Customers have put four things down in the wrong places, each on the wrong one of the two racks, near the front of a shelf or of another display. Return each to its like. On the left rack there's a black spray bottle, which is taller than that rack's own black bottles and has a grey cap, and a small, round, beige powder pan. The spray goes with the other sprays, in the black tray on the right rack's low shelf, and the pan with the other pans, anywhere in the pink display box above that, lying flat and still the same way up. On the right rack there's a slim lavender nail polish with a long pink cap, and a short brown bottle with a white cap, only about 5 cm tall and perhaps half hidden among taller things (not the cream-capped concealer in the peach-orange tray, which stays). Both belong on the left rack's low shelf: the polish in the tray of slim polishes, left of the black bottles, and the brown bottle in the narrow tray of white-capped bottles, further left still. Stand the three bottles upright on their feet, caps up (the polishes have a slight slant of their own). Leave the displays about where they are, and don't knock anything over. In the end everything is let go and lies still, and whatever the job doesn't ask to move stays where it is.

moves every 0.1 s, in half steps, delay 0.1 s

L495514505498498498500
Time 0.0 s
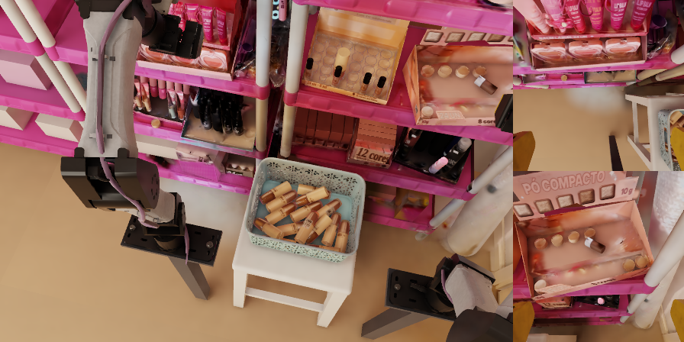C564 R622653357520553582597502475094 L459653393508585551598504478094

L487528510495498497500
L480552515493496493500
L473566523492496489500
L478562524494498487500
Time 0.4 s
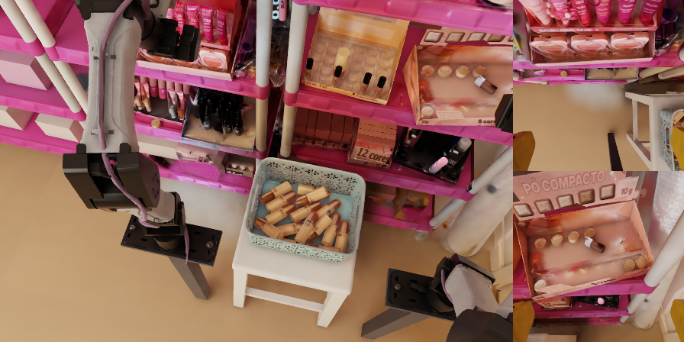C564 R622653357520553582597502475094 L455661394508588547598501482094

L480562526498502486493
L482564529501504484493
L481574530501504482495
L481574530503504481495
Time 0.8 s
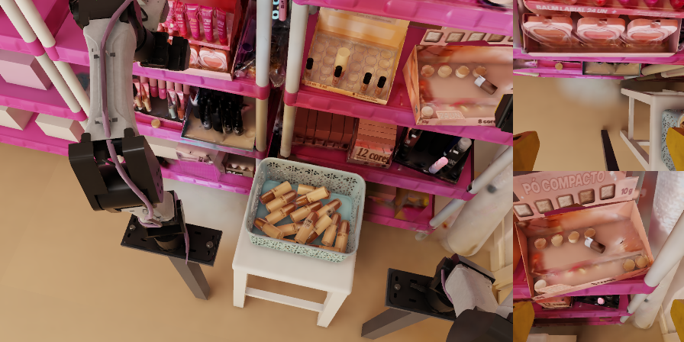C564 R622653357520553582597502475094 L450673397512589544599494486088

L481574532507506481500
L481574532507508481500
L481574532511508480500
L483574533513510480500
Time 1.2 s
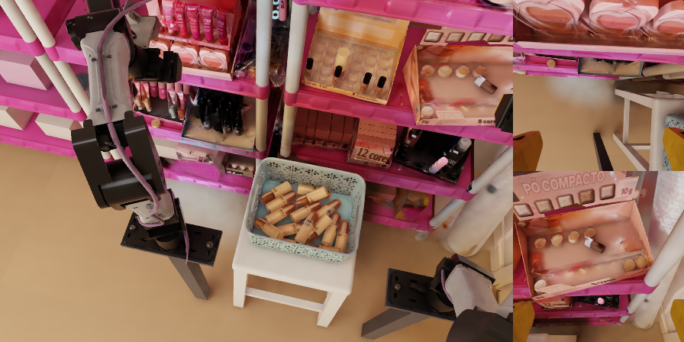C564 R622653357520553582597502475094 L446685399518589543598487487084

L485574531515510479500
L483570531519512481492
L483570531523512480492
L483570531525512482495
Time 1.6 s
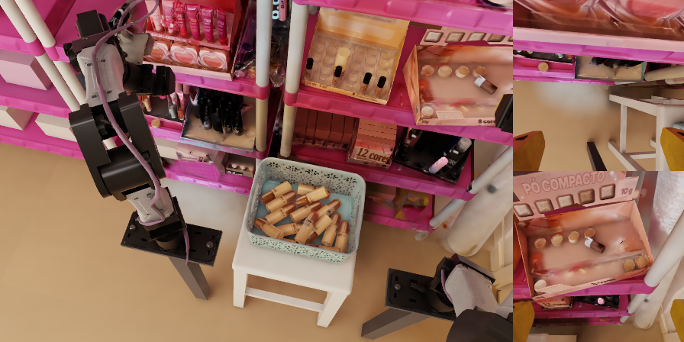C564 R622653357520553582597502475094 L441701402527585546596477486076

L483570531528512483495
L481570533530512485495
L479568532532514487500
L479566534535514490494
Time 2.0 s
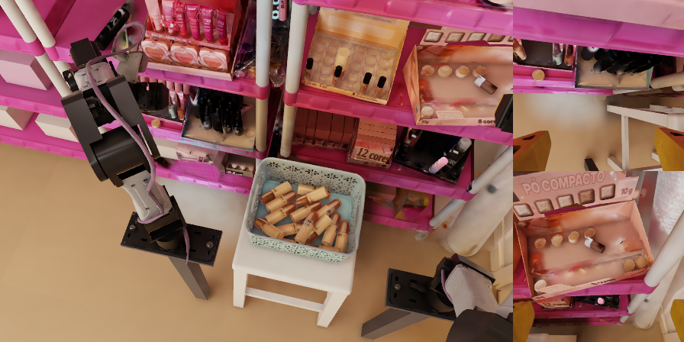C564 R622653357520553582597502475094 L437715404534579552594471482072

L479566534538514494494
L479564534540512496500
L476562536538512500495
L474562537539510504495
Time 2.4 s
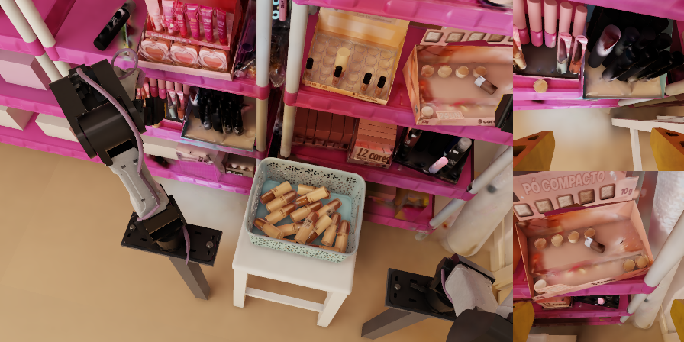C564 R622653357520553582597502475094 L433729406537571559593471476064

L474560539539510506500
L474562537536508508495
L472562537534508511495
L472560537533506513500
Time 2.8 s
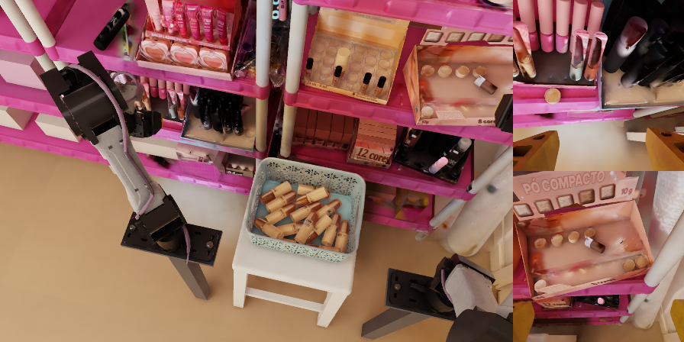C564 R622653357520553582597502475094 L429743410536565567593477472058

L471562535531504515500
L472562537529502516500
L472560537527500516500
L475534534523500515500
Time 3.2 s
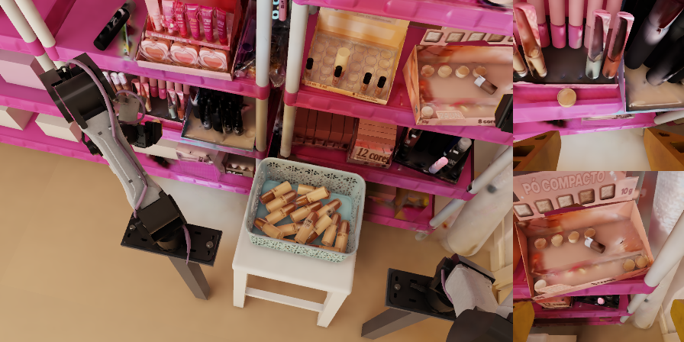C564 R622653357520553582597502475094 L426757413532561572594485471058

L475528531521498515493
L476528528516496514493
L480538524514496512500
L486540514508496509500
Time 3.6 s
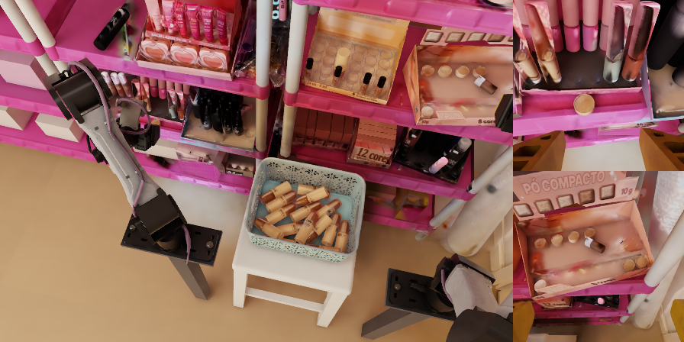C564 R622653357520553582597502475094 L423762417527557577595494471051

L490532512507496507500
L490520512507496505500
L491518510505496503500
L495520507504496501500
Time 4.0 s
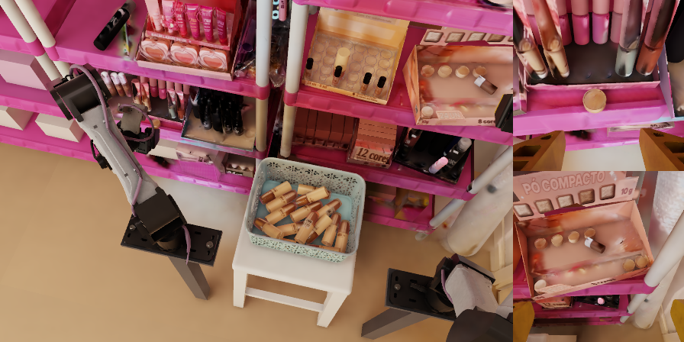C564 R622653357520553582597502475094 L421766418524556579596498472051

L497522505502496502500
L498524502
L498524502500498502500
L500518502
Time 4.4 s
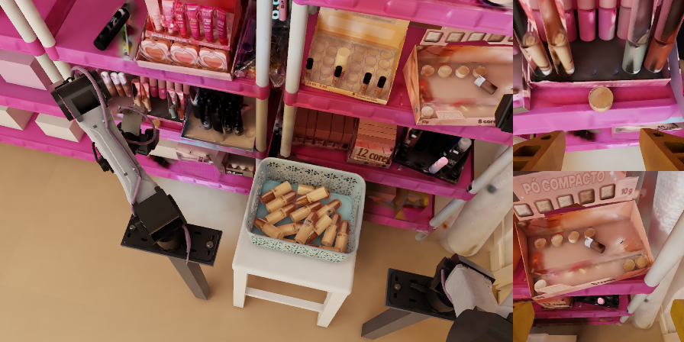C564 R622653357520553582597502475094 L420768418522555580597500474051

L502514502
L506510499
L506510499
L506510499
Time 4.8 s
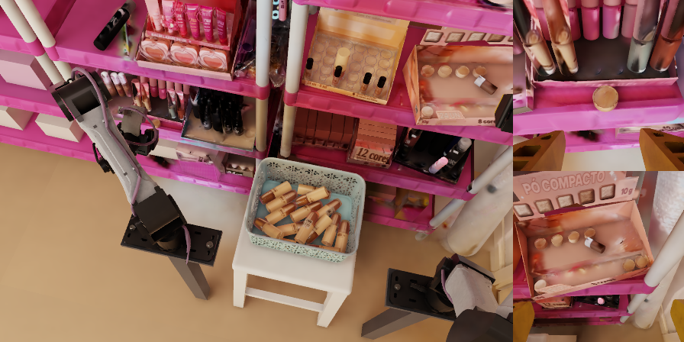C564 R622653357520553582597502475094 L419769419520555581597502475051

L508510499
L508508497
L506506499
hold
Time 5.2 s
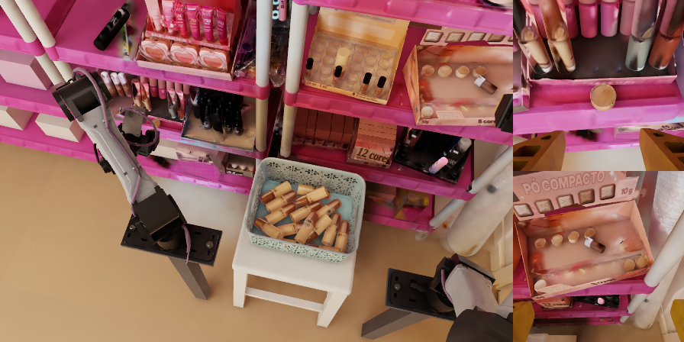C564 R622653357520553582597502475094 L420770419521555581597501475051

hold
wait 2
L501504506
L504508513
L508518527
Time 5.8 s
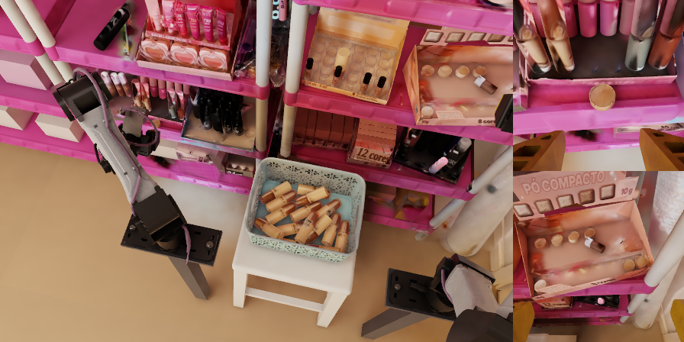C564 R622653357520553582597502475094 L420771419521555581597500474051

L512524537
L506520527
L504518524
L502516522
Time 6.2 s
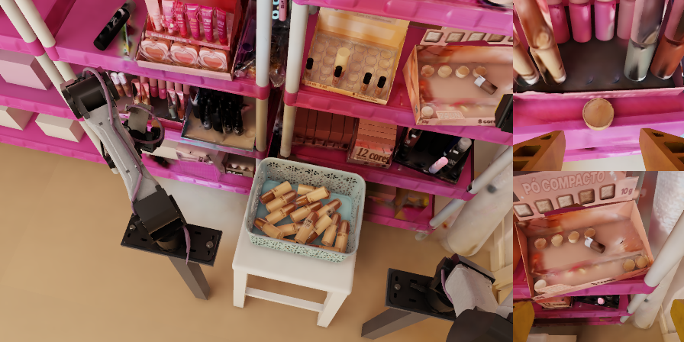C564 R622653357520553582597502475094 L423774425523555580596500473051

L500518524
L503514520
L503512516
L498510512
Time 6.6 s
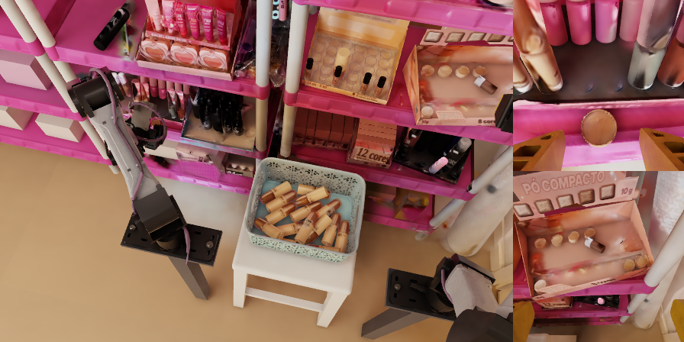C564 R622653357520553582597502475094 L424777428522555580596500473051

L498510514
L500512514
L500512512
L502512510
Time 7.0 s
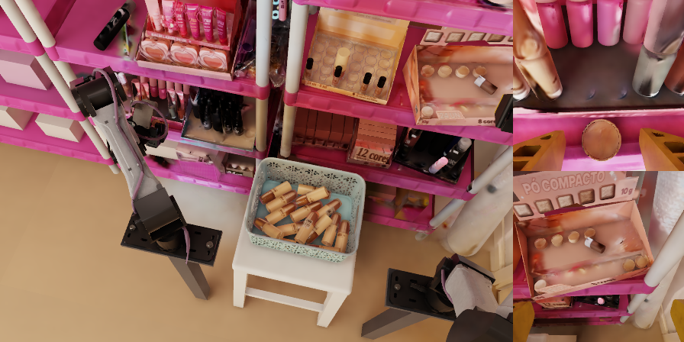C564 R622653357520553582597502475094 L424778430522555581596500474051

L499508506500498500495
L498504502500498500495
L496502501500498500492
L496500501500498500492
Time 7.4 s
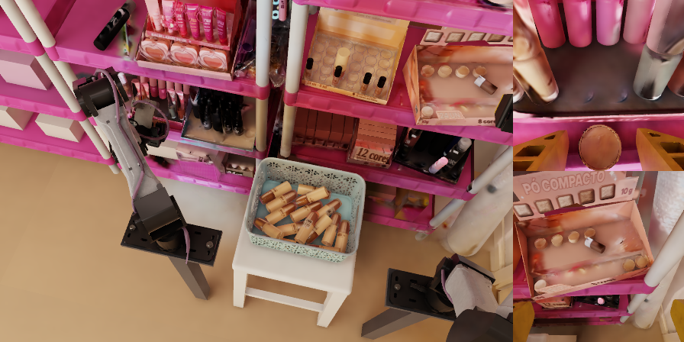C564 R622653357520553582597502475094 L424779431522555580596500474044

L496500501500498500492
L496500501500498502492
L496500501500498502492
L496500501500498502492
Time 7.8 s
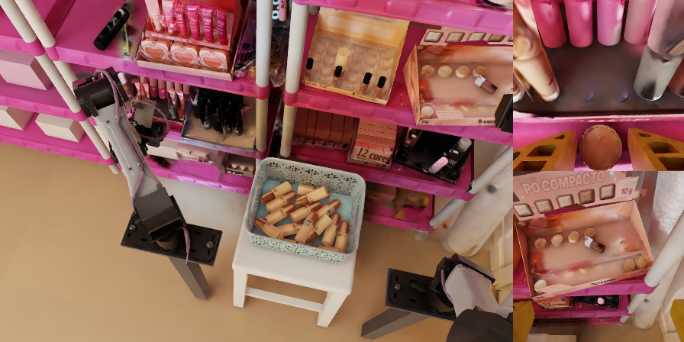C564 R622653357520553582597502475094 L424779431521555581597500474032

L498500500500500500492
L500502500500500500492
L500502500500500500492
L500502500500500500492
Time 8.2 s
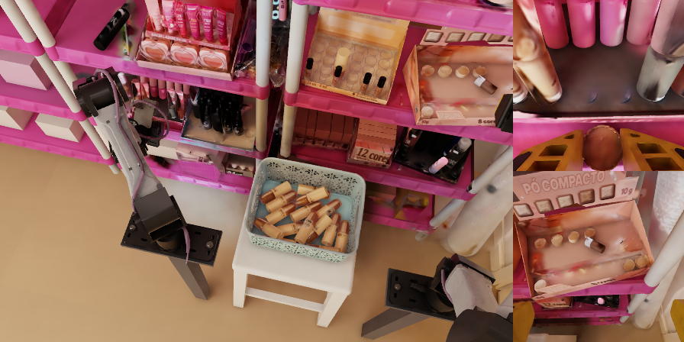C564 R622653357520553582597502475094 L424779432521555581597501475024

L500502498498500500495
L500502498498500500495
L502502498498500498506
hold
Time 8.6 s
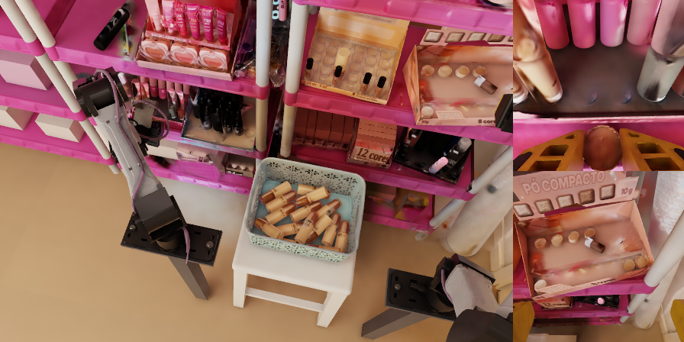C564 R622653357520553582597502475094 L424779432521555581597501475023

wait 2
R501510506500504500500 L502494498
R502522510500508500500 L500486498
R500546526504520499488 L495476483
R499562541506528501488 L489468467
R499562553510538500485 L483462448
R508546560518546499491 L472458438503500504500
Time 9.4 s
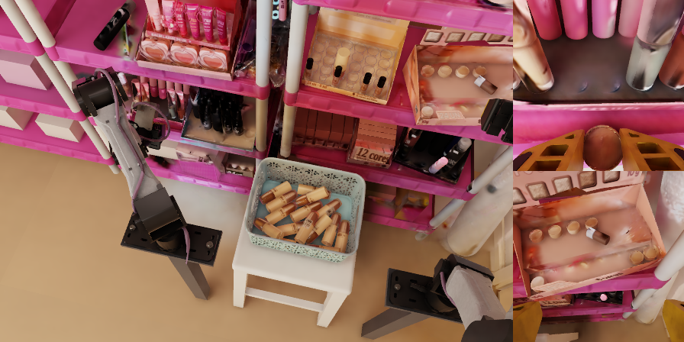C564 R619664361522556580596503471081 L425779427521557579597498475023

R517524552520546499495 L472456452507502505500
R519520556520550501493 L490434465505504507500
R516522562520552501493 L508412476504504510500
R511520553516544499500 L510412486504504510500
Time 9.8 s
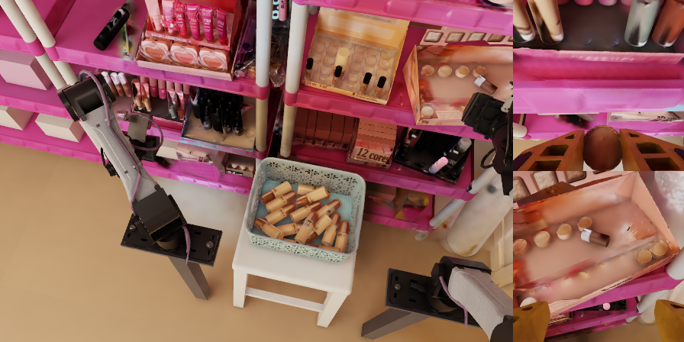C564 R617673372537554576589504454069 L423775415519562576598496479023

R516518548514542498494 L517414493500502510500
R522512545512540498494 L530424495494500511500
R517516552510540496500 L548422486487498510500
R513506540510532496500 L535436492489496510500
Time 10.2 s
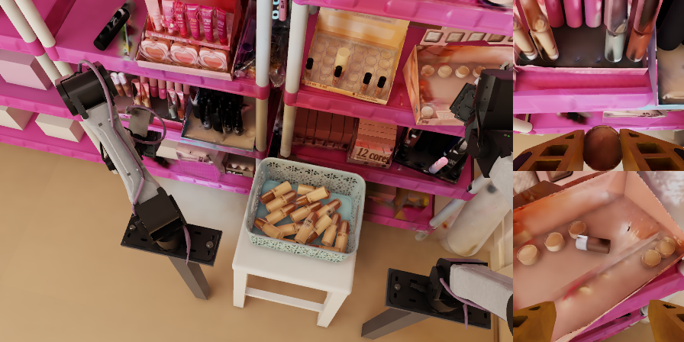C564 R617679379548554570581503442063 L427765412518564574597499478023

R513496540512528496500 L533442489489492508500
R517494540512528496500 L535448480487490506500
R516502550507528495500 L549442468485490507500
R511506541505522495500 L540450481491494506500
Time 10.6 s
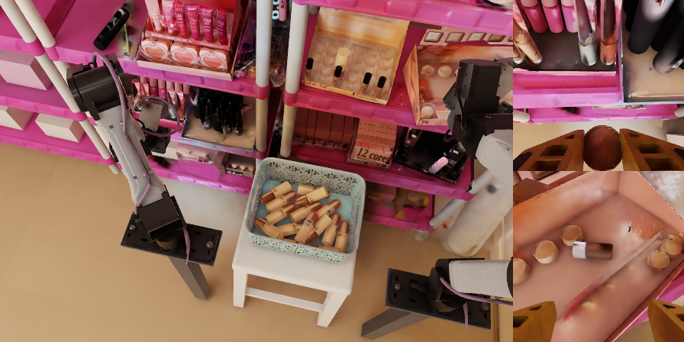C564 R618683385556553563574502433063 L435757409515570569598500478023

R511504529505518495495 L539454479491492506500
R511496518505516495495 L544460471489492506500
R510494523505514495500 L556456456487492506500
R507494519505512495500 L544460471493494505500
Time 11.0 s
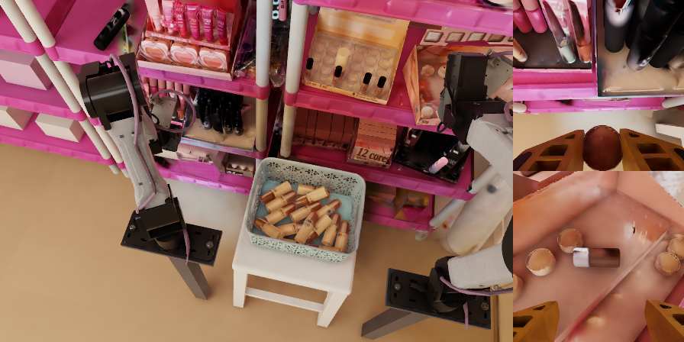C564 R620686390562553558569500427059 L446749404513575564597502478023

R504494512503508495500 L540464469493492505500
R503492506504506497500 L543470463491492506500
R503488506504506497500 L555466452491494506500
R503488506504504497500 L543470465495494505500
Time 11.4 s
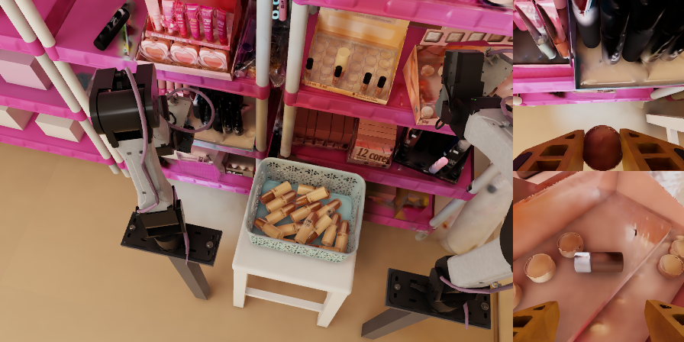C564 R620687391563552558568500426059 L455744399511578561597504476023

R503490504504504497500 L539472463495492505500
R500494502 L542476457495492505500
L554472447495496505500
L540476459496494503500
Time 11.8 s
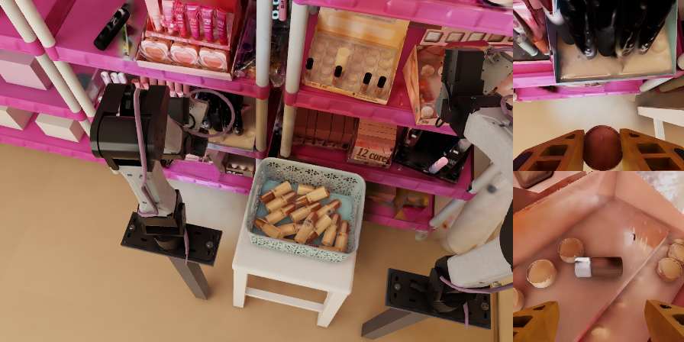C564 R620686392564551557566500425059 L465739393511580559596506474023

L534478460496492503500
L537482453496494503500
L550476445498498502500
L536480458
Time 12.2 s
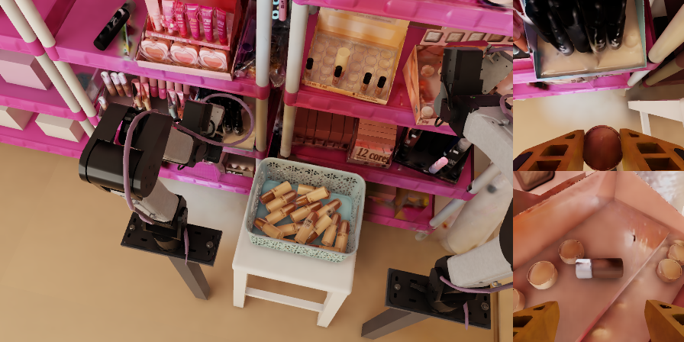C564 R620686392565551557566500425059 L474736386513581558595506470023

L529480457500494502500
L533482452500494502500
L546474444502498502500
L530478459
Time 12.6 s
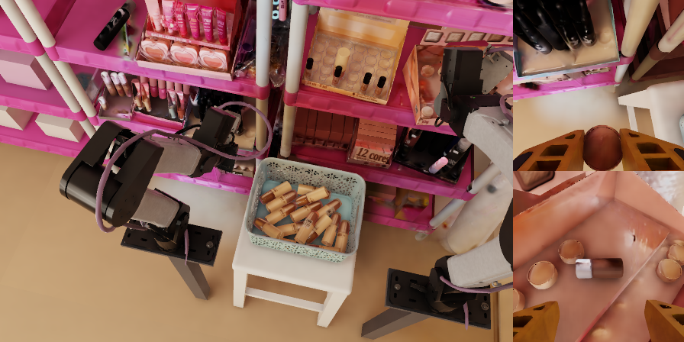C564 R620686392565551557566500425059 L484733378516581557594506465023

L524478460504494499500
L528472459506496497500
L545462452509500494500
L534466470509496492500
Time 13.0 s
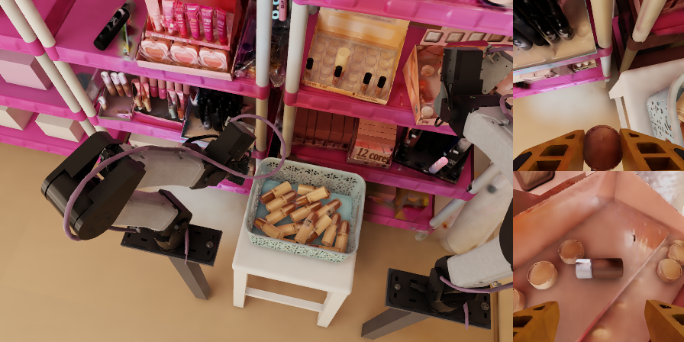C564 R620686392565551557566500425059 L490730369519581556592506460023

L532466471509494492500
L533464466509496490500
L547456452510502488500
L536458470510498488500
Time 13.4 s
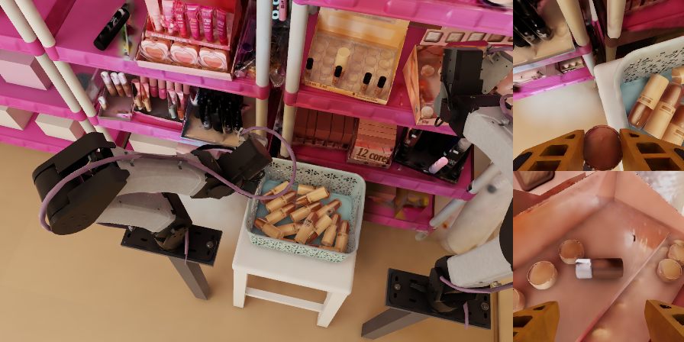C564 R620686392565551557566500425059 L496728362523580555590505456023

L531462469510496488500
L532464460510498488500
L542462447510504486500
L533464464510500486500
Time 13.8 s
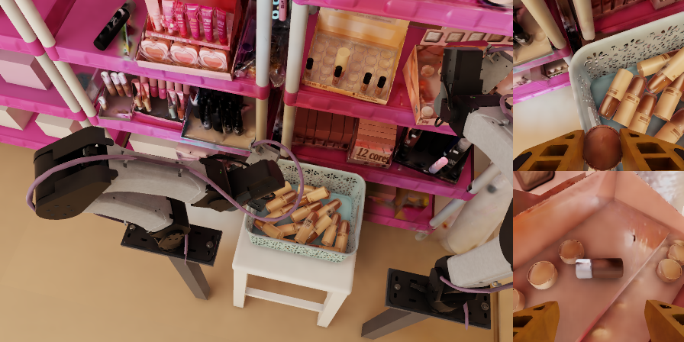C564 R620686392565551557566500425059 L504724351532578555586502448023

L529468467510496486500
L530474459510498486500
L539472443510504486500
L530472461508500485500
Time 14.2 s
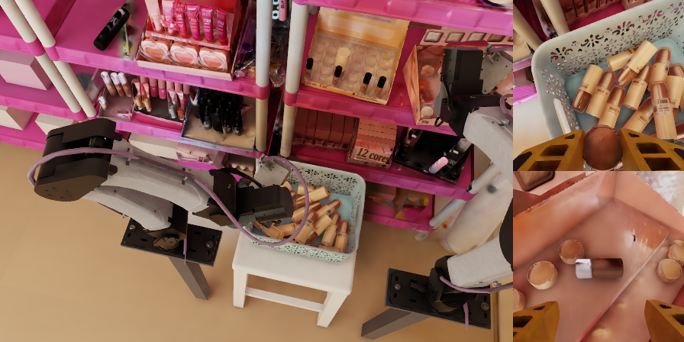C564 R620686392565551557566500425059 L509723343537576554583500444023

L528476461508498485500
L527482453508500485500
L534488436510506484500
L527484455508502485500
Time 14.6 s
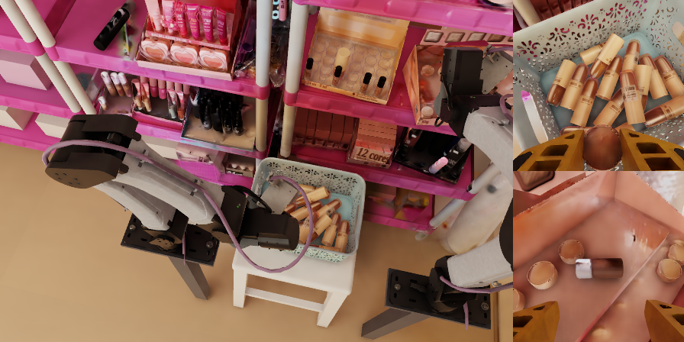C564 R620686392565551557566500425059 L514723331544573552578498437023

L525490457507500483500
L526496451507500481500
L530504434509504480500
L526498451507502481500
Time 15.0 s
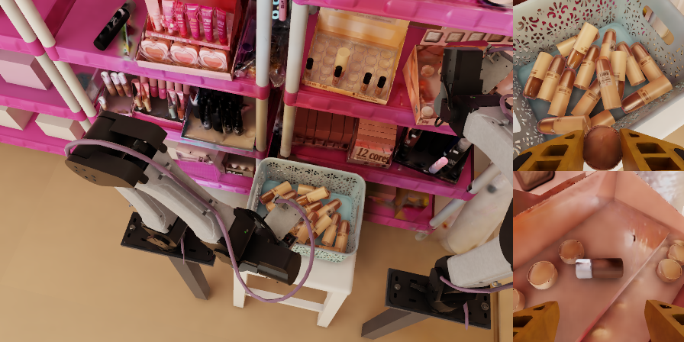C564 R620686392565551557566500425059 L517726321548571551573498432023

L523504458507500479500
L519514456507502479500
L517528443509506480500
L517516455507504483500
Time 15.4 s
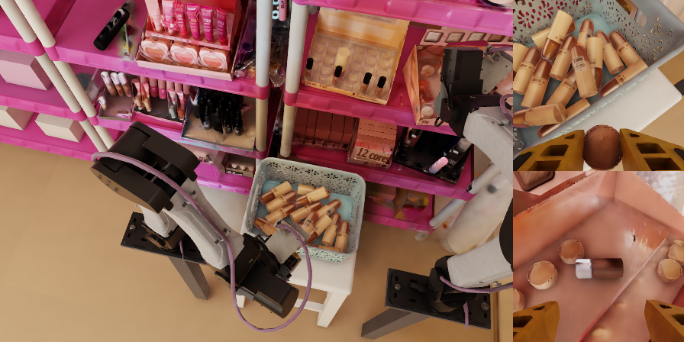C564 R620686392565551557566500425059 L518730314553568550570498429023

L514520463505502481500
L509530468507502479500
L500550464511504482500
L500534476510502484500
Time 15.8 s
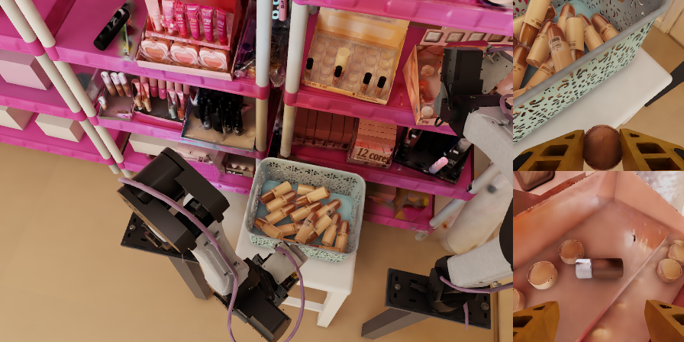C564 R620686392565551557566500425059 L517738306557565549566498425023

L502526486507502483500
L503520491505500481500
L497528496508502485500
L494526501510502486500
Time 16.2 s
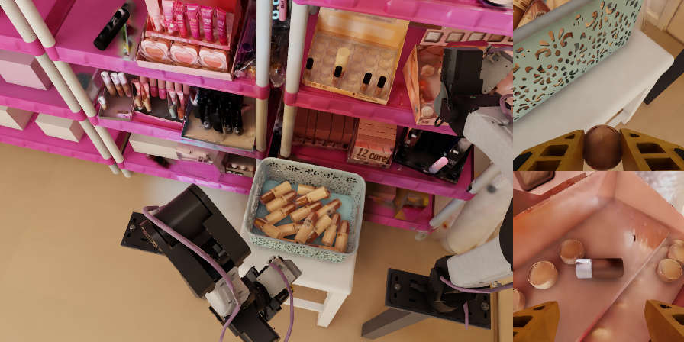C564 R620686392564551557566501425059 L515748303560562550564500423023

L498516500508502487500
L500506502506500487500
L501502504506500489500
L499500508506500489500
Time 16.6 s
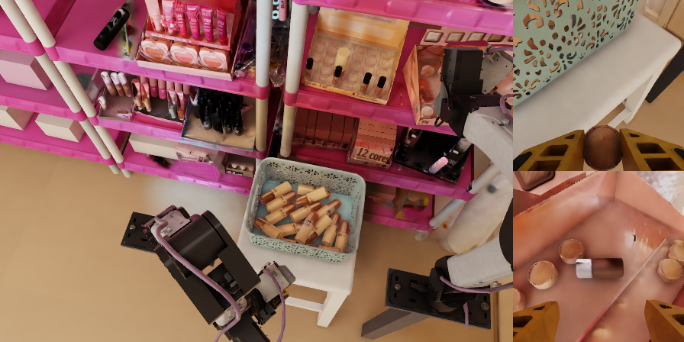C564 R620686392564551557566501425059 L514752302562561550563499422023

L497500509509502490500
L496502511509502490500
L494502513511502492500
L494500515511500492500
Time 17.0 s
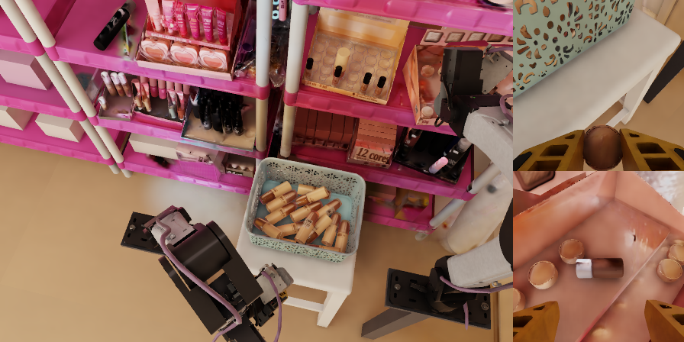C564 R620686392564551557566501425059 L513755302564560549562499421023

L496494515511500492500
L500490514509500492500
L502486512509500492500
L502486512509500494500
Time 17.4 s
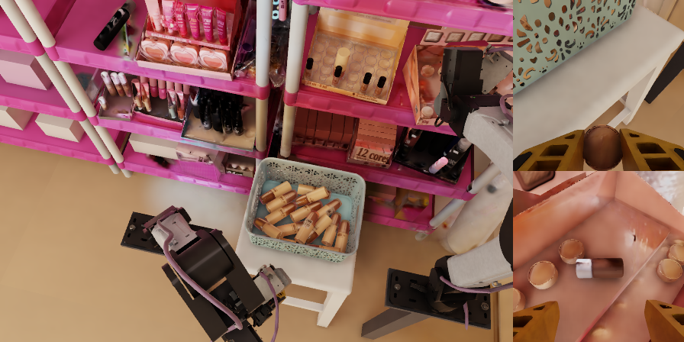C564 R620686392564551557566501425059 L513756302564559549562498421023

L500488514509500494500
L500488514510500496500
L498490514510500496500
L500492510506500497500
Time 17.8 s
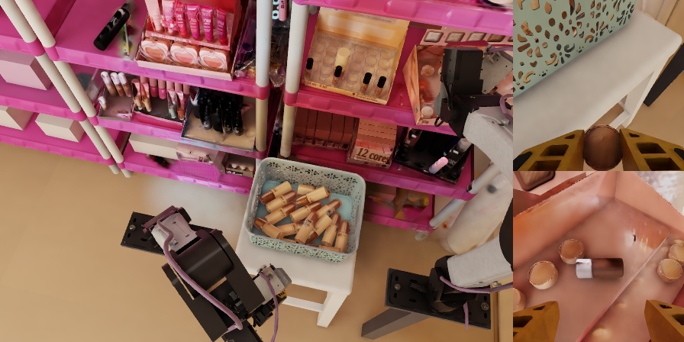C564 R620686392564551557566501425059 L513755302565557550562498421023

L497494509
L497498505
hold
hold
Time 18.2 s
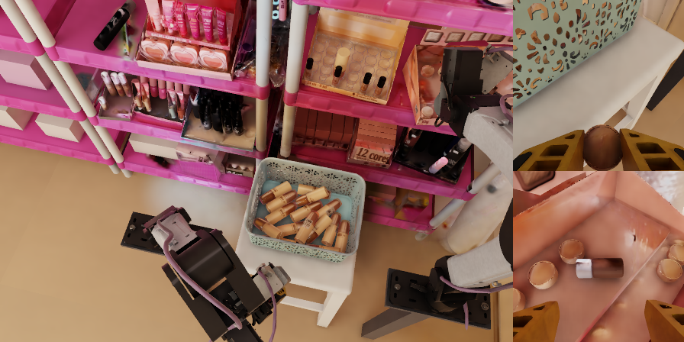C564 R620686392564551557566501425059 L513754303566555551562500421023

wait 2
R507504503 L507502505
R511508508 L514506510500500502500
R523518518 L532512519
R532526525 L545518529
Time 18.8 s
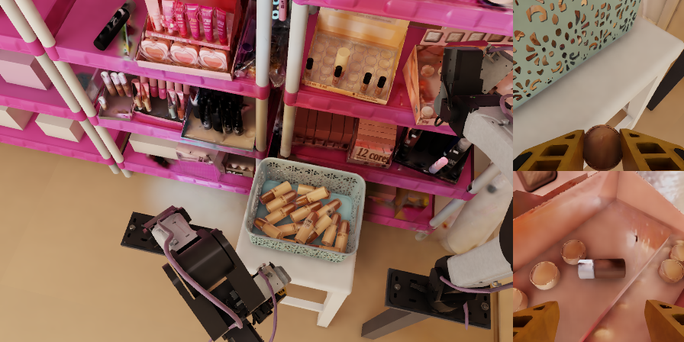C564 R620686392564551558567501425059 L514754304566555551562500421023

R539530530 L552522534
R537524528 L553520524
R529516528 L552516508494508499500
R524510524 L546518498491508497500
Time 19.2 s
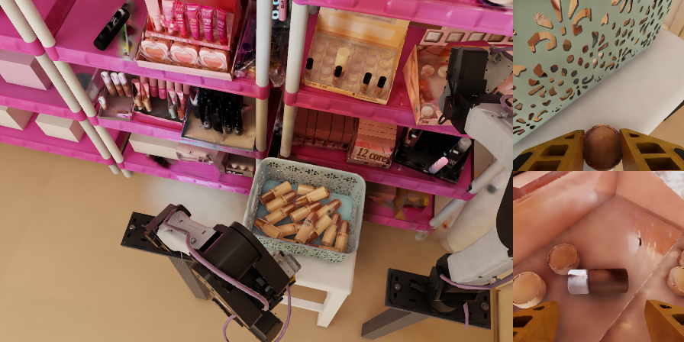C564 R626691396564552556566500425059 L520757312564554556564503423023

R522506523 L538520496492508499500
R519508519 L532520495492508499500
R517506516 L527516492492506499500
R514506512 L522518488491506497500
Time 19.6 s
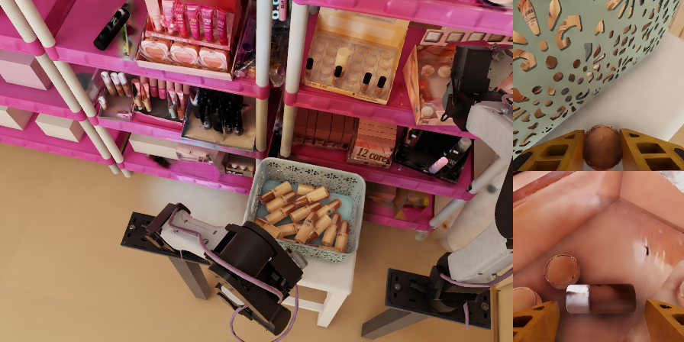C564 R628692398564551557566501425059 L523759314564554555563504423023

R514504510 L518520487489506498500
R515506508 L514524488490504500500
R513504506 L514520490490502500500
R511504504 L514518490492502499500
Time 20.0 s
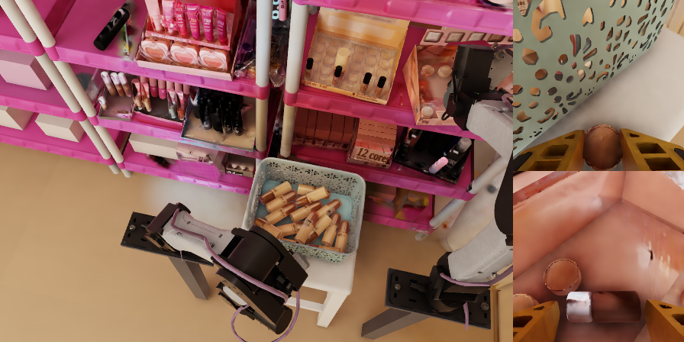C564 R628693400564551558567501425059 L524761314565554554562504422023

R509504503500502498495 L511514490492502499500
R509504503500502498495 L509512492492502499500
R509504503500502498492 L507512493492502501500
R508502501500502498492 L505512493492502501500
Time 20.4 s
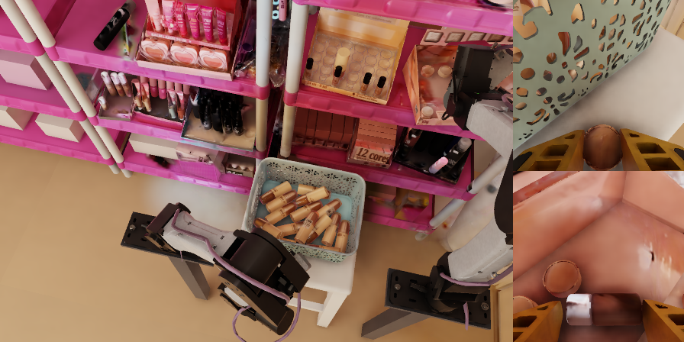C564 R629693400564551558567501426053 L525762313565553554562502422023

R508500501500502498492 L505512493492502501500
R504498499500500498492 L505512493492502501500
R502500500500500500492 L505512493494504503500
R502500498500500500495 L501512494494504503500
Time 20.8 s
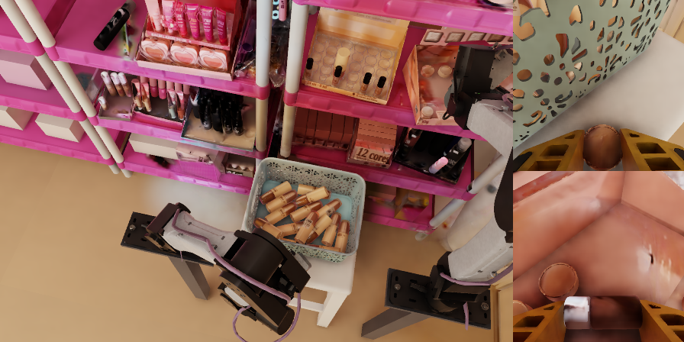C564 R629693400564551558567501425047 L526762313566553553563500422023

R502500498500500500495 L499510494495504505500
R500500498500500500506 L497510496497502505500
L495510497497502507500
L495510497497502507500
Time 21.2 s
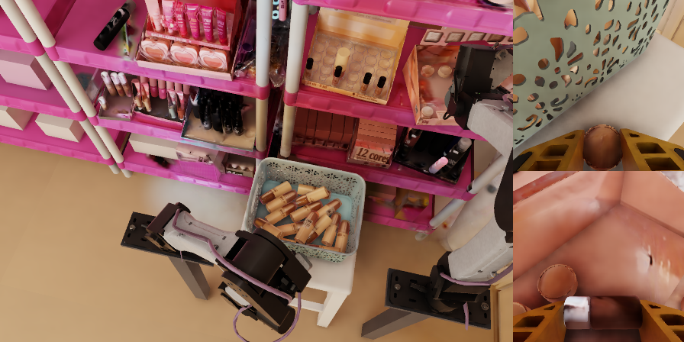C564 R630693400564551558566501425047 L527762313567552553562499422023

L495510497497502505500
L495510497497502505500
L495510497497502505500
L495510497497502505500
L495510497497502505500
L495510497497502507500
L495510497497502507500
L495510497497502507500
L495510497497502507500
L495508497497502505500
L498504498498502502500
L498500500500500500500
L498500500500500500530
L498500500500500500530
L498496502502498498519
L495496507
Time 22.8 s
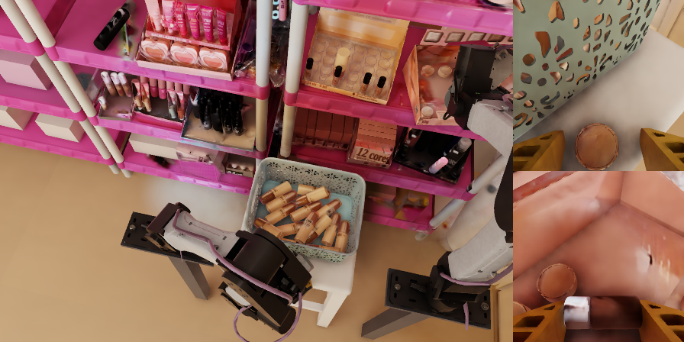C564 R630693400564551557566501425047 L527762312567554551561498421052

L493496509
L493496509
L493496507
L493498507
L493498507
L495496507
L497496505
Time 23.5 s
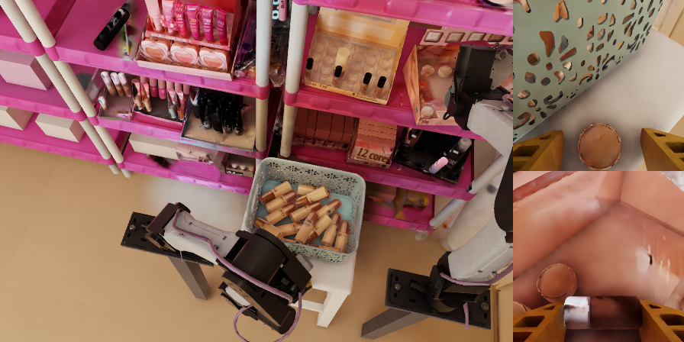C564 R630693400564551558566501425047 L527762312567554552562499421053

L498496502
L504496499
L506496497
L506496497
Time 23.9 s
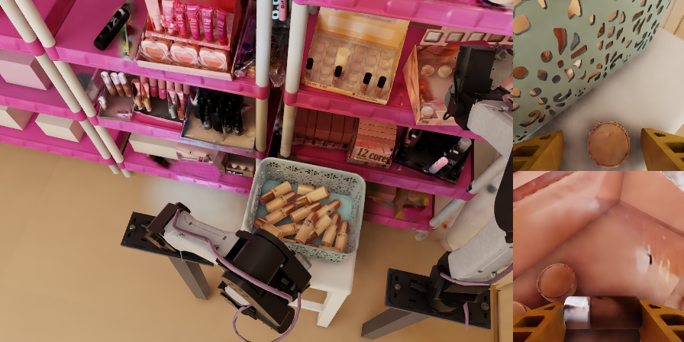C564 R630693400564551557566501425047 L526763313566554553562500422053

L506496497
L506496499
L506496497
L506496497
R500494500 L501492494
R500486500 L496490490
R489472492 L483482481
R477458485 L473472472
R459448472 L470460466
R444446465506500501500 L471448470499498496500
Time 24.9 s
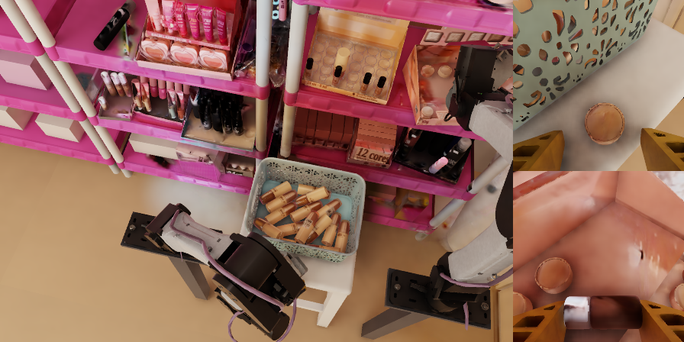C564 R627690397564552557567499426047 L522761309566555550560500420053

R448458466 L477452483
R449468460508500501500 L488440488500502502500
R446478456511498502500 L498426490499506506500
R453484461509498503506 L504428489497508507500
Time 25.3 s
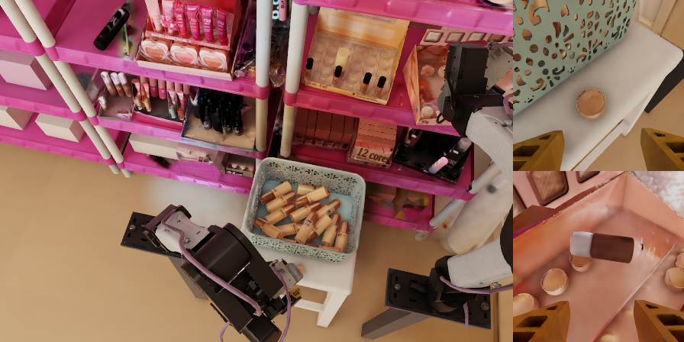C564 R617683391561549562570504428043 L520753305567557548560498420053

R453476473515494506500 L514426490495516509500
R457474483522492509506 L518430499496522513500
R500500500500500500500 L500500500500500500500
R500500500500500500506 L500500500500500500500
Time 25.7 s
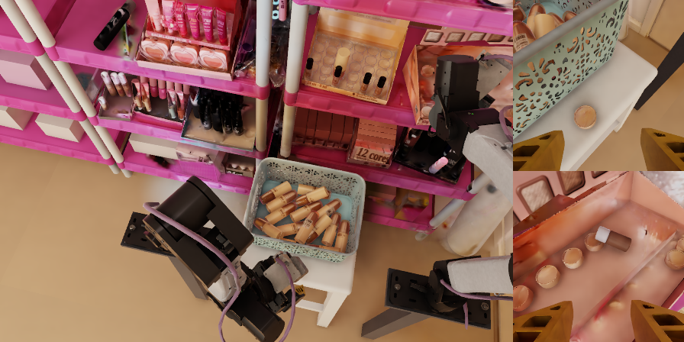C564 R611680387557547567572509432039 L522743304568559543556494418053

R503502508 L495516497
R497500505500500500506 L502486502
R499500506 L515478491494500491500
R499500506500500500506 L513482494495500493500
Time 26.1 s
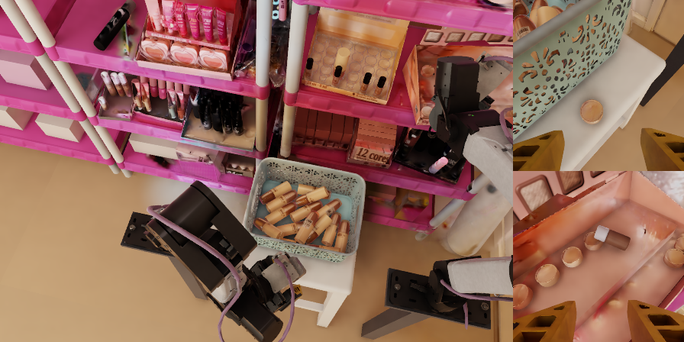C564 R611680387558547567572509431034 L520746305566561544556499417053

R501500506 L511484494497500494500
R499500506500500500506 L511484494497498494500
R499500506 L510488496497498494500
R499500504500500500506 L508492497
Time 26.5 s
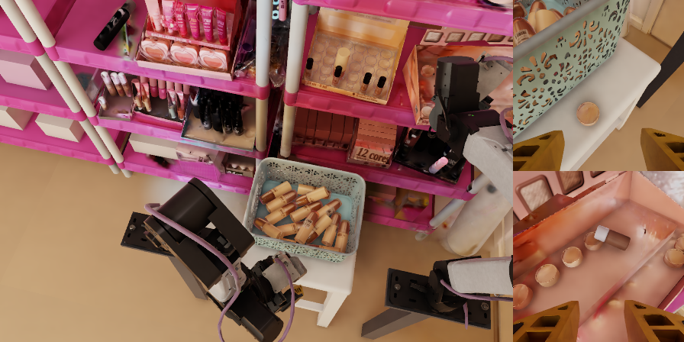C564 R611680387558547567572509431030 L520745304567560543556496417053

R501500504 L506496499
R499498504500500500506 L504496499
R499498504 L504496499
R499496504500500500506
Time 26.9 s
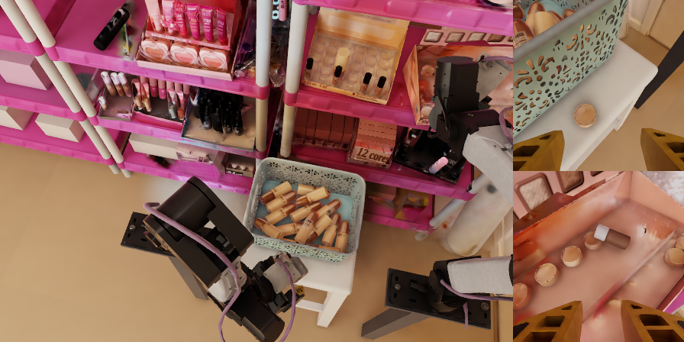C564 R611680387558547567572509431025 L521744304568560543556496417053

R500496502
R500498502500500500506
hold
R500502500500500500506
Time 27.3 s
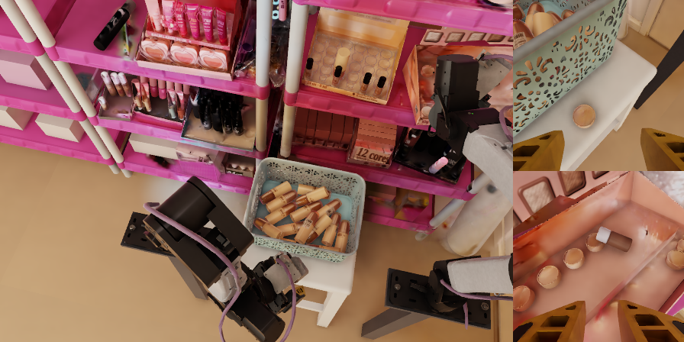C564 R611680387558547567572509431021 L521744304568560543556495417053

hold
R500500498500500500506
hold
R500500500500500500506
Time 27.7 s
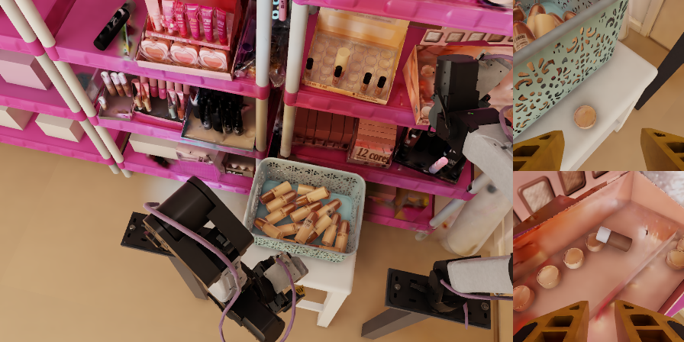C564 R611680387558547567572509431016 L521744304568559543556496418053

hold
R502500498500500500506
R500500500
R500500500500500500506
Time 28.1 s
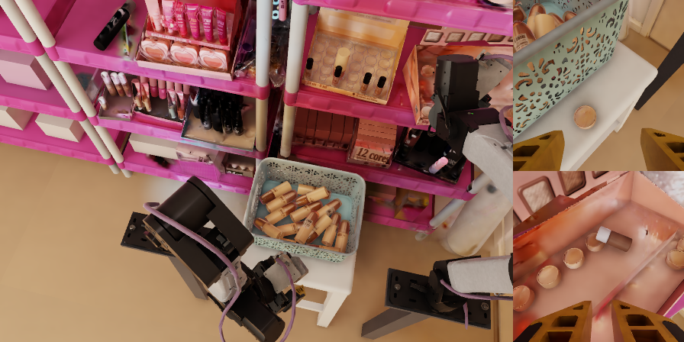C564 R611680387558547567572509431012 L521744304568559543556496418053

hold
R500500500500500500506
hold
R500500500500500500506
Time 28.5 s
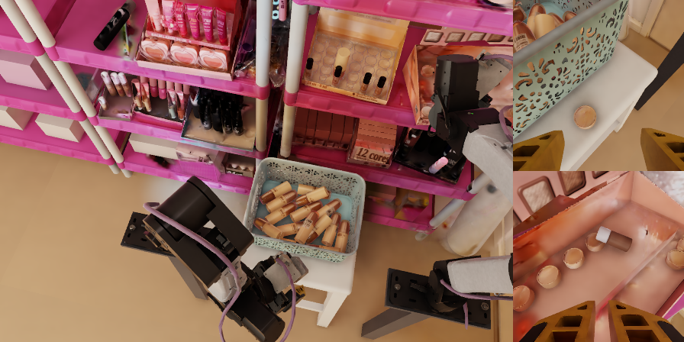C564 R611680387558547567572509431007 L521744304568559543556496418053

hold
R500500500500500500506
hold
R500500500500500500506
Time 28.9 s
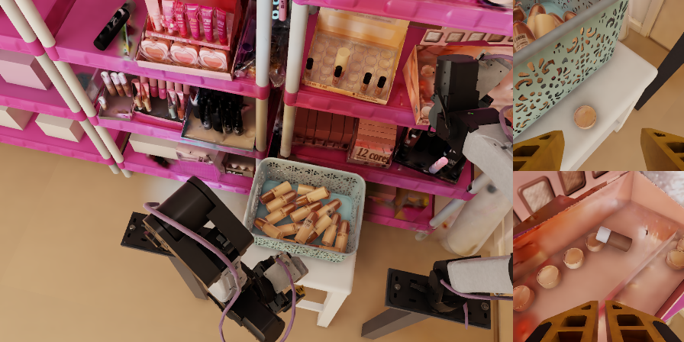C564 R611680387558547567572509431003 L521744304568559543556496418053

hold
R500500500500500500506
hold
R500500500500500500506
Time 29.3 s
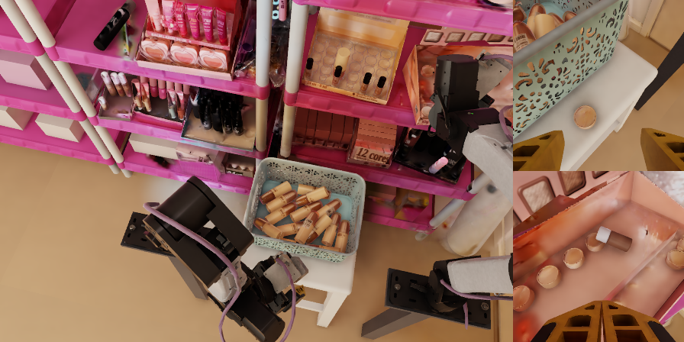C564 R611680387558547567572509431000 L521744304568559543556496418053

hold
R508502499498494498514
R514502500496488499506
R527504502491476495500
R535504502489464494500
R534500507488452490508
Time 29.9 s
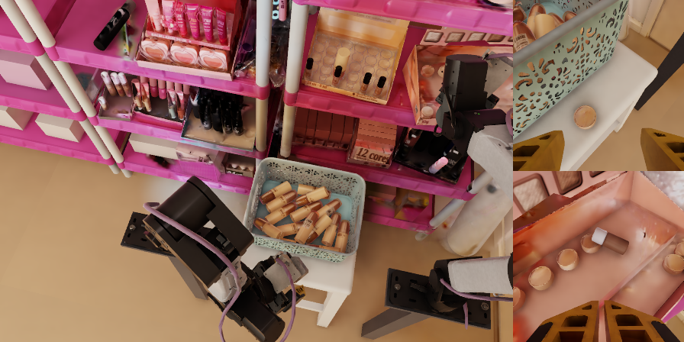C564 R616681387555550567576505435003 L521744304568559543556496418053

R524498512490444487509
R513498520491438483510
R508500521491434481505
R504498524492432479507
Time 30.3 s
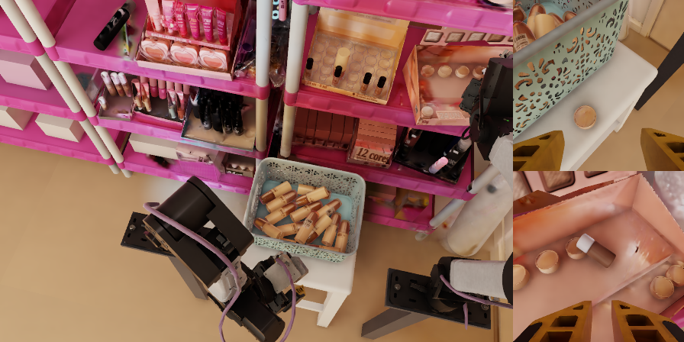C564 R624682388542552574588497452015 L521744304568559543556496418053

R502498524492432477505
R498502527494432477507
R499504531494434477505
R501500532498434476507
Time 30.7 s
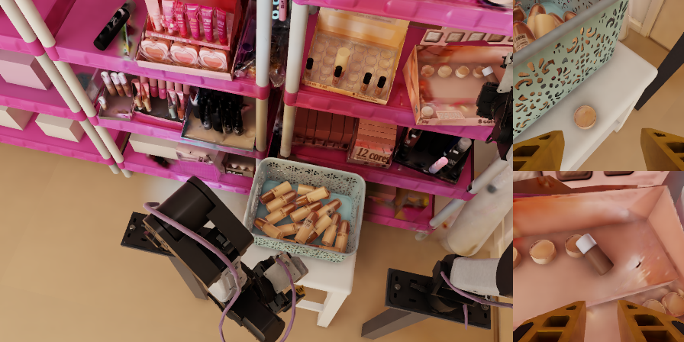C564 R628684389527555579596486477024 L521744304568559543556496418053

R503492532502438477505
R496486527505448481500
R494488523506454485500
R491488522506458487500
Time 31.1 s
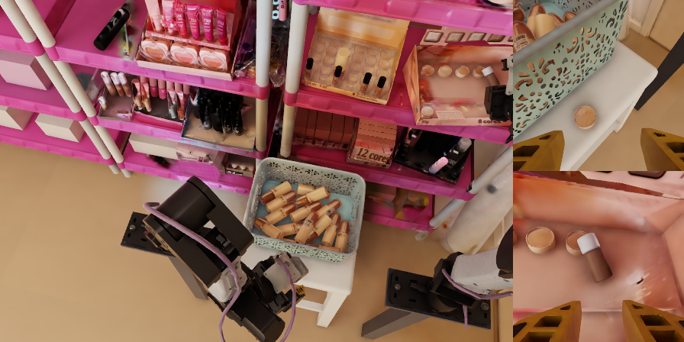C564 R631685391515556582598479497028 L521744304568559543556496418053

R499492518506462489500
R498496514504466489500
R498500511503468491505
R496500511503470491505
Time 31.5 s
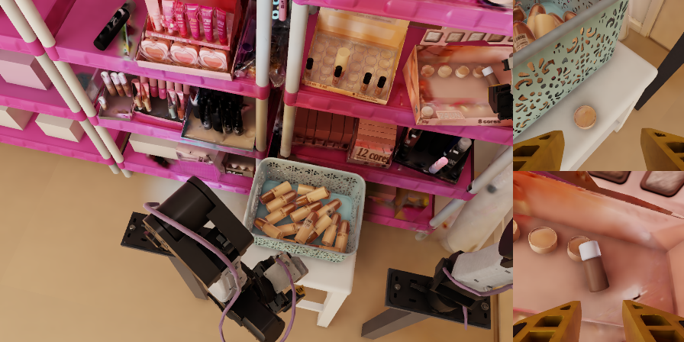C564 R632685393505555584595472512030 L521744304568559543556496418053

R495498509503476495500
R491498506504482497500
R488496504504486501500
R488496504502490502500
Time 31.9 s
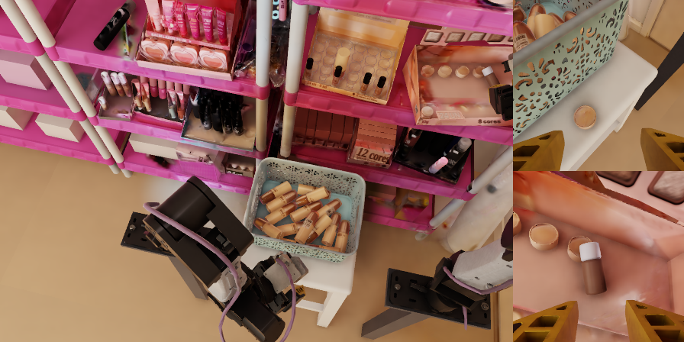C564 R633686394501554584594470518032 L521744304568559543556496418053

R490496504502492502500
R492496503502492502500
R494498503502494502500
hold
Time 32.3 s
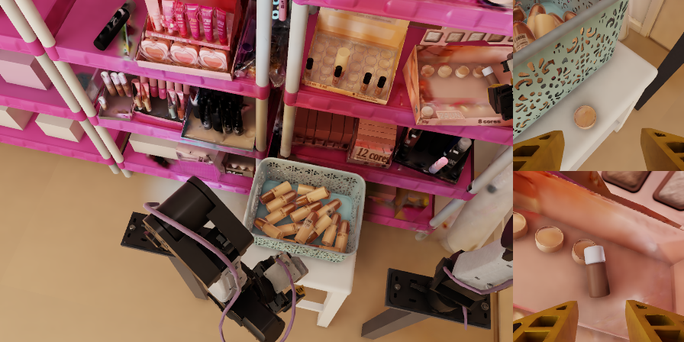C564 R632685394499554584593470520032 L521744304568559543556496418053

hold
hold
hold
hold
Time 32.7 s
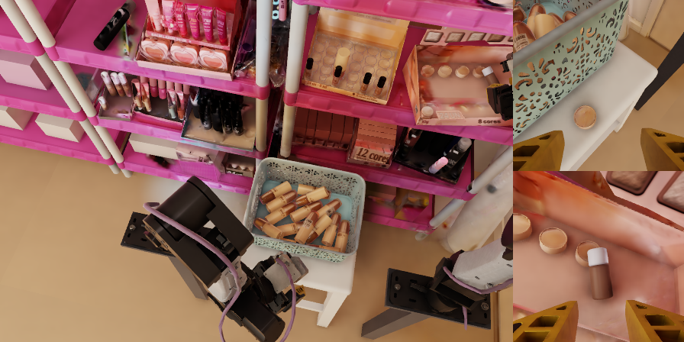C564 R631685394497553585593470522032 L521744304568559543556496418053

hold
R501502506
R500508510498500502500
R500516522496500503500
R497520531495498505500
R498514525
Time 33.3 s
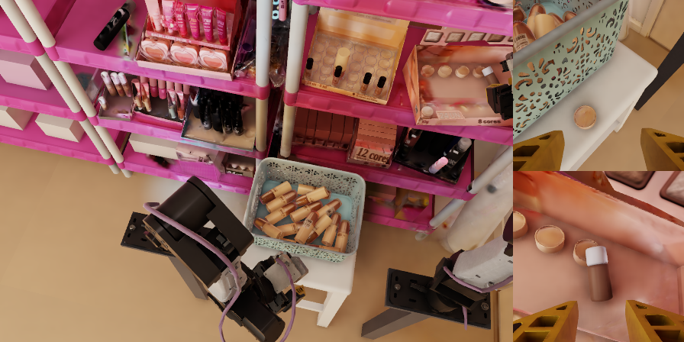C564 R632687396497555584593472522032 L521744304568559543556496418053

R494512523
R489512522496498503500
R490512526
R491510522
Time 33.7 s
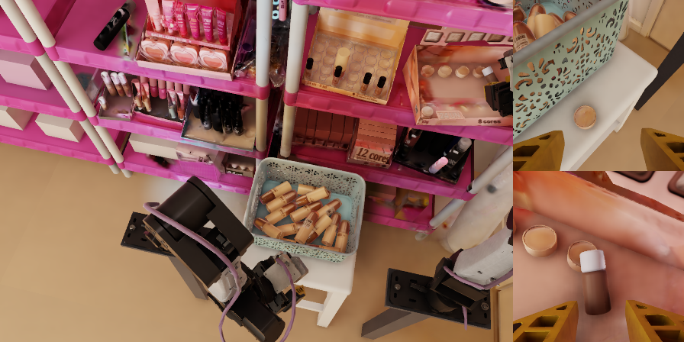C564 R633690399495556582593473524032 L521744304568559543556496418053

R490512516496500501500
R491508518
R493508519498500500500
R494510515
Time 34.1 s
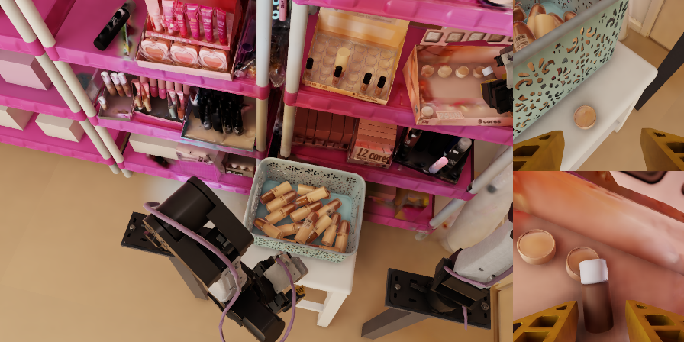C564 R632692402493557582593474526032 L521744304568559543556496418053

R494510513
R494508513498500500500
R494504511498500498495
R493504509498502498495
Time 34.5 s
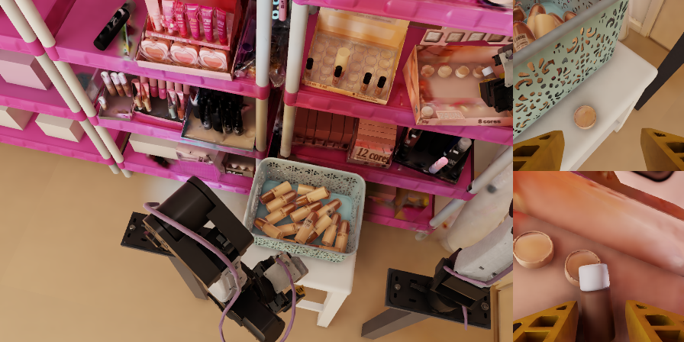C564 R632693404493558581593475526031 L521744304568559543556496418053

R493504505498502500492
R492504503498502500492
R494504503498502500492
R496504503498502500492
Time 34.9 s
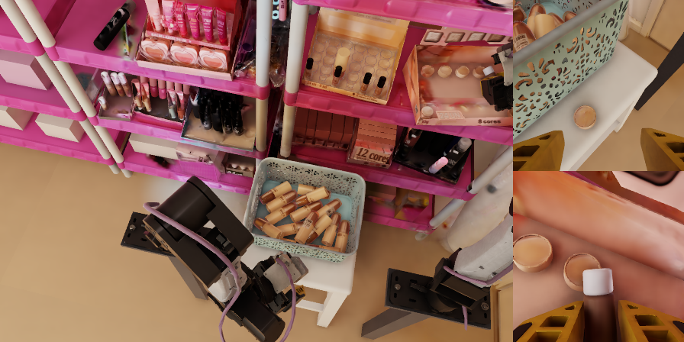C564 R632693404493558581593474526020 L521744304568559543556496418053

R498504500498502500492
R498502500498502500493
R500504500498500500495
R498502500498500500495
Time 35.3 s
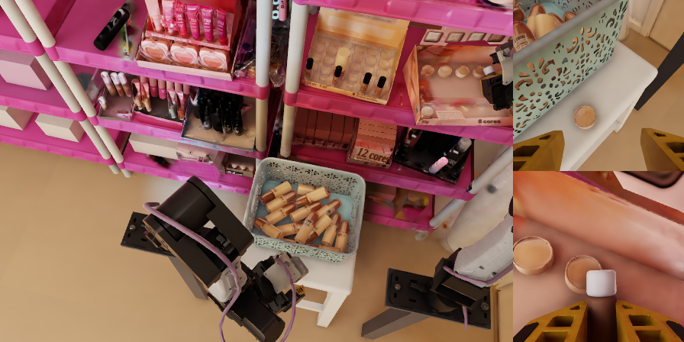C564 R632693404494558581593474526016 L521744304568559543556496418053

R500502498498500500506
R498504498
R498502498
R498502498
R498502498
hold
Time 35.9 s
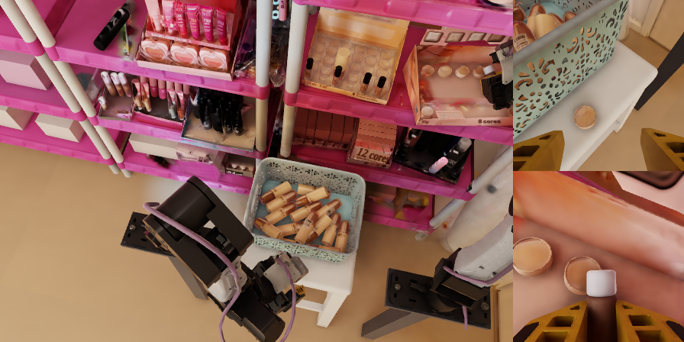C564 R632693404494559581593474525016 L521744304568559543556496418053

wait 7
R501496496504500501500 L502482500493500497500
R501492492506502501500 L504466499489500496500
R503480483512504502500 L506440509481498493500
R504468473516506501500 L503430518477498496500
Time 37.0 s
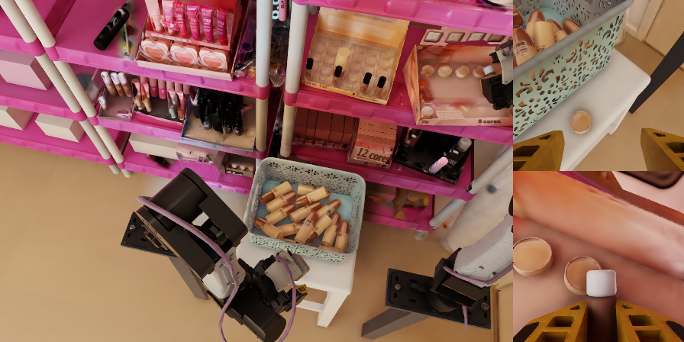C564 R632693404494558581593474525016 L523738304571558541557487419053

R505462467519506503500 L496438523480498499500
R502450463523506502500 L494452535482502501496
R506438463526506500500 L490466550483504505500
R504428463530504497500 L490472560485504505500
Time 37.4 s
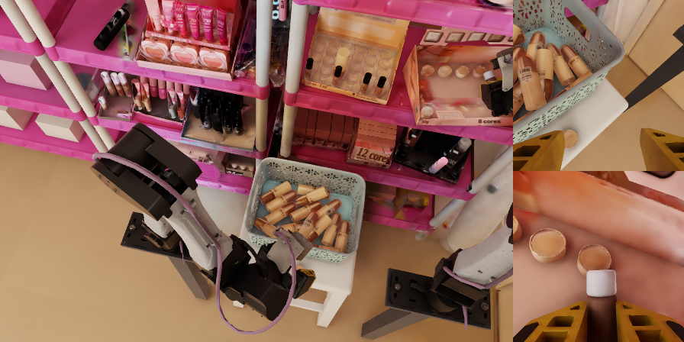C564 R630692399495556583595476522016 L525726309573558537560473425051

R487426472534500496500 L502476561484508501500
R470430479534496496500 L509484557485512496500
R457436485534492496500 L514490561487514494500
R468446491528492495500 L515494528491516495500
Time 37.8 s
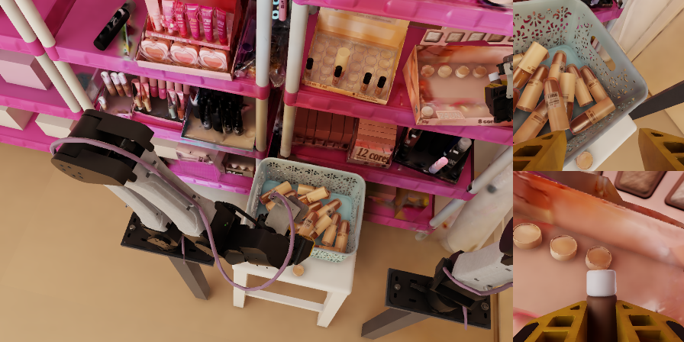C564 R628685394496547588595474518016 L525720323572558537563464432050

R451448498528488495500 L526482522492518487495
R437450500530484497500 L533476529491518481495
R419452499530482499500 L535472553490512475500
R437452500528486497500 L532472533494514477500
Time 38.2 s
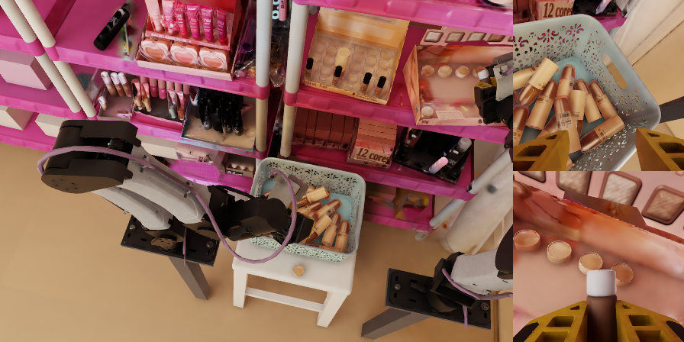C564 R619683393490541591594473522016 L526719333574557535563459434045

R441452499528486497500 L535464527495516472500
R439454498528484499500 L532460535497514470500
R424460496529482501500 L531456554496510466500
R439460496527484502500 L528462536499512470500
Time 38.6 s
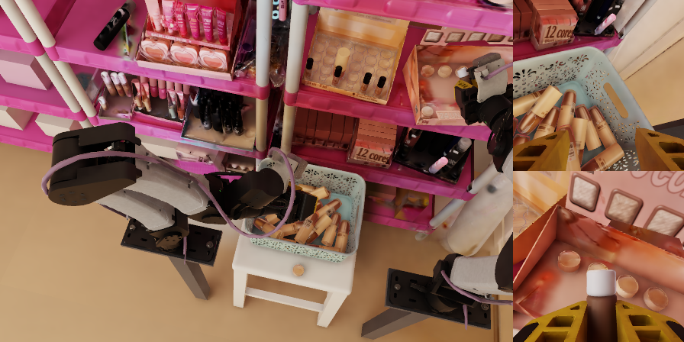C564 R607681393482535592592472528016 L529715344579550536560450438045

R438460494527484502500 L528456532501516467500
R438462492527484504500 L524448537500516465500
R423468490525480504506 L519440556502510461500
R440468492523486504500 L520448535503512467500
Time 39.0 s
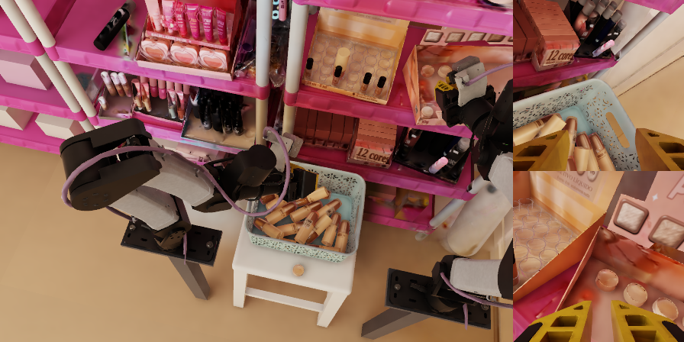C564 R594681392471528591589473537011 L530711357583540539556441442045

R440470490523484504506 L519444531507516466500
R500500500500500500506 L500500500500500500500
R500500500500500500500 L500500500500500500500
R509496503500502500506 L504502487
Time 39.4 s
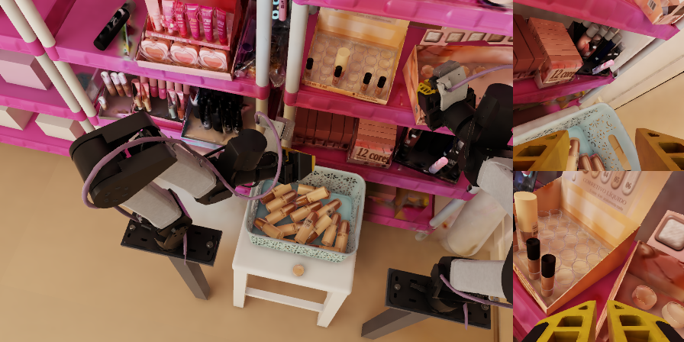C564 R587682392465527590587474542007 L529710361584536540554437444045

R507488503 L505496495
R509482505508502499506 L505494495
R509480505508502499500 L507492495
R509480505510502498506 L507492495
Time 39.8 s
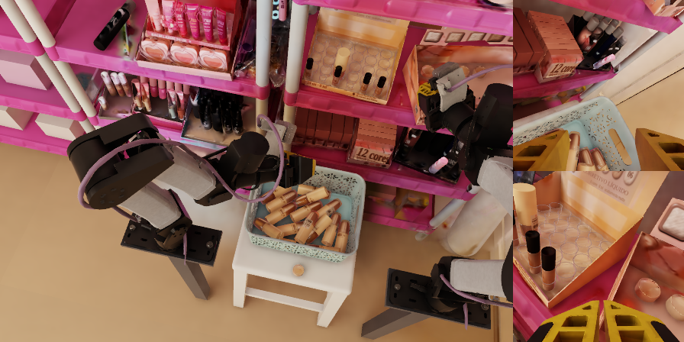C564 R587683391465529589587476542002 L529711360584538539554438444045

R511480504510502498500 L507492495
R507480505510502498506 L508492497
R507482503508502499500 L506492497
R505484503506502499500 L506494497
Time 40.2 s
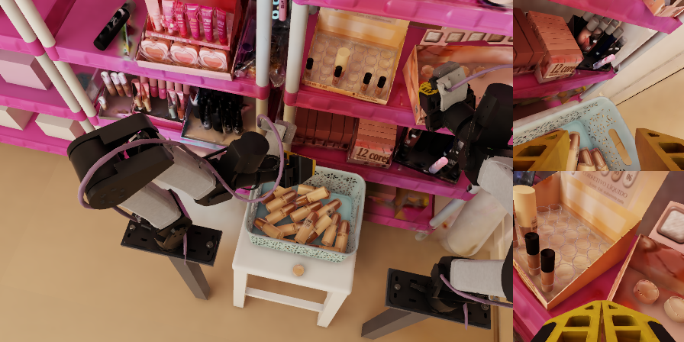C564 R588682392465528589587475542000 L529710360584537539554438443045

R504488501 L506496497
R504490501 L504498497
R504492501
R502492500
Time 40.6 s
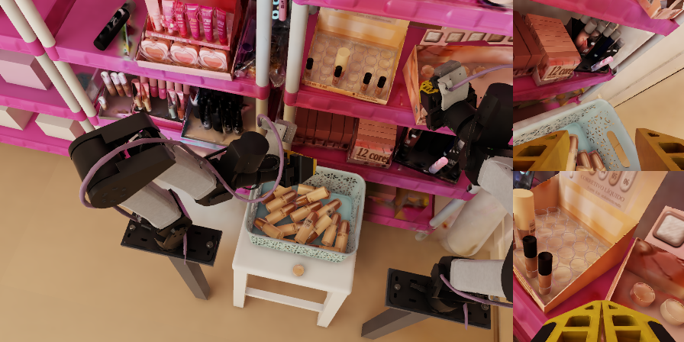C564 R588682392466527590587474541000 L530710360585536539553438443045

R500496500
hold
hold
hold
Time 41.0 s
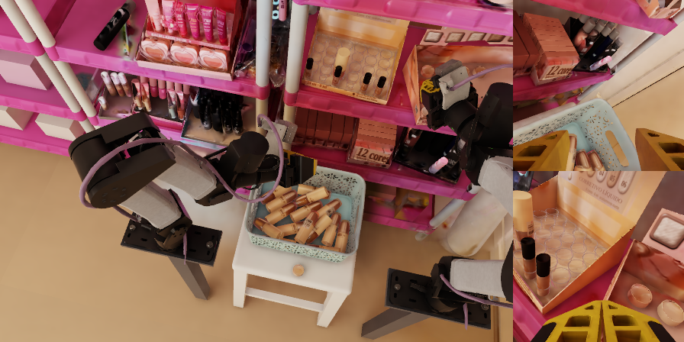C564 R588681392466527590587474541000 L530710360585536539553437443045

R501496496496502501514
R505494493492504501506
R513490480482510501500
R519494467470516503500
R533506442458522505512
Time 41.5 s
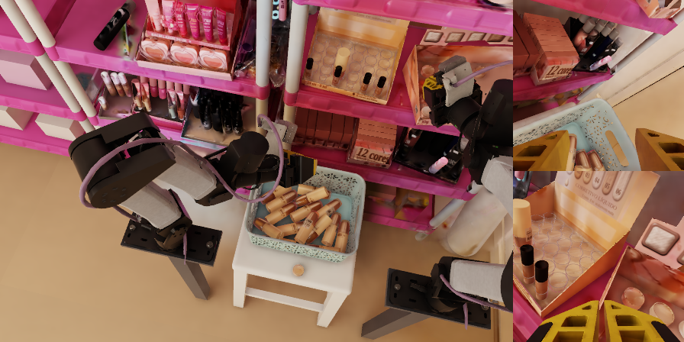C564 R589676391469528591589474538003 L530710360585536539553437443045

R545522426448524506512
R555546416440524506516
R552560419437520508509
R534566436444514507505
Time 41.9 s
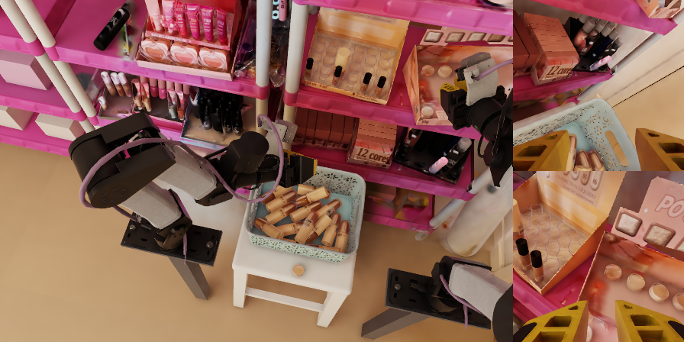C564 R597671383479539590593480531020 L530710360585536539553437443045

R527566445448508506508
R524560451452506506508
R530548459459506507500
R517544469466502505500
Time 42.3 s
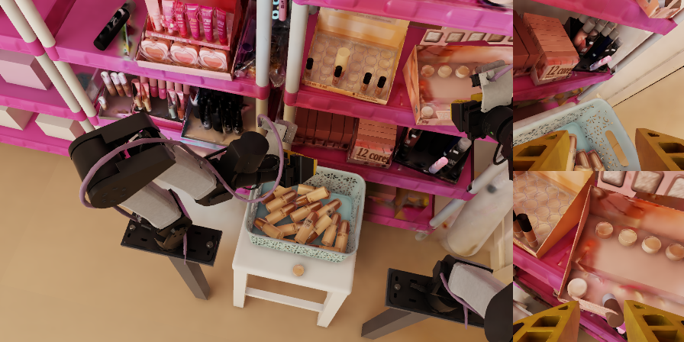C564 R604675376485556582596488526030 L530710360585536539553437443045

R512544474466500505505
R509540478468500505505
R511534482471500507500
R511532480472502505500
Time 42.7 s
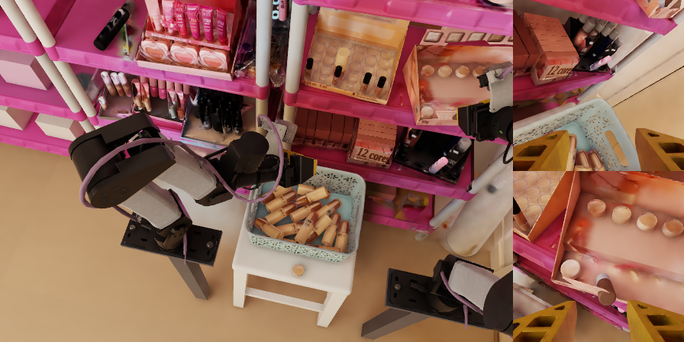C564 R607677374486564575597492524034 L530710360585536539553437443045

R509532480474500504500
R509532480474500504500
R511532482474502504500
R505530483479500506500
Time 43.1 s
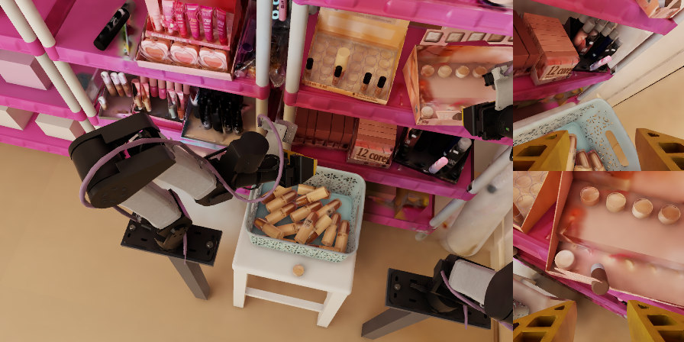C564 R609678373487570571597495523034 L530710360585536539553437443045

R500528486483498505500
R496526487487498504500
R496524488487496504500
R496522490488496504500
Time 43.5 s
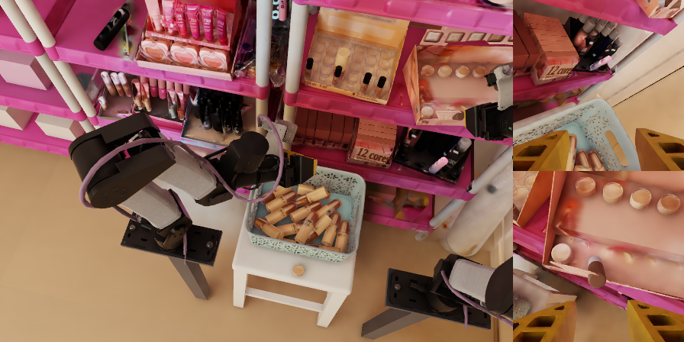C564 R610679372487572568598496522034 L530710360585536539553437443045

R496522490488496504500
R495520493490498504500
R495512495494498503500
R495506497
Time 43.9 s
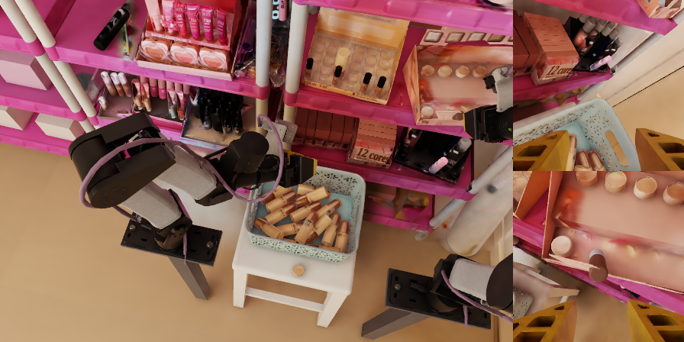C564 R610681371486575565597498523034 L530710360585536538553437443045

R496502499
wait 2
R495508505500498500500
R496514511498496500500
R493528521496492501500
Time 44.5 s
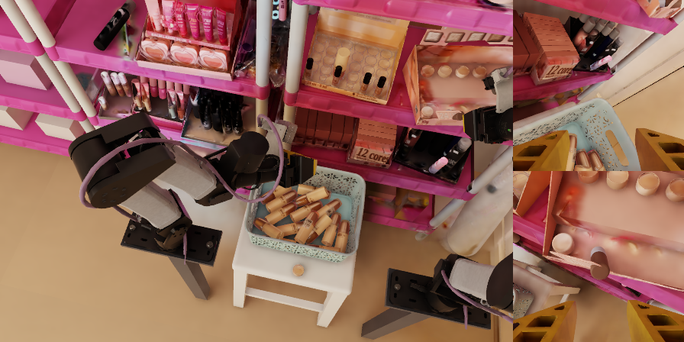C564 R610682371486576564597499523034 L530710360585536538553437443045

R491538530496488501500
R488542536496486501500
R486538537498488500500
R488526528500490500500
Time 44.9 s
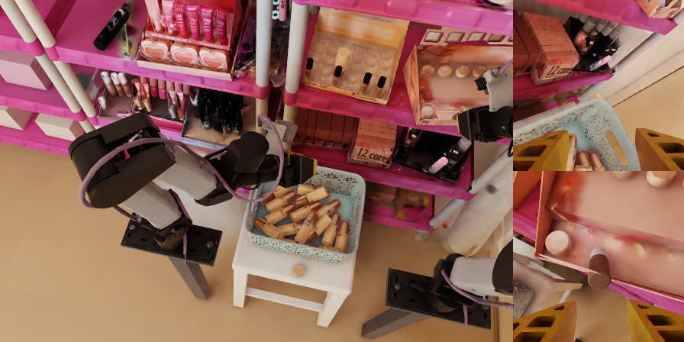C564 R610689375482579559596502527034 L530710360585536538553437443045

R488518524502494500500
R489516522
R489516522502496498500
R491520518
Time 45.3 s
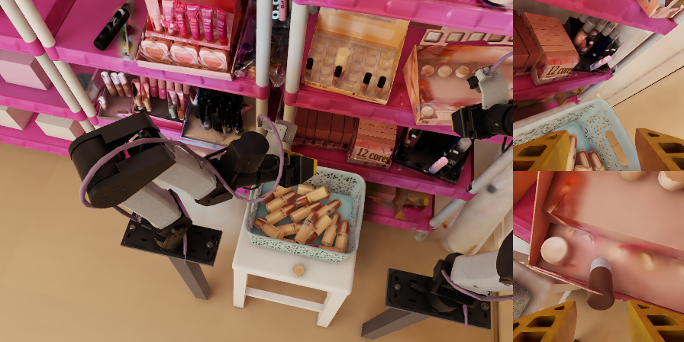C564 R609691377481579558595501530034 L530710360585536538553437443045

R492522515
R494520515498502498500
R496520511
R495520509
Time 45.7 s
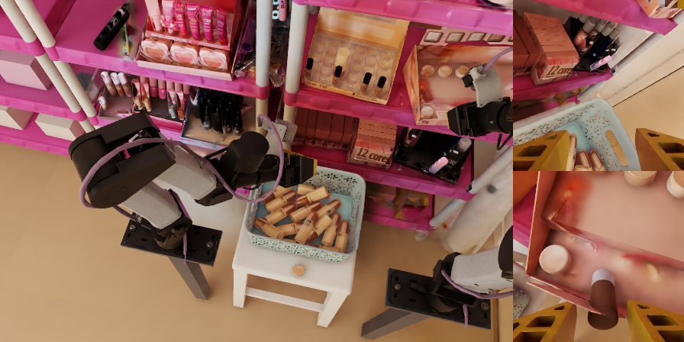C564 R607693380480579558595501532034 L530710360585536538553437443045

R497518509
R499514508498504498495
R501514504498504498495
R500514502498504498494
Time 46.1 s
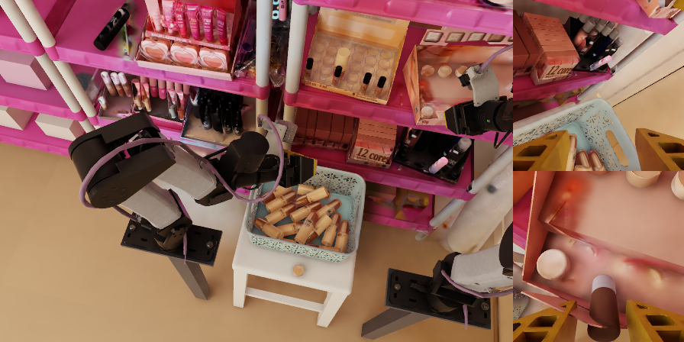C564 R607694381480579558595501532030 L530710360585536538553437443045

R500510502498504498494
R498510500498502498494
R498510500498502498494
R498510500498502500494
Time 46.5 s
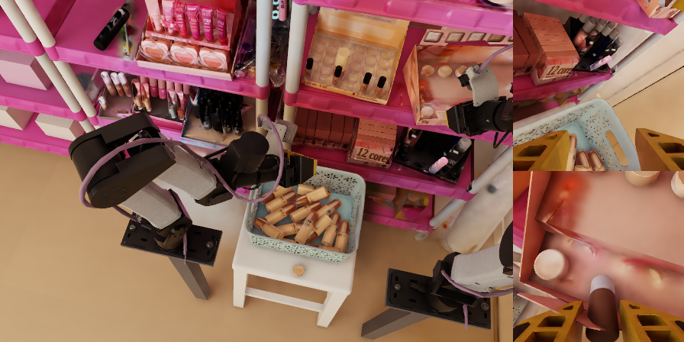C564 R607694381480579558595501531023 L530710360585536538553437443045

R500508500498502500494
R502506500498502500494
R500502500500502500494
R500500500500500500494
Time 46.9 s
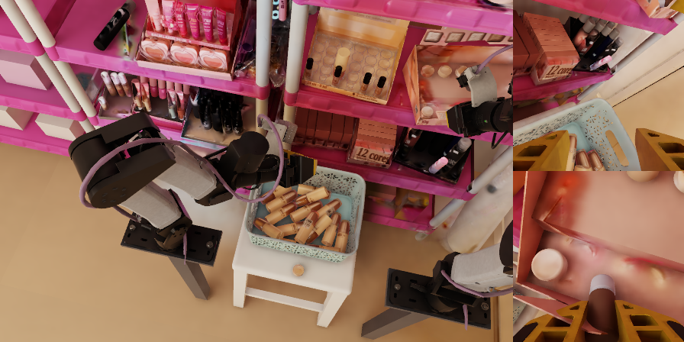C564 R607695381481580557595501530017 L530710360585536538553437443045

R500500500500500500495
R500500500500500500495
R500500500500500500507
hold
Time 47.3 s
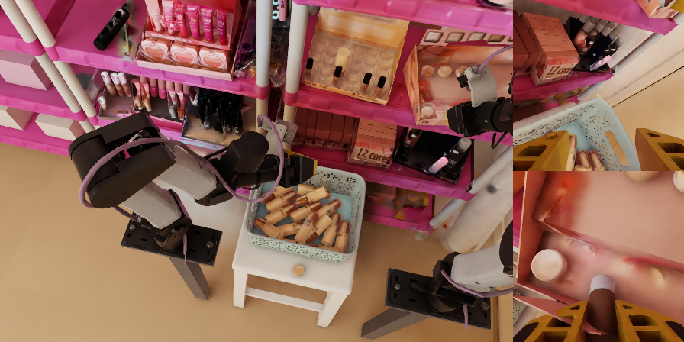C564 R607695381481580557595501530017 L530710360585536538553437443045

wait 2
R502496498
R501492496504500499500
R503486493506500501500
R504478489509500503500
R504474489509500503500
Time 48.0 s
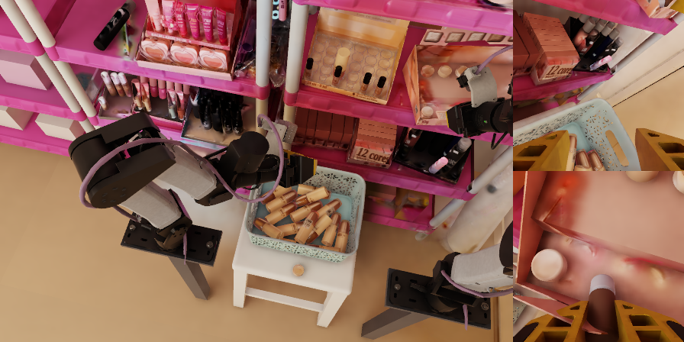C564 R607695381481579558595501530017 L530710360585536538553437443045

R502470488509498503500
R500474490509498503500
R499478492507498503500
R499484492505498503500
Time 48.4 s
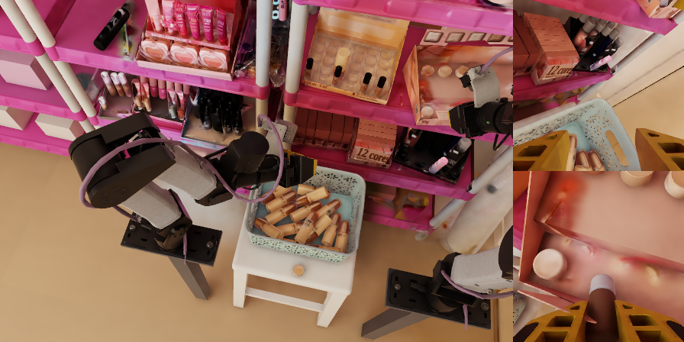C564 R608694380482578560596500529017 L530710360585536538553437443045

R499484494505498503500
R499484494505498503500
R499484494505498503500
R499484494
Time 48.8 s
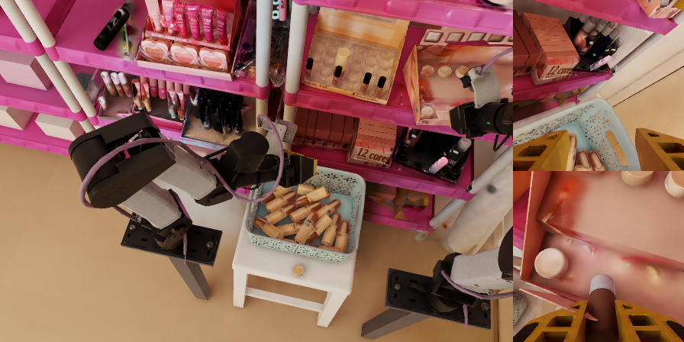C564 R608693380481577560596501529017 L530710360585536538553437443045

R497490496
R498494498
hold
hold
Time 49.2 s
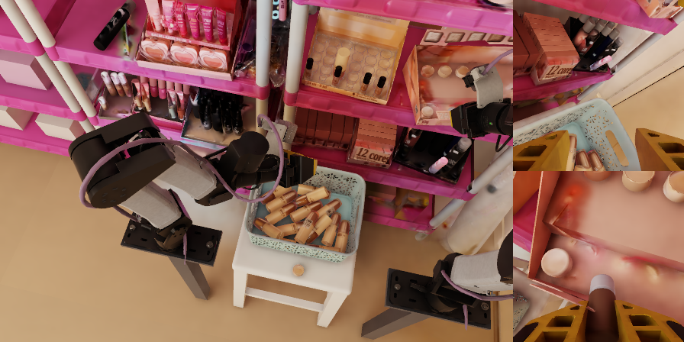C564 R607692379480577561595501530017 L530710360585536538553437443045

hold
hold
hold
R502498502
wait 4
R503490495504500501500 L494498503496498499500
R505482491506500501500 L489496506489496498500
R496466478515498506500 L478492512477492494500
R483456468520496509500 L466488516466490489500
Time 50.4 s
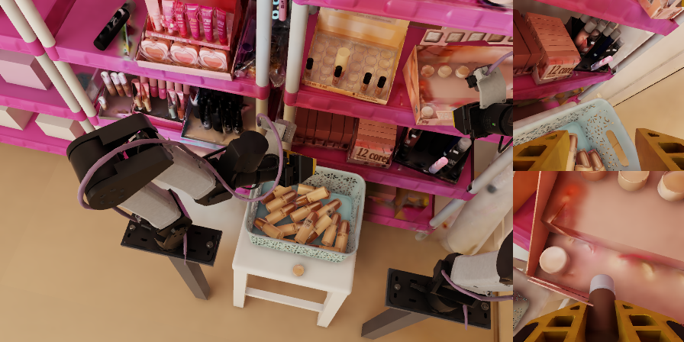C564 R609689379480575563596500529017 L528709361584536539553435445045

R450464468521492515500 L462492514459488486500
R422480472517488519500 L463498508453490487500
R422496484511490520500 L471508499458496493500
R414506494510488523500 L473510496458496493500
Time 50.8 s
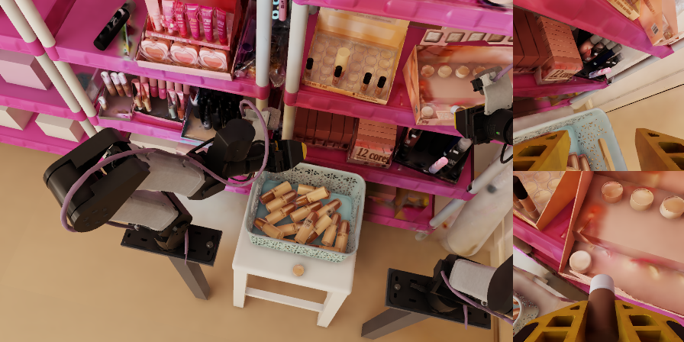C564 R603683374475567570595501532017 L523705366584536541552425459045

R413506500510490525500 L477508496460496492500
R405508499510490525500 L475502498460494490500
R427504502509494521500 L483500497468498493500
R430504505510494523500 L483496497468498491500
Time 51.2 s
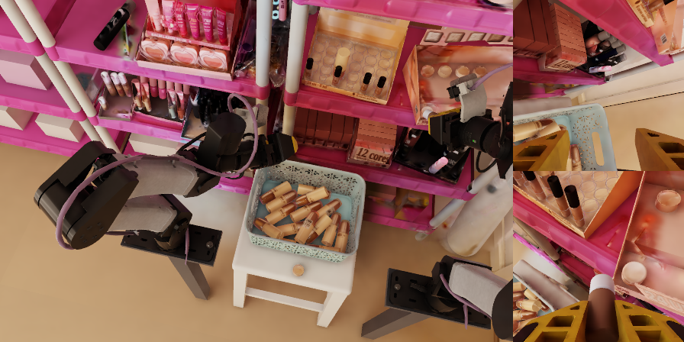C564 R587685372462560570591509541017 L518705367583539539550417477045

R427508510510494525500 L483496497468496491500
R410516509508492527500 L478494500464494490500
R432508507508494521500 L485496496472496490500
R435504513510496523500 L485496496470496491500
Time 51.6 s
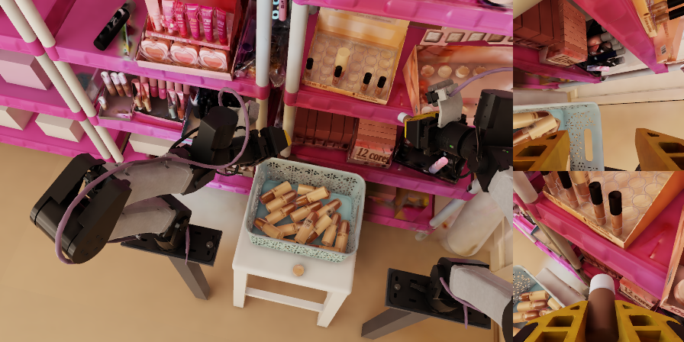C564 R575688372453555569587518546017 L515704369583541538548413490045

R432504517510496525500 L483498497468496491500
R413516514508492527500 L478494502464494490500
R436516515506496521500 L486492498472496490500
R440516518504500522500 L487494494470498491500
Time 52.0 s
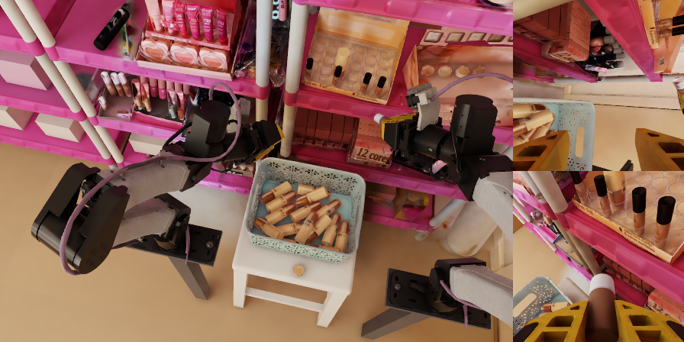C564 R564690372443548567582526551017 L512703370583542537544410503045

R435512523506500523500 L485496492468496489500
R418520519506496525500 L479492497466494487500
R440518516503500520500 L487492494472496490500
R442512518505502519500 L489494492472496490500
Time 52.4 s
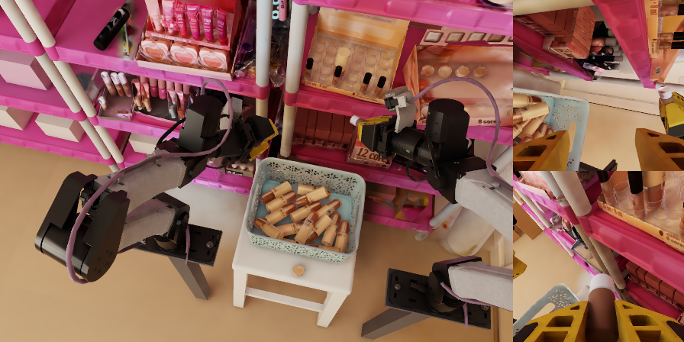C564 R554693373436543564577533555017 L509703371583543536541410515045

R436508521508502521500 L487492492470496489500
R420518517506498523500 L479492497466492487500
R441518512503500520500 L487492496472496488500
R441512512506502521500 L490492491472496488500
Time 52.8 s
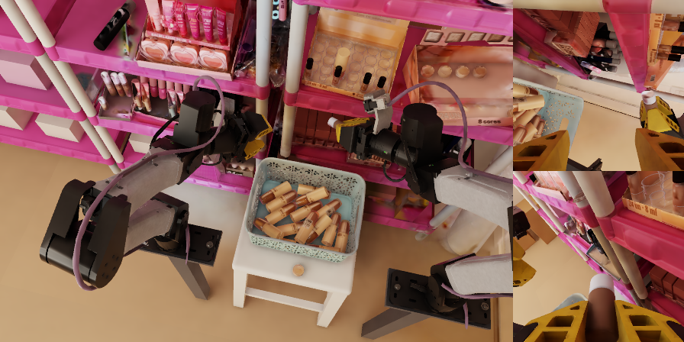C564 R541698375430537561571540558017 L506701372583544535535411529045

R435506513508502523500 L490492491470496489500
R418516509506500523500 L485492494467494487500
R440514506505502519500 L489492494476496490500
R448502506507504519500 L492494491478498491500
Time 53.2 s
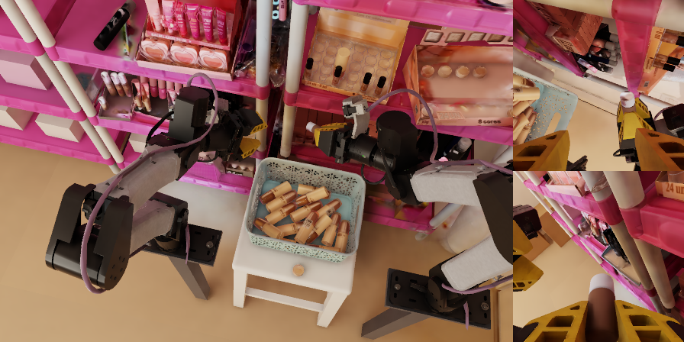C564 R532702375425533558566545559017 L504701373583545534531413539045

R455492509509504519500 L498496488483500493500
R450498506507502519500 L497494492485500492500
R454502505505502515500 L499492492487500492500
R462496506507504515500 L497492494489500494500
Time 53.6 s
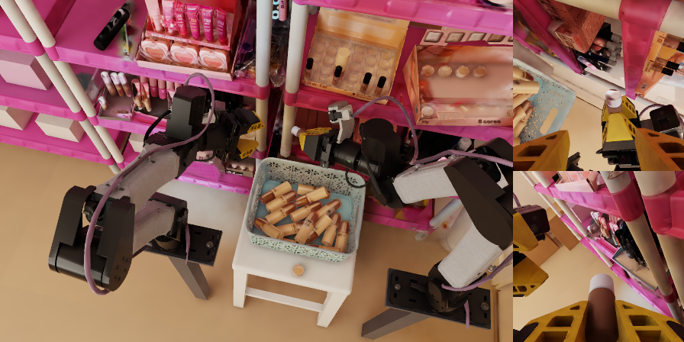C564 R524705375423528557562549561017 L503701372583545532528415545045

R473490506506504513500 L499492494491502493500
R477490506506504511500 L501494494493502495500
R479494506506504509500 L501494494493502495500
R478498504504504510500 L503496493493502495500
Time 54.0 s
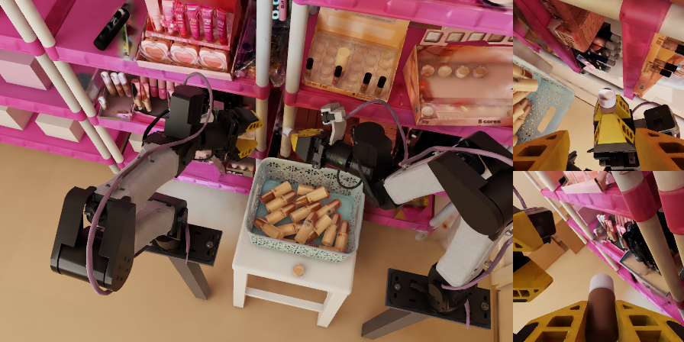C564 R520705375421524557560551562017 L502700373583545532527416547045

R478504502503504508500 L503496493495502495500
R480504501501504508500 L501496494
R482502501503504508500 L501496496
R488498502503504508500
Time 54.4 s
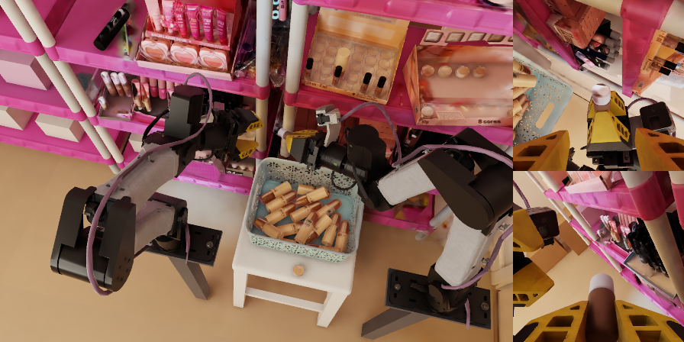C564 R517706374420523556558552562017 L502700372584544530526417549045

R492498503503504506500
R495496505503506506500
R496498503503504504500
R496500503501504504500
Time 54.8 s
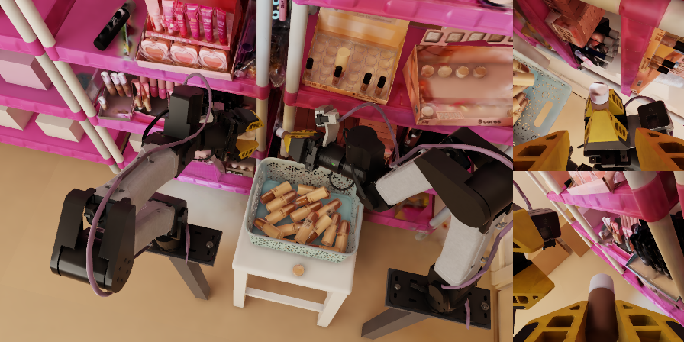C564 R517705374420521556558553562017 L502700372585544530525417549045

R496500501
R496502501
hold
hold
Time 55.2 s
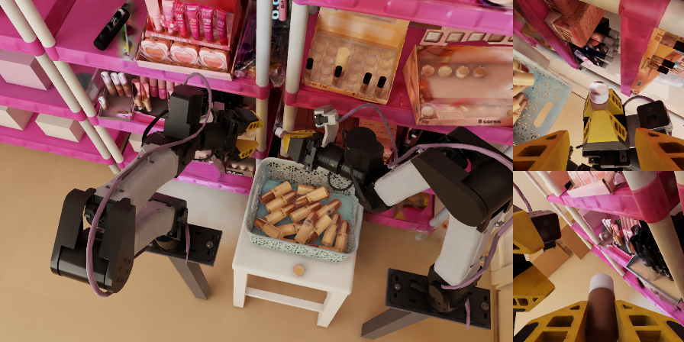C564 R516706374420520557558553562017 L502699372585544530525417549045

hold
hold
hold
hold
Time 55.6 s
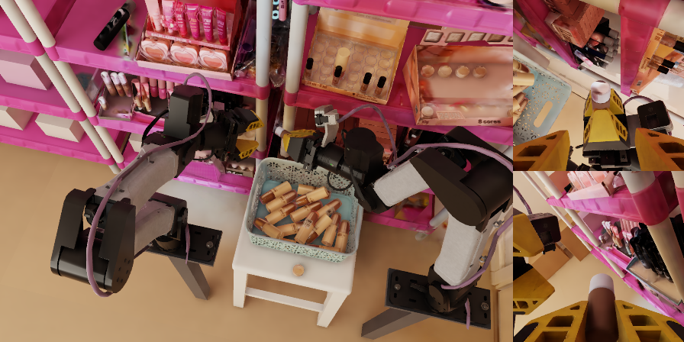C564 R516705375421519558558553562017 L502699372585543530525416549045

L507506503
L513510506
L529518516502496502500
L540524522504494501500
L530520521506492501500
L525514528508490501500
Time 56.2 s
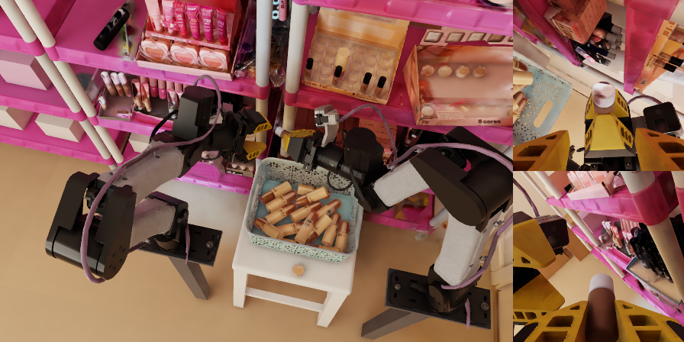C564 R516705375421519558558553562017 L507702372585545528527417549045

L525506530510490498500
L531508527510492498500
L522508523508490499500
L516502522508490497500
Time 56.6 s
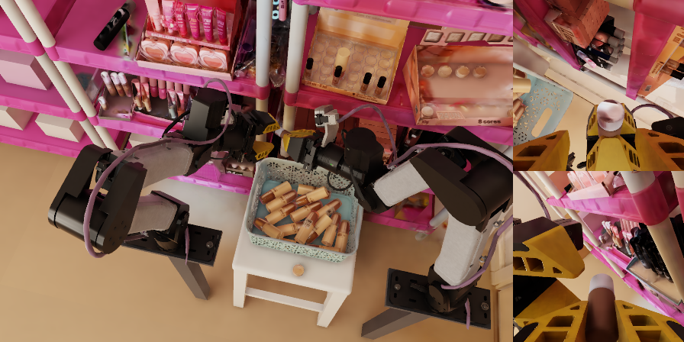C564 R516705375421519558558553562017 L512705374584545529527417549045

L513502518506492497500
L513508516504494499500
L514510514504494499500
L510506513504494499500
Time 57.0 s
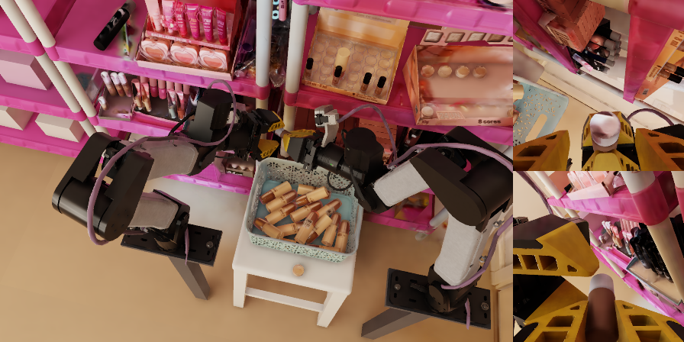C564 R516705375421519558558553562017 L514706375584544531526416548045

L510504513504494499500
L510506513504496499500
L508506511504496501495
L506504511502496502495
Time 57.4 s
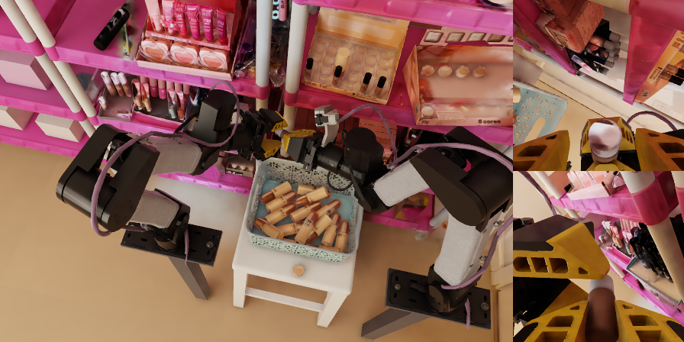C564 R516705375421519558558553562017 L516707376584543532525416548044

L504498510504496499494
L504498510504496499494
L504498510504496499494
L501500508504496499494
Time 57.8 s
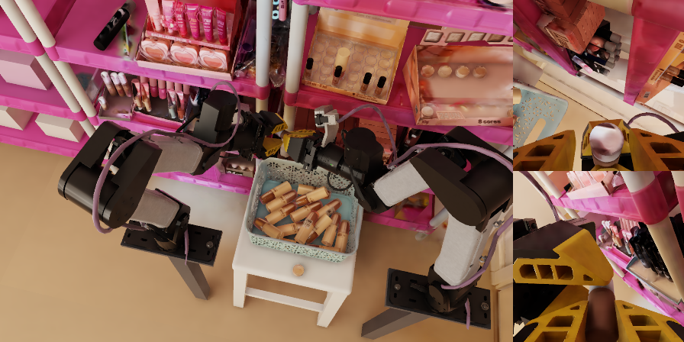C564 R516706375421520558558553561017 L516707376584543532525416548035

L501500508502496500494
L501498504502498500494
L500500502500500500494
L500500500500500500494
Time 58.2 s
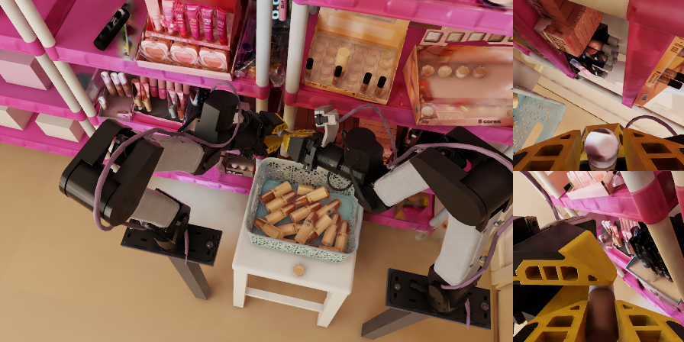C564 R516706375421520558558553561017 L516707377584543534524415547026

L500502500500500500494
L500500500500500500494
L500502500500500500494
L500502498500500500494
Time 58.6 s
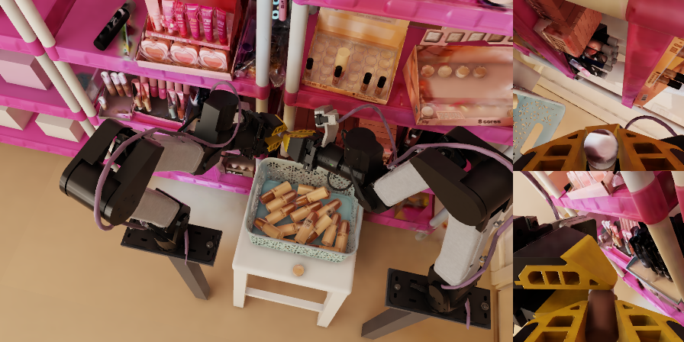C564 R516706375421520558558553561017 L516707377584543534524415547019

L500500498500500500494
L500500498500500500494
L500500498500500500495
L500498500500500500507
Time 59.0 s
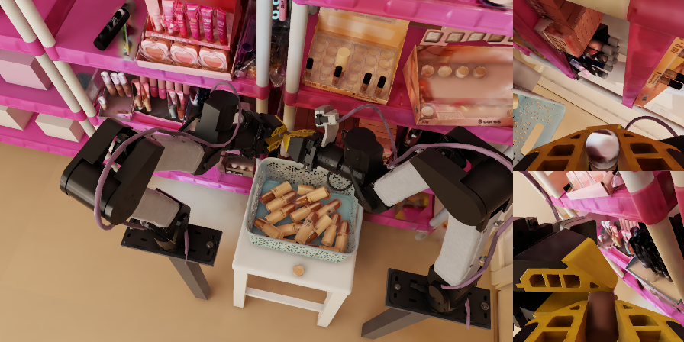C564 R516706375421520558558553561017 L516707377584543534524415547017

L500500498
L500500498
hold
hold
R500500500500500500526
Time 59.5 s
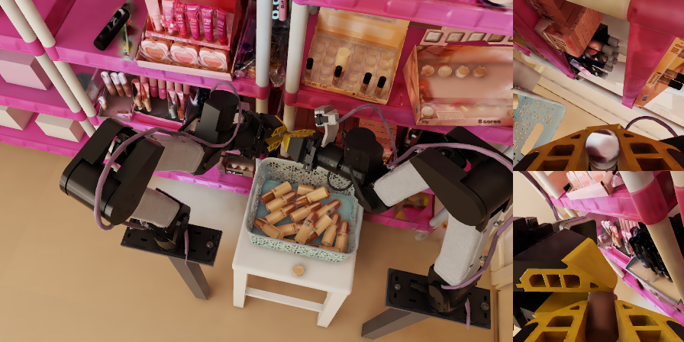C564 R516706375421520558558553561017 L516707377584543534524415547017

R500500500500500500526
R500500500500500500516
hold
hold
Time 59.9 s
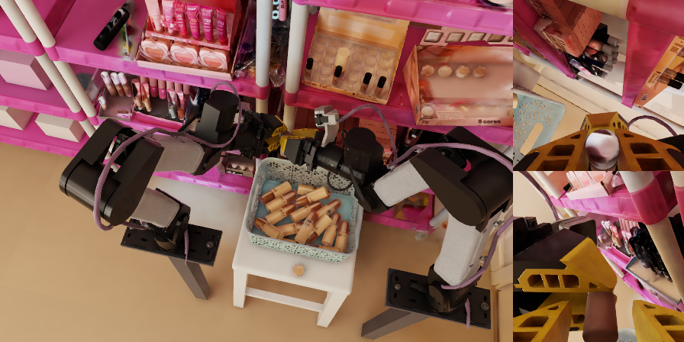C564 R516706375421520558558553561042 L517707377584543534524415547017

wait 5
R506498497 L493502505
R513498492 L487502510
R529494481 L471514521505500503500
R544484473 L458524529509502507500
R552474473504504501500 L447542533514504514500
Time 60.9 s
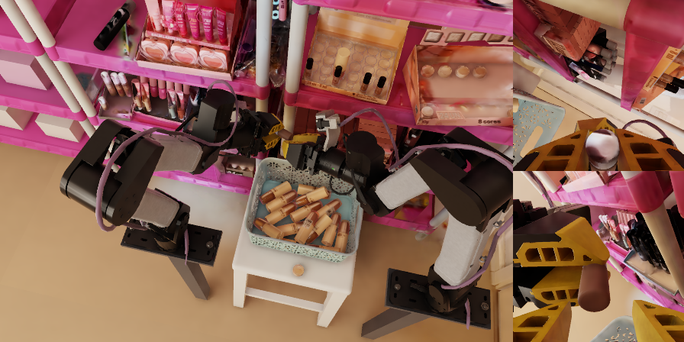C564 R518709372421523557559554560042 L514707380583543537524415547017

R558470482507510503500 L444554529519506517500
R555480487504512501500 L447552525523508518500
R558496497502518498500 L447550525528508520500
R562502506500524498500 L446544527530508521500
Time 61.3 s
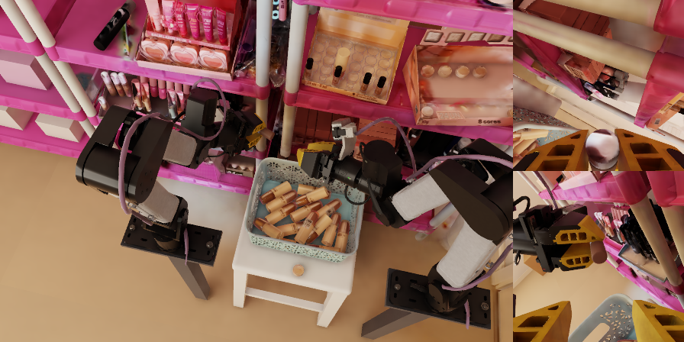C564 R526708367423525559562554557042 L503716385577549541530415544017

R567506513499528496500 L442544530532506523500
R551500514502524498500 L459528521527508516500
R554500518502526500500 L457528519525506518500
R556502519500530498500 L451528522526506520500
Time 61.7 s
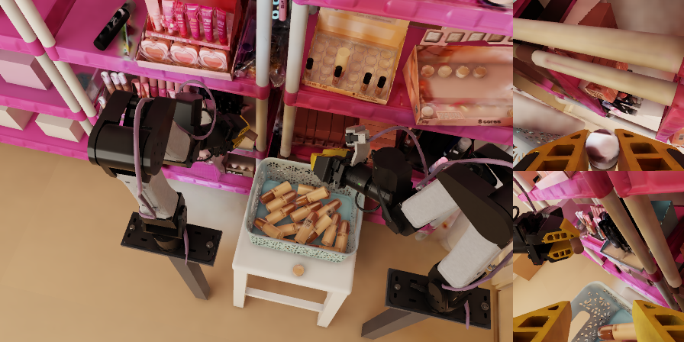C564 R534712367431530566569553549042 L494723390571552547539415536017

R568510521500536498500 L436538529526504524500
R554500520500528500500 L455532520519504519500
R556500521500530500500 L455528520522506521500
R560504523500532500500 L450524526524506522500
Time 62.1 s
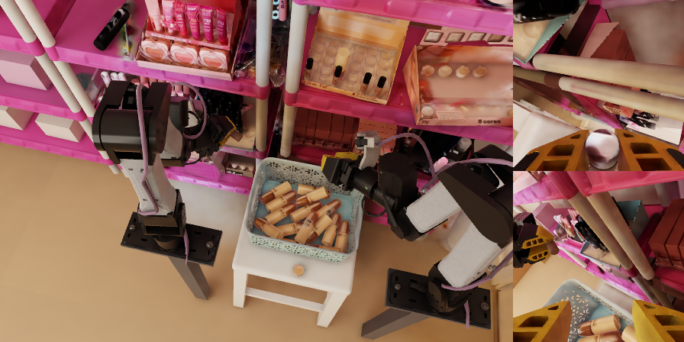C564 R543716368441534573577551538042 L485729393564555553548417529017

R570512521498536498500 L431534534525502526500
R554506520500530500500 L452524528520504521500
R554508520498530498500 L453520532522504523500
R560512519498532498500 L443518538524504524500
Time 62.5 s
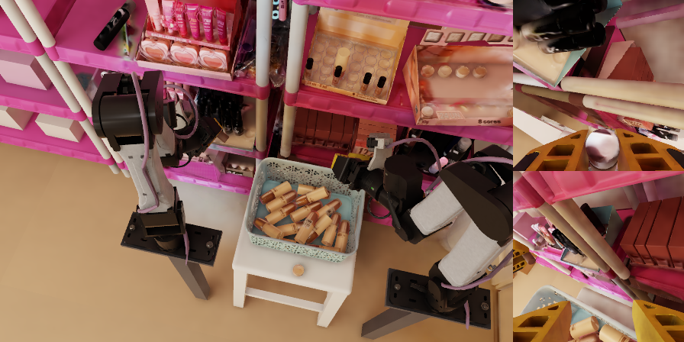C564 R550719370451538579582549528042 L476734396557558558555420525017

R572518519495538497500 L424530543525500528500
R557514515496530499500 L443522534518502523500
R557512515498530498500 L446520531518504525500
R561514516497532496500 L439520534521504527500
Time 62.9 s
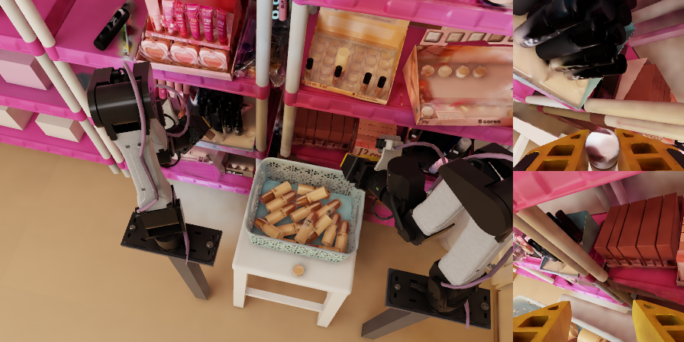C564 R558722372464541584587547515042 L466738401549559564564426519017

R572522517495538495500 L421532539519500531500
R557514513498530498500 L442528530514500524500
R557512513498532498500 L442524530514502526500
R561514514498534498500 L436522533517502530500
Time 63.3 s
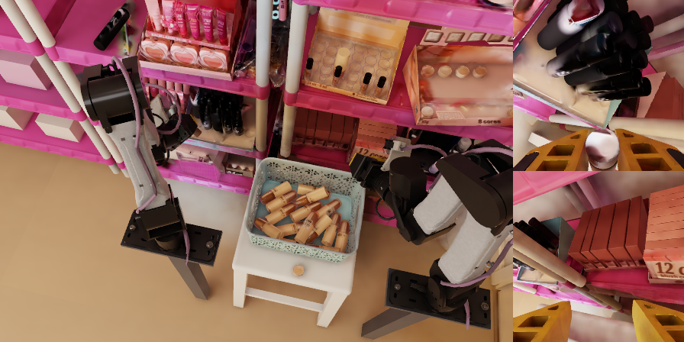C564 R565726373475545586590544503042 L457741405542559569571431516017

R572516517497538496500 L417528540518500534500
R559510515500532498500 L436524531514500526500
R557508515500532498500 L438522530514502526500
R557508517502534498500 L434524533515502528500
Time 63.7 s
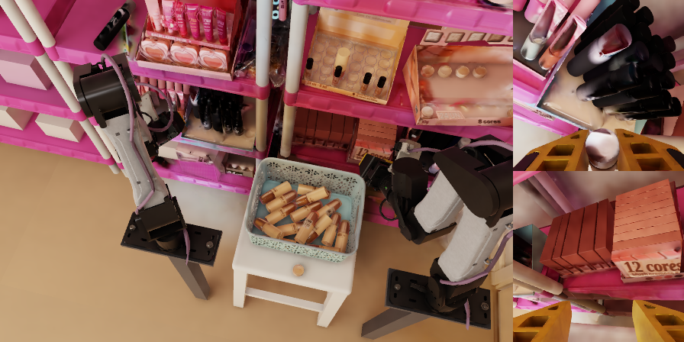C564 R573730373488549586591541489042 L447744410533559573579440513017

R566514520499538496500 L419528540515500532500
R556508517502532498500 L436522531512500526500
R556506519502532498500 L436520529512502526500
R559510517502534498500 L432522529513502528500
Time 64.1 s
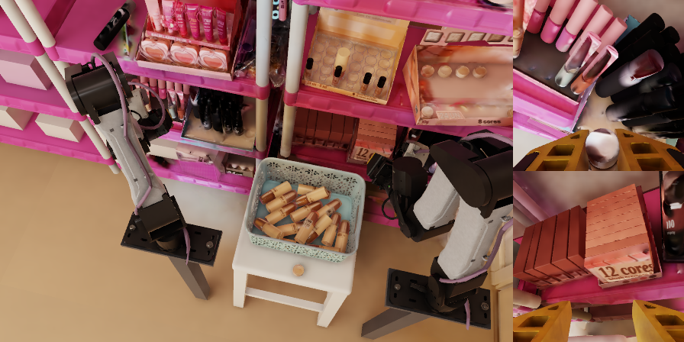C564 R580734375502551586590537476042 L436747416525558578586450509017

R568516517501538496500 L417526538513500532500
R555510513501532496500 L435522527510500527500
R555508513501534496500 L437520526510500527500
R557508515503536495500 L434520529511500529500
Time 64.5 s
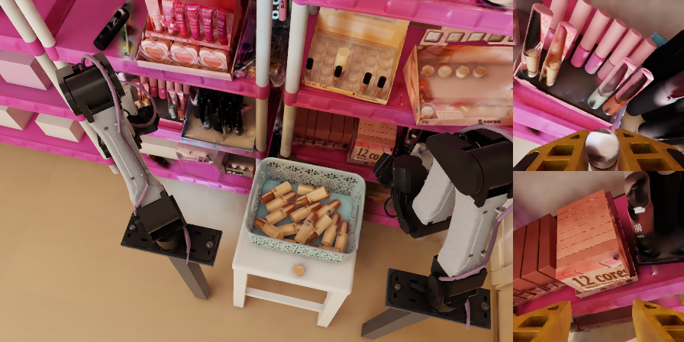C564 R587737376513553584587534465042 L427749420517556581591460508017

R567522513499540494500 L417524538513500532500
R558520505497532494500 L435520527510500525500
R558520505499534494500 L435516527510500527500
R560520506499536494500 L434516527511500529500
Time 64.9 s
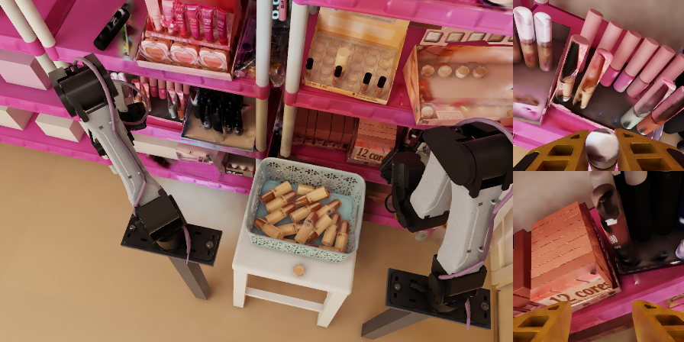C564 R593740378526553581583531453042 L416751426510552585595471507017

R566530507499540492500 L419518538511498533500
R572536504498544490500 L409518539514496534500
R573542502498548486500 L409514537514496536500
R567536499498544488500 L424514531511498533500
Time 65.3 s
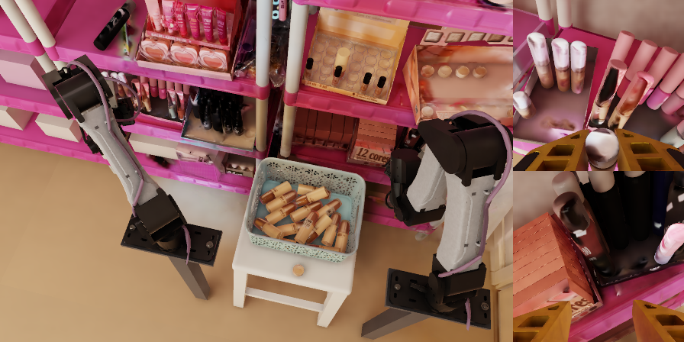C564 R601746380542553574575526439042 L403752433500546589599486507017

R567540499500546486500 L439512522508500527500
R566542495499546484500 L454512516508500521500
R560540494499542484500 L465512512505500515500
R553536489499540484500 L478516504502500512500
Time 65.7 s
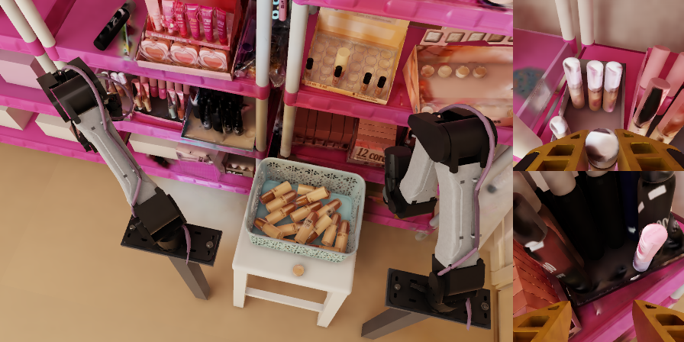C564 R608754382557551565565521427042 L395752437495542591600497507017

R547528488502536486500 L486516500501500508500
R540528487502532486500 L489518498
R536524484500528486500 L491518497
R534520484500524488500 L491518497
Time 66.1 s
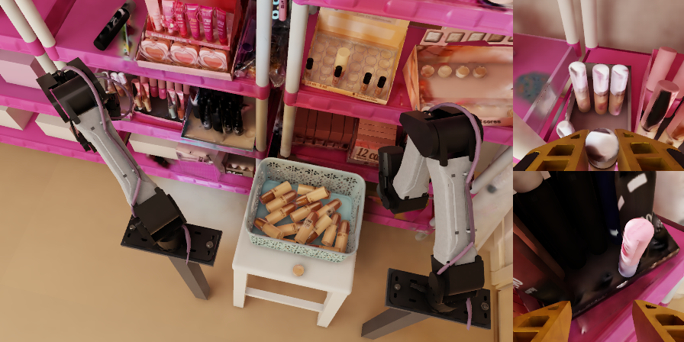C564 R611758383565547559558519421042 L395751437494541591600499507017

R528512485500520490500 L491516497
R524510486500518490500 L491514497
R524512486500518490500 L493508497
R522516486500518490500
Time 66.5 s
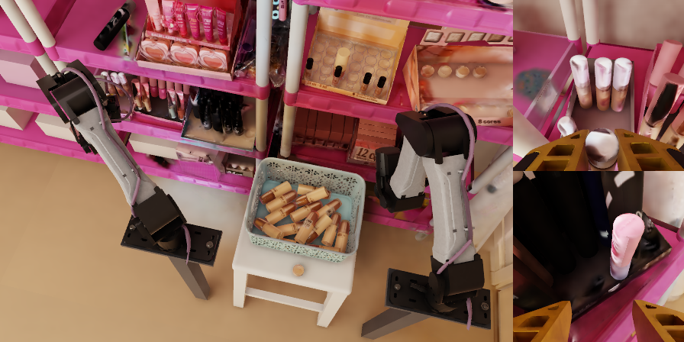C564 R613761383571545555554517417042 L394754437493542591600500507017

R522516486498518490500
R520510485499516492500
R518504485499514494500
R517500483499512494500
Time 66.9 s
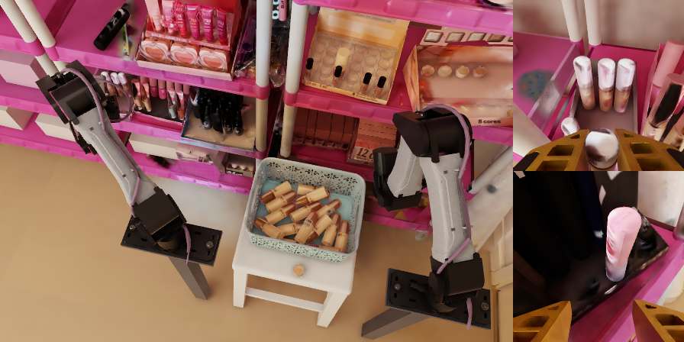C564 R614763383573543553551516415042 L393753437493541591600501507017

R516500483499510494500
R516500485499508494500
R514500486499508494500
R512500488499508496500
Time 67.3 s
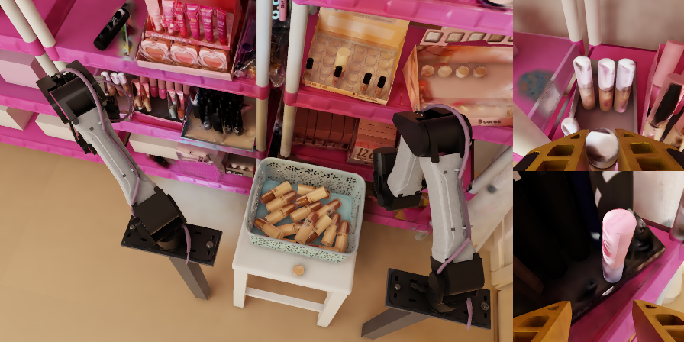C564 R615763382575542551550516415042 L393753437493541591600501507017

R509500490499506496500
R505500495
hold
hold
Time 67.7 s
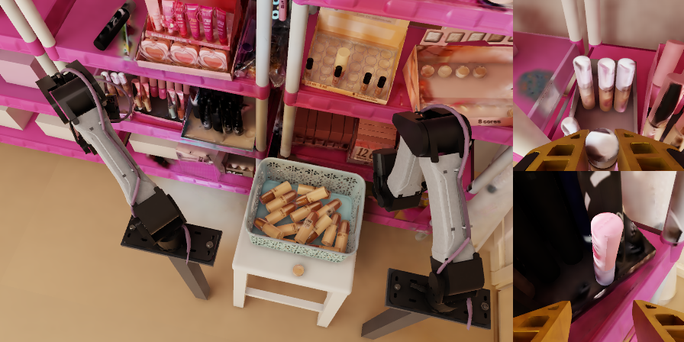C564 R616762381577541549548515413042 L393754437493541591600501507017

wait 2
R505506505498498502500 L503508504
R513510508 L505516507
R527518518499500504500 L507534515
R539522526497498507500 L508548521
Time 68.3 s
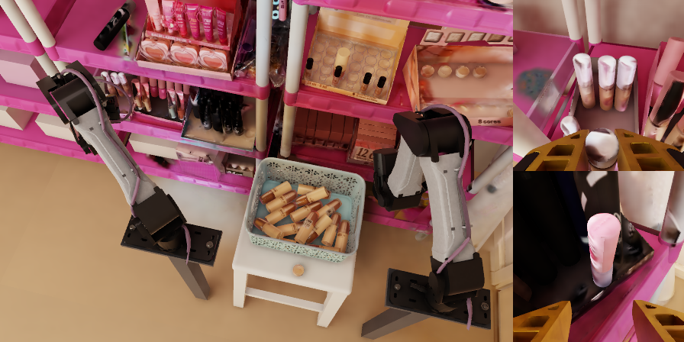C564 R617763381578541548546514413042 L393755437493541591600500507017

R540524536499496508500 L504556522
R534522535499494508500 L506552523
R522520533499490506500 L505538519
R513516530499490506500 L503526518
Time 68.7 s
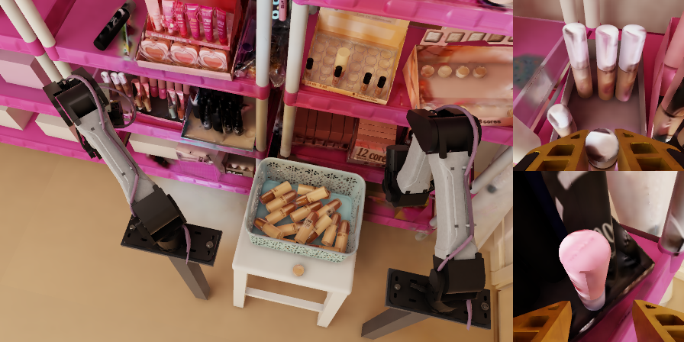C564 R625767384579543544543514411042 L393766439494542590600500507017

R508512527501490504500 L501518516
R508508525501490504500 L500516514
R508506521501490504500 L504516512
R505504519501492504500 L505514507
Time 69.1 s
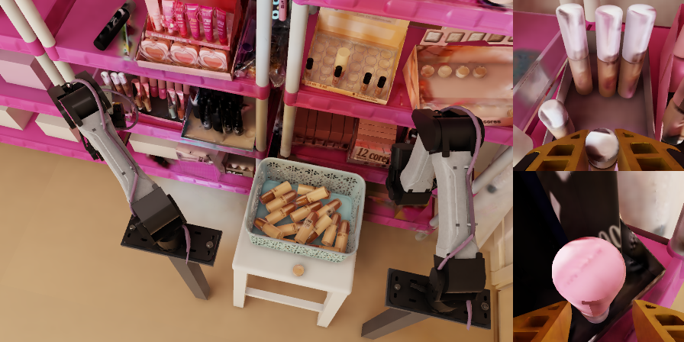C564 R628769386578544545544513411042 L393770441493542591600501507017

R503504520503492504500 L505514507
R503504520503492504500 L503514508
R501504516503492504500 L503512508
R500502512503494504500 L505508505
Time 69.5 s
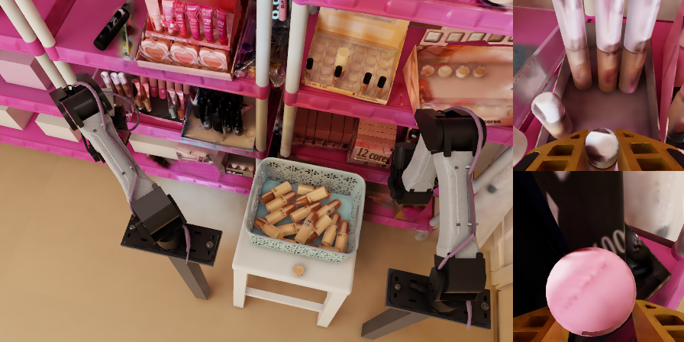C564 R629770387577544545544514411042 L393773441493541591600501507017

R496500513503494504495 L505504505
R496498513503494504495 L507504503
R496498513503494504494 L507504503
R496498513503494504494 L507504503
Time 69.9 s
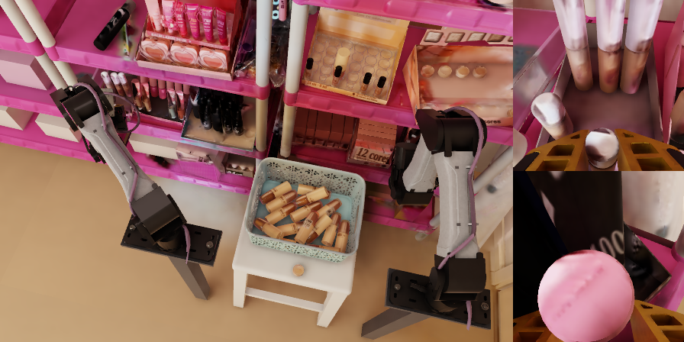C564 R629770387577544546545514412036 L392773442493541591600501507017

R496498513502494502494 L507504503
R498498511502496502494 L507504503
R499498506502498500494 L506504501
R500498502500498500494 L504504499
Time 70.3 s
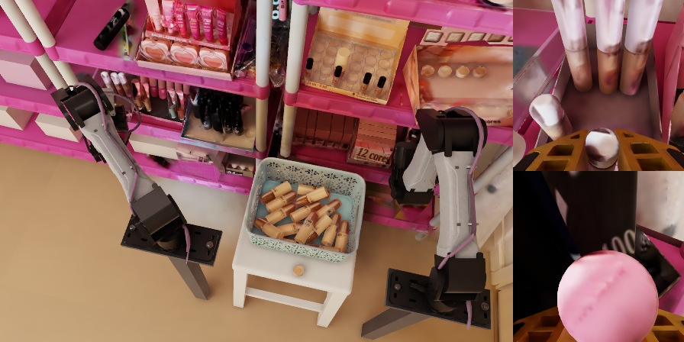C564 R629770389575545548546515413028 L393773442492541591600501508017

R500500500500500500494 L504504497
R502500498500500500494 L502504498
R500500498500500500494 L502504498
R500500498500500500494 L504504497
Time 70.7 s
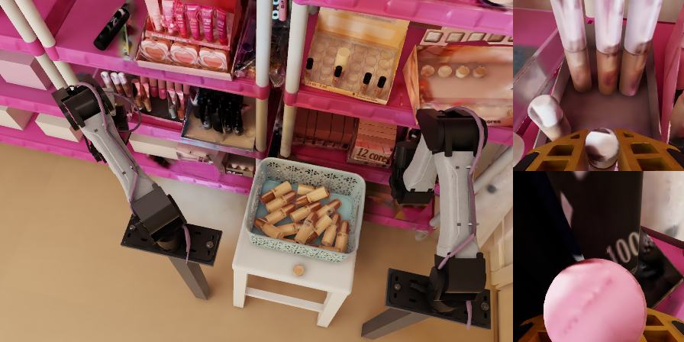C564 R629770389575545548547515413020 L393773442492541591600501508017

R500500498500500500494 L504504497
R500500498500500500494 L502504498
R499500496500500500495 L502504498
R500500498500500500495 L502504498
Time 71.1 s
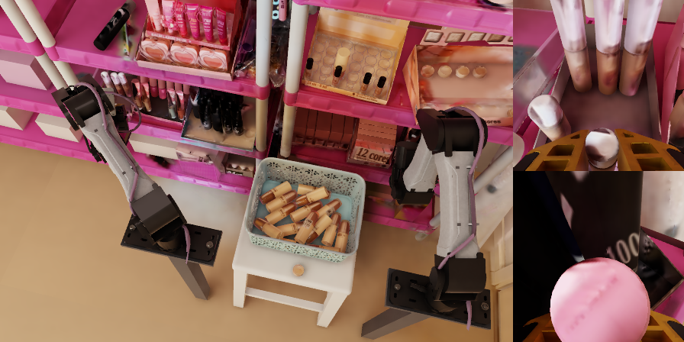C564 R629770389575545548547515413017 L393773442492541591600501508017

R500500498500500500507 L502504498
L502504498
L502504498
L502504498
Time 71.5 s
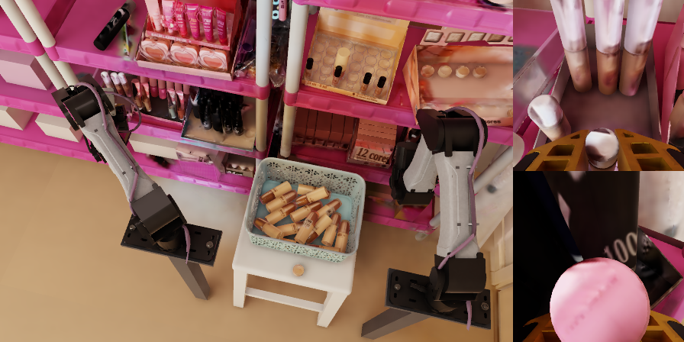C564 R629770389575545548547515413018 L393773442492540591600501508017

L502504498
L502504498
L502504498
L502504498
L502504498
L502504500
L502504498
hold
L502504500
L502504500498502498529
L502502500498502498529
L500496502500502500518
L493478509507502503500
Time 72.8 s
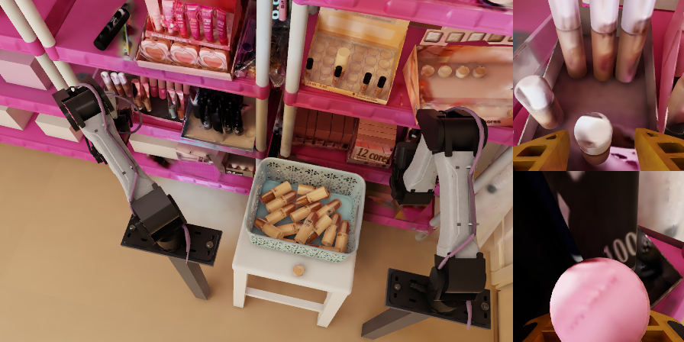C564 R629770389575545548547515413018 L394776441493544590600499508045

L494478511507502503500
L494478511507502503500
L493478509507502503500
L491480510507500503500
L491480508505498505500
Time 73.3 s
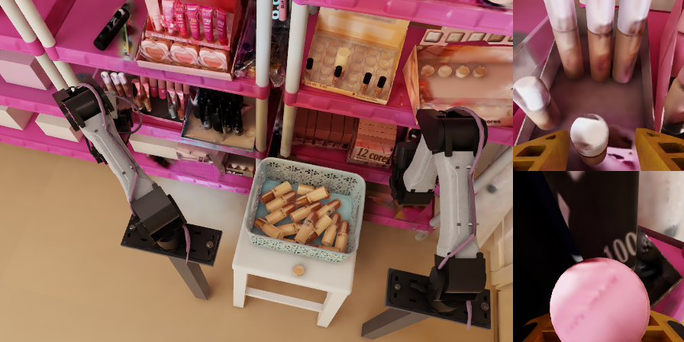C564 R629770389575545548547515413018 L395776441495544590600498507045

L491482510505498505500
L491482508505498503500
L491484508
L491486506
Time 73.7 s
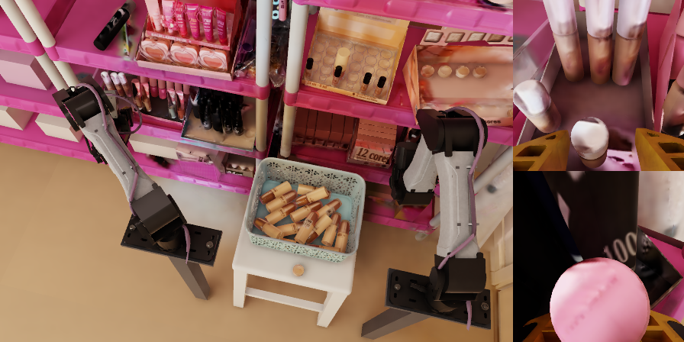C564 R629770389575545548547515413018 L394775441495543590600498507045

L493488505
L493488505
L495490505
L494494503
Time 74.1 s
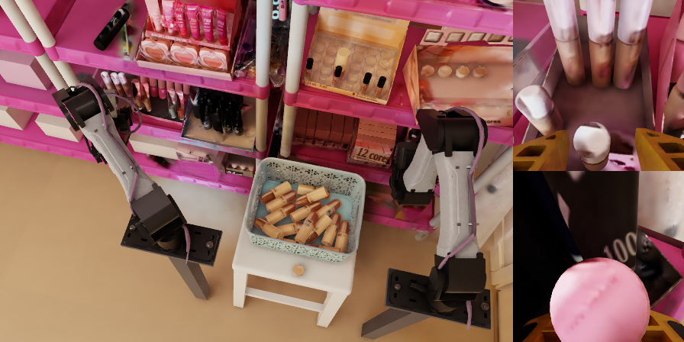C564 R629770389575545548547515413018 L394774442494542591600499507045

hold
hold
L500504498
hold
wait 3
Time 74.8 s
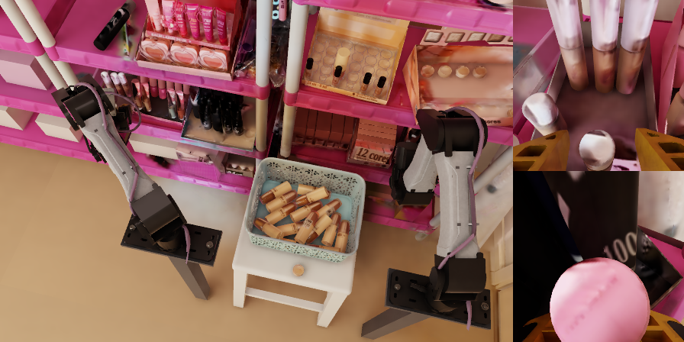C564 R629770389575545548547515413018 L393773442494541591600500507045

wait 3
R500496500 L499498492
R500490500 L495496485
R500478500 L493486469
R500466502 L491476455
R496452499 L495460442500504502500
R490440500 L502448441503512504500
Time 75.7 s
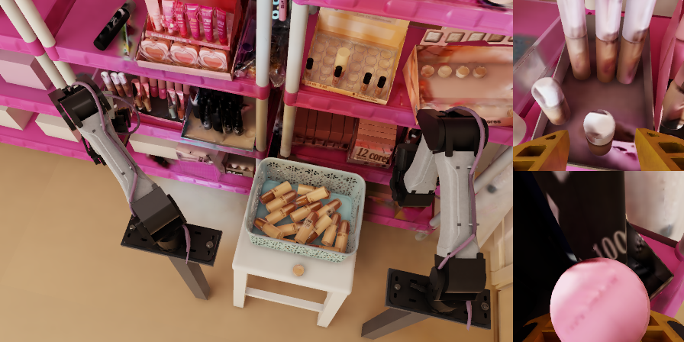C564 R629768387575545548547514413018 L392772436492544590600498510045

R475440482 L532442450501526504500
R460444466 L556440458500536502500
R463456472 L556458473500534500500
R466450475502500498500 L571470474498538498500
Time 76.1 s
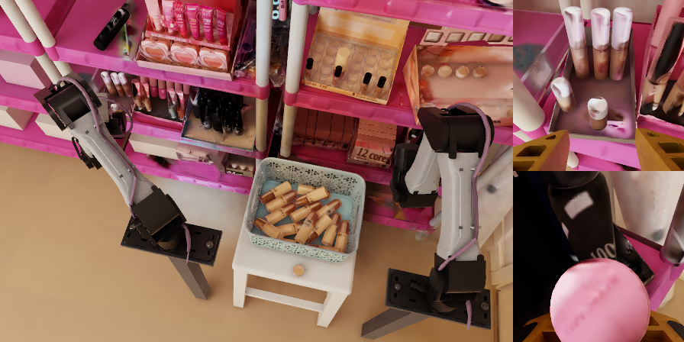C564 R625763382574547549548513414018 L395763430498543590600500502045

R468440475504500497500 L580478469493542495500
R467434473502498498500 L587484463491540493500
R463426482501490496500 L592474465493544493500
R464424488497484494500 L595472464495544493500
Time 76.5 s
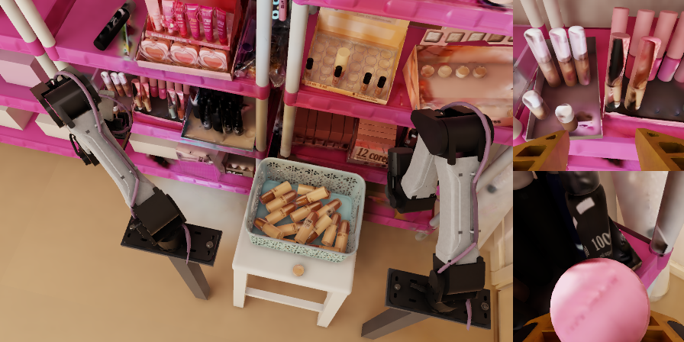C564 R618755377571547552553512416018 L404756426513545589599500485045

R466424489495480495500 L599476460494544491500
R462424492491476495500 L606476456494546491500
R458430493489470496500 L610476454494546489500
R456438491487466496500 L610476452494546489500
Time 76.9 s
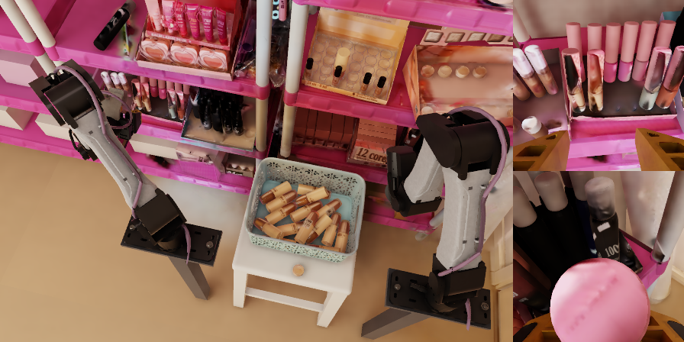C564 R613745375567547557560511421018 L413750422527546585595499470045

R456450489487464496500 L609474450494546489500
R456456489487464496500 L609474446496544487500
R454460489487462496500 L612472443496544487500
R465470496489472498500 L587484451496534487500
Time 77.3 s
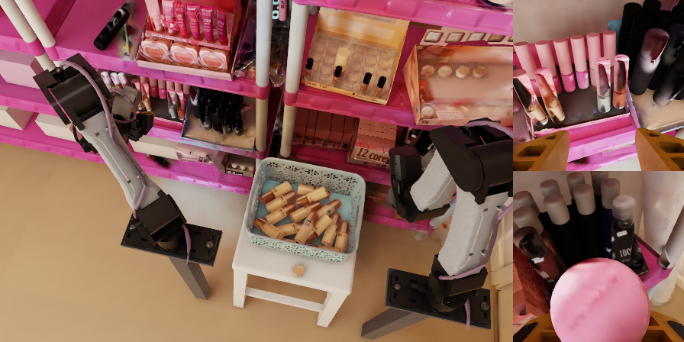C564 R607736373558549565572507431018 L426745418542547578588498453045

R463474498491472497500 L586482454496534487500
R459478497489470498500 L589478449495534485500
R452474492489464498500 L602472443495540485500
R463476496494472499500 L585476452495532485500
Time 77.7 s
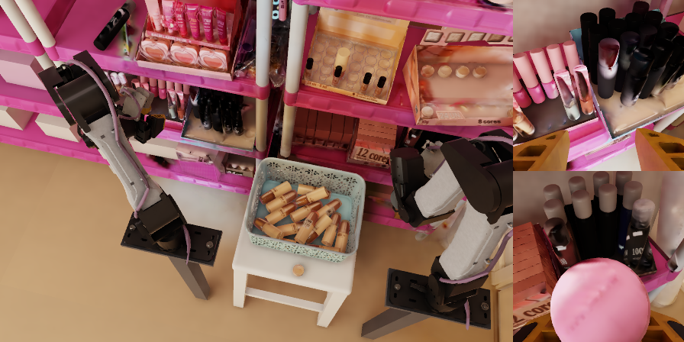C564 R601732371548551571582504443018 L437740413555547569579497439045

R462480500494472501500 L583476448495532485500
R459484499492470499500 L588476441495532483500
R451480498492464501500 L601468435495538483500
R459480499496472501500 L582472446495530483500
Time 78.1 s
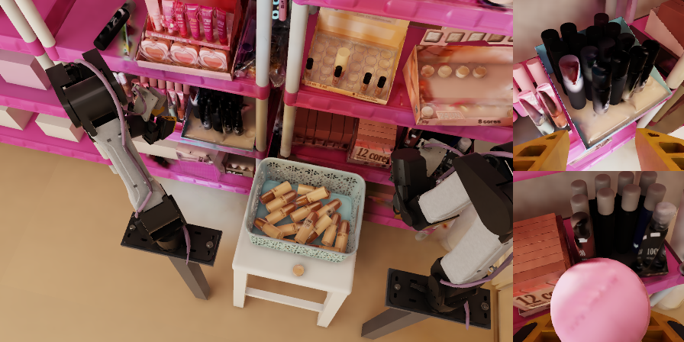C564 R596729371538553576589503454018 L447736408564546561570497429045

R458484501496470501500 L580470444495530483500
R451488500494468501500 L583470440493532481500
R445484501494464501500 L596464432493536481500
R456482503498470502500 L579470440493530481500
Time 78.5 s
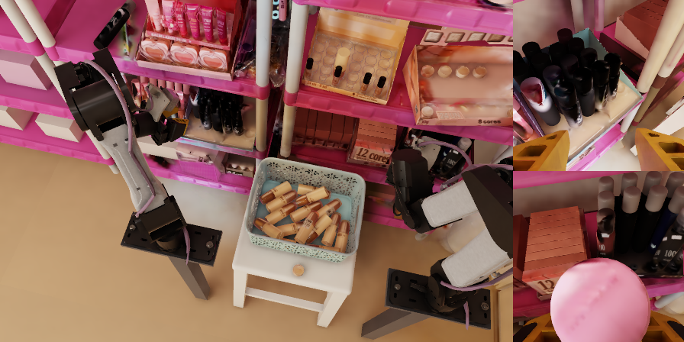C564 R592728371529555579593502464018 L455732404571546553561497421045

R454482503498470500500 L575468437493528481500
R450484504496468501500 L576466433491530479500
R442480505496464501500 L587460427491534479500
R453480508498470502500 L573466437491528479500
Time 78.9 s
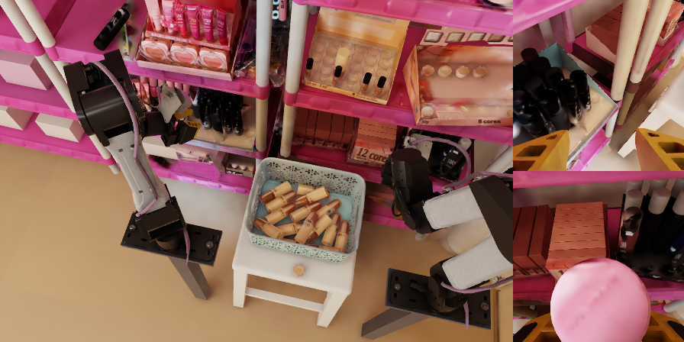C564 R586727371518557580597502477018 L464727399579545542549496413045

R449476510500470502500 L568464434491526479500
R441474514501466504500 L569462428489528480500
R432468517501462504500 L580454420489534480500
R446468517503470506500 L564462435489526480500
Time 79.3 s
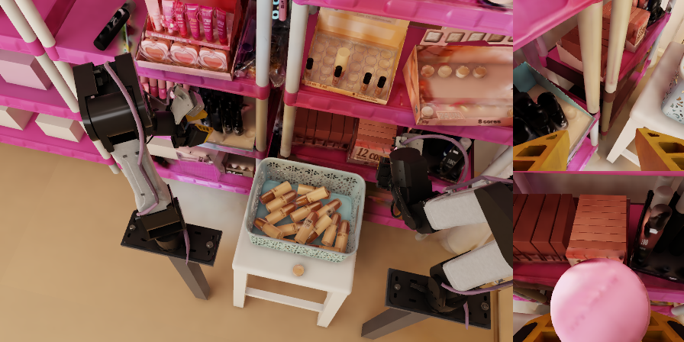C564 R580726371507559580599502490018 L473723393585543530536496407045

R444468515503470504500 L558460432489524480500
R441470512503466504500 L559458428487526480500
R431468513503462504500 L568448418489532480500
R445468513505470503500 L556458432487524480500
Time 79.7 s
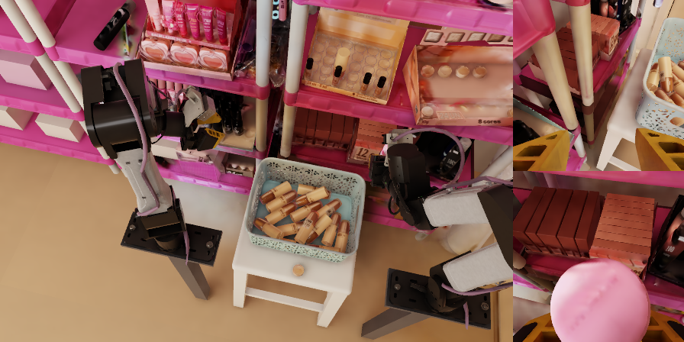C564 R573725372496561579600503503018 L481718385589541518522496402045

R443468511503468504500 L550456431485522480500
R441468510503466504500 L551454427485524480500
R431466511503462504500 L559444417485530480500
R443466509505470505500 L546454432485522482500
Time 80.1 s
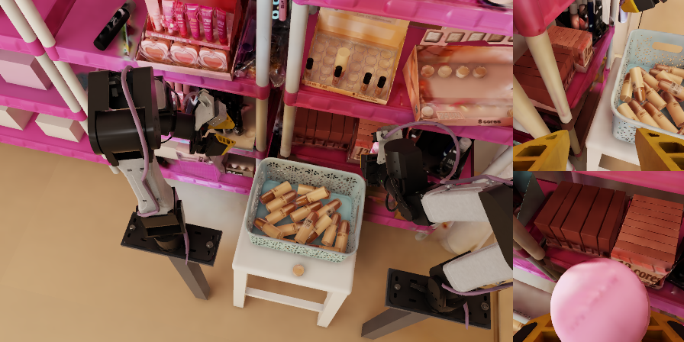C564 R567724373485562577599503516018 L488713378592539505507496400045

R440468506503468506500 L540452433483520483500
R436472504501464504500 L541448426483522483500
R432470505503462504500 L544446424483524483500
R421470503503454504500 L539448429483522483500
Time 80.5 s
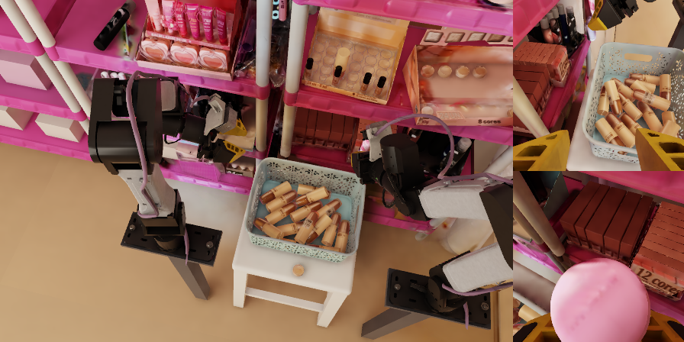C564 R559721374473562574595504531018 L496707368593537490491496400045

R414478496498448502500 L528454439481518483500
R407480491496444503500 L519464454481510485500
R403480488498440502500 L511470470482504487500
R404480481498438502500 L507474481484500488500
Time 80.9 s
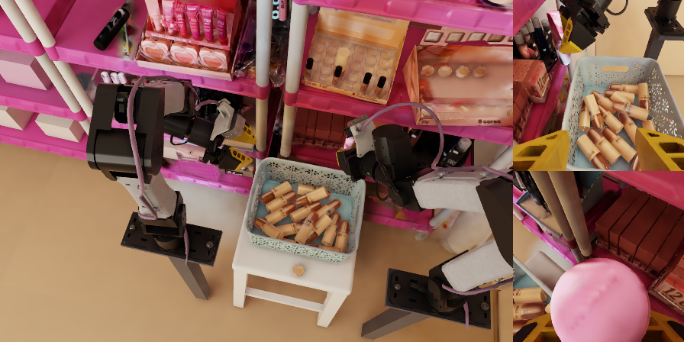C564 R549720374459563566587505549018 L498704362592534483483495401045

R407484477499438504500 L507478483484500488500
R408484472499438504500 L508480485484500490500
R410486468499438506500 L508480487484500490500
R411486462499438506500 L506482489487498492500
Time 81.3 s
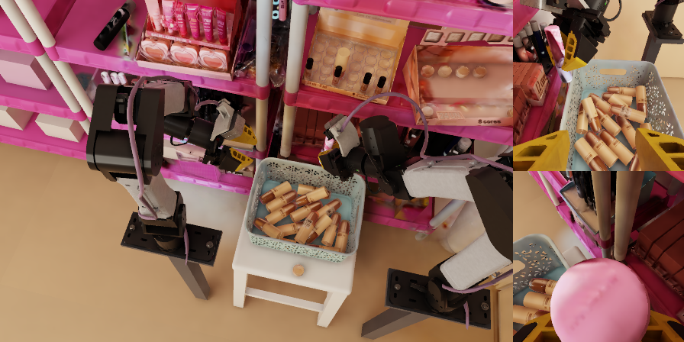C564 R536720371442564550569507572018 L499703361593532482483494402045

R412486460499438508500 L503488491489498494500
R416486457499438508500 L501494492491500497500
R418486455498436511500 L499498494494500499500
R423486452498438511500
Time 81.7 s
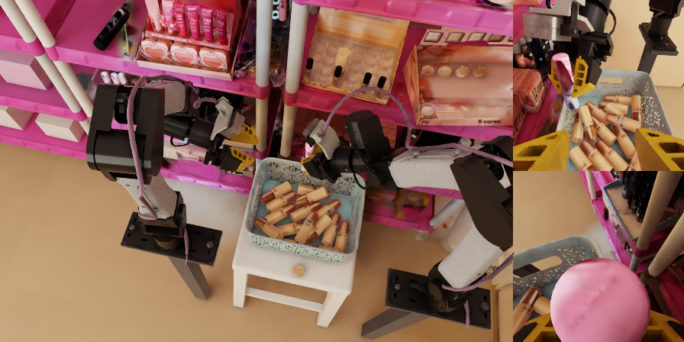C564 R525721367430564531547509588018 L499701360594528481483490402045

R431486450498442512500 L500504500
R444486452498452511500 L500504502
R454488457498458511500 L500504502
R459486462498464511500 L500504502
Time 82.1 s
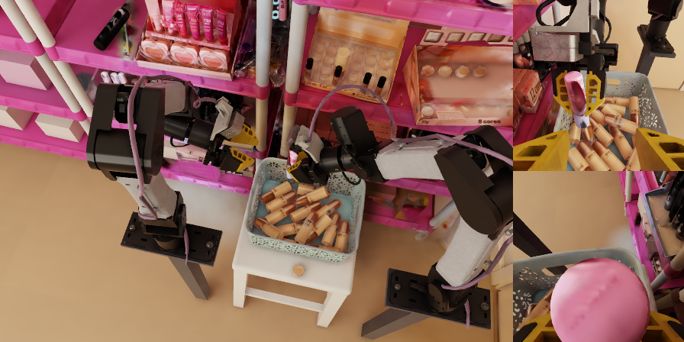C564 R517722362423562515527511596018 L499701360594528481483489402045

R464484467498468511500 L500504502
R467484469498472511500
R469482473498474511500
R471484472498476511500
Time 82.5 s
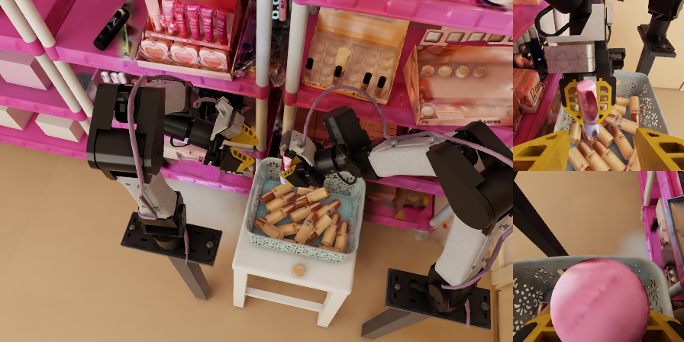C564 R514722359421561506517512598018 L499701360594528481483490402045

R471484474498476511500
R473484474498478511500
R478482479497482509500
R483480483497486509500
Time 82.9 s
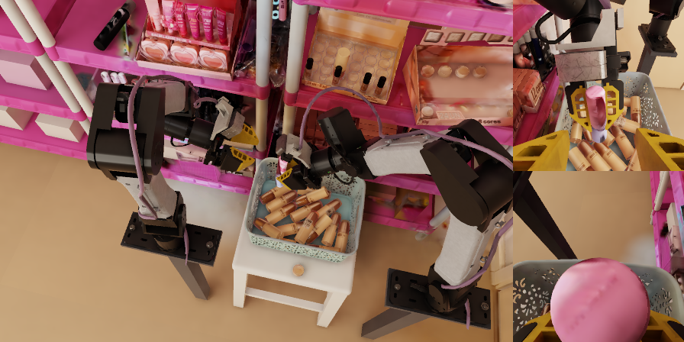C564 R512723357420559501510512599018 L499701360594528481483490402045

R486480486497488507500
R486480486497490507500
R486482488497490507500
R488482488497490507500
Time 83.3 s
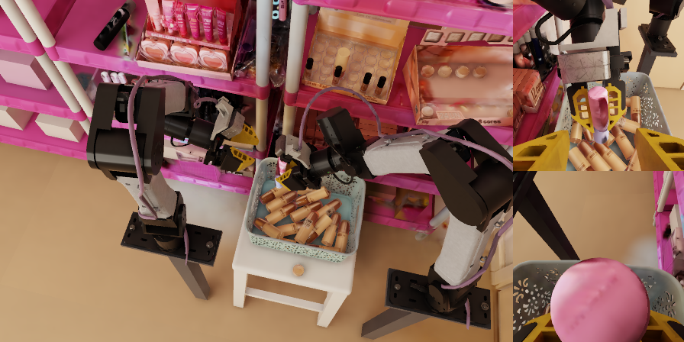C564 R511722356419559500509512599018 L500701360594528481483490402045

R488484490499492506500
R492490491499494504500
R497494494
R500496498
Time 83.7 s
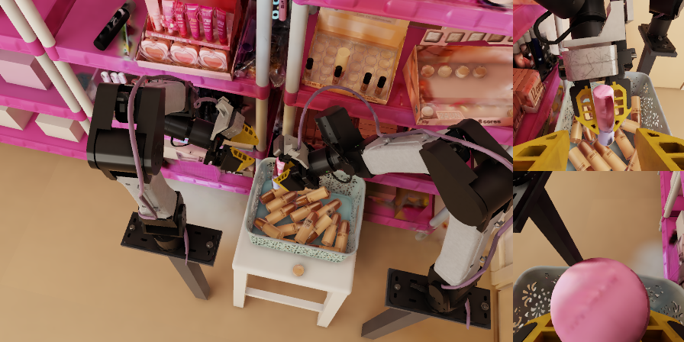C564 R510721355418557496505513599018 L500701360594528481483490402045

R500496502
R500498502
R501498504
R501498504
R501498504
R501498504
R501498504
R501498504
hold
L504504497
L507506495
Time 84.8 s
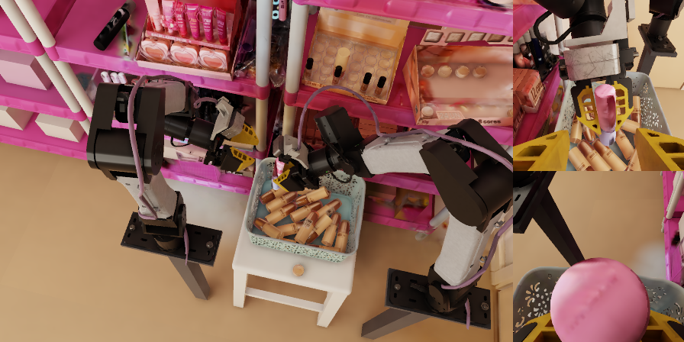C564 R510721355418557495504514599018 L500701360594528481483489402045

L519510493500500502496
L527512494
L536510498507498503500
L541510503507496503500
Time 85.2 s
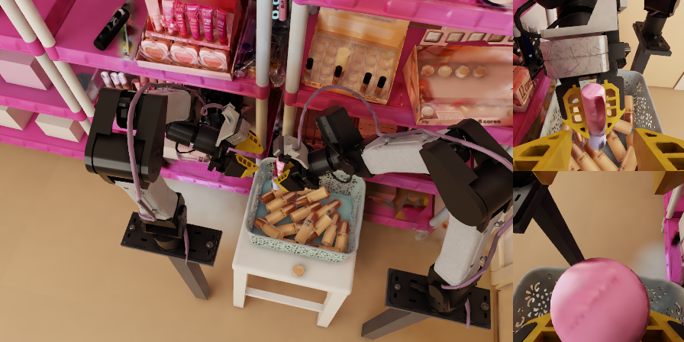C564 R510720355418557495504514599018 L503704356593530477481486403042

L544508511506494501500
L541508516506492501500
L534502523508492499500
L531496525510492498500
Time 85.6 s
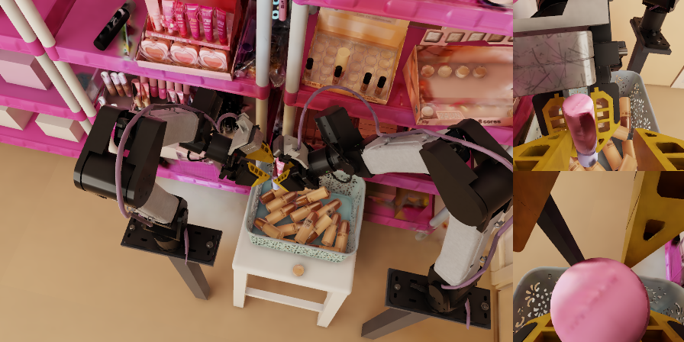C564 R510720355418557495504514599018 L509707353592532476481484403042

L527492526510492496500
L526492520512494496500
L523492518512494496500
L523490517511496494500
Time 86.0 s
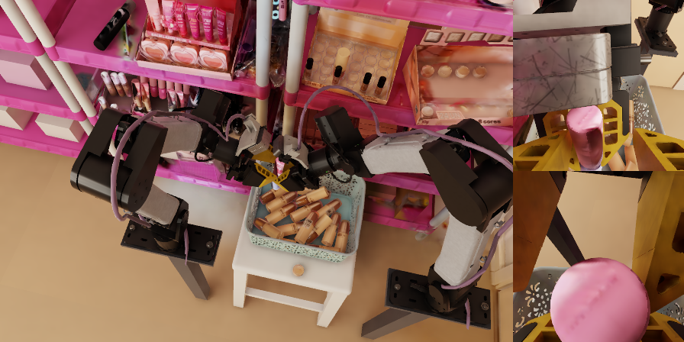C564 R510720355418557495504514599018 L512709353592532477482483403042

L521488517513496494500
L515486518513496494495
L511486518513496494495
L507486517512496496494
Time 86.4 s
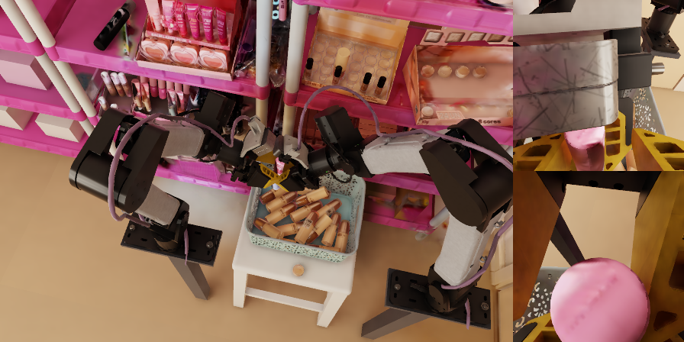C564 R510720355418557495504514599018 L514709353592532478483483403039

L507486515512498496494
L506488513512498496494
L506486513511498494494
L506488511511500494494
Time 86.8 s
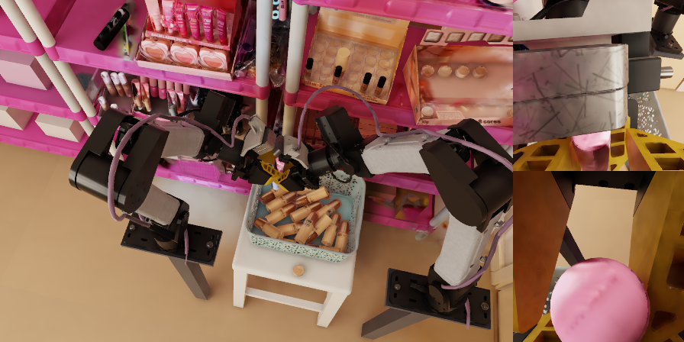C564 R510721355418557496504514599018 L514709354592532479484484403031

L503492508508500497494
L501496504504500499494
L500498502502500500494
L500498502502500500494
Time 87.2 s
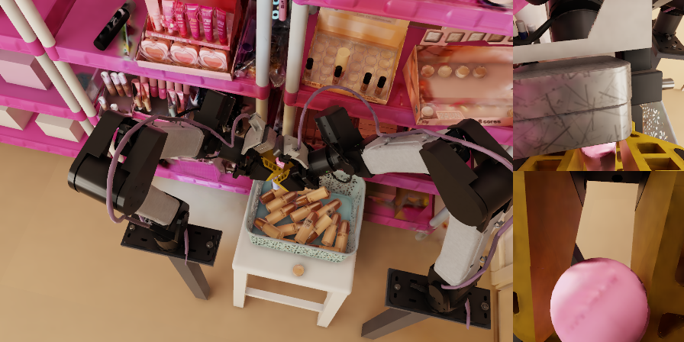C564 R510721355418557496504513599018 L514708355593531481484488402022

L500498500500500500494
L500498498500500498494
L499498496498502498494
L499498496498502498495
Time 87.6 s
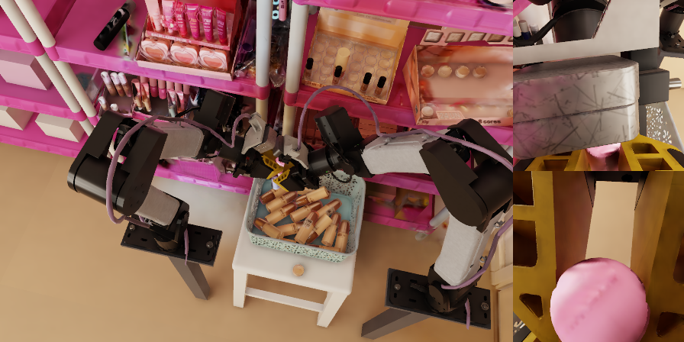C564 R510721355418557496504513599018 L514708356593532482485489402017

L499498496498502498495
L500498498498502498507
hold
hold
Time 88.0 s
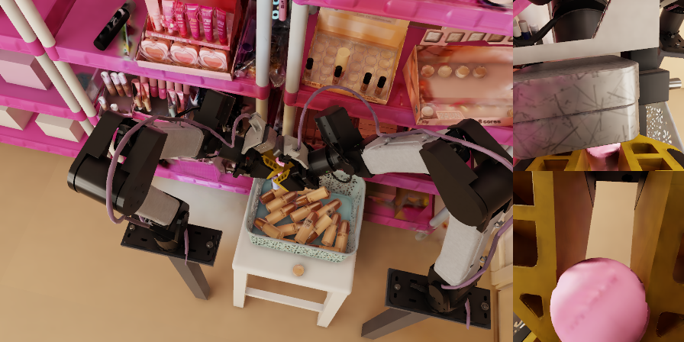C564 R510721355418557496504513599018 L514708356593532482485489402017

hold
L502496498
L502498498
hold
hold
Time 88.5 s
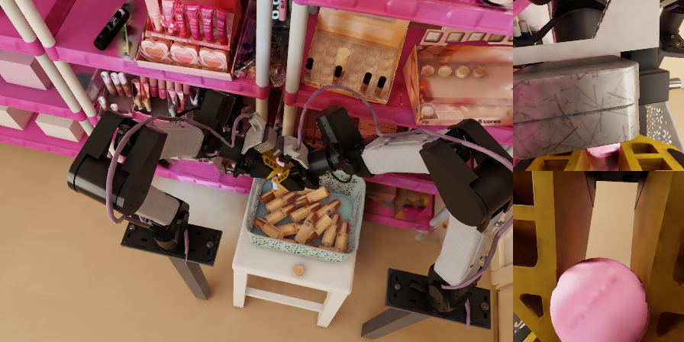C564 R510720355418557496504513599018 L514708356593532482485489402017

hold
hold
hold
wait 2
R500500500500500500527
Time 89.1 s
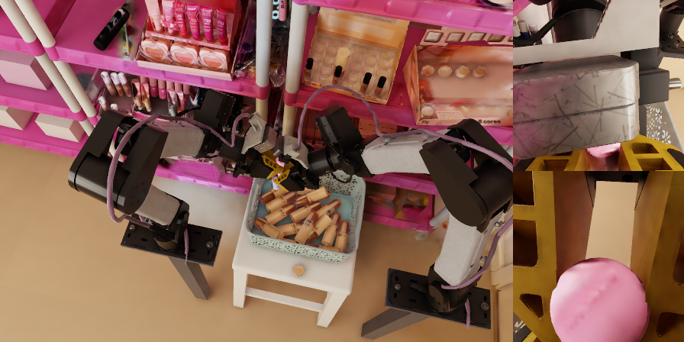C564 R510721355418557496504513599018 L514708356593532481484488402017

R500500500500500500527
R500500500500500500516
L499506506503496504500
L499506506503496506500
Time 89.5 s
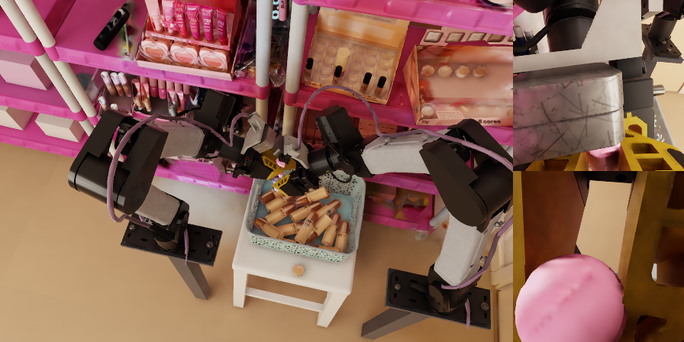C564 R510720355418557496504513599043 L515706354593529479482487403017

L499506506503496506500
L499506506503496506500
L499506506505496505500
L499504506505496503500
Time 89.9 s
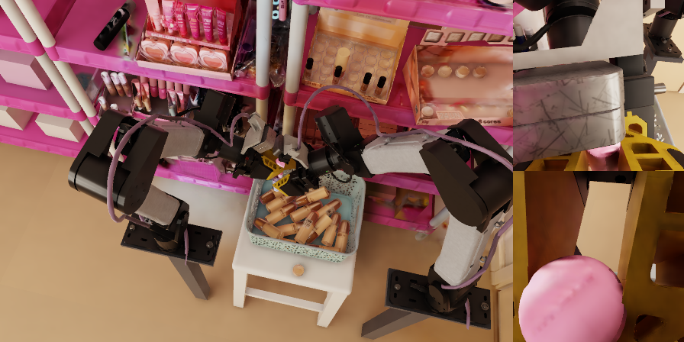C564 R510720355418557496504513599043 L514707355593530479483487402017

L501502504
hold
hold
hold
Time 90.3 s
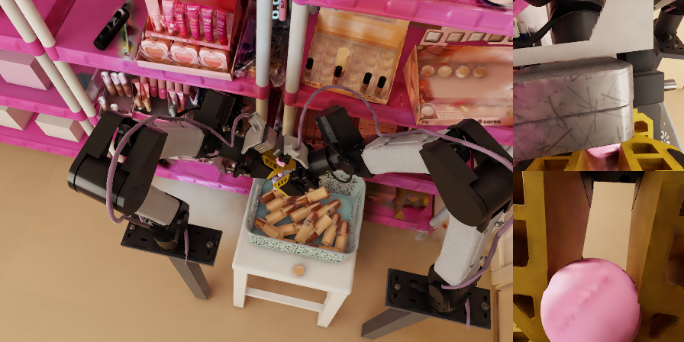C564 R510720355418557496504513599044 L514707355593531481484489402017

hold
hold
hold
hold
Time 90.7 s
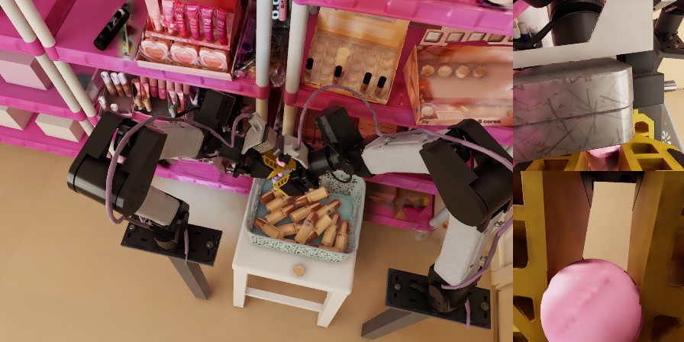C564 R510720355418557496504513599044 L515707355593531481484489402017

R508496499 L492500501
R514492500 L485500505
R531482501 L470498515498496500500
R545474503 L459494525498494498500
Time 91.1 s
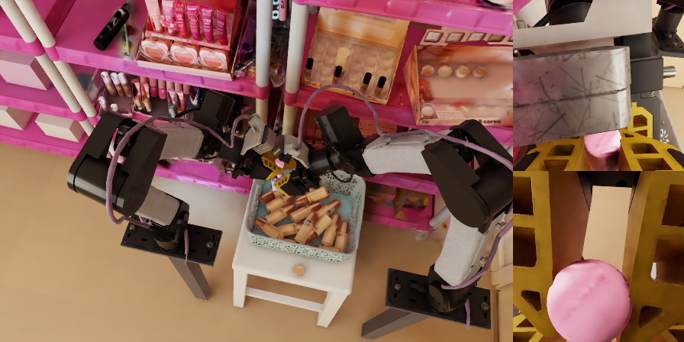C564 R510719355418557496505513599044 L513708355593532482485488402017

R545474489501504494500 L457484548497486496500
R538476472498506488500 L457480558495480497500
R512492449499514482500 L458484566491472495500
R494512436496522474500 L459486572489466496500
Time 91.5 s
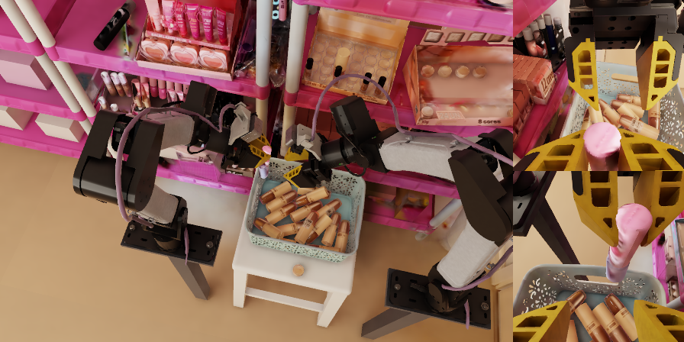C564 R516710356418558503510508599044 L506707366594534495499490401017

R488528441494522475500 L471490555489474496500
R486532450494534475500 L468496562489470498500
R489532455494544477500 L461504569489466498500
R492530465497542482500 L462506565492468499500
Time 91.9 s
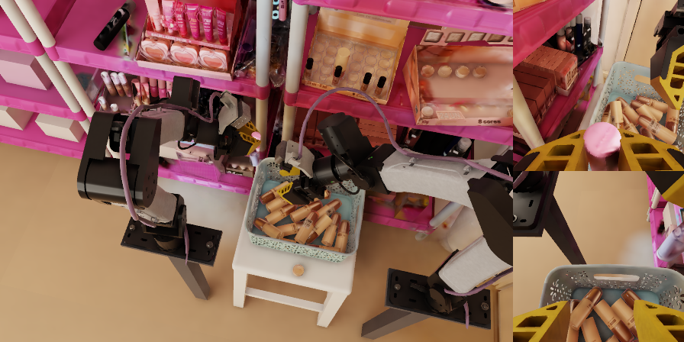C564 R511712344426567510519507598044 L500706374594533509515485402017

R490524461498546486500 L458516566490466502500
R492526465498552488500 L452524567488464504500
R495524470499546492500 L454526556488468504500
R498526464499548494500 L450534555488464504500
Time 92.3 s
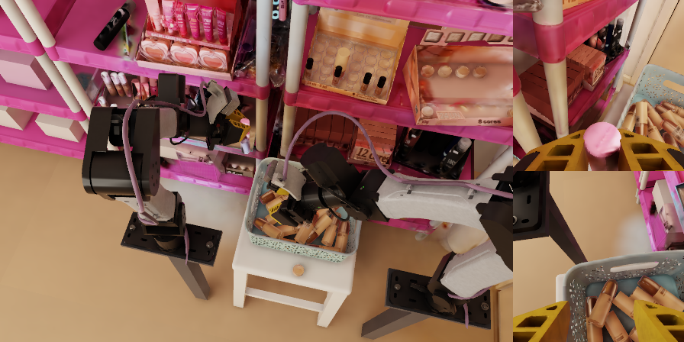C564 R508714336432571519533507594044 L495708382591534522529482406017

R504530465499554496500 L446538555490462504500
R505526471499550496500 L449536549490466504500
R508532462498552498500 L444538554493464505500
R514536463500556498500 L440540554493462505500
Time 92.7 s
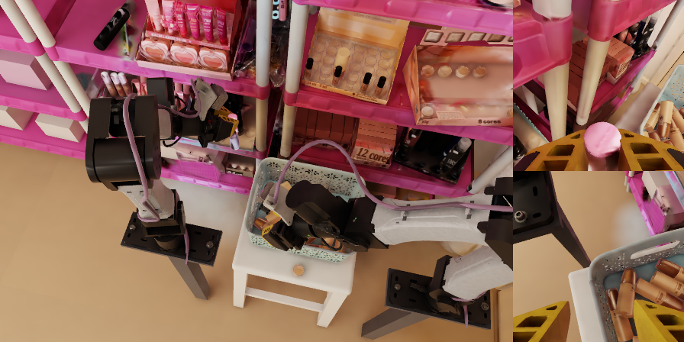C564 R506717327439574529549507587044 L488713389586537535545478414017

R519540468500550498500 L447538545493466505500
R524552464501550496500 L442542544493464505500
R533564464503556493500 L438542545495462505500
R535564468503552491500 L442540540495464505500
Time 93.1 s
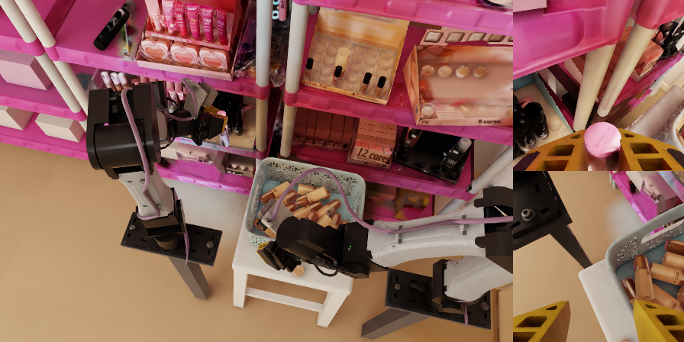C564 R506721317446574540566508574044 L479719396577541549562475425017

R543568465507552493500 L437544539495464507500
R550568474511554494500 L436542541497462507500
R547560478513550496500 L437540539497464507500
R549562478518550499505 L435544535495462507500
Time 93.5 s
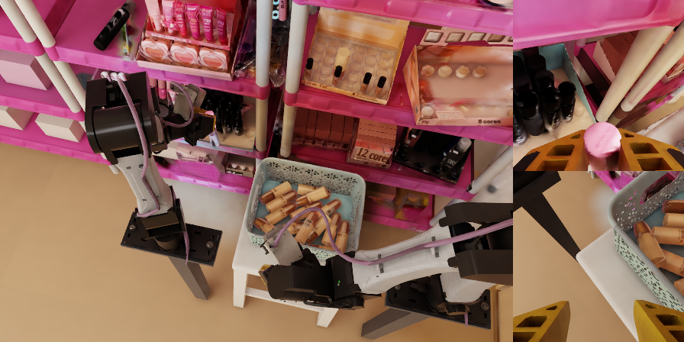C564 R509729309455575548577506563044 L472726399568545558573473436017

R548560484525552502505 L431542536497460509500
R545552489525546502500 L436538531497462509500
R556558495529546503500 L432542529497460509500
R563558502534546507500 L426540532499458508500
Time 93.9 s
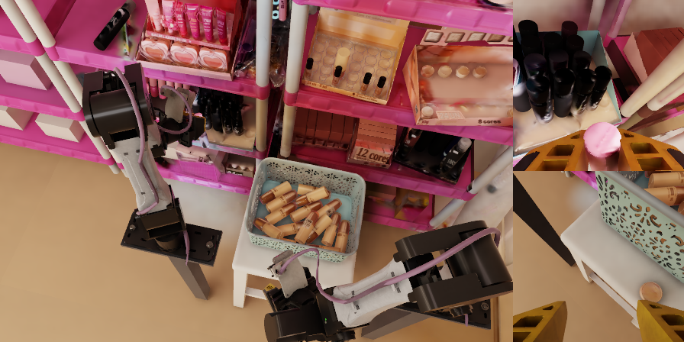C564 R514740301467572561589502546048 L464733403554550568584473453017

R558550505534540507500 L432536529499462508500
R567554511537538506500 L426538532502458510500
R570552521540538510500 L421538535502454510500
R558538523536528508500 L432530529504462510500
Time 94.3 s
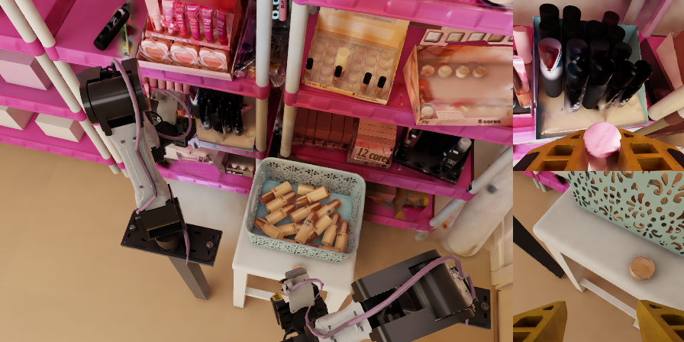C564 R518749298475566571595502531048 L456739406541553574591475467017

R559526527533522505500 L425528535504458510500
R551512528531516505500 L416524544508454513500
R539506526529510501500 L427520538508462511500
R536502524526504496500 L422524541508458511500
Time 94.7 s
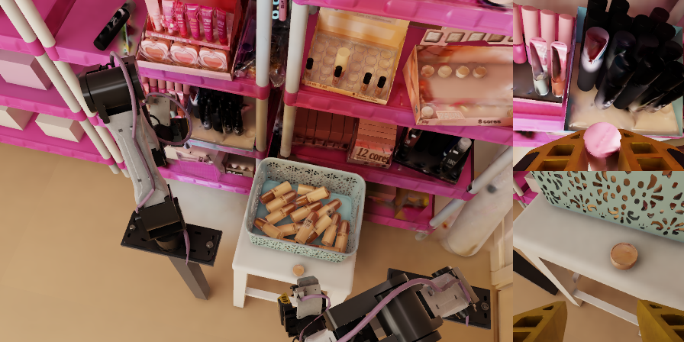C564 R523756298481558579598507518048 L447746410523556580597478487017

R534494525523500490500 L416522546512454510500
R530492523521498491500 L430518540511462508500
R530492523520498489500 L428518542511460508500
R530494521520496487500 L429512546514460510500
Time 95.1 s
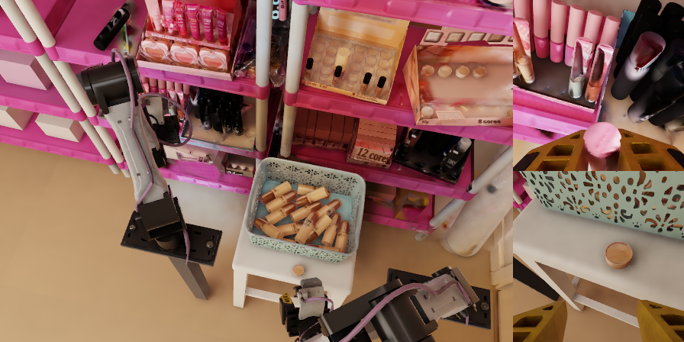C564 R524755299481556581598509517048 L439750415508554584598481503017

R528496520518496487500 L433512547516462510500
R521496515513496490500 L442512542513466508500
R511496508507498495500 L451508534513468506500
R505498503 L459506533513474504500
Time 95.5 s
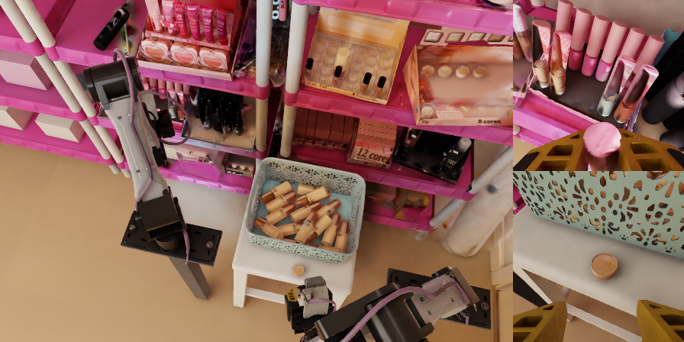C564 R527755301483551584598503518048 L432752421494550586597483516017

L464506528513478504500
L469508521509480505500
L474506514507484505500
L478504514507486503500
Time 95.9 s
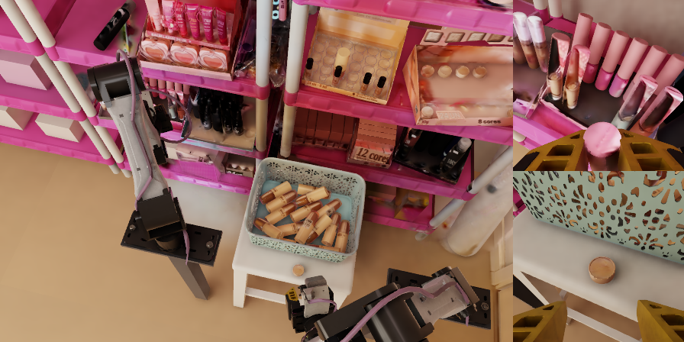C564 R527754302483550585598502519048 L428752426486546588596483524017

L480506513507486503500
L478508516507486503500
L480510515507486503500
L483508509505490503500
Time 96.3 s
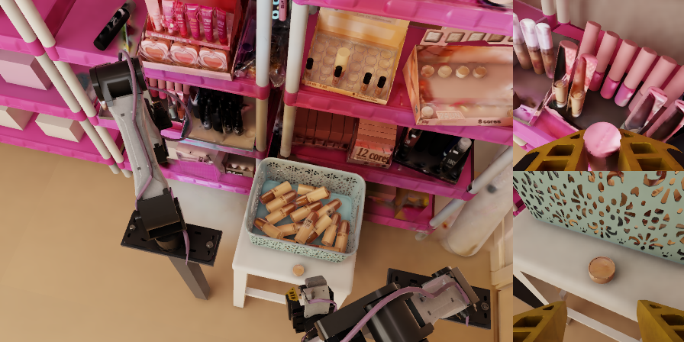C564 R527754302483550585598502519048 L426752428482544588594483528017

L487506504505492503500
L490506500503494504500
L490506500503494504500
L492508499503496504500
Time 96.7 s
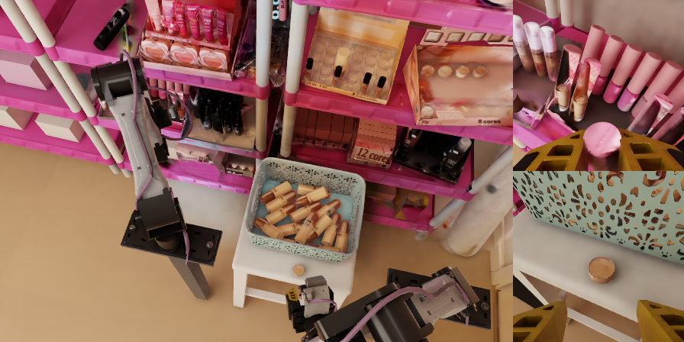C564 R527754302483550585598502519048 L426752429480543588594483529017

L492508499
L494506499
L494500501
L494496503
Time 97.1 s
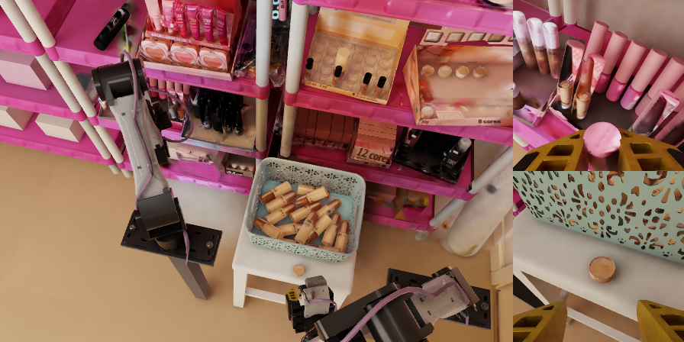C564 R527754302483550585598502519048 L425754429479542588594483530017

L496498503
hold
L499504496
L499504496
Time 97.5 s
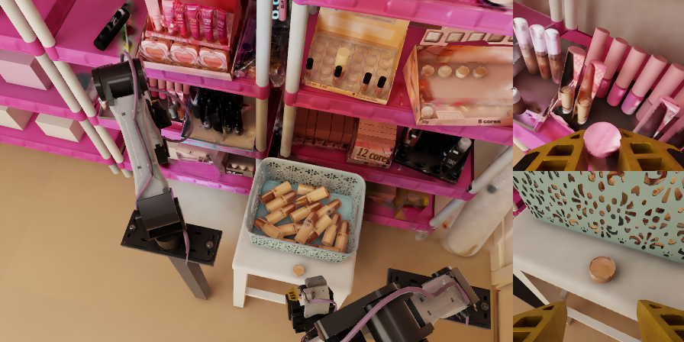C564 R527755302483550585598502519048 L425753429478541589594484531017

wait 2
R497504509 L499502508
R496508515 L497504517
R493516532 L488504540496500499500
R489522546500500498500 L485508555494498499500
R488516538 L488512540491498497500
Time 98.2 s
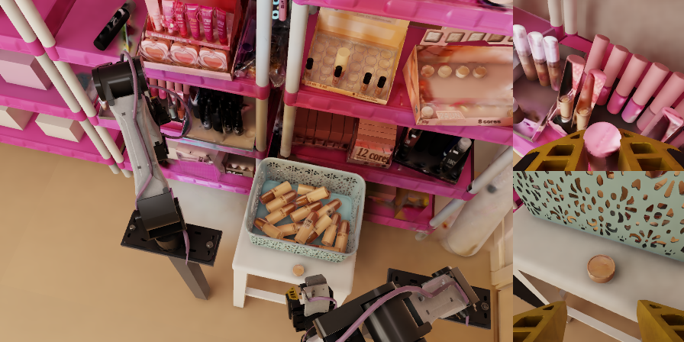C564 R528757305484551584598502518048 L423752435478539589594484531017

R482516537 L490516536491498497500
R477514532 L493520532489500496500
R479512534 L494518535491500497500
R481510535 L496524527491500497500
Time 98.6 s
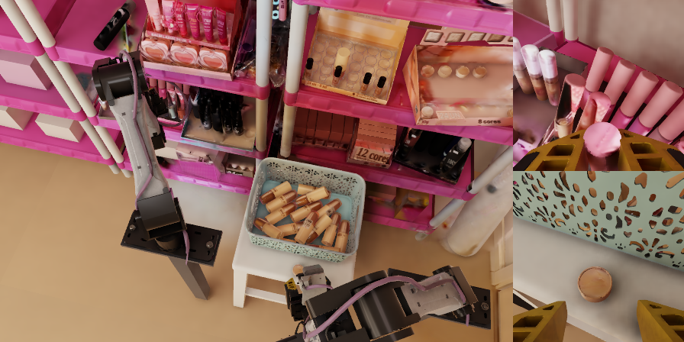C564 R528761310485553583598501518048 L420752442477539589594484531017

R479506532507498503500 L500534512491500495500
R478504528507498503500 L503538506489500496500
R482500523507498503500 L504534501491500497500
R485496519507498503500 L505528503
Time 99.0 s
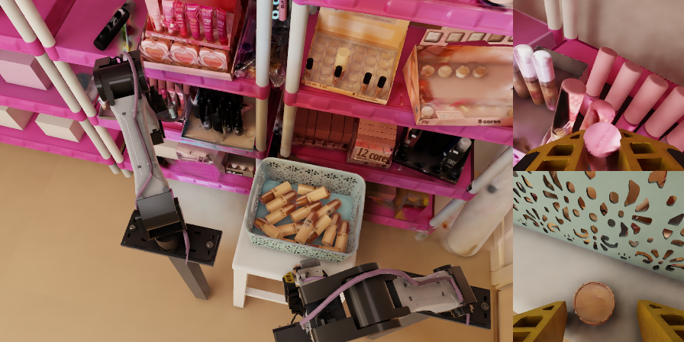C564 R526763313484553583598501518048 L420756444477542588593484532017

R488498516 L505524503
R492498515 L505520503
R494498513 L503512504
R496498511 L503508506
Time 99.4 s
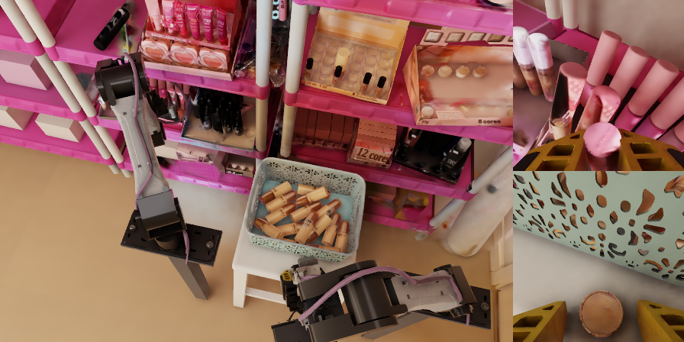C564 R525763314483552584598501519048 L420760443477544587593484532017

R495498509502500502495 L503506506
R497498509502502502495 L503506504
R497498509502502502494 L504506501
R497498509502502502494 L504506501
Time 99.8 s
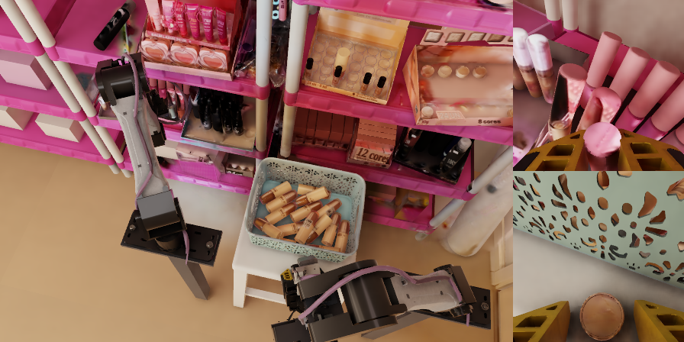C564 R525762315483551584598501519043 L420760444477543588593484532017

R497498505500500502494 L504506501
R496498503500500502494 L504506499
R496498501500500500494 L502506498
R498500500500500500494 L502506498
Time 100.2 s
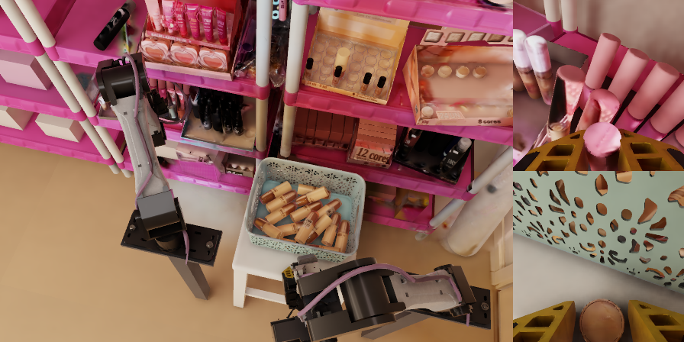C564 R525762316483551584598501519035 L420760444477542588593484532017

R498500500500500500494 L502506498
R500500500500500500494 L502506498
R500500500500500500494 L502506498
R500500500500500500494 L502506498
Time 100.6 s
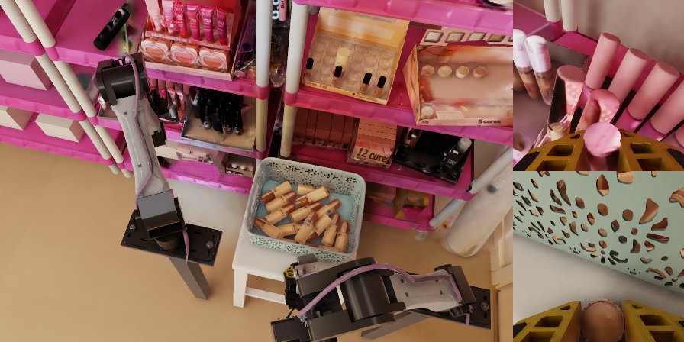C564 R525762316483551584598501519026 L420760444477542588593484532017

R500500500500500500494 L502506498
R500500500500500500494 L502504498
R500500500500500500495 L502504498
R500500500500500500495 L502504498
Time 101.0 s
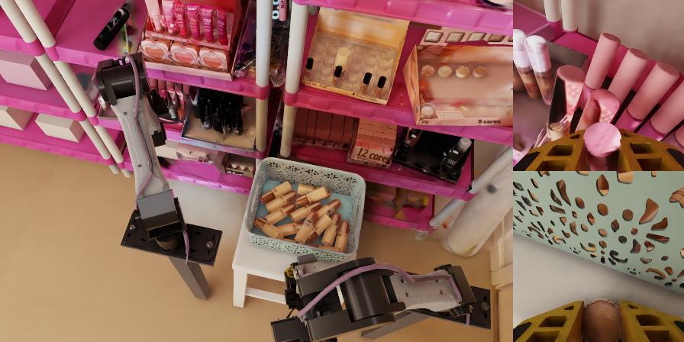C564 R525762316483551584598501519023 L420760444477542588593484532017

R500500500500500500507 L502504498
L502504498
L502504498
L502504498
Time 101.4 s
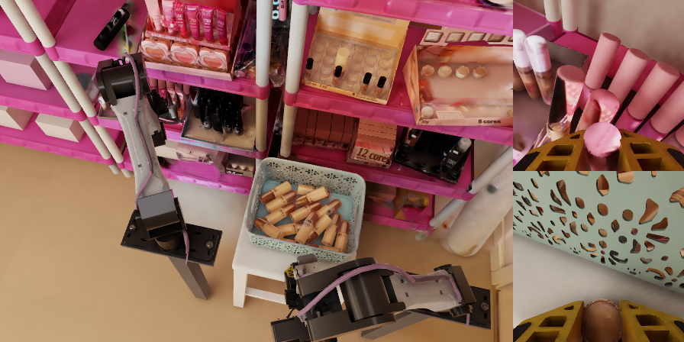C564 R525762316483551584598501519023 L420760444477542588593484532017

L502504498
L502504498
L502504498
L502504498
L502504498
L502504498
L502504498
L502504498
L500504498
L500502500
L500500502500500500500
L498498502502500500521
L500498502502500500521
L499492504504500501513
L494476511513500504500
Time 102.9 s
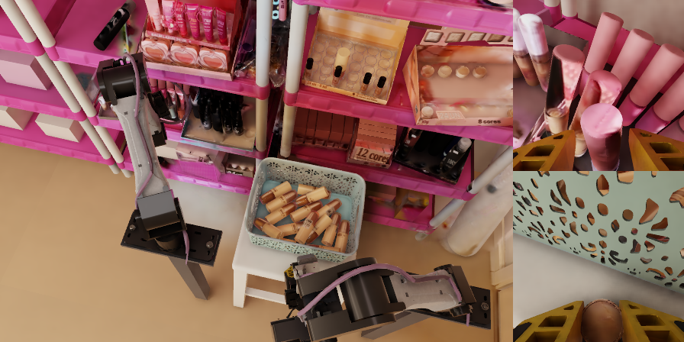C564 R525762316483551584598501519024 L421764443478548585593485533037

L490466516515500506500
L490466516517500505500
L490466516515500504500
L492470513513500504500
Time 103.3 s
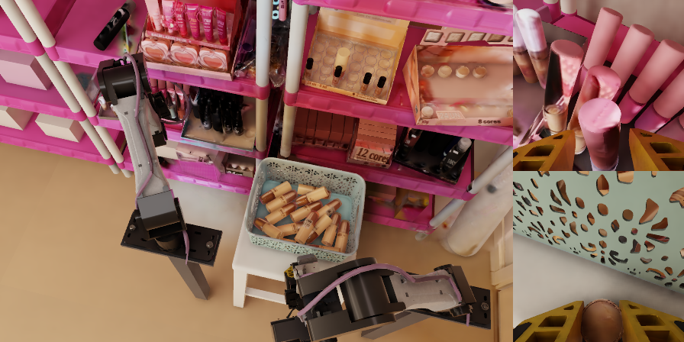C564 R525762316483551584598501519024 L421763443478547586593484533037

L496478511511500502500
L497482509509500503500
L499488504
L500496502
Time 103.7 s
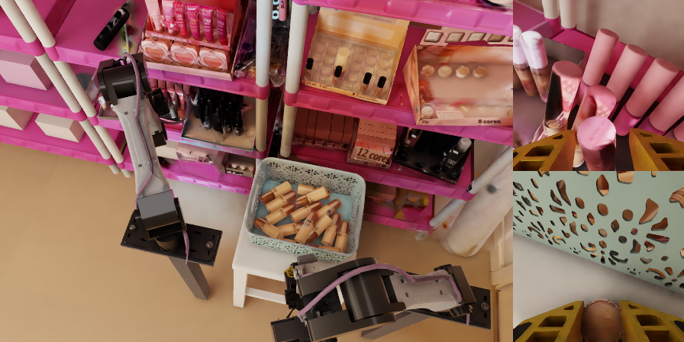C564 R525762316483551584598501519024 L421760445477542588593484532037

hold
hold
L500504498
L500504498
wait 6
R500492500 L499502492
R500484498 L497500484
R502472486 L496494466
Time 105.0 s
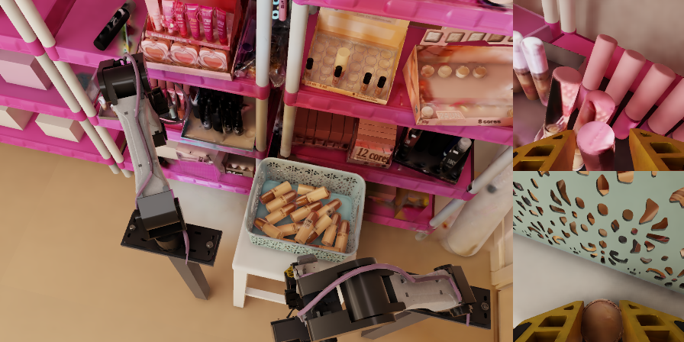C564 R525762316483551584598501519024 L421760444477542588594484532037

R504460473 L494484452
R506452448 L484468440500500502500
R506450424 L476446439501502504500
R508460436 L476434465505502505500
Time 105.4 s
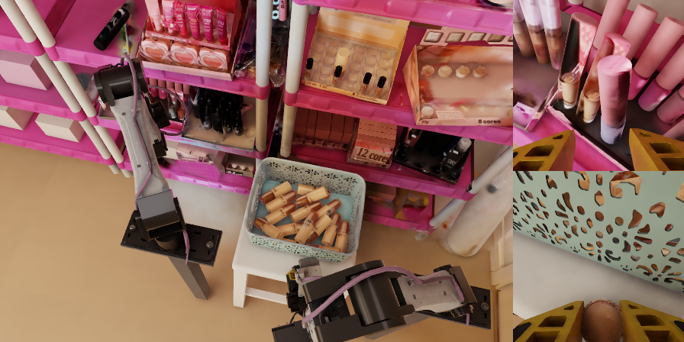C564 R525758310482550585598500521024 L421764430478551583592484535037

R523452456498504498500 L468418477503508508500
R534440472499506492500 L465422471497512507500
R533432476499506492500 L464434455487512506500
R538406494500506488500 L461430446479518506506
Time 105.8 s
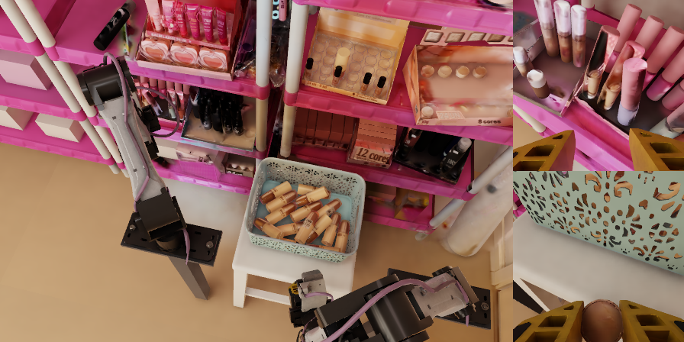C564 R527751304483550585598499520024 L414754424477552582593487534037

R543386517499506482500 L466428439472524503506
R552372548494512479500 L471416444472532503505
R560372567492514475500 L476410451474536502500
R570386582488516474500 L491410467476542500500
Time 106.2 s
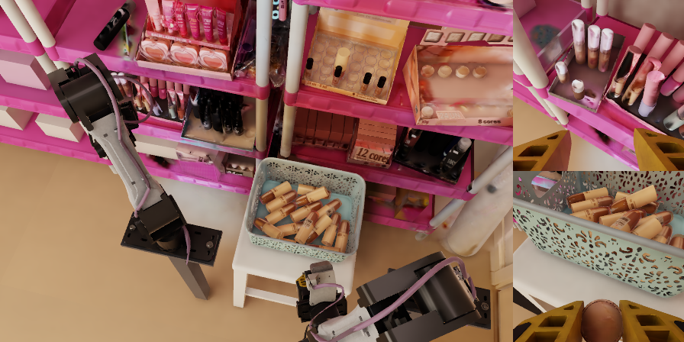C564 R531733309489553584599498515024 L405739416481558579596493528044

R577400585483514472500 L497404482478546500500
R585414587478514477500 L504390497480548501505
R587422587475514482500 L509380505484550501505
R581440572478510487500 L520392509486546500505
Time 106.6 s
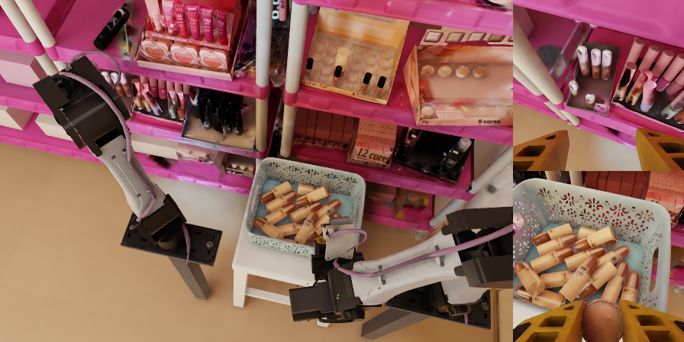C564 R541719323501559581600495503024 L400723418491562578599499513047

R570456557478504491500 L526408508488540498500
R562468545481500493500 L531420505487536496500
R541482526483496495500 L530442499491528495500
R537480528486496498500 L531436513493528497500
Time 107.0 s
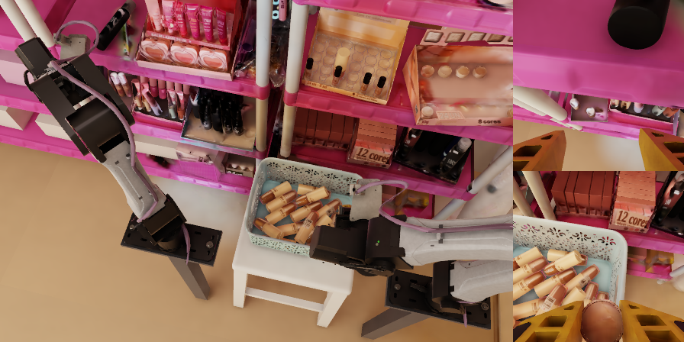C564 R553710335509565575600494493024 L399709422502565576600501496050

R540478532488496502500 L532434525495530497500
R551470542489500508500 L529420540496534499500
R531474531493496509500 L530442534498528498500
R525472530496492511500 L539466530493528495505
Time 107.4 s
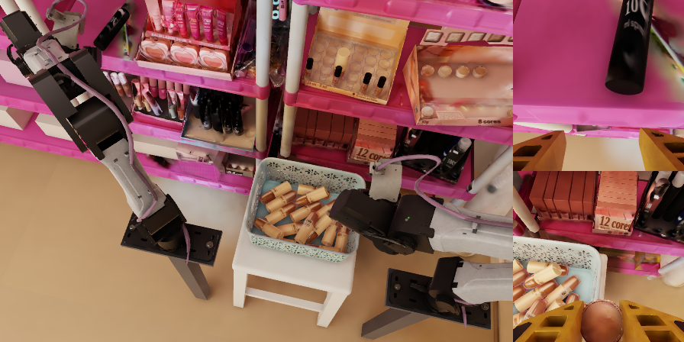C564 R564705343513569571599495487024 L399696429509565575598506483051

R528472534498492511500 L543482529489528492505
R540462544500494514500 L540474546489532494500
R522466533502492514500 L536474535493526495500
R515464532506486511500 L536480520495522493500
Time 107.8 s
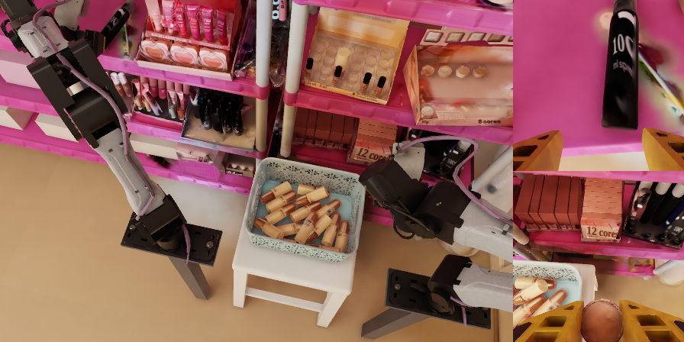C564 R574701348514570570598497483024 L401693437518568571596505472055

R518460538508484509500 L536490510495518493500
R532446547514488512500 L531492517495516493500
R517450540514486512500 L529492514497514494500
R511444543518480509500 L525490506497512494500
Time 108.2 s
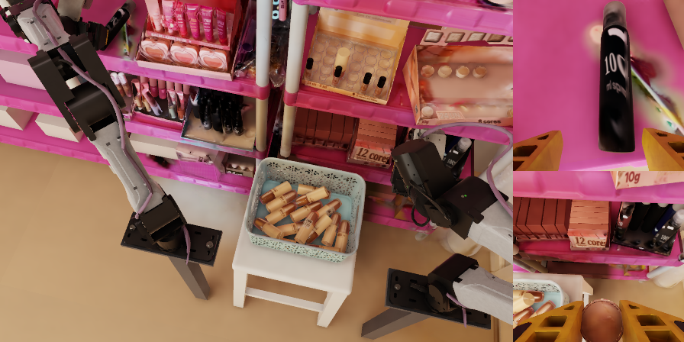C564 R582698353515570570598497482024 L404693440522570568594503466055

R514436548521478507500 L520488499499508494500
R528422558525480506500 L516486497501508494500
R512422551528480508500 L516488499501506494500
R509418553529476503500 L516488499501506496500
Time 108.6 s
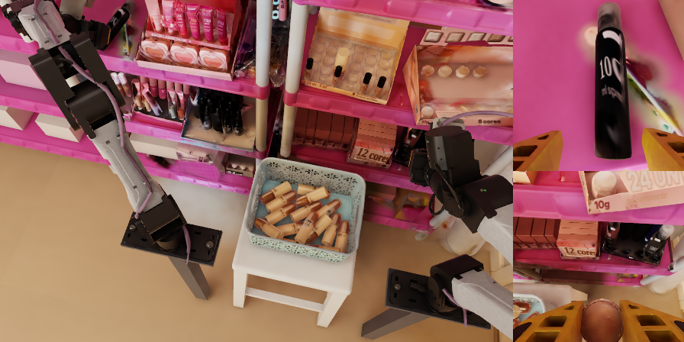C564 R590695357515569570598496483024 L404693440523571567594502465055

R515418556531472501500 L512488500501506496500
R531412564532474499500 L510492500
R517418556530474499500 L506494501
R512422561530468497500 L504502499
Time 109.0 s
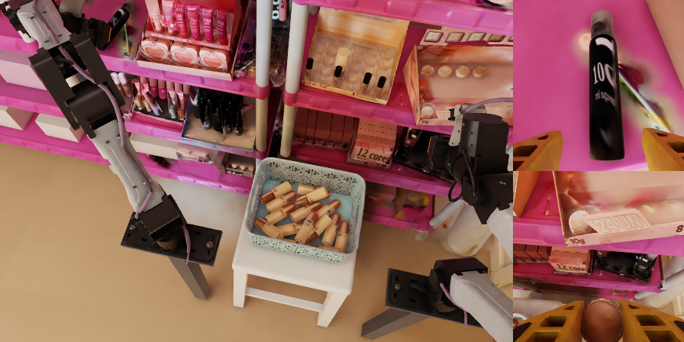C564 R599688363513565575599495486024 L406691440526570567593501463055

R521426564528466495500 L502504500
R538422571529466493500
R520424562530468495500
R514432563530462497500
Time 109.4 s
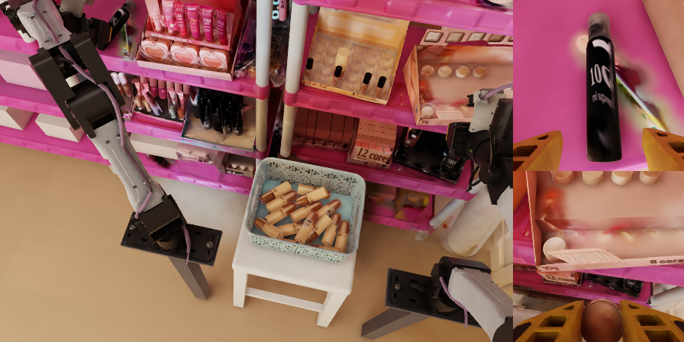C564 R608687369510564576600493493024 L406691440527570566593500462055

R521438565530460497500
R541444574530460499500
R524444561528464497500
R513450555531464501500
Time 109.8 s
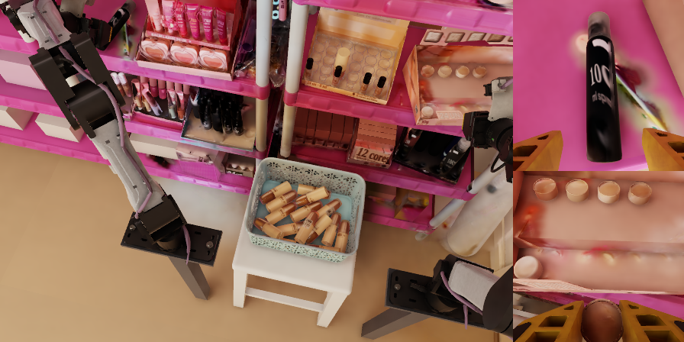C564 R617688376501564577600496502024 L406691440527570566593500462055

R510450549531464503500
R516458550529466505500
R518460546527470504500
R505456542527472502500
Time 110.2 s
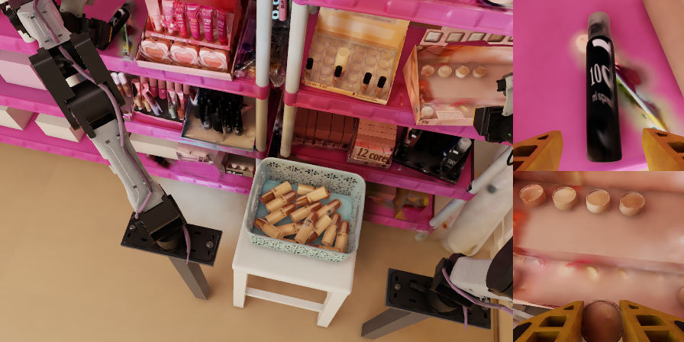C564 R621689380492561579599499511024 L406691440527570566593500462055

R496450535526476500500
R497450531524478500500
R498454527524482500500
R502460526523482502500
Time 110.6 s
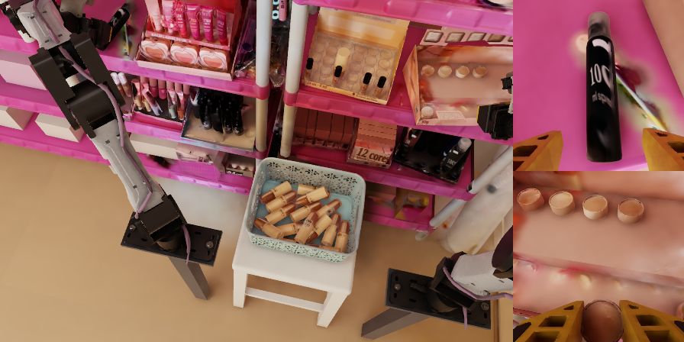C564 R624690383485559580598501518024 L406691440527570566593500462055

R502464524521484503500
R502462524521484503500
R500460524522484500500
R496456523522486498500
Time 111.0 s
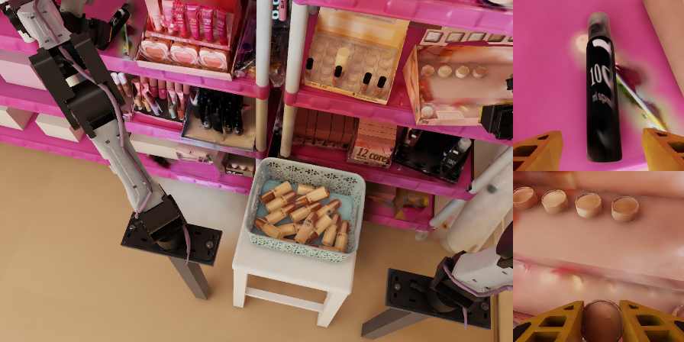C564 R625692384482558579598504519024 L406691440527570566593500462055

R493454521520486499500
R491452520520488499500
R491452518520488499500
R490456516518490499500
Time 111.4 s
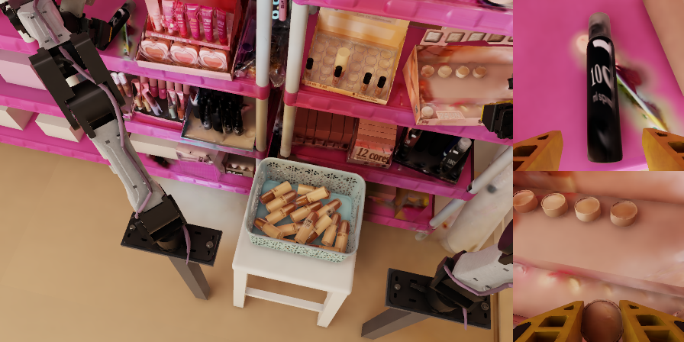C564 R626691384480557580598504521024 L406691440527570567593500462055

R490458516518490499500
R492462513516492497500
R496470511512494498500
R497480505508496499500
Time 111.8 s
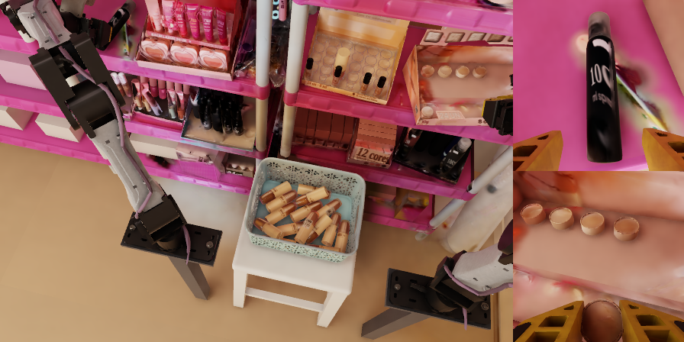C564 R625688386477552582597503525023 L406691440527570566593500462055

R498488500
R498494498
hold
hold
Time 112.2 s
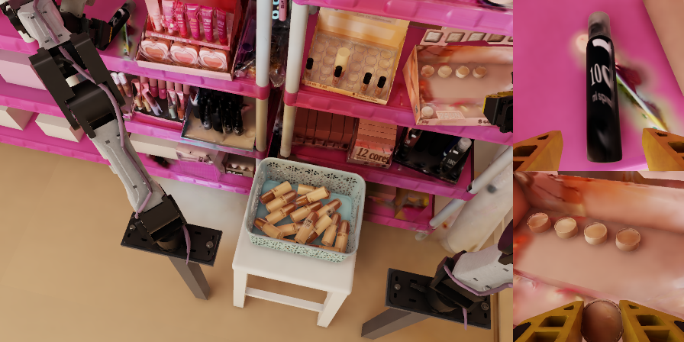C564 R625686387476550583596502526024 L406691440527570566593500462055

hold
hold
R502504498
R502506498
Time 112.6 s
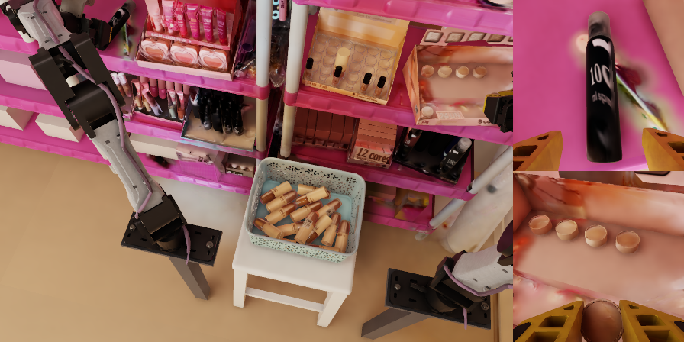C564 R625685387476550584596502526024 L406691440527570566593500462055

R502506498
R500504498
R502506498
R499506506 L503506506
R494508515 L504512510
R490514536 L510524523
R487518555 L513536532
R483524568 L514542538
R489522567 L512540537
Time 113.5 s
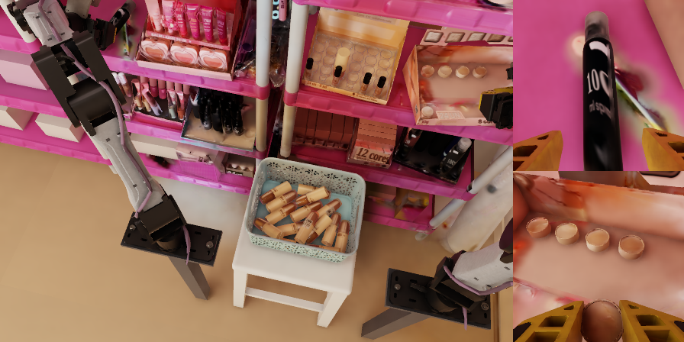C564 R622688392475550583596502528024 L409696443528570566592500461055

R493514558 L507530531
R498512549 L503520528502494502500
R499512543 L500514524502494502500
R498516537 L500514522
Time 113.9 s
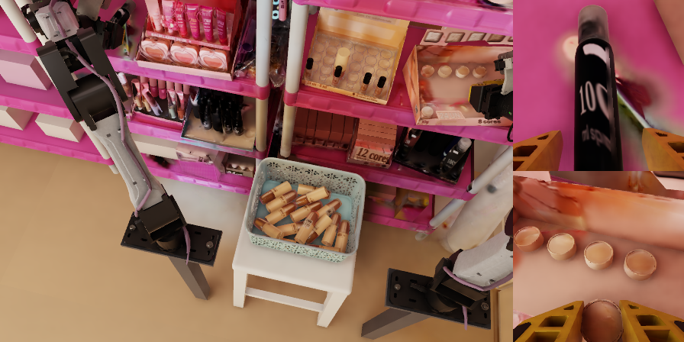C564 R621690397476551583596501527024 L410700447528570566592500461055

R499514531 L499512516
R498516525 L498510512
R499518520 L500508512
R499520518 L500506512
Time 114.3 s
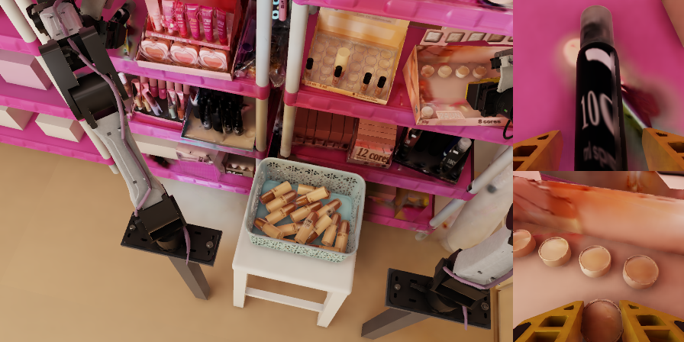C564 R621691400477550583597501526024 L411702449527570566593500462055

R496524515 L500506510
R496528511 L499504506
R493526509 L497500505502500500495
R493528507 L497498505502500500495
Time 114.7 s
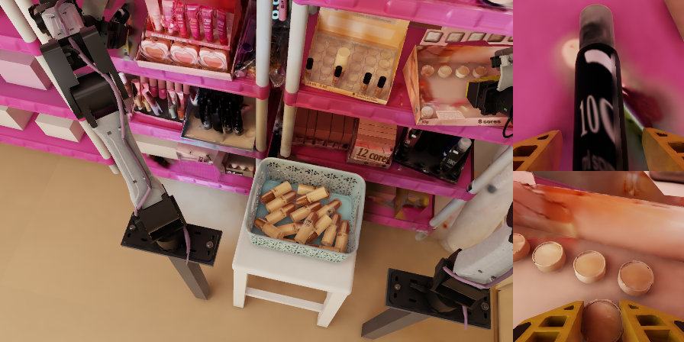C564 R622691401478549584597499526024 L411703450526570566593500463054

R493528505494500503500 L499500504502500500492
R492528503494500503500 L498500502500500500492
R492528503494500503500 L498498502500500500492
R492528503494500503500 L498496500500500500492
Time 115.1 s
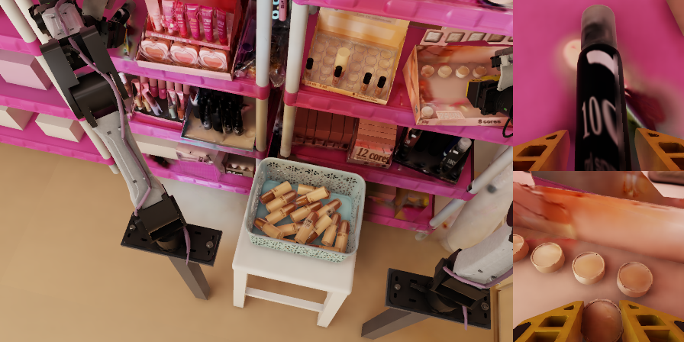C564 R622692401478549585597499526024 L411703450526570566593501463043

R492526503494500503500 L500496500500500500492
R496516503 L500496500500500500492
R498510500 L500498500500500500492
R498510498 L500498500500500500492
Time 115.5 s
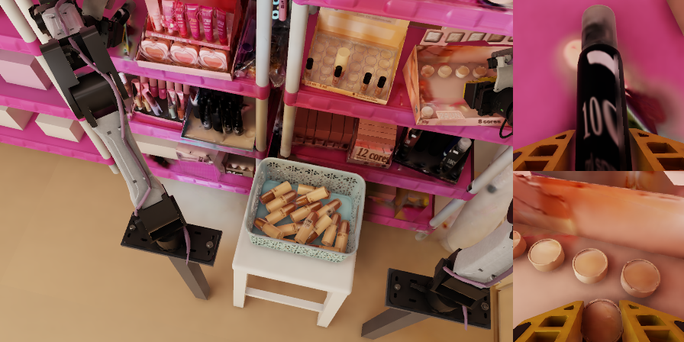C564 R621693402477549584597500526024 L411703450526570566593501463032

R498510498 L500498500500500500492
R498510498 L500498500500500500492
R498510498 L500498500500500500495
R498510498 L500498500500500500495
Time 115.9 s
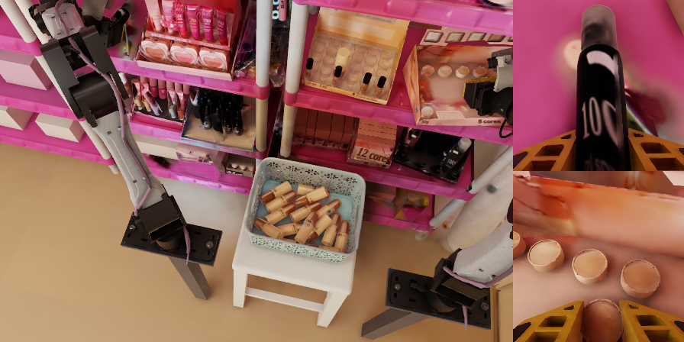C564 R621693402477549584597500526024 L411703450526570566593500463028

R498510498 L500498500500500500506
R498510498
R498510498
R498508498
R498508498
R498508498
R497508496
R497508496
R497508496
R497508496
R498508498
R498508498
R497508496
R498504500
R498502502500498500500
R498502502500498500530
R498502502500498500530
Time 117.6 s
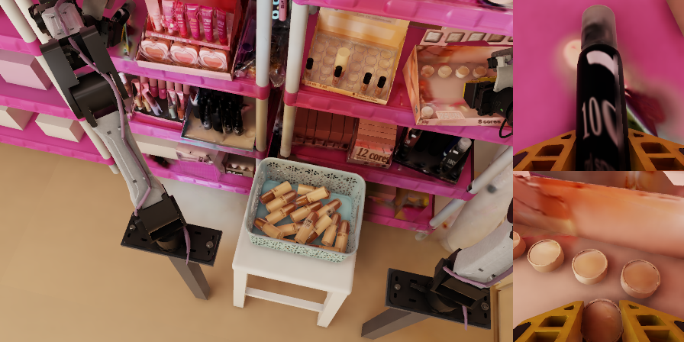C564 R622693402478549585597499525035 L411703450526570566593500463028

R496502499498498502519
R491502495497496505500
R489504494497496505500
R489504494497496505500
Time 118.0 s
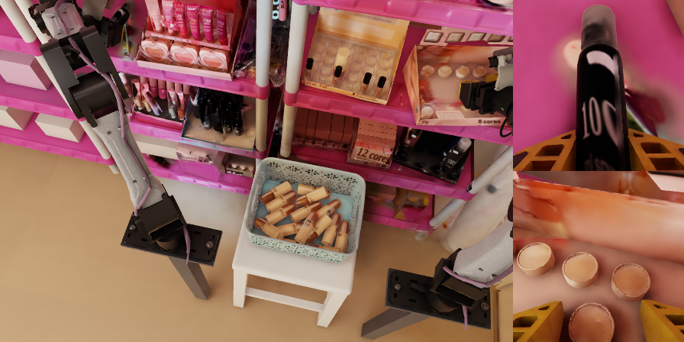C564 R623693403480548585597498524053 L411703450526570566593500463028

R489504494497496505500
R489504496497496505500
R489502496499496504500
R489502496499496504500
R491502495499496504500
R491502495499496504500
R491502495
R493502497
R495502497
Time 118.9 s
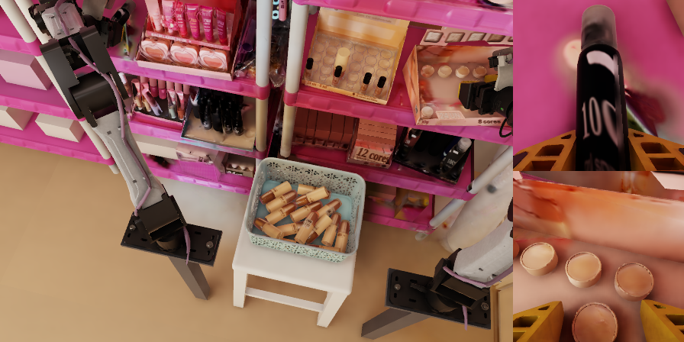C564 R622693403478548585597499525053 L411703450526570566593500463028

R495502497
R498502498
hold
hold
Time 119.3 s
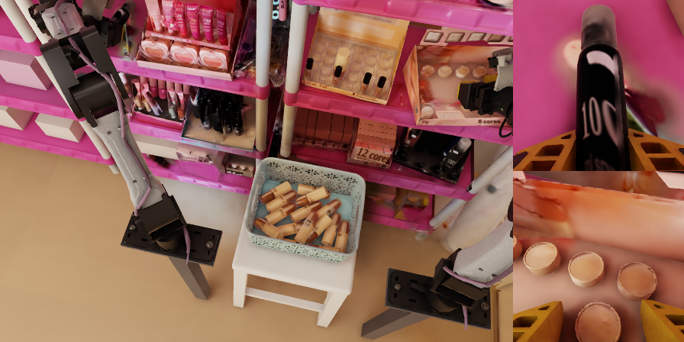C564 R621693403478548585597500526053 L411703450526570566593500463028

hold
hold
R503496493 L498492500
R504490489 L498486498
R509476478 L492476487
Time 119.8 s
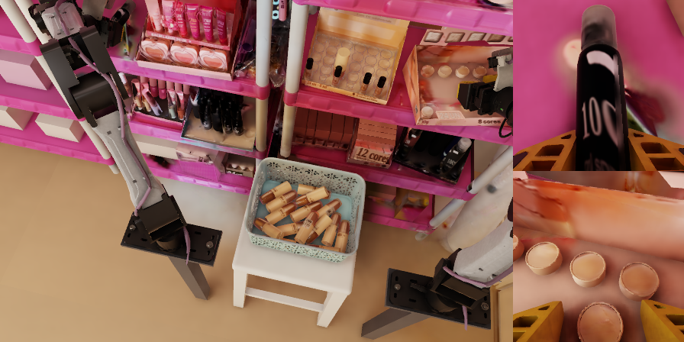C564 R621693403477548585597501526053 L411703450526571566593500463028

R513460466 L486466478
R510440448502502502500 L476458453
R506418440507506503500 L469448434
R515420457512510500500 L472448438507500503500
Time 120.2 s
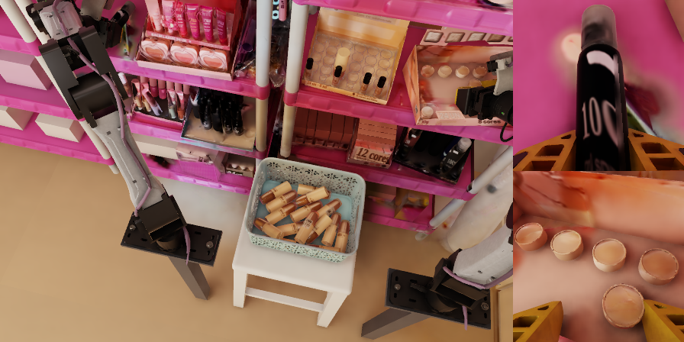C564 R618693397471552581595507530053 L410703447527572564593498463028

R503410467522512500500 L485442432510504500500
R492406473529512503500 L501442431514508500500
R481402469532514507500 L510446425514512498500
R471396474534514511500 L524442423516514497500
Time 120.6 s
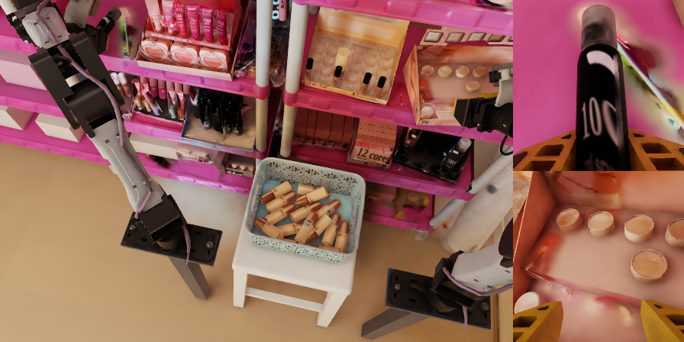C564 R613690387468552579595516528053 L405698437524572564594499465028

R460400480536512512500 L530438424520516497500
R453406483537512514500 L542438422522518496500
R478412500536514508500 L538448445520516497500
R476412504534514511500 L548452448522516496500
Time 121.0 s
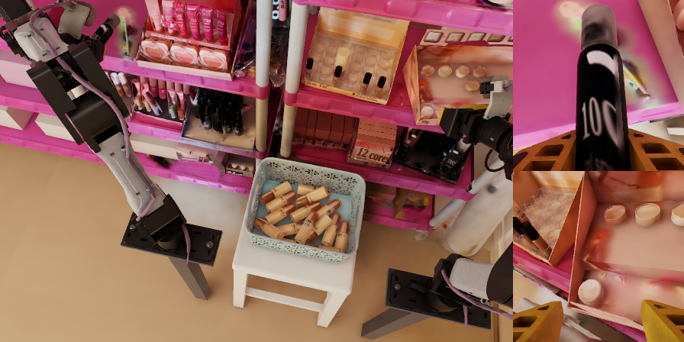C564 R599687378462545580592529527053 L408692424528569567592501461028

R473416506534514513500 L560456446522518496500
R455422499533512517500 L570458434523518494500
R454422502532514519500 L577452437526520496500
R457422509530516519500 L582454442528522495500
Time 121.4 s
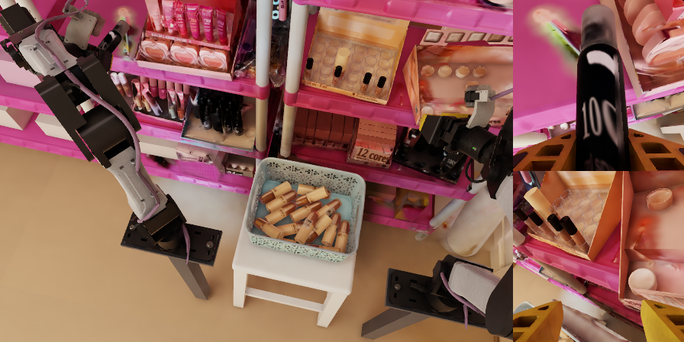C564 R587687374454541579586542528053 L416689415532565569590502456028

R460422515528518522500 L589462447526522496500
R485422523529520514500 L568472467522518496500
R486422529529520516500 L570478470522518496500
R477422532527520518500 L579482473522522496500
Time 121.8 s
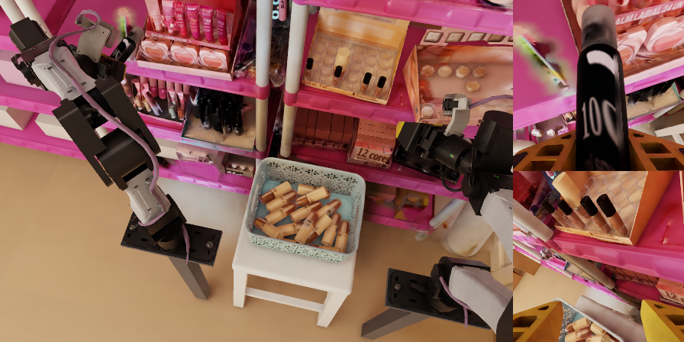C564 R577688371449540576581552527053 L424686409536561571588504452028

R456426529526516522500 L595488464521524494500
R477422532529518516500 L577482473519520495500
R480422538527520518500 L575484476521520494500
R470424541524520522500 L577490477521520494500
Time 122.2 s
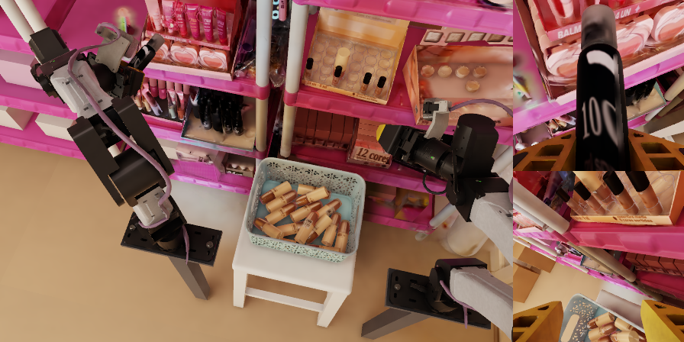C564 R567690369444539573575561525053 L435686404542558570584506446028

R450430539520518525500 L594500470519524493500
R472426541526520522500 L573492478517520493500
R475422547526522524500 L570490480517518493500
R468422550525522526500 L574496480517518491500
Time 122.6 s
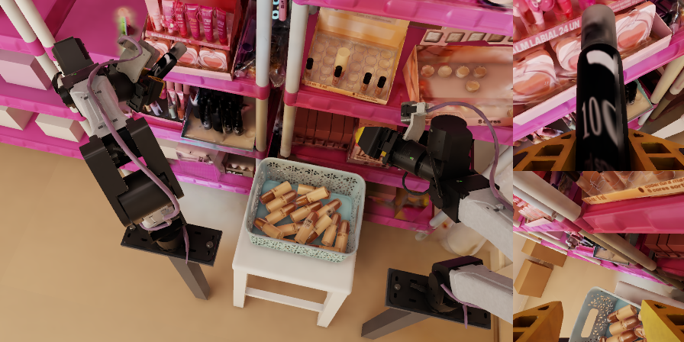C564 R556693368439541568570569520053 L446688400548555569578509438028

R445424549523520531500 L593506473515522491500
R463416549527520528500 L571500478513518490500
R464410554529524532500 L568498481513518490500
R459408557528524536500 L570502482513518490500
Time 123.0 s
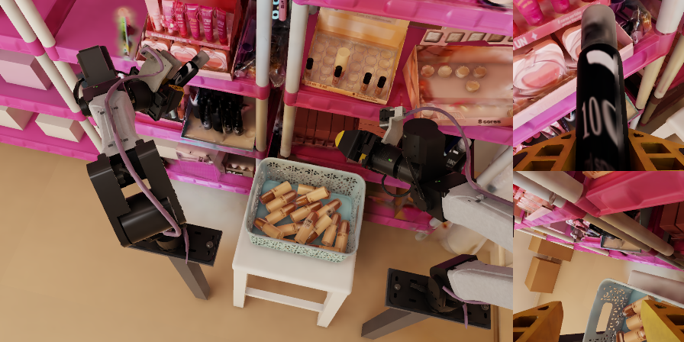C564 R546698368437543564565575513053 L458690396555552566573510432028

R438416555525522541500 L587510474513522490500
R460408555528522536500 L567504479511518492500
R467398560531524540500 L562502482511516492500
R466392564531524543500 L564504483511516492500
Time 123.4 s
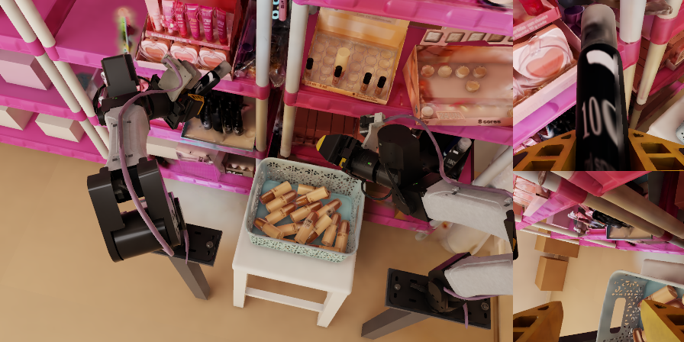C564 R537703366434544561560580507053 L469693393562549561566509425028

R451402561530522546500 L581512477511520490500
R465398558531520540500 L558506482509514492500
R478386562535522539500 L555502487511512492500
R484374565537522539500 L561500488511512492500
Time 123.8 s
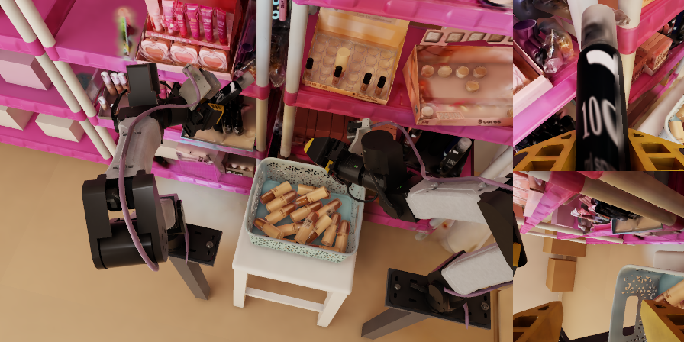C564 R530707366432543560553585500053 L480696389571546554558507419028

R482382562537520539500 L578506479511518492500
R487388557536520533500 L554502485509512492500
R495388556535520531500 L551498492511508492500
R501386557537520528500 L560496494513510490500
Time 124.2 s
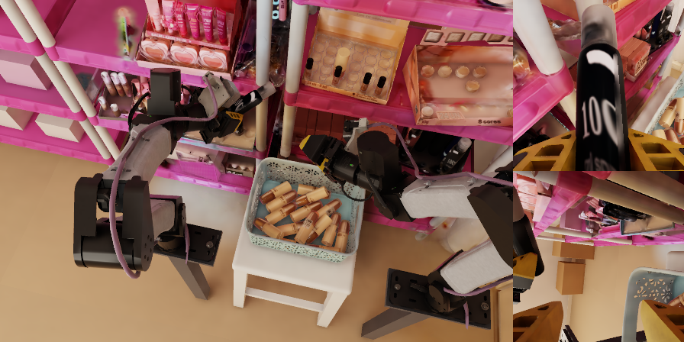C564 R527706367431539561549587499053 L491698385577544547550505413028

R503386556537518526500 L577498487510514488500
R503390554536518524500 L556496493508510489500
R505392554536518522500 L547494502511504490500
R504398550534516521500 L544492507513502490500
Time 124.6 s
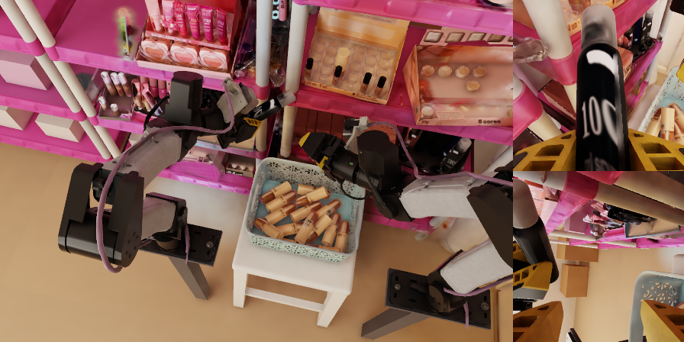C564 R527703369431535564546589501054 L501699382582541540542504409028

R504414538530512519500 L547494504511504490500
R504432524523508517500 L541496503511504490500
R505450515518504511500 L532490507511500490500
R501466508513502508500 L522488509511500492500
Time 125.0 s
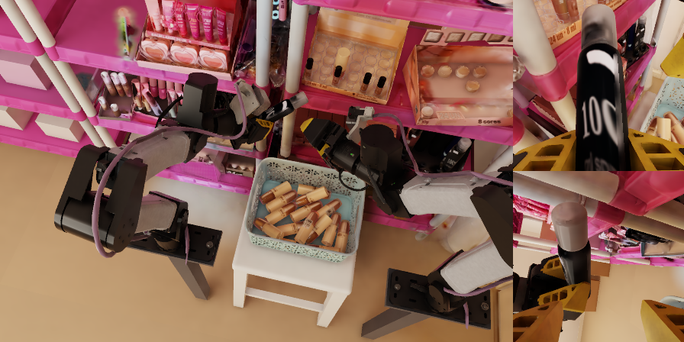C564 R527696373433526569542591506053 L508700381584539536538503408028

R498480502507500505500 L519488507511500492500
R498492500 L517490507511500492500
L519490507511500492500
R497502496 L517492507511500492500
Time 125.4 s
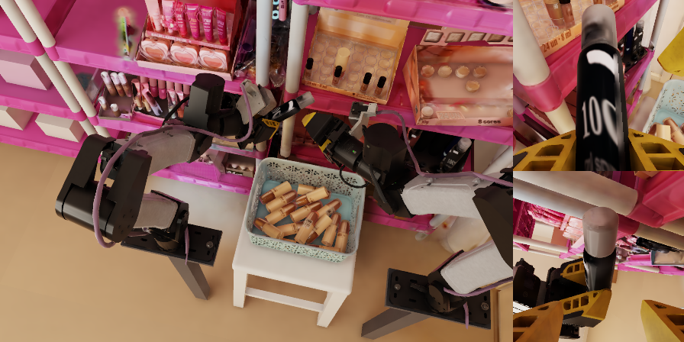C564 R527692374433521571539592510054 L512701381586538535537503407028

R498504498 L517492507511500494500
R498504498 L513490506511500494500
R498504498 L509488505511498494500
R498504498 L503486506511498494500
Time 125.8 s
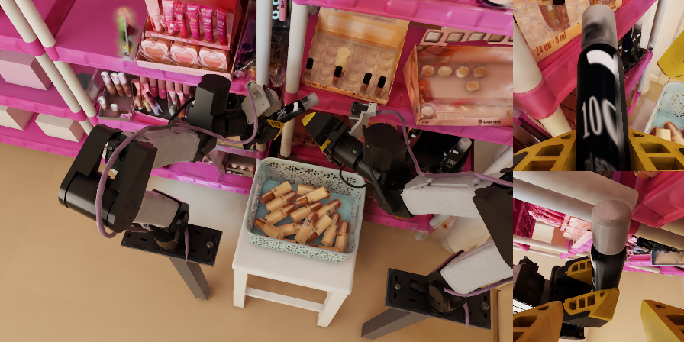C564 R527692374433520571539592510054 L514702382586537535536503407028

R498504498 L501486504509498494500
R498504498 L501488504509498494500
L500490502507498495500
L500492502508500497500
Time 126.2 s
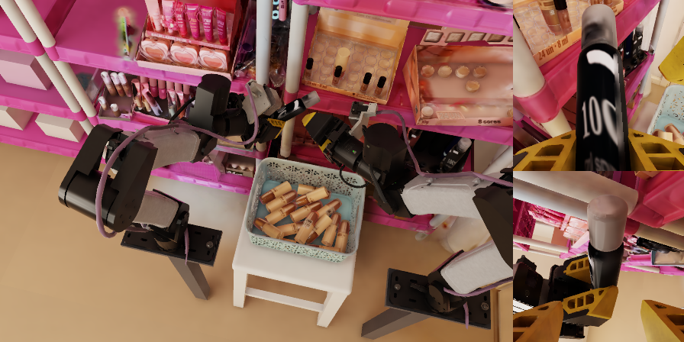C564 R527692374433520571539592510054 L514701382586536536537504407028

L500492502506500497500
L500492502
L500496500
R500504498
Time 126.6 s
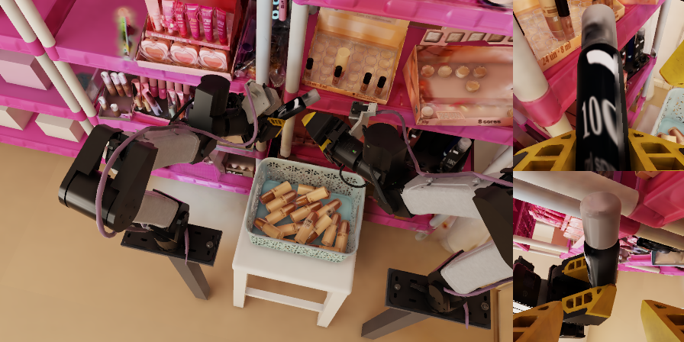C564 R527692374433520571539592510054 L514700382587534537537505407028

hold
hold
hold
hold
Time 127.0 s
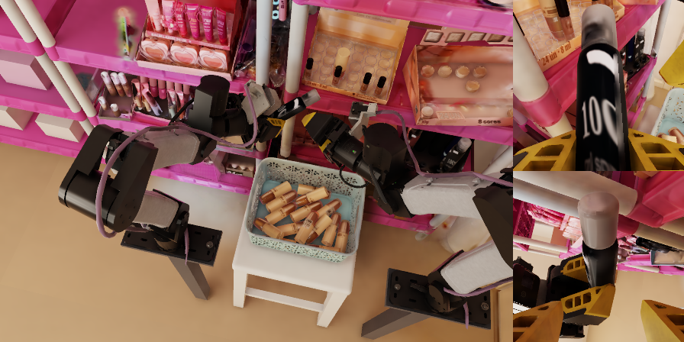C564 R527692374433521571539591510054 L514700382587534537537506407028

hold
R495502507
R490502512
R476506528
R468514540
R475514531
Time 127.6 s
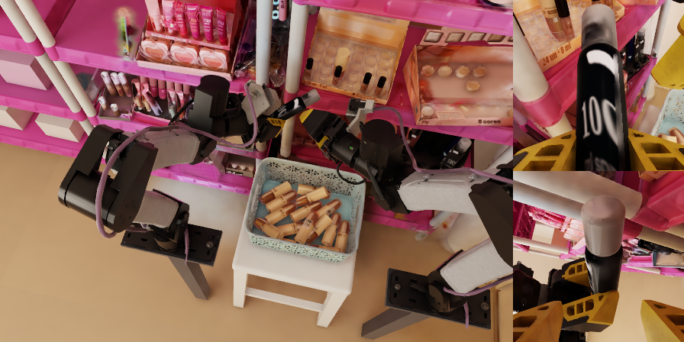C564 R525692377433521571539591510054 L514700382587533537537506407028

R476510526
R478504524
R472504527
R477506520
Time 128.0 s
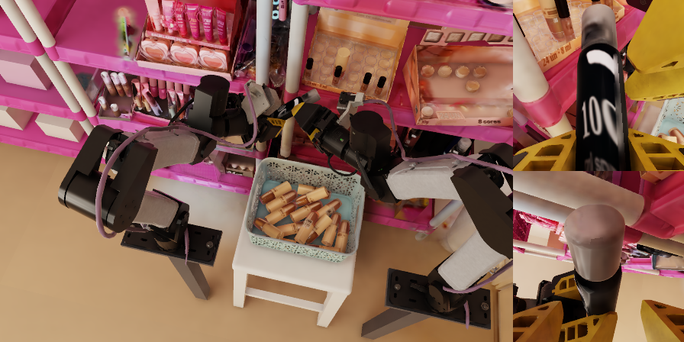C564 R521694383433522571540591509054 L514700382587533537537506407028

R480506513
R484506511
R482506513
R482506515
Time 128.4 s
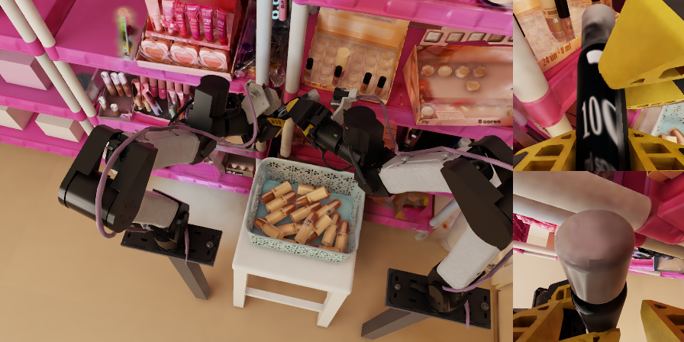C564 R519694385433522571540591509054 L514700382587533537537506407028

R486506510
R487504510
R487504510
R489504508502502500495
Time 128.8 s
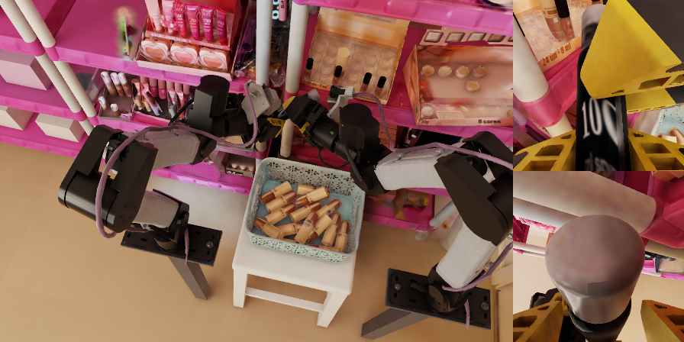C564 R518695386433522571540591509054 L514700382587533537537506407028

R491506506502502500495
R494508501502502500492
R496508503502502500492
R496506503502502500492
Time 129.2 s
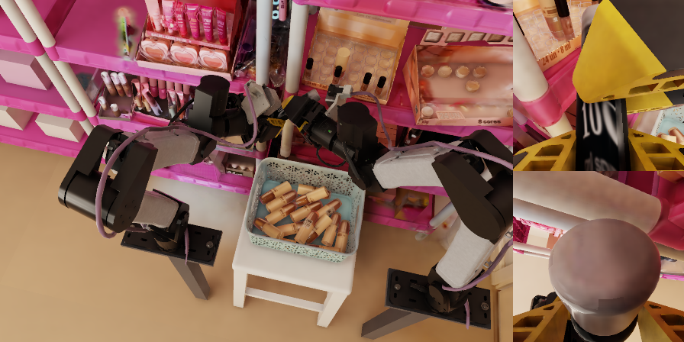C564 R517695387433522571540591510045 L514700382587534537537505407028

R496506503502502500492
R496504501502500500492
R498502500502500500492
R500498500502500500492
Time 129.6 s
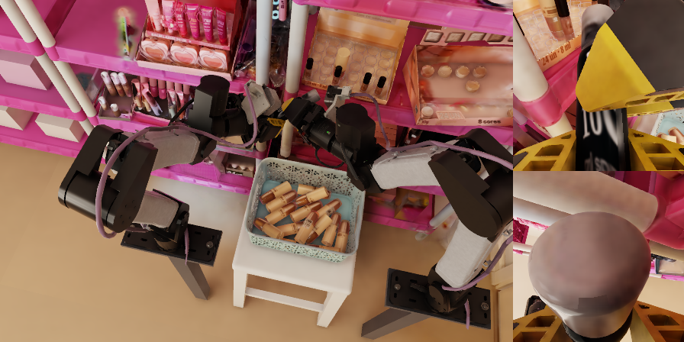C564 R516696387433522571540591510032 L514700382587534537537505407028

R500498500500500500492
R500500500500500500492
R500500500500500498492
R500500500500500498495
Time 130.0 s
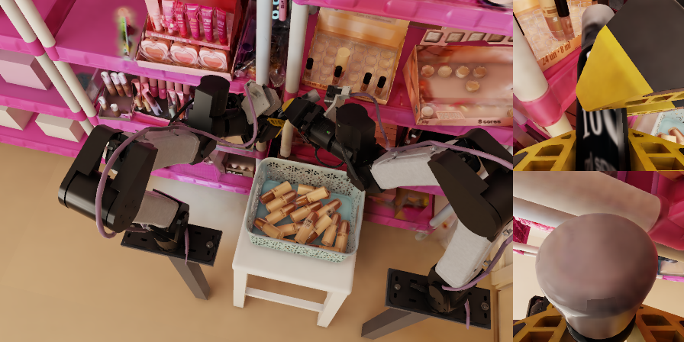C564 R516695387433521571539591510028 L514700382587534537537505407028

R500500500500500500495
R500500500500500500506
hold
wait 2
L500498500500500500527
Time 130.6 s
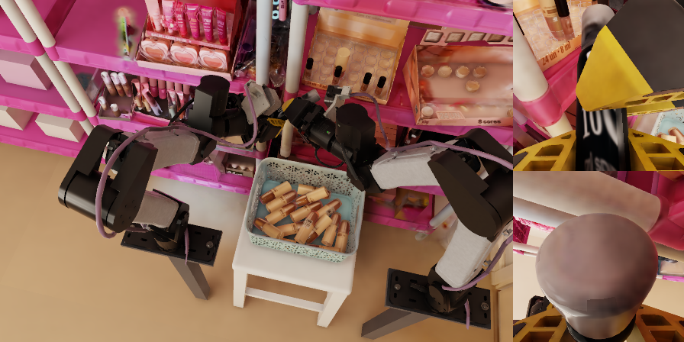C564 R516695387433521571539591510028 L514700382587534537537505407028

L500498500500500500527
L500500500500500500517
R498492500 L500506500
R498490500 L500508500
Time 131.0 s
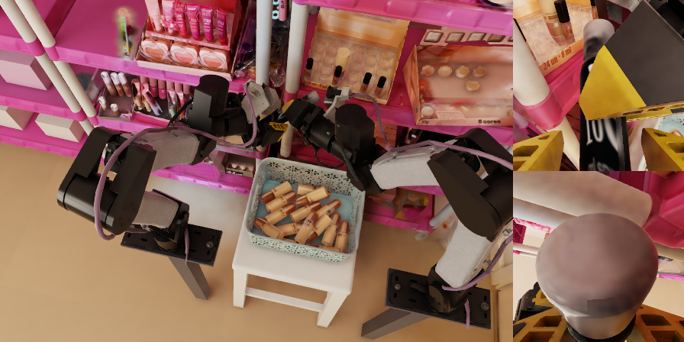C564 R517697387433523571541591509028 L514699382587532537537506407054

R498490500 L500508500
R498490500 L500508500
R498490502 L500508500
R498490502 L498508500
R500492500 L498506500
R500494500
R500496500
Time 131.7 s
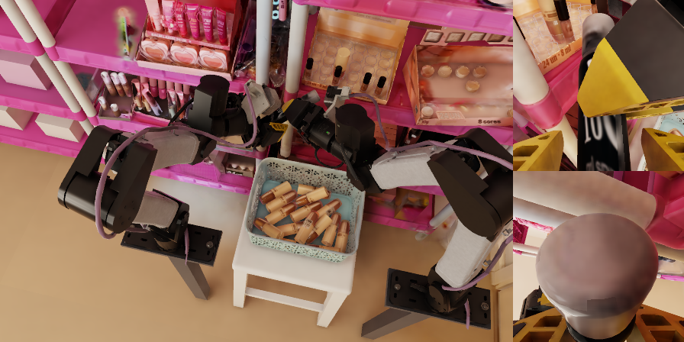C564 R516696387433522571540591510028 L514699382587533537537506407054

hold
hold
R502506502 L494500499
R507512503 L487498496
R513522506 L474492490
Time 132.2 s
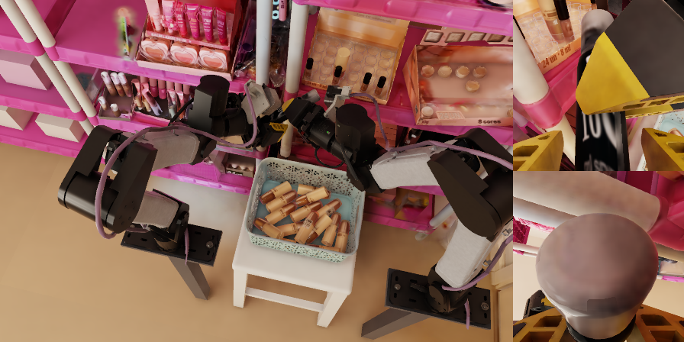C564 R516695387433521571539591510028 L514700382587533537537506407054

R522534509497502496500 L459484484
R541522505497504494500 L444474479500500502500
R559506501496506490500 L434476470497502505500
R576482492498508488500 L434480468491500506500
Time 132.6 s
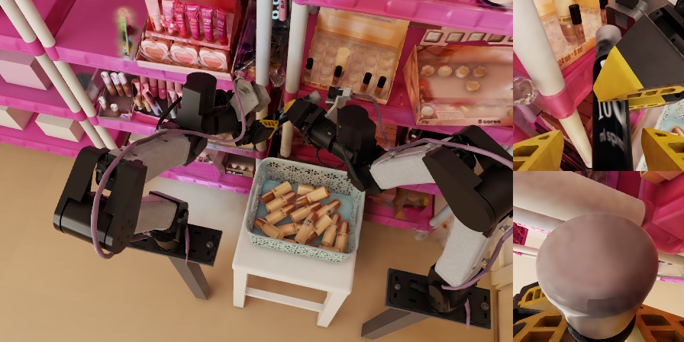C564 R519698388434522572540591510028 L507695382586532540540507409054

R580454483500508486500 L440478469487500506500
R577444477500508486500 L449474472487500506500
R580460471497510482500 L453470473487498504500
R585490462491510479500 L453470473487496504500
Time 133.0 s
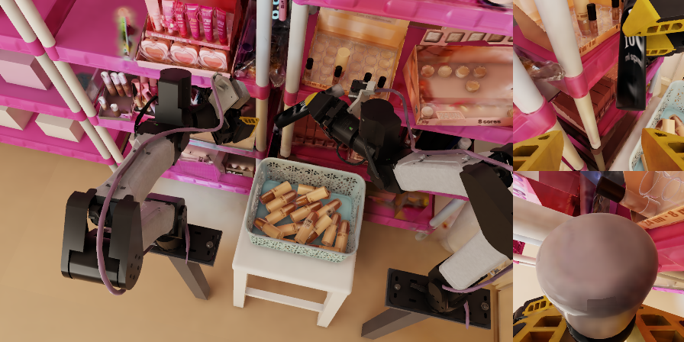C564 R531687387439520577544589511028 L496690381583535544545505411054

R590512457484510474500 L453470473486494502500
R592526457484512474500 L463474474490496502500
R592528455484512474500 L475480474492498501500
R591536451484512474500 L484484474492498499500
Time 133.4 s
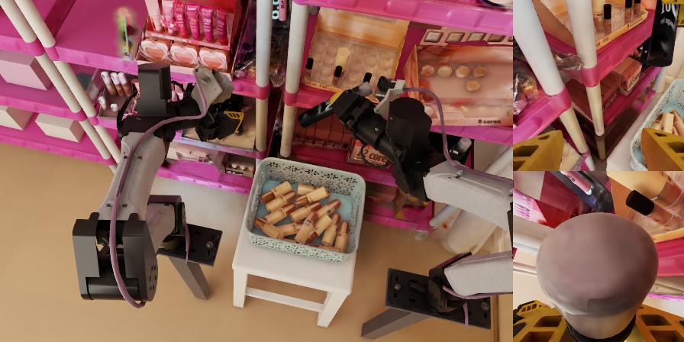C564 R544683382447527580552585507028 L489685379579539547550502414054

R591546451483514472500 L491486481
R592554453483514472500 L496488487
R588560453483514472500 L500490490
R586572458481514471500 L501488492
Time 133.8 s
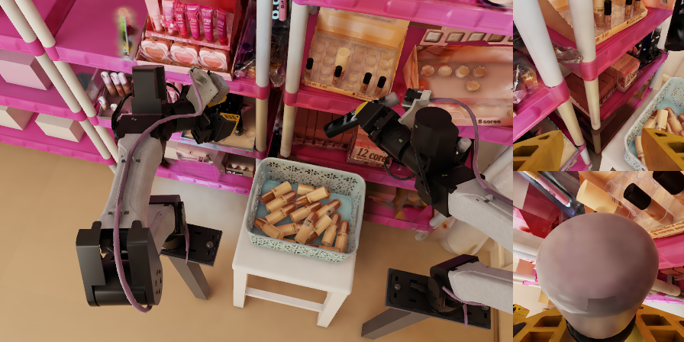C564 R558686376456534583561579500028 L487685378579540547552499414054

R585576462481514471500 L501486494
R583580464483514470500 L501486494
R580584469483514470500 L501488496
R577586473485514472500 L501492496
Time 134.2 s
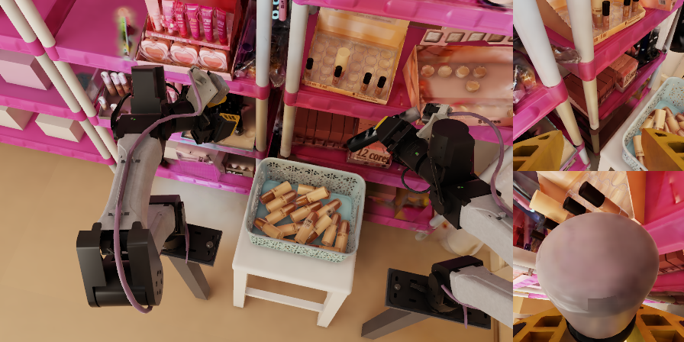C564 R569693373466542584569572492028 L487684377579540547551499414054

R576582480485514472500 L500496498
R574582484487516472500
R571580490489514471500
R570578495491514471500
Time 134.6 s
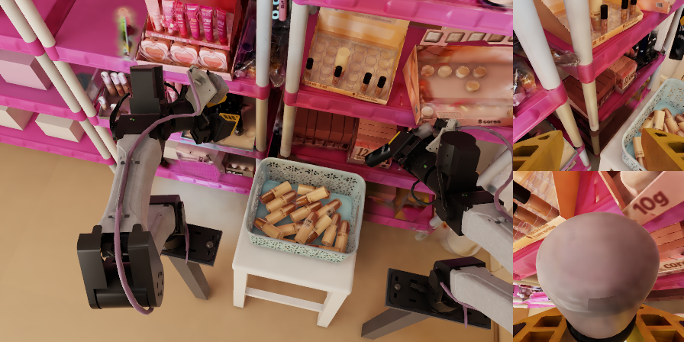C564 R581707370480552583578560481028 L488684377579539546550500414054

R570576497493514471500
R569570501495512470500
R567566501497512472500
R569564503497512470500
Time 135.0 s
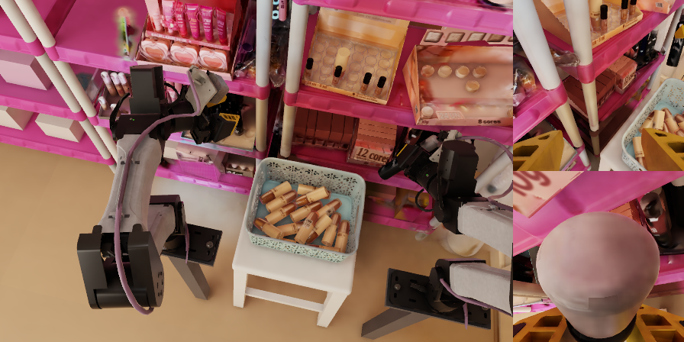C564 R591720370492560580583548472028 L488684377579539546550500414054

R567562503499512470500
R565558503501510469500
R565556503503510467500
R566554505504510465500
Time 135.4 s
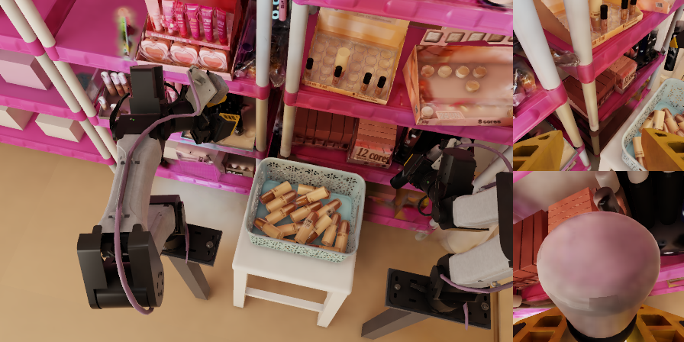C564 R599732370503564577587536467028 L488684377579539546550500414054

R558542507505508467500
R559538517508508464500
R557532525510506462500
R551526528511506466500
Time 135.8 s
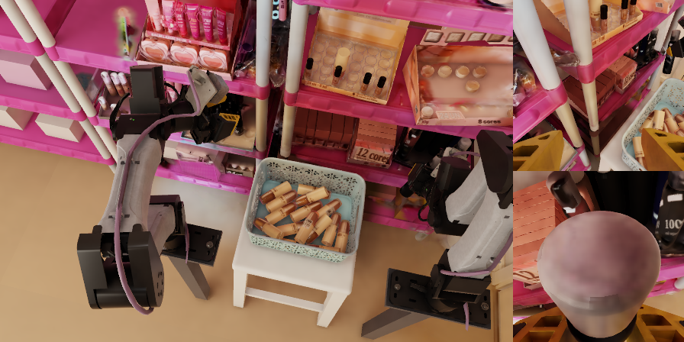C564 R606743370514564575591522464028 L488684377579539546550500414054

R542514532511506468500
R534504533514506471500
R529506530510506474500
R525512518505506479500
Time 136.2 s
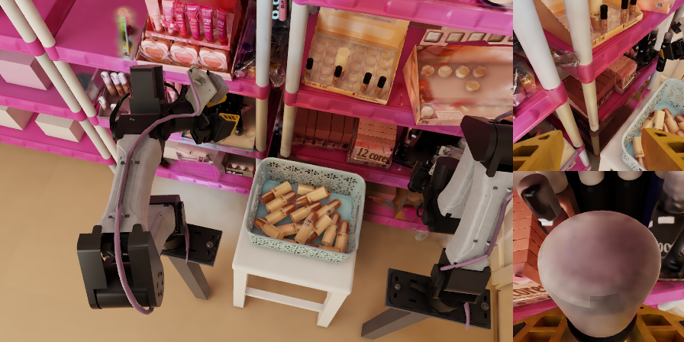C564 R612748377525557579593509464028 L488684377579539546550500414054

R518512509501504484500
R510510500500504488500
R508510497498504490500
R504512497496502490500
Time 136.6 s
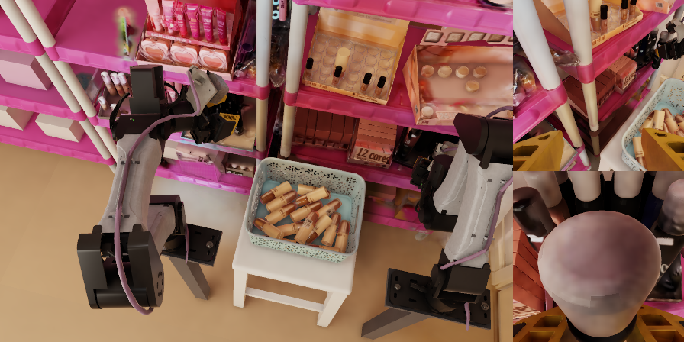C564 R614748380529553580593505464028 L488684377579539546550500414054

R504514501496502490500
R505516503496502490500
R506516497495504493500
R505514491493504495500
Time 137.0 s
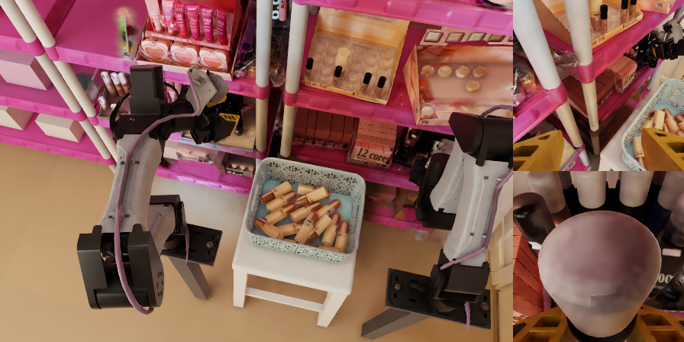C564 R614748383530550581593502464028 L488684377579539546550500414054

R506512485493504497500
R503514483493504497500
R503514483494504499500
R503514483492504499500
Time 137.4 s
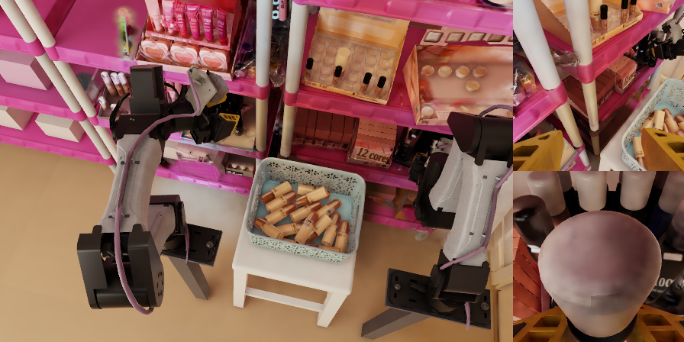C564 R614748384531549581593500464028 L488684377579539546550500414054

R503512483492502499500
R502510486494502501500
R500510490
R501508494
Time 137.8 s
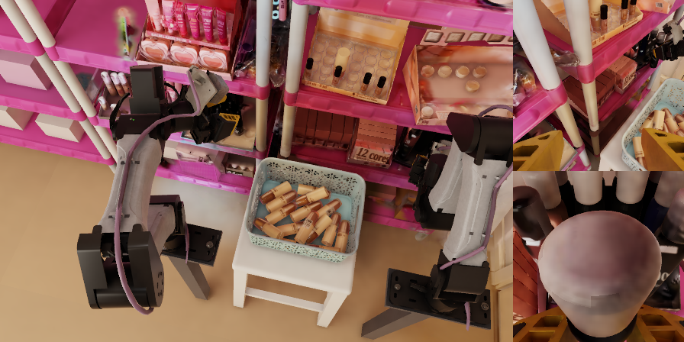C564 R615749382532550580593499463028 L488684377579539546550500414054

R499506496
R500504498
hold
hold
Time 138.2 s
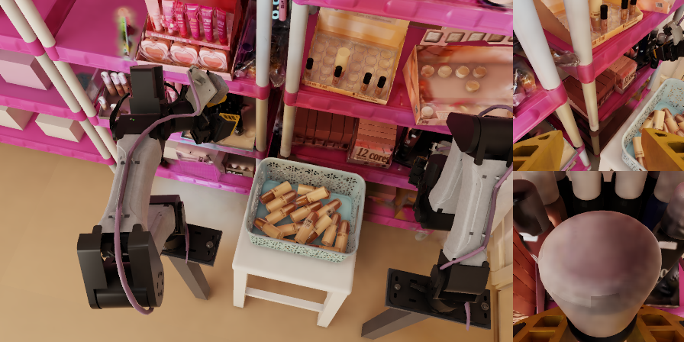C564 R615750382532552579593499463028 L488684377579539546550500414054

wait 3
R504498510
R509500517504500499500
R516498536506500499500
R523498551510500498500
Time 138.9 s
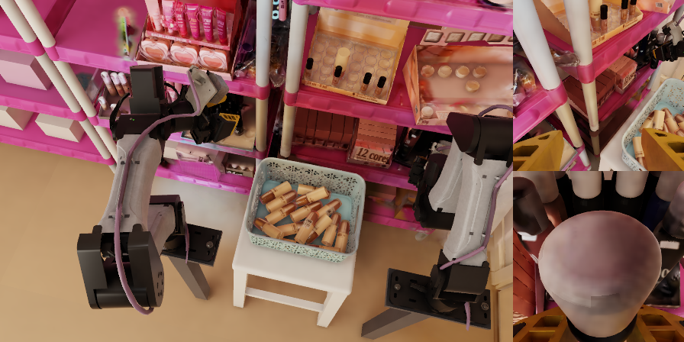C564 R615750384532551580593499463028 L488684377579539546550500414054

R526500561510500500500
R526504559508498499500
R517508542
R511514531502496500500
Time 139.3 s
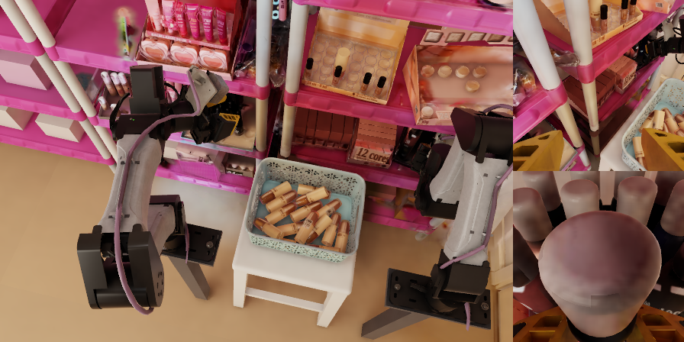C564 R619749393534545582592501461028 L488684377579539546550500414054

R510518525
R509518519
R506516513
R504518510
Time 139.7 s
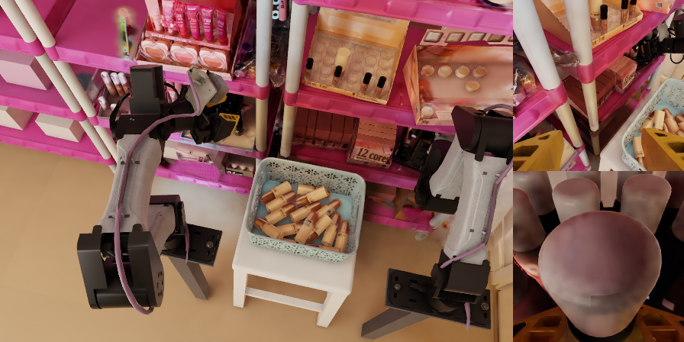C564 R620752396534546582592502461028 L488684377579539546550500414054

R501518508502496498500
R503516508
R502508510506496497500
R504504510508496499500
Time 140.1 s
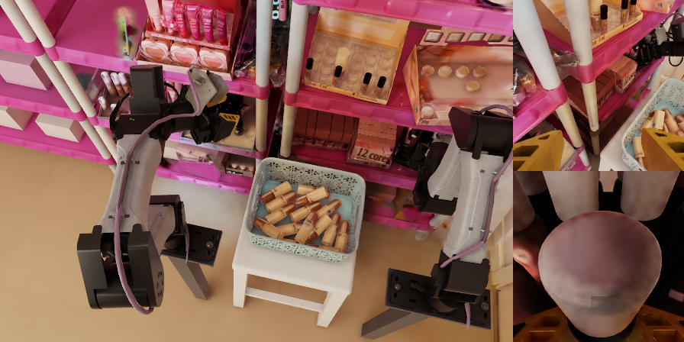C564 R620756395534548581592501461028 L488684377579539546550500414054

R504502510508496499500
R502502510506496499500
R501502508
R501502506
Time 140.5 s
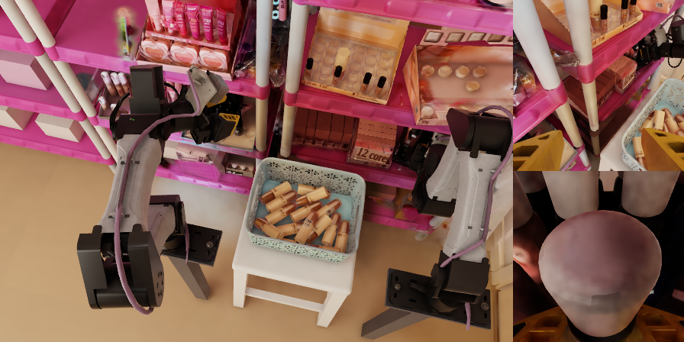C564 R620757396534545582592502461028 L488684377579539546550500414054

R501502506
R501502506
R501502504
hold
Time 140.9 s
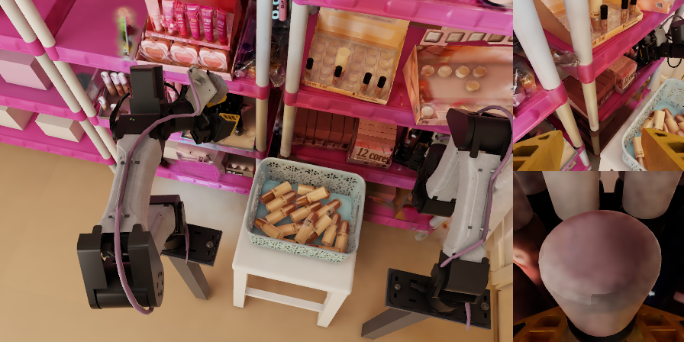C564 R620757396534545583592502462028 L488684377579539546550500414054

hold
hold
hold
hold
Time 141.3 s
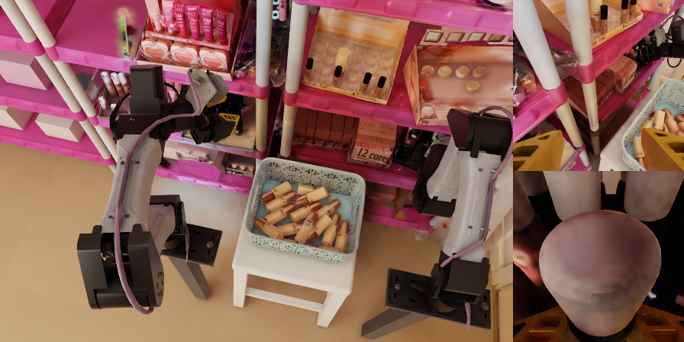C564 R620757397533545583593502463028 L488684377579539546550500414054

R502502500500500500517
R502502500500500500517
R502502498498500500511
R499504496
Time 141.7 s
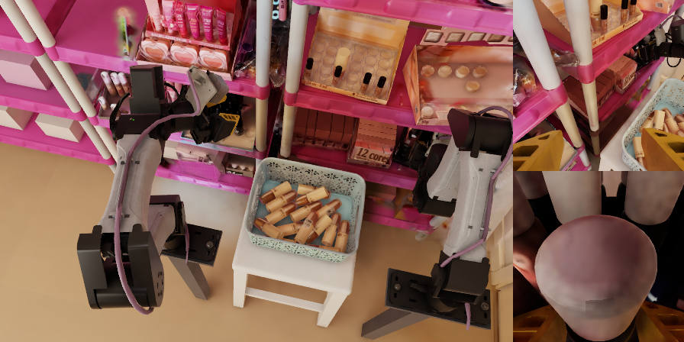C564 R621757397532544584593502463044 L488684377579539546550500414054

R497504496
R497504496
R499504496
R499504496
R497502496
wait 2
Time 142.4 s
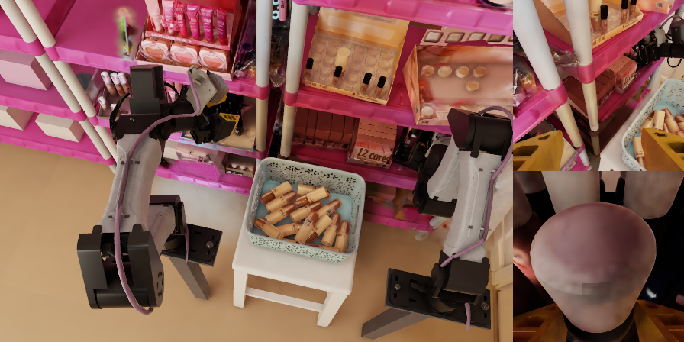C564 R620758397532545583593502463044 L488684377579539546550500414054

R500496502
R501494504
R501494504
R501494504
R501494504
R501494504
R501494504
R501494504
R495496497
R490496491
R480496475498500500500
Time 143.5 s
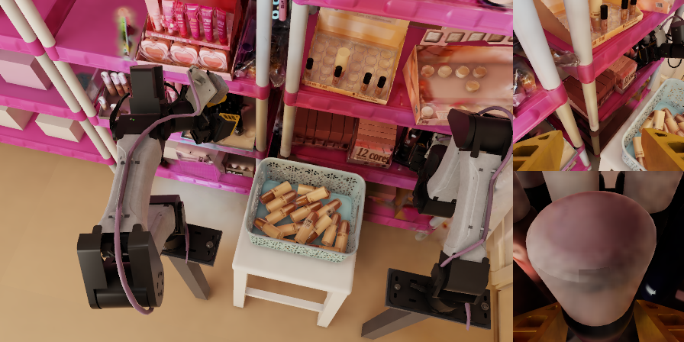C564 R620759395532546583593501463044 L488684377579539546550500414054

R472494464496502501500
R461488448490502500500
R460480440488504500500
R474480452492506499500
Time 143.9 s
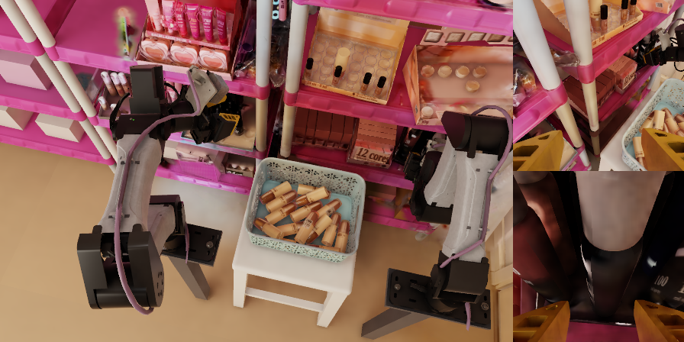C564 R615759389530552580594499465044 L488684377579539546550500414054

R486486452488506500505
R494496448486508500505
R494496448484506501500
R492496453486506500500
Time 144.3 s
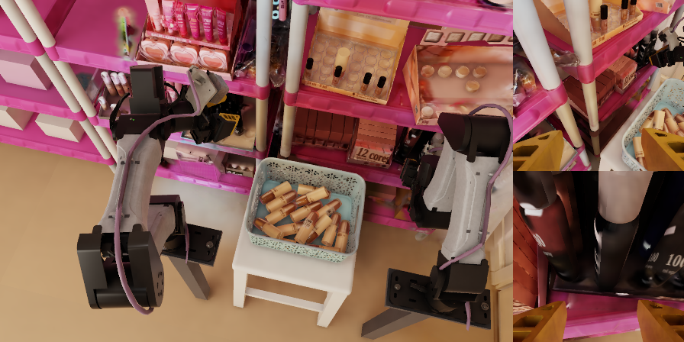C564 R612755381531556577594497465049 L488684377579539546550500414054

R494500461486506500500
R497504470490506500500
R498506474492506499500
R498506474492506499500
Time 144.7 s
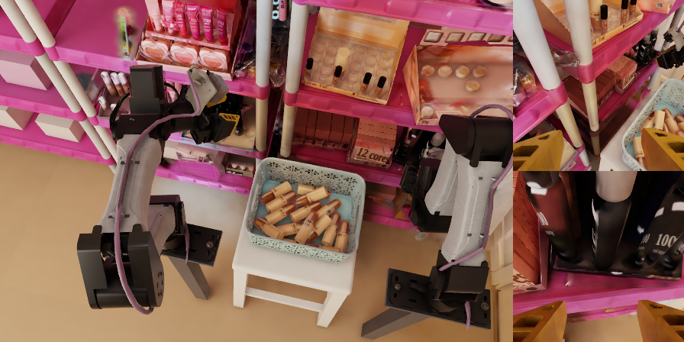C564 R610754376531560574594495465049 L488684377579539546550500414054

R498504474492504499500
R498500474492504499500
R500500476492504499500
R500502478494504499500
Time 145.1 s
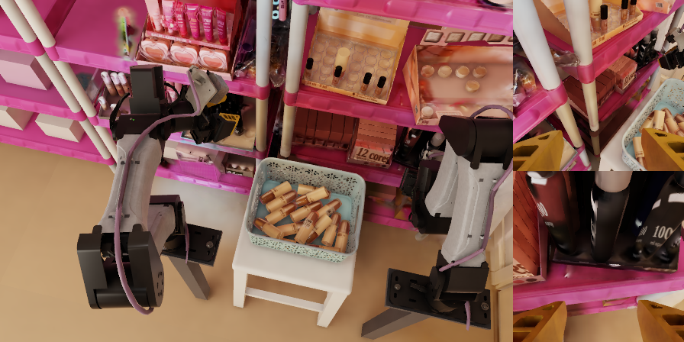C564 R610754373531562572594493465049 L488684377579539546550500414054

R501504484494504499500
R500506488496504499500
R501506492
R501504492
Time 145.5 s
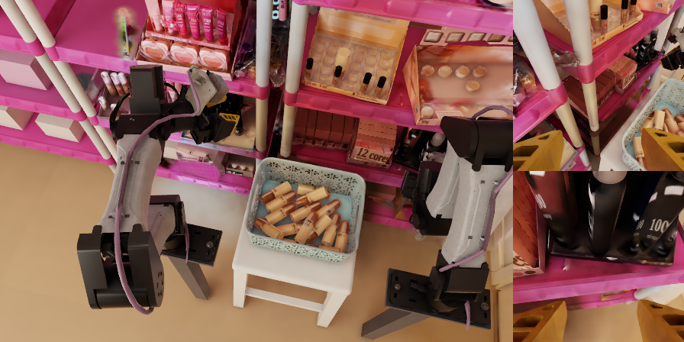C564 R609754372531564571594493466049 L488684377579539546550500414054

R501504492
R501504494
R501504496
R501504496
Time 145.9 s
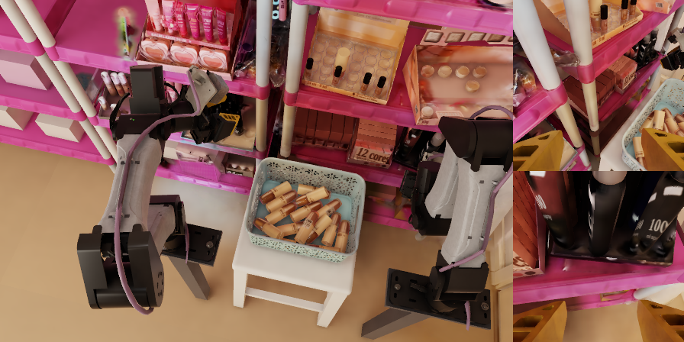C564 R609753371532563571593492464049 L488684377579539546550500414054

R501504496
R501504496
R499504496
R500504498
R500504498
R500504498
R500504498
R500504498
hold
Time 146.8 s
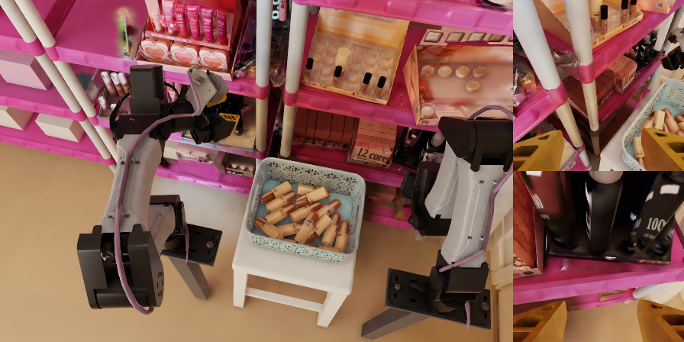C564 R610754371533563570593492464049 L488684377579539546550500414054

hold
hold
hold
hold
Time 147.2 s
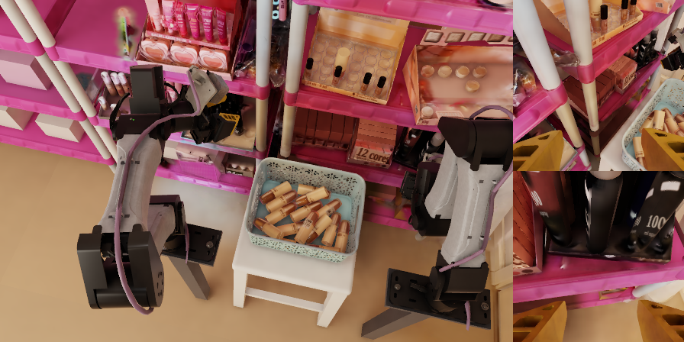C564 R610754371533564570593492464049 L488684377579539546550500414054

hold
hold
hold
hold
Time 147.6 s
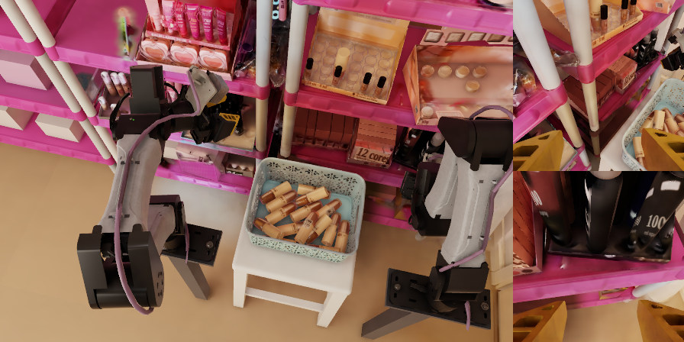C564 R610754371533564570593492464049 L488684377579539546550500414054

hold
hold
hold
hold
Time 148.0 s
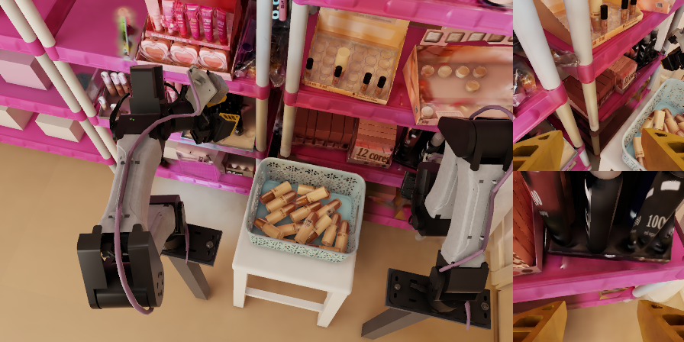C564 R610754371533564570593492464049 L488684377579539546550500414054

hold
hold
hold
hold
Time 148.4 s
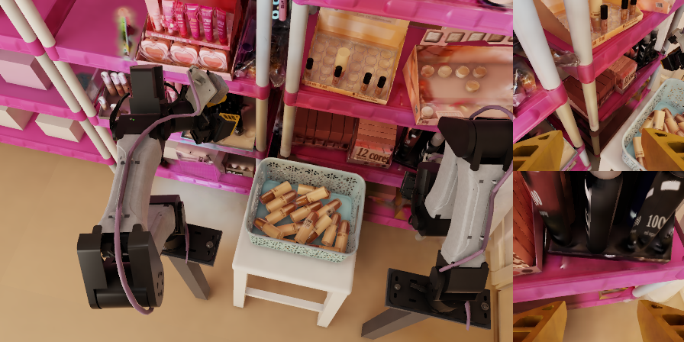C564 R610754371533564570593492464049 L488684377579539546550500414054

done
